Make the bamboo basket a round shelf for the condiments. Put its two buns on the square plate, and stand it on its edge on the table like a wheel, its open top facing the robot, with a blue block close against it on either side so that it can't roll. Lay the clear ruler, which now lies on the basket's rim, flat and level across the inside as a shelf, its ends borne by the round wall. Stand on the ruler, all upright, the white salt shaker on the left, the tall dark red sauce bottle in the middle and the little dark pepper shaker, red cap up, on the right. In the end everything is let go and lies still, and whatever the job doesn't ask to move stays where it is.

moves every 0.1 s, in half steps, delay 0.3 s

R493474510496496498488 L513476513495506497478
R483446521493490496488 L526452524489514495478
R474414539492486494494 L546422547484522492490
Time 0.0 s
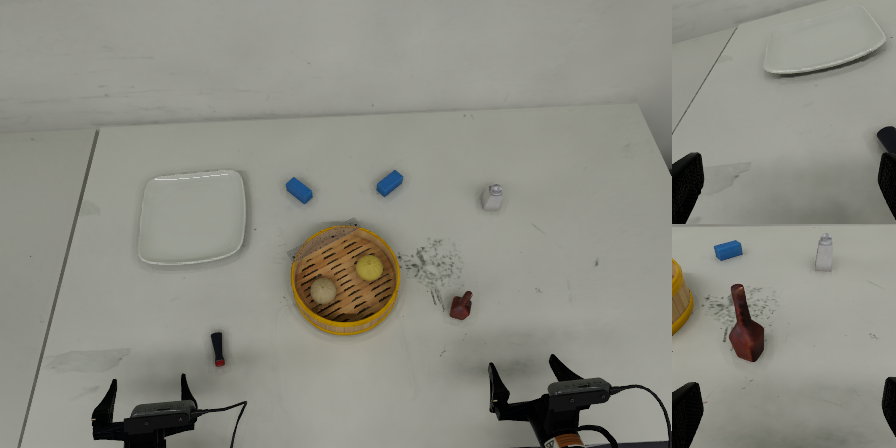C561 R569707299489539592599498513099 L413707291477536590595527513100

R467396553492482494500 L559404565481526488500
R467406562492484494500 L561418570480524490500
R468420565494484495500 L558438567482520491500
R471434564494486495500 L554454562484516492500
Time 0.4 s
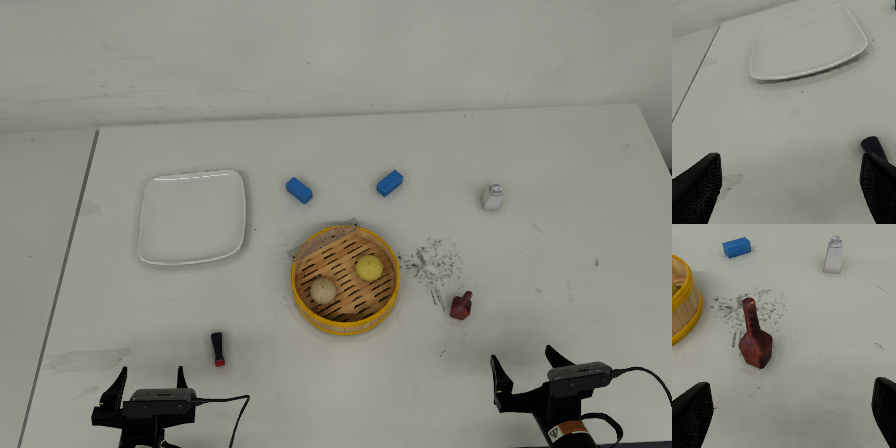C561 R565697303485546588598497519088 L419697297487545588597525501078

R479452547497488496500 L537470543488510496500
R482460549497490496500 L538474545488512496500
R480466555496490496500 L546478552487512496500
R477462564493490496500 L557476560484516496500
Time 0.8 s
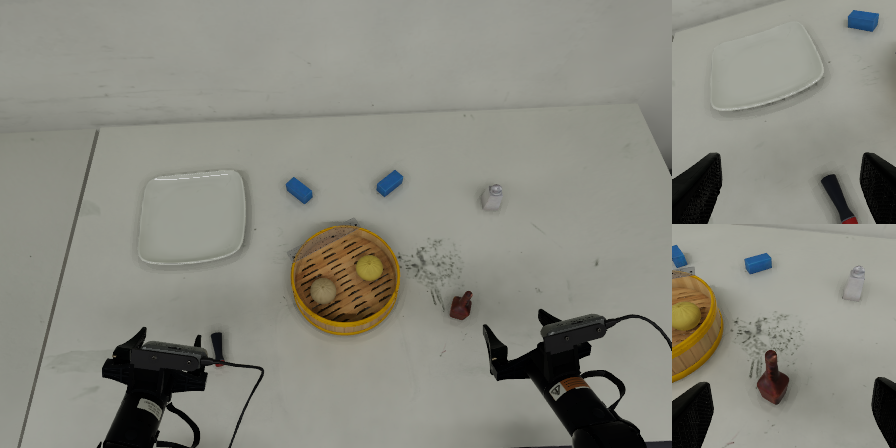C561 R560686313479549584596495527088 L428688307499553584597520489078

R482470549496492498500 L547480545489512495500
R480474555496490498500 L548488546488512496500
R477478564495488497500 L557492551488514496500
R473476578496488496500 L566492560487514496500
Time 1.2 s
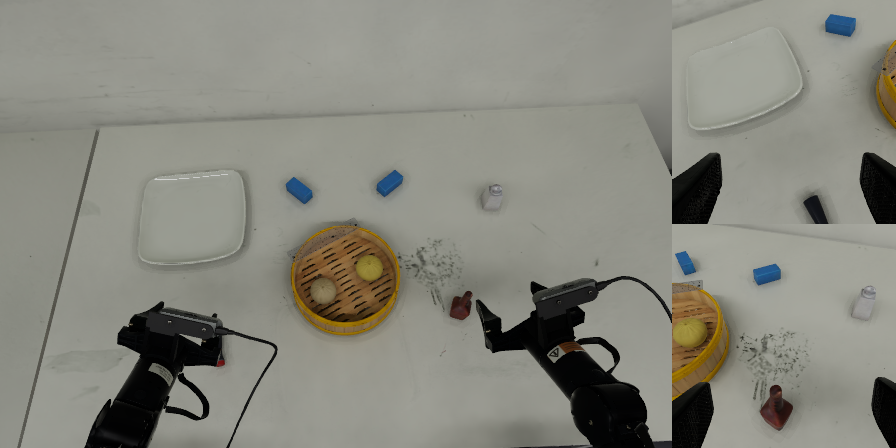C561 R557681321475552582595495532088 L434685315505560580597517481078

R481480560497492496500 L551494545490510497500
R481486557496492498500 L553500542490510497500
R477490564496490498500 L560506545487512498500
R473490573496490498500 L572506553488514496500
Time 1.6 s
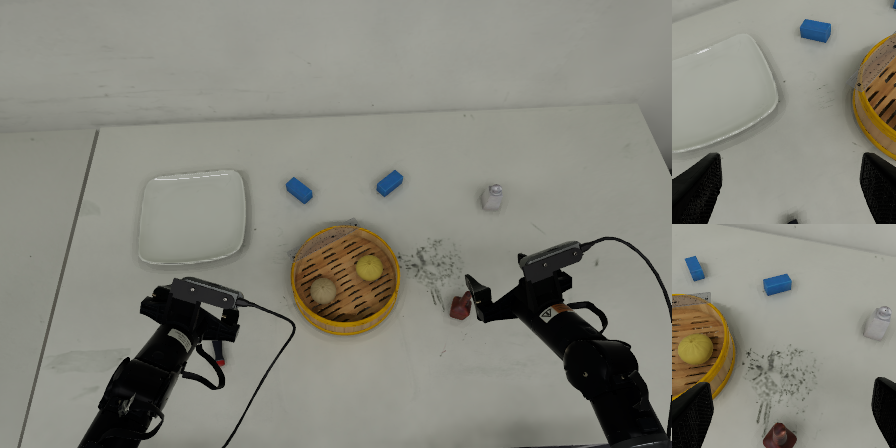C561 R553678332472556578593495537088 L443684324511565575595515473078

R480492555498492499500 L556504541490510497500
R478498558498492499500 L554508536490510497500
R473504567496490498500 L558512536490510497500
R469506581496488498500 L569516541490512497500
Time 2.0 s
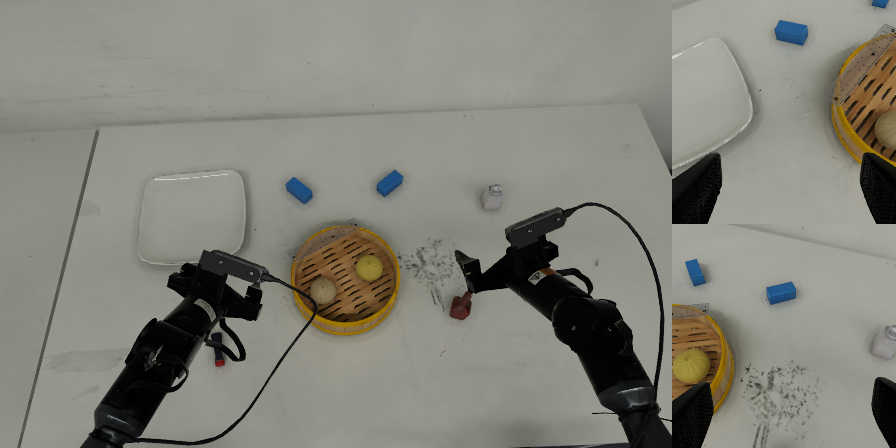C561 R550678342469558575591495541088 L452686331516570570593513466078

R476504562498490499500 L554512531492508498500
R475508559498490499500 L556516530492508498500
R473514565498490499500 L565522532489510499500
R469520576498488499500 L575528537487512498500
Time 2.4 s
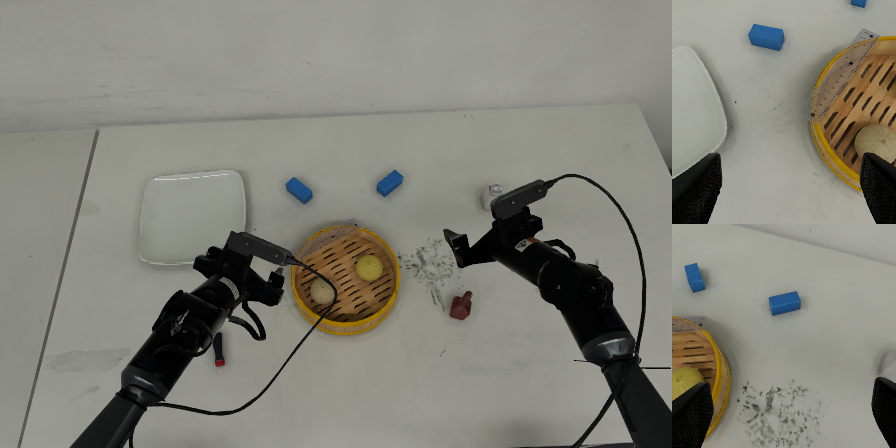C561 R546680354466560572589496546088 L461689338520574565591510460078

R476516557498490499500 L558522527490508497500
R478518554498490499500 L560526523492508498500
R476522557500490500500 L567530522492510498500
R472528566500490500500 L578536527489512499500
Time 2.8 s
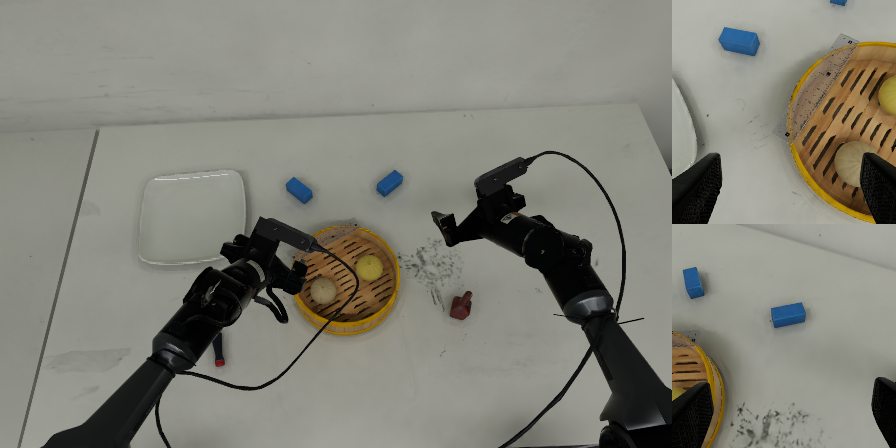C561 R543683364463562569587496550088 L470693342522577559589508456078

R478522549500492500500 L560528519492508498500
R478526549500492500500 L559530516492508498500
R476530557500490500500 L564536514491510500500
R472538566500490500500 L576542518489510499500
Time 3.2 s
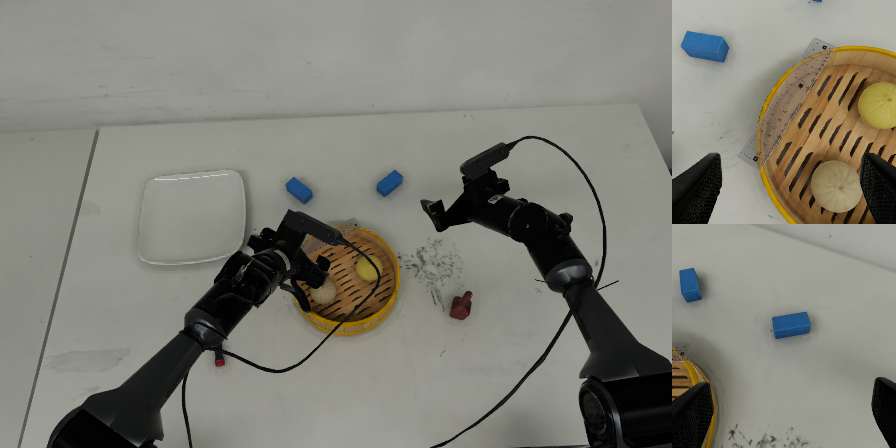C561 R539688373460563567584497554088 L480698346525580554587506451078

R476532548500492500500 L559534511491508500500
R476534544500492500500 L559536507491508500500
R476538548500490500500 L564540507491510500500
R472544556502490501500 L574548508491512500500
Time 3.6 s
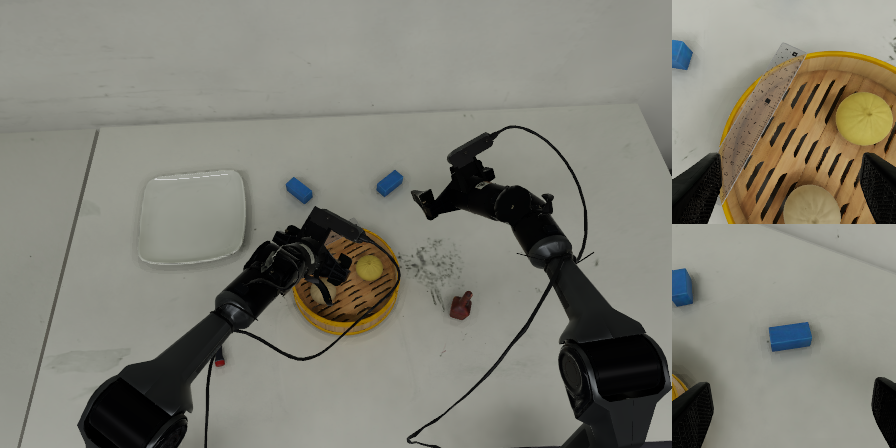C561 R536695382458564564582497557088 L489705349527583549585504447078

R479532539500492500500 L556536503494508499500
R478538536500492500500 L547530501494506499500
R475544541502492501500 L545528500494506499500
R473556549502490501500 L548530502494506499500
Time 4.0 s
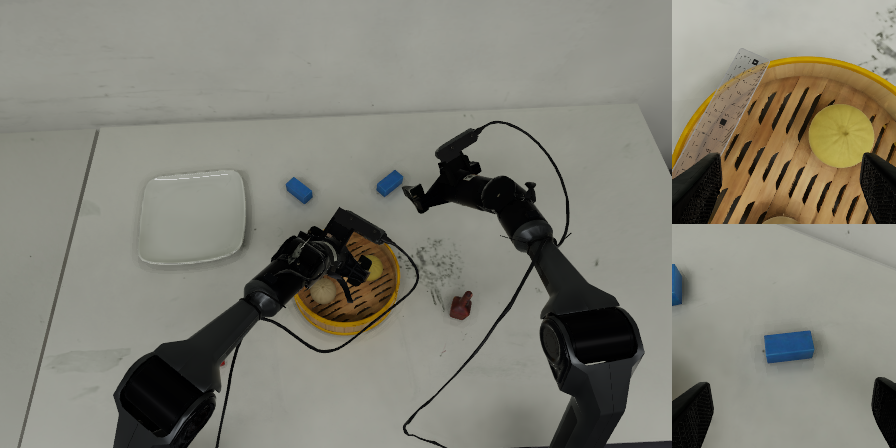C561 R533703389455564562580498560088 L499713350528585544582502443078

R480544537502492501500 L538524499496506498500
R480544535502492501500 L524512496
R480542532502492501500 L514502498
R480542532502492501500 L512496499
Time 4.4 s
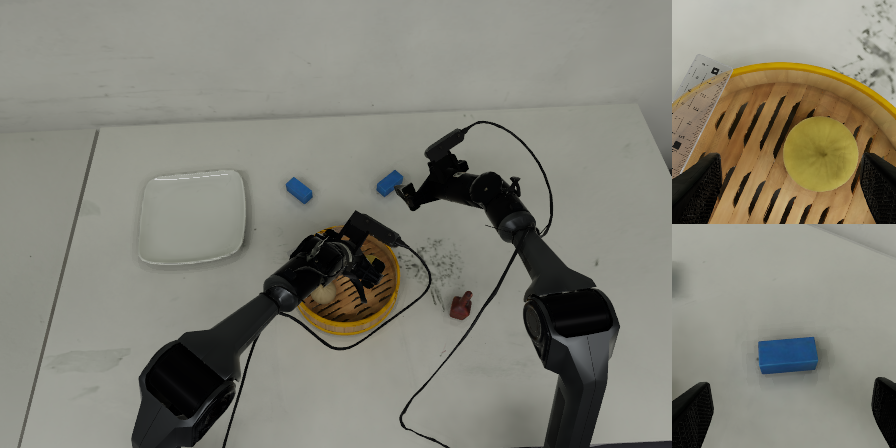C561 R530712396453565560578498563088 L504718351529587540581500441078

R480538526501492503500 L512496499
R481532520501492503500 L512496499
R483524516502494501500 L512496499
R487516513 L511496501
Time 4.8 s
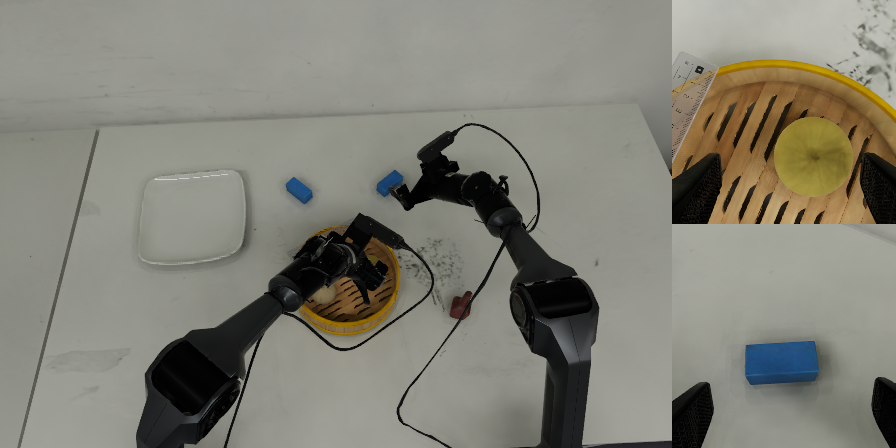C561 R528721401451565558576498566088 L505718350529587540580500441078

R488512512 L508496502
R488508510502496501500 L505498503
R490508511
R491508509
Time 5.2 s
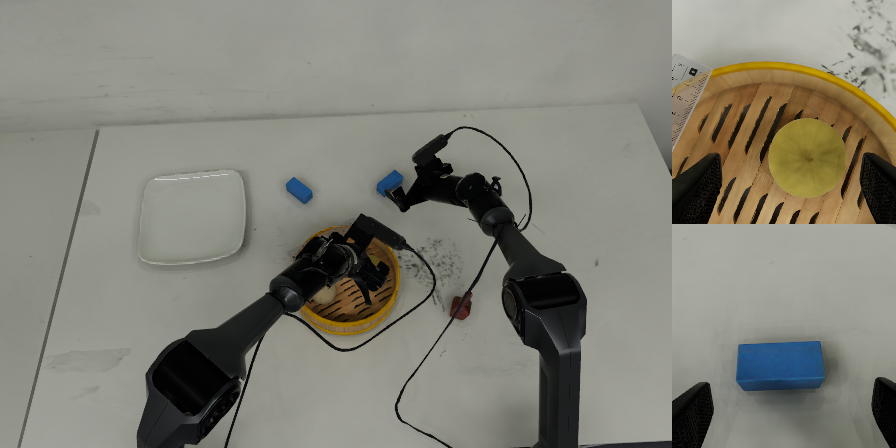C561 R527725403450565557575499567088 L506718350530587540580500440078

R491508509501496503500
R490504506
R492500503
R495496502
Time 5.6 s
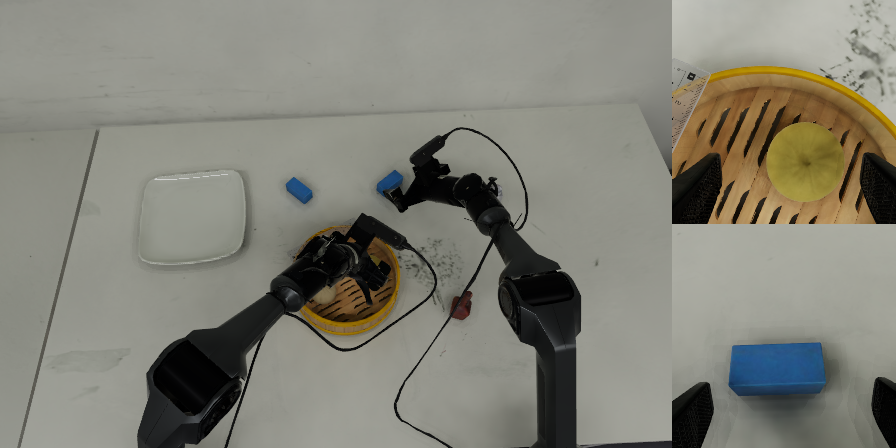C561 R526728404450565557574499567088 L506718350530587540580500440078

R495492502
R495494502
R495494502
R497494501
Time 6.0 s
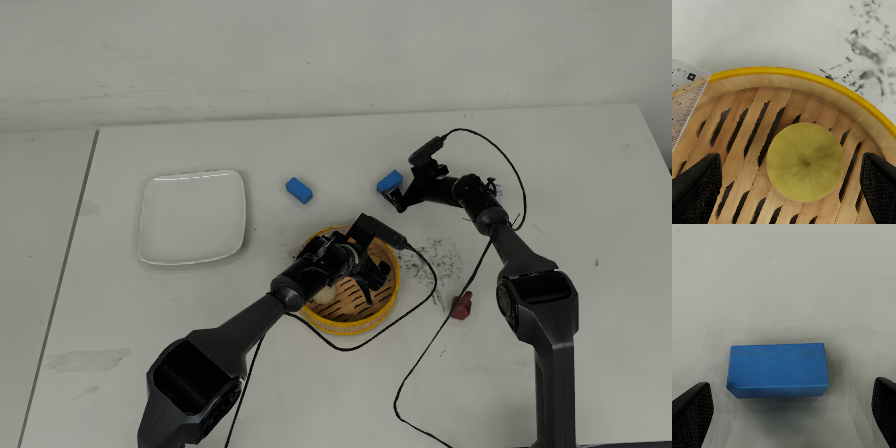C561 R526729404449565557574499567088 L506718350530586540580500440078

hold
hold
hold
hold
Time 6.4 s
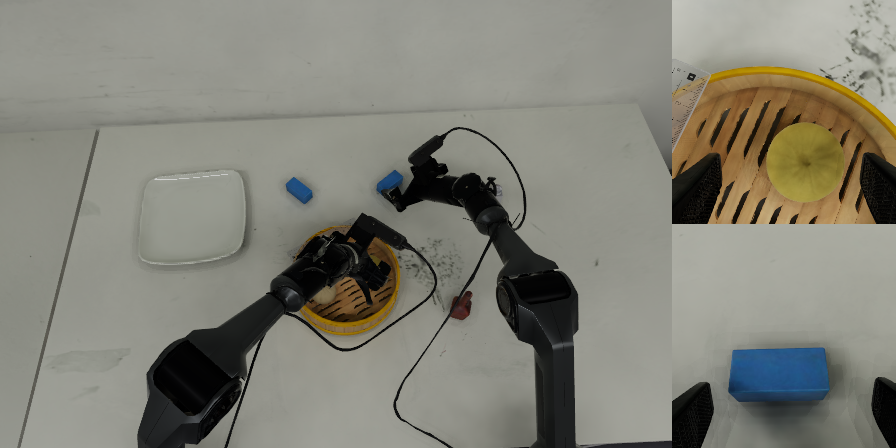C561 R525728404448564557573499568088 L506718350530586540580500440078

R496504504 L505498498
R492508507 L510498494
R486514511 L514504494
R479520510 L512510495
R477524511 L508520502
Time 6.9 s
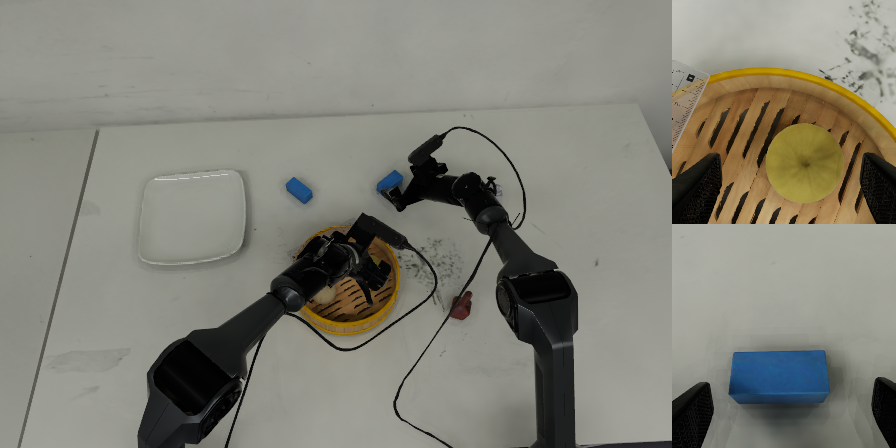C561 R525728405448563557573499568088 L507718350531586540580499440078

R481524511 L504526504
R487518509 L502522505
R492514507 L500520504
R495510506 L496520503
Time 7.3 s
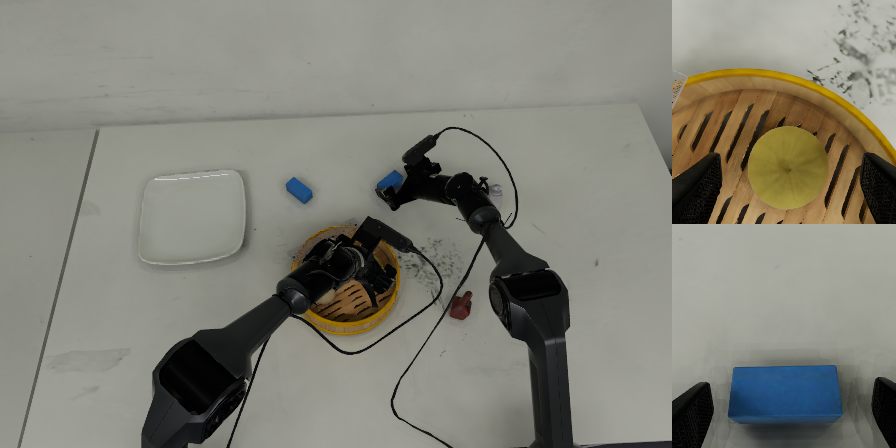C561 R521731407447563556573500568088 L509720350531586539580499440078

R495510506 L496522503
R496508504 L496520500
R496506503 L494522499
L494522499
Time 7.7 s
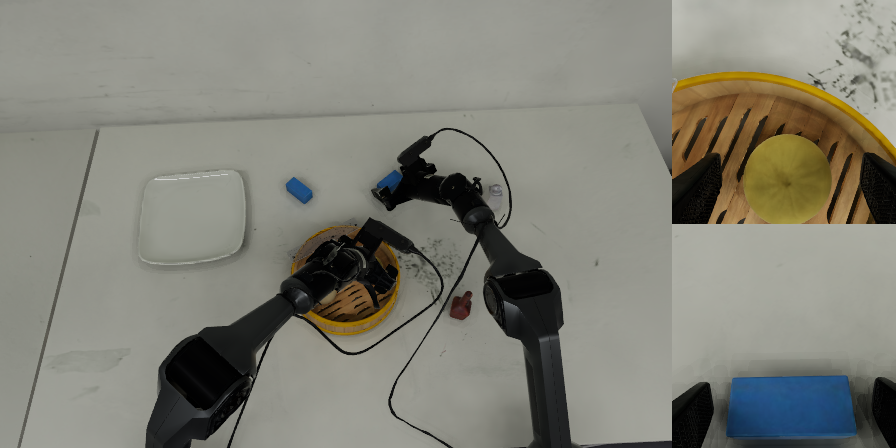C561 R520733408447563557573500568088 L510723351532586540580499440078

L494520499
L494516499
L492512498
R502502501501500498495 L493508496
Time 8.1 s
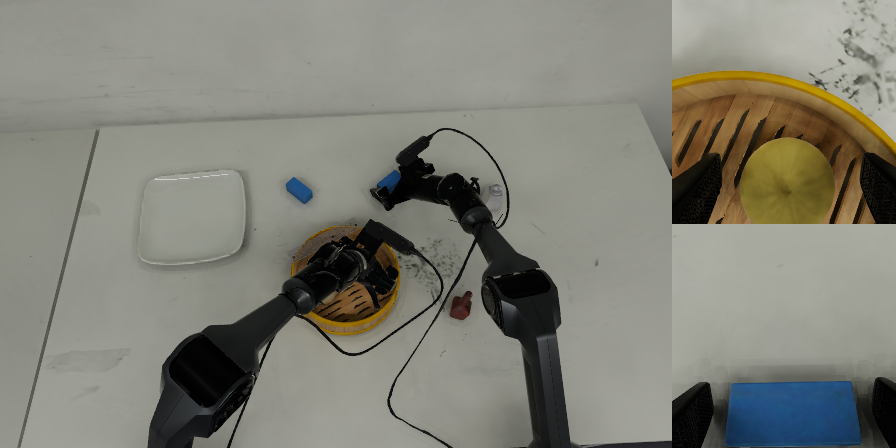C561 R519733408447563557573500568088 L511724351532586540580499440078

R502502501501500498495 L493508496
R502500501501502498492 L493508496
R502500501501502498492 L495506497
R502500501501502498492 L496502498
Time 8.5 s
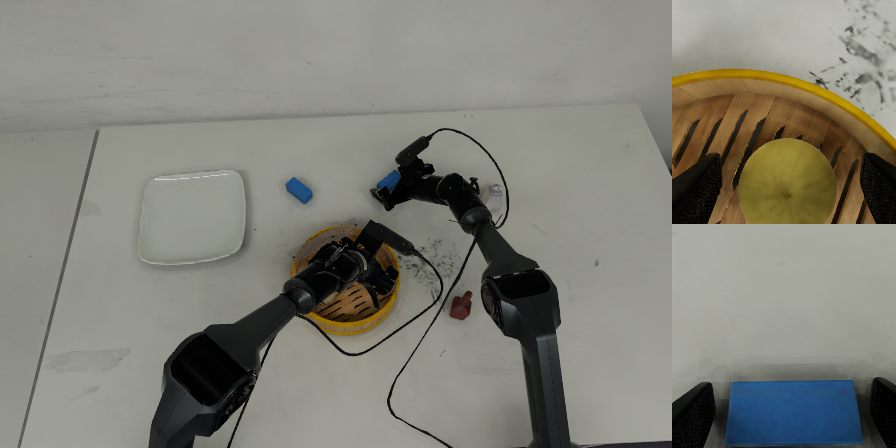C561 R519734408448564556573499568083 L510725351531586540580499440078

R502498501502502501492
R502500501500500500492
R503500499500500500492
R501498498499500502492
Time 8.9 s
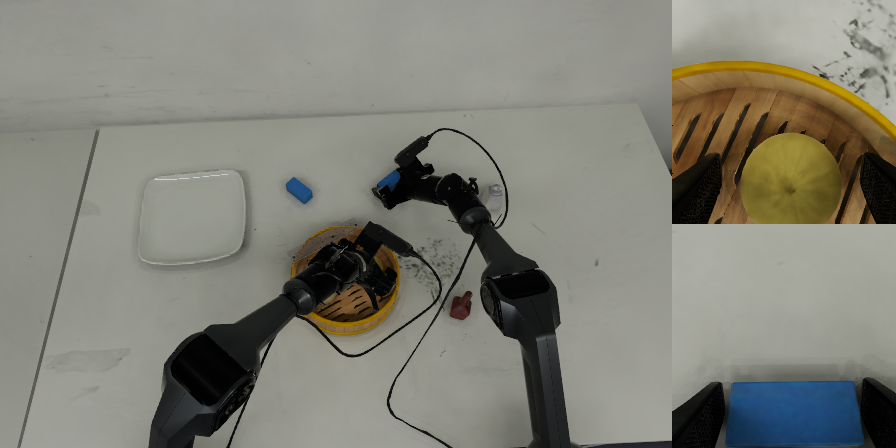C561 R519734409449564557573498568071 L510726351531586540580499440078

R500498500500500500492
R500498500500500500492
R500498500500500500492
R500498500500500500495
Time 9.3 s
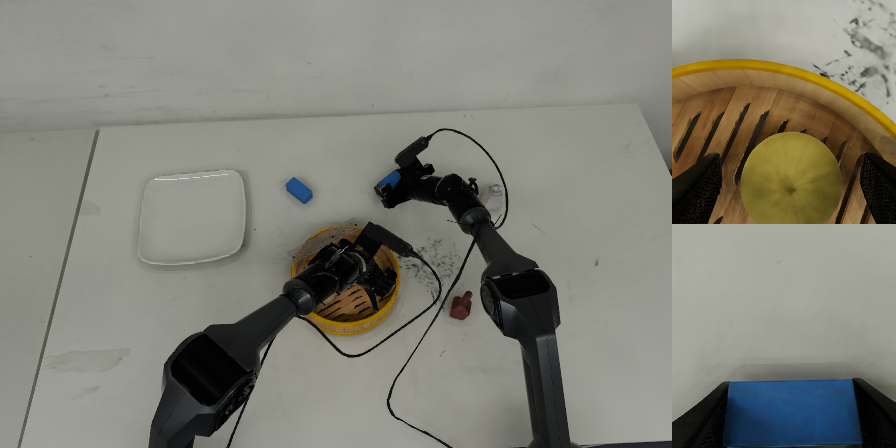C561 R519734408449564557573498568059 L510726351530586540580499440078

R500498500500500500495
R500498500500500500506 L500500500499500502495
L500500500499500502495
L500500500497500501492
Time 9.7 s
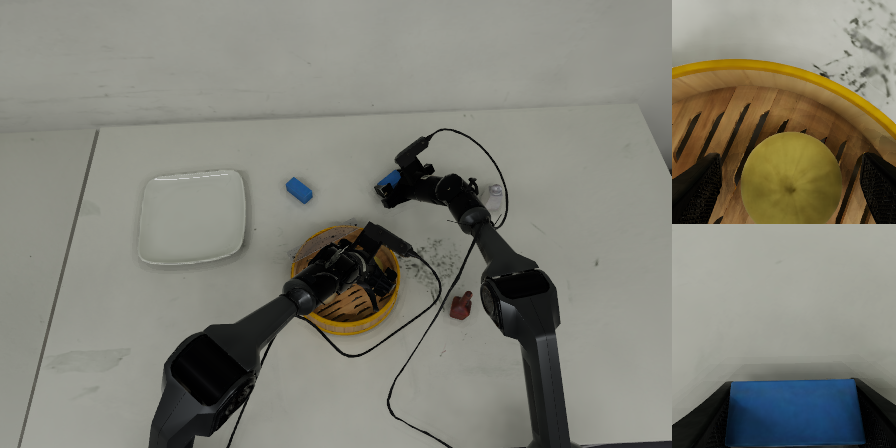C561 R519734408449564557573498568059 L510726351530586540580499440078

L500500500498500499492
L500498500500500500492
L499500502500500500492
L499500502500500500492
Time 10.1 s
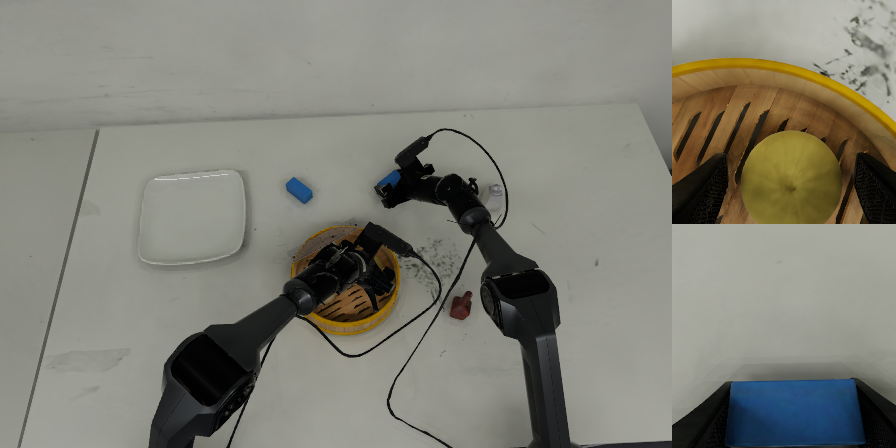C561 R519734408449564557573498568059 L509726350530587540580500440068

L501500503500500500492
L500500500500500500492
L500500500500500500492
L500502500500500500492
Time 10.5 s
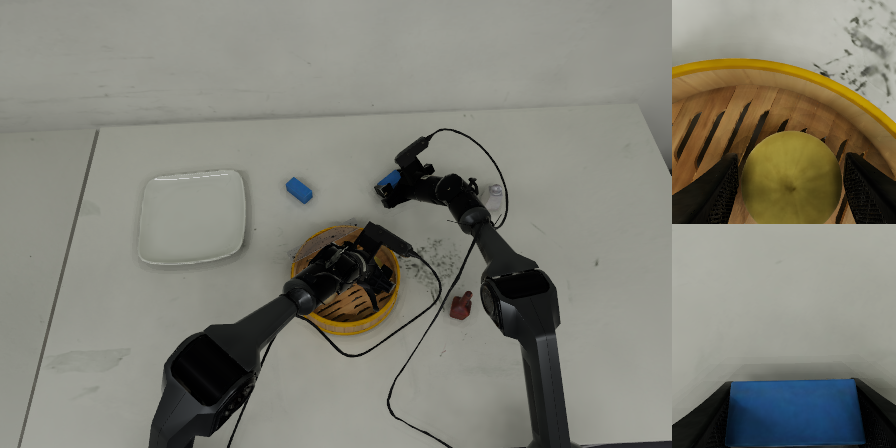C561 R519734408449564557573498568059 L510726351530587540580500440056

L500502500500500500492
L500502500500500500492
L500502500500500500492
L500502500500500500492
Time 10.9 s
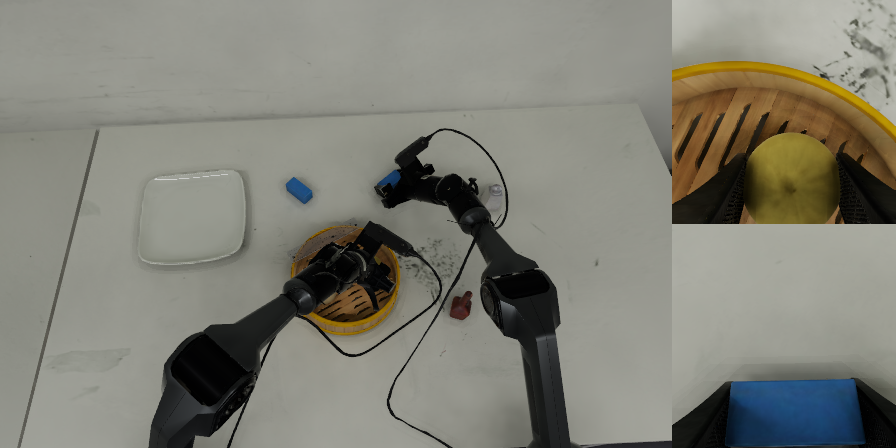C561 R519734408449564557573498568059 L510726351530587540580500440046

L500502500500500500495
L500502500500500500495
L500502500500500500506
hold
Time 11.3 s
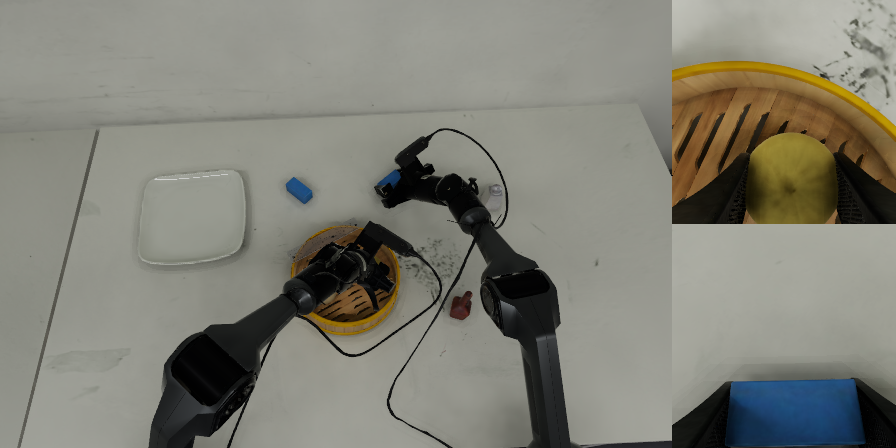C561 R519734408449564557573498568059 L510726351530587540580500440045

hold
hold
R499478497 L500476500
R499456497 L500452500
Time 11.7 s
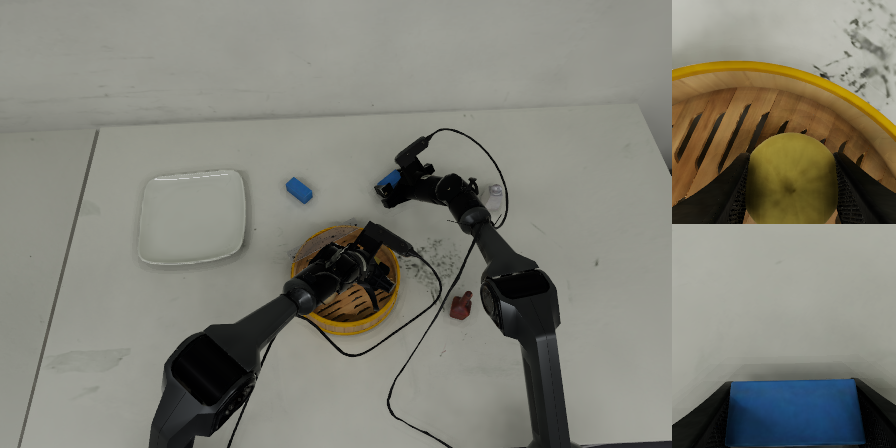C561 R519734408449564557573498568059 L510726351530587540580500440045

R498444490500492500500 L487430505500496500500
R497442483502484501500 L476410513501494498500
R492458471502474501500 L453418523502488496500
R491476464503468499500 L432436533501484498500
R492488467502472501500 L433456532501484498500
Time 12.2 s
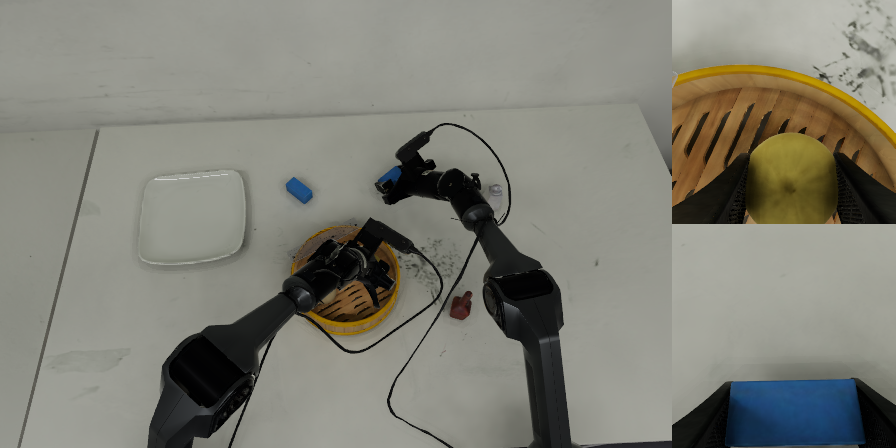C561 R518727407447565554571499571059 L509720351529588539580500441045

R490498466499472502500 L429468532501484498500
R490504466499474502500 L426474532502484496500
R489504463499472502500 L420478532501482498500
R494504472499480502500 L437484524501486498500
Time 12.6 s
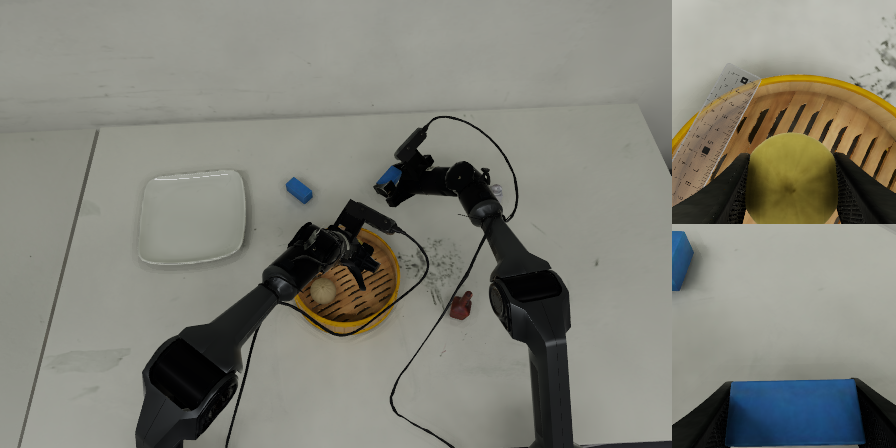C561 R516723400438564545557497582059 L497713357525587542586500448045

R493504470499478502500 L437486524503486499500
R492504467499474502500 L431486526503484499500
R490504462499470502500 L427486531503482499500
R491510464499472502500 L420484536504482497500
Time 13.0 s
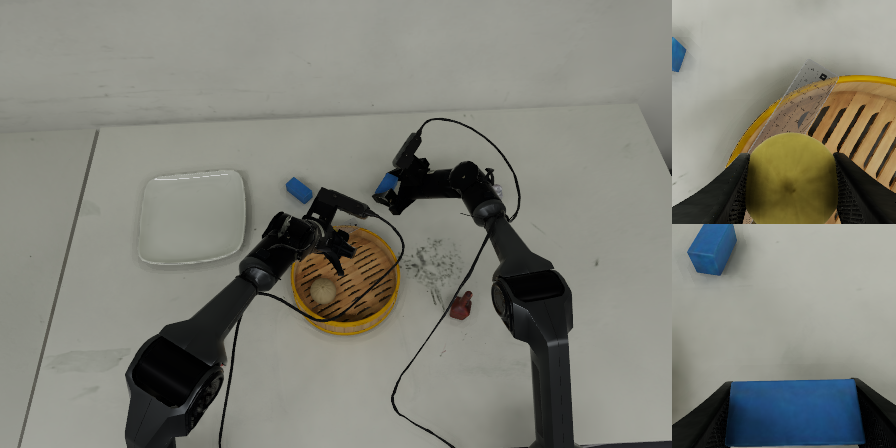C561 R515723396433565537547497588059 L487712361522588543589500455045

R491514473501478503500 L417484537504482497500
R493518479500480504500 L414486538504482497500
R494518486498488504500 L437486527504486497500
R498528490498492504500 L439488528504486497500
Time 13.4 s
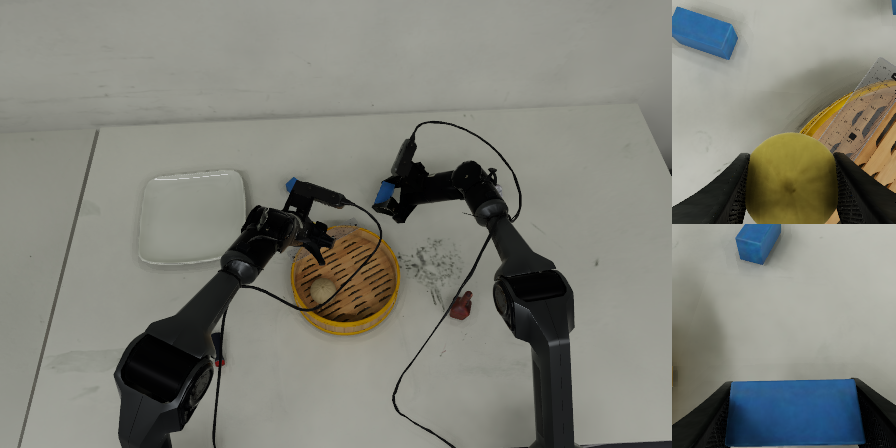C561 R513724390429565527533497595059 L475713366517588545593500464045

R500532496 L433490532504484497500
R499538497 L426492537504482497500
R501536498 L439492532505486498500
R502538501 L439494532505486498500
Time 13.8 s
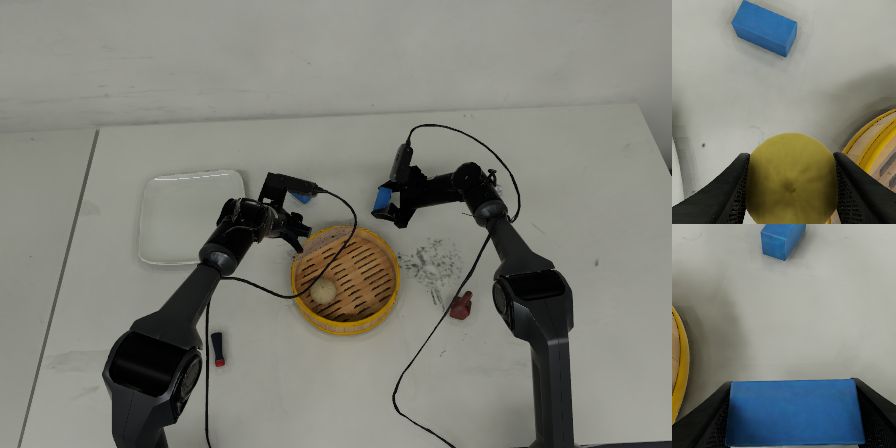C561 R513725388427564523526496596059 L464713370514588546596500472045

R503538504 L434496534505484498500
R503538504 L429498539505484498500
R503532504 L421498543505482498500
R503524504 L419500542505482498500
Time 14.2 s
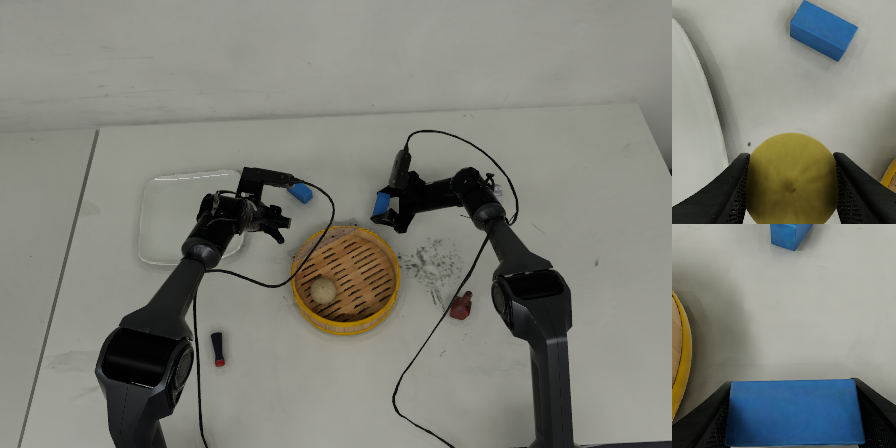C561 R512729387426564521525497597059 L453714374510588547598500480045

R503516504 L419500542505480498500
R503514504 L439496532503486499500
R503514504 L439498532503486499500
R504512502 L433500532503484499500
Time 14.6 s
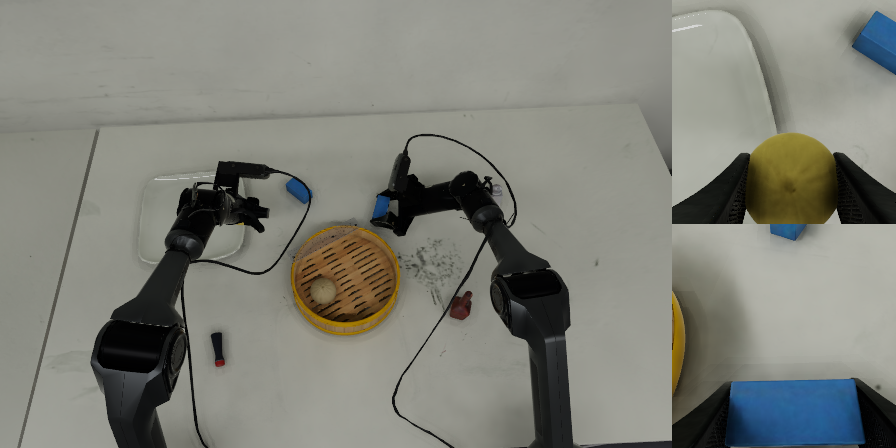C561 R512732387426564521525497597059 L440716380505588548600500490045

R504510502 L427504531503484499500
R502504501 L419508533503482499500
L418510535501480498500
L419510533501480498500
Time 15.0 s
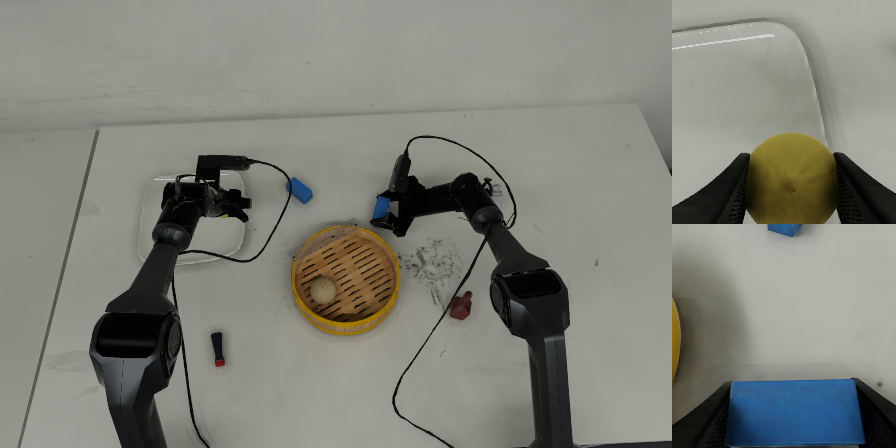C561 R513733387426564521526498596059 L430718385501587549600500498045

L443502521501486498500
L452506516500488500500
L458510517502490501500
L458512517502490501500
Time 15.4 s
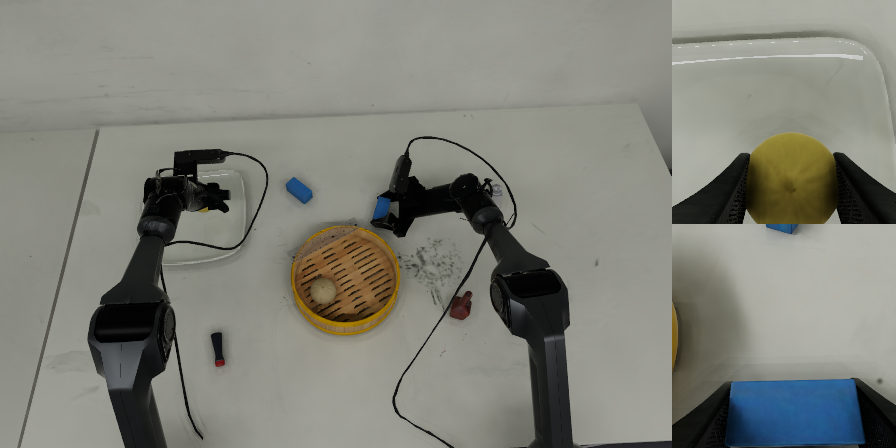C561 R513733387426564522526498596059 L416722391496587549600500508045

L467506513502492501500
L475506510502494501500
L483506507
L488506505
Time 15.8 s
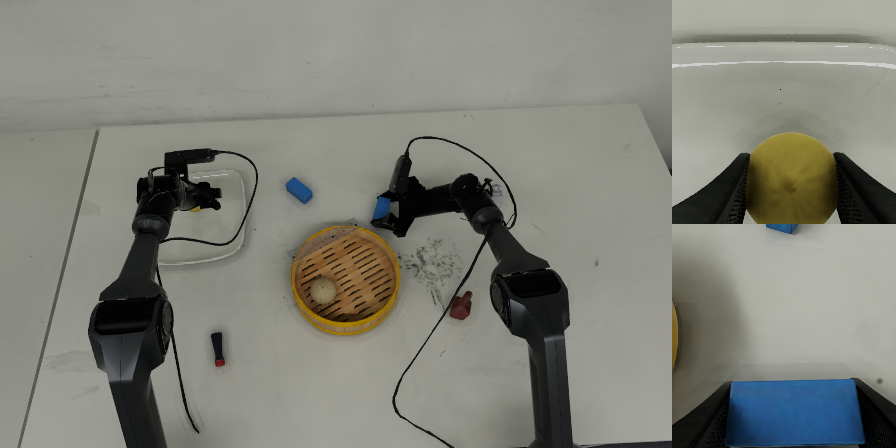C561 R513733387426564522526498596059 L412726393495588548599499512045

L488504507504496500500
L488504505504496500500
L489508504
L490510502
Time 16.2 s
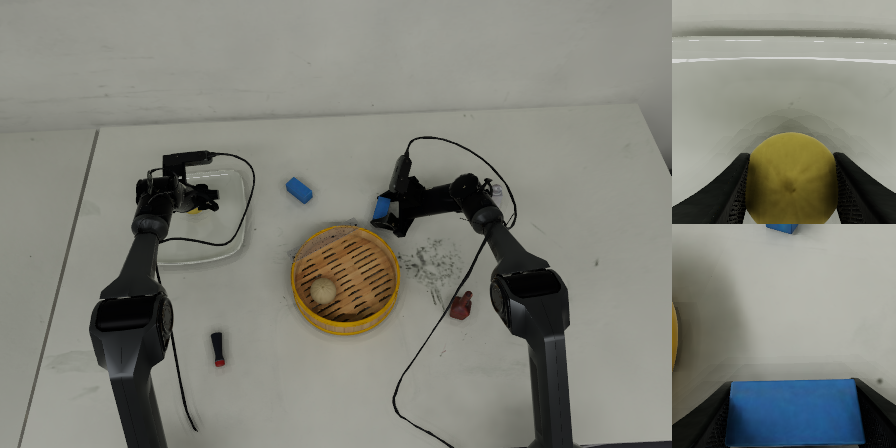C561 R513733387426564522526498596059 L411728393495588548599499512045

L492510503
L491504505
L492500503
L490500502
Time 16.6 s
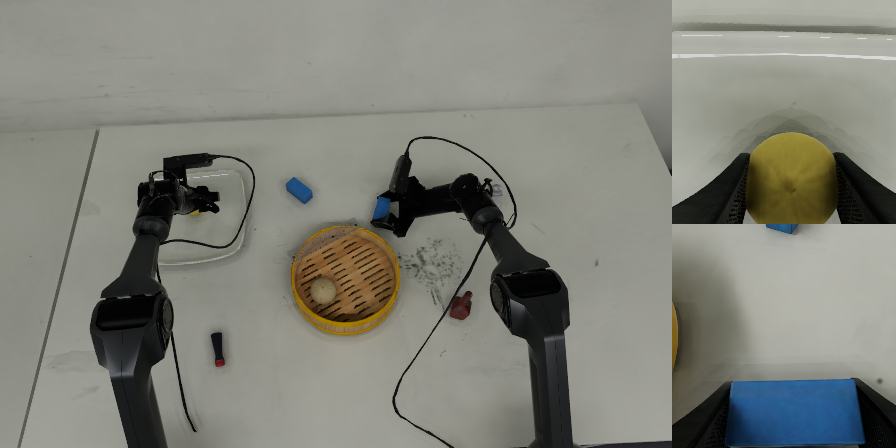C561 R513733387426564522526498596059 L411730393495588548599499513045

L490498502
L490498502
L490498502
L493498501
L494500499
L496500500
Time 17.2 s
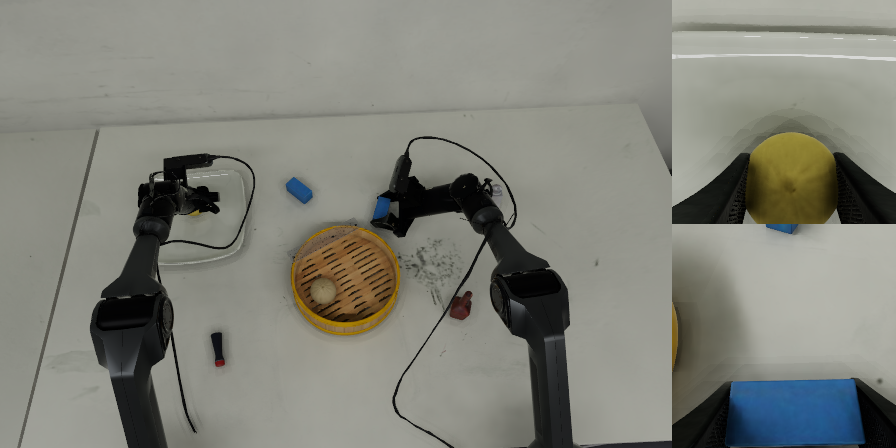C561 R513733387426564522526498596059 L411730394494587549599499513045

L496500500
L496500498
hold
hold
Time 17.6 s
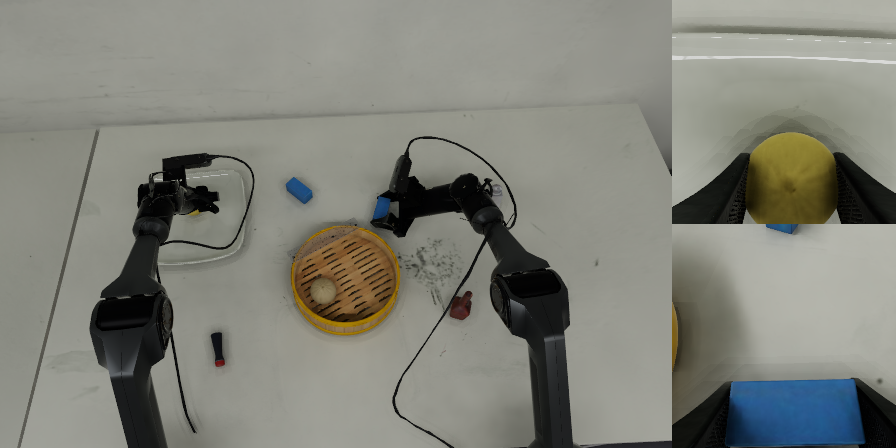C561 R513733387426564522526498596059 L410731394494587549599499514045

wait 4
R500500500500498500514 L500498500500500500524
R500500500500498500514 L500500500500500500524
R500500500500498500508 L502498501500500500513
L506498501
L506496501
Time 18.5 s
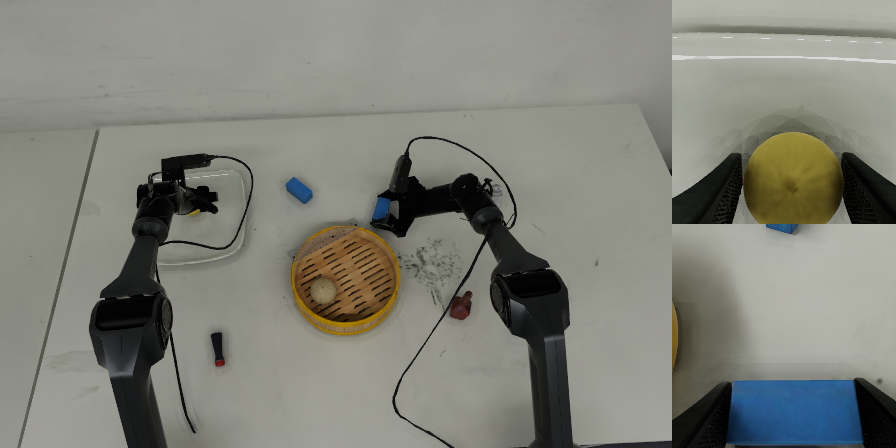C561 R513733387426564522526498596072 L409731394493587549599500514067

L506498501
R503496499 L504488500
R505490498 L504480497
R509470495 L508454493500502500500
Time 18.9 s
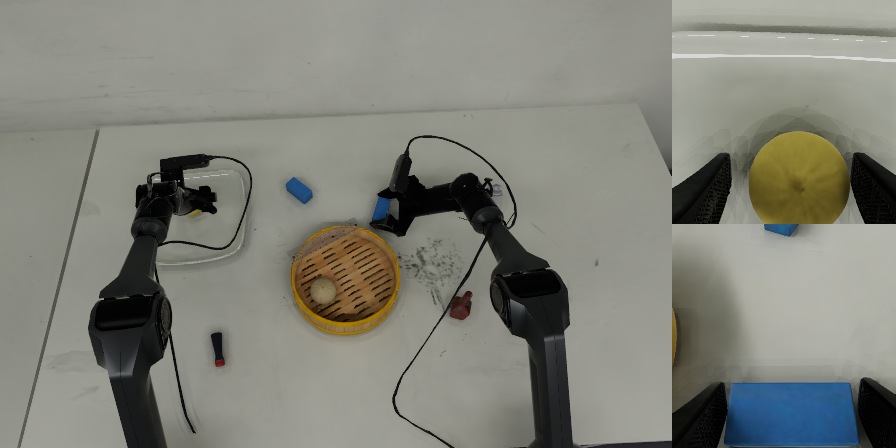C561 R513733387426563522526497596072 L409731393493587549599500514067

R512452493 L514428489500504500500
R514436494 L529416478499512502507
R516428495 L545412469499520502507
R512448495 L562430460496528503500
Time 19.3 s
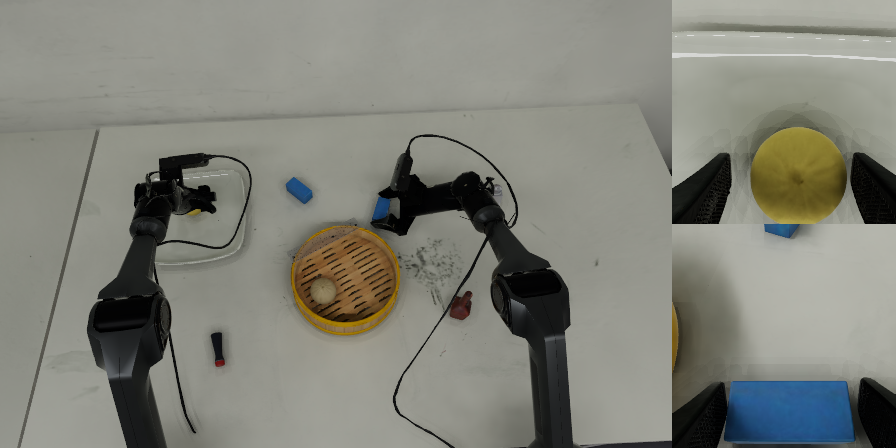C561 R514731387425563521526498597072 L409727392493588548599500514067

R506470496 L573450451495532502500
R502488496 L577466449492532503500
R502494496 L578474447492534503500
R502494496 L578474447492534503500
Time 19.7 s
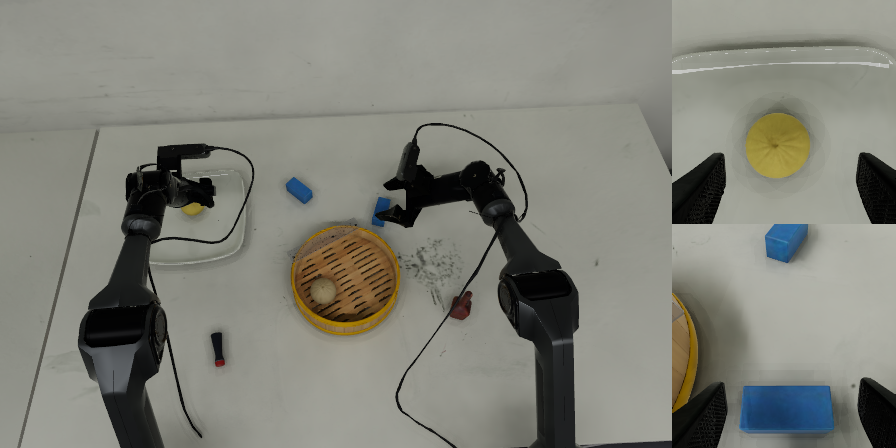C561 R515722387425563522526498596072 L416714387497588548600502503074

R502494496 L570478452493532501500
R501494498 L573480451493532501500
R501496498 L575482448493534501500
L578482447493534501500
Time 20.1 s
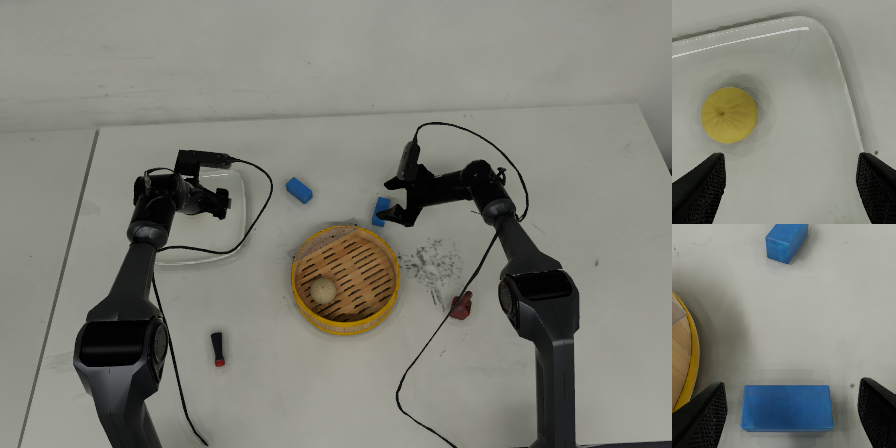C561 R515722387425563521526498597072 L427709379503589545599504485074

L579486445492536503500
L579490443492536503500
L570494450493532501500
L570498448493532501500
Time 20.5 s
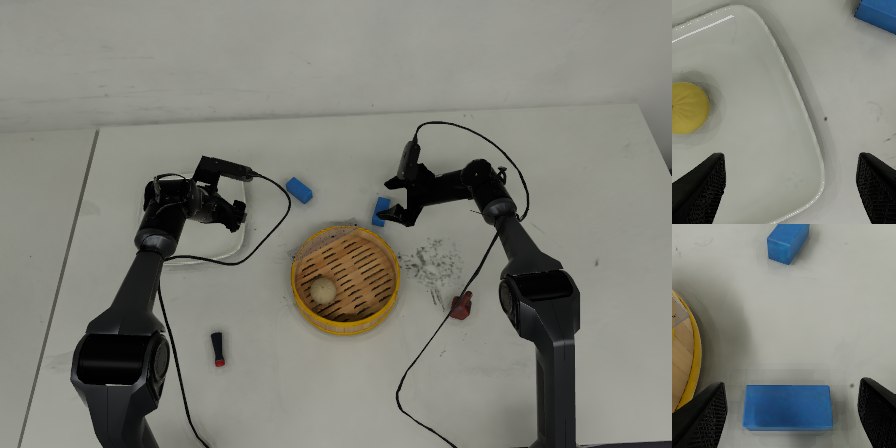C561 R516722387426563521526498597072 L438706371509591541594505468074

L574502445491534500500
L575504443490534502500
L578508442490534502500
L578510442492534503500
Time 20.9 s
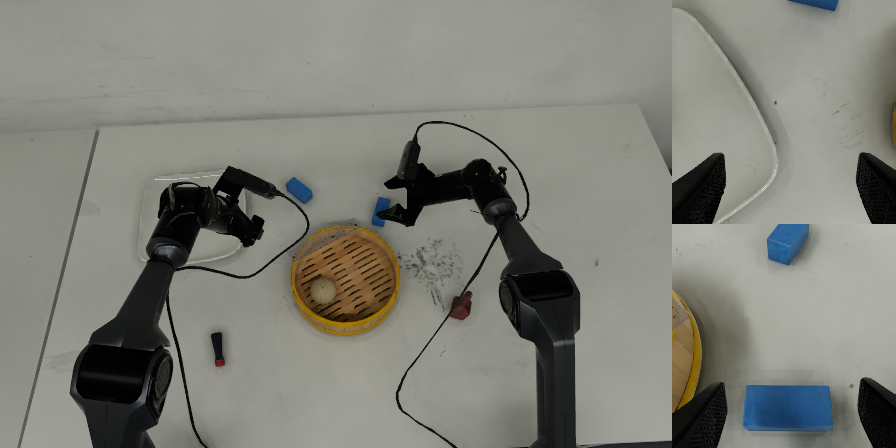C561 R516721387426563521526498597072 L448706363514592536587505452074

L568510449493530501500
L569514447493532501500
L571518446493534501500
L573520442490534502500
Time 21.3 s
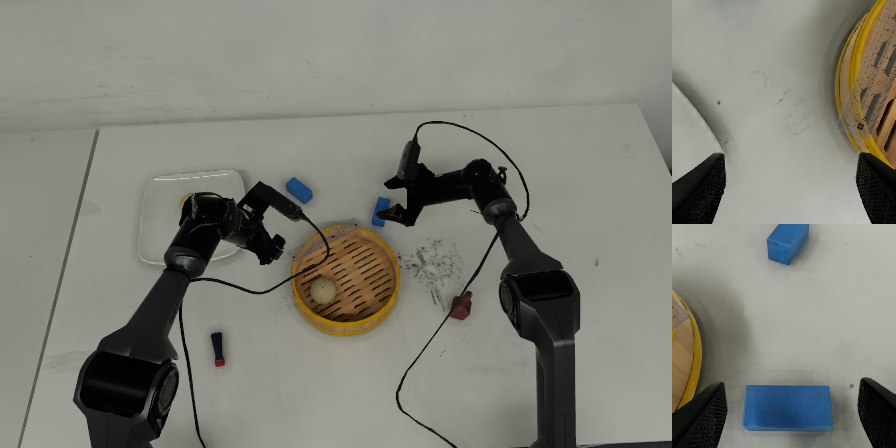C561 R516721387426563521526498597072 L459707355518594529577505437074

L572522444490534502500
L566522448493530501500
L557522452493526501500
L546520460493522501500
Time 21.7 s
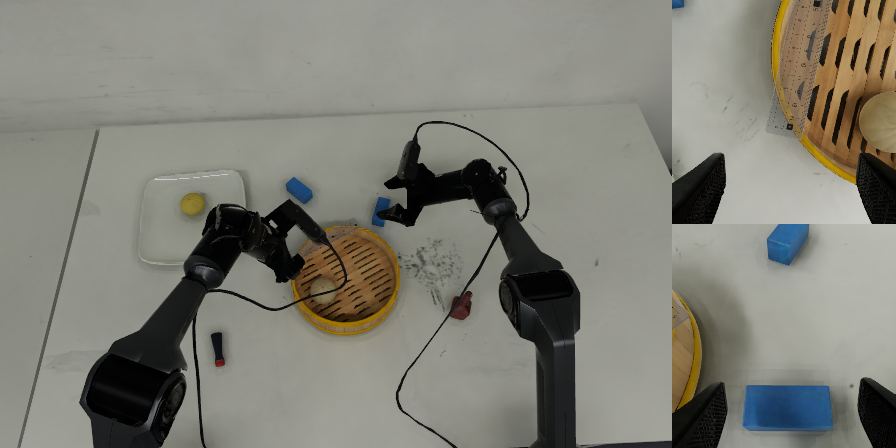C561 R516721387426563521526498597072 L470710347520595522565504424074

L539514470496518500500
L533514474496514500500
L529516477494512499500
L526514479494510499500
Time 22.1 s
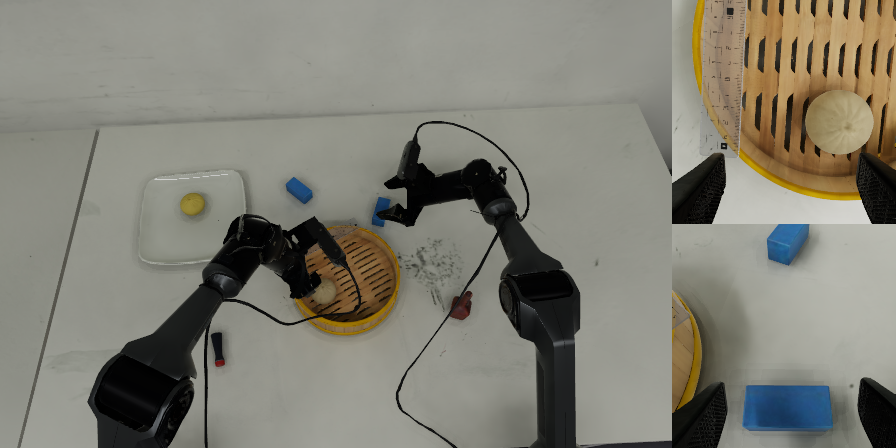C561 R516721387426563521526498597072 L477713341522596518555503416074

L524514483496510500500
L522514482496510500500
L522514482496510500500
L520514483496508500500
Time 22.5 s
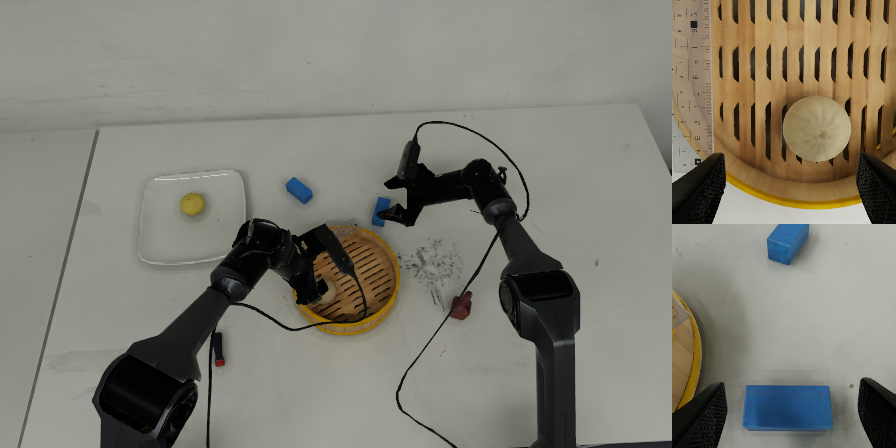C561 R516721387426563521526498597072 L480714339522596516551502414074

L516514486496506500500
L512512488496504498500
L511510492
L510508494
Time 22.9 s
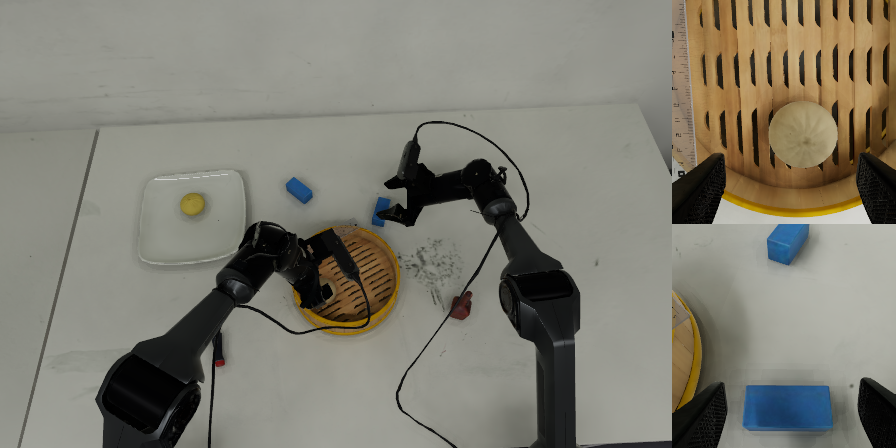C561 R516721387426563521526498597072 L482715338522597514548502412074

L509506495
L509506495
L509506495
L505504498
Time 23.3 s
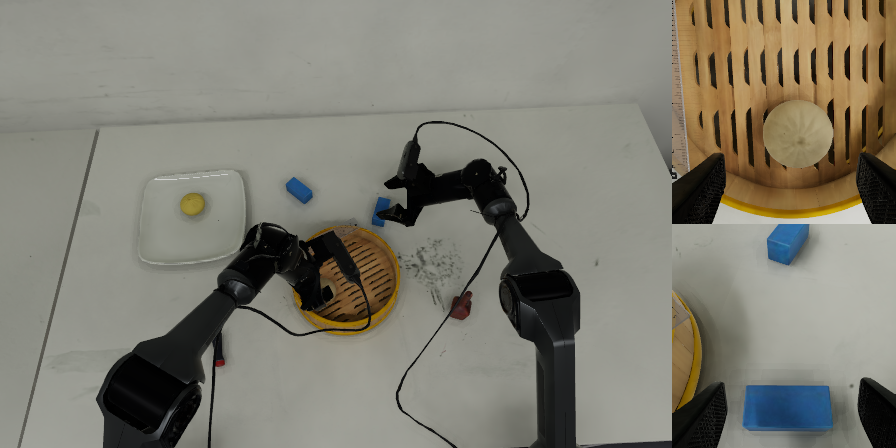C561 R516721387426563521526498597072 L482715337522597514547502412074

hold
hold
hold
hold
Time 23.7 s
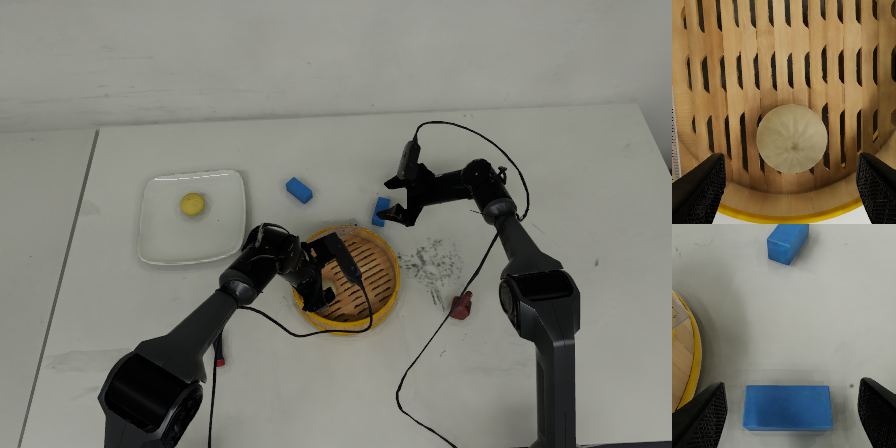C561 R516721387426563521526498597072 L483716336523597513546501411074

L502506501
L504512502
L505520503
L507526504
L507530504
L507530504
L507522504
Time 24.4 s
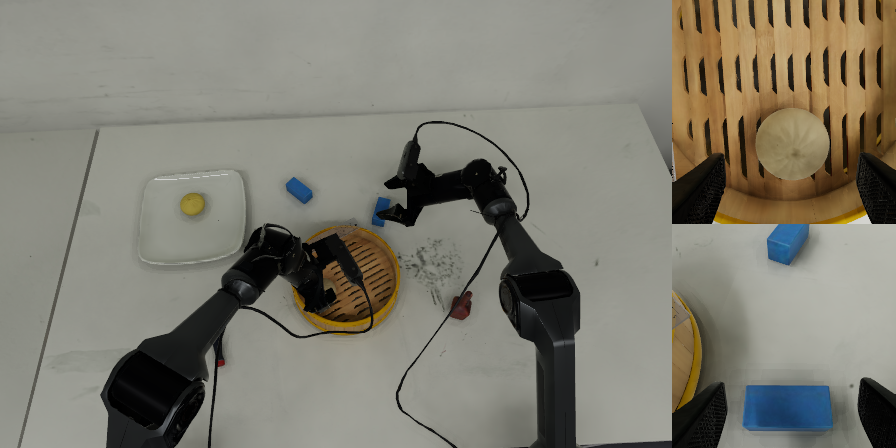C561 R516721387426563521526498597072 L484719337523597513546501411074

L505518503
L505516503
L505516503
L504514500
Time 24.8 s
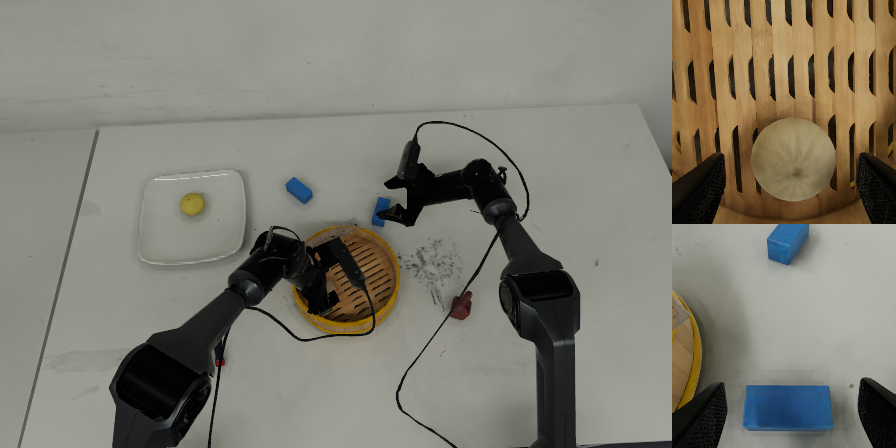C561 R516721387426563521526498597072 L485723338523597513546501411074

L504514500
L504514500
L504512502
L502506501
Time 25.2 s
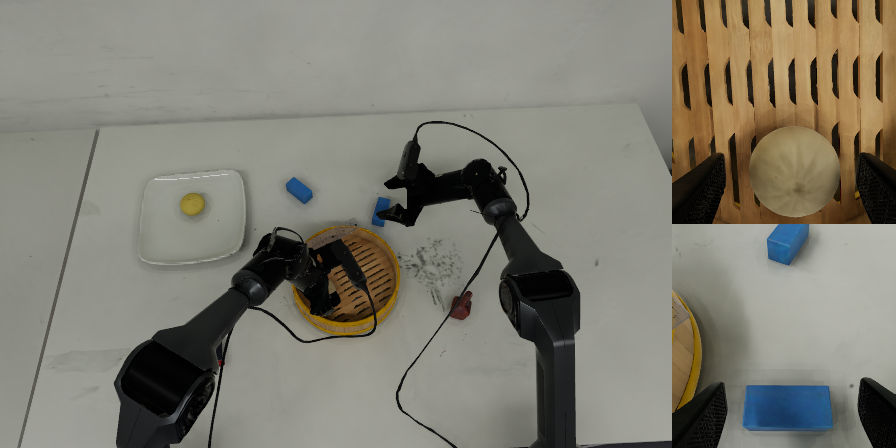C561 R516721387426563521526498597072 L486725338523597513546501411074

hold
hold
hold
L500500500497500501495
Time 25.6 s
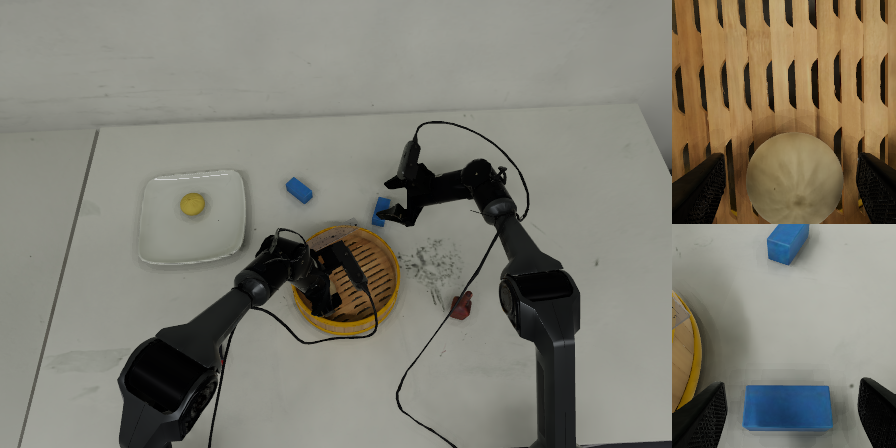C561 R516721387426563521526498597072 L486727338523597513546501411074

L500500500500500500495
L500500500500500500492
L500498500500500500492
L500498500500500500492
L500498500500500500492
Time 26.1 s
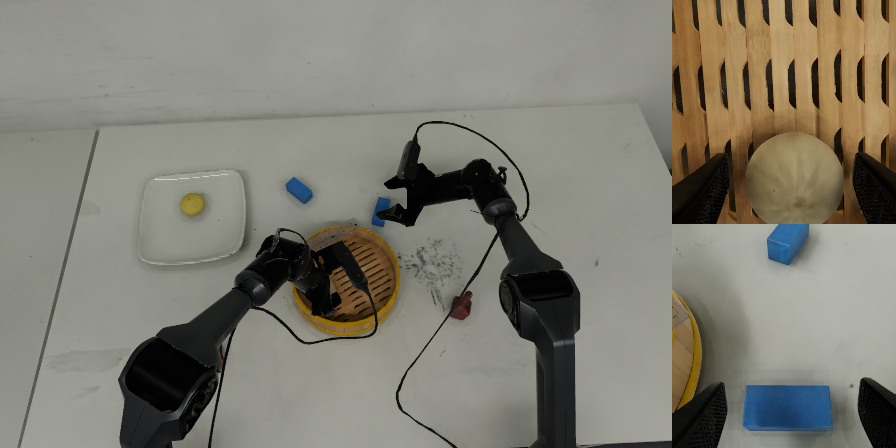C561 R516721387426563521526498597072 L486727338523597512546500411067

L500498500500500500492
L500498500500500500492
L500498500500500500492
L500498500500500500492
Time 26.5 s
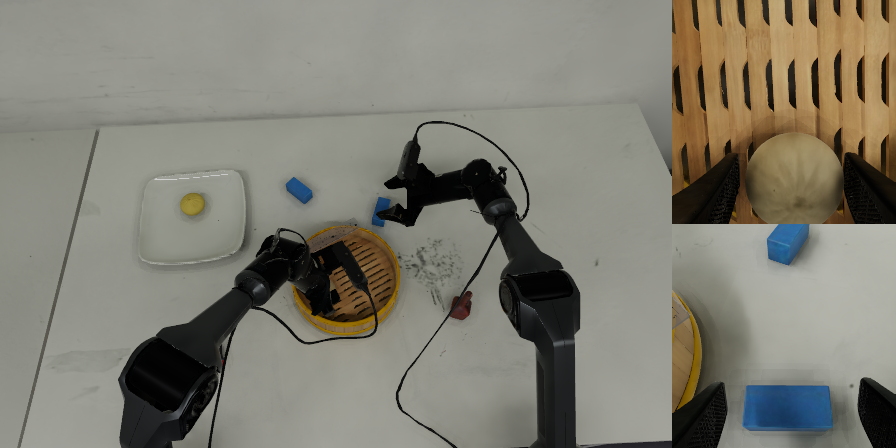C561 R516721387426563521526498597072 L486727338523597512546500411055

L498498499500500500492
L498498499500500500492
L500498500500500500492
L500498500500500500492
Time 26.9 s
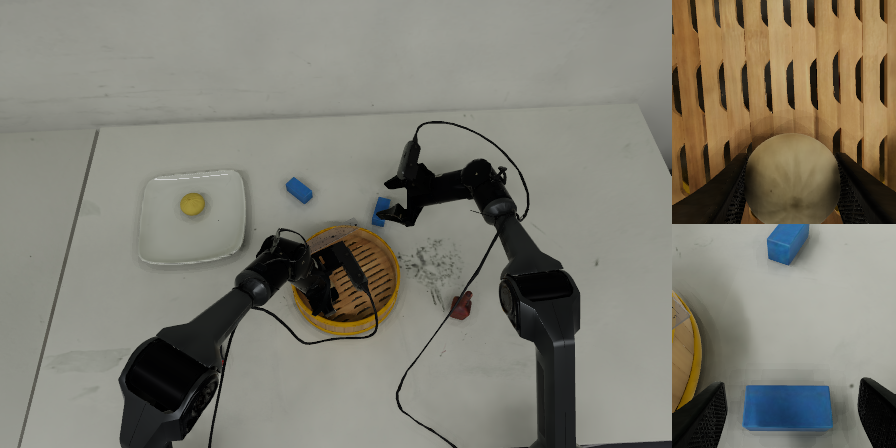C561 R516721387426563521526498597072 L486727338523597512546500411044

L498498499500500500495
L499498502500500500495
L500498500500500500506
hold
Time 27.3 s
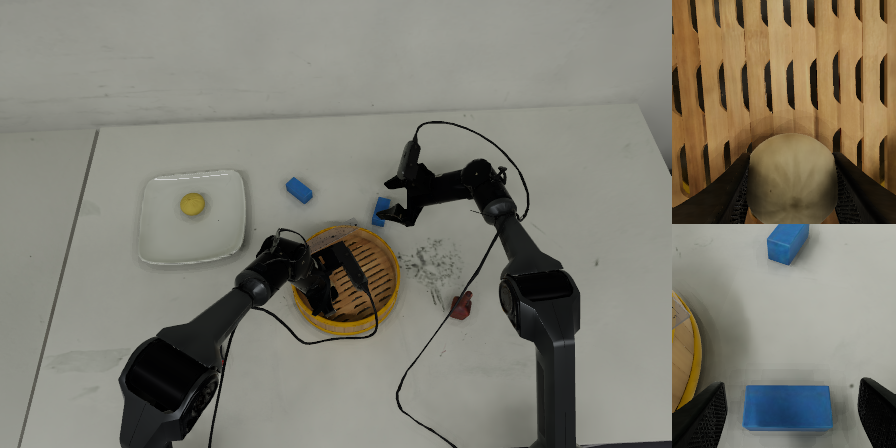C561 R516721387426563521526498597072 L486727338523597512546500411043

hold
hold
R492492494503502490473 L499474502
R487486487507504481473 L499450502
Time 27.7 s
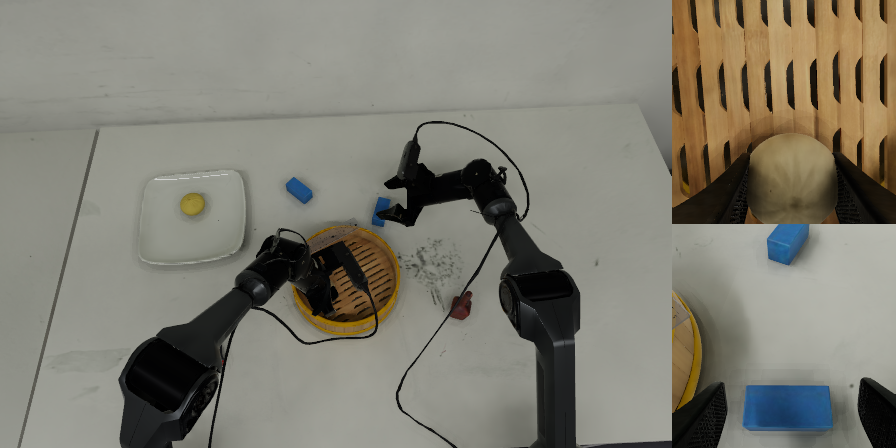C561 R516721387426563521526498597072 L486727338523597512546500411043

R481476484512506470486 L488428507500494500500
R475468483520508465500 L475420514502490501500
R473466482523508462500 L450438524502478501500
R476466481528508462500 L429458534502468501500
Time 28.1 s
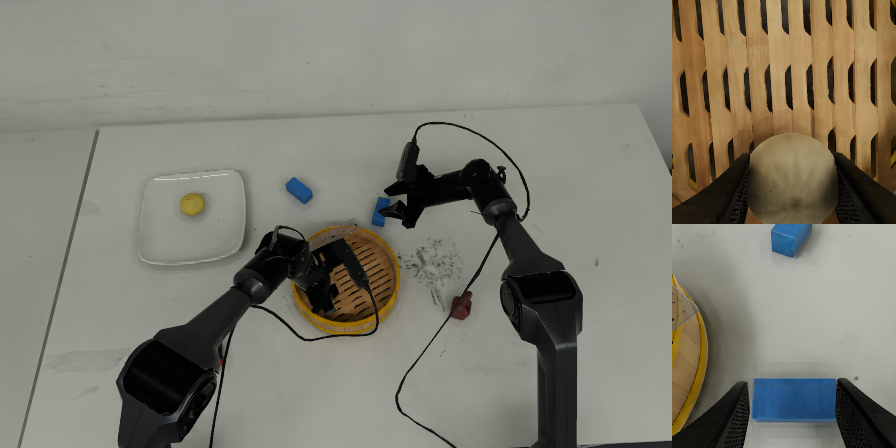C561 R515720384431569523526495596046 L487721338524596512546500411043

R483476489522506473500 L438478530502472501500
R484476492525504477500 L435488532502470501500
R483476489527504478500 L429492539502468501500
R487476491527504478500 L431496535503468499500
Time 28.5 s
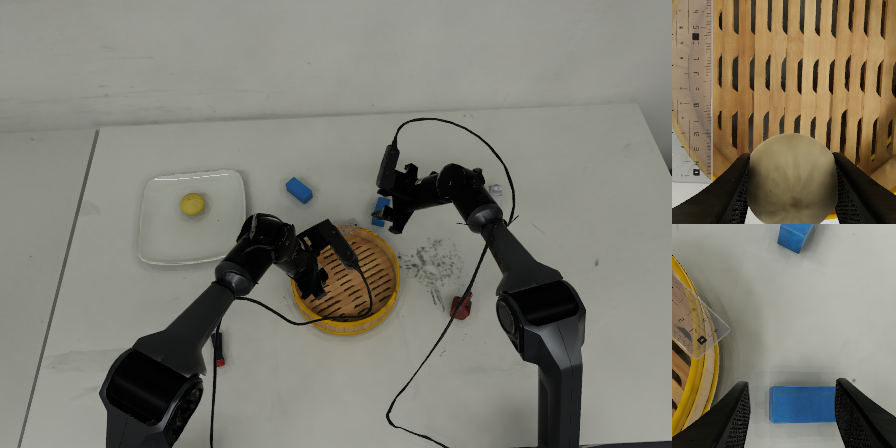C561 R511715380447578533525478594046 L479712342522596515557500418043

R478472489529502478500 L424498541504466500500
R477472488529500481500 L421498541504464500500
R478474489528498485500 L427500540504466500500
R478474489532494485500 L426502541504464500500
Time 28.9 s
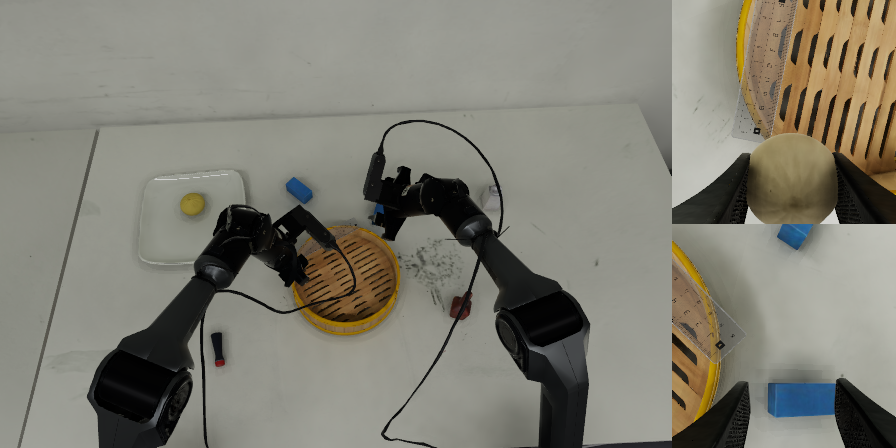C561 R509713377458580542522464591046 L469711347520596519570500428043

R475472488534492486500 L421506546504464500500
R475474488533492487500 L429506545506466501500
R470474485534488490500 L425510548506466501500
R467474481538484492500 L422514549506464501500
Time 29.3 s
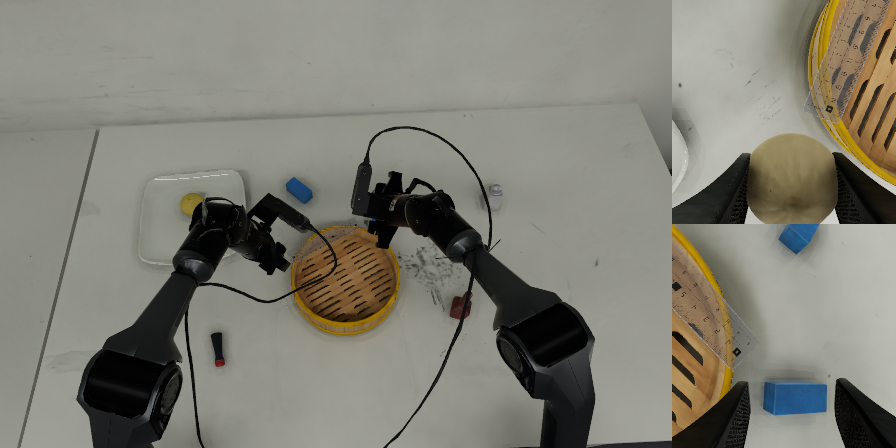C561 R507711374465578552515450585046 L457711352516596523582500443043

R470476483532484494500 L435512541504468500500
R466480483530480497500 L430514541504468500500
R467482481528478498500 L427516544504466500500
R467484481527478500500 L427518544504466500500
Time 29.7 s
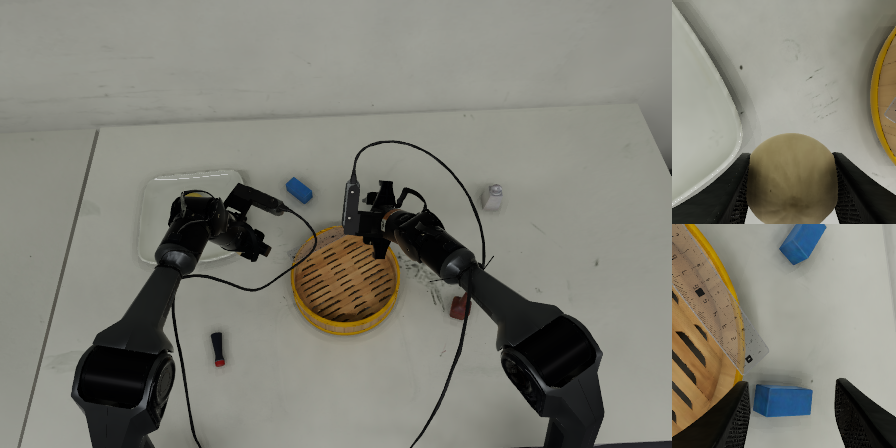C561 R504709370467571562505436576046 L446712358512596527591500459043

R462486477527474500500 L421520546506464501500
R459488475529470501500 L419522547506464501500
R461490476526472502500 L425522543506466501500
R458494472526470502500 L422524544506466501500
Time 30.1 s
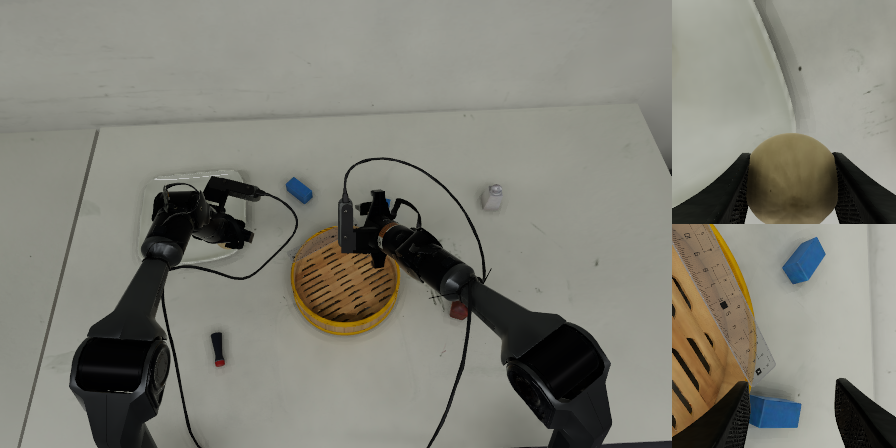C561 R501709367461564566495427568046 L435714364508595529597500476043

R455498469528466503500 L421526546504464500500
R459498471526468502500 L425524543504466502500
R460500469525468503500 L432528538504470502500
R462502472520470505500 L443530530504476502500
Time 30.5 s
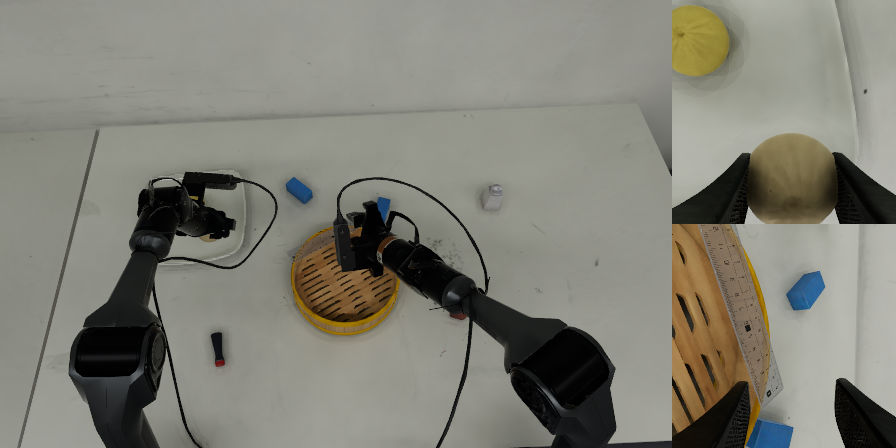C561 R497711362450556566484419557046 L423719371502595532600499498043

R464502473518470504500 L454530526504480502500
R467504477513474506500 L465530521504486502500
R470508479510476507500 L477528515505492503500
R476512481505480507500 L483528512505494503500
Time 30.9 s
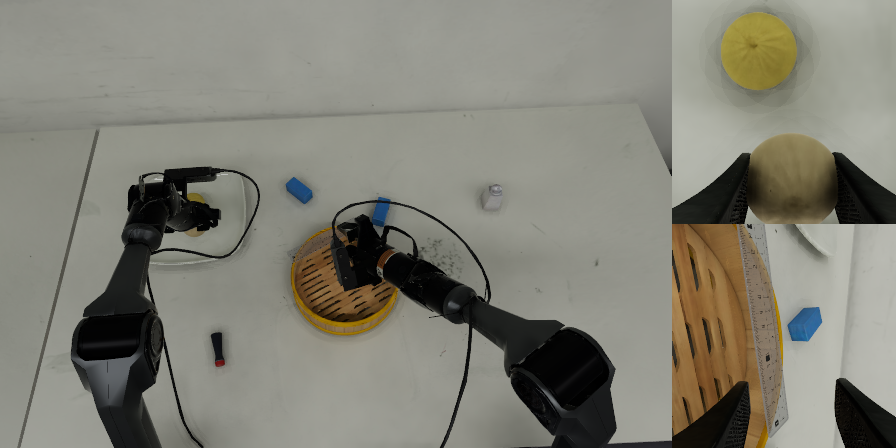C561 R492711357440549563477414545046 L415723375498595531599499511043

R480510486504484506500 L487526509
R485508490502488505500 L487524505
R489504495502492505500 L487524503
R492502498 L487526503
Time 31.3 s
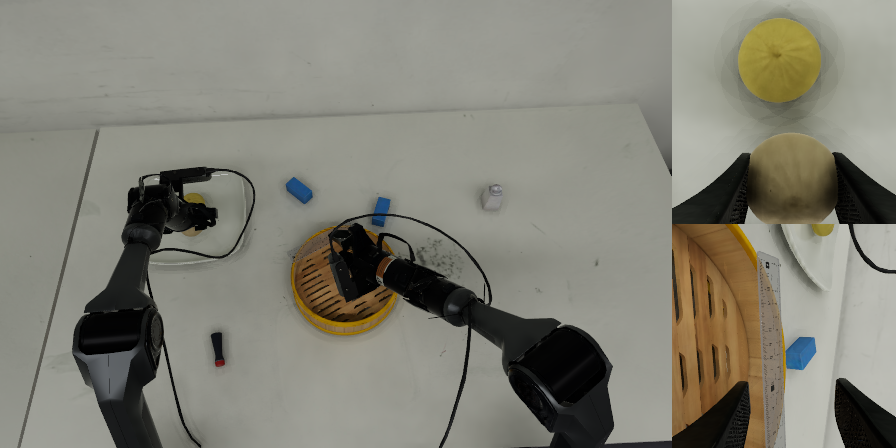C561 R490713355434546559474412540046 L414725376497594533599499513043

R492502498 L489528504
R492502498 L490528502
R492504498 L490522502
R494502499 L490516502
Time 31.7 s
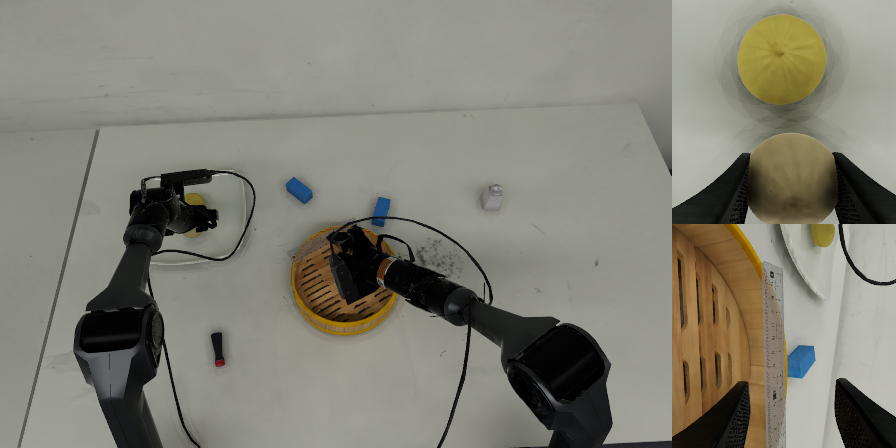C561 R490713354432546558474412539046 L414728376497594533599499513043

L490512502
L490510502
L490510502
L491508500
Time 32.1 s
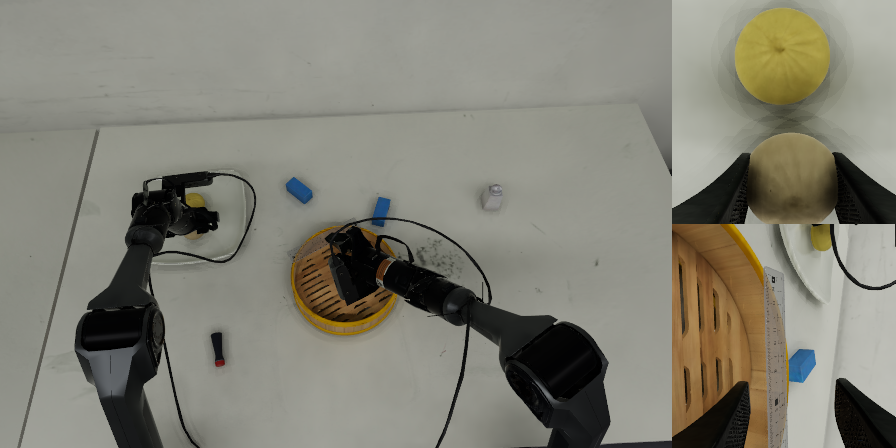C561 R489713354431545557475411539046 L414729376497594533599499513043

L494506499
L497504501
hold
hold
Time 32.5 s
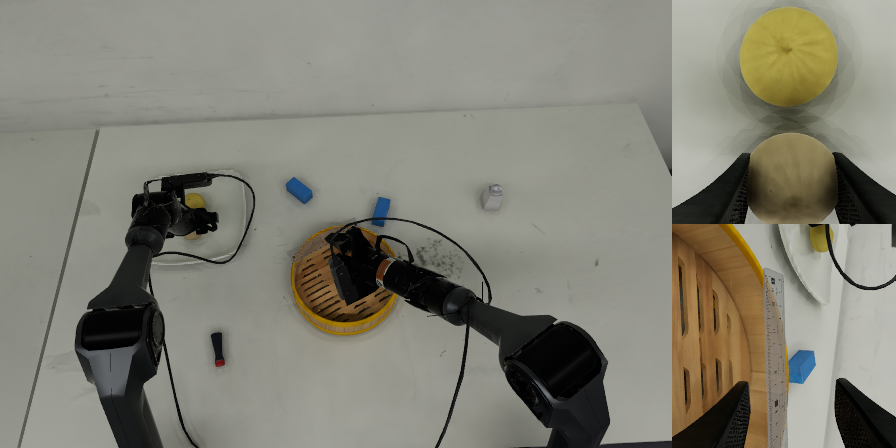C561 R489713354431545557475411539046 L412730376496594534599500514043

hold
hold
hold
R496504504 L500498500500500500524
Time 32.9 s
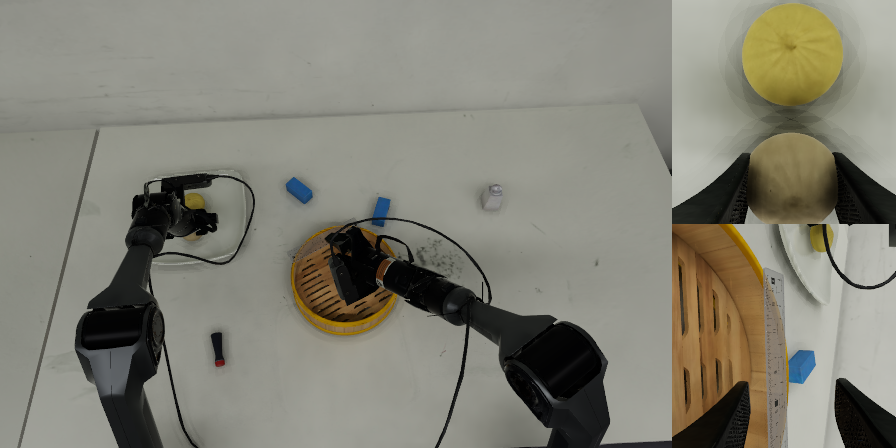C561 R489713354431545557475411539046 L412731376496594533599500514043

R492506512 L500498500500500500524
R488508519 L500490500500500500513
R484506523 L500484500
R483508525 L500462496
R483508525 L502450492
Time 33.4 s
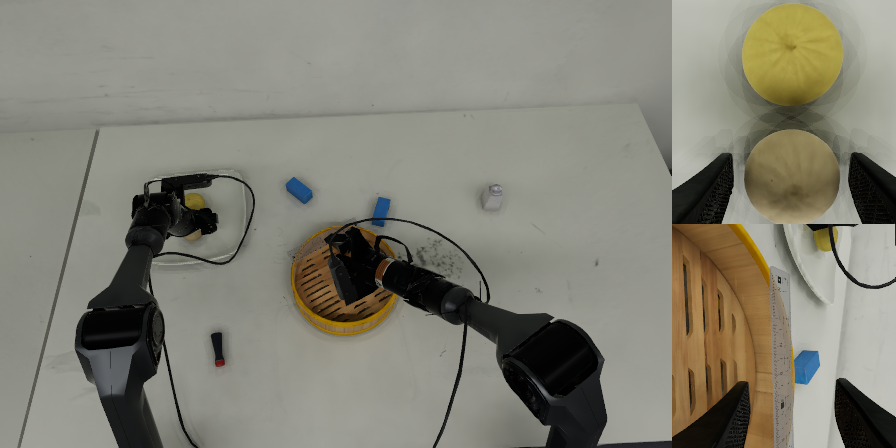C561 R488715355431545556474412540046 L412731376496594533599500514066

R488506521 L503446490
R489502517 L502450492
R492500516 L501458489
R493500514 L501464489
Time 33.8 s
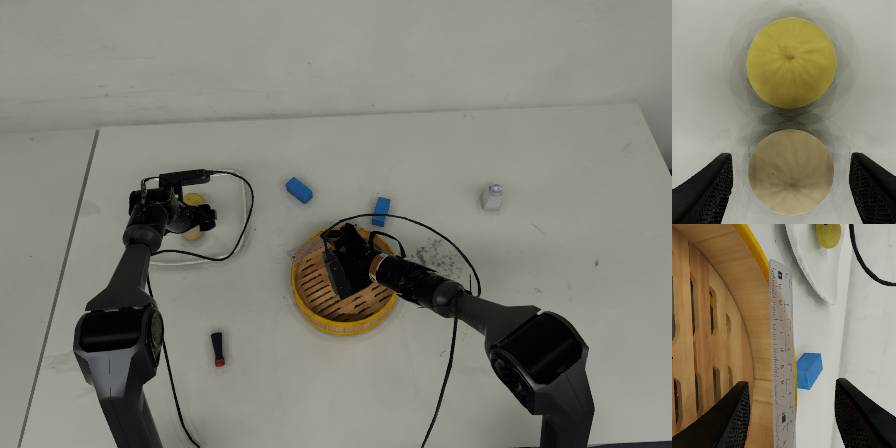C561 R486718358431545556475412540046 L412725377495594534599500514066

R494500513 L500470491
R494498513 L500474491
R495496511 L500478491
R494498513 L501484494
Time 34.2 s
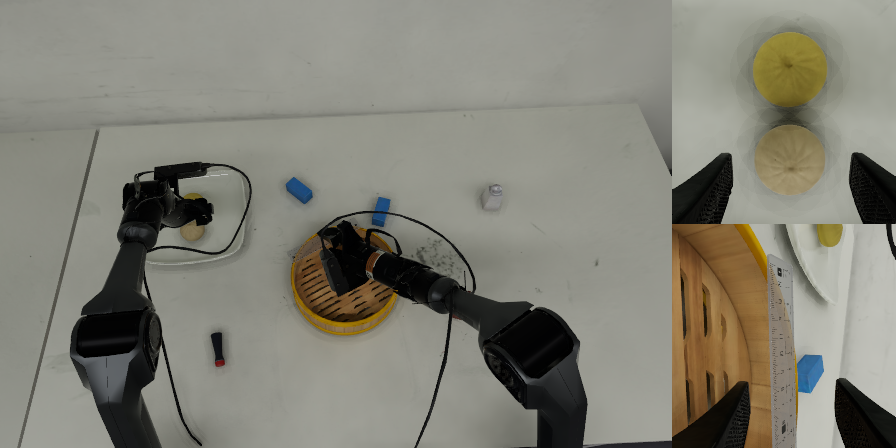C561 R484719360431545556475412540046 L412720376495594534599500514066

R493502514 L501488494
R493502514 L501490494
R497500510 L501492494
R499498506 L501492494
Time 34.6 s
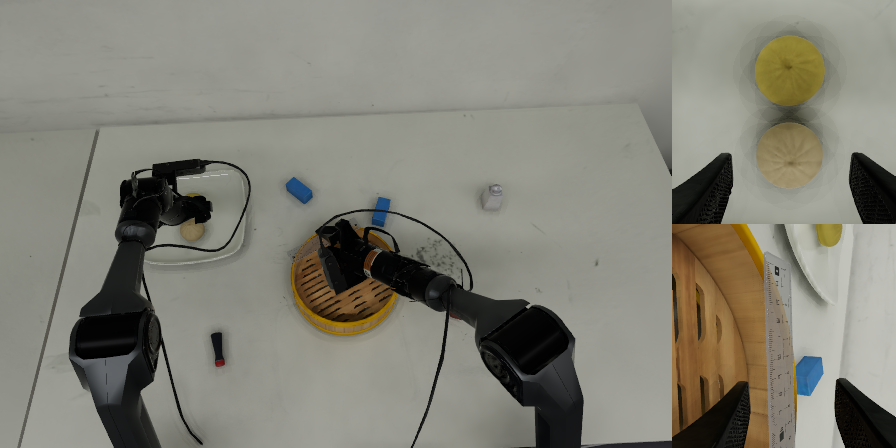C561 R483719361430545556475412539046 L412718376495594534599500514066

R500496504 L501492494
R500496504 L500494496
R500496504501502498460 L499496497
R500496504501502498460
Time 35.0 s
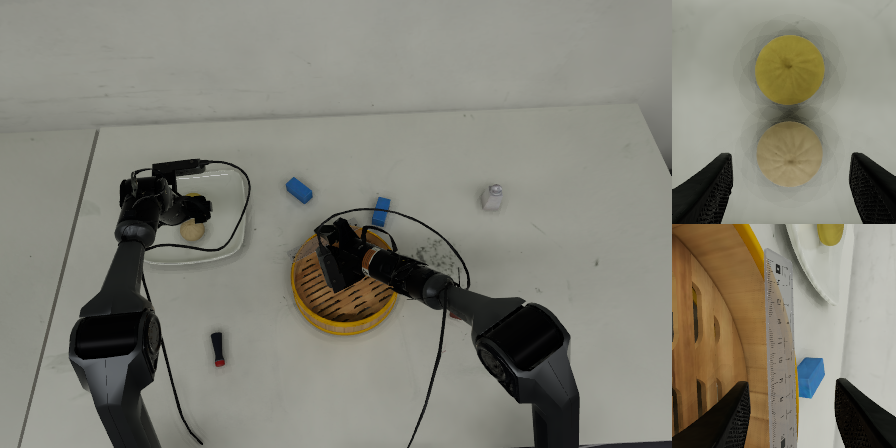C561 R483720362430545556475412539046 L413718376496594534599500514066

R501498503501502498469
R500498500501500498489
R501504498
R499504497
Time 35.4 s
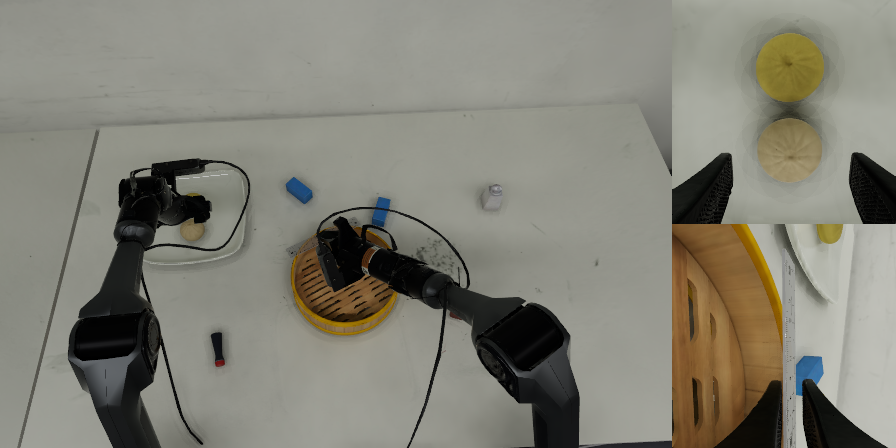C561 R483719363431544557475411539003 L412717375496594533599500514066

R499504497
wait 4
R505482494 L522502509505510498521
R508462488 L543504517511520496521
R518442487500504500498 L567508527518530495510
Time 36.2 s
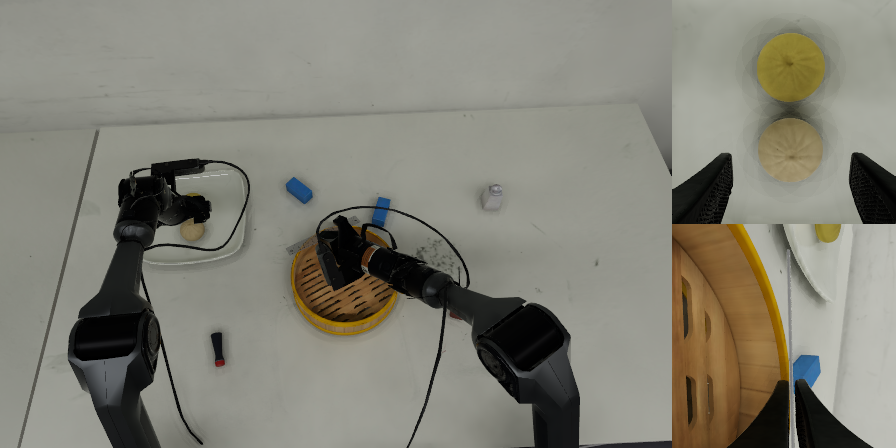C561 R483719363431545557475411539002 L412717375495594533599500514066

R524426483501506503498 L588514535522536491500
R518442487501504503498 L572512527517528493500
R536454491502512505498 L568512525517526493500
R556460494504518504498 L565512526517526493500
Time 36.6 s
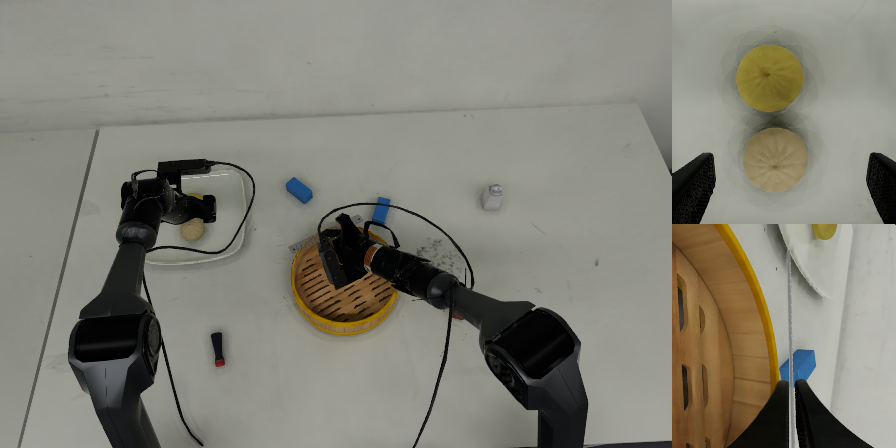C561 R485713362433546558475412540002 L419718378501592540600498502086

R560464496504520504498 L562512524516524495500
R572464504506526505498 L564512523516526495500
R580466506505530507498 L567518522514526494500
R589468509508532506498 L571522524515528492500
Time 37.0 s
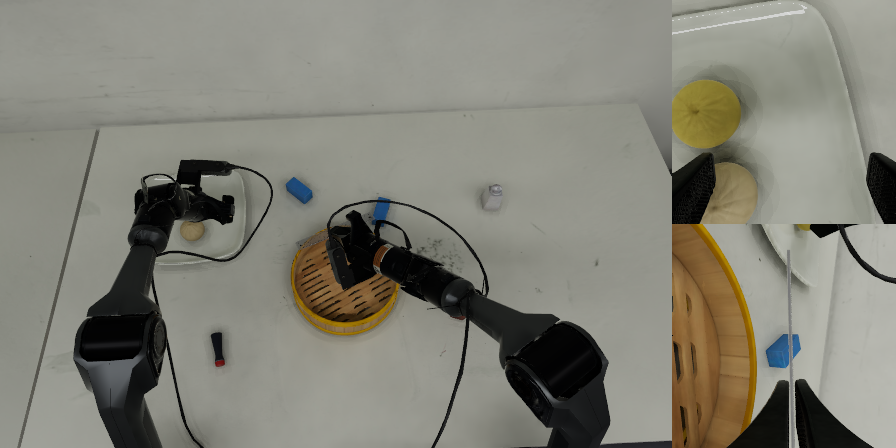C561 R493707360438544564479411540002 L429718383512587549599495484086

R564474507506522505498 L552522517510520494500
R564472507508524506498 L554524518512520495500
R570466508509526509498 L562524519514522494500
R576464509512528508498 L567524522514526494500
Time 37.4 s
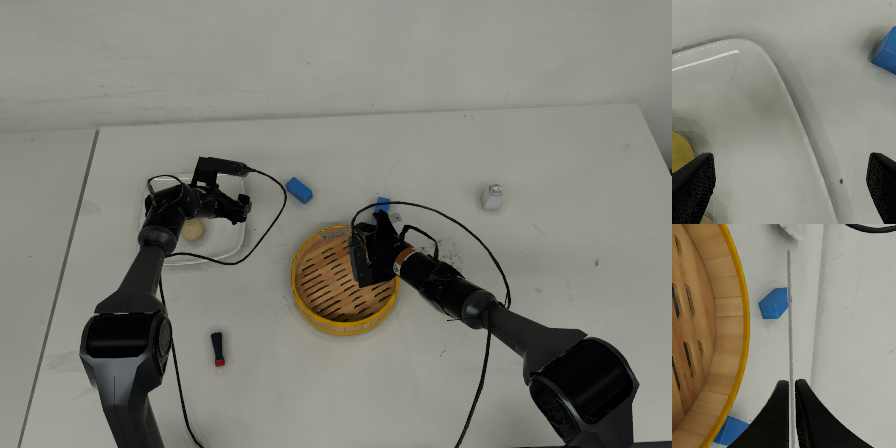C561 R504705361447543573485411542002 L437718386521582553596494471086

R584462510512530508498 L568524520514526494500
R589462510512532508498 L565522521514526494500
R593460510512534508498 L564516525516524495500
R567466509510524507498 L547510519512516495500
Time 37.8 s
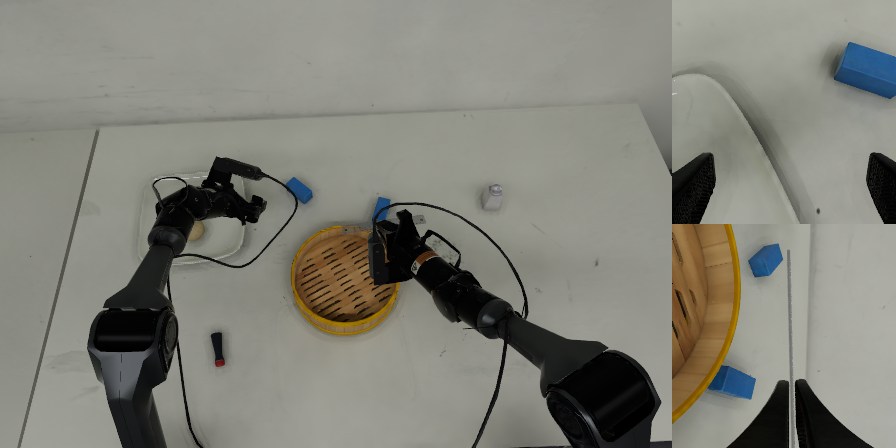C561 R515702361457541580492409541002 L445721389530578555591494458086

R567468509511524505498 L548510519512518495500
R577468507511528505498 L554512522513520495500
R590466507513534506498 L564514523516524495500
R568470507511526505498 L551514514509518495500
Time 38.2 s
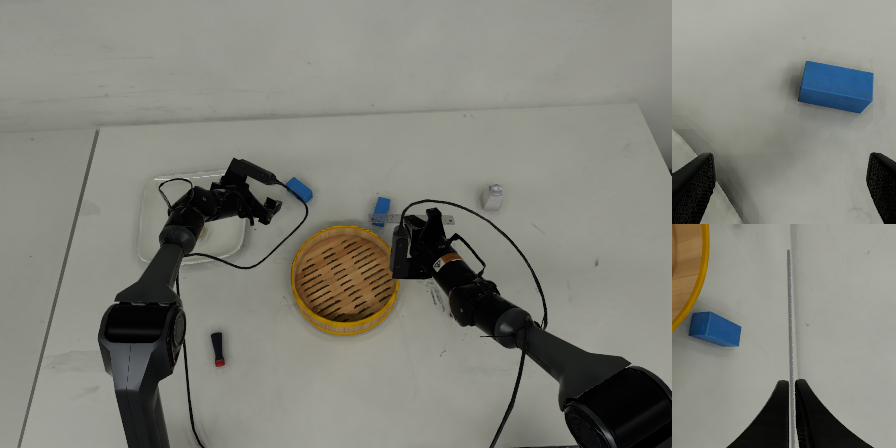C561 R526699362468538587500408540002 L452722392539573557585495448086

R570470508511526505498 L546514511507516495500
R580468506511528505498 L544512511505514494500
R593464506511532505498 L548514511508518493500
R569470505511526505498 L541514503504514496500
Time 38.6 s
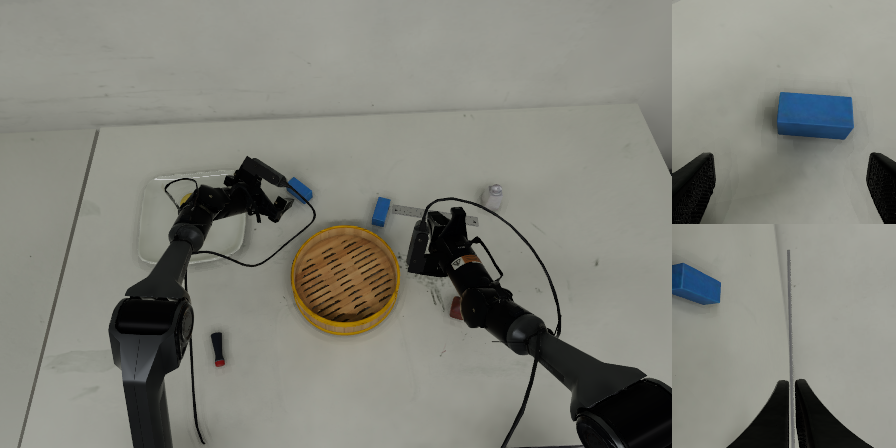C561 R537697363480535592507407537002 L459723395546567558579499439086

R567472504512524504498 L530514499500508496500
R568472502510524503498 L520512496
R572472502510526503498 L517510497
R564472502510524503498 L516510495
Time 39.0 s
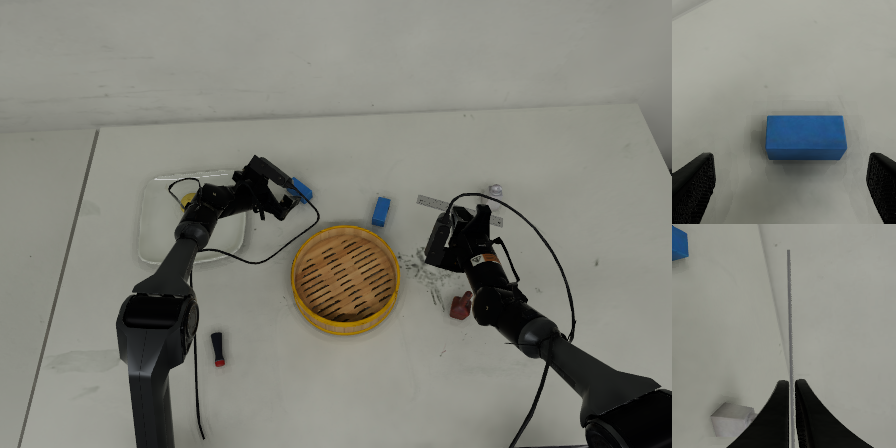C561 R550694364493531595514406532002 L463723397550564558574502433086

R555476502510520503498 L516510495
R547478501508516502498 L513510495
R540480500506514501498 L508508497
R536480500506512501498 L504504497
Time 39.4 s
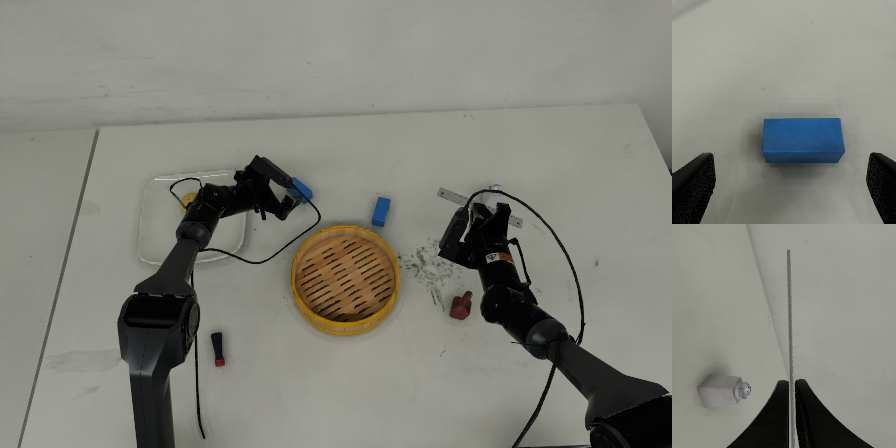C561 R557692365502530595518406529002 L464723397551564557574501433086

R531480500506512501498
R531480500508512502498
R529478501508512502498
R530478502508510502498
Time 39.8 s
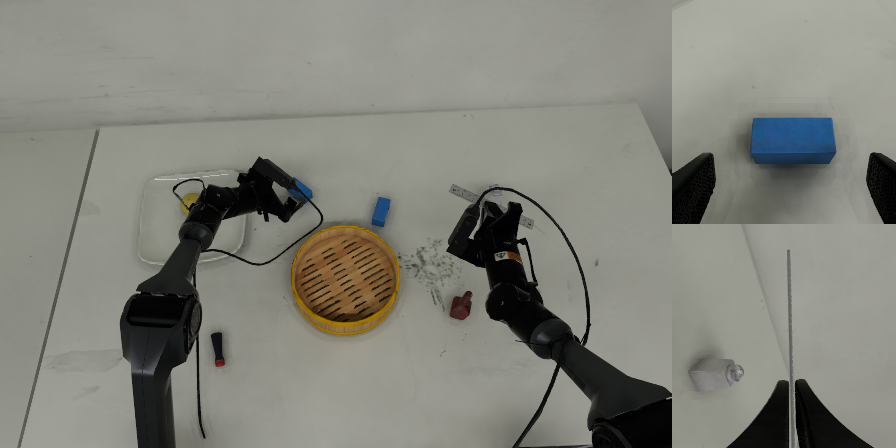C561 R562691365507529595520406528002 L465725397552564556574499433086

R524480501506508501498
R518480500507506499498
R512480499507504499498
R511480501506504501498
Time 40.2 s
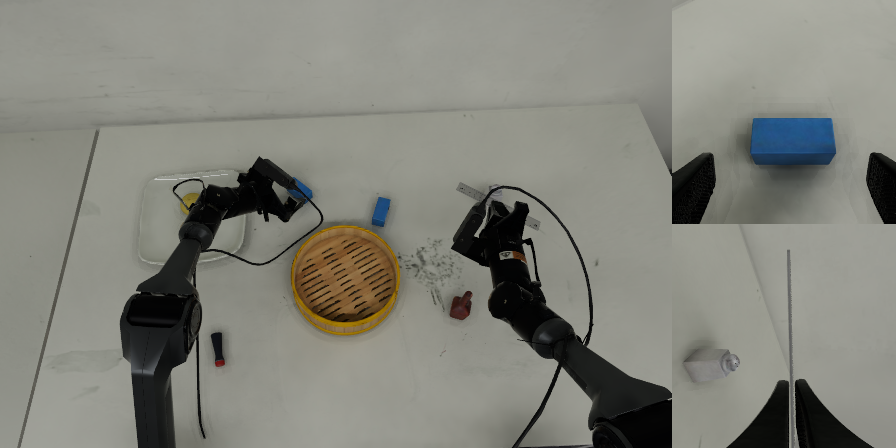C561 R565691365511529595522406526002 L465725397552564556574499433086

R511480501506504501498
R509482500506504501498
R509484500506504501498
R506488501
R504494500
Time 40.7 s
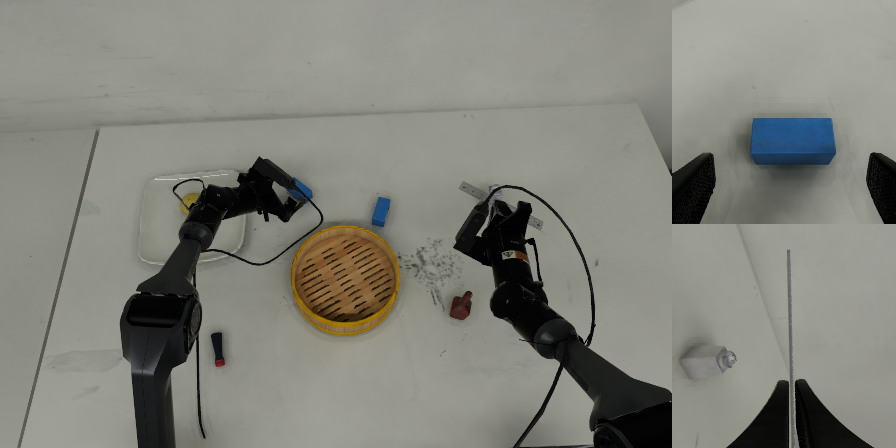C561 R565690365511528595522406525002 L465725397552564556574499433086

hold
hold
hold
hold
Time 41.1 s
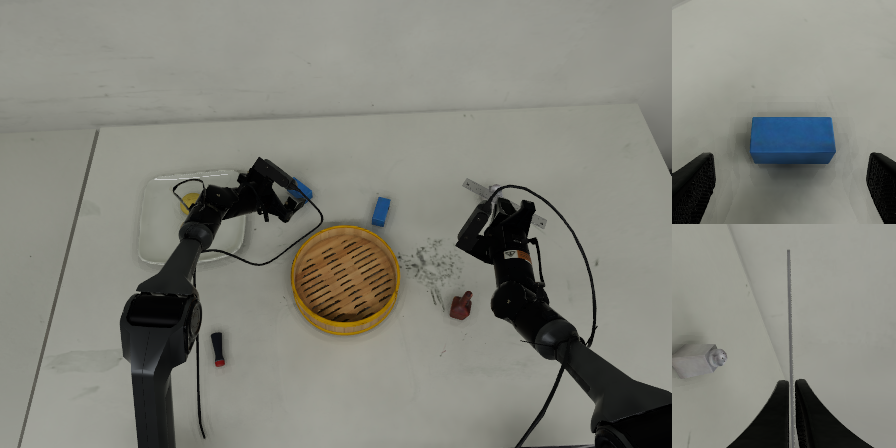C561 R566688365512526596522405523002 L465725397552564556574499433086

hold
hold
L504504504
L509510509
L513516515
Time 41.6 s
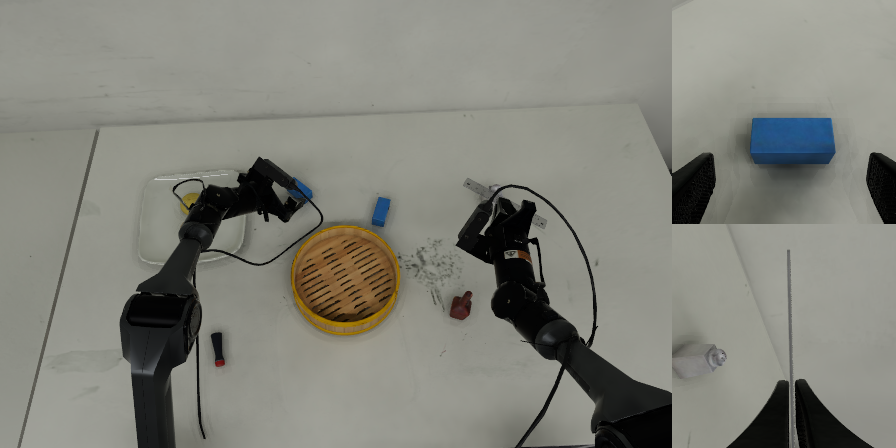C561 R566688365512526596523405523002 L465724397552564556574499433086

L517524520
L518530522
L516532521
L510524516
L506520514
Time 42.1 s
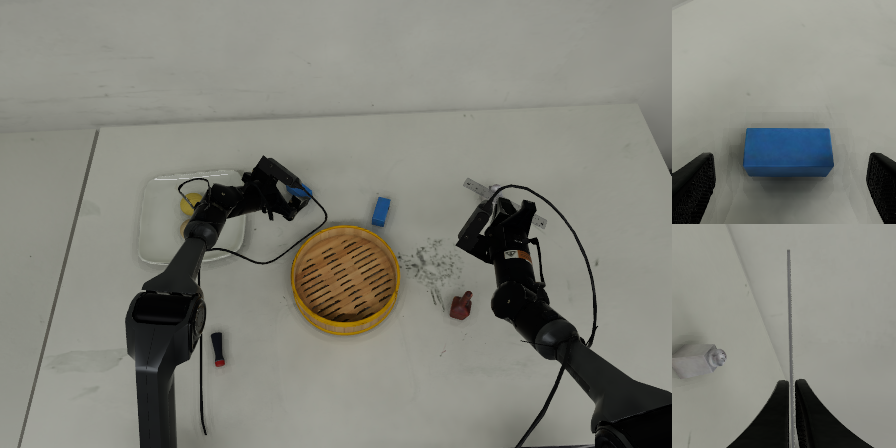C561 R566688365512526596523405523002 L468727399553564556574498433086

L505518516
L505518516
L505518513
L505518512
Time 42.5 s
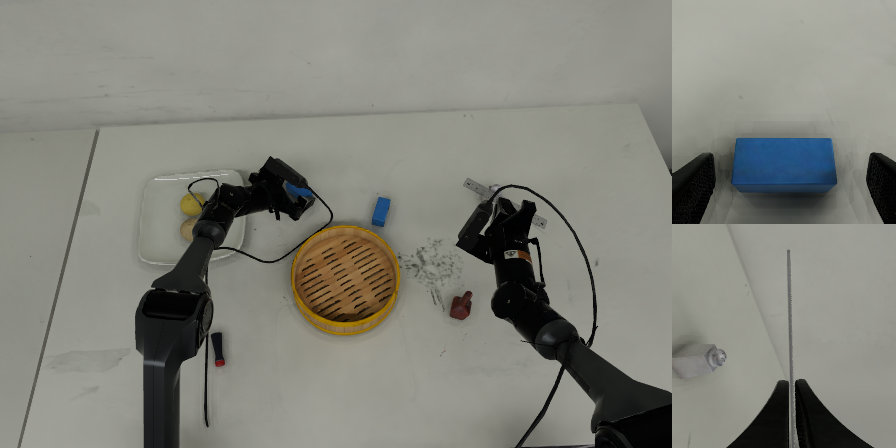C561 R566688365512526596523405523002 L471729401553564556574497433086

L506518514
L505516513
L502512510
L497510505
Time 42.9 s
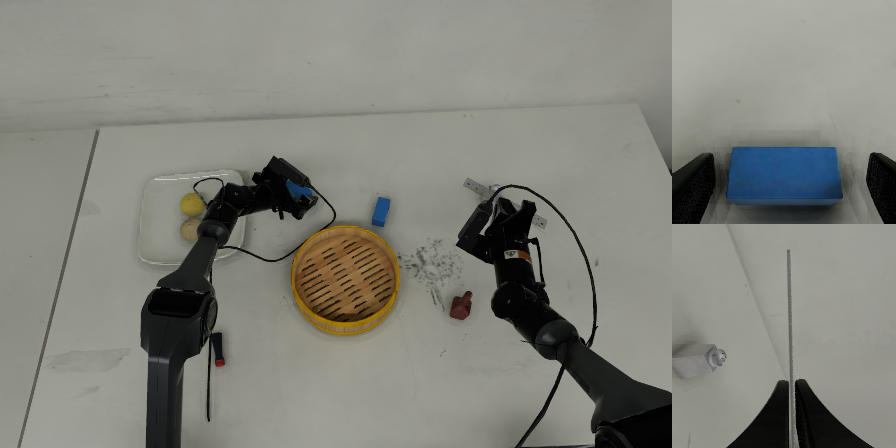C561 R566688365512526596523405523002 L472731402553564556574497433086

L496506507
L496506507
L496506504503500504460
L496506503503500504460
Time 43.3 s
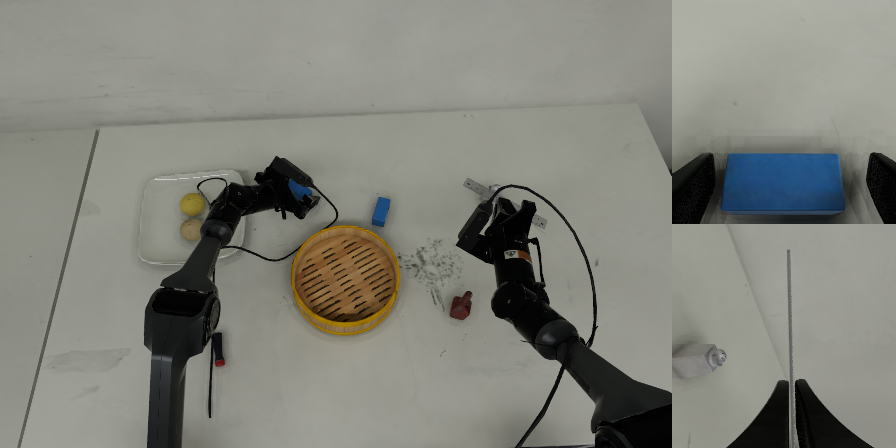C561 R566688365512526596523405523002 L473732403553564556574497433086

L496506503501500503460
L497506501501500503460
L497504501500500500460
L497506501502502501460
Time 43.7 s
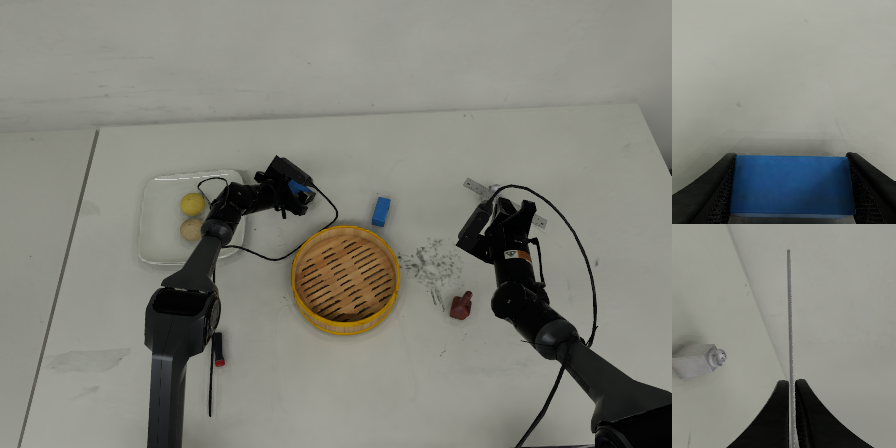C561 R566688365512526596523405523002 L472732403552564556574498433059

L498504499
L498504499
L498506499
L498506499
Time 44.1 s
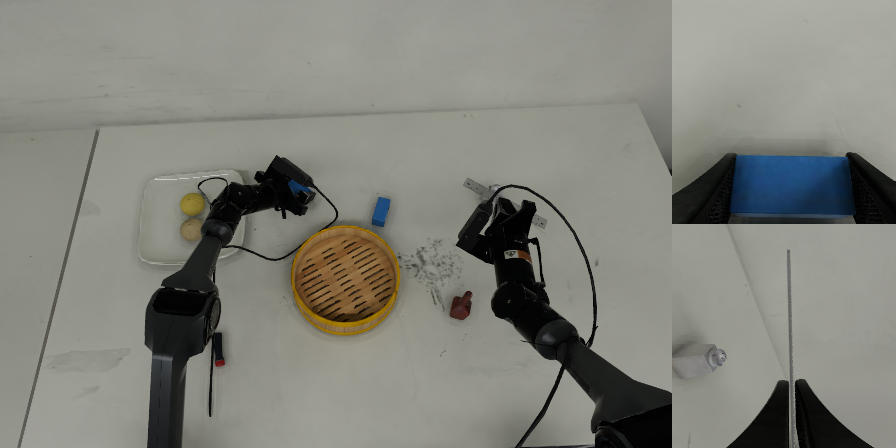C561 R566688365512526596523405523002 L472732403553564556573500432059

L498504499
L498504499
L498504499
L499504497
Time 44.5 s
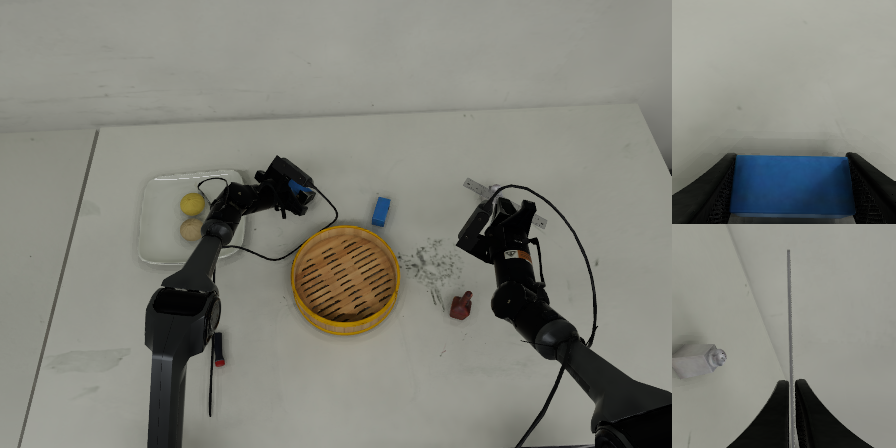C561 R566688365512526596523405523002 L473732404553563557573500432059

L501504498
L501504498
L501504498
L499504497
L499504497
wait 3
L501480498
L500456496
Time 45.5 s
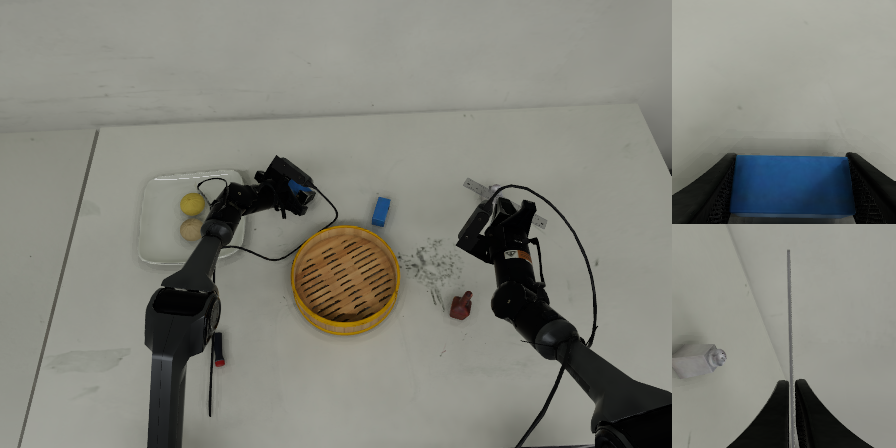C561 R566688365512526596523405523002 L472732404553563557574499432059

L498442486499508502490
L495426478502516501490
L500428460504528500490
L497436447507536499490
L501452440508542497490
L504458437509544495490
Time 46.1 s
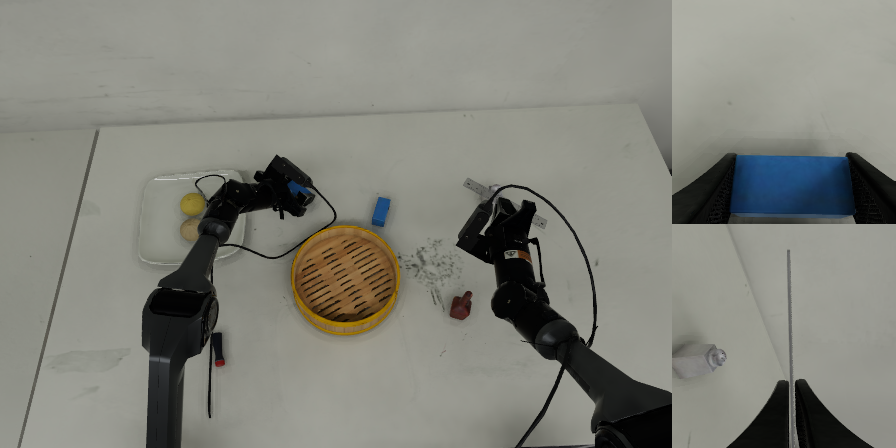C561 R566688365512526596523405523002 L472729399555566551569498427059

L505470445509540495490
L504478455509532495490
L503474475506520496490
L505480489506512496490
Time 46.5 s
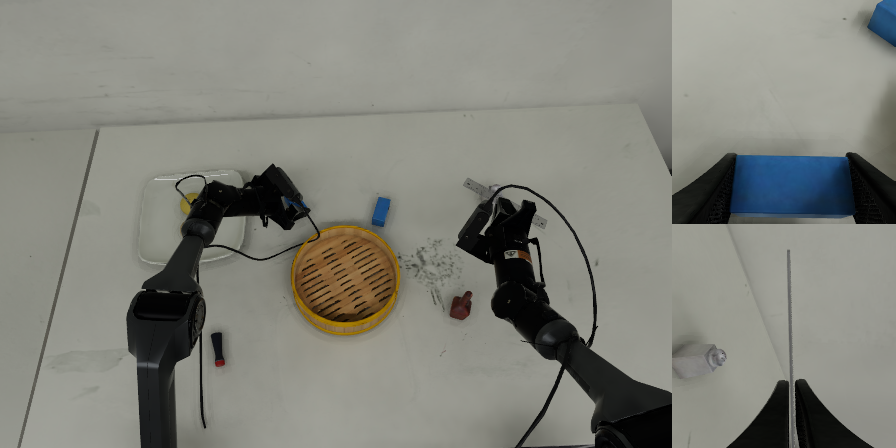C561 R566688365512526596523405523002 L472728388566566537550498413059

L505484498506506496490
L504490502506504496490
L503492504504502496490
L502492505504500496490
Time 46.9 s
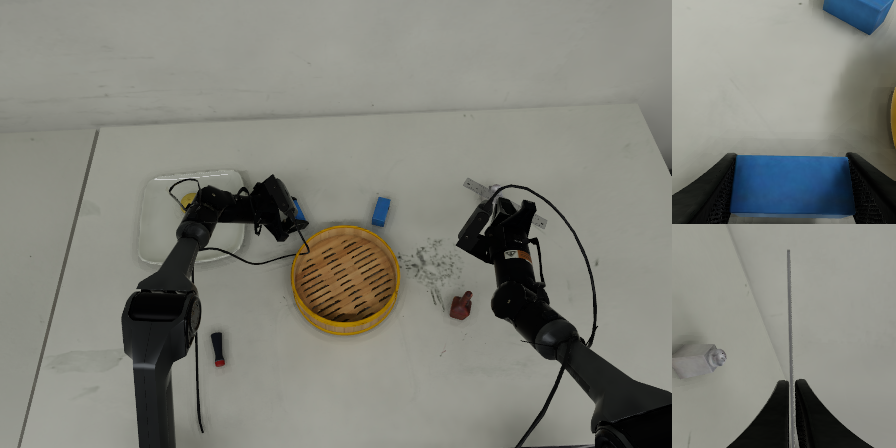C561 R566688365512526596523405523002 L472730384569565531542499409059

L501490507504500496490
L500490509506498496490
L499494511506498496490
L497496510
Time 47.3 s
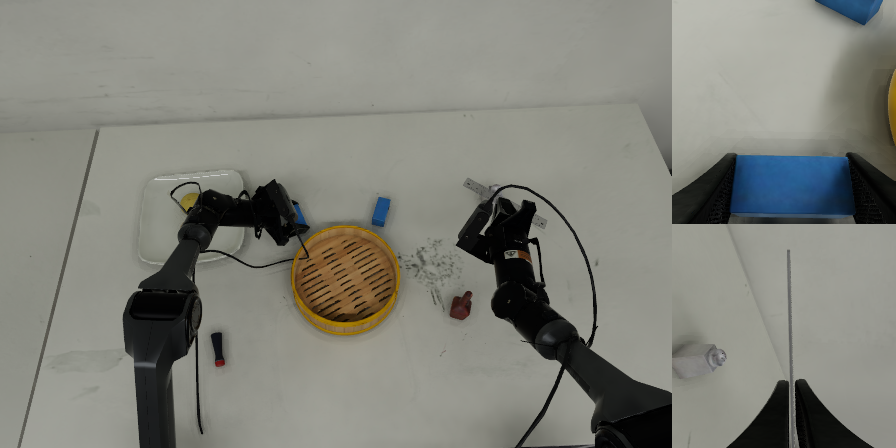C561 R566688365512526596523405523002 L472732383570565530540498408059

L498494508
L498494508
L498494508
L498494508
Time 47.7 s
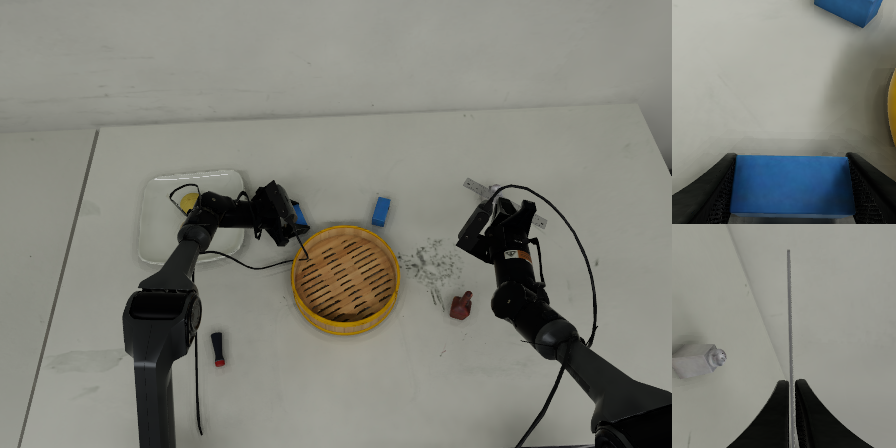C561 R566688365512526596523405523002 L472732383571563530540499408059

L498494508
L498494508
L499496506
L499496506
L499496506
L498496504
L499496502
hold
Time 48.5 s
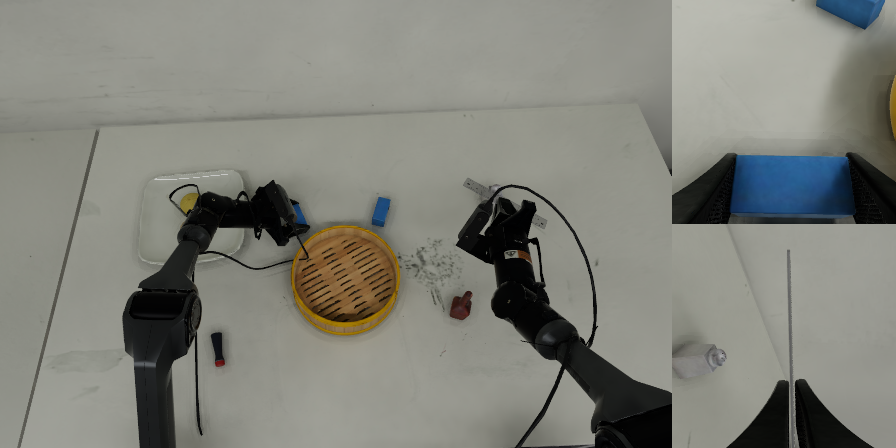C561 R566688365512526596523405523002 L472732384571563531541499409059

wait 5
L499498502500500500514
L500498500500500500514
L500498500500500500511
hold
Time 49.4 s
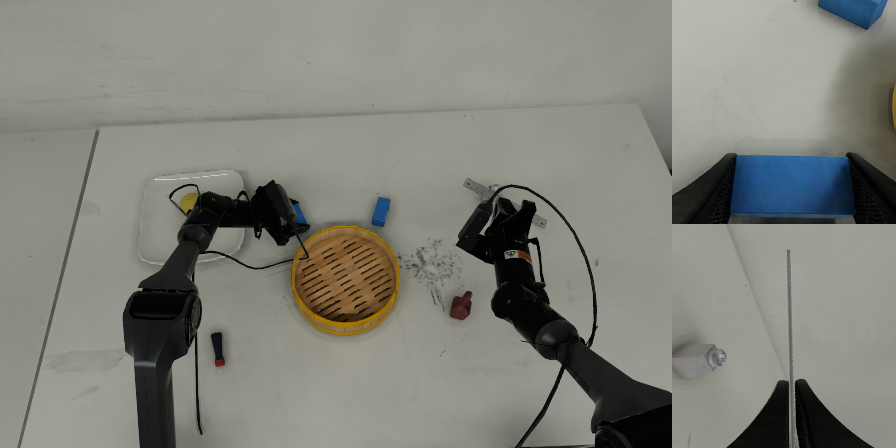C561 R566688365512526596523405523002 L472732384571563531541499409060

L501498498
hold
L499488497
L498480495
L495458491
L495436488497500501500
L506416474494496508466
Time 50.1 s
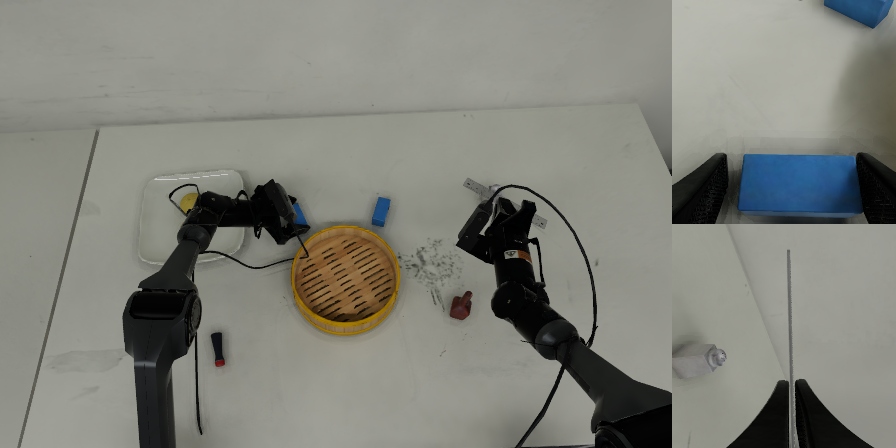C561 R566688365512526596523405523002 L472732385570563532541501409071

L516406463488494514466
L532420449484490523481
L552440436480486528500
L553470437478486527500
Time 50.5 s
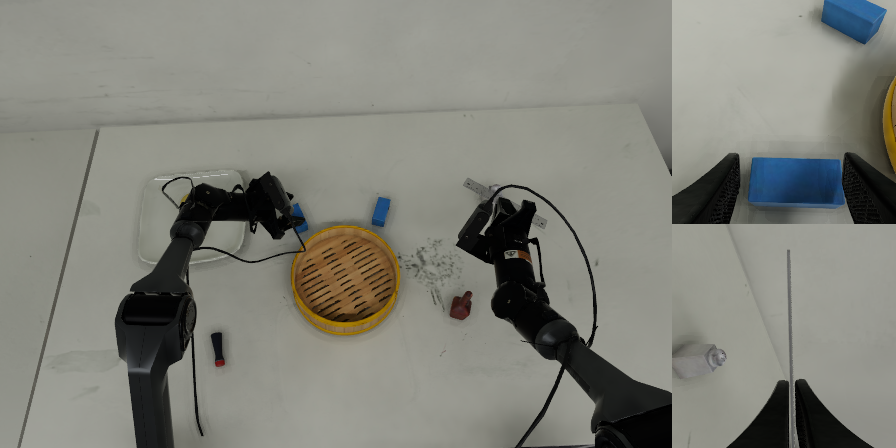C561 R566688365512526596523405523002 L470720383567567534544501410040

L544490448481486524500
L531500460484488519500
L523504467488490516500
L518500473490494511500
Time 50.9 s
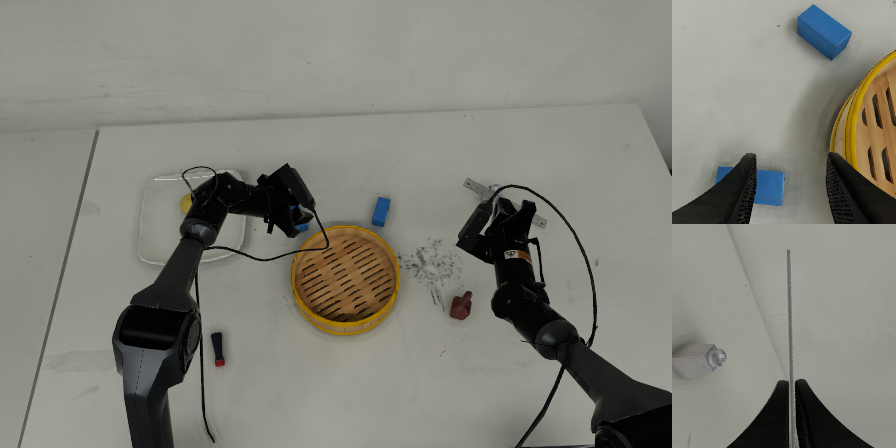C561 R566688365512526596523405523002 L478712375554579530549500413038

L516500477493496510500
L515500478494496508500
L517500479494496508500
L518500478494496508500
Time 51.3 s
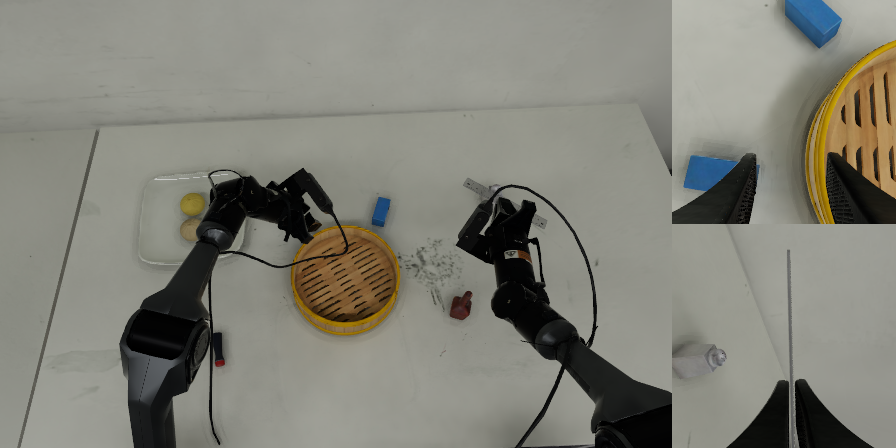C561 R566688365512526596523405523002 L480713371546584528553499415038

L518498478494496508500
L516496481497496505500
L512494488
L509494491
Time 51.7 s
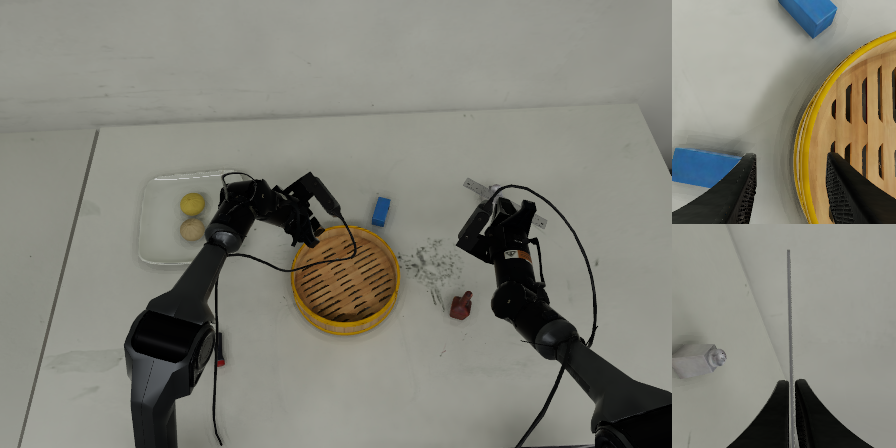C561 R566688365512526596523405523002 L482714368540588526556499417038

L507496495
L507496495
L507496495
L504498496
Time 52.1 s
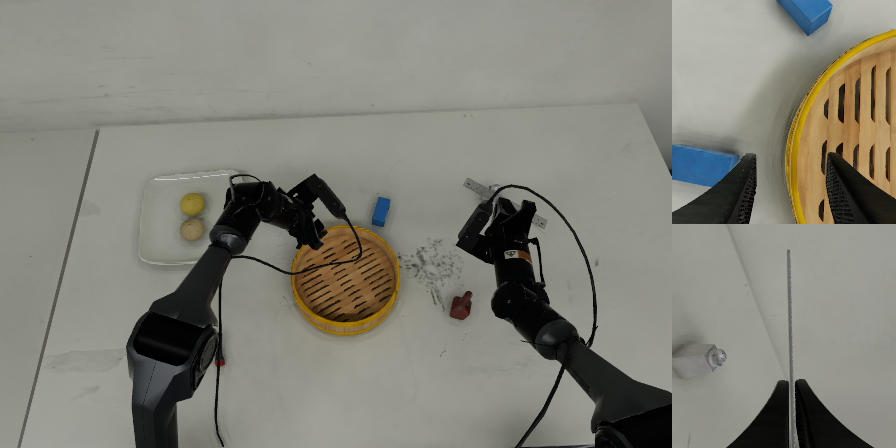C561 R566688365512526596523405523002 L482714368539588526556499417038

L504498497
hold
hold
hold
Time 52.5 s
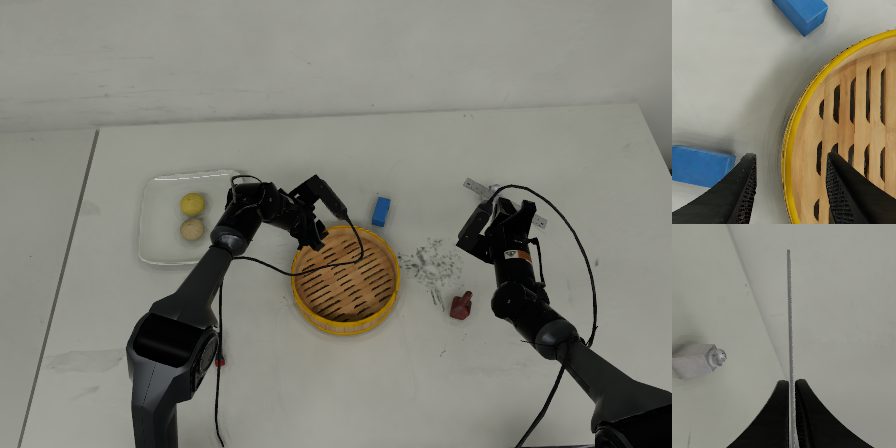C561 R566688365512526596523405523002 L483714367539588526556499417038

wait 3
L499508502
L499516502
L499524502
L499530502
L498538504
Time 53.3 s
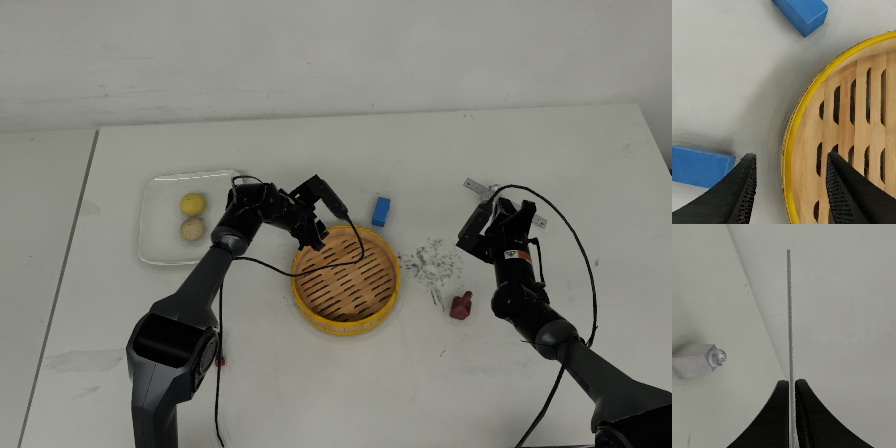C561 R566688365512526596523405523002 L483714367539588527557500418038

L498540504
L496536503
L496532503
L496528503
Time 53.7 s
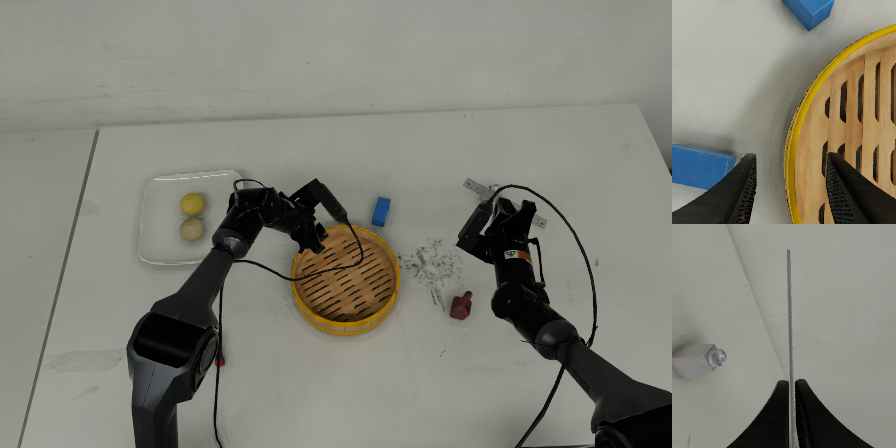C561 R566688365512526596523405523002 L483718367539588527557501418038

L498528504
L498524504
L496524503
L496526503
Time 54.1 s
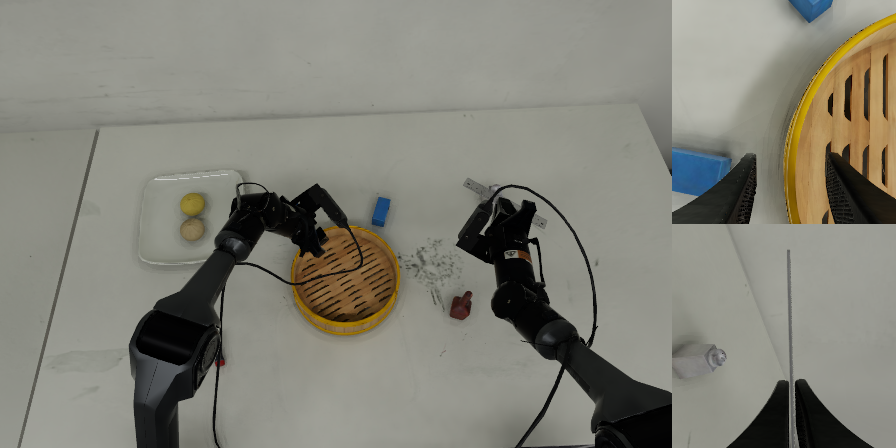C561 R566688365512526596523405523002 L483721367539588527556501417038

L497526501
L497522501
L497516501
L497512501
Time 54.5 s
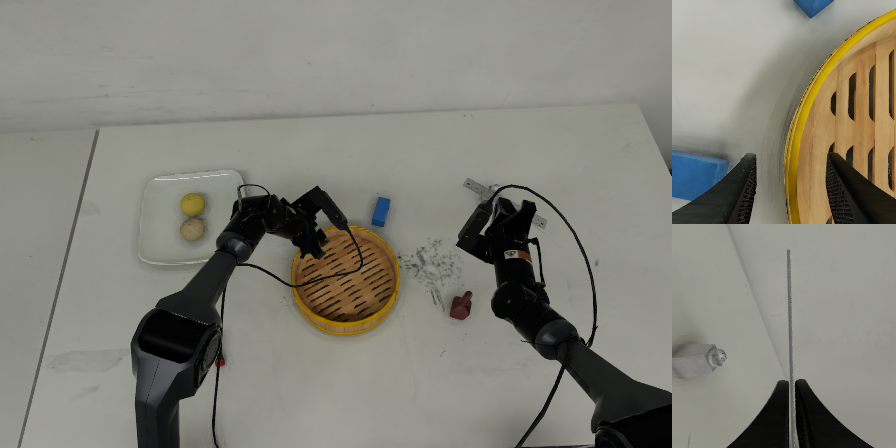C561 R566688365512526596523405523002 L483724367539588527556501417038

L497512501
L496510503496498500461
L496506503497498501461
L497500501498500499477
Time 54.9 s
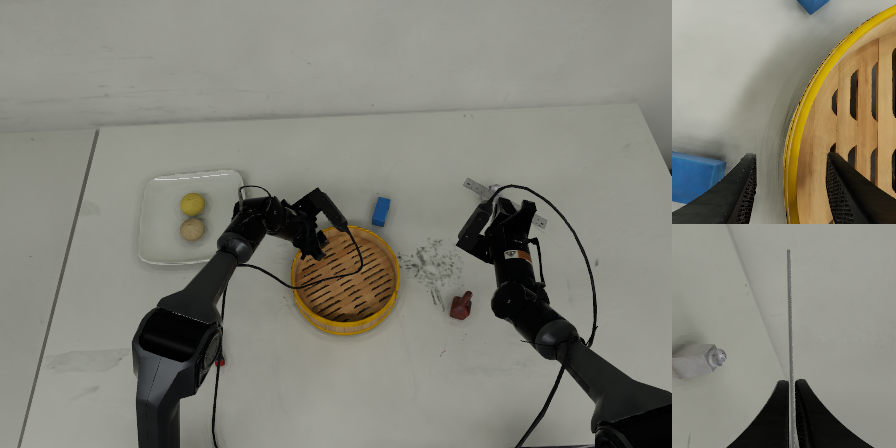C561 R566688365512526596523405523002 L483725367539588527556500417038

L497496501500500500492
L497496501500500500492
L499496502500500500492
hold
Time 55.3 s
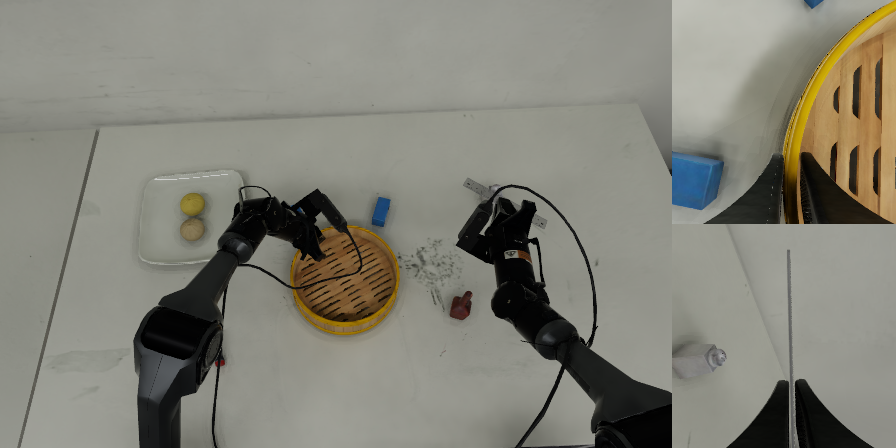C561 R566688365512526596523405523002 L483726367539588526556499417009

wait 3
L503482499504502500492
L506464501509502500492
L507436504521506502492
L511408505533508501492
L515388510545510500492
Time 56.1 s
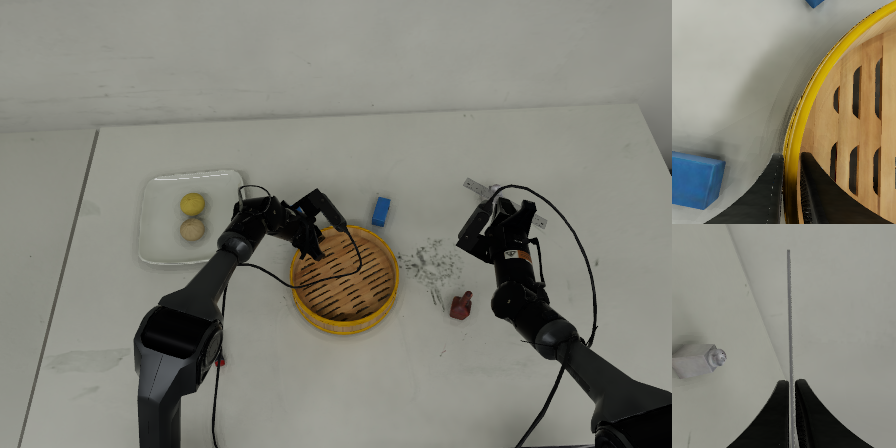C561 R566688365512526596523405523002 L483726368539588526556500417009

L522380515552512499492
L524384514554512500492
L522390513553512502492
L522394515553510502492
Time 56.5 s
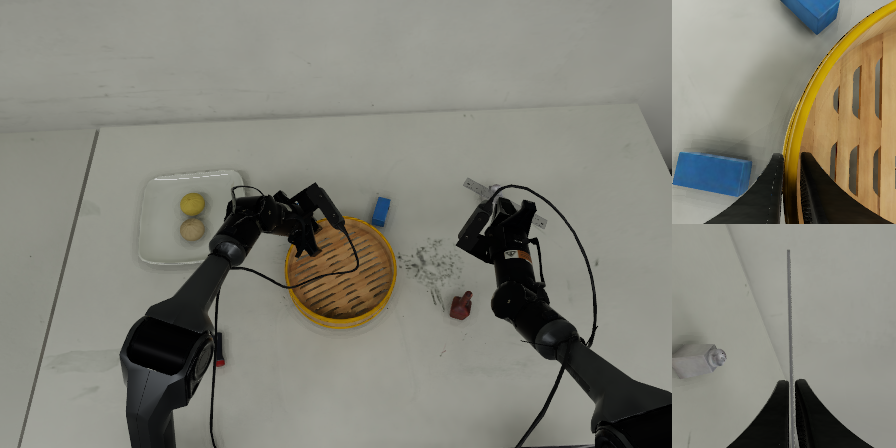C561 R566688365512526596523405523002 L482712369539583540551516416009

L522396515554510504492
L522398518555510505492
L522398518557510506492
L522402518557510506492
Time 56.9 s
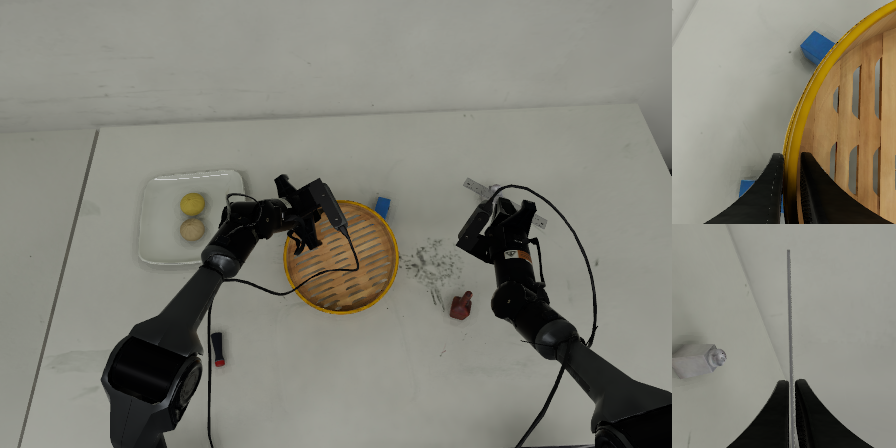C561 R566688365512526596523405523002 L485697372541570559544541420009

L522404518558510509492
L522410515557508511492
L522412515559508511492
L522418515557508511492
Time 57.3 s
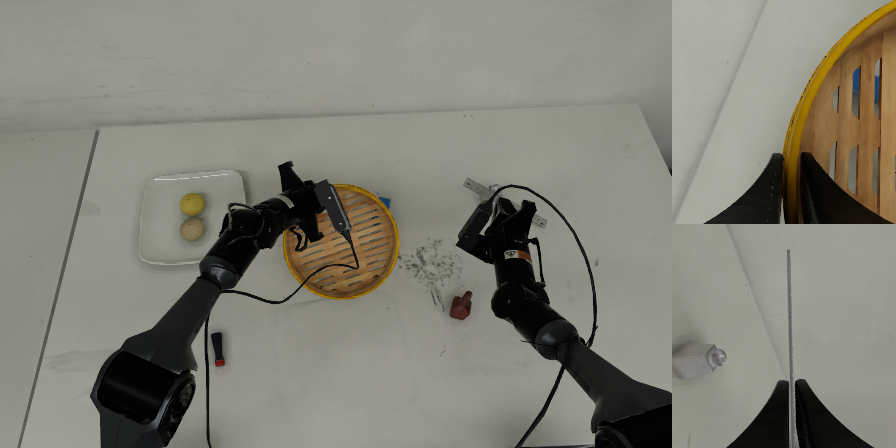C561 R566688365512526596523405523002 L487688374541557571536561429009

L522422515556506512492
L522426515556506512492
L522430513556504512492
L522438513557504515492
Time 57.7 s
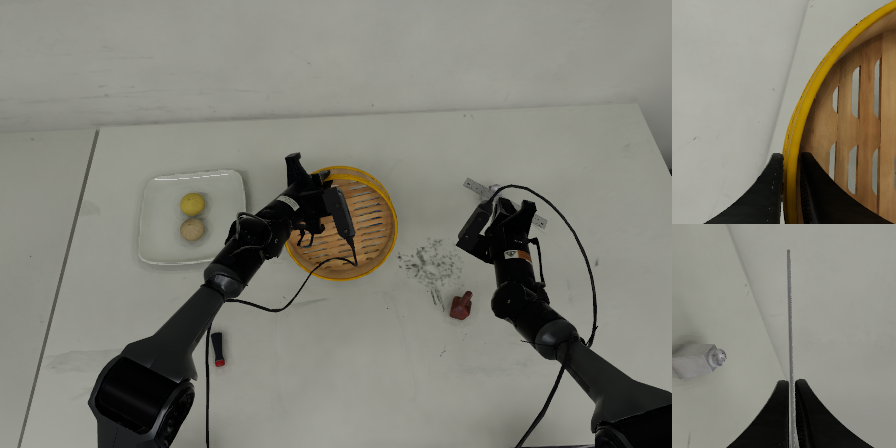C561 R566688365512526596523405523002 L489681377541542581526580446009

L524448514556504519492
L524456514556504519492
L525460512556504521492
L524464510554502518492
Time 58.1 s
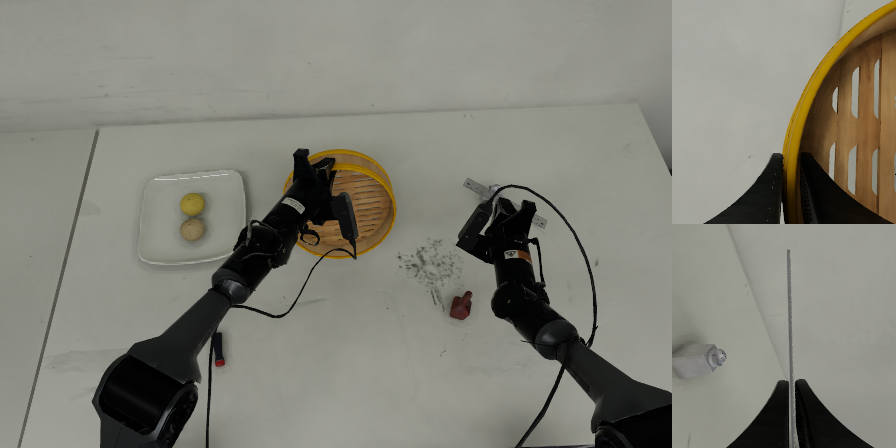C561 R566688365512526596523405523002 L491676380540525588516593466009

L523468507552502517492
L520480501541502511492
L517490497535502506492
L514496494526502502492
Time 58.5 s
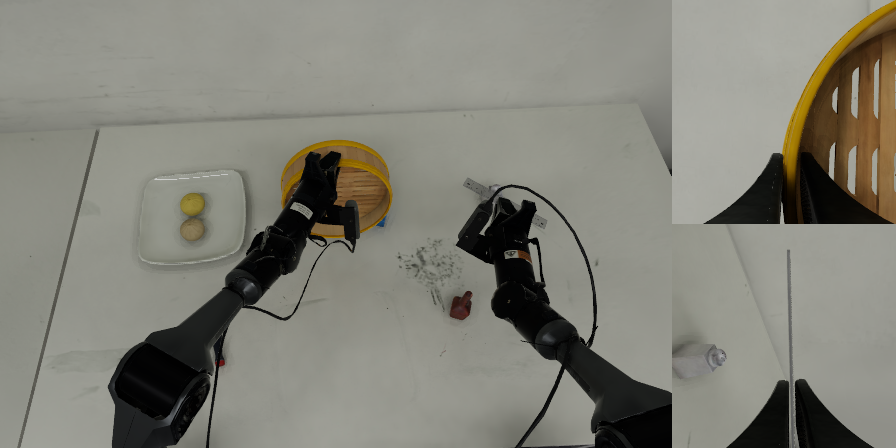C561 R566688365512526596523405523002 L493677383539511591504599487009

L513494491521504499492
L514488489517504497492
L512478488515504496492
L512482490513502495492
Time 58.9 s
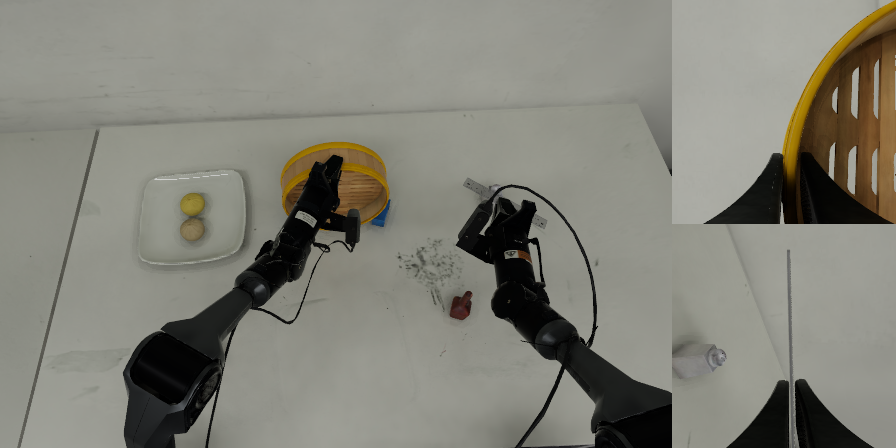C561 R566688365512526596523405523002 L494682384539505592499600495009

L511486492513502497492
L511488492513502497492
L512492490510502498492
L512494490510502498492
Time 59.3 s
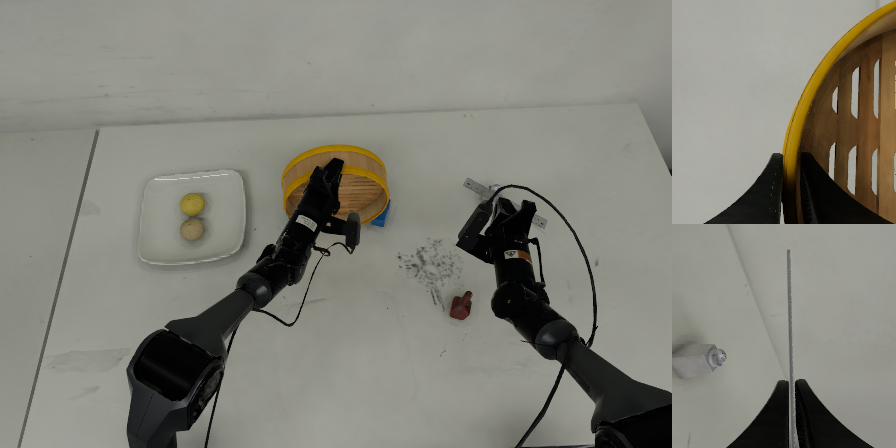C561 R566688365512526596523405523002 L494683384539503592500600497009

L512498490510504498492
L513500491507504499492
L513498491507504499492
L511498492505502498492
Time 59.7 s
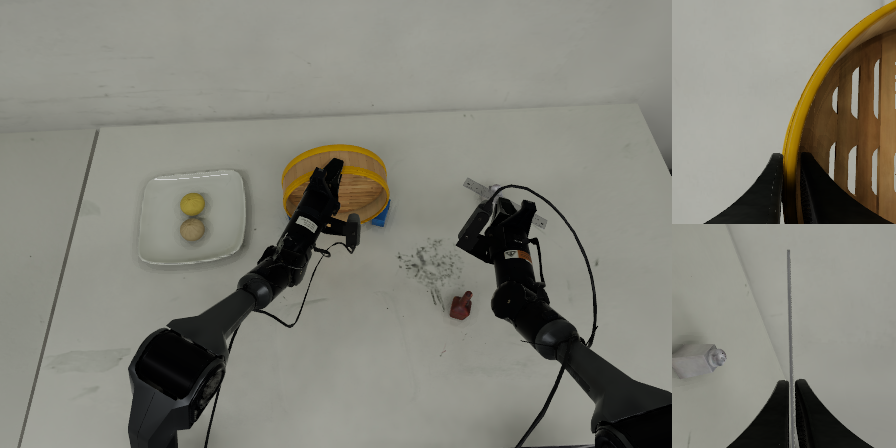C561 R566688365512526596523405523002 L494683384539501592500600499009

L511498492
L511498492
L511498492
L511498492
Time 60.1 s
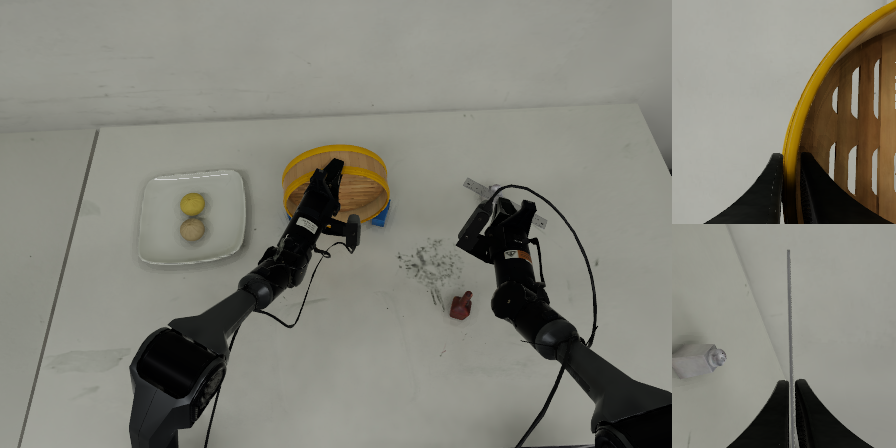C561 R566688365512526596523405523002 L494683384539500592500600500009

L510498494
L507498495
L505498498
L503498499
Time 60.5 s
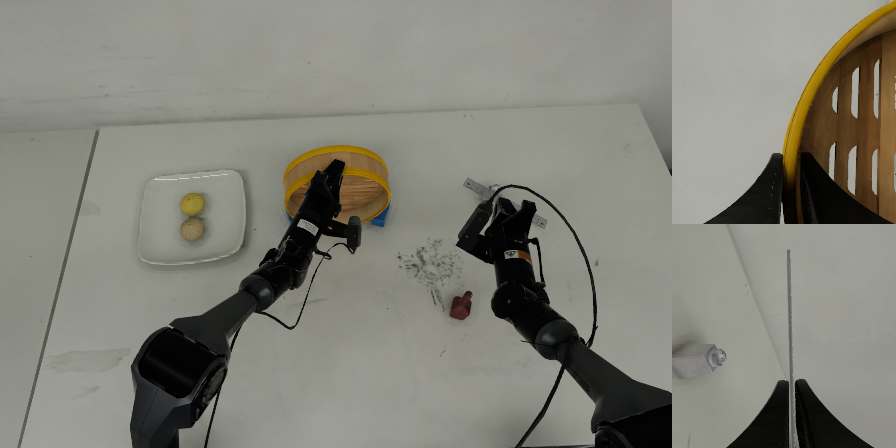C561 R566688365512526596523405523002 L495683383540498592500600502009

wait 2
L500498500500500500530
L500498500500500500530
L500498500500500500522
L496500503
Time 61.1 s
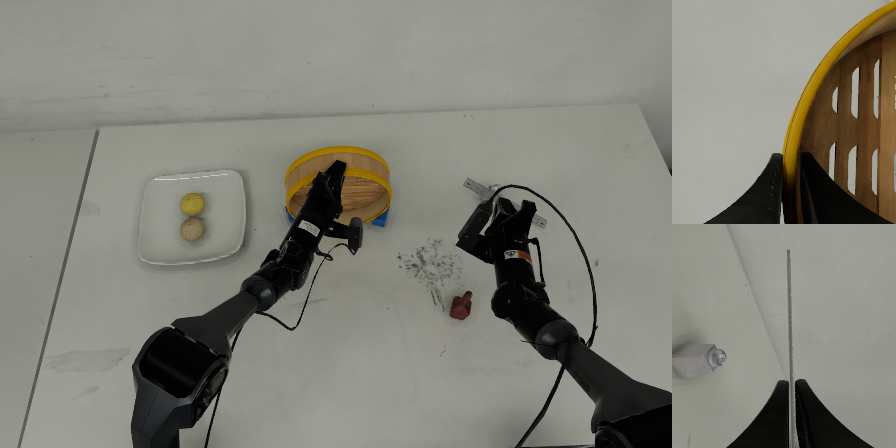C561 R566688365512526596523405523002 L495683383540498592501600502016

L495500502
L496500503
L496500503
L495500502
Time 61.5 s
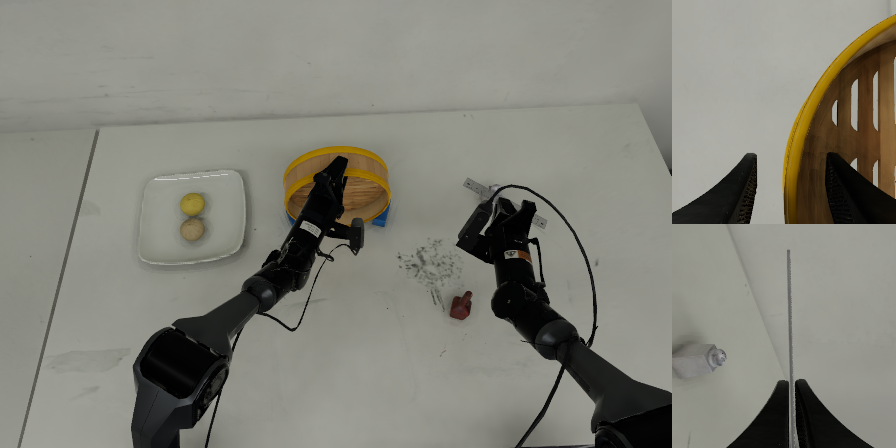C561 R566688365512526596523405523002 L496683383540498591501600502038

L496500500
L494500486
L493500474
L490502453
L488502438
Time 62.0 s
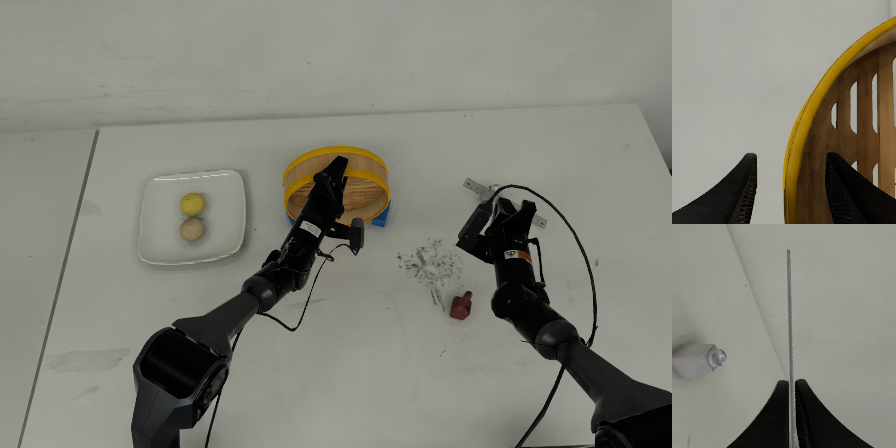C561 R566688365512526596523405523002 L496683382540498591501600502038

L486506433494502495511
L481510435487502489511
L474516445478502482506
L469520454470502479500
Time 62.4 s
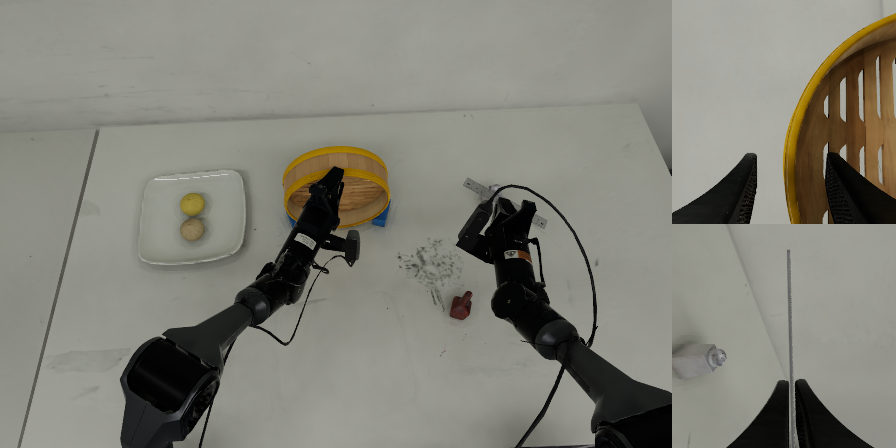C561 R566688365512526596523405523002 L493683374541499591500600501043

L465528458463500475500
L463536457458500472500
R472510497498494499498 L460542458455498473500
R445518495496486498498 L460542458455498473500
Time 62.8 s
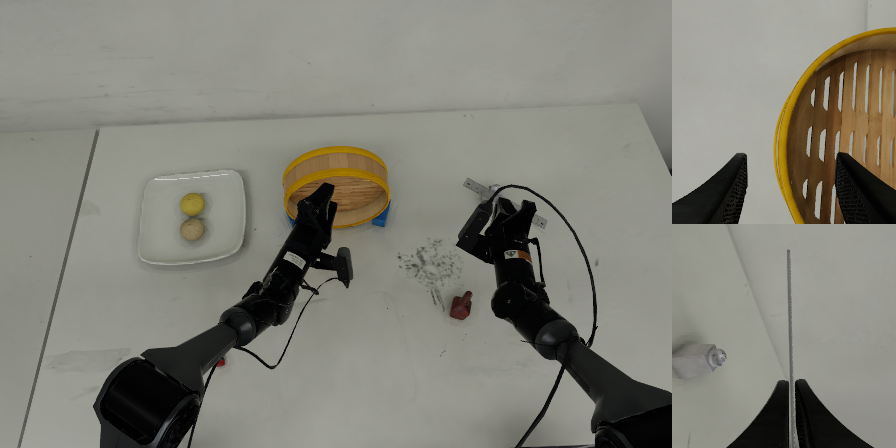C561 R566688365512526596523405523002 L489684366542506591511599488049

R424528491496482498498 L463540462459496475500
R413536490495480497498 L464538464462494477500
R419536491495480497498 L471534468467494481500
R418536490495480497498 L472532471470494483500
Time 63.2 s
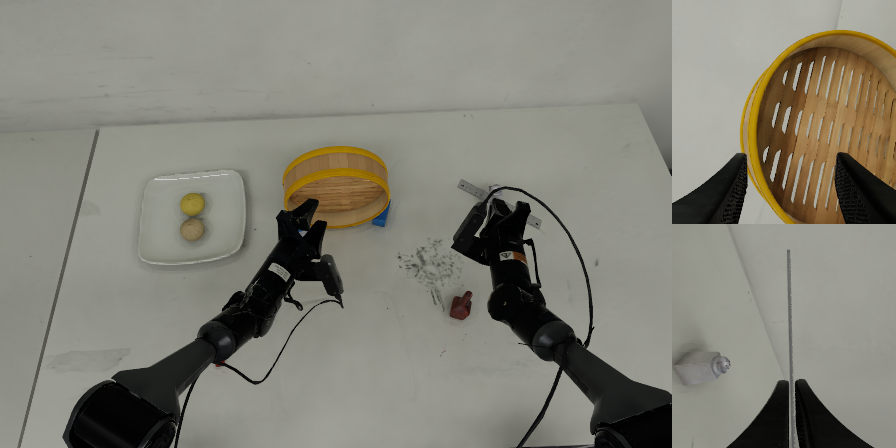C561 R560689365508526596521405524002 L483689359542519588526591467049

R415538491494480499498 L474530471472492484500
R411540491494478499498 L473530473471492486500
R434530494495484497498 L479526479478494489500
R432528493496484498498 L478528478477492488500
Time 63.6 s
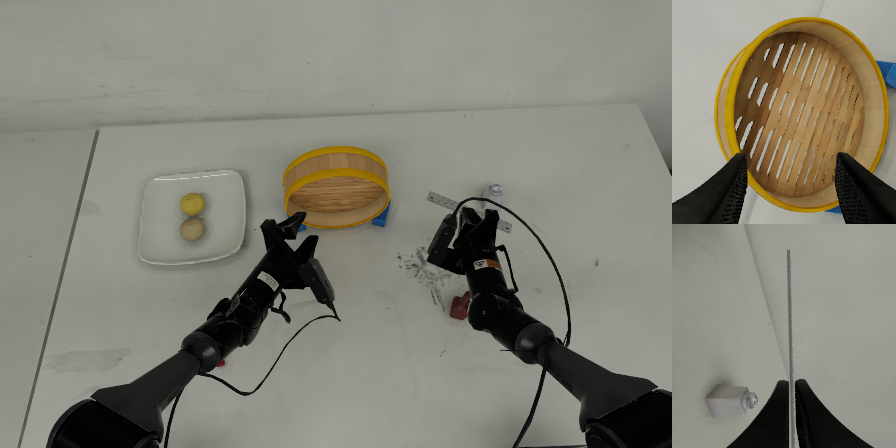C561 R547694363497529596517406529002 L479692354542528586537581455049

R425528494496482498498 L473530473475490488500
R416528494496480498498 L470532470471488486500
R411528494496480498498 L469534469470486485500
R410526493497480501498 L468534466470486485500
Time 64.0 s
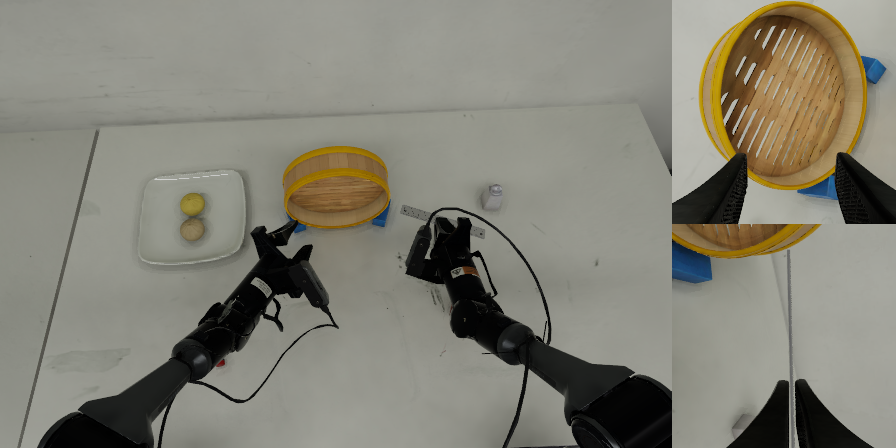C561 R536700361489532594513407534002 L475694351541535585545573448049

R410526493497480501498 L468534466470484485500
R410526493497478501498 L469534467471484486500
R407526494498478499498 L469534469471484486500
R406528491496478500498 L469534469473482487500
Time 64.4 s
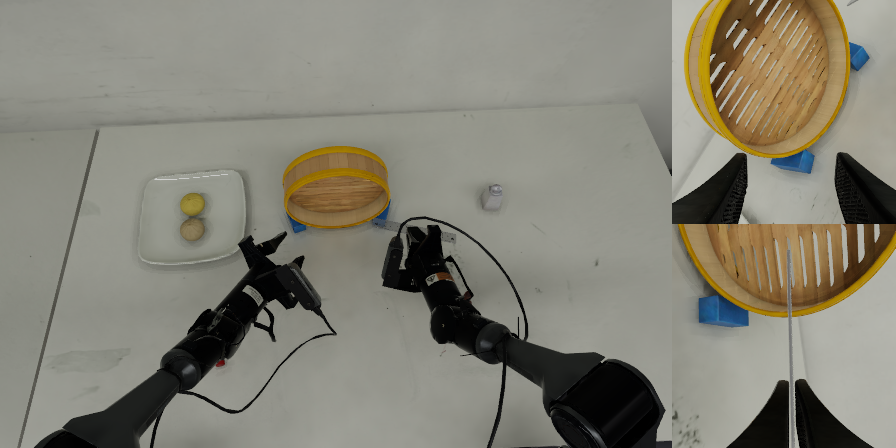C561 R523706359479535591508408538002 L471697347538543582555560443049

R428522493496484500498 L475528474478486491500
R428524493496484500498 L475528474478486491500
R419530491496480500498 L471528472477482488500
R416532490494480499498 L470530470477482488500
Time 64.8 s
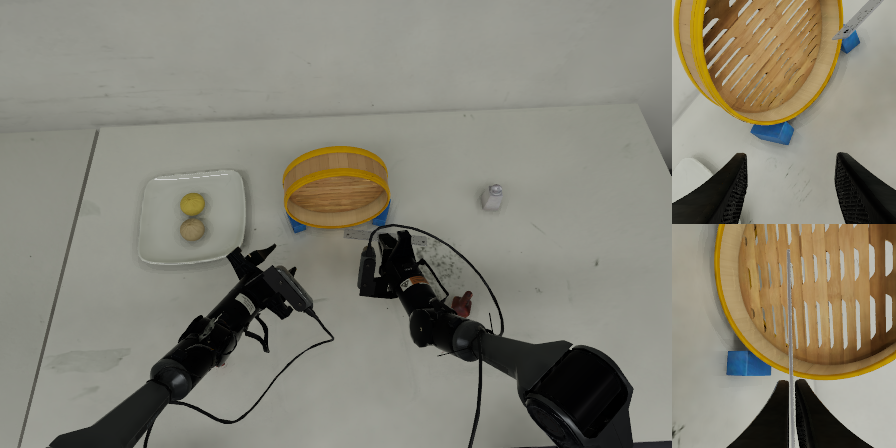C561 R510710357469537588503408539002 L467701342535551579564549441049

R415532487494480499498 L465536463471476486500
R417530488494480499498 L459540457467470481500
R440522490496484500498 L454542453463466480500
R463514493496490498498 L454544453463464480500
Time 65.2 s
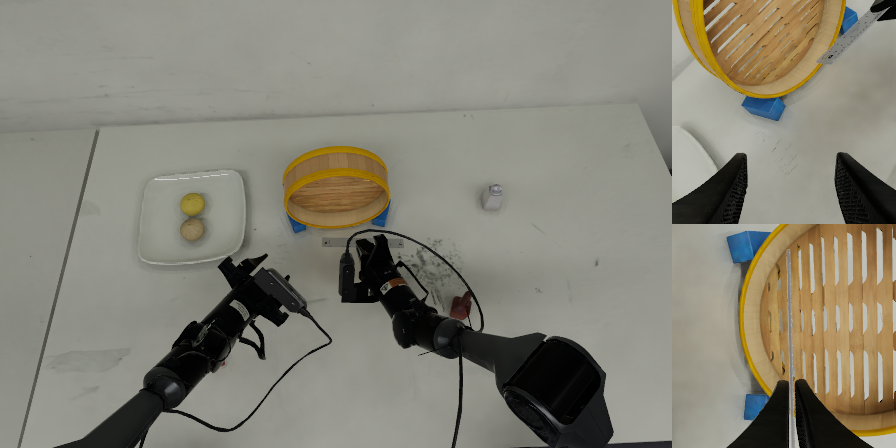C561 R498714356461539583499409542002 L462704338530558576574536443049

R482508496 L455544451462462481500
R486504497 L455544451462462481500
R487504498 L455542451465462485500
R487504498 L457540452468464488500
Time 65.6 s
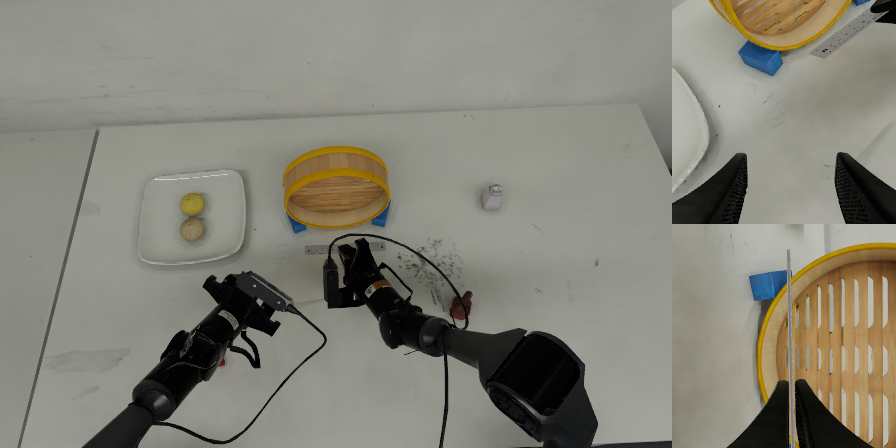C561 R493716355457540581497409542002 L456708332525567570586519452049

R490506497 L457540452468460488500
R496504498 L454540453467460490500
L453542450469458491500
L452542449470458494500
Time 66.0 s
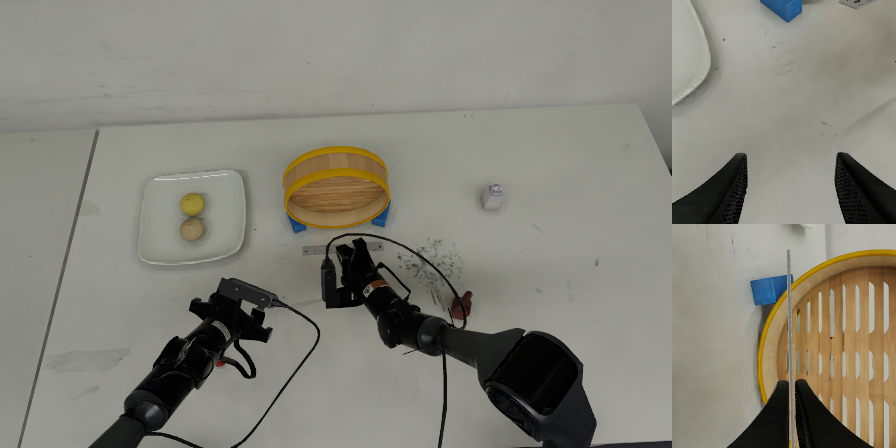C561 R492717355456540581496410543002 L450712325517576563595505469049

L452542447469456496500
L455538451472458497500
L465530463478468500500
L469526467481474502500
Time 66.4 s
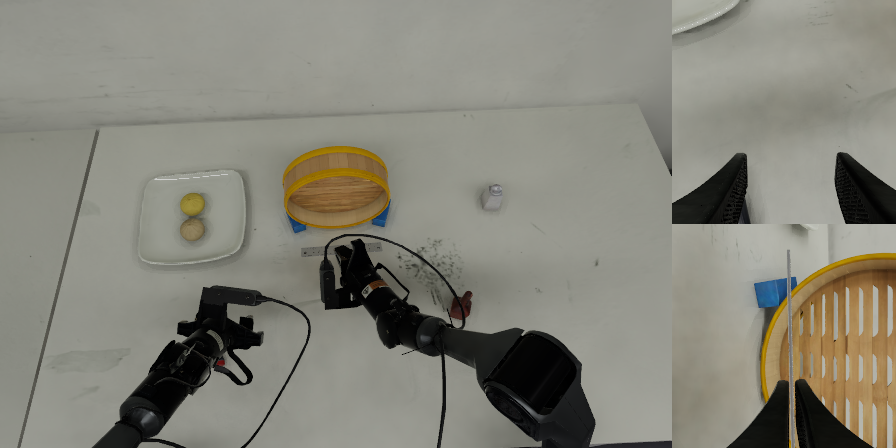C561 R492717355456540580495410543002 L443717319507584554600496492049

L473524469483478503500
L475524470485478504500
L478522471485482504500
L479522474487484505500
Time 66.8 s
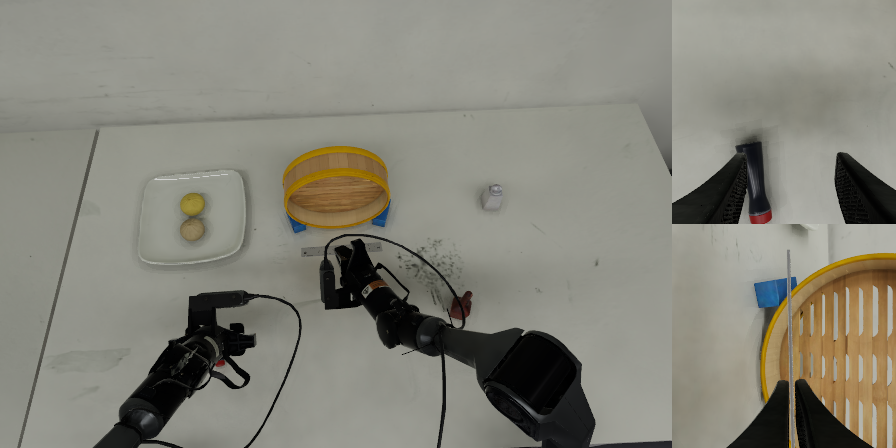C561 R492717355456540580495410543002 L439720315500589546600495509049

L481522475487486505500
L481522475487486505500
L482524473487488505500
L486522475487490505500
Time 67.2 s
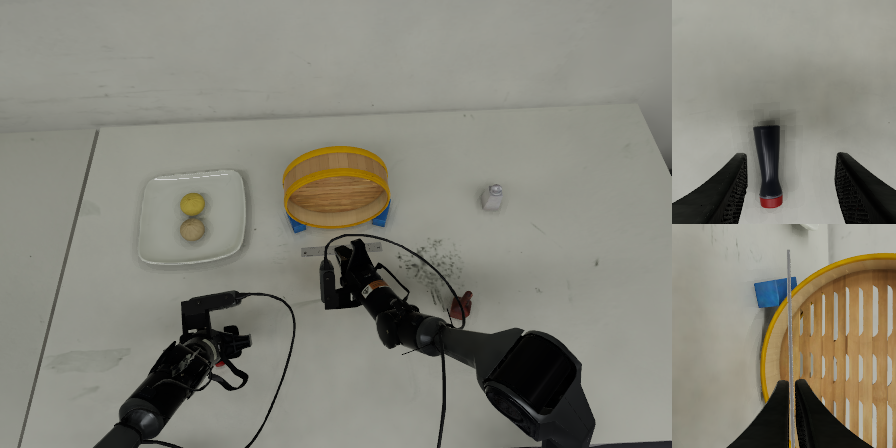C561 R492717355456540580495410543002 L436721312496590543598496519049

L488520479488494505500
L490518484491498505500
L494516486491500505500
L495514487491502505500
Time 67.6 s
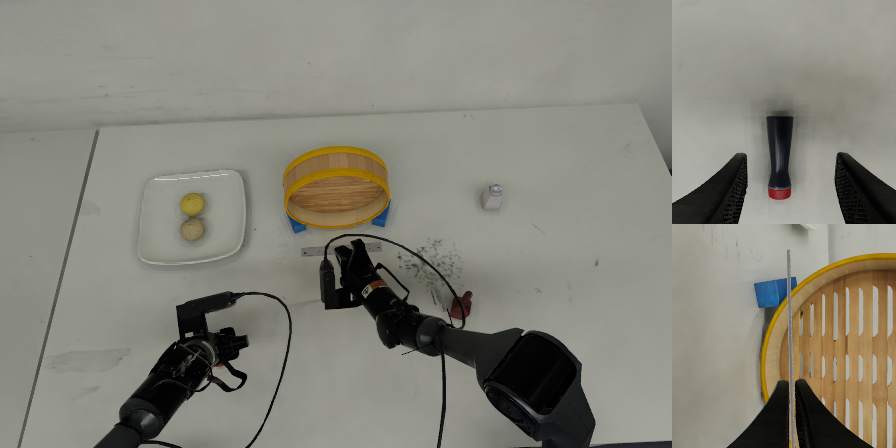C561 R492717355456540580495410543002 L435722311493591540597496525049

L495514487493502505500
L495512488494502504500
L497508492
L497504496
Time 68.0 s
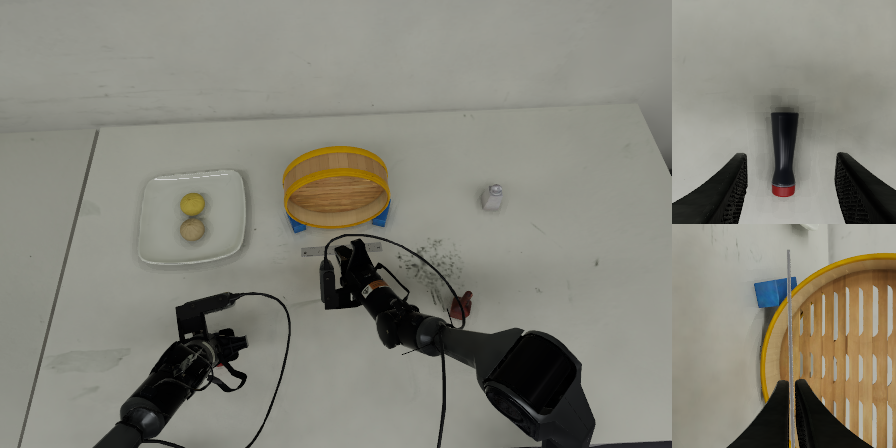C561 R492717355456540580495410543002 L434723310492592538597498526049

hold
hold
hold
R500502518 L500506500
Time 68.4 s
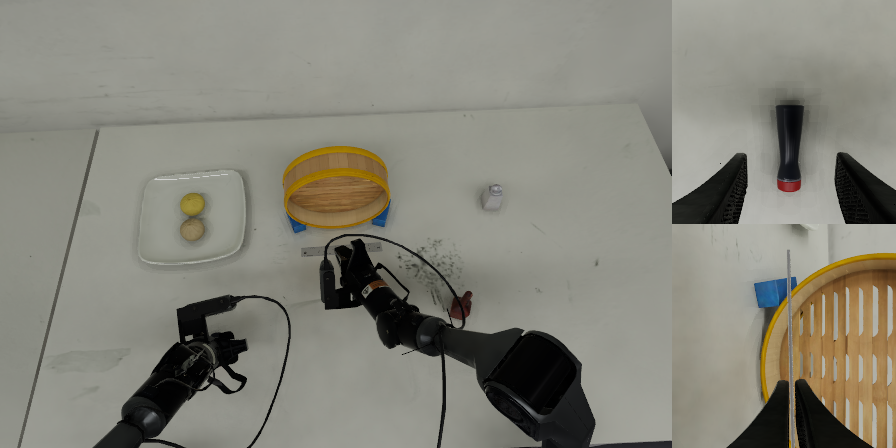C561 R492717355456540580495410543002 L434724309491593537597499525049

R501504534499502502498 L500514500
R499508555 L502520501
R499512569 L503524504
R498514571500502500498 L505526509
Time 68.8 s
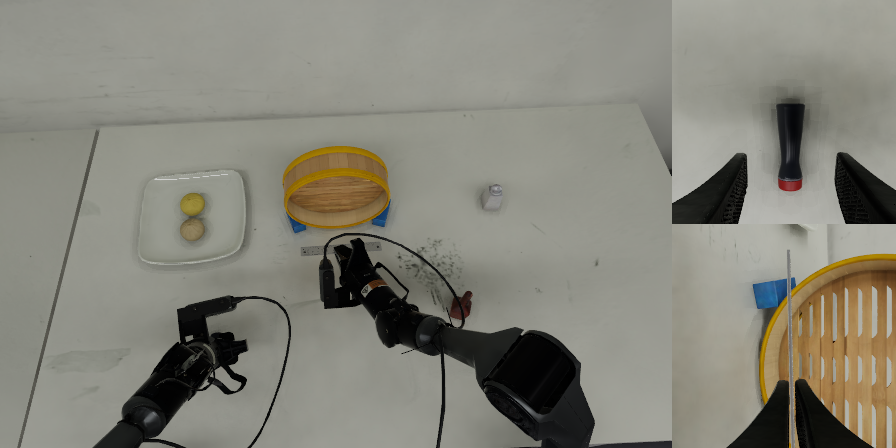C561 R491717357456540580496410543002 L434725308491593535597500524049

R498512566 L505530509
R498510559 L505528509505502498500
R497508556 L506526510505502498500
R497508552 L505522509505502498500
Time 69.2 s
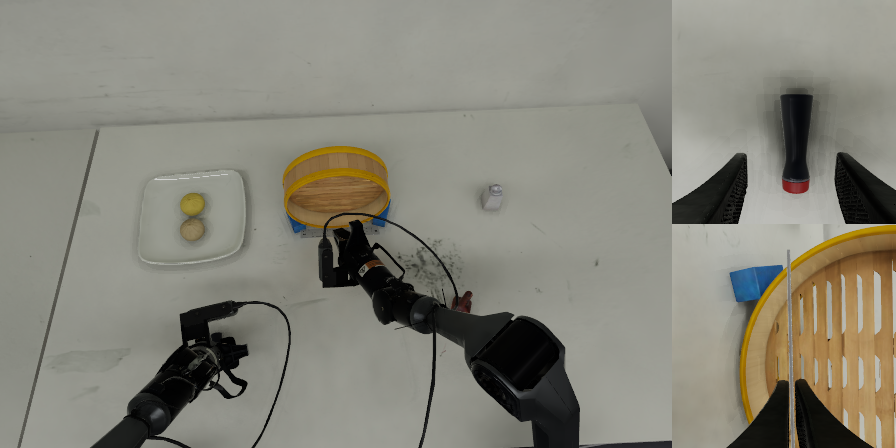C561 R491719368457540581498410543002 L433730308490593534597501525049

R498506548 L505518509
R500506531 L505510509
R501508525 L505504509
R501510525 L505500507
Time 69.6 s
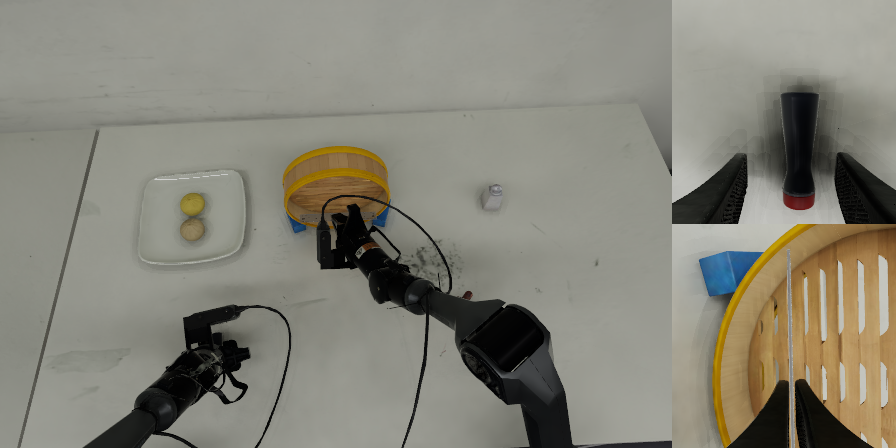C561 R490720377457540581498410543002 L433735308490593535597501525049

R500508522 L505498507
R503512517 L504498506
R503514513 L504498506
R503512508 L504498504
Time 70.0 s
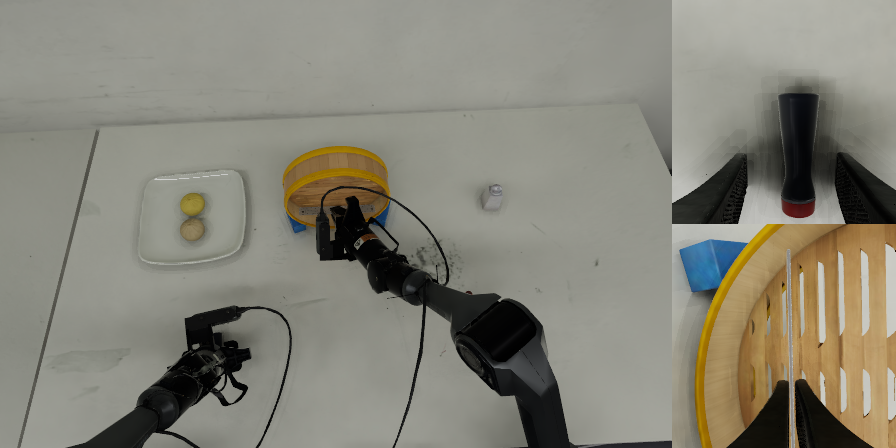C561 R490721381457540581498410544002 L433736308490593535597501524049

R502512505 L503498504501500498460
R503512504 L502500501501500498460
R502510505 L502500501500500500466
R504510504 L500500500500500500484
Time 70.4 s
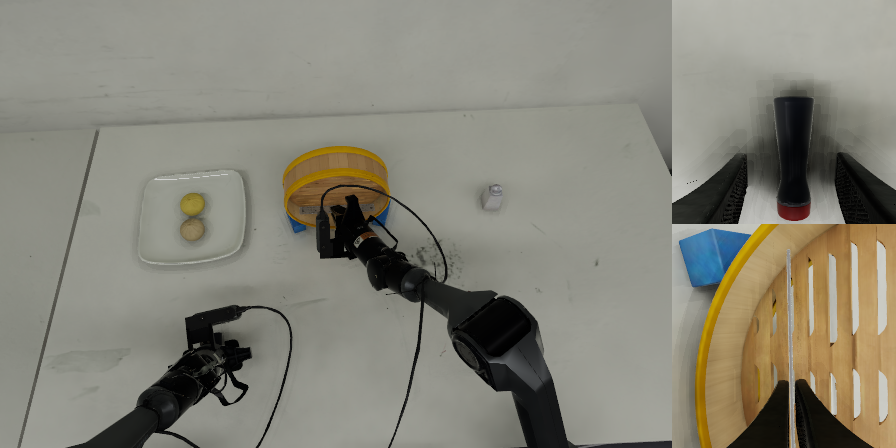C561 R490723382457541580497410544002 L434735309491593537597500524034

R504510504 L500500500500500500485
R505510503 L500500500500500500485
R505510503
R505510503
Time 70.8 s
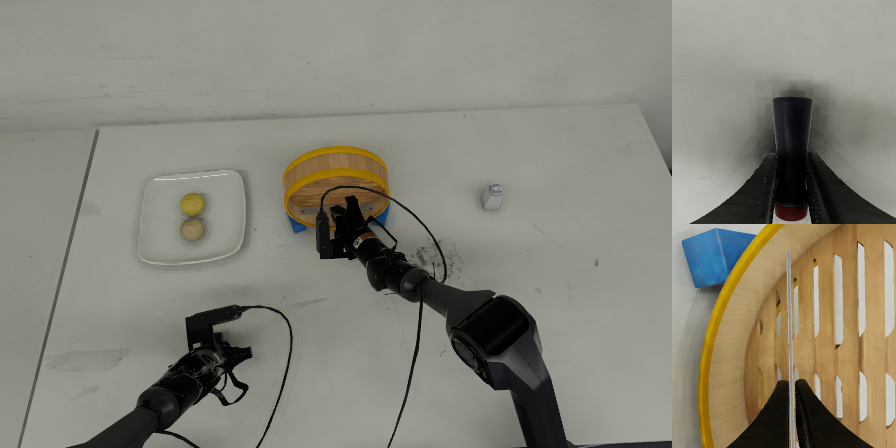C561 R489724382457540581498410544002 L434735309491593537597500524016

R505510503
R505510503
R505510503
R504508500
R504508500
R504508500
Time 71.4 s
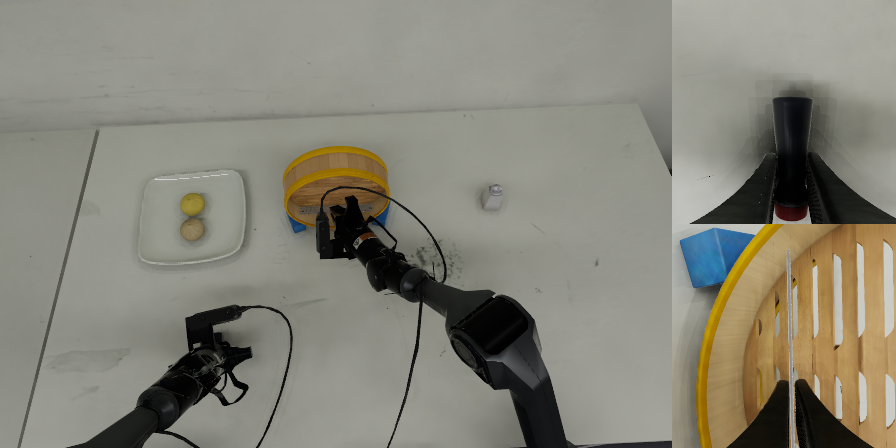C561 R489724382457540581498410543002 L434735309491593537597500524016

R504508500
R504508500
R504506500
R504506500
R503506499
R503506499
R503506499
R503506499
R503504499
R503504499
R503504499
R503504499
R501504498
R500504500
hold
R501504498499500497532 L502478501
R500502500499500497532 L504458502499504502490
R498498499500498500521 L509444509500512504490
R487474500504498504500 L514444512500520509490
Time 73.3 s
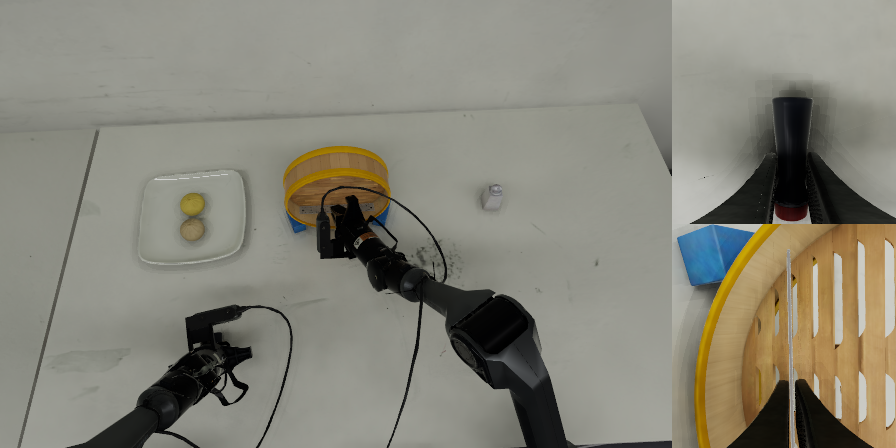C561 R490725383457540581497410543012 L434735309492593537597499524016

R486472493506500505500 L523458516500532513490
R487472487507498504500 L528470520500540518490
R492472476505498503500 L531478524501544521490
R495472466505498503500 L531484527500544522490
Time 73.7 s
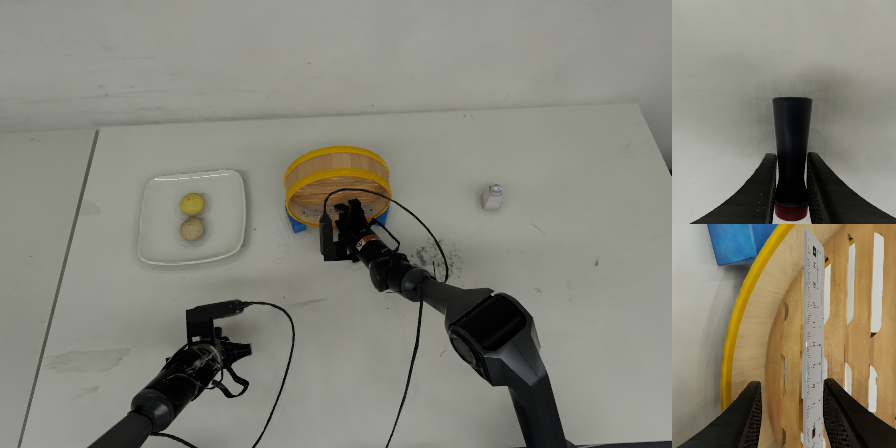C561 R491728382458543580496411546033 L436728310491592537599504514016

R499468448507498504500 L531486529501546525490
R504464437506500505500 L531486529503546526490
R513456437506502510500 L531486529503546526490
R520450441507504512500 L532486529503546526490
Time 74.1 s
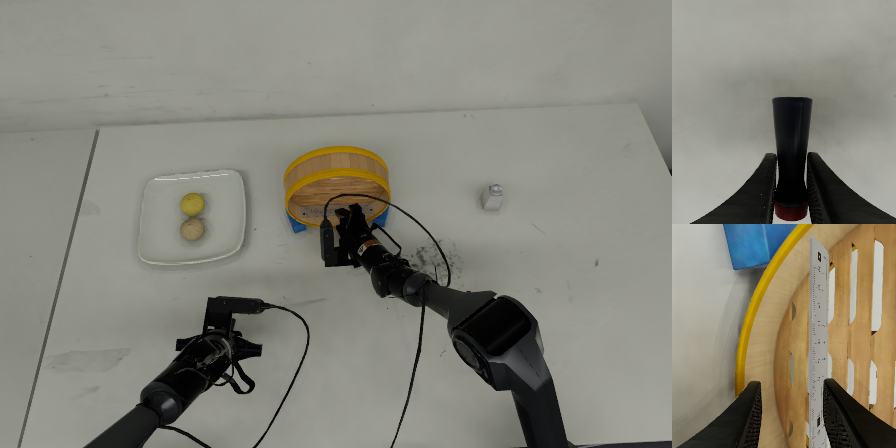C561 R492728377458544579494412546033 L441726314491592539599514490016

R538438463507510521525 L532484529503544526490
R552430481505516529525 L531484529503544526490
R540438495505514527512 L521486521504532520490
R547436508506514528500 L521488521504530520490
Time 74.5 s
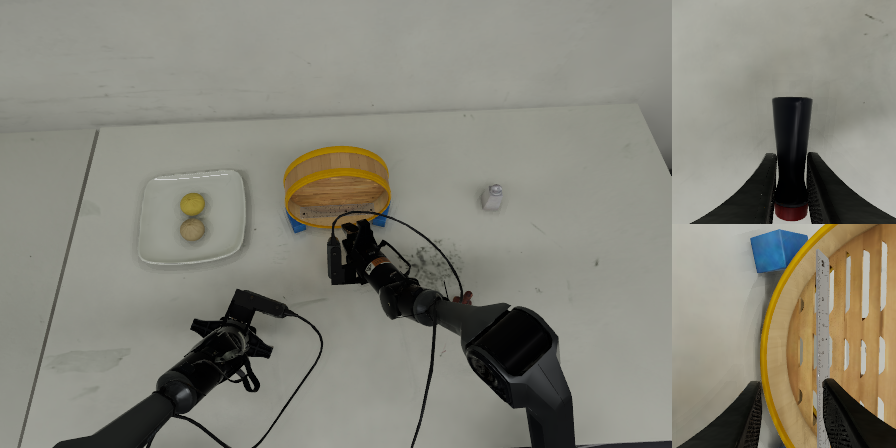C561 R497724367459543580498411546045 L446724318490590543590527466016

R555436516507516530500 L524488523503532521490
R544444515506512528500 L521488521502528519490
R547442517505514529500 L522486522504528520490
R555438516506516532500 L524486523505530522490
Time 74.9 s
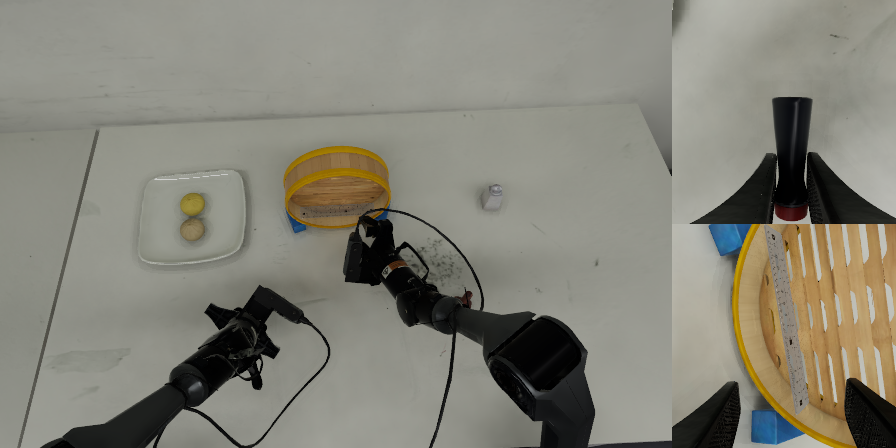C561 R506716367461537584516413546057 L450723322489588546579536450016

R549444513505514529500 L523486520504528520490
R556446517506516532500 L524486523504530520490
R563446518505518536500 L526484524505532522490
R550454516505514529500 L522486522504526520490
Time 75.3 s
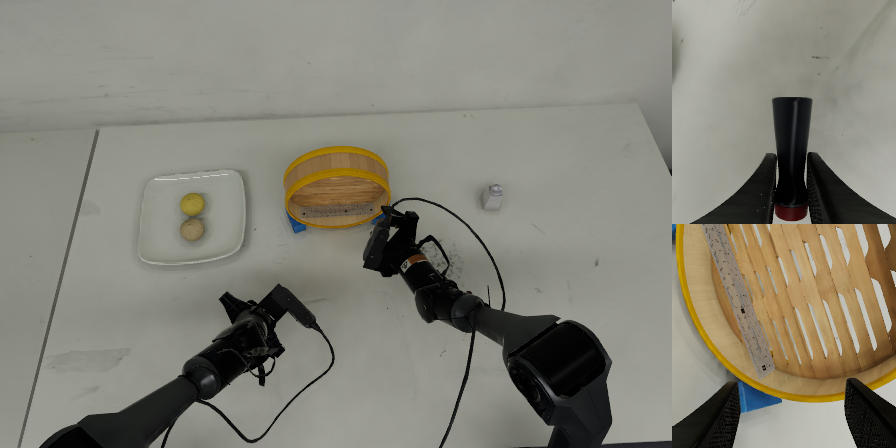C561 R515710370465532588534417544057 L454722325488586549566544439016

R553456515507516530500 L526484524505530522490
R559458516508516533500 L529484528505534525490
R573462520507520539500 L534482530507538530490
R581466522506522543500 L535482533509540531490
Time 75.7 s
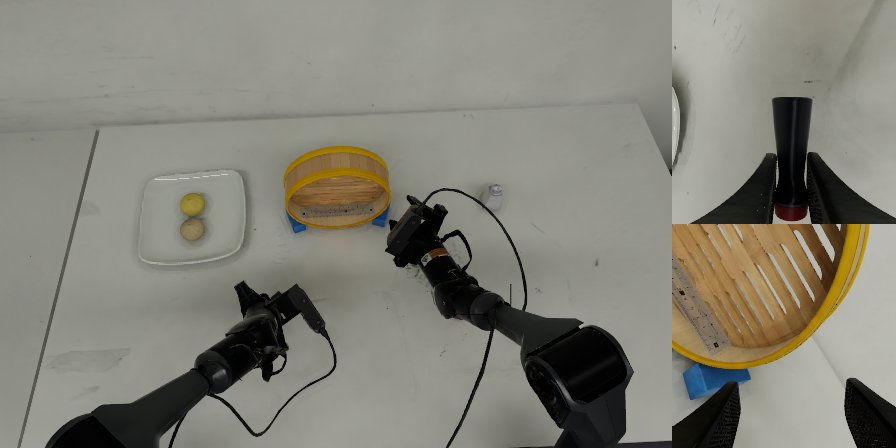C561 R524706373470528591551424540057 L458721328488585552550550430016

R553470515506514532500 L524484523506528523490
R551478514505514529500 L524484523505526521490
R556482514506516532500 L526482524506528523490
R569492519506520537500 L532482529508532529490
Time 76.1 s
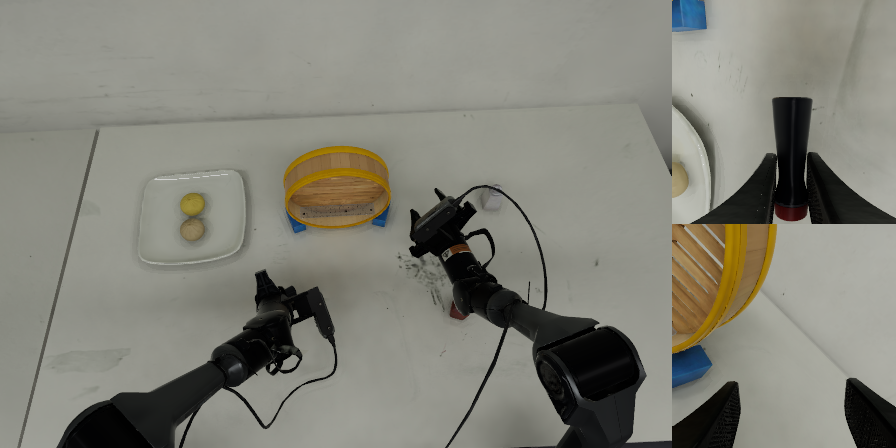C561 R538703376477523595571437532057 L463720333487581557527558423016

R577504520505522540500 L535480533509536531490
R553506515505514529500 L526482524508526524490
R551514514504514529500 L525482526508526524490
R555518516505514531500 L529482528508528529490
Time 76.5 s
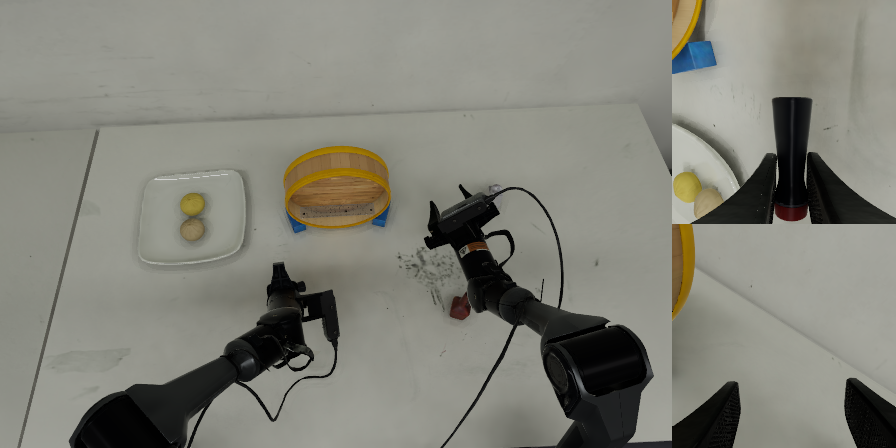C561 R549703379486519597585452522057 L468719337487578561506562422016

R543512512504510524500 L524484523506522523490
R545516513505512525500 L524482523508522524490
R550522516505514527500 L526480524508524524490
R548522515505512525500 L524480523509522522490
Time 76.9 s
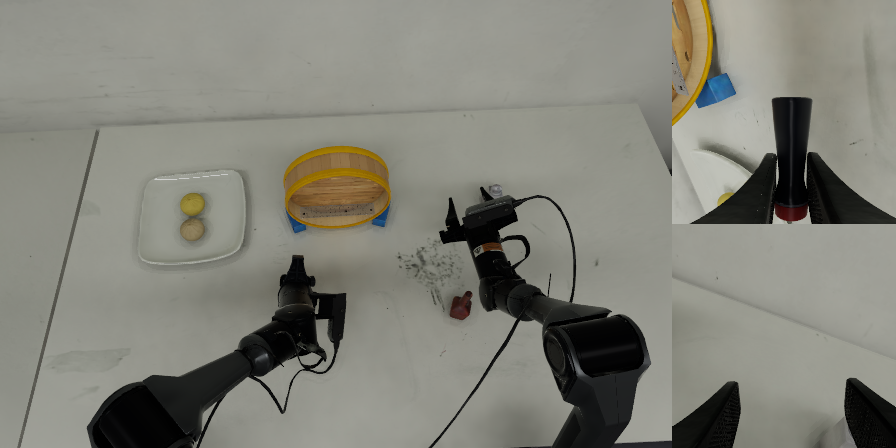C561 R559707382493518598593467513057 L472718340487575565485564424016

R554524518505514527500 L528480525510524525490
R556524521505514529500 L532480529510526529490
R539512520508512524500 L526482524508522524490
R539510520509510522500 L528478525509524527490
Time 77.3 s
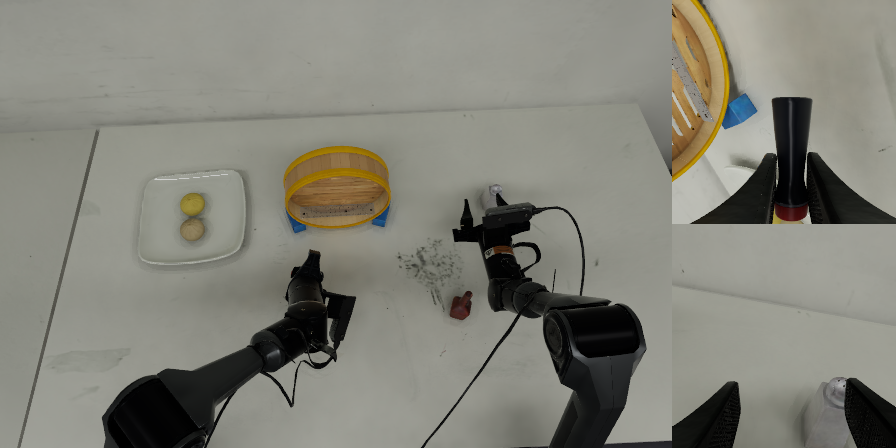C561 R568714383500519598598480504057 L476717344487571569469563429016

R539512521509510522500 L532478529512526530490
R530504517508508515500 L539476535514530536490
R512492512507502508500 L542474537514530538490
R499480511508498502500 L542474537516530539490
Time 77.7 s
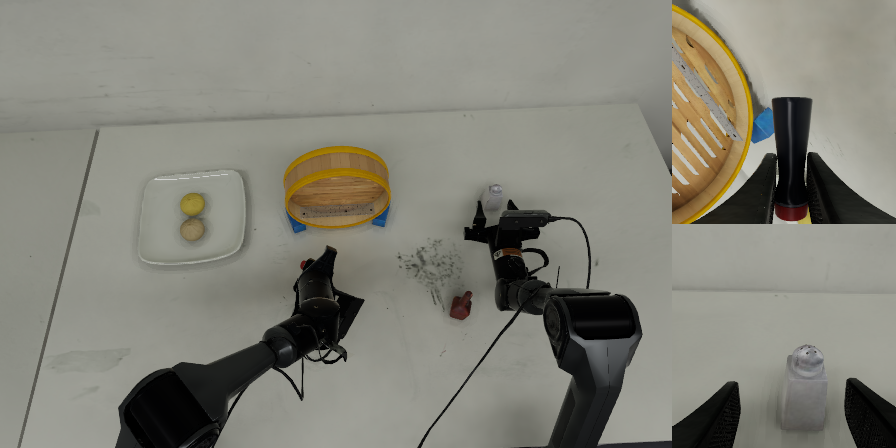C561 R578721385506521598600496494057 L482716348488566574447559439016

R495478511509498500500 L542472537516530539490
R495478511510498498500 L541472538517530542490
R493478510510498498500 L541472538517528542490
R494484508507498499500 L544470537519526543490
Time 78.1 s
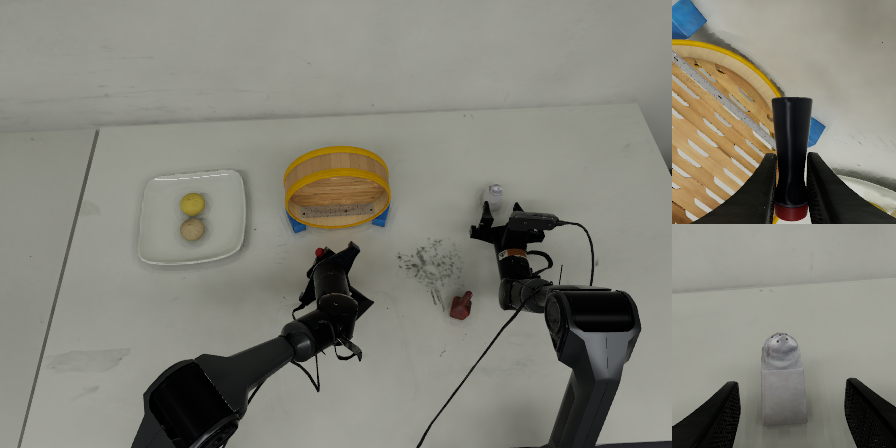C561 R579722385507521598600499493057 L488714353489560580428550452016

R493490505 L544470537519526543490
R495496502 L544470537519524543490
R496500500 L540470536520522541490
L528472525516516530490
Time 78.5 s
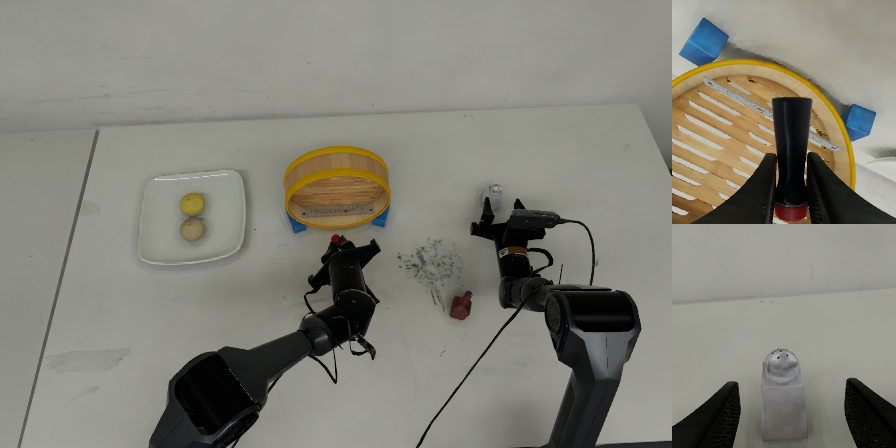C561 R579719387507517598600499493057 L495713359490551585412535469016

L525472521514512525490
L523474520514510522490
L524474519514510522490
L519474516514508521490
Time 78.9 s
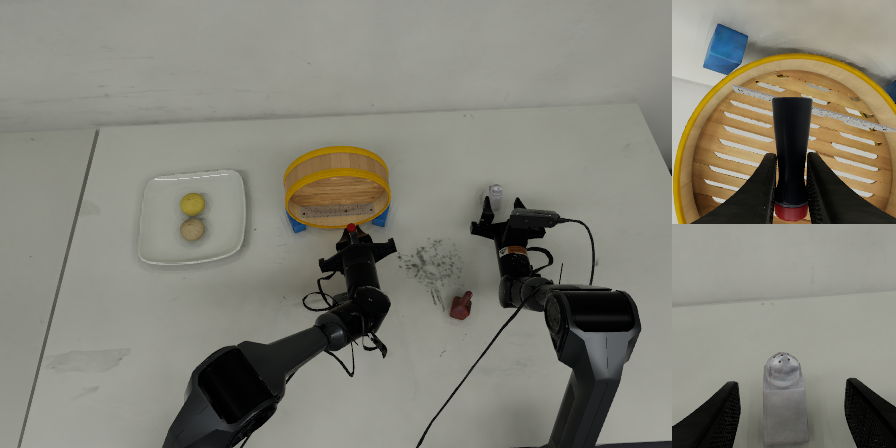C561 R579719387507517598600499493057 L501712364492544590404520482016

L513476511511504514490
L511476510510504512490
L513476511510504512490
L514476512511504514490
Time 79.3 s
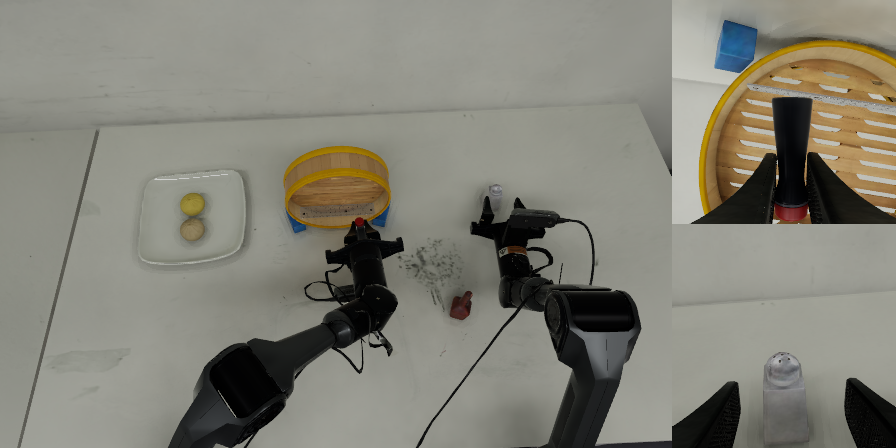C561 R579719387507517598600499493057 L504711367493539592401510488016

L514476512513504515490
L512476508510502512490
L507476504508502506490
L504478502507500504490
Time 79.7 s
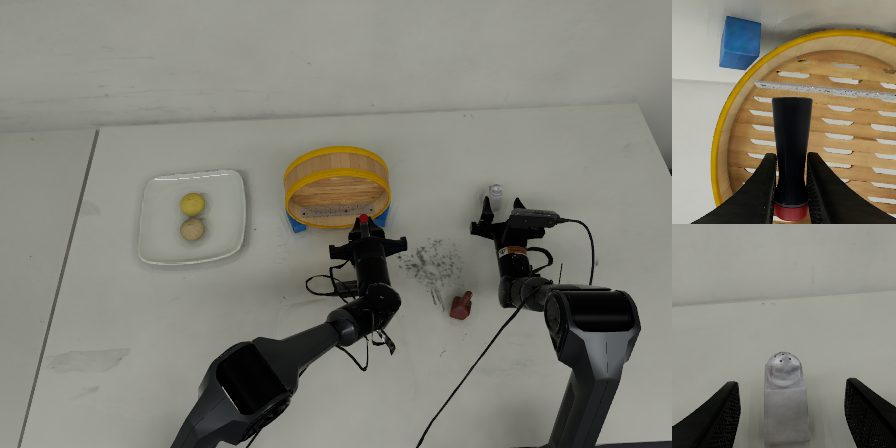C561 R579719387507517598600499493057 L506710369494537593400505492016

L502478501506498501490
L502480501506498501490
L502480501506498501490
L500484500
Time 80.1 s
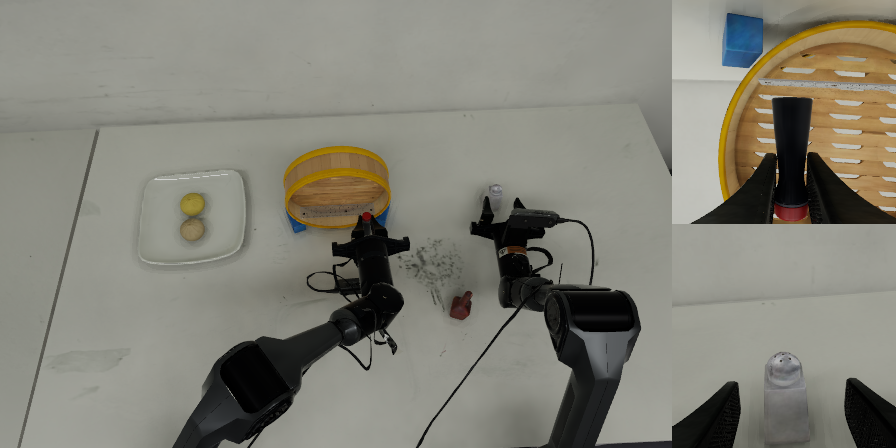C561 R579719387507517598600499493057 L507710369494535593400503493016

L500488500
L500492500
L500494500
L500496500
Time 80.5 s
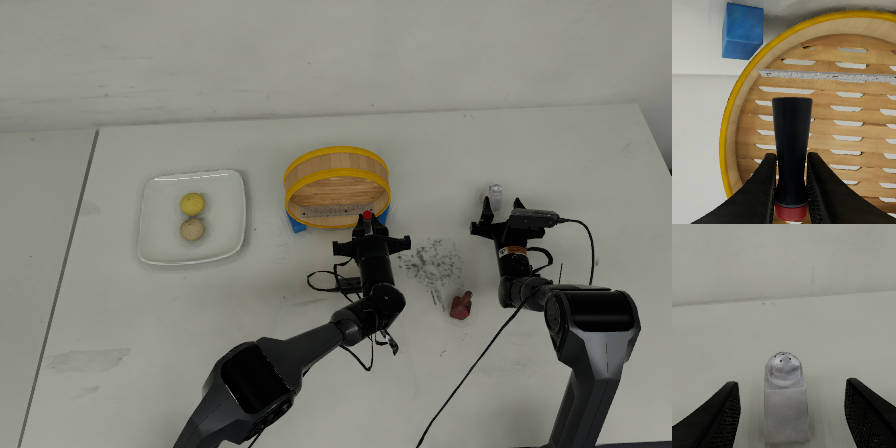C561 R579719387507517598600499493057 L507708369493533594400502492016

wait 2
R501504507 L496500513
R500508513 L494502526500498500490
R498512521 L490506542
R498512526 L488514552497496501490
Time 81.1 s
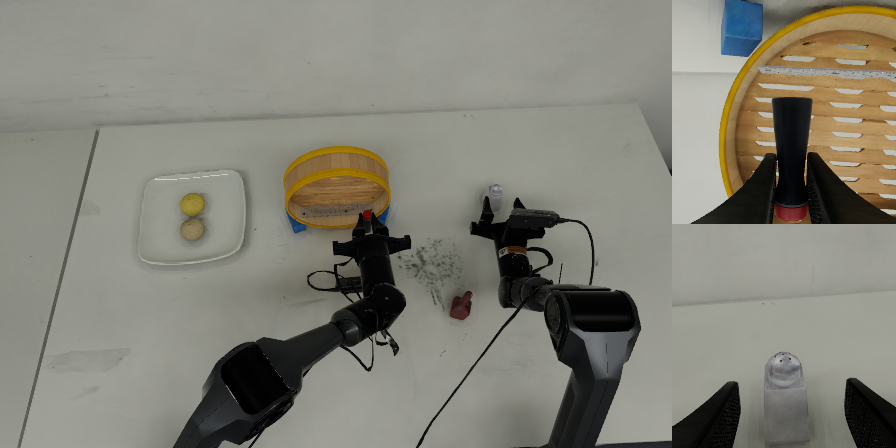C561 R579719387507517598600498493057 L507708369493533594400502492016

R497514528 L486522556
R497514525 L488524552
R496514522 L492524543495498497490
R498514521 L494526535
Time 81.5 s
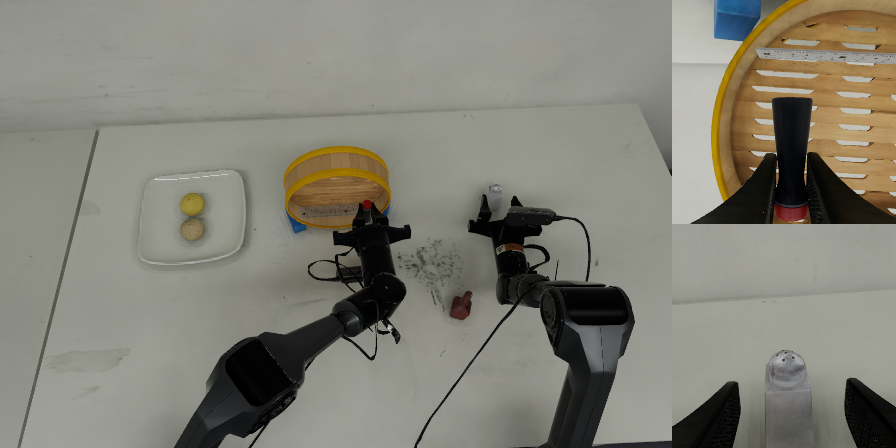C561 R578722390507516598600498494057 L506706376491531595400502491016

R502514519 L495526529
R505514518 L495524524
R503510513 L496522516
R503510513 L496522513
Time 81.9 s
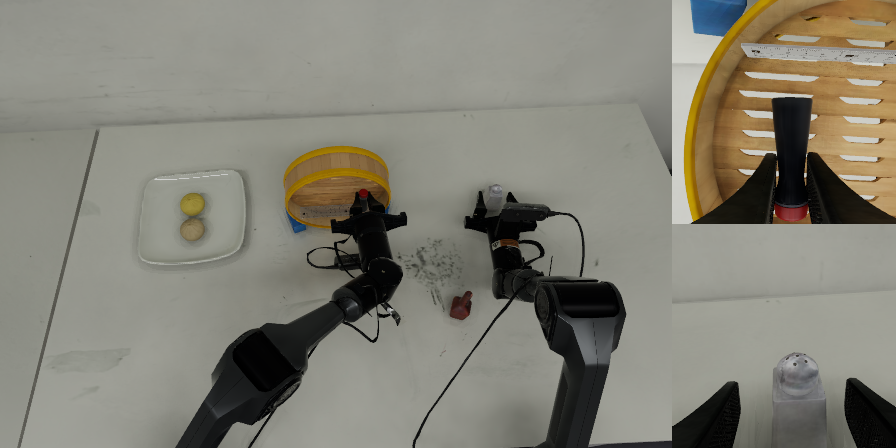C561 R577724394506516599600498495057 L505708382490531595401502489016

R505510513 L497524510
R505510513 L497526510496500498490
R505508509 L497526510
R504504504 L497524510
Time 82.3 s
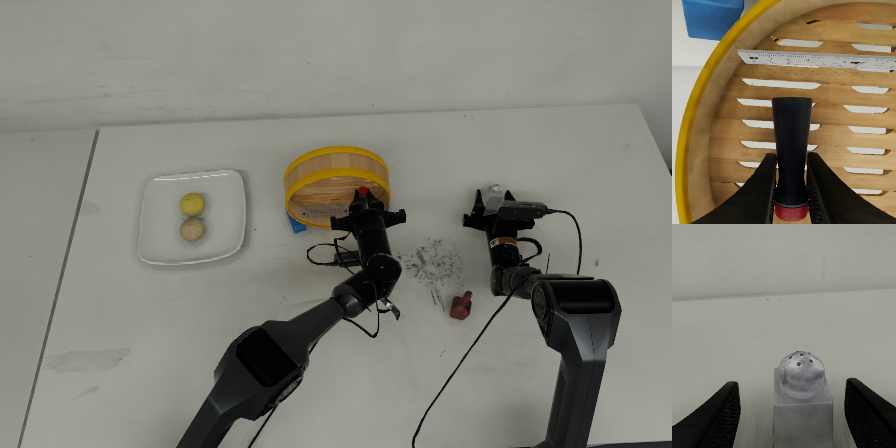C561 R577725396506516599600498495057 L505709384490531595401502489016

R505502503 L496518507
R505502503 L496514507
R505500503497500501460 L496512507
R504500502498500499460 L496512507
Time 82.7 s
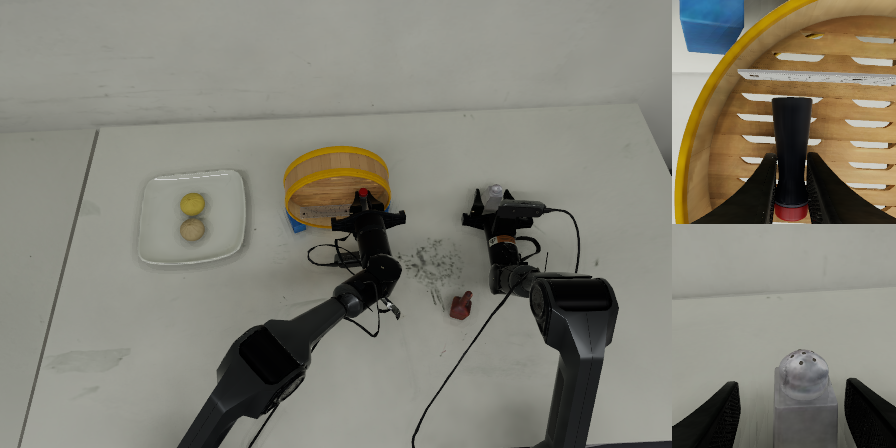C561 R577726396506516598600498495057 L505712384490532594401501489016

R502500501500500500460 L497512505
R502498501500500500470 L497512505
R500498500500500500470 L497510505
R500498500500500500470 L498506504
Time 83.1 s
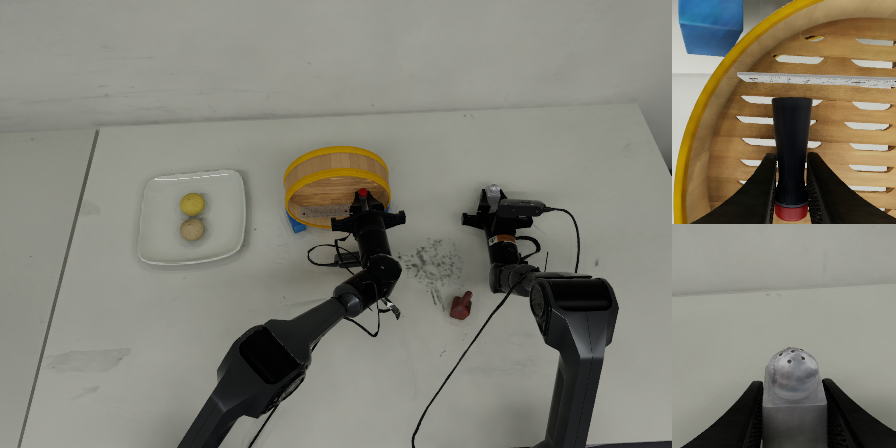C561 R577727397506518598600498495030 L505712385490532594401501489016

hold
hold
hold
hold
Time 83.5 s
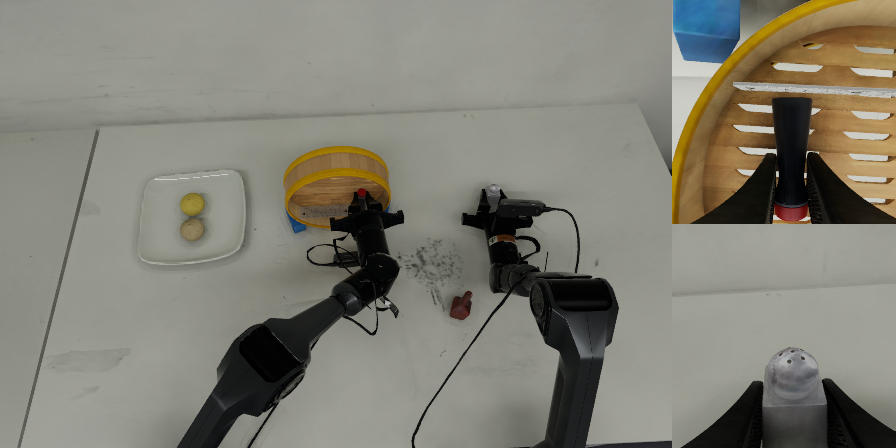C561 R577727397506518598600498495030 L505713385490533594401502489016

L500502500
hold
L500504500500500500534
L499506502500500500534
L499506502499500502525
L500504500499500502506
L504500497
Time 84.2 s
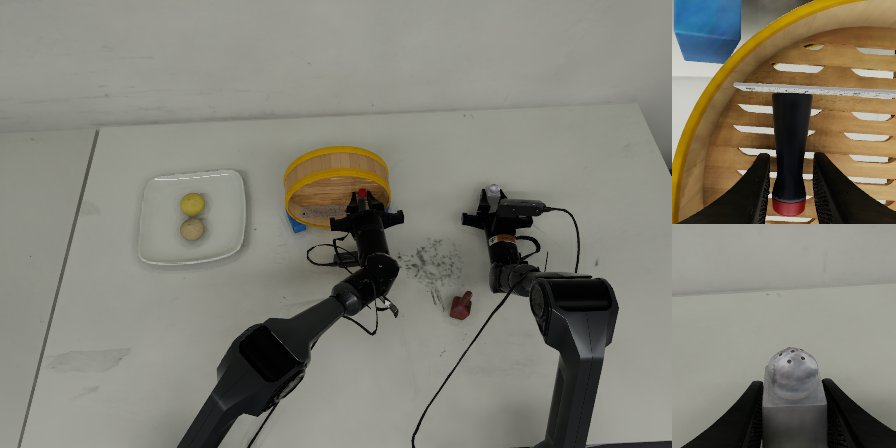C561 R577727397506518598600498495030 L505713385491533594401502489043

L505498494
R497476496 L505496480
R494454495 L503496466
R480436481 L505492449
R469434469 L508484439
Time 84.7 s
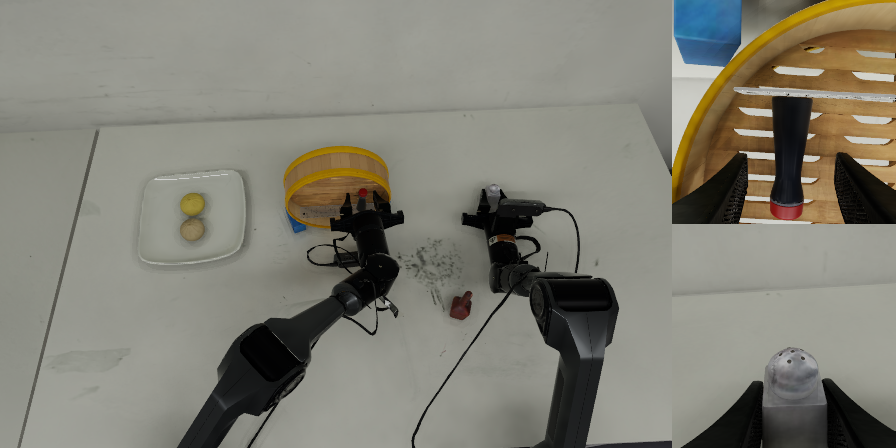C561 R577726397506518598600498495030 L505714385491533594401502489048

R463450466500498500490 L505480445
R455458460 L494480450
R449462455497498501490 L483484454500496504500
R446464451 L477486455500496504500
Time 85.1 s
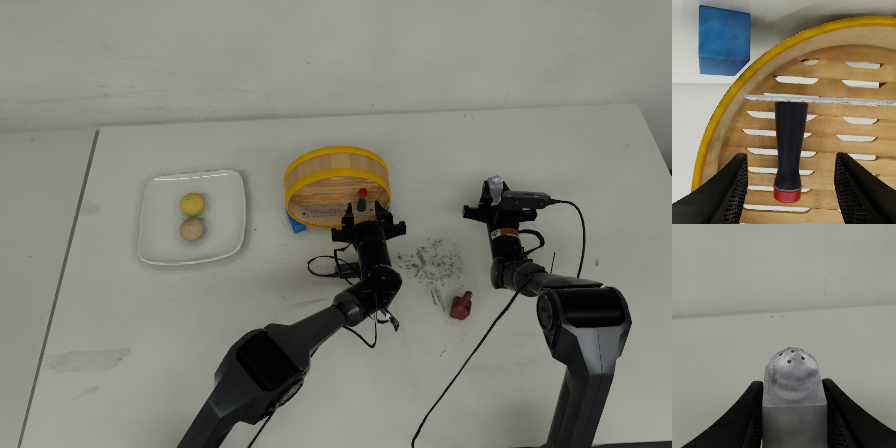C561 R573713393505516599600498495030 L506713376491534594401502490048

R444464450497498501490 L460488460496494507500
R443464449 L443490463496492509500
R441464448498498499490 L428492464495490511500
R457476461 L441492475496490507500
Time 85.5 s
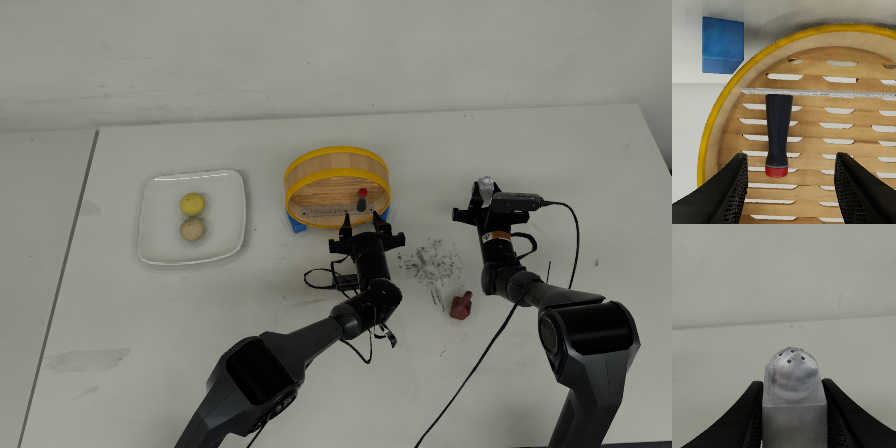C561 R564705386504516599600498496030 L502712370489536593401499489048

R457478461 L433494478496490509500
R449478459498498499490 L419496478494488508500
R439472452 L406498474492488512500
R453480464 L426498479496490509500
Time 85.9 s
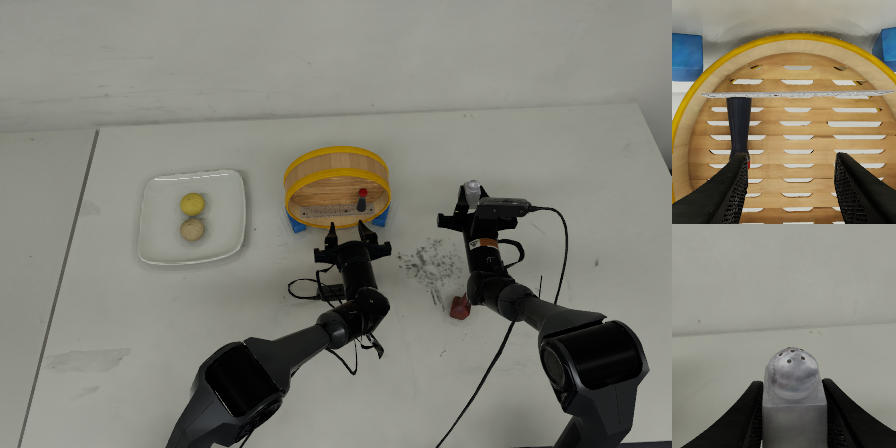C561 R556699381503516599600498497030 L495712366486537592401495487048

R454484466496498498490 L427498477494488508500
R450486466 L420498476494488508500
R441484462 L409496473493486510500
R452490470498498499490 L426498479496488507500
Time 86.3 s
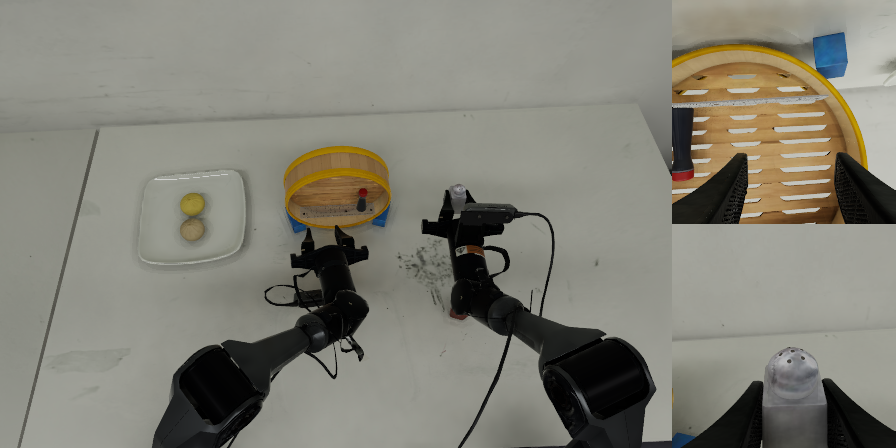C561 R547694375502515599600498498030 L483712363480540589402490483048

R449488472 L425500476496488507500
R439484474502498501490 L418500473494486508500
R427478473 L408498470494486508500
R445480480 L427496477496488507500
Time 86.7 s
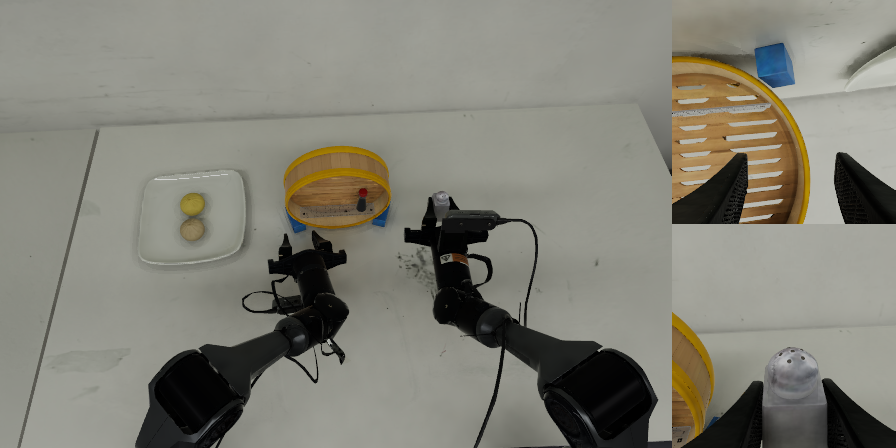C561 R538692370500518598600498500030 L471712360474543587403486478048

R445488484503500499490 L429500476496486507500
R435496488 L427500477496486507500
R421502488 L416500472495484506500
R440506490501500498490 L430498479497486505500
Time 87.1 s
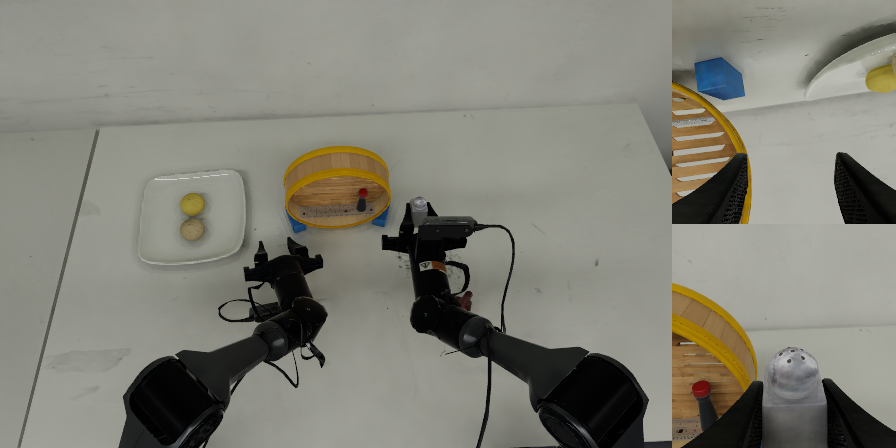C561 R527689365498517598600499502030 L460712356468544584405483473048

R442514496 L429498476497486505500
R436520499502500496490 L422500473496484507500
R423526502 L410500469495482506500
R440522499502498496490 L427498475497484505500
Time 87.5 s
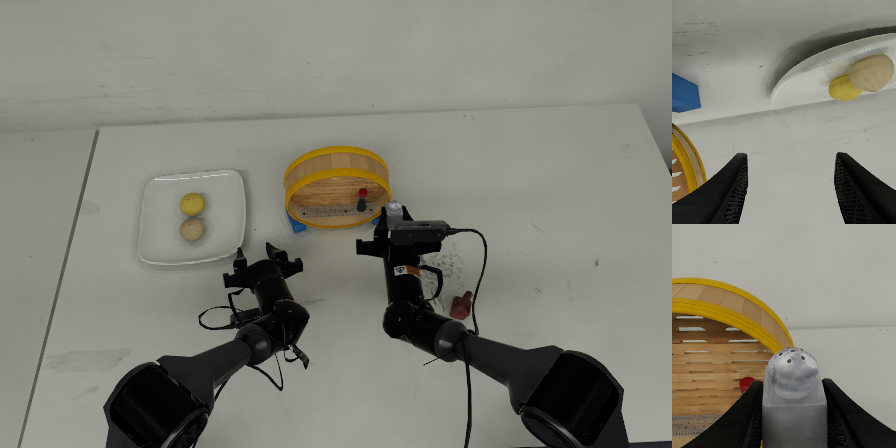C561 R514690364497517598600499503030 L448712353462546580408480467048

R443526503 L427498475497484505500
R437530506 L420500472496482504500
R428534511501500498490 L409500468496478504500
R443530507 L428500473497482505500
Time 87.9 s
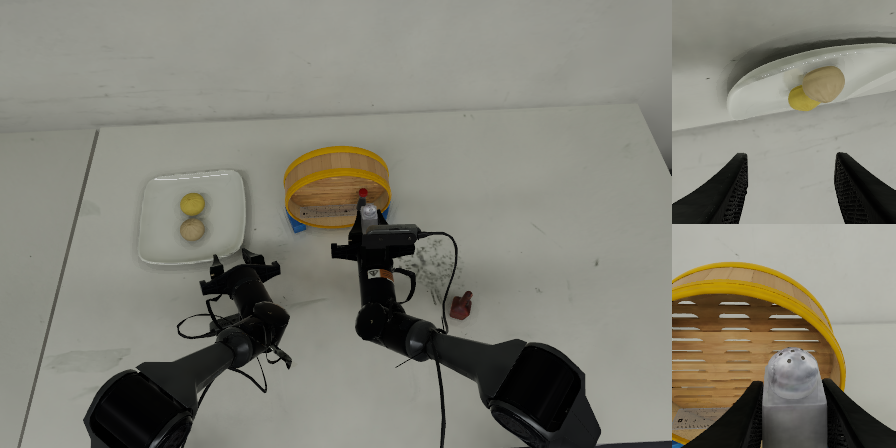C561 R504693364495517598600498505030 L438712350456546577410478461048

R447530507 L429502472496482504500
R445534511 L421502470496480504500
R437538514503500499490 L408502465496476504500
R454532508 L430502470496480504500
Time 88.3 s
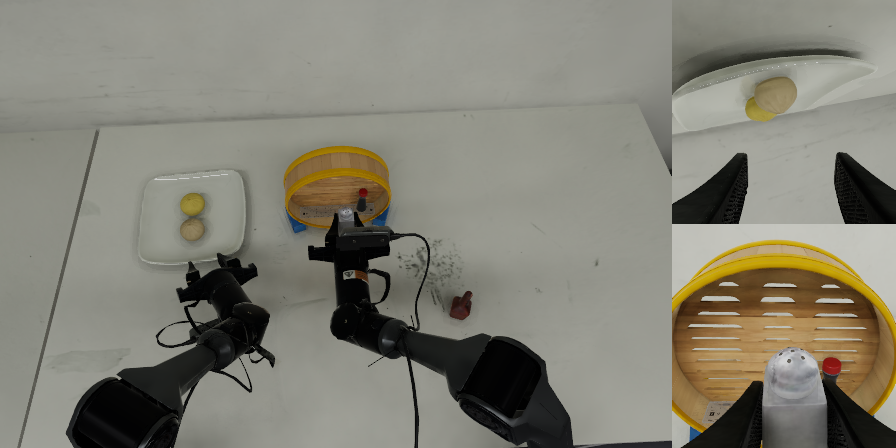C561 R494698366494518598600498506030 L426712347448547572415476454048

R458530508 L430502470496480504500
R457528510502500496490 L424502469496478504500
R453528510 L413502464496474504500
R469522505 L410504462496472504500
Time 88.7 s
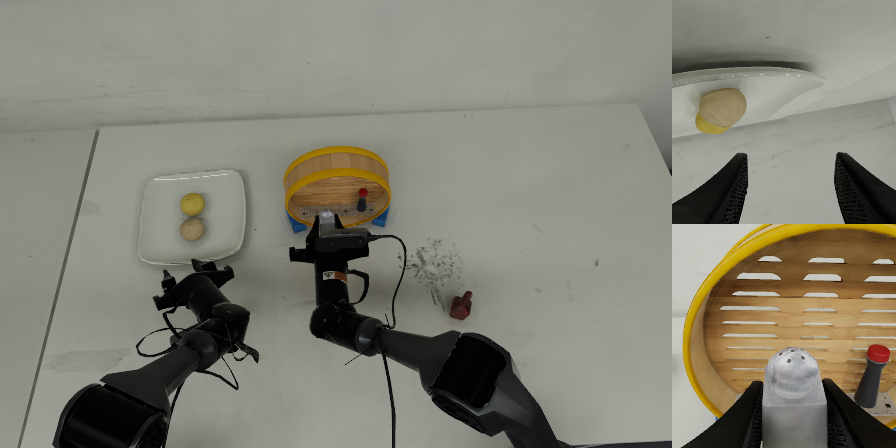C561 R485703368494517598600499507030 L415712343441547565420475445048

R485516499 L416502463496474503500
R496508498 L424502465496476503500
R500506500 L435502470496478503500
R500504500 L458502477496486503500
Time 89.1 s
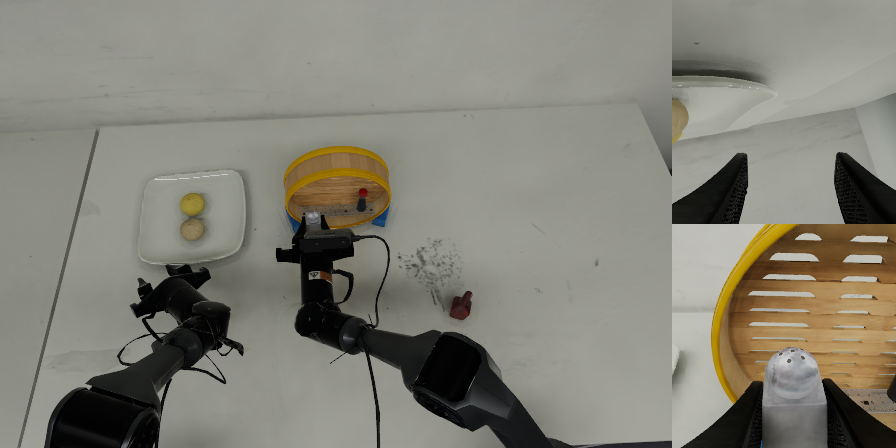C561 R479706369493517598600498507030 L401713339432548556429474435048

R500504500 L466502479496488503500
R501504498 L470504480496488503500
L467504481496488503500
L470504483496490503500
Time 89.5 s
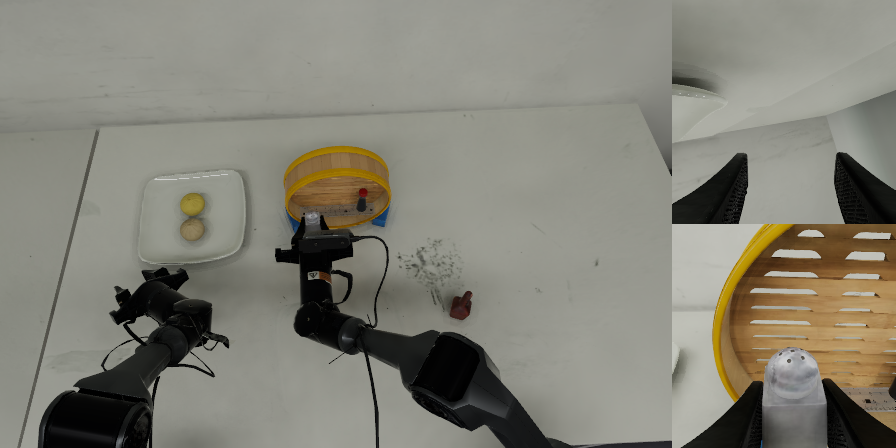C561 R479707369494517598600497507030 L393712337427547550435474429048

L475504483496490503500
L478504485496492503500
L478504487496492503500
L478504487496490503500
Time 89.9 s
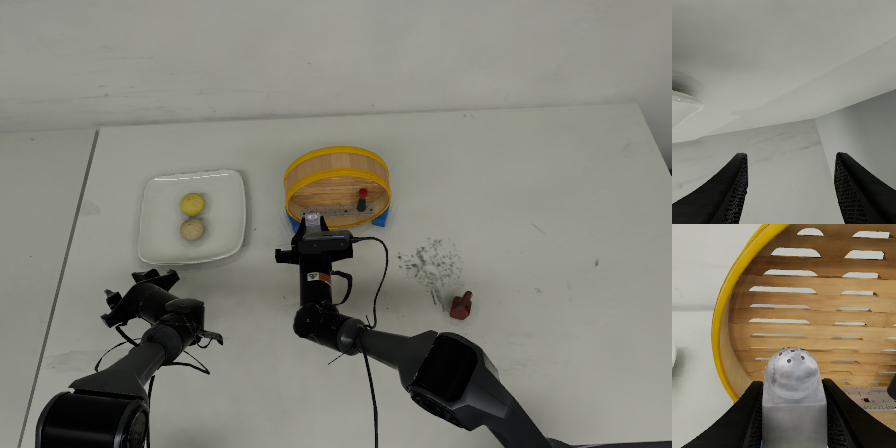C561 R479707369494517598600497507030 L389712335425547546438474426048

L483504489496492503500
L488502492496494503500
L491502491
L493502492
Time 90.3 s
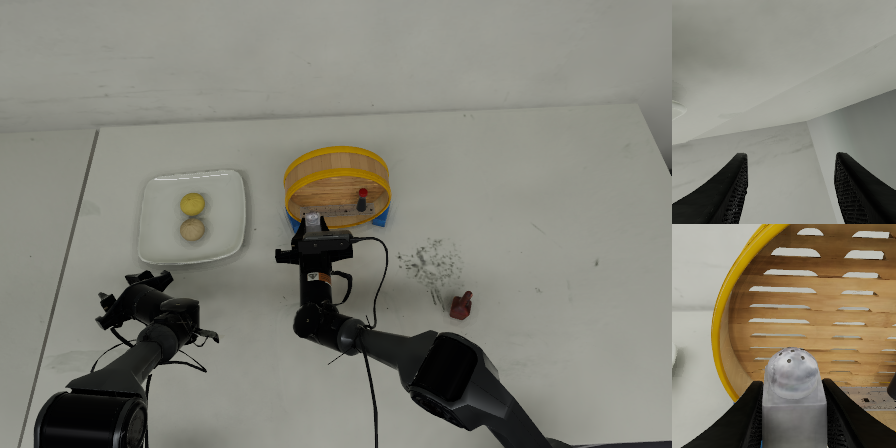C561 R479707369494517598600497507030 L386713334424547544440473425048

L494502490
L493502492
L495500493
L496500494
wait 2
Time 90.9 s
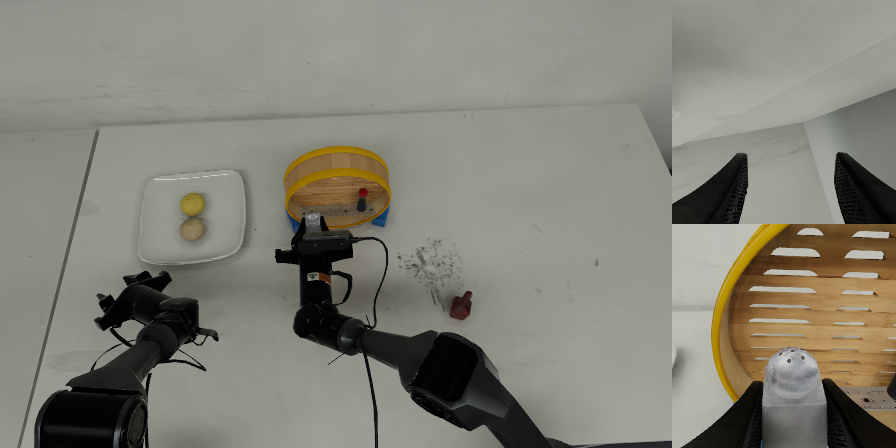C561 R479707369494517598600497507030 L386713333423547542441472424048

hold
hold
R500502513
R502504528
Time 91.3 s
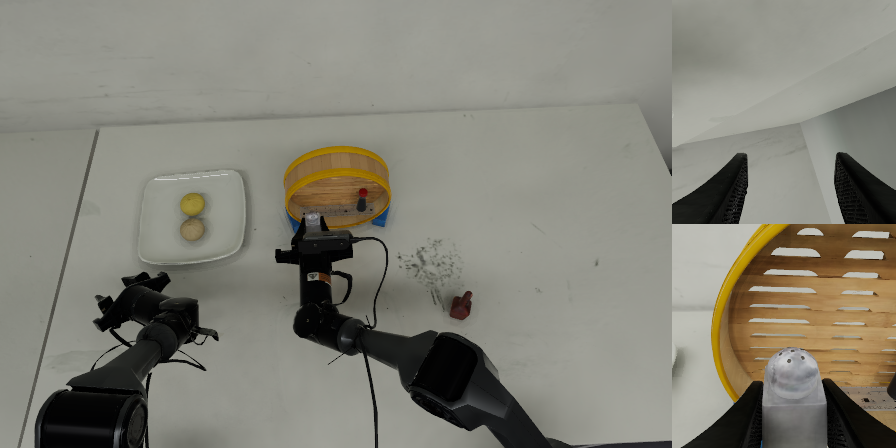C561 R479707369494517598600497507030 L385713333422547541442472424048

R501506543
R499504555499500502490
R499504560
R498504555500500500490
R497504547
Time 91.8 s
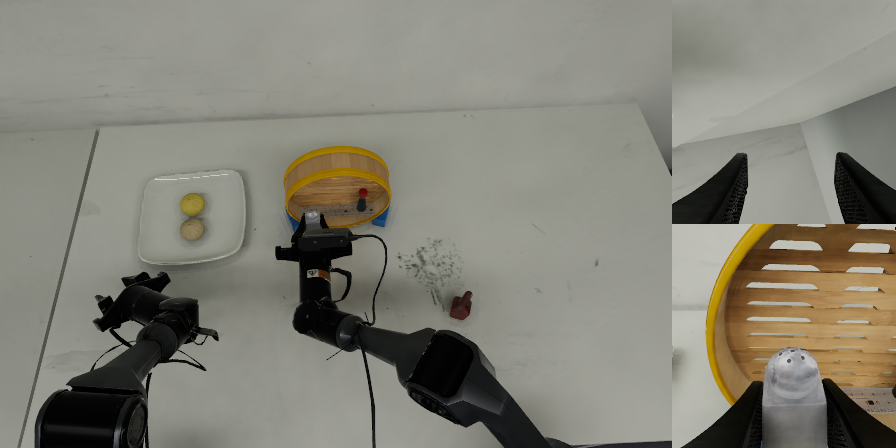C561 R479709373495517598600498506030 L385713333422547541442472424048

R497502532
R498502526
R499504524
R499504524
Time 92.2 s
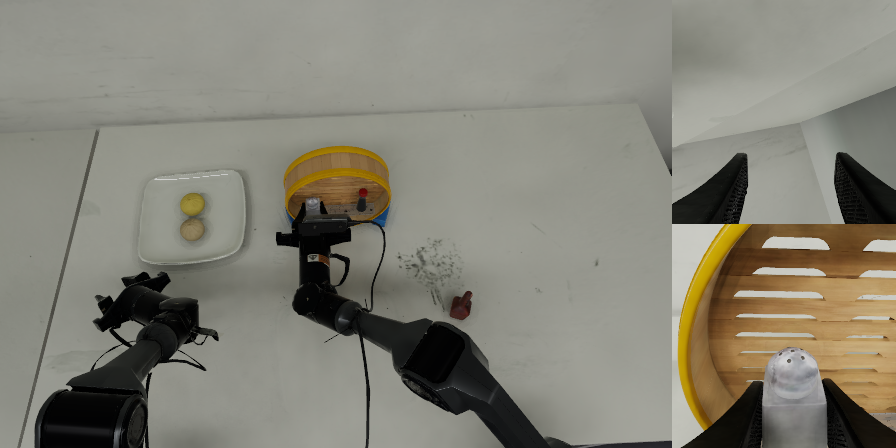C561 R479710381495516599600497505030 L385713333422547541442472424048

R501504521
R502506519
R501508516
R500506513
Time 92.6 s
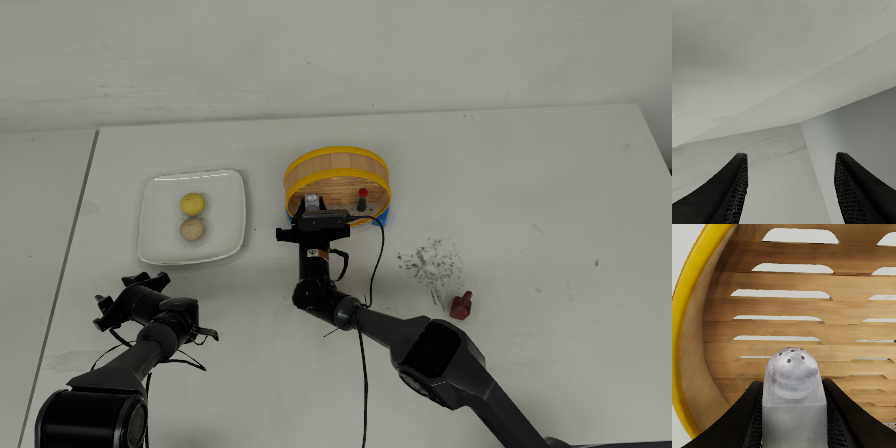C561 R478711383495516599600497506030 L385713333422547541442472424048

R501504512
R499502511
R499500511
R499498511
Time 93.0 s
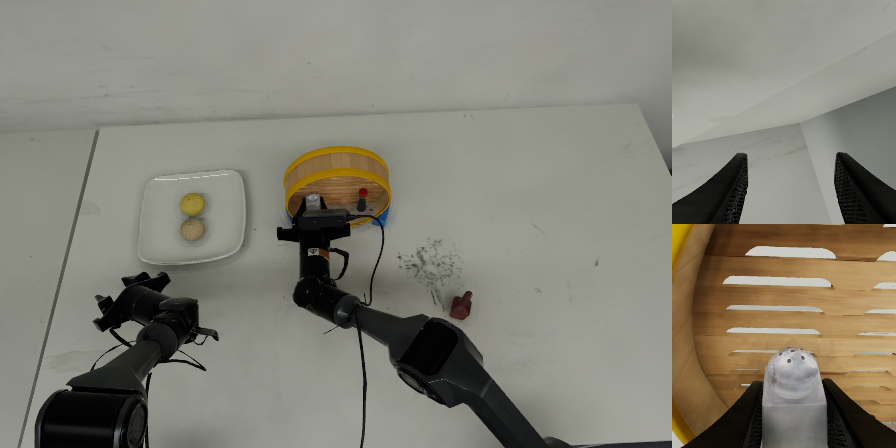C561 R479713384495517598600497505030 L385713333422547541442472424048

R500498509
R500498509
R500498509
R500498509
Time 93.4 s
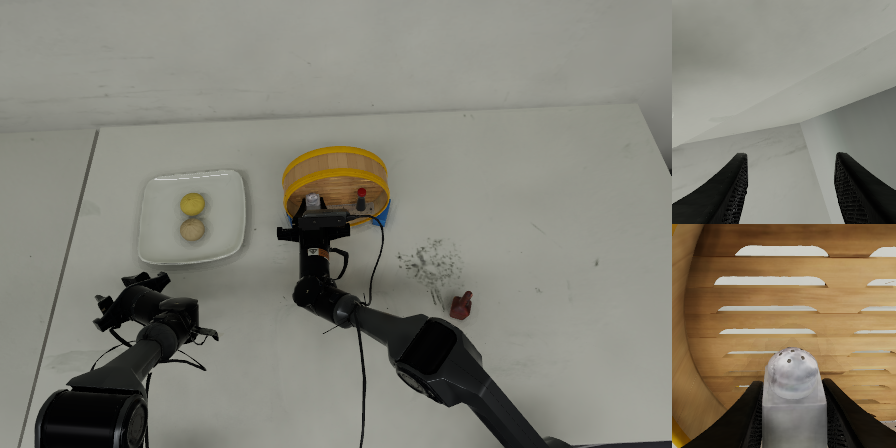C561 R479713384495517598600497505030 L385713333422547541442472424048

R501498507
R500498504
hold
hold
hold
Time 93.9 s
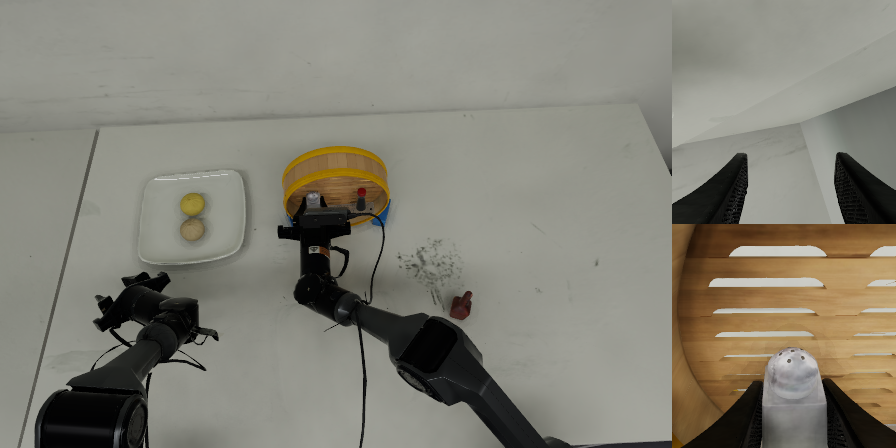C561 R479714385495517598600497506030 L385713333422547541442472424048

hold
R500498500500502500530
R500498500500502500530
R501500498500502500524
R501502498498502499505
R502504496
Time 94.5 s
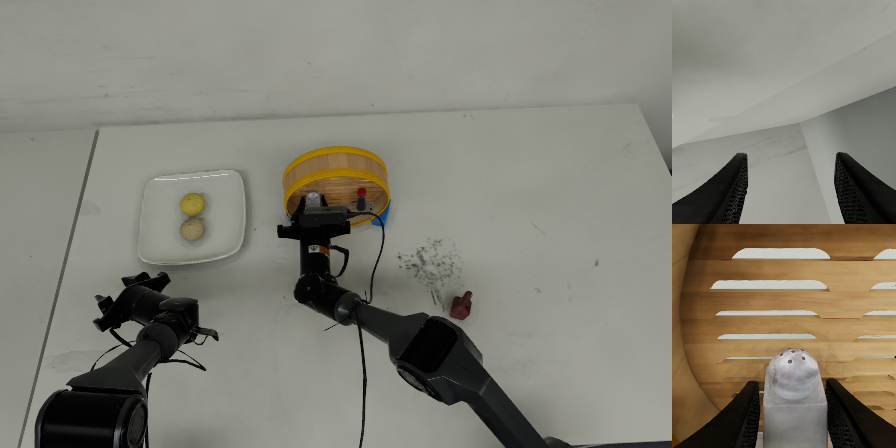C561 R478713385495517598600498506054 L385713333422547541442472424048

R501502498
R503502499
hold
hold
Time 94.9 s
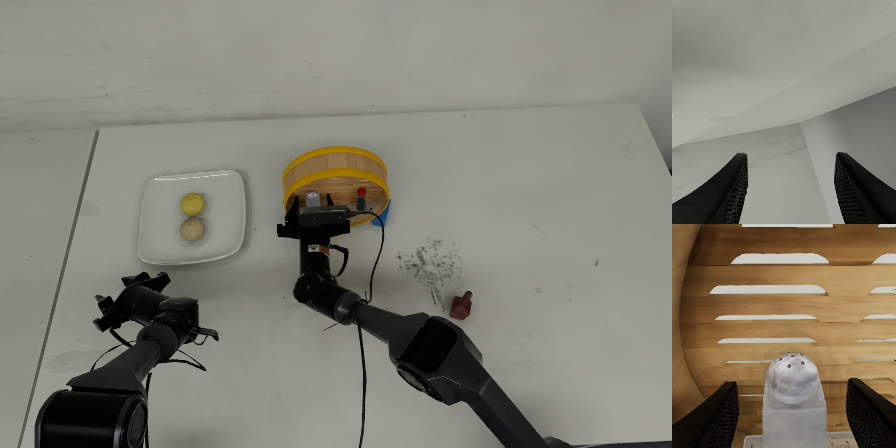C561 R479713385495517598600498505059 L385713333422547541442472424048

R499498488
R497498479
R499494457
R497490438
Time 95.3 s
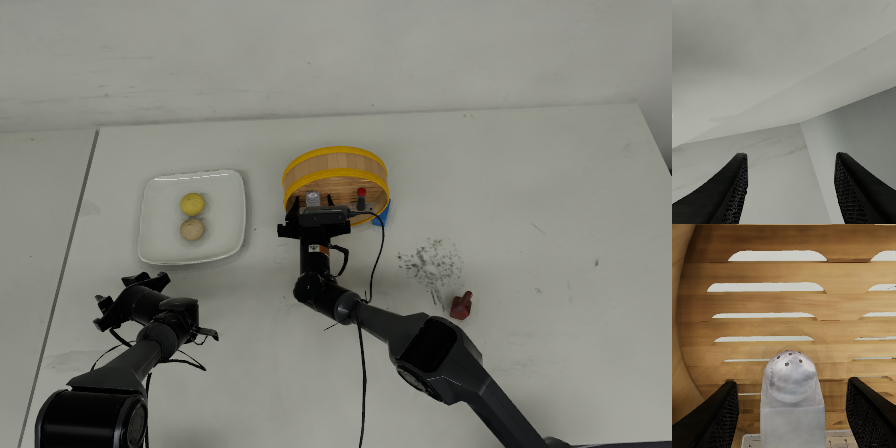C561 R479713385496518598600498505059 L385713333422547541442472424048

R506484425
R514480418
R536484422499500502487
R551488429496502503487
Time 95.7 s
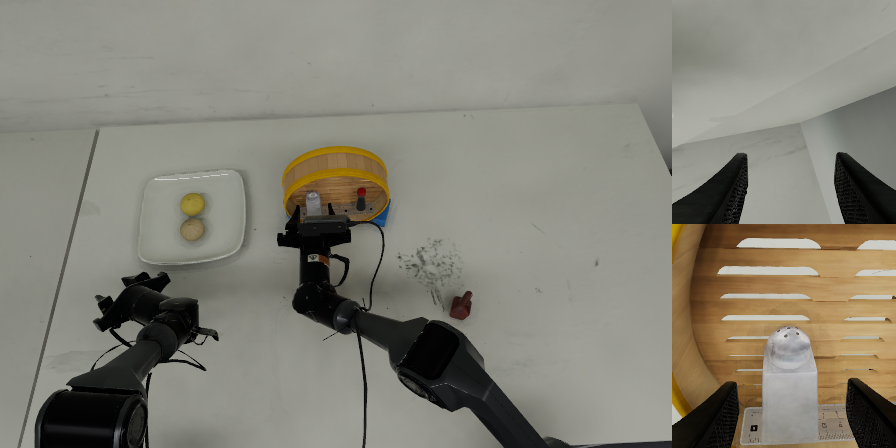C561 R479713377496518598600496504059 L385713333422547541442472424048

R550490444497502501493
R554492449496502503500
R562496448496502503500
R563498449496502503500
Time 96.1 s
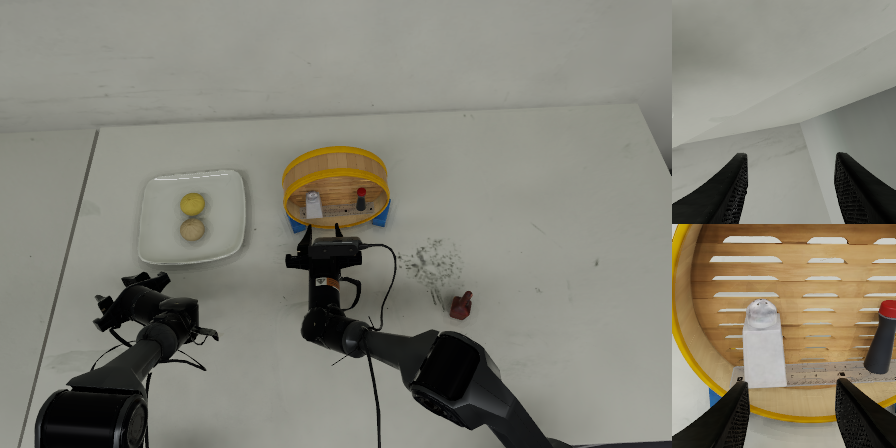C561 R487712366498521598600497503046 L385713333422547541442472424048

R565498450496502503500
R566498448496502503500
R567498446495502502500
R549496460
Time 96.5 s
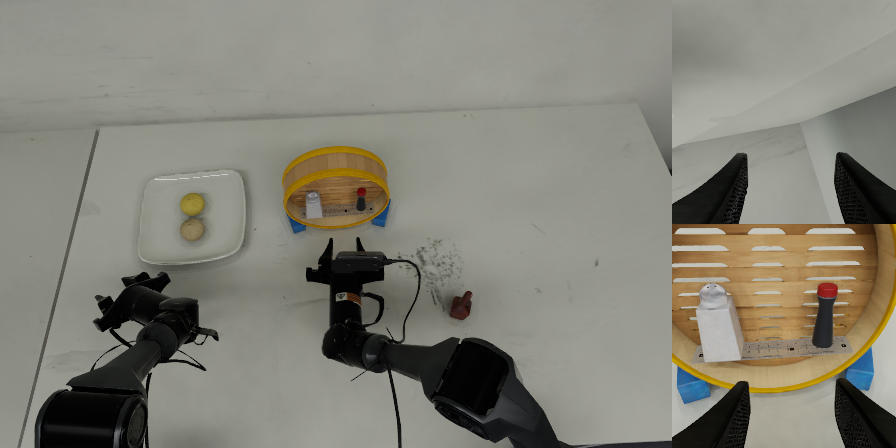C561 R498712358501524597600497500046 L385713333422547541442472424048

R549496460497500501500
R558500455496502500500
R569502447495502502500
R551500460
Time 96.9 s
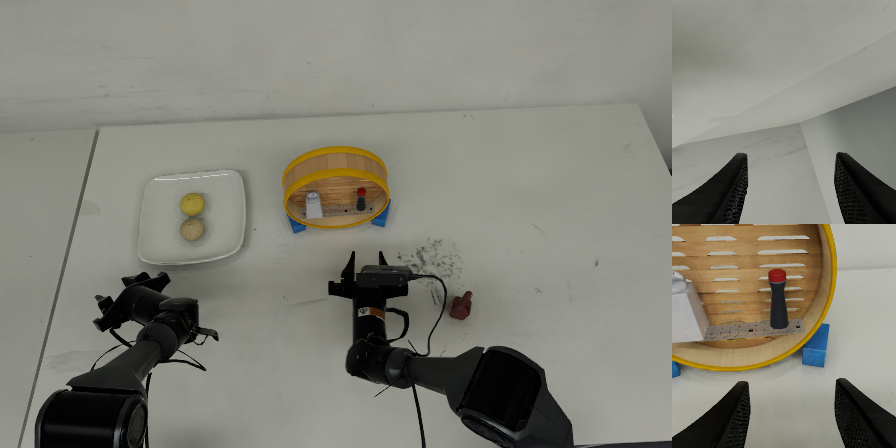C561 R507712351502527596600497498046 L385713333422547541442472424048

R554502460496502503500
R560502456495504502500
R572504449493504501500
R556504459495504502500
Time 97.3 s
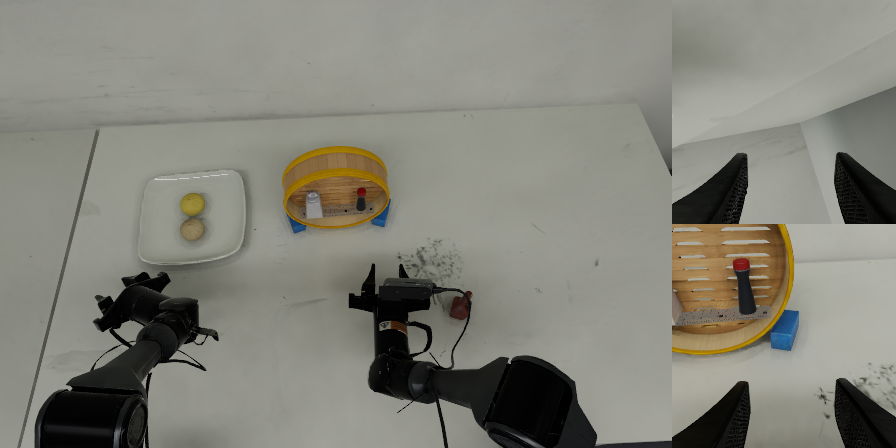C561 R517712344503530595600498497046 L385713333422547541442472424048

R556504459495504502500
R562504455495504502500
R573506447493504501500
R558506460495504502500
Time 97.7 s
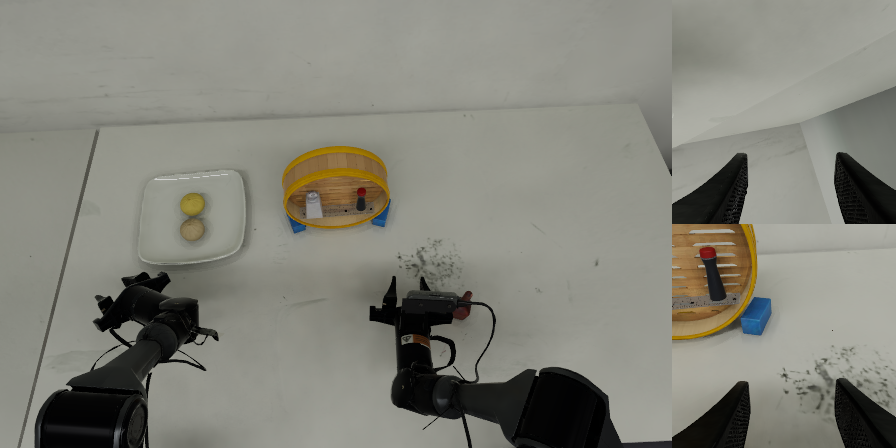C561 R526712337505533594600498495046 L385713333422547541442472424048

R558506460495504502500
R559506458495504502500
R560508456496504500500
R554508462496504500500
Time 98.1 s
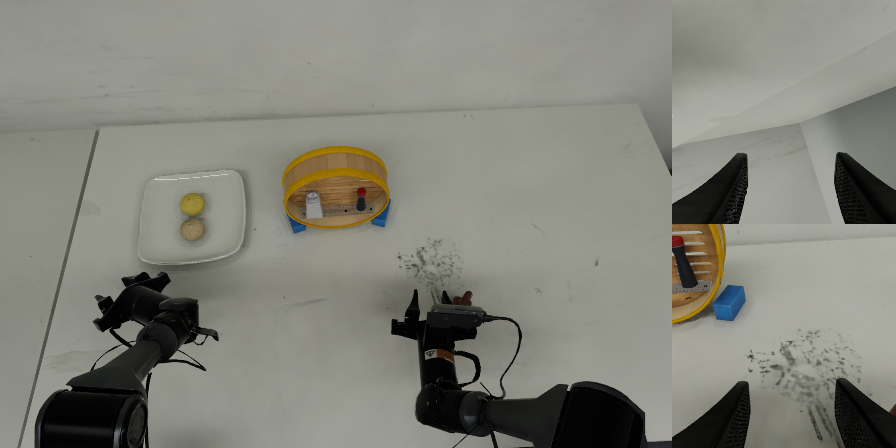C561 R536712331507536593600497494046 L385713333422547541442472424048

R537506474
R533504478497502501500
R530504479
R530504479497502501500
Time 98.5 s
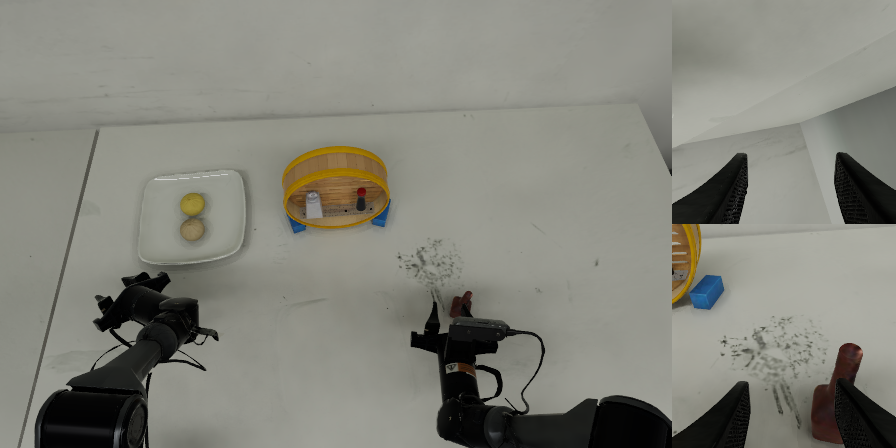C561 R544713325509538592600498492046 L385713333422547541442472424048

R525504481
R523504485
R523506485496502498500
R523506485
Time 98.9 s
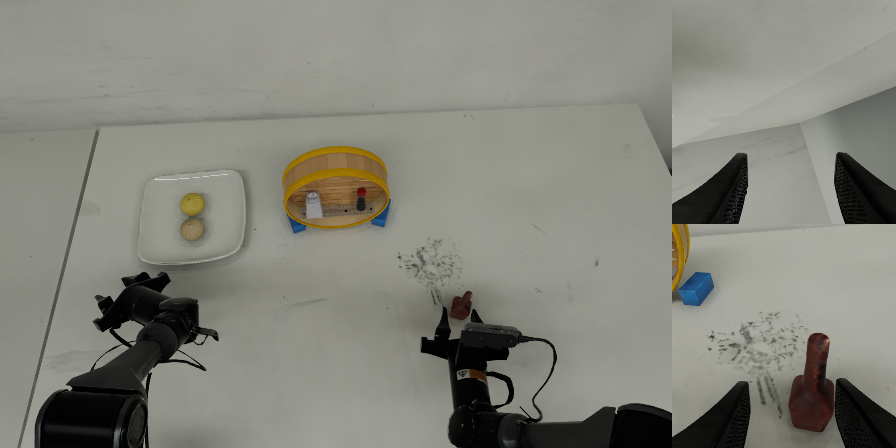C561 R547712323509539592600499491046 L385713333422547541442472424048

R521506484
R518506487
R513504491
R510502494
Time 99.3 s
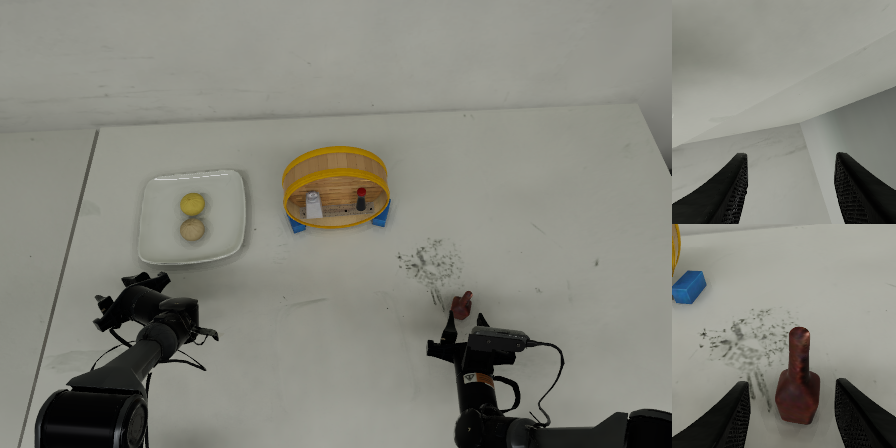C561 R550713321510539591599499490046 L385713333422547541442472424048

R509504495
R507504495
R507504495
R506502496
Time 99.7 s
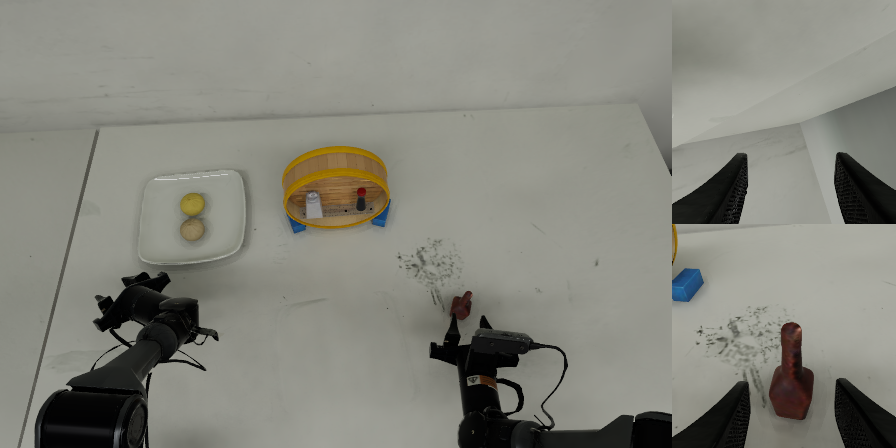C561 R551713320510540591599499490046 L385713333422547541442472424048

R504500500
hold
hold
hold
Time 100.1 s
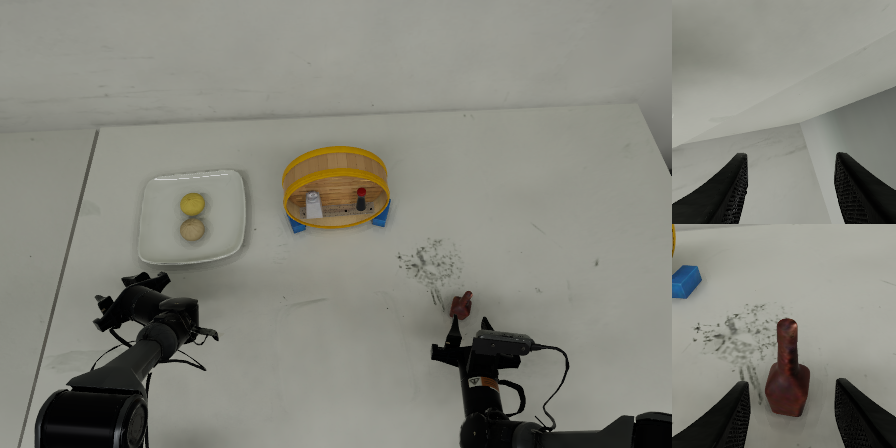C561 R551713320510540591599498490046 L385713333422547541442472424048

R501502507
R504502515
R503504526
R497510532
R492512534
R488510534
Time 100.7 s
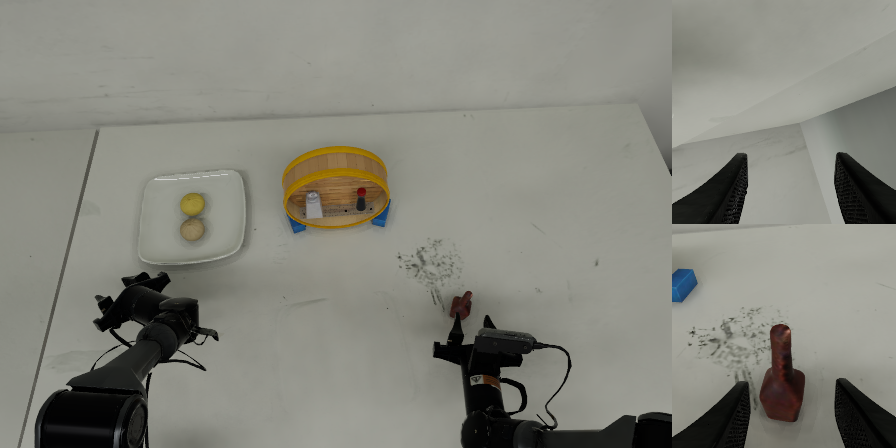C561 R553713322511539591599497489046 L385713333422547541442472424048

R488508525
R487506522
R488506523
R488506525
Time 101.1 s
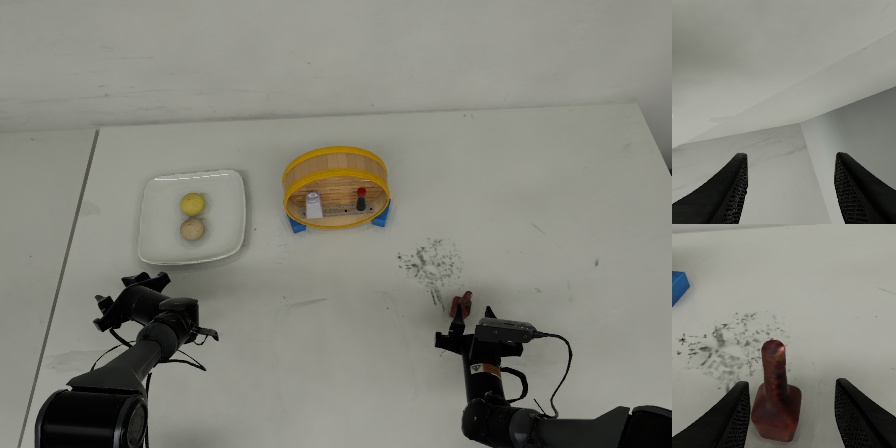C561 R554714326511539591599496489046 L385713333422547541442472424048

R488506521
R488506521
R489506522
R489506522
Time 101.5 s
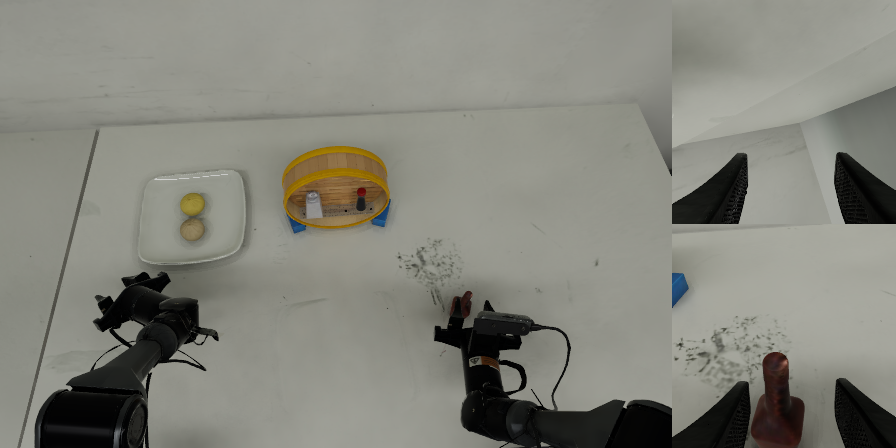C561 R554715329511539591599496489046 L385713333422547541442472424048

R488506514
R488504510
R489504508
R490504506
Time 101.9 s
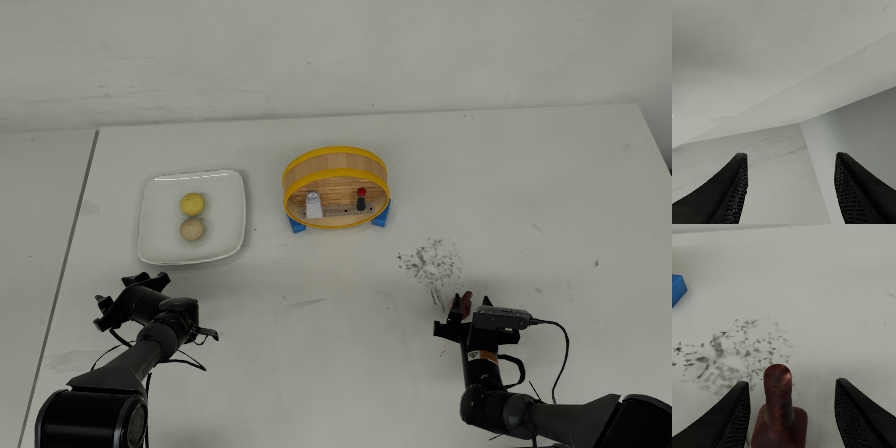C561 R554715331511539591599496490046 L385713333422547541442472424048

R490504506496500503460
R490504506496500503460
R493504505498500504469
R496504503499500502489
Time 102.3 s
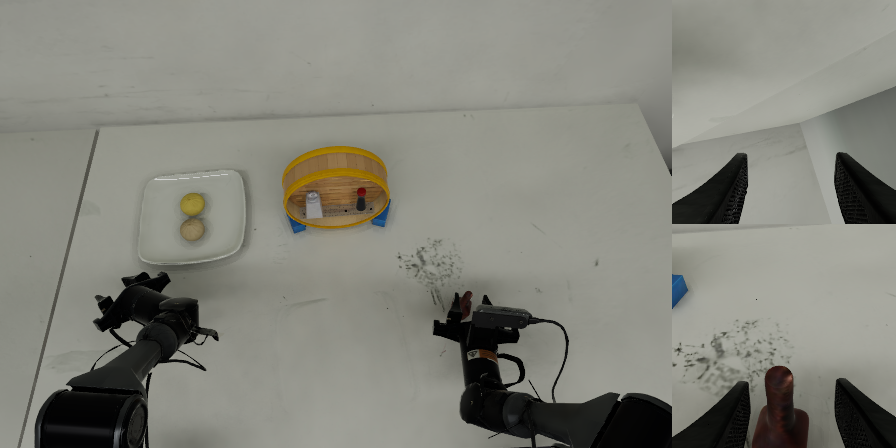C561 R553715331511540591599497490030 L385713333422547541442472424048

R499502502499500502490
R500500500500500500490
hold
hold
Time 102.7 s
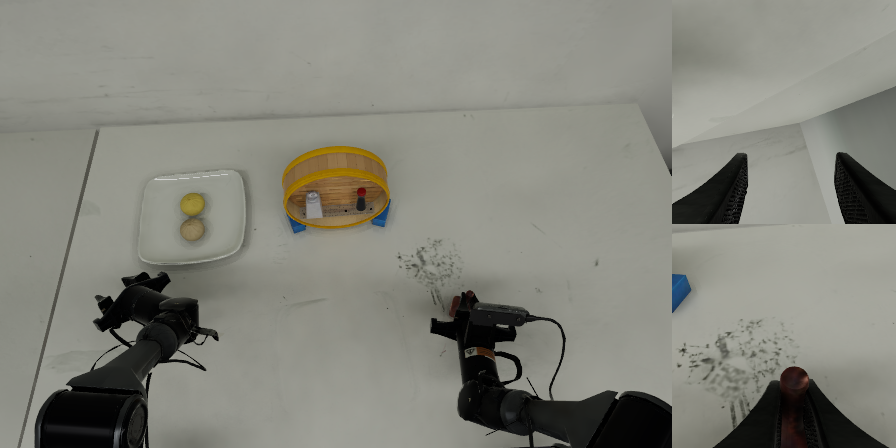C561 R553715332510540591599498490011 L385713333422547541442472424048

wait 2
R495480502
R491458505
R471444517500496500490
R453440528500492500490
R437454538500488500490
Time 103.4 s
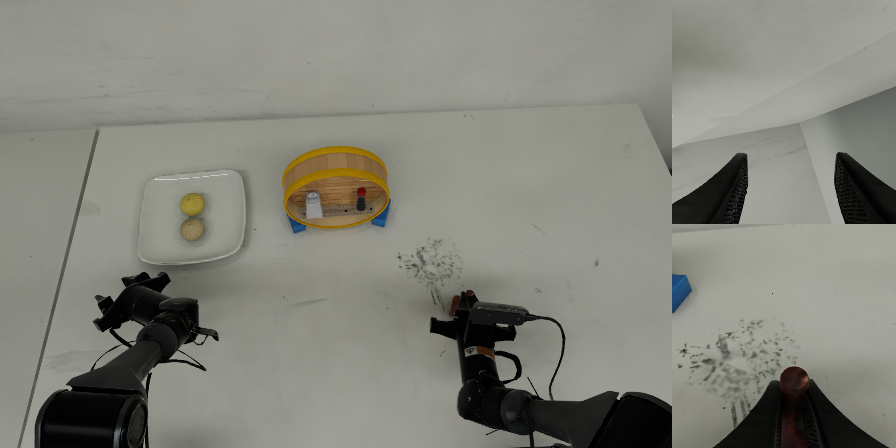C561 R552713332510541591599498490011 L385713333422547541442472424048

R429466541500488500490
R427476544500490500490
R450488529499492497490
R450490529499492497490
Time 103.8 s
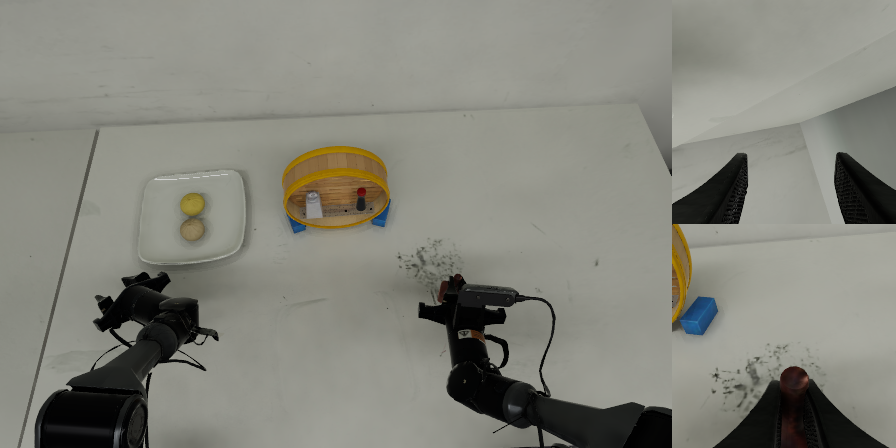C561 R543705338505540591600499495011 L385713333422547541442472424048

R443490534498492499490
R433488541498490499490
R428486542498490499490
R428486542498490499490
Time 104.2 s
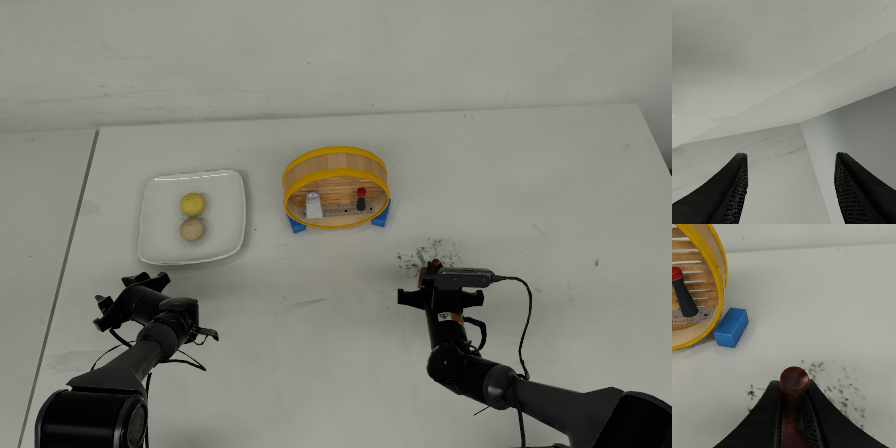C561 R533704344501541591600498499011 L385713333422547541442472424048

R427484544500490500490
R446490529500492500490
R445490531500492500490
R438488534498490499490
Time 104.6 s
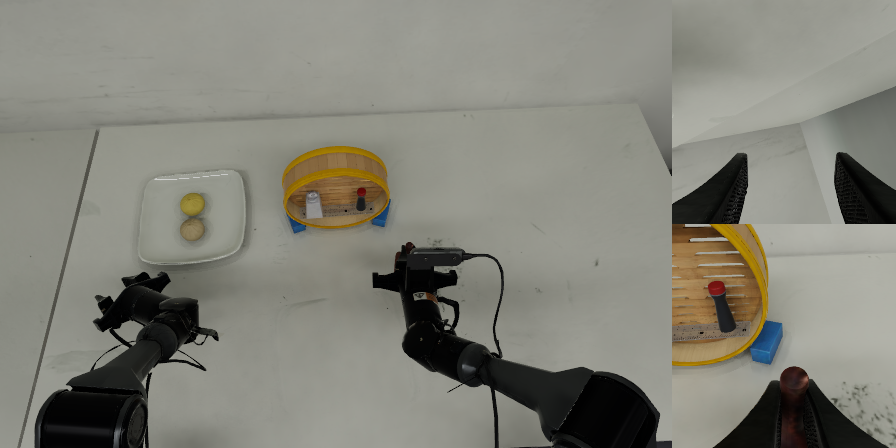C561 R521702352496541591600498505011 L385713333422547541442472424048

R428484542498488499490
R445486531501490498490
R447488530501492498490
R449488531500492500490
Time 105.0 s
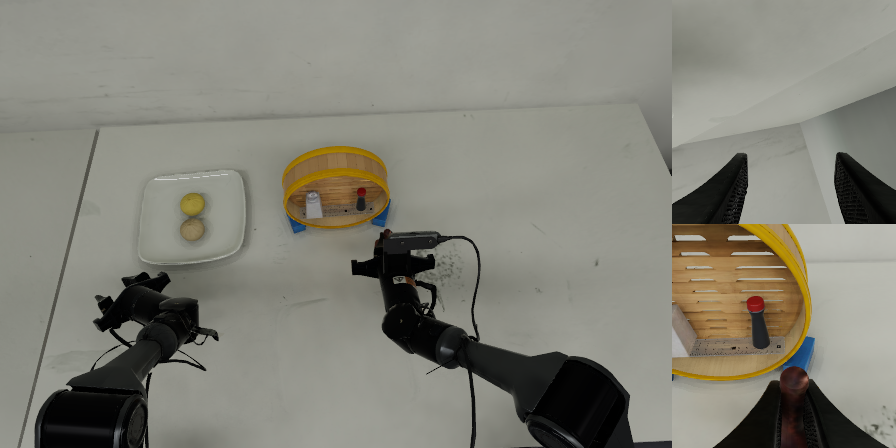C561 R511701359492541591599498510011 L385713333422547541442472424048

R446486532500492500490
R454486526500492500490
R463488522
R470490516
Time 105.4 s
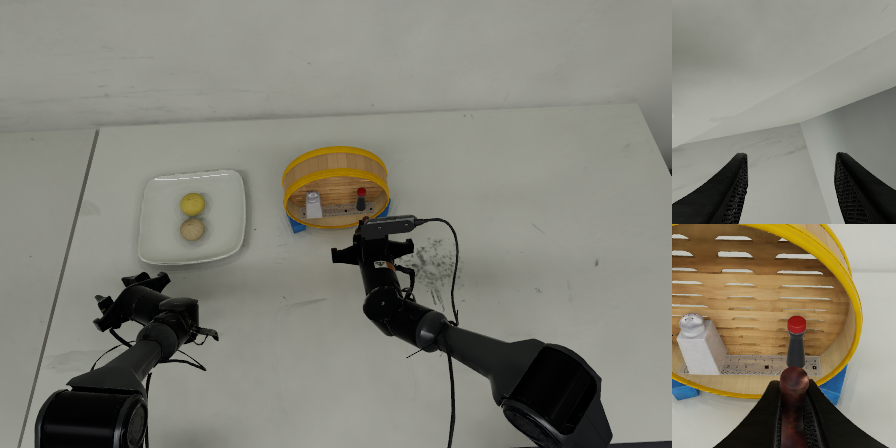C561 R502700364487541590599498515010 L385713333422547541442472424048

R475490514497496501490
R481492511
R482492509
R484492510
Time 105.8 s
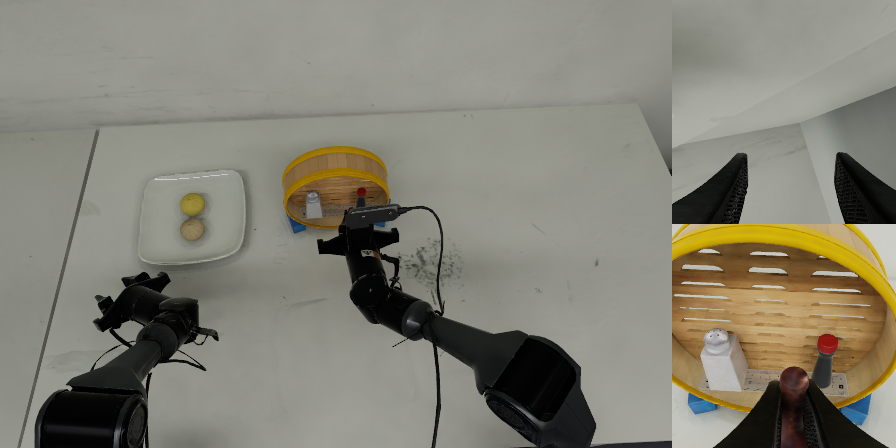C561 R497699368486541590599497517010 L385713333422547541442472424048

R484492510502498501490
R484490510
R488490505
R492490503
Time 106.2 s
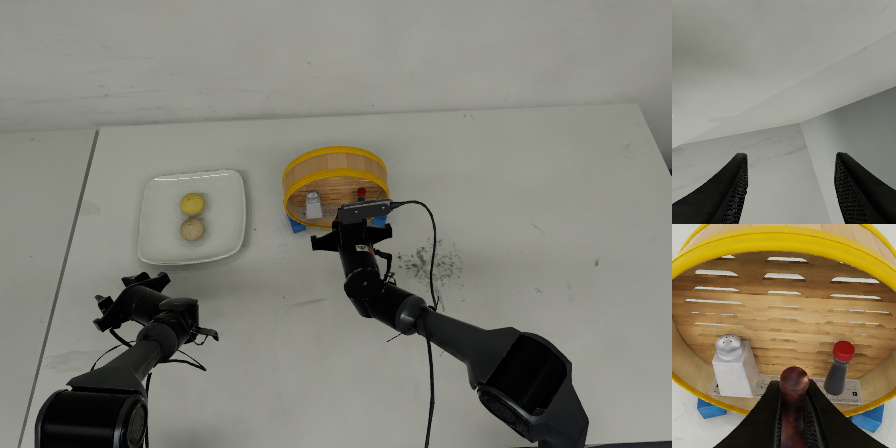C561 R494699369485542589598498518010 L385713333422547541442472424048

R496492500
R496492498
R496492498
R496492498
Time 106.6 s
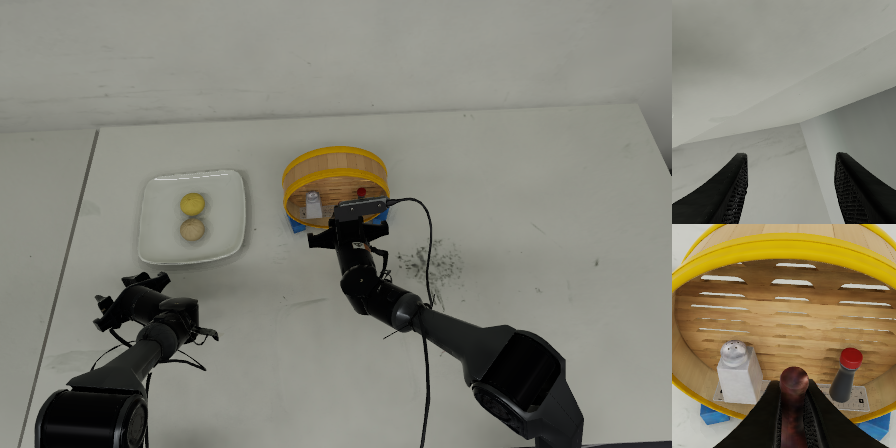C561 R493699370485541590598497518010 L385713333422547541442472424048

R498492499
R498494499
R498494499
R500494500
R500496500
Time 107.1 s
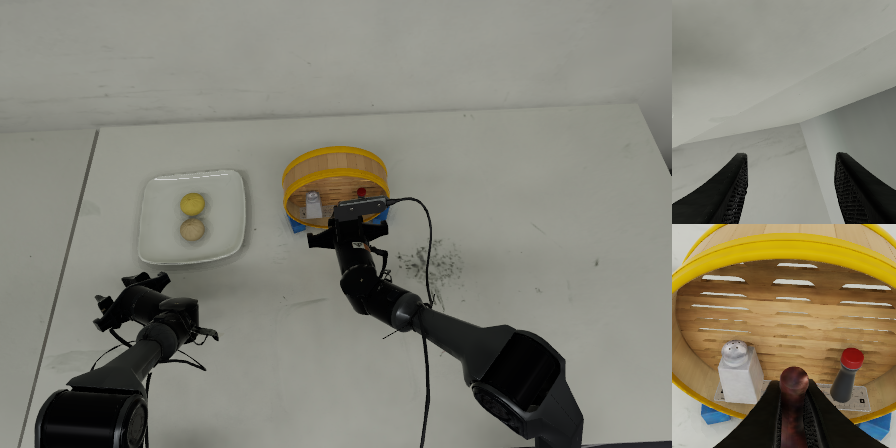C561 R493699370484542590598497518010 L385713333422547541442472424048

R500496500
R500496500
R500496500
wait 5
R499502511498498499490
R497504523
R495508538
R498518550498498499490
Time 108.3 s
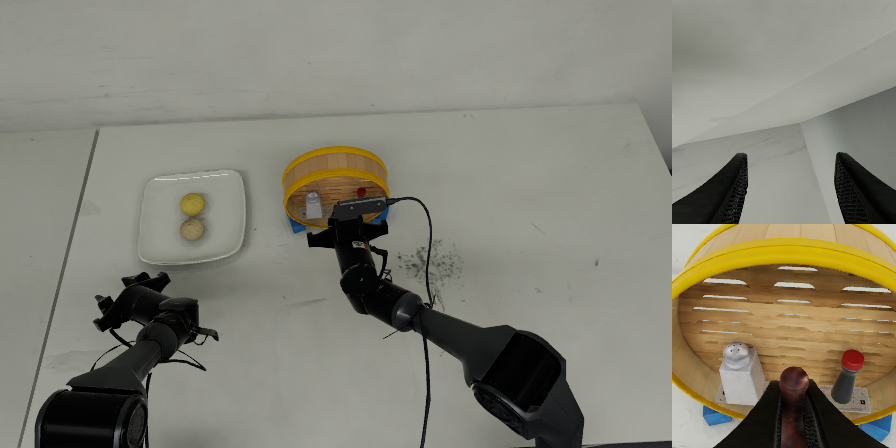C561 R492698370484541590598498519010 L385713333422547541442472424048

R497526552
R497526546
R497524532497498496490
R498524526
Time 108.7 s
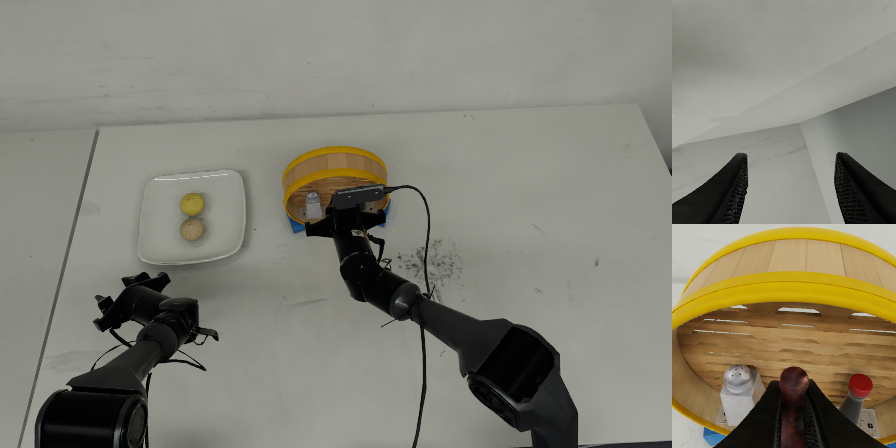C561 R492697377483541590598499520010 L385713333422547541442472424048

R499524524
R500524522
R501522516498498499490
R501524512
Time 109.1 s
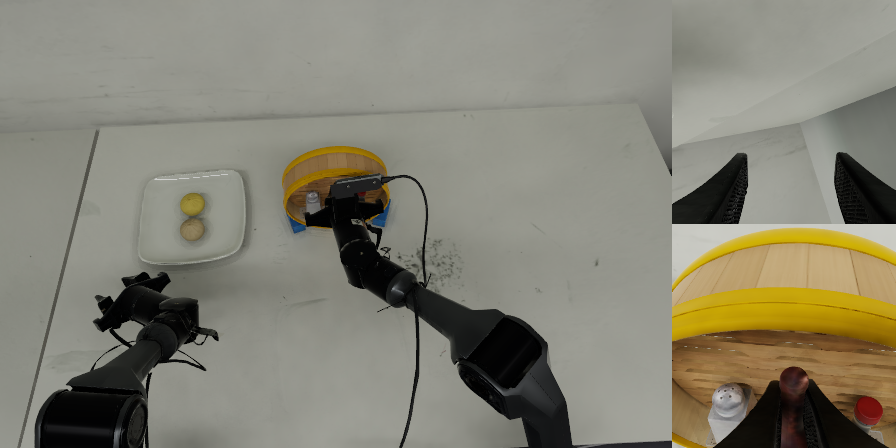C561 R491698382482541589598498521010 L385713333422547541442472424048

R501526512
R502524510
R502522510
R503520508
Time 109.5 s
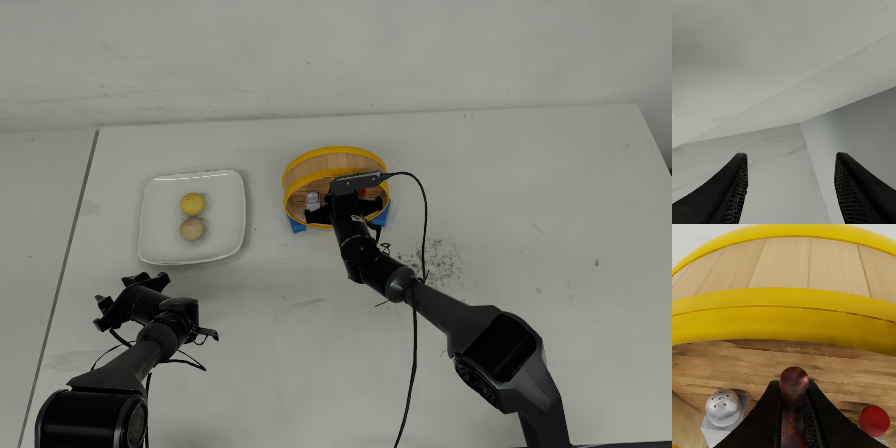C561 R491700384481542589598499521010 L385713333422547541442472424048

R502518505
R502516505
R502514505
R503514504
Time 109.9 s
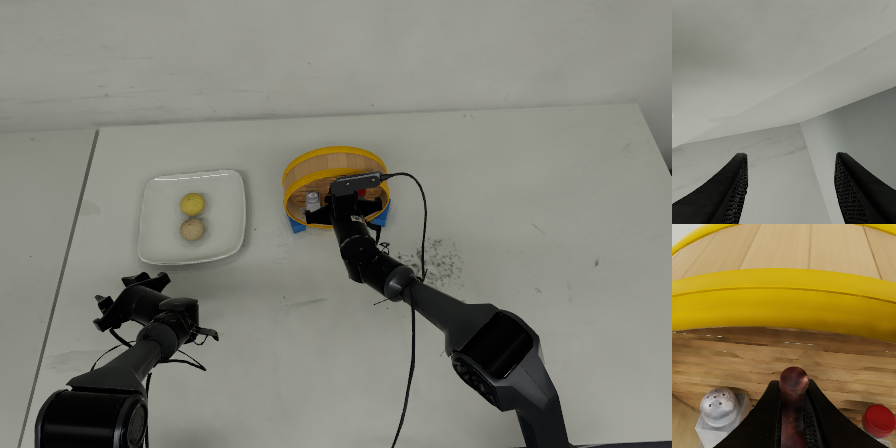C561 R490702384481542589598499521010 L385713333422547541442472424048

R503514504
R503514504
R503512504
R503510504
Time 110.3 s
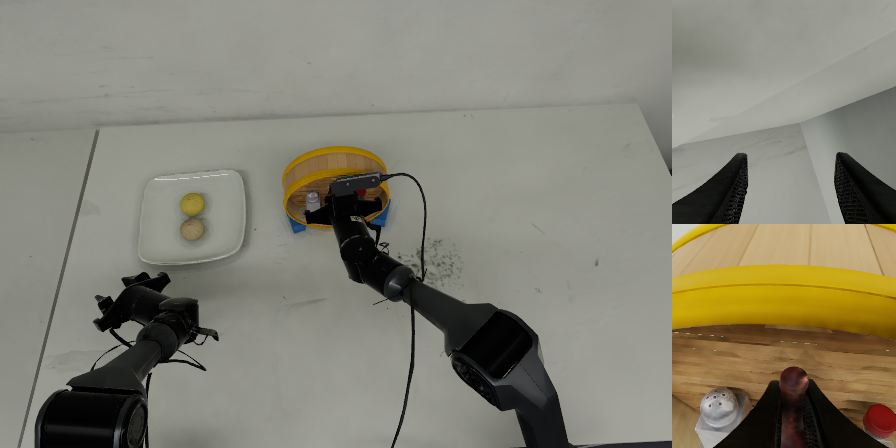C561 R490702384481541589598499521010 L385713333422547541442472424048

R502510501
R502508501
R502508501
R502506501
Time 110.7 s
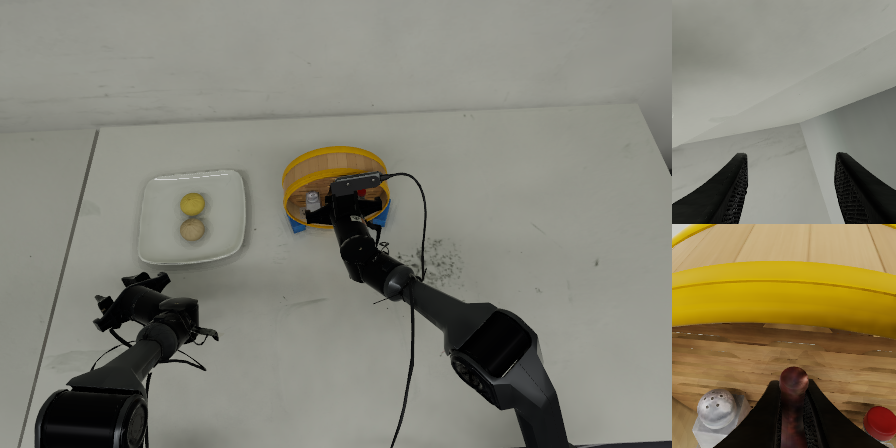C561 R491702385481541589598499522010 L385713333422547541442472424048

R500506500
R502506501
R503504499
R501504498
R501504498
R501504498
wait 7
R500502500498500499534
R500504500498500499534
R500500500500500500524
R500488500502500501505
R499482502
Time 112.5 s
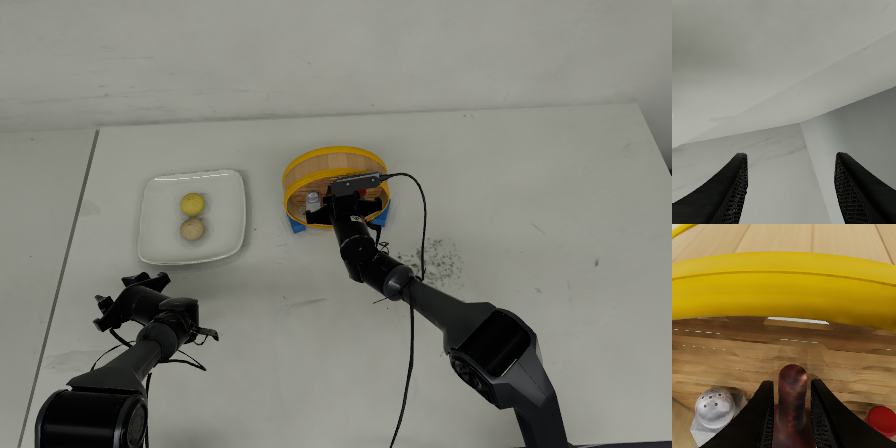C561 R491705385482543588598497522038 L385713333422547541442472424048

R499482502
R497482501
R499484502
R499486502
R496488494
R495492488
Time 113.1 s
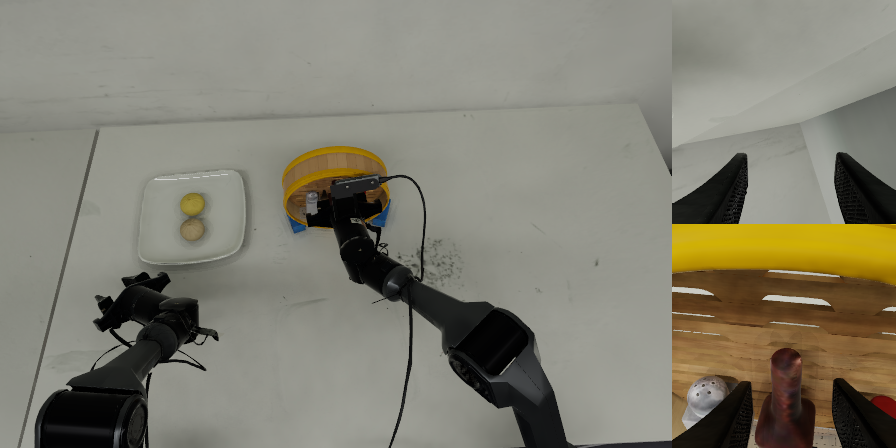C561 R491705385482543588598497522043 L385713333422547541442472424048

R498492472
R501498458
R502500441
R503498430
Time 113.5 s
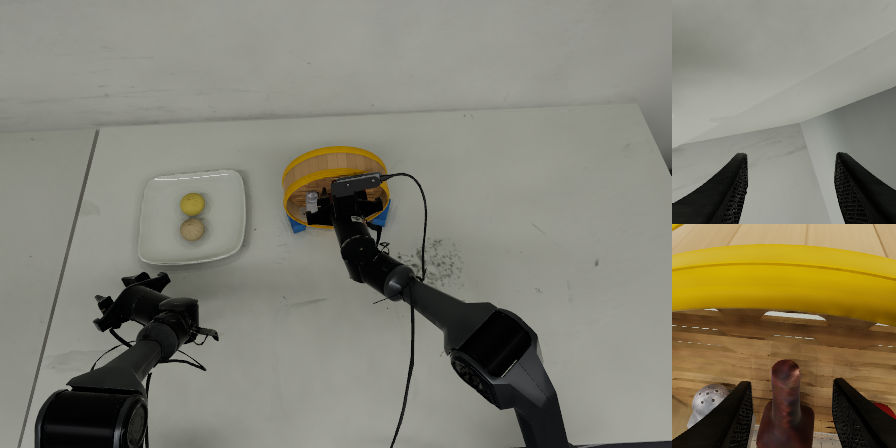C561 R491703384481542589598498522043 L385713333422547541442472424048

R504498424
R506500420
R508510417501500498540
R507520419501500498540
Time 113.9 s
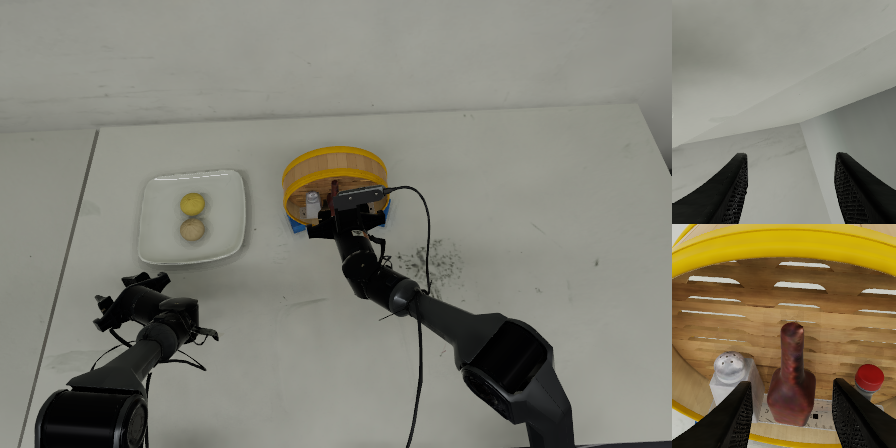C561 R492702374481543588598499522043 L385713333422547541442472424048

R505520440503500499540
R504522451503502499521
R505524458504502497508
R504526460
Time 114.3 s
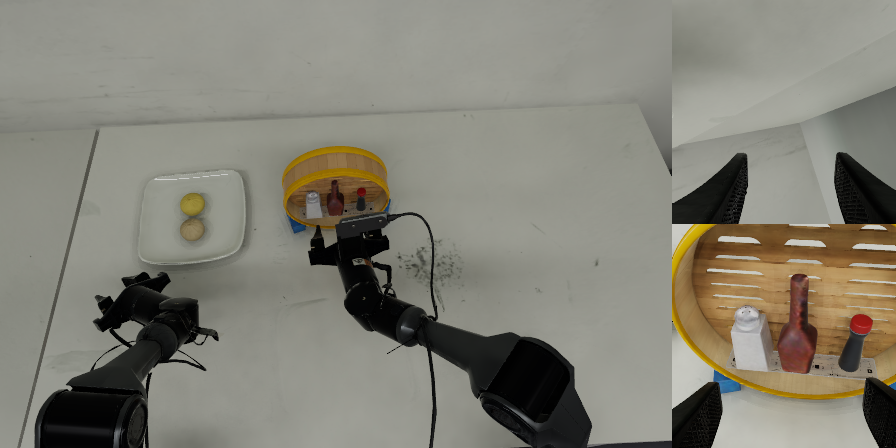C561 R493704360480543588597499522094 L385713333422547541442472424048

R504524464
R503514477
R503510481
R504510484
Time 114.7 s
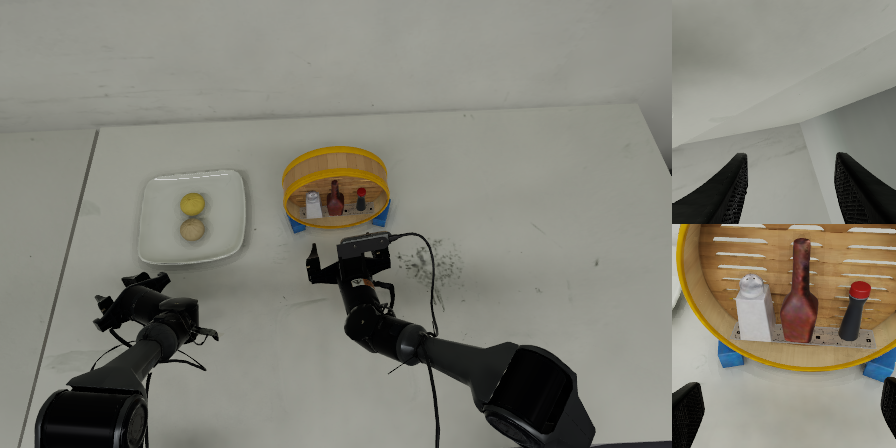C561 R493707355481543588598498522098 L385713333422547541442472424048

R503512481
R503514481
R502514483
R502514483
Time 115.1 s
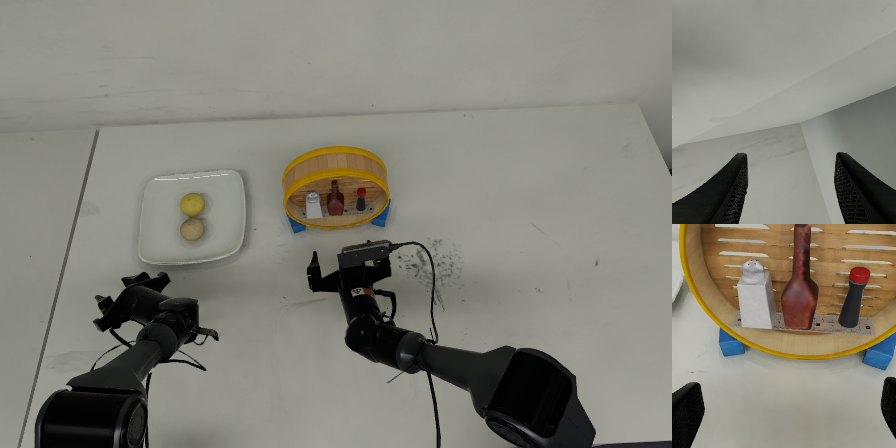C561 R493708352481543588598499522098 L385713333422547541442472424048

R503510486
R503508490
R503506495
R502504496
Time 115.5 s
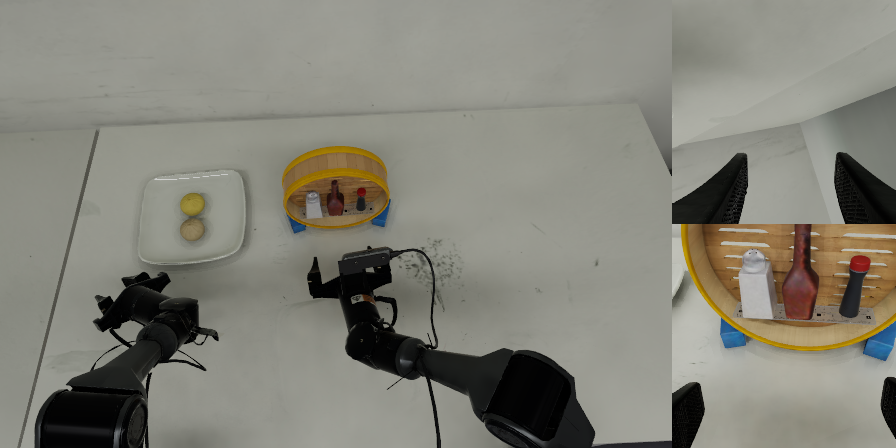C561 R494710350481543588598499521098 L385713333422547541442472424048

R502504496
R502504496
R502504496
R502504496
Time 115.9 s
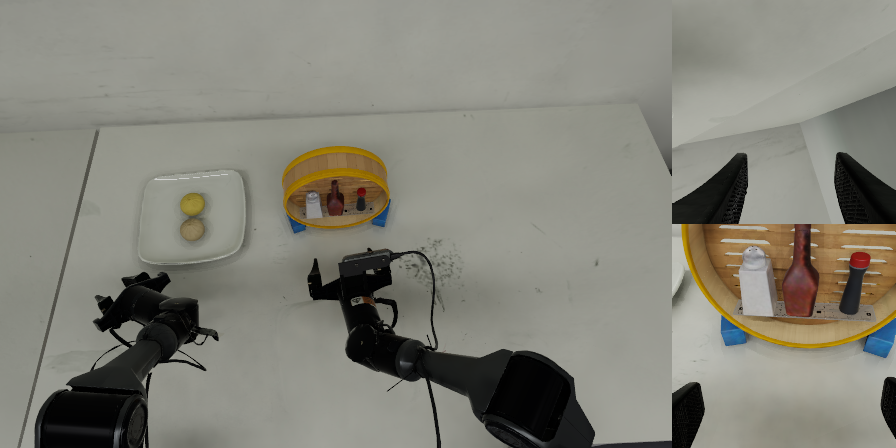C561 R494710350481542589598499521098 L385713333422547541442472424048

R501504498
hold
hold
hold
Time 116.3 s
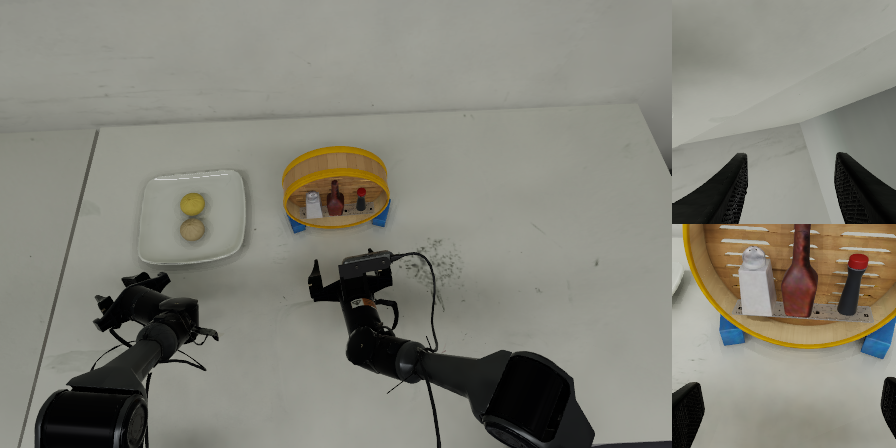C561 R494710349481542589598497522098 L385713333422547541442472424048

R517510515489500504460
R534516530480502508460
R551522545471502514460
R560522554464504518460
R543514539472502515460
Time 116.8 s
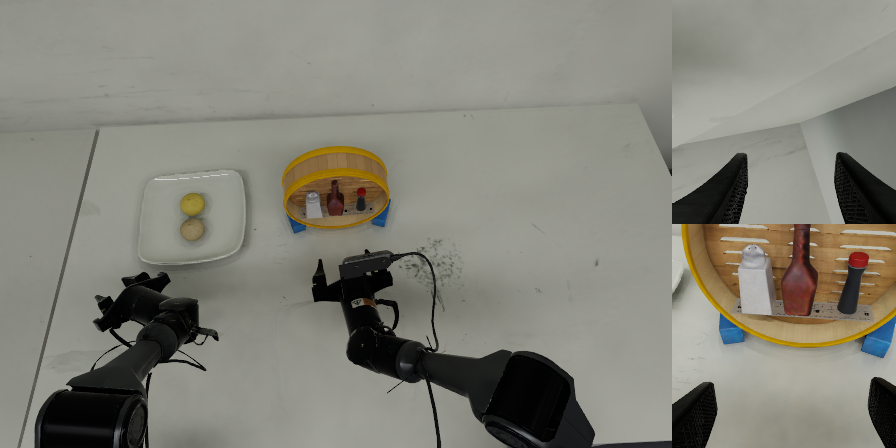C561 R495712351481545587598499522064 L385713333422547541442472424048

R540510540475500519466
R542506545475500523482
R541504547477500524500
R546504552478500527500
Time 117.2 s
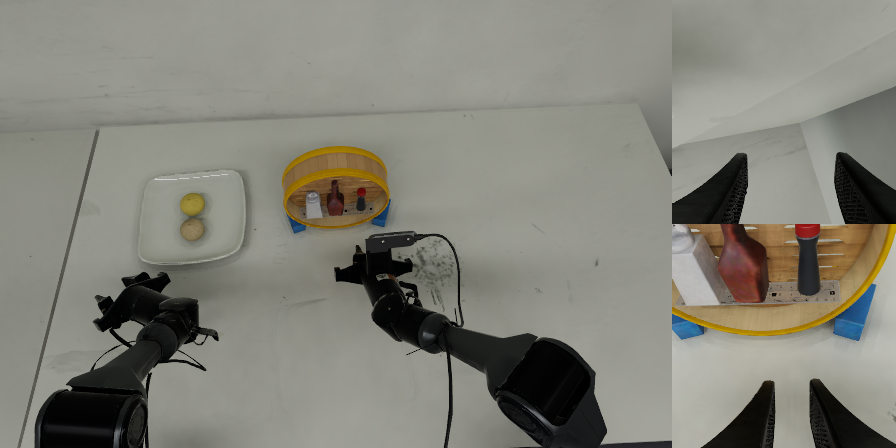C561 R505717358480557579598509518001 L385713333422547541442472424048

R547506554479498530500
R538506545482498527500
R540512546483496530500
R542514550484496532500
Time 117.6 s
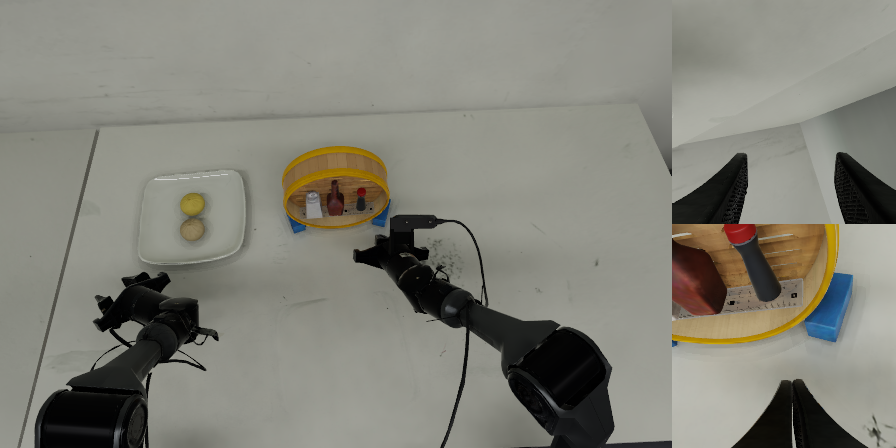C561 R514719367474564572596524514000 L385713333422547541442472424048

R540510551486496533500
R534512553488496532500
R529514554491494531500
R510520552494494526500
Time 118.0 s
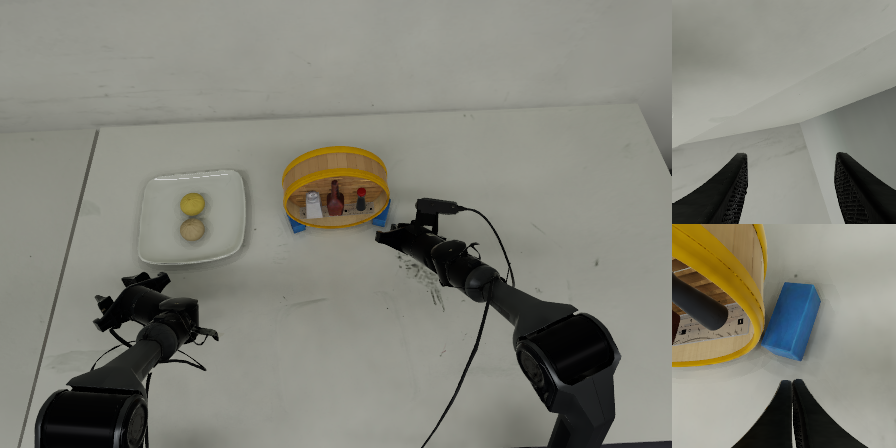C561 R523723374465567565592539510000 L385713333422547541442472424048

R493524550497496519500
R476520539501496512500
R468516533502496510500
R465506525503496508500
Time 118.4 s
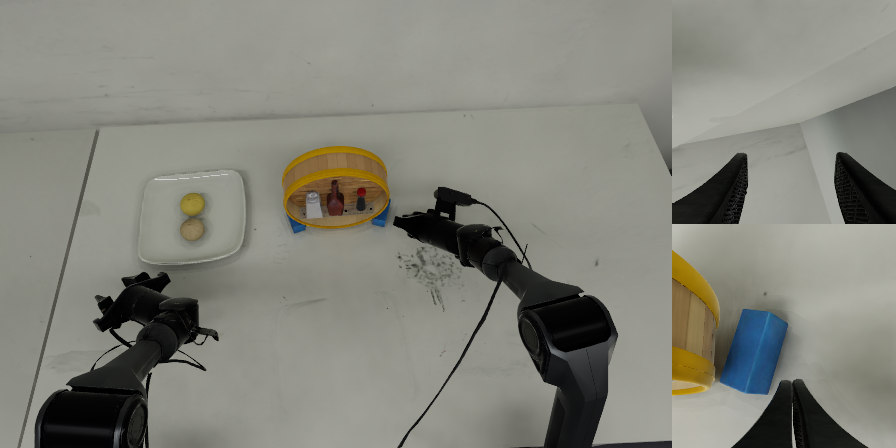C561 R527730383456566561586550508000 L385713333422547541442472424048

R465498521504496506500
R468490515504496506500
R471486513504498506500
R476486513
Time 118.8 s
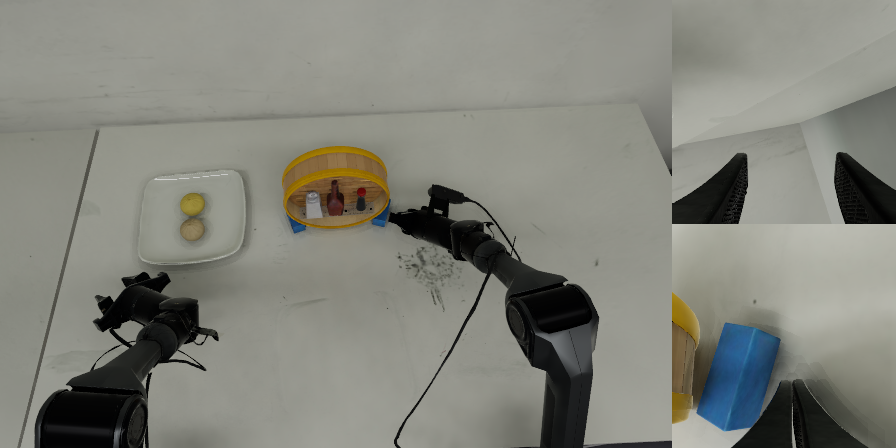C561 R524734386455566560586551509000 L385713333422547541442472424048

R479486512
R481486511
R484488510
R487488509
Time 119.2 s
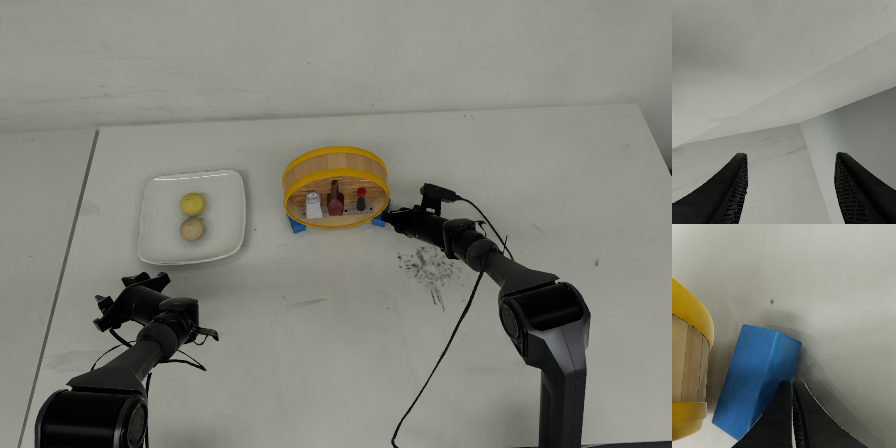C561 R521733387454565560585552509000 L385713333422547541442472424048

R489488508
R499486506
R504484504
R519472494
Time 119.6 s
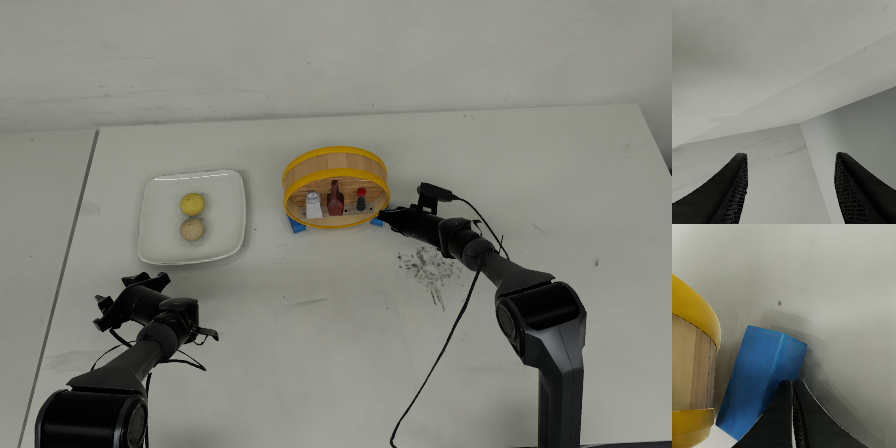C561 R519733387454565560585552509000 L385713333422547541442472424048

R527460482
R541448467
R548438457
R551438447503498504540
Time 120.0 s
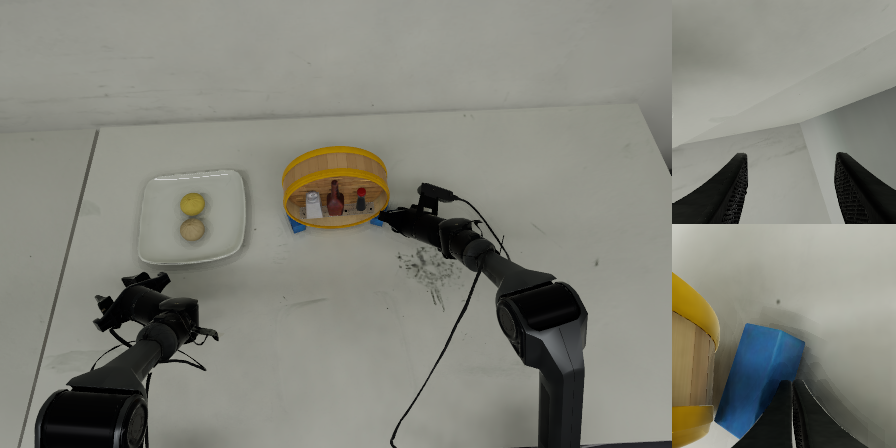C561 R521732386454565560585552508000 L385713333422547541442472424048

R551442443503498504540
R546448443503496504540
R544452443503496504540
R540454446503496504540
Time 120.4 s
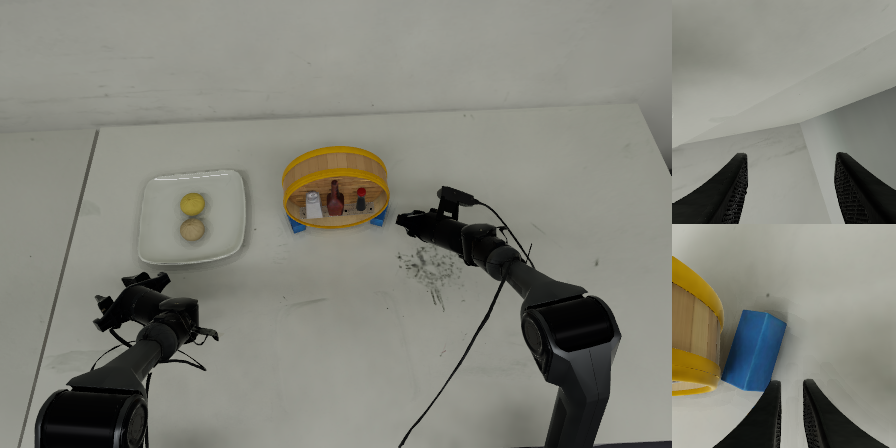C561 R530724378455565561585552507031 L385713333422547541442472424048

R535460452503496504538
R526466461503496504521
R520470468503496504507
R516474472503496504500
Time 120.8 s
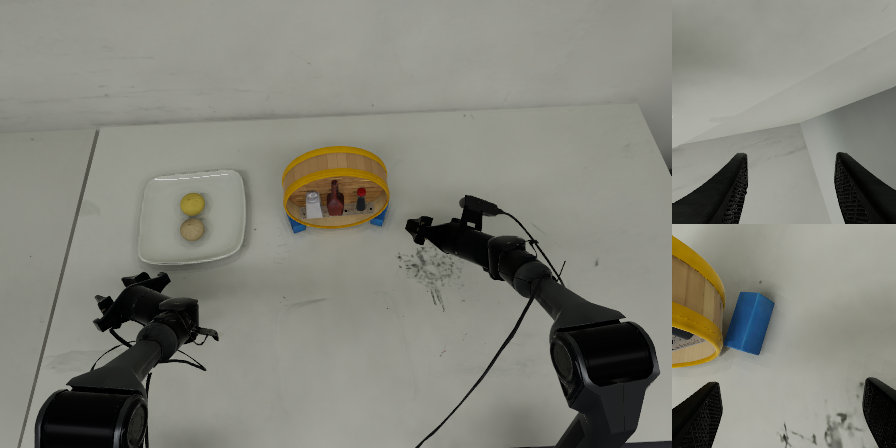C561 R538718369455565561585552507092 L385713333422547541442472424048

R513476478502496505500
R509478482502496505500
R508480484502498505500
R507480486
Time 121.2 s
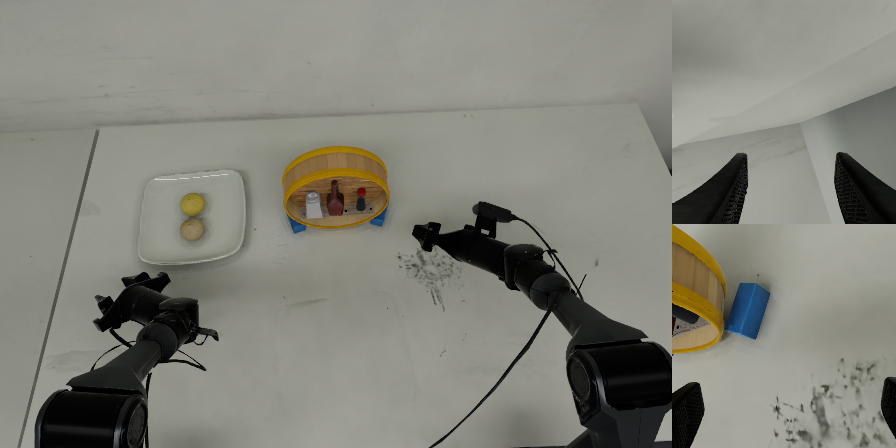C561 R542715364455565561585552508098 L385713333422547541442472424048

R507480486
R507480486
R504482488
R501486494
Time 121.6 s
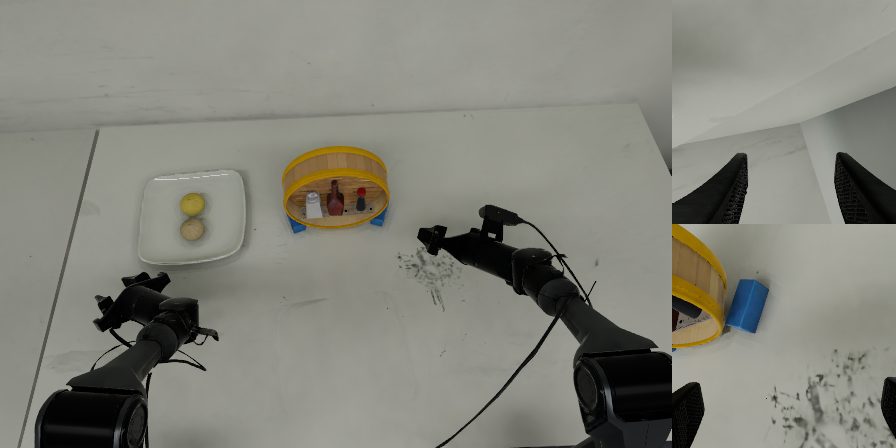C561 R543714362455565561585552508098 L385713333422547541442472424048

R497488496
R497488496
R497488496
R496488498
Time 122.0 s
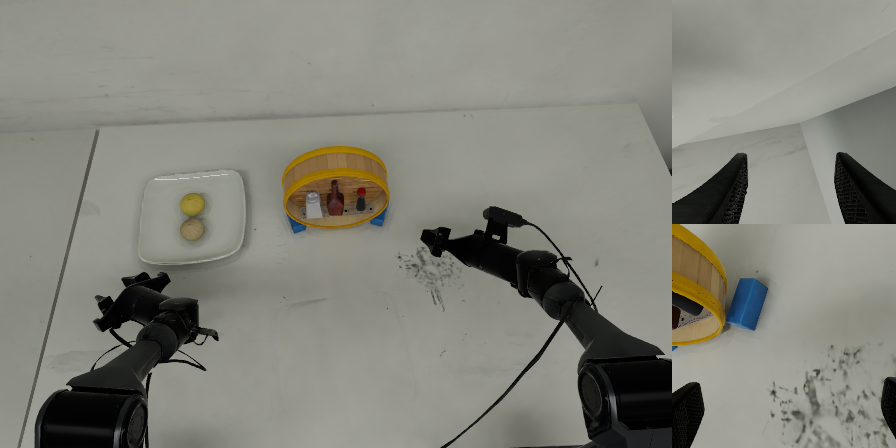C561 R544713361455565561585552508098 L385713333422547541442472424048

R496490498
R498494499
R500496500
hold
hold
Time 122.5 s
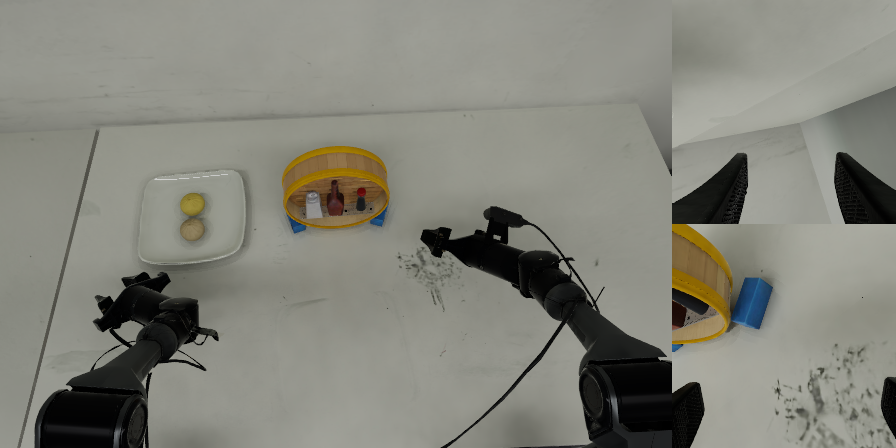C561 R544712360453564561584553509098 L385713333422547541442472424048

hold
hold
hold
hold
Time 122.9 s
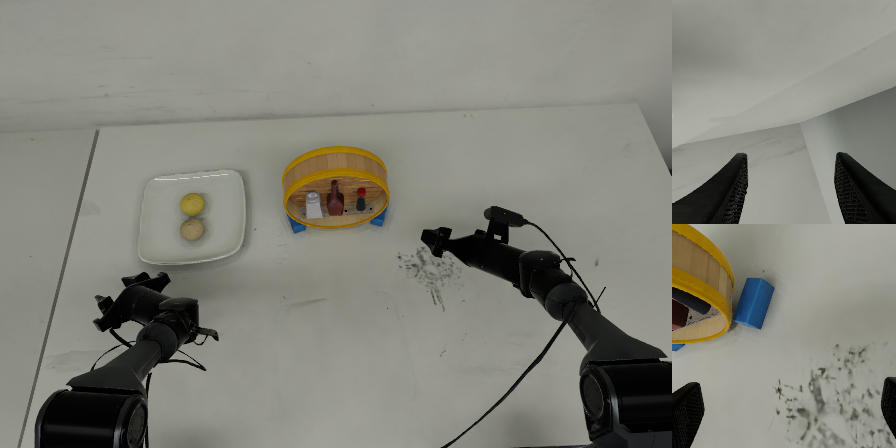C561 R544712360453564561584553510098 L385713333422547541442472424048

hold
hold
hold
hold
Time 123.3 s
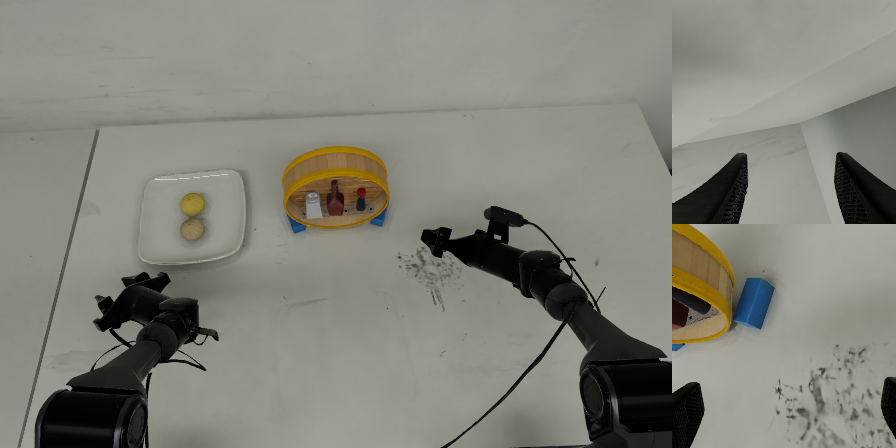C561 R544712360453564561584553510098 L385713333422547541442472424048

hold
hold
hold
hold
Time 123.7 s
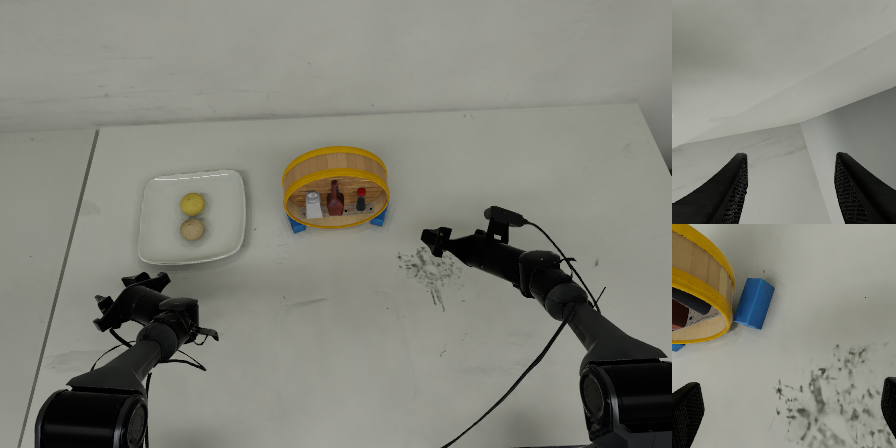C561 R544712360453564561584553510098 L385713333422547541442472424048

done
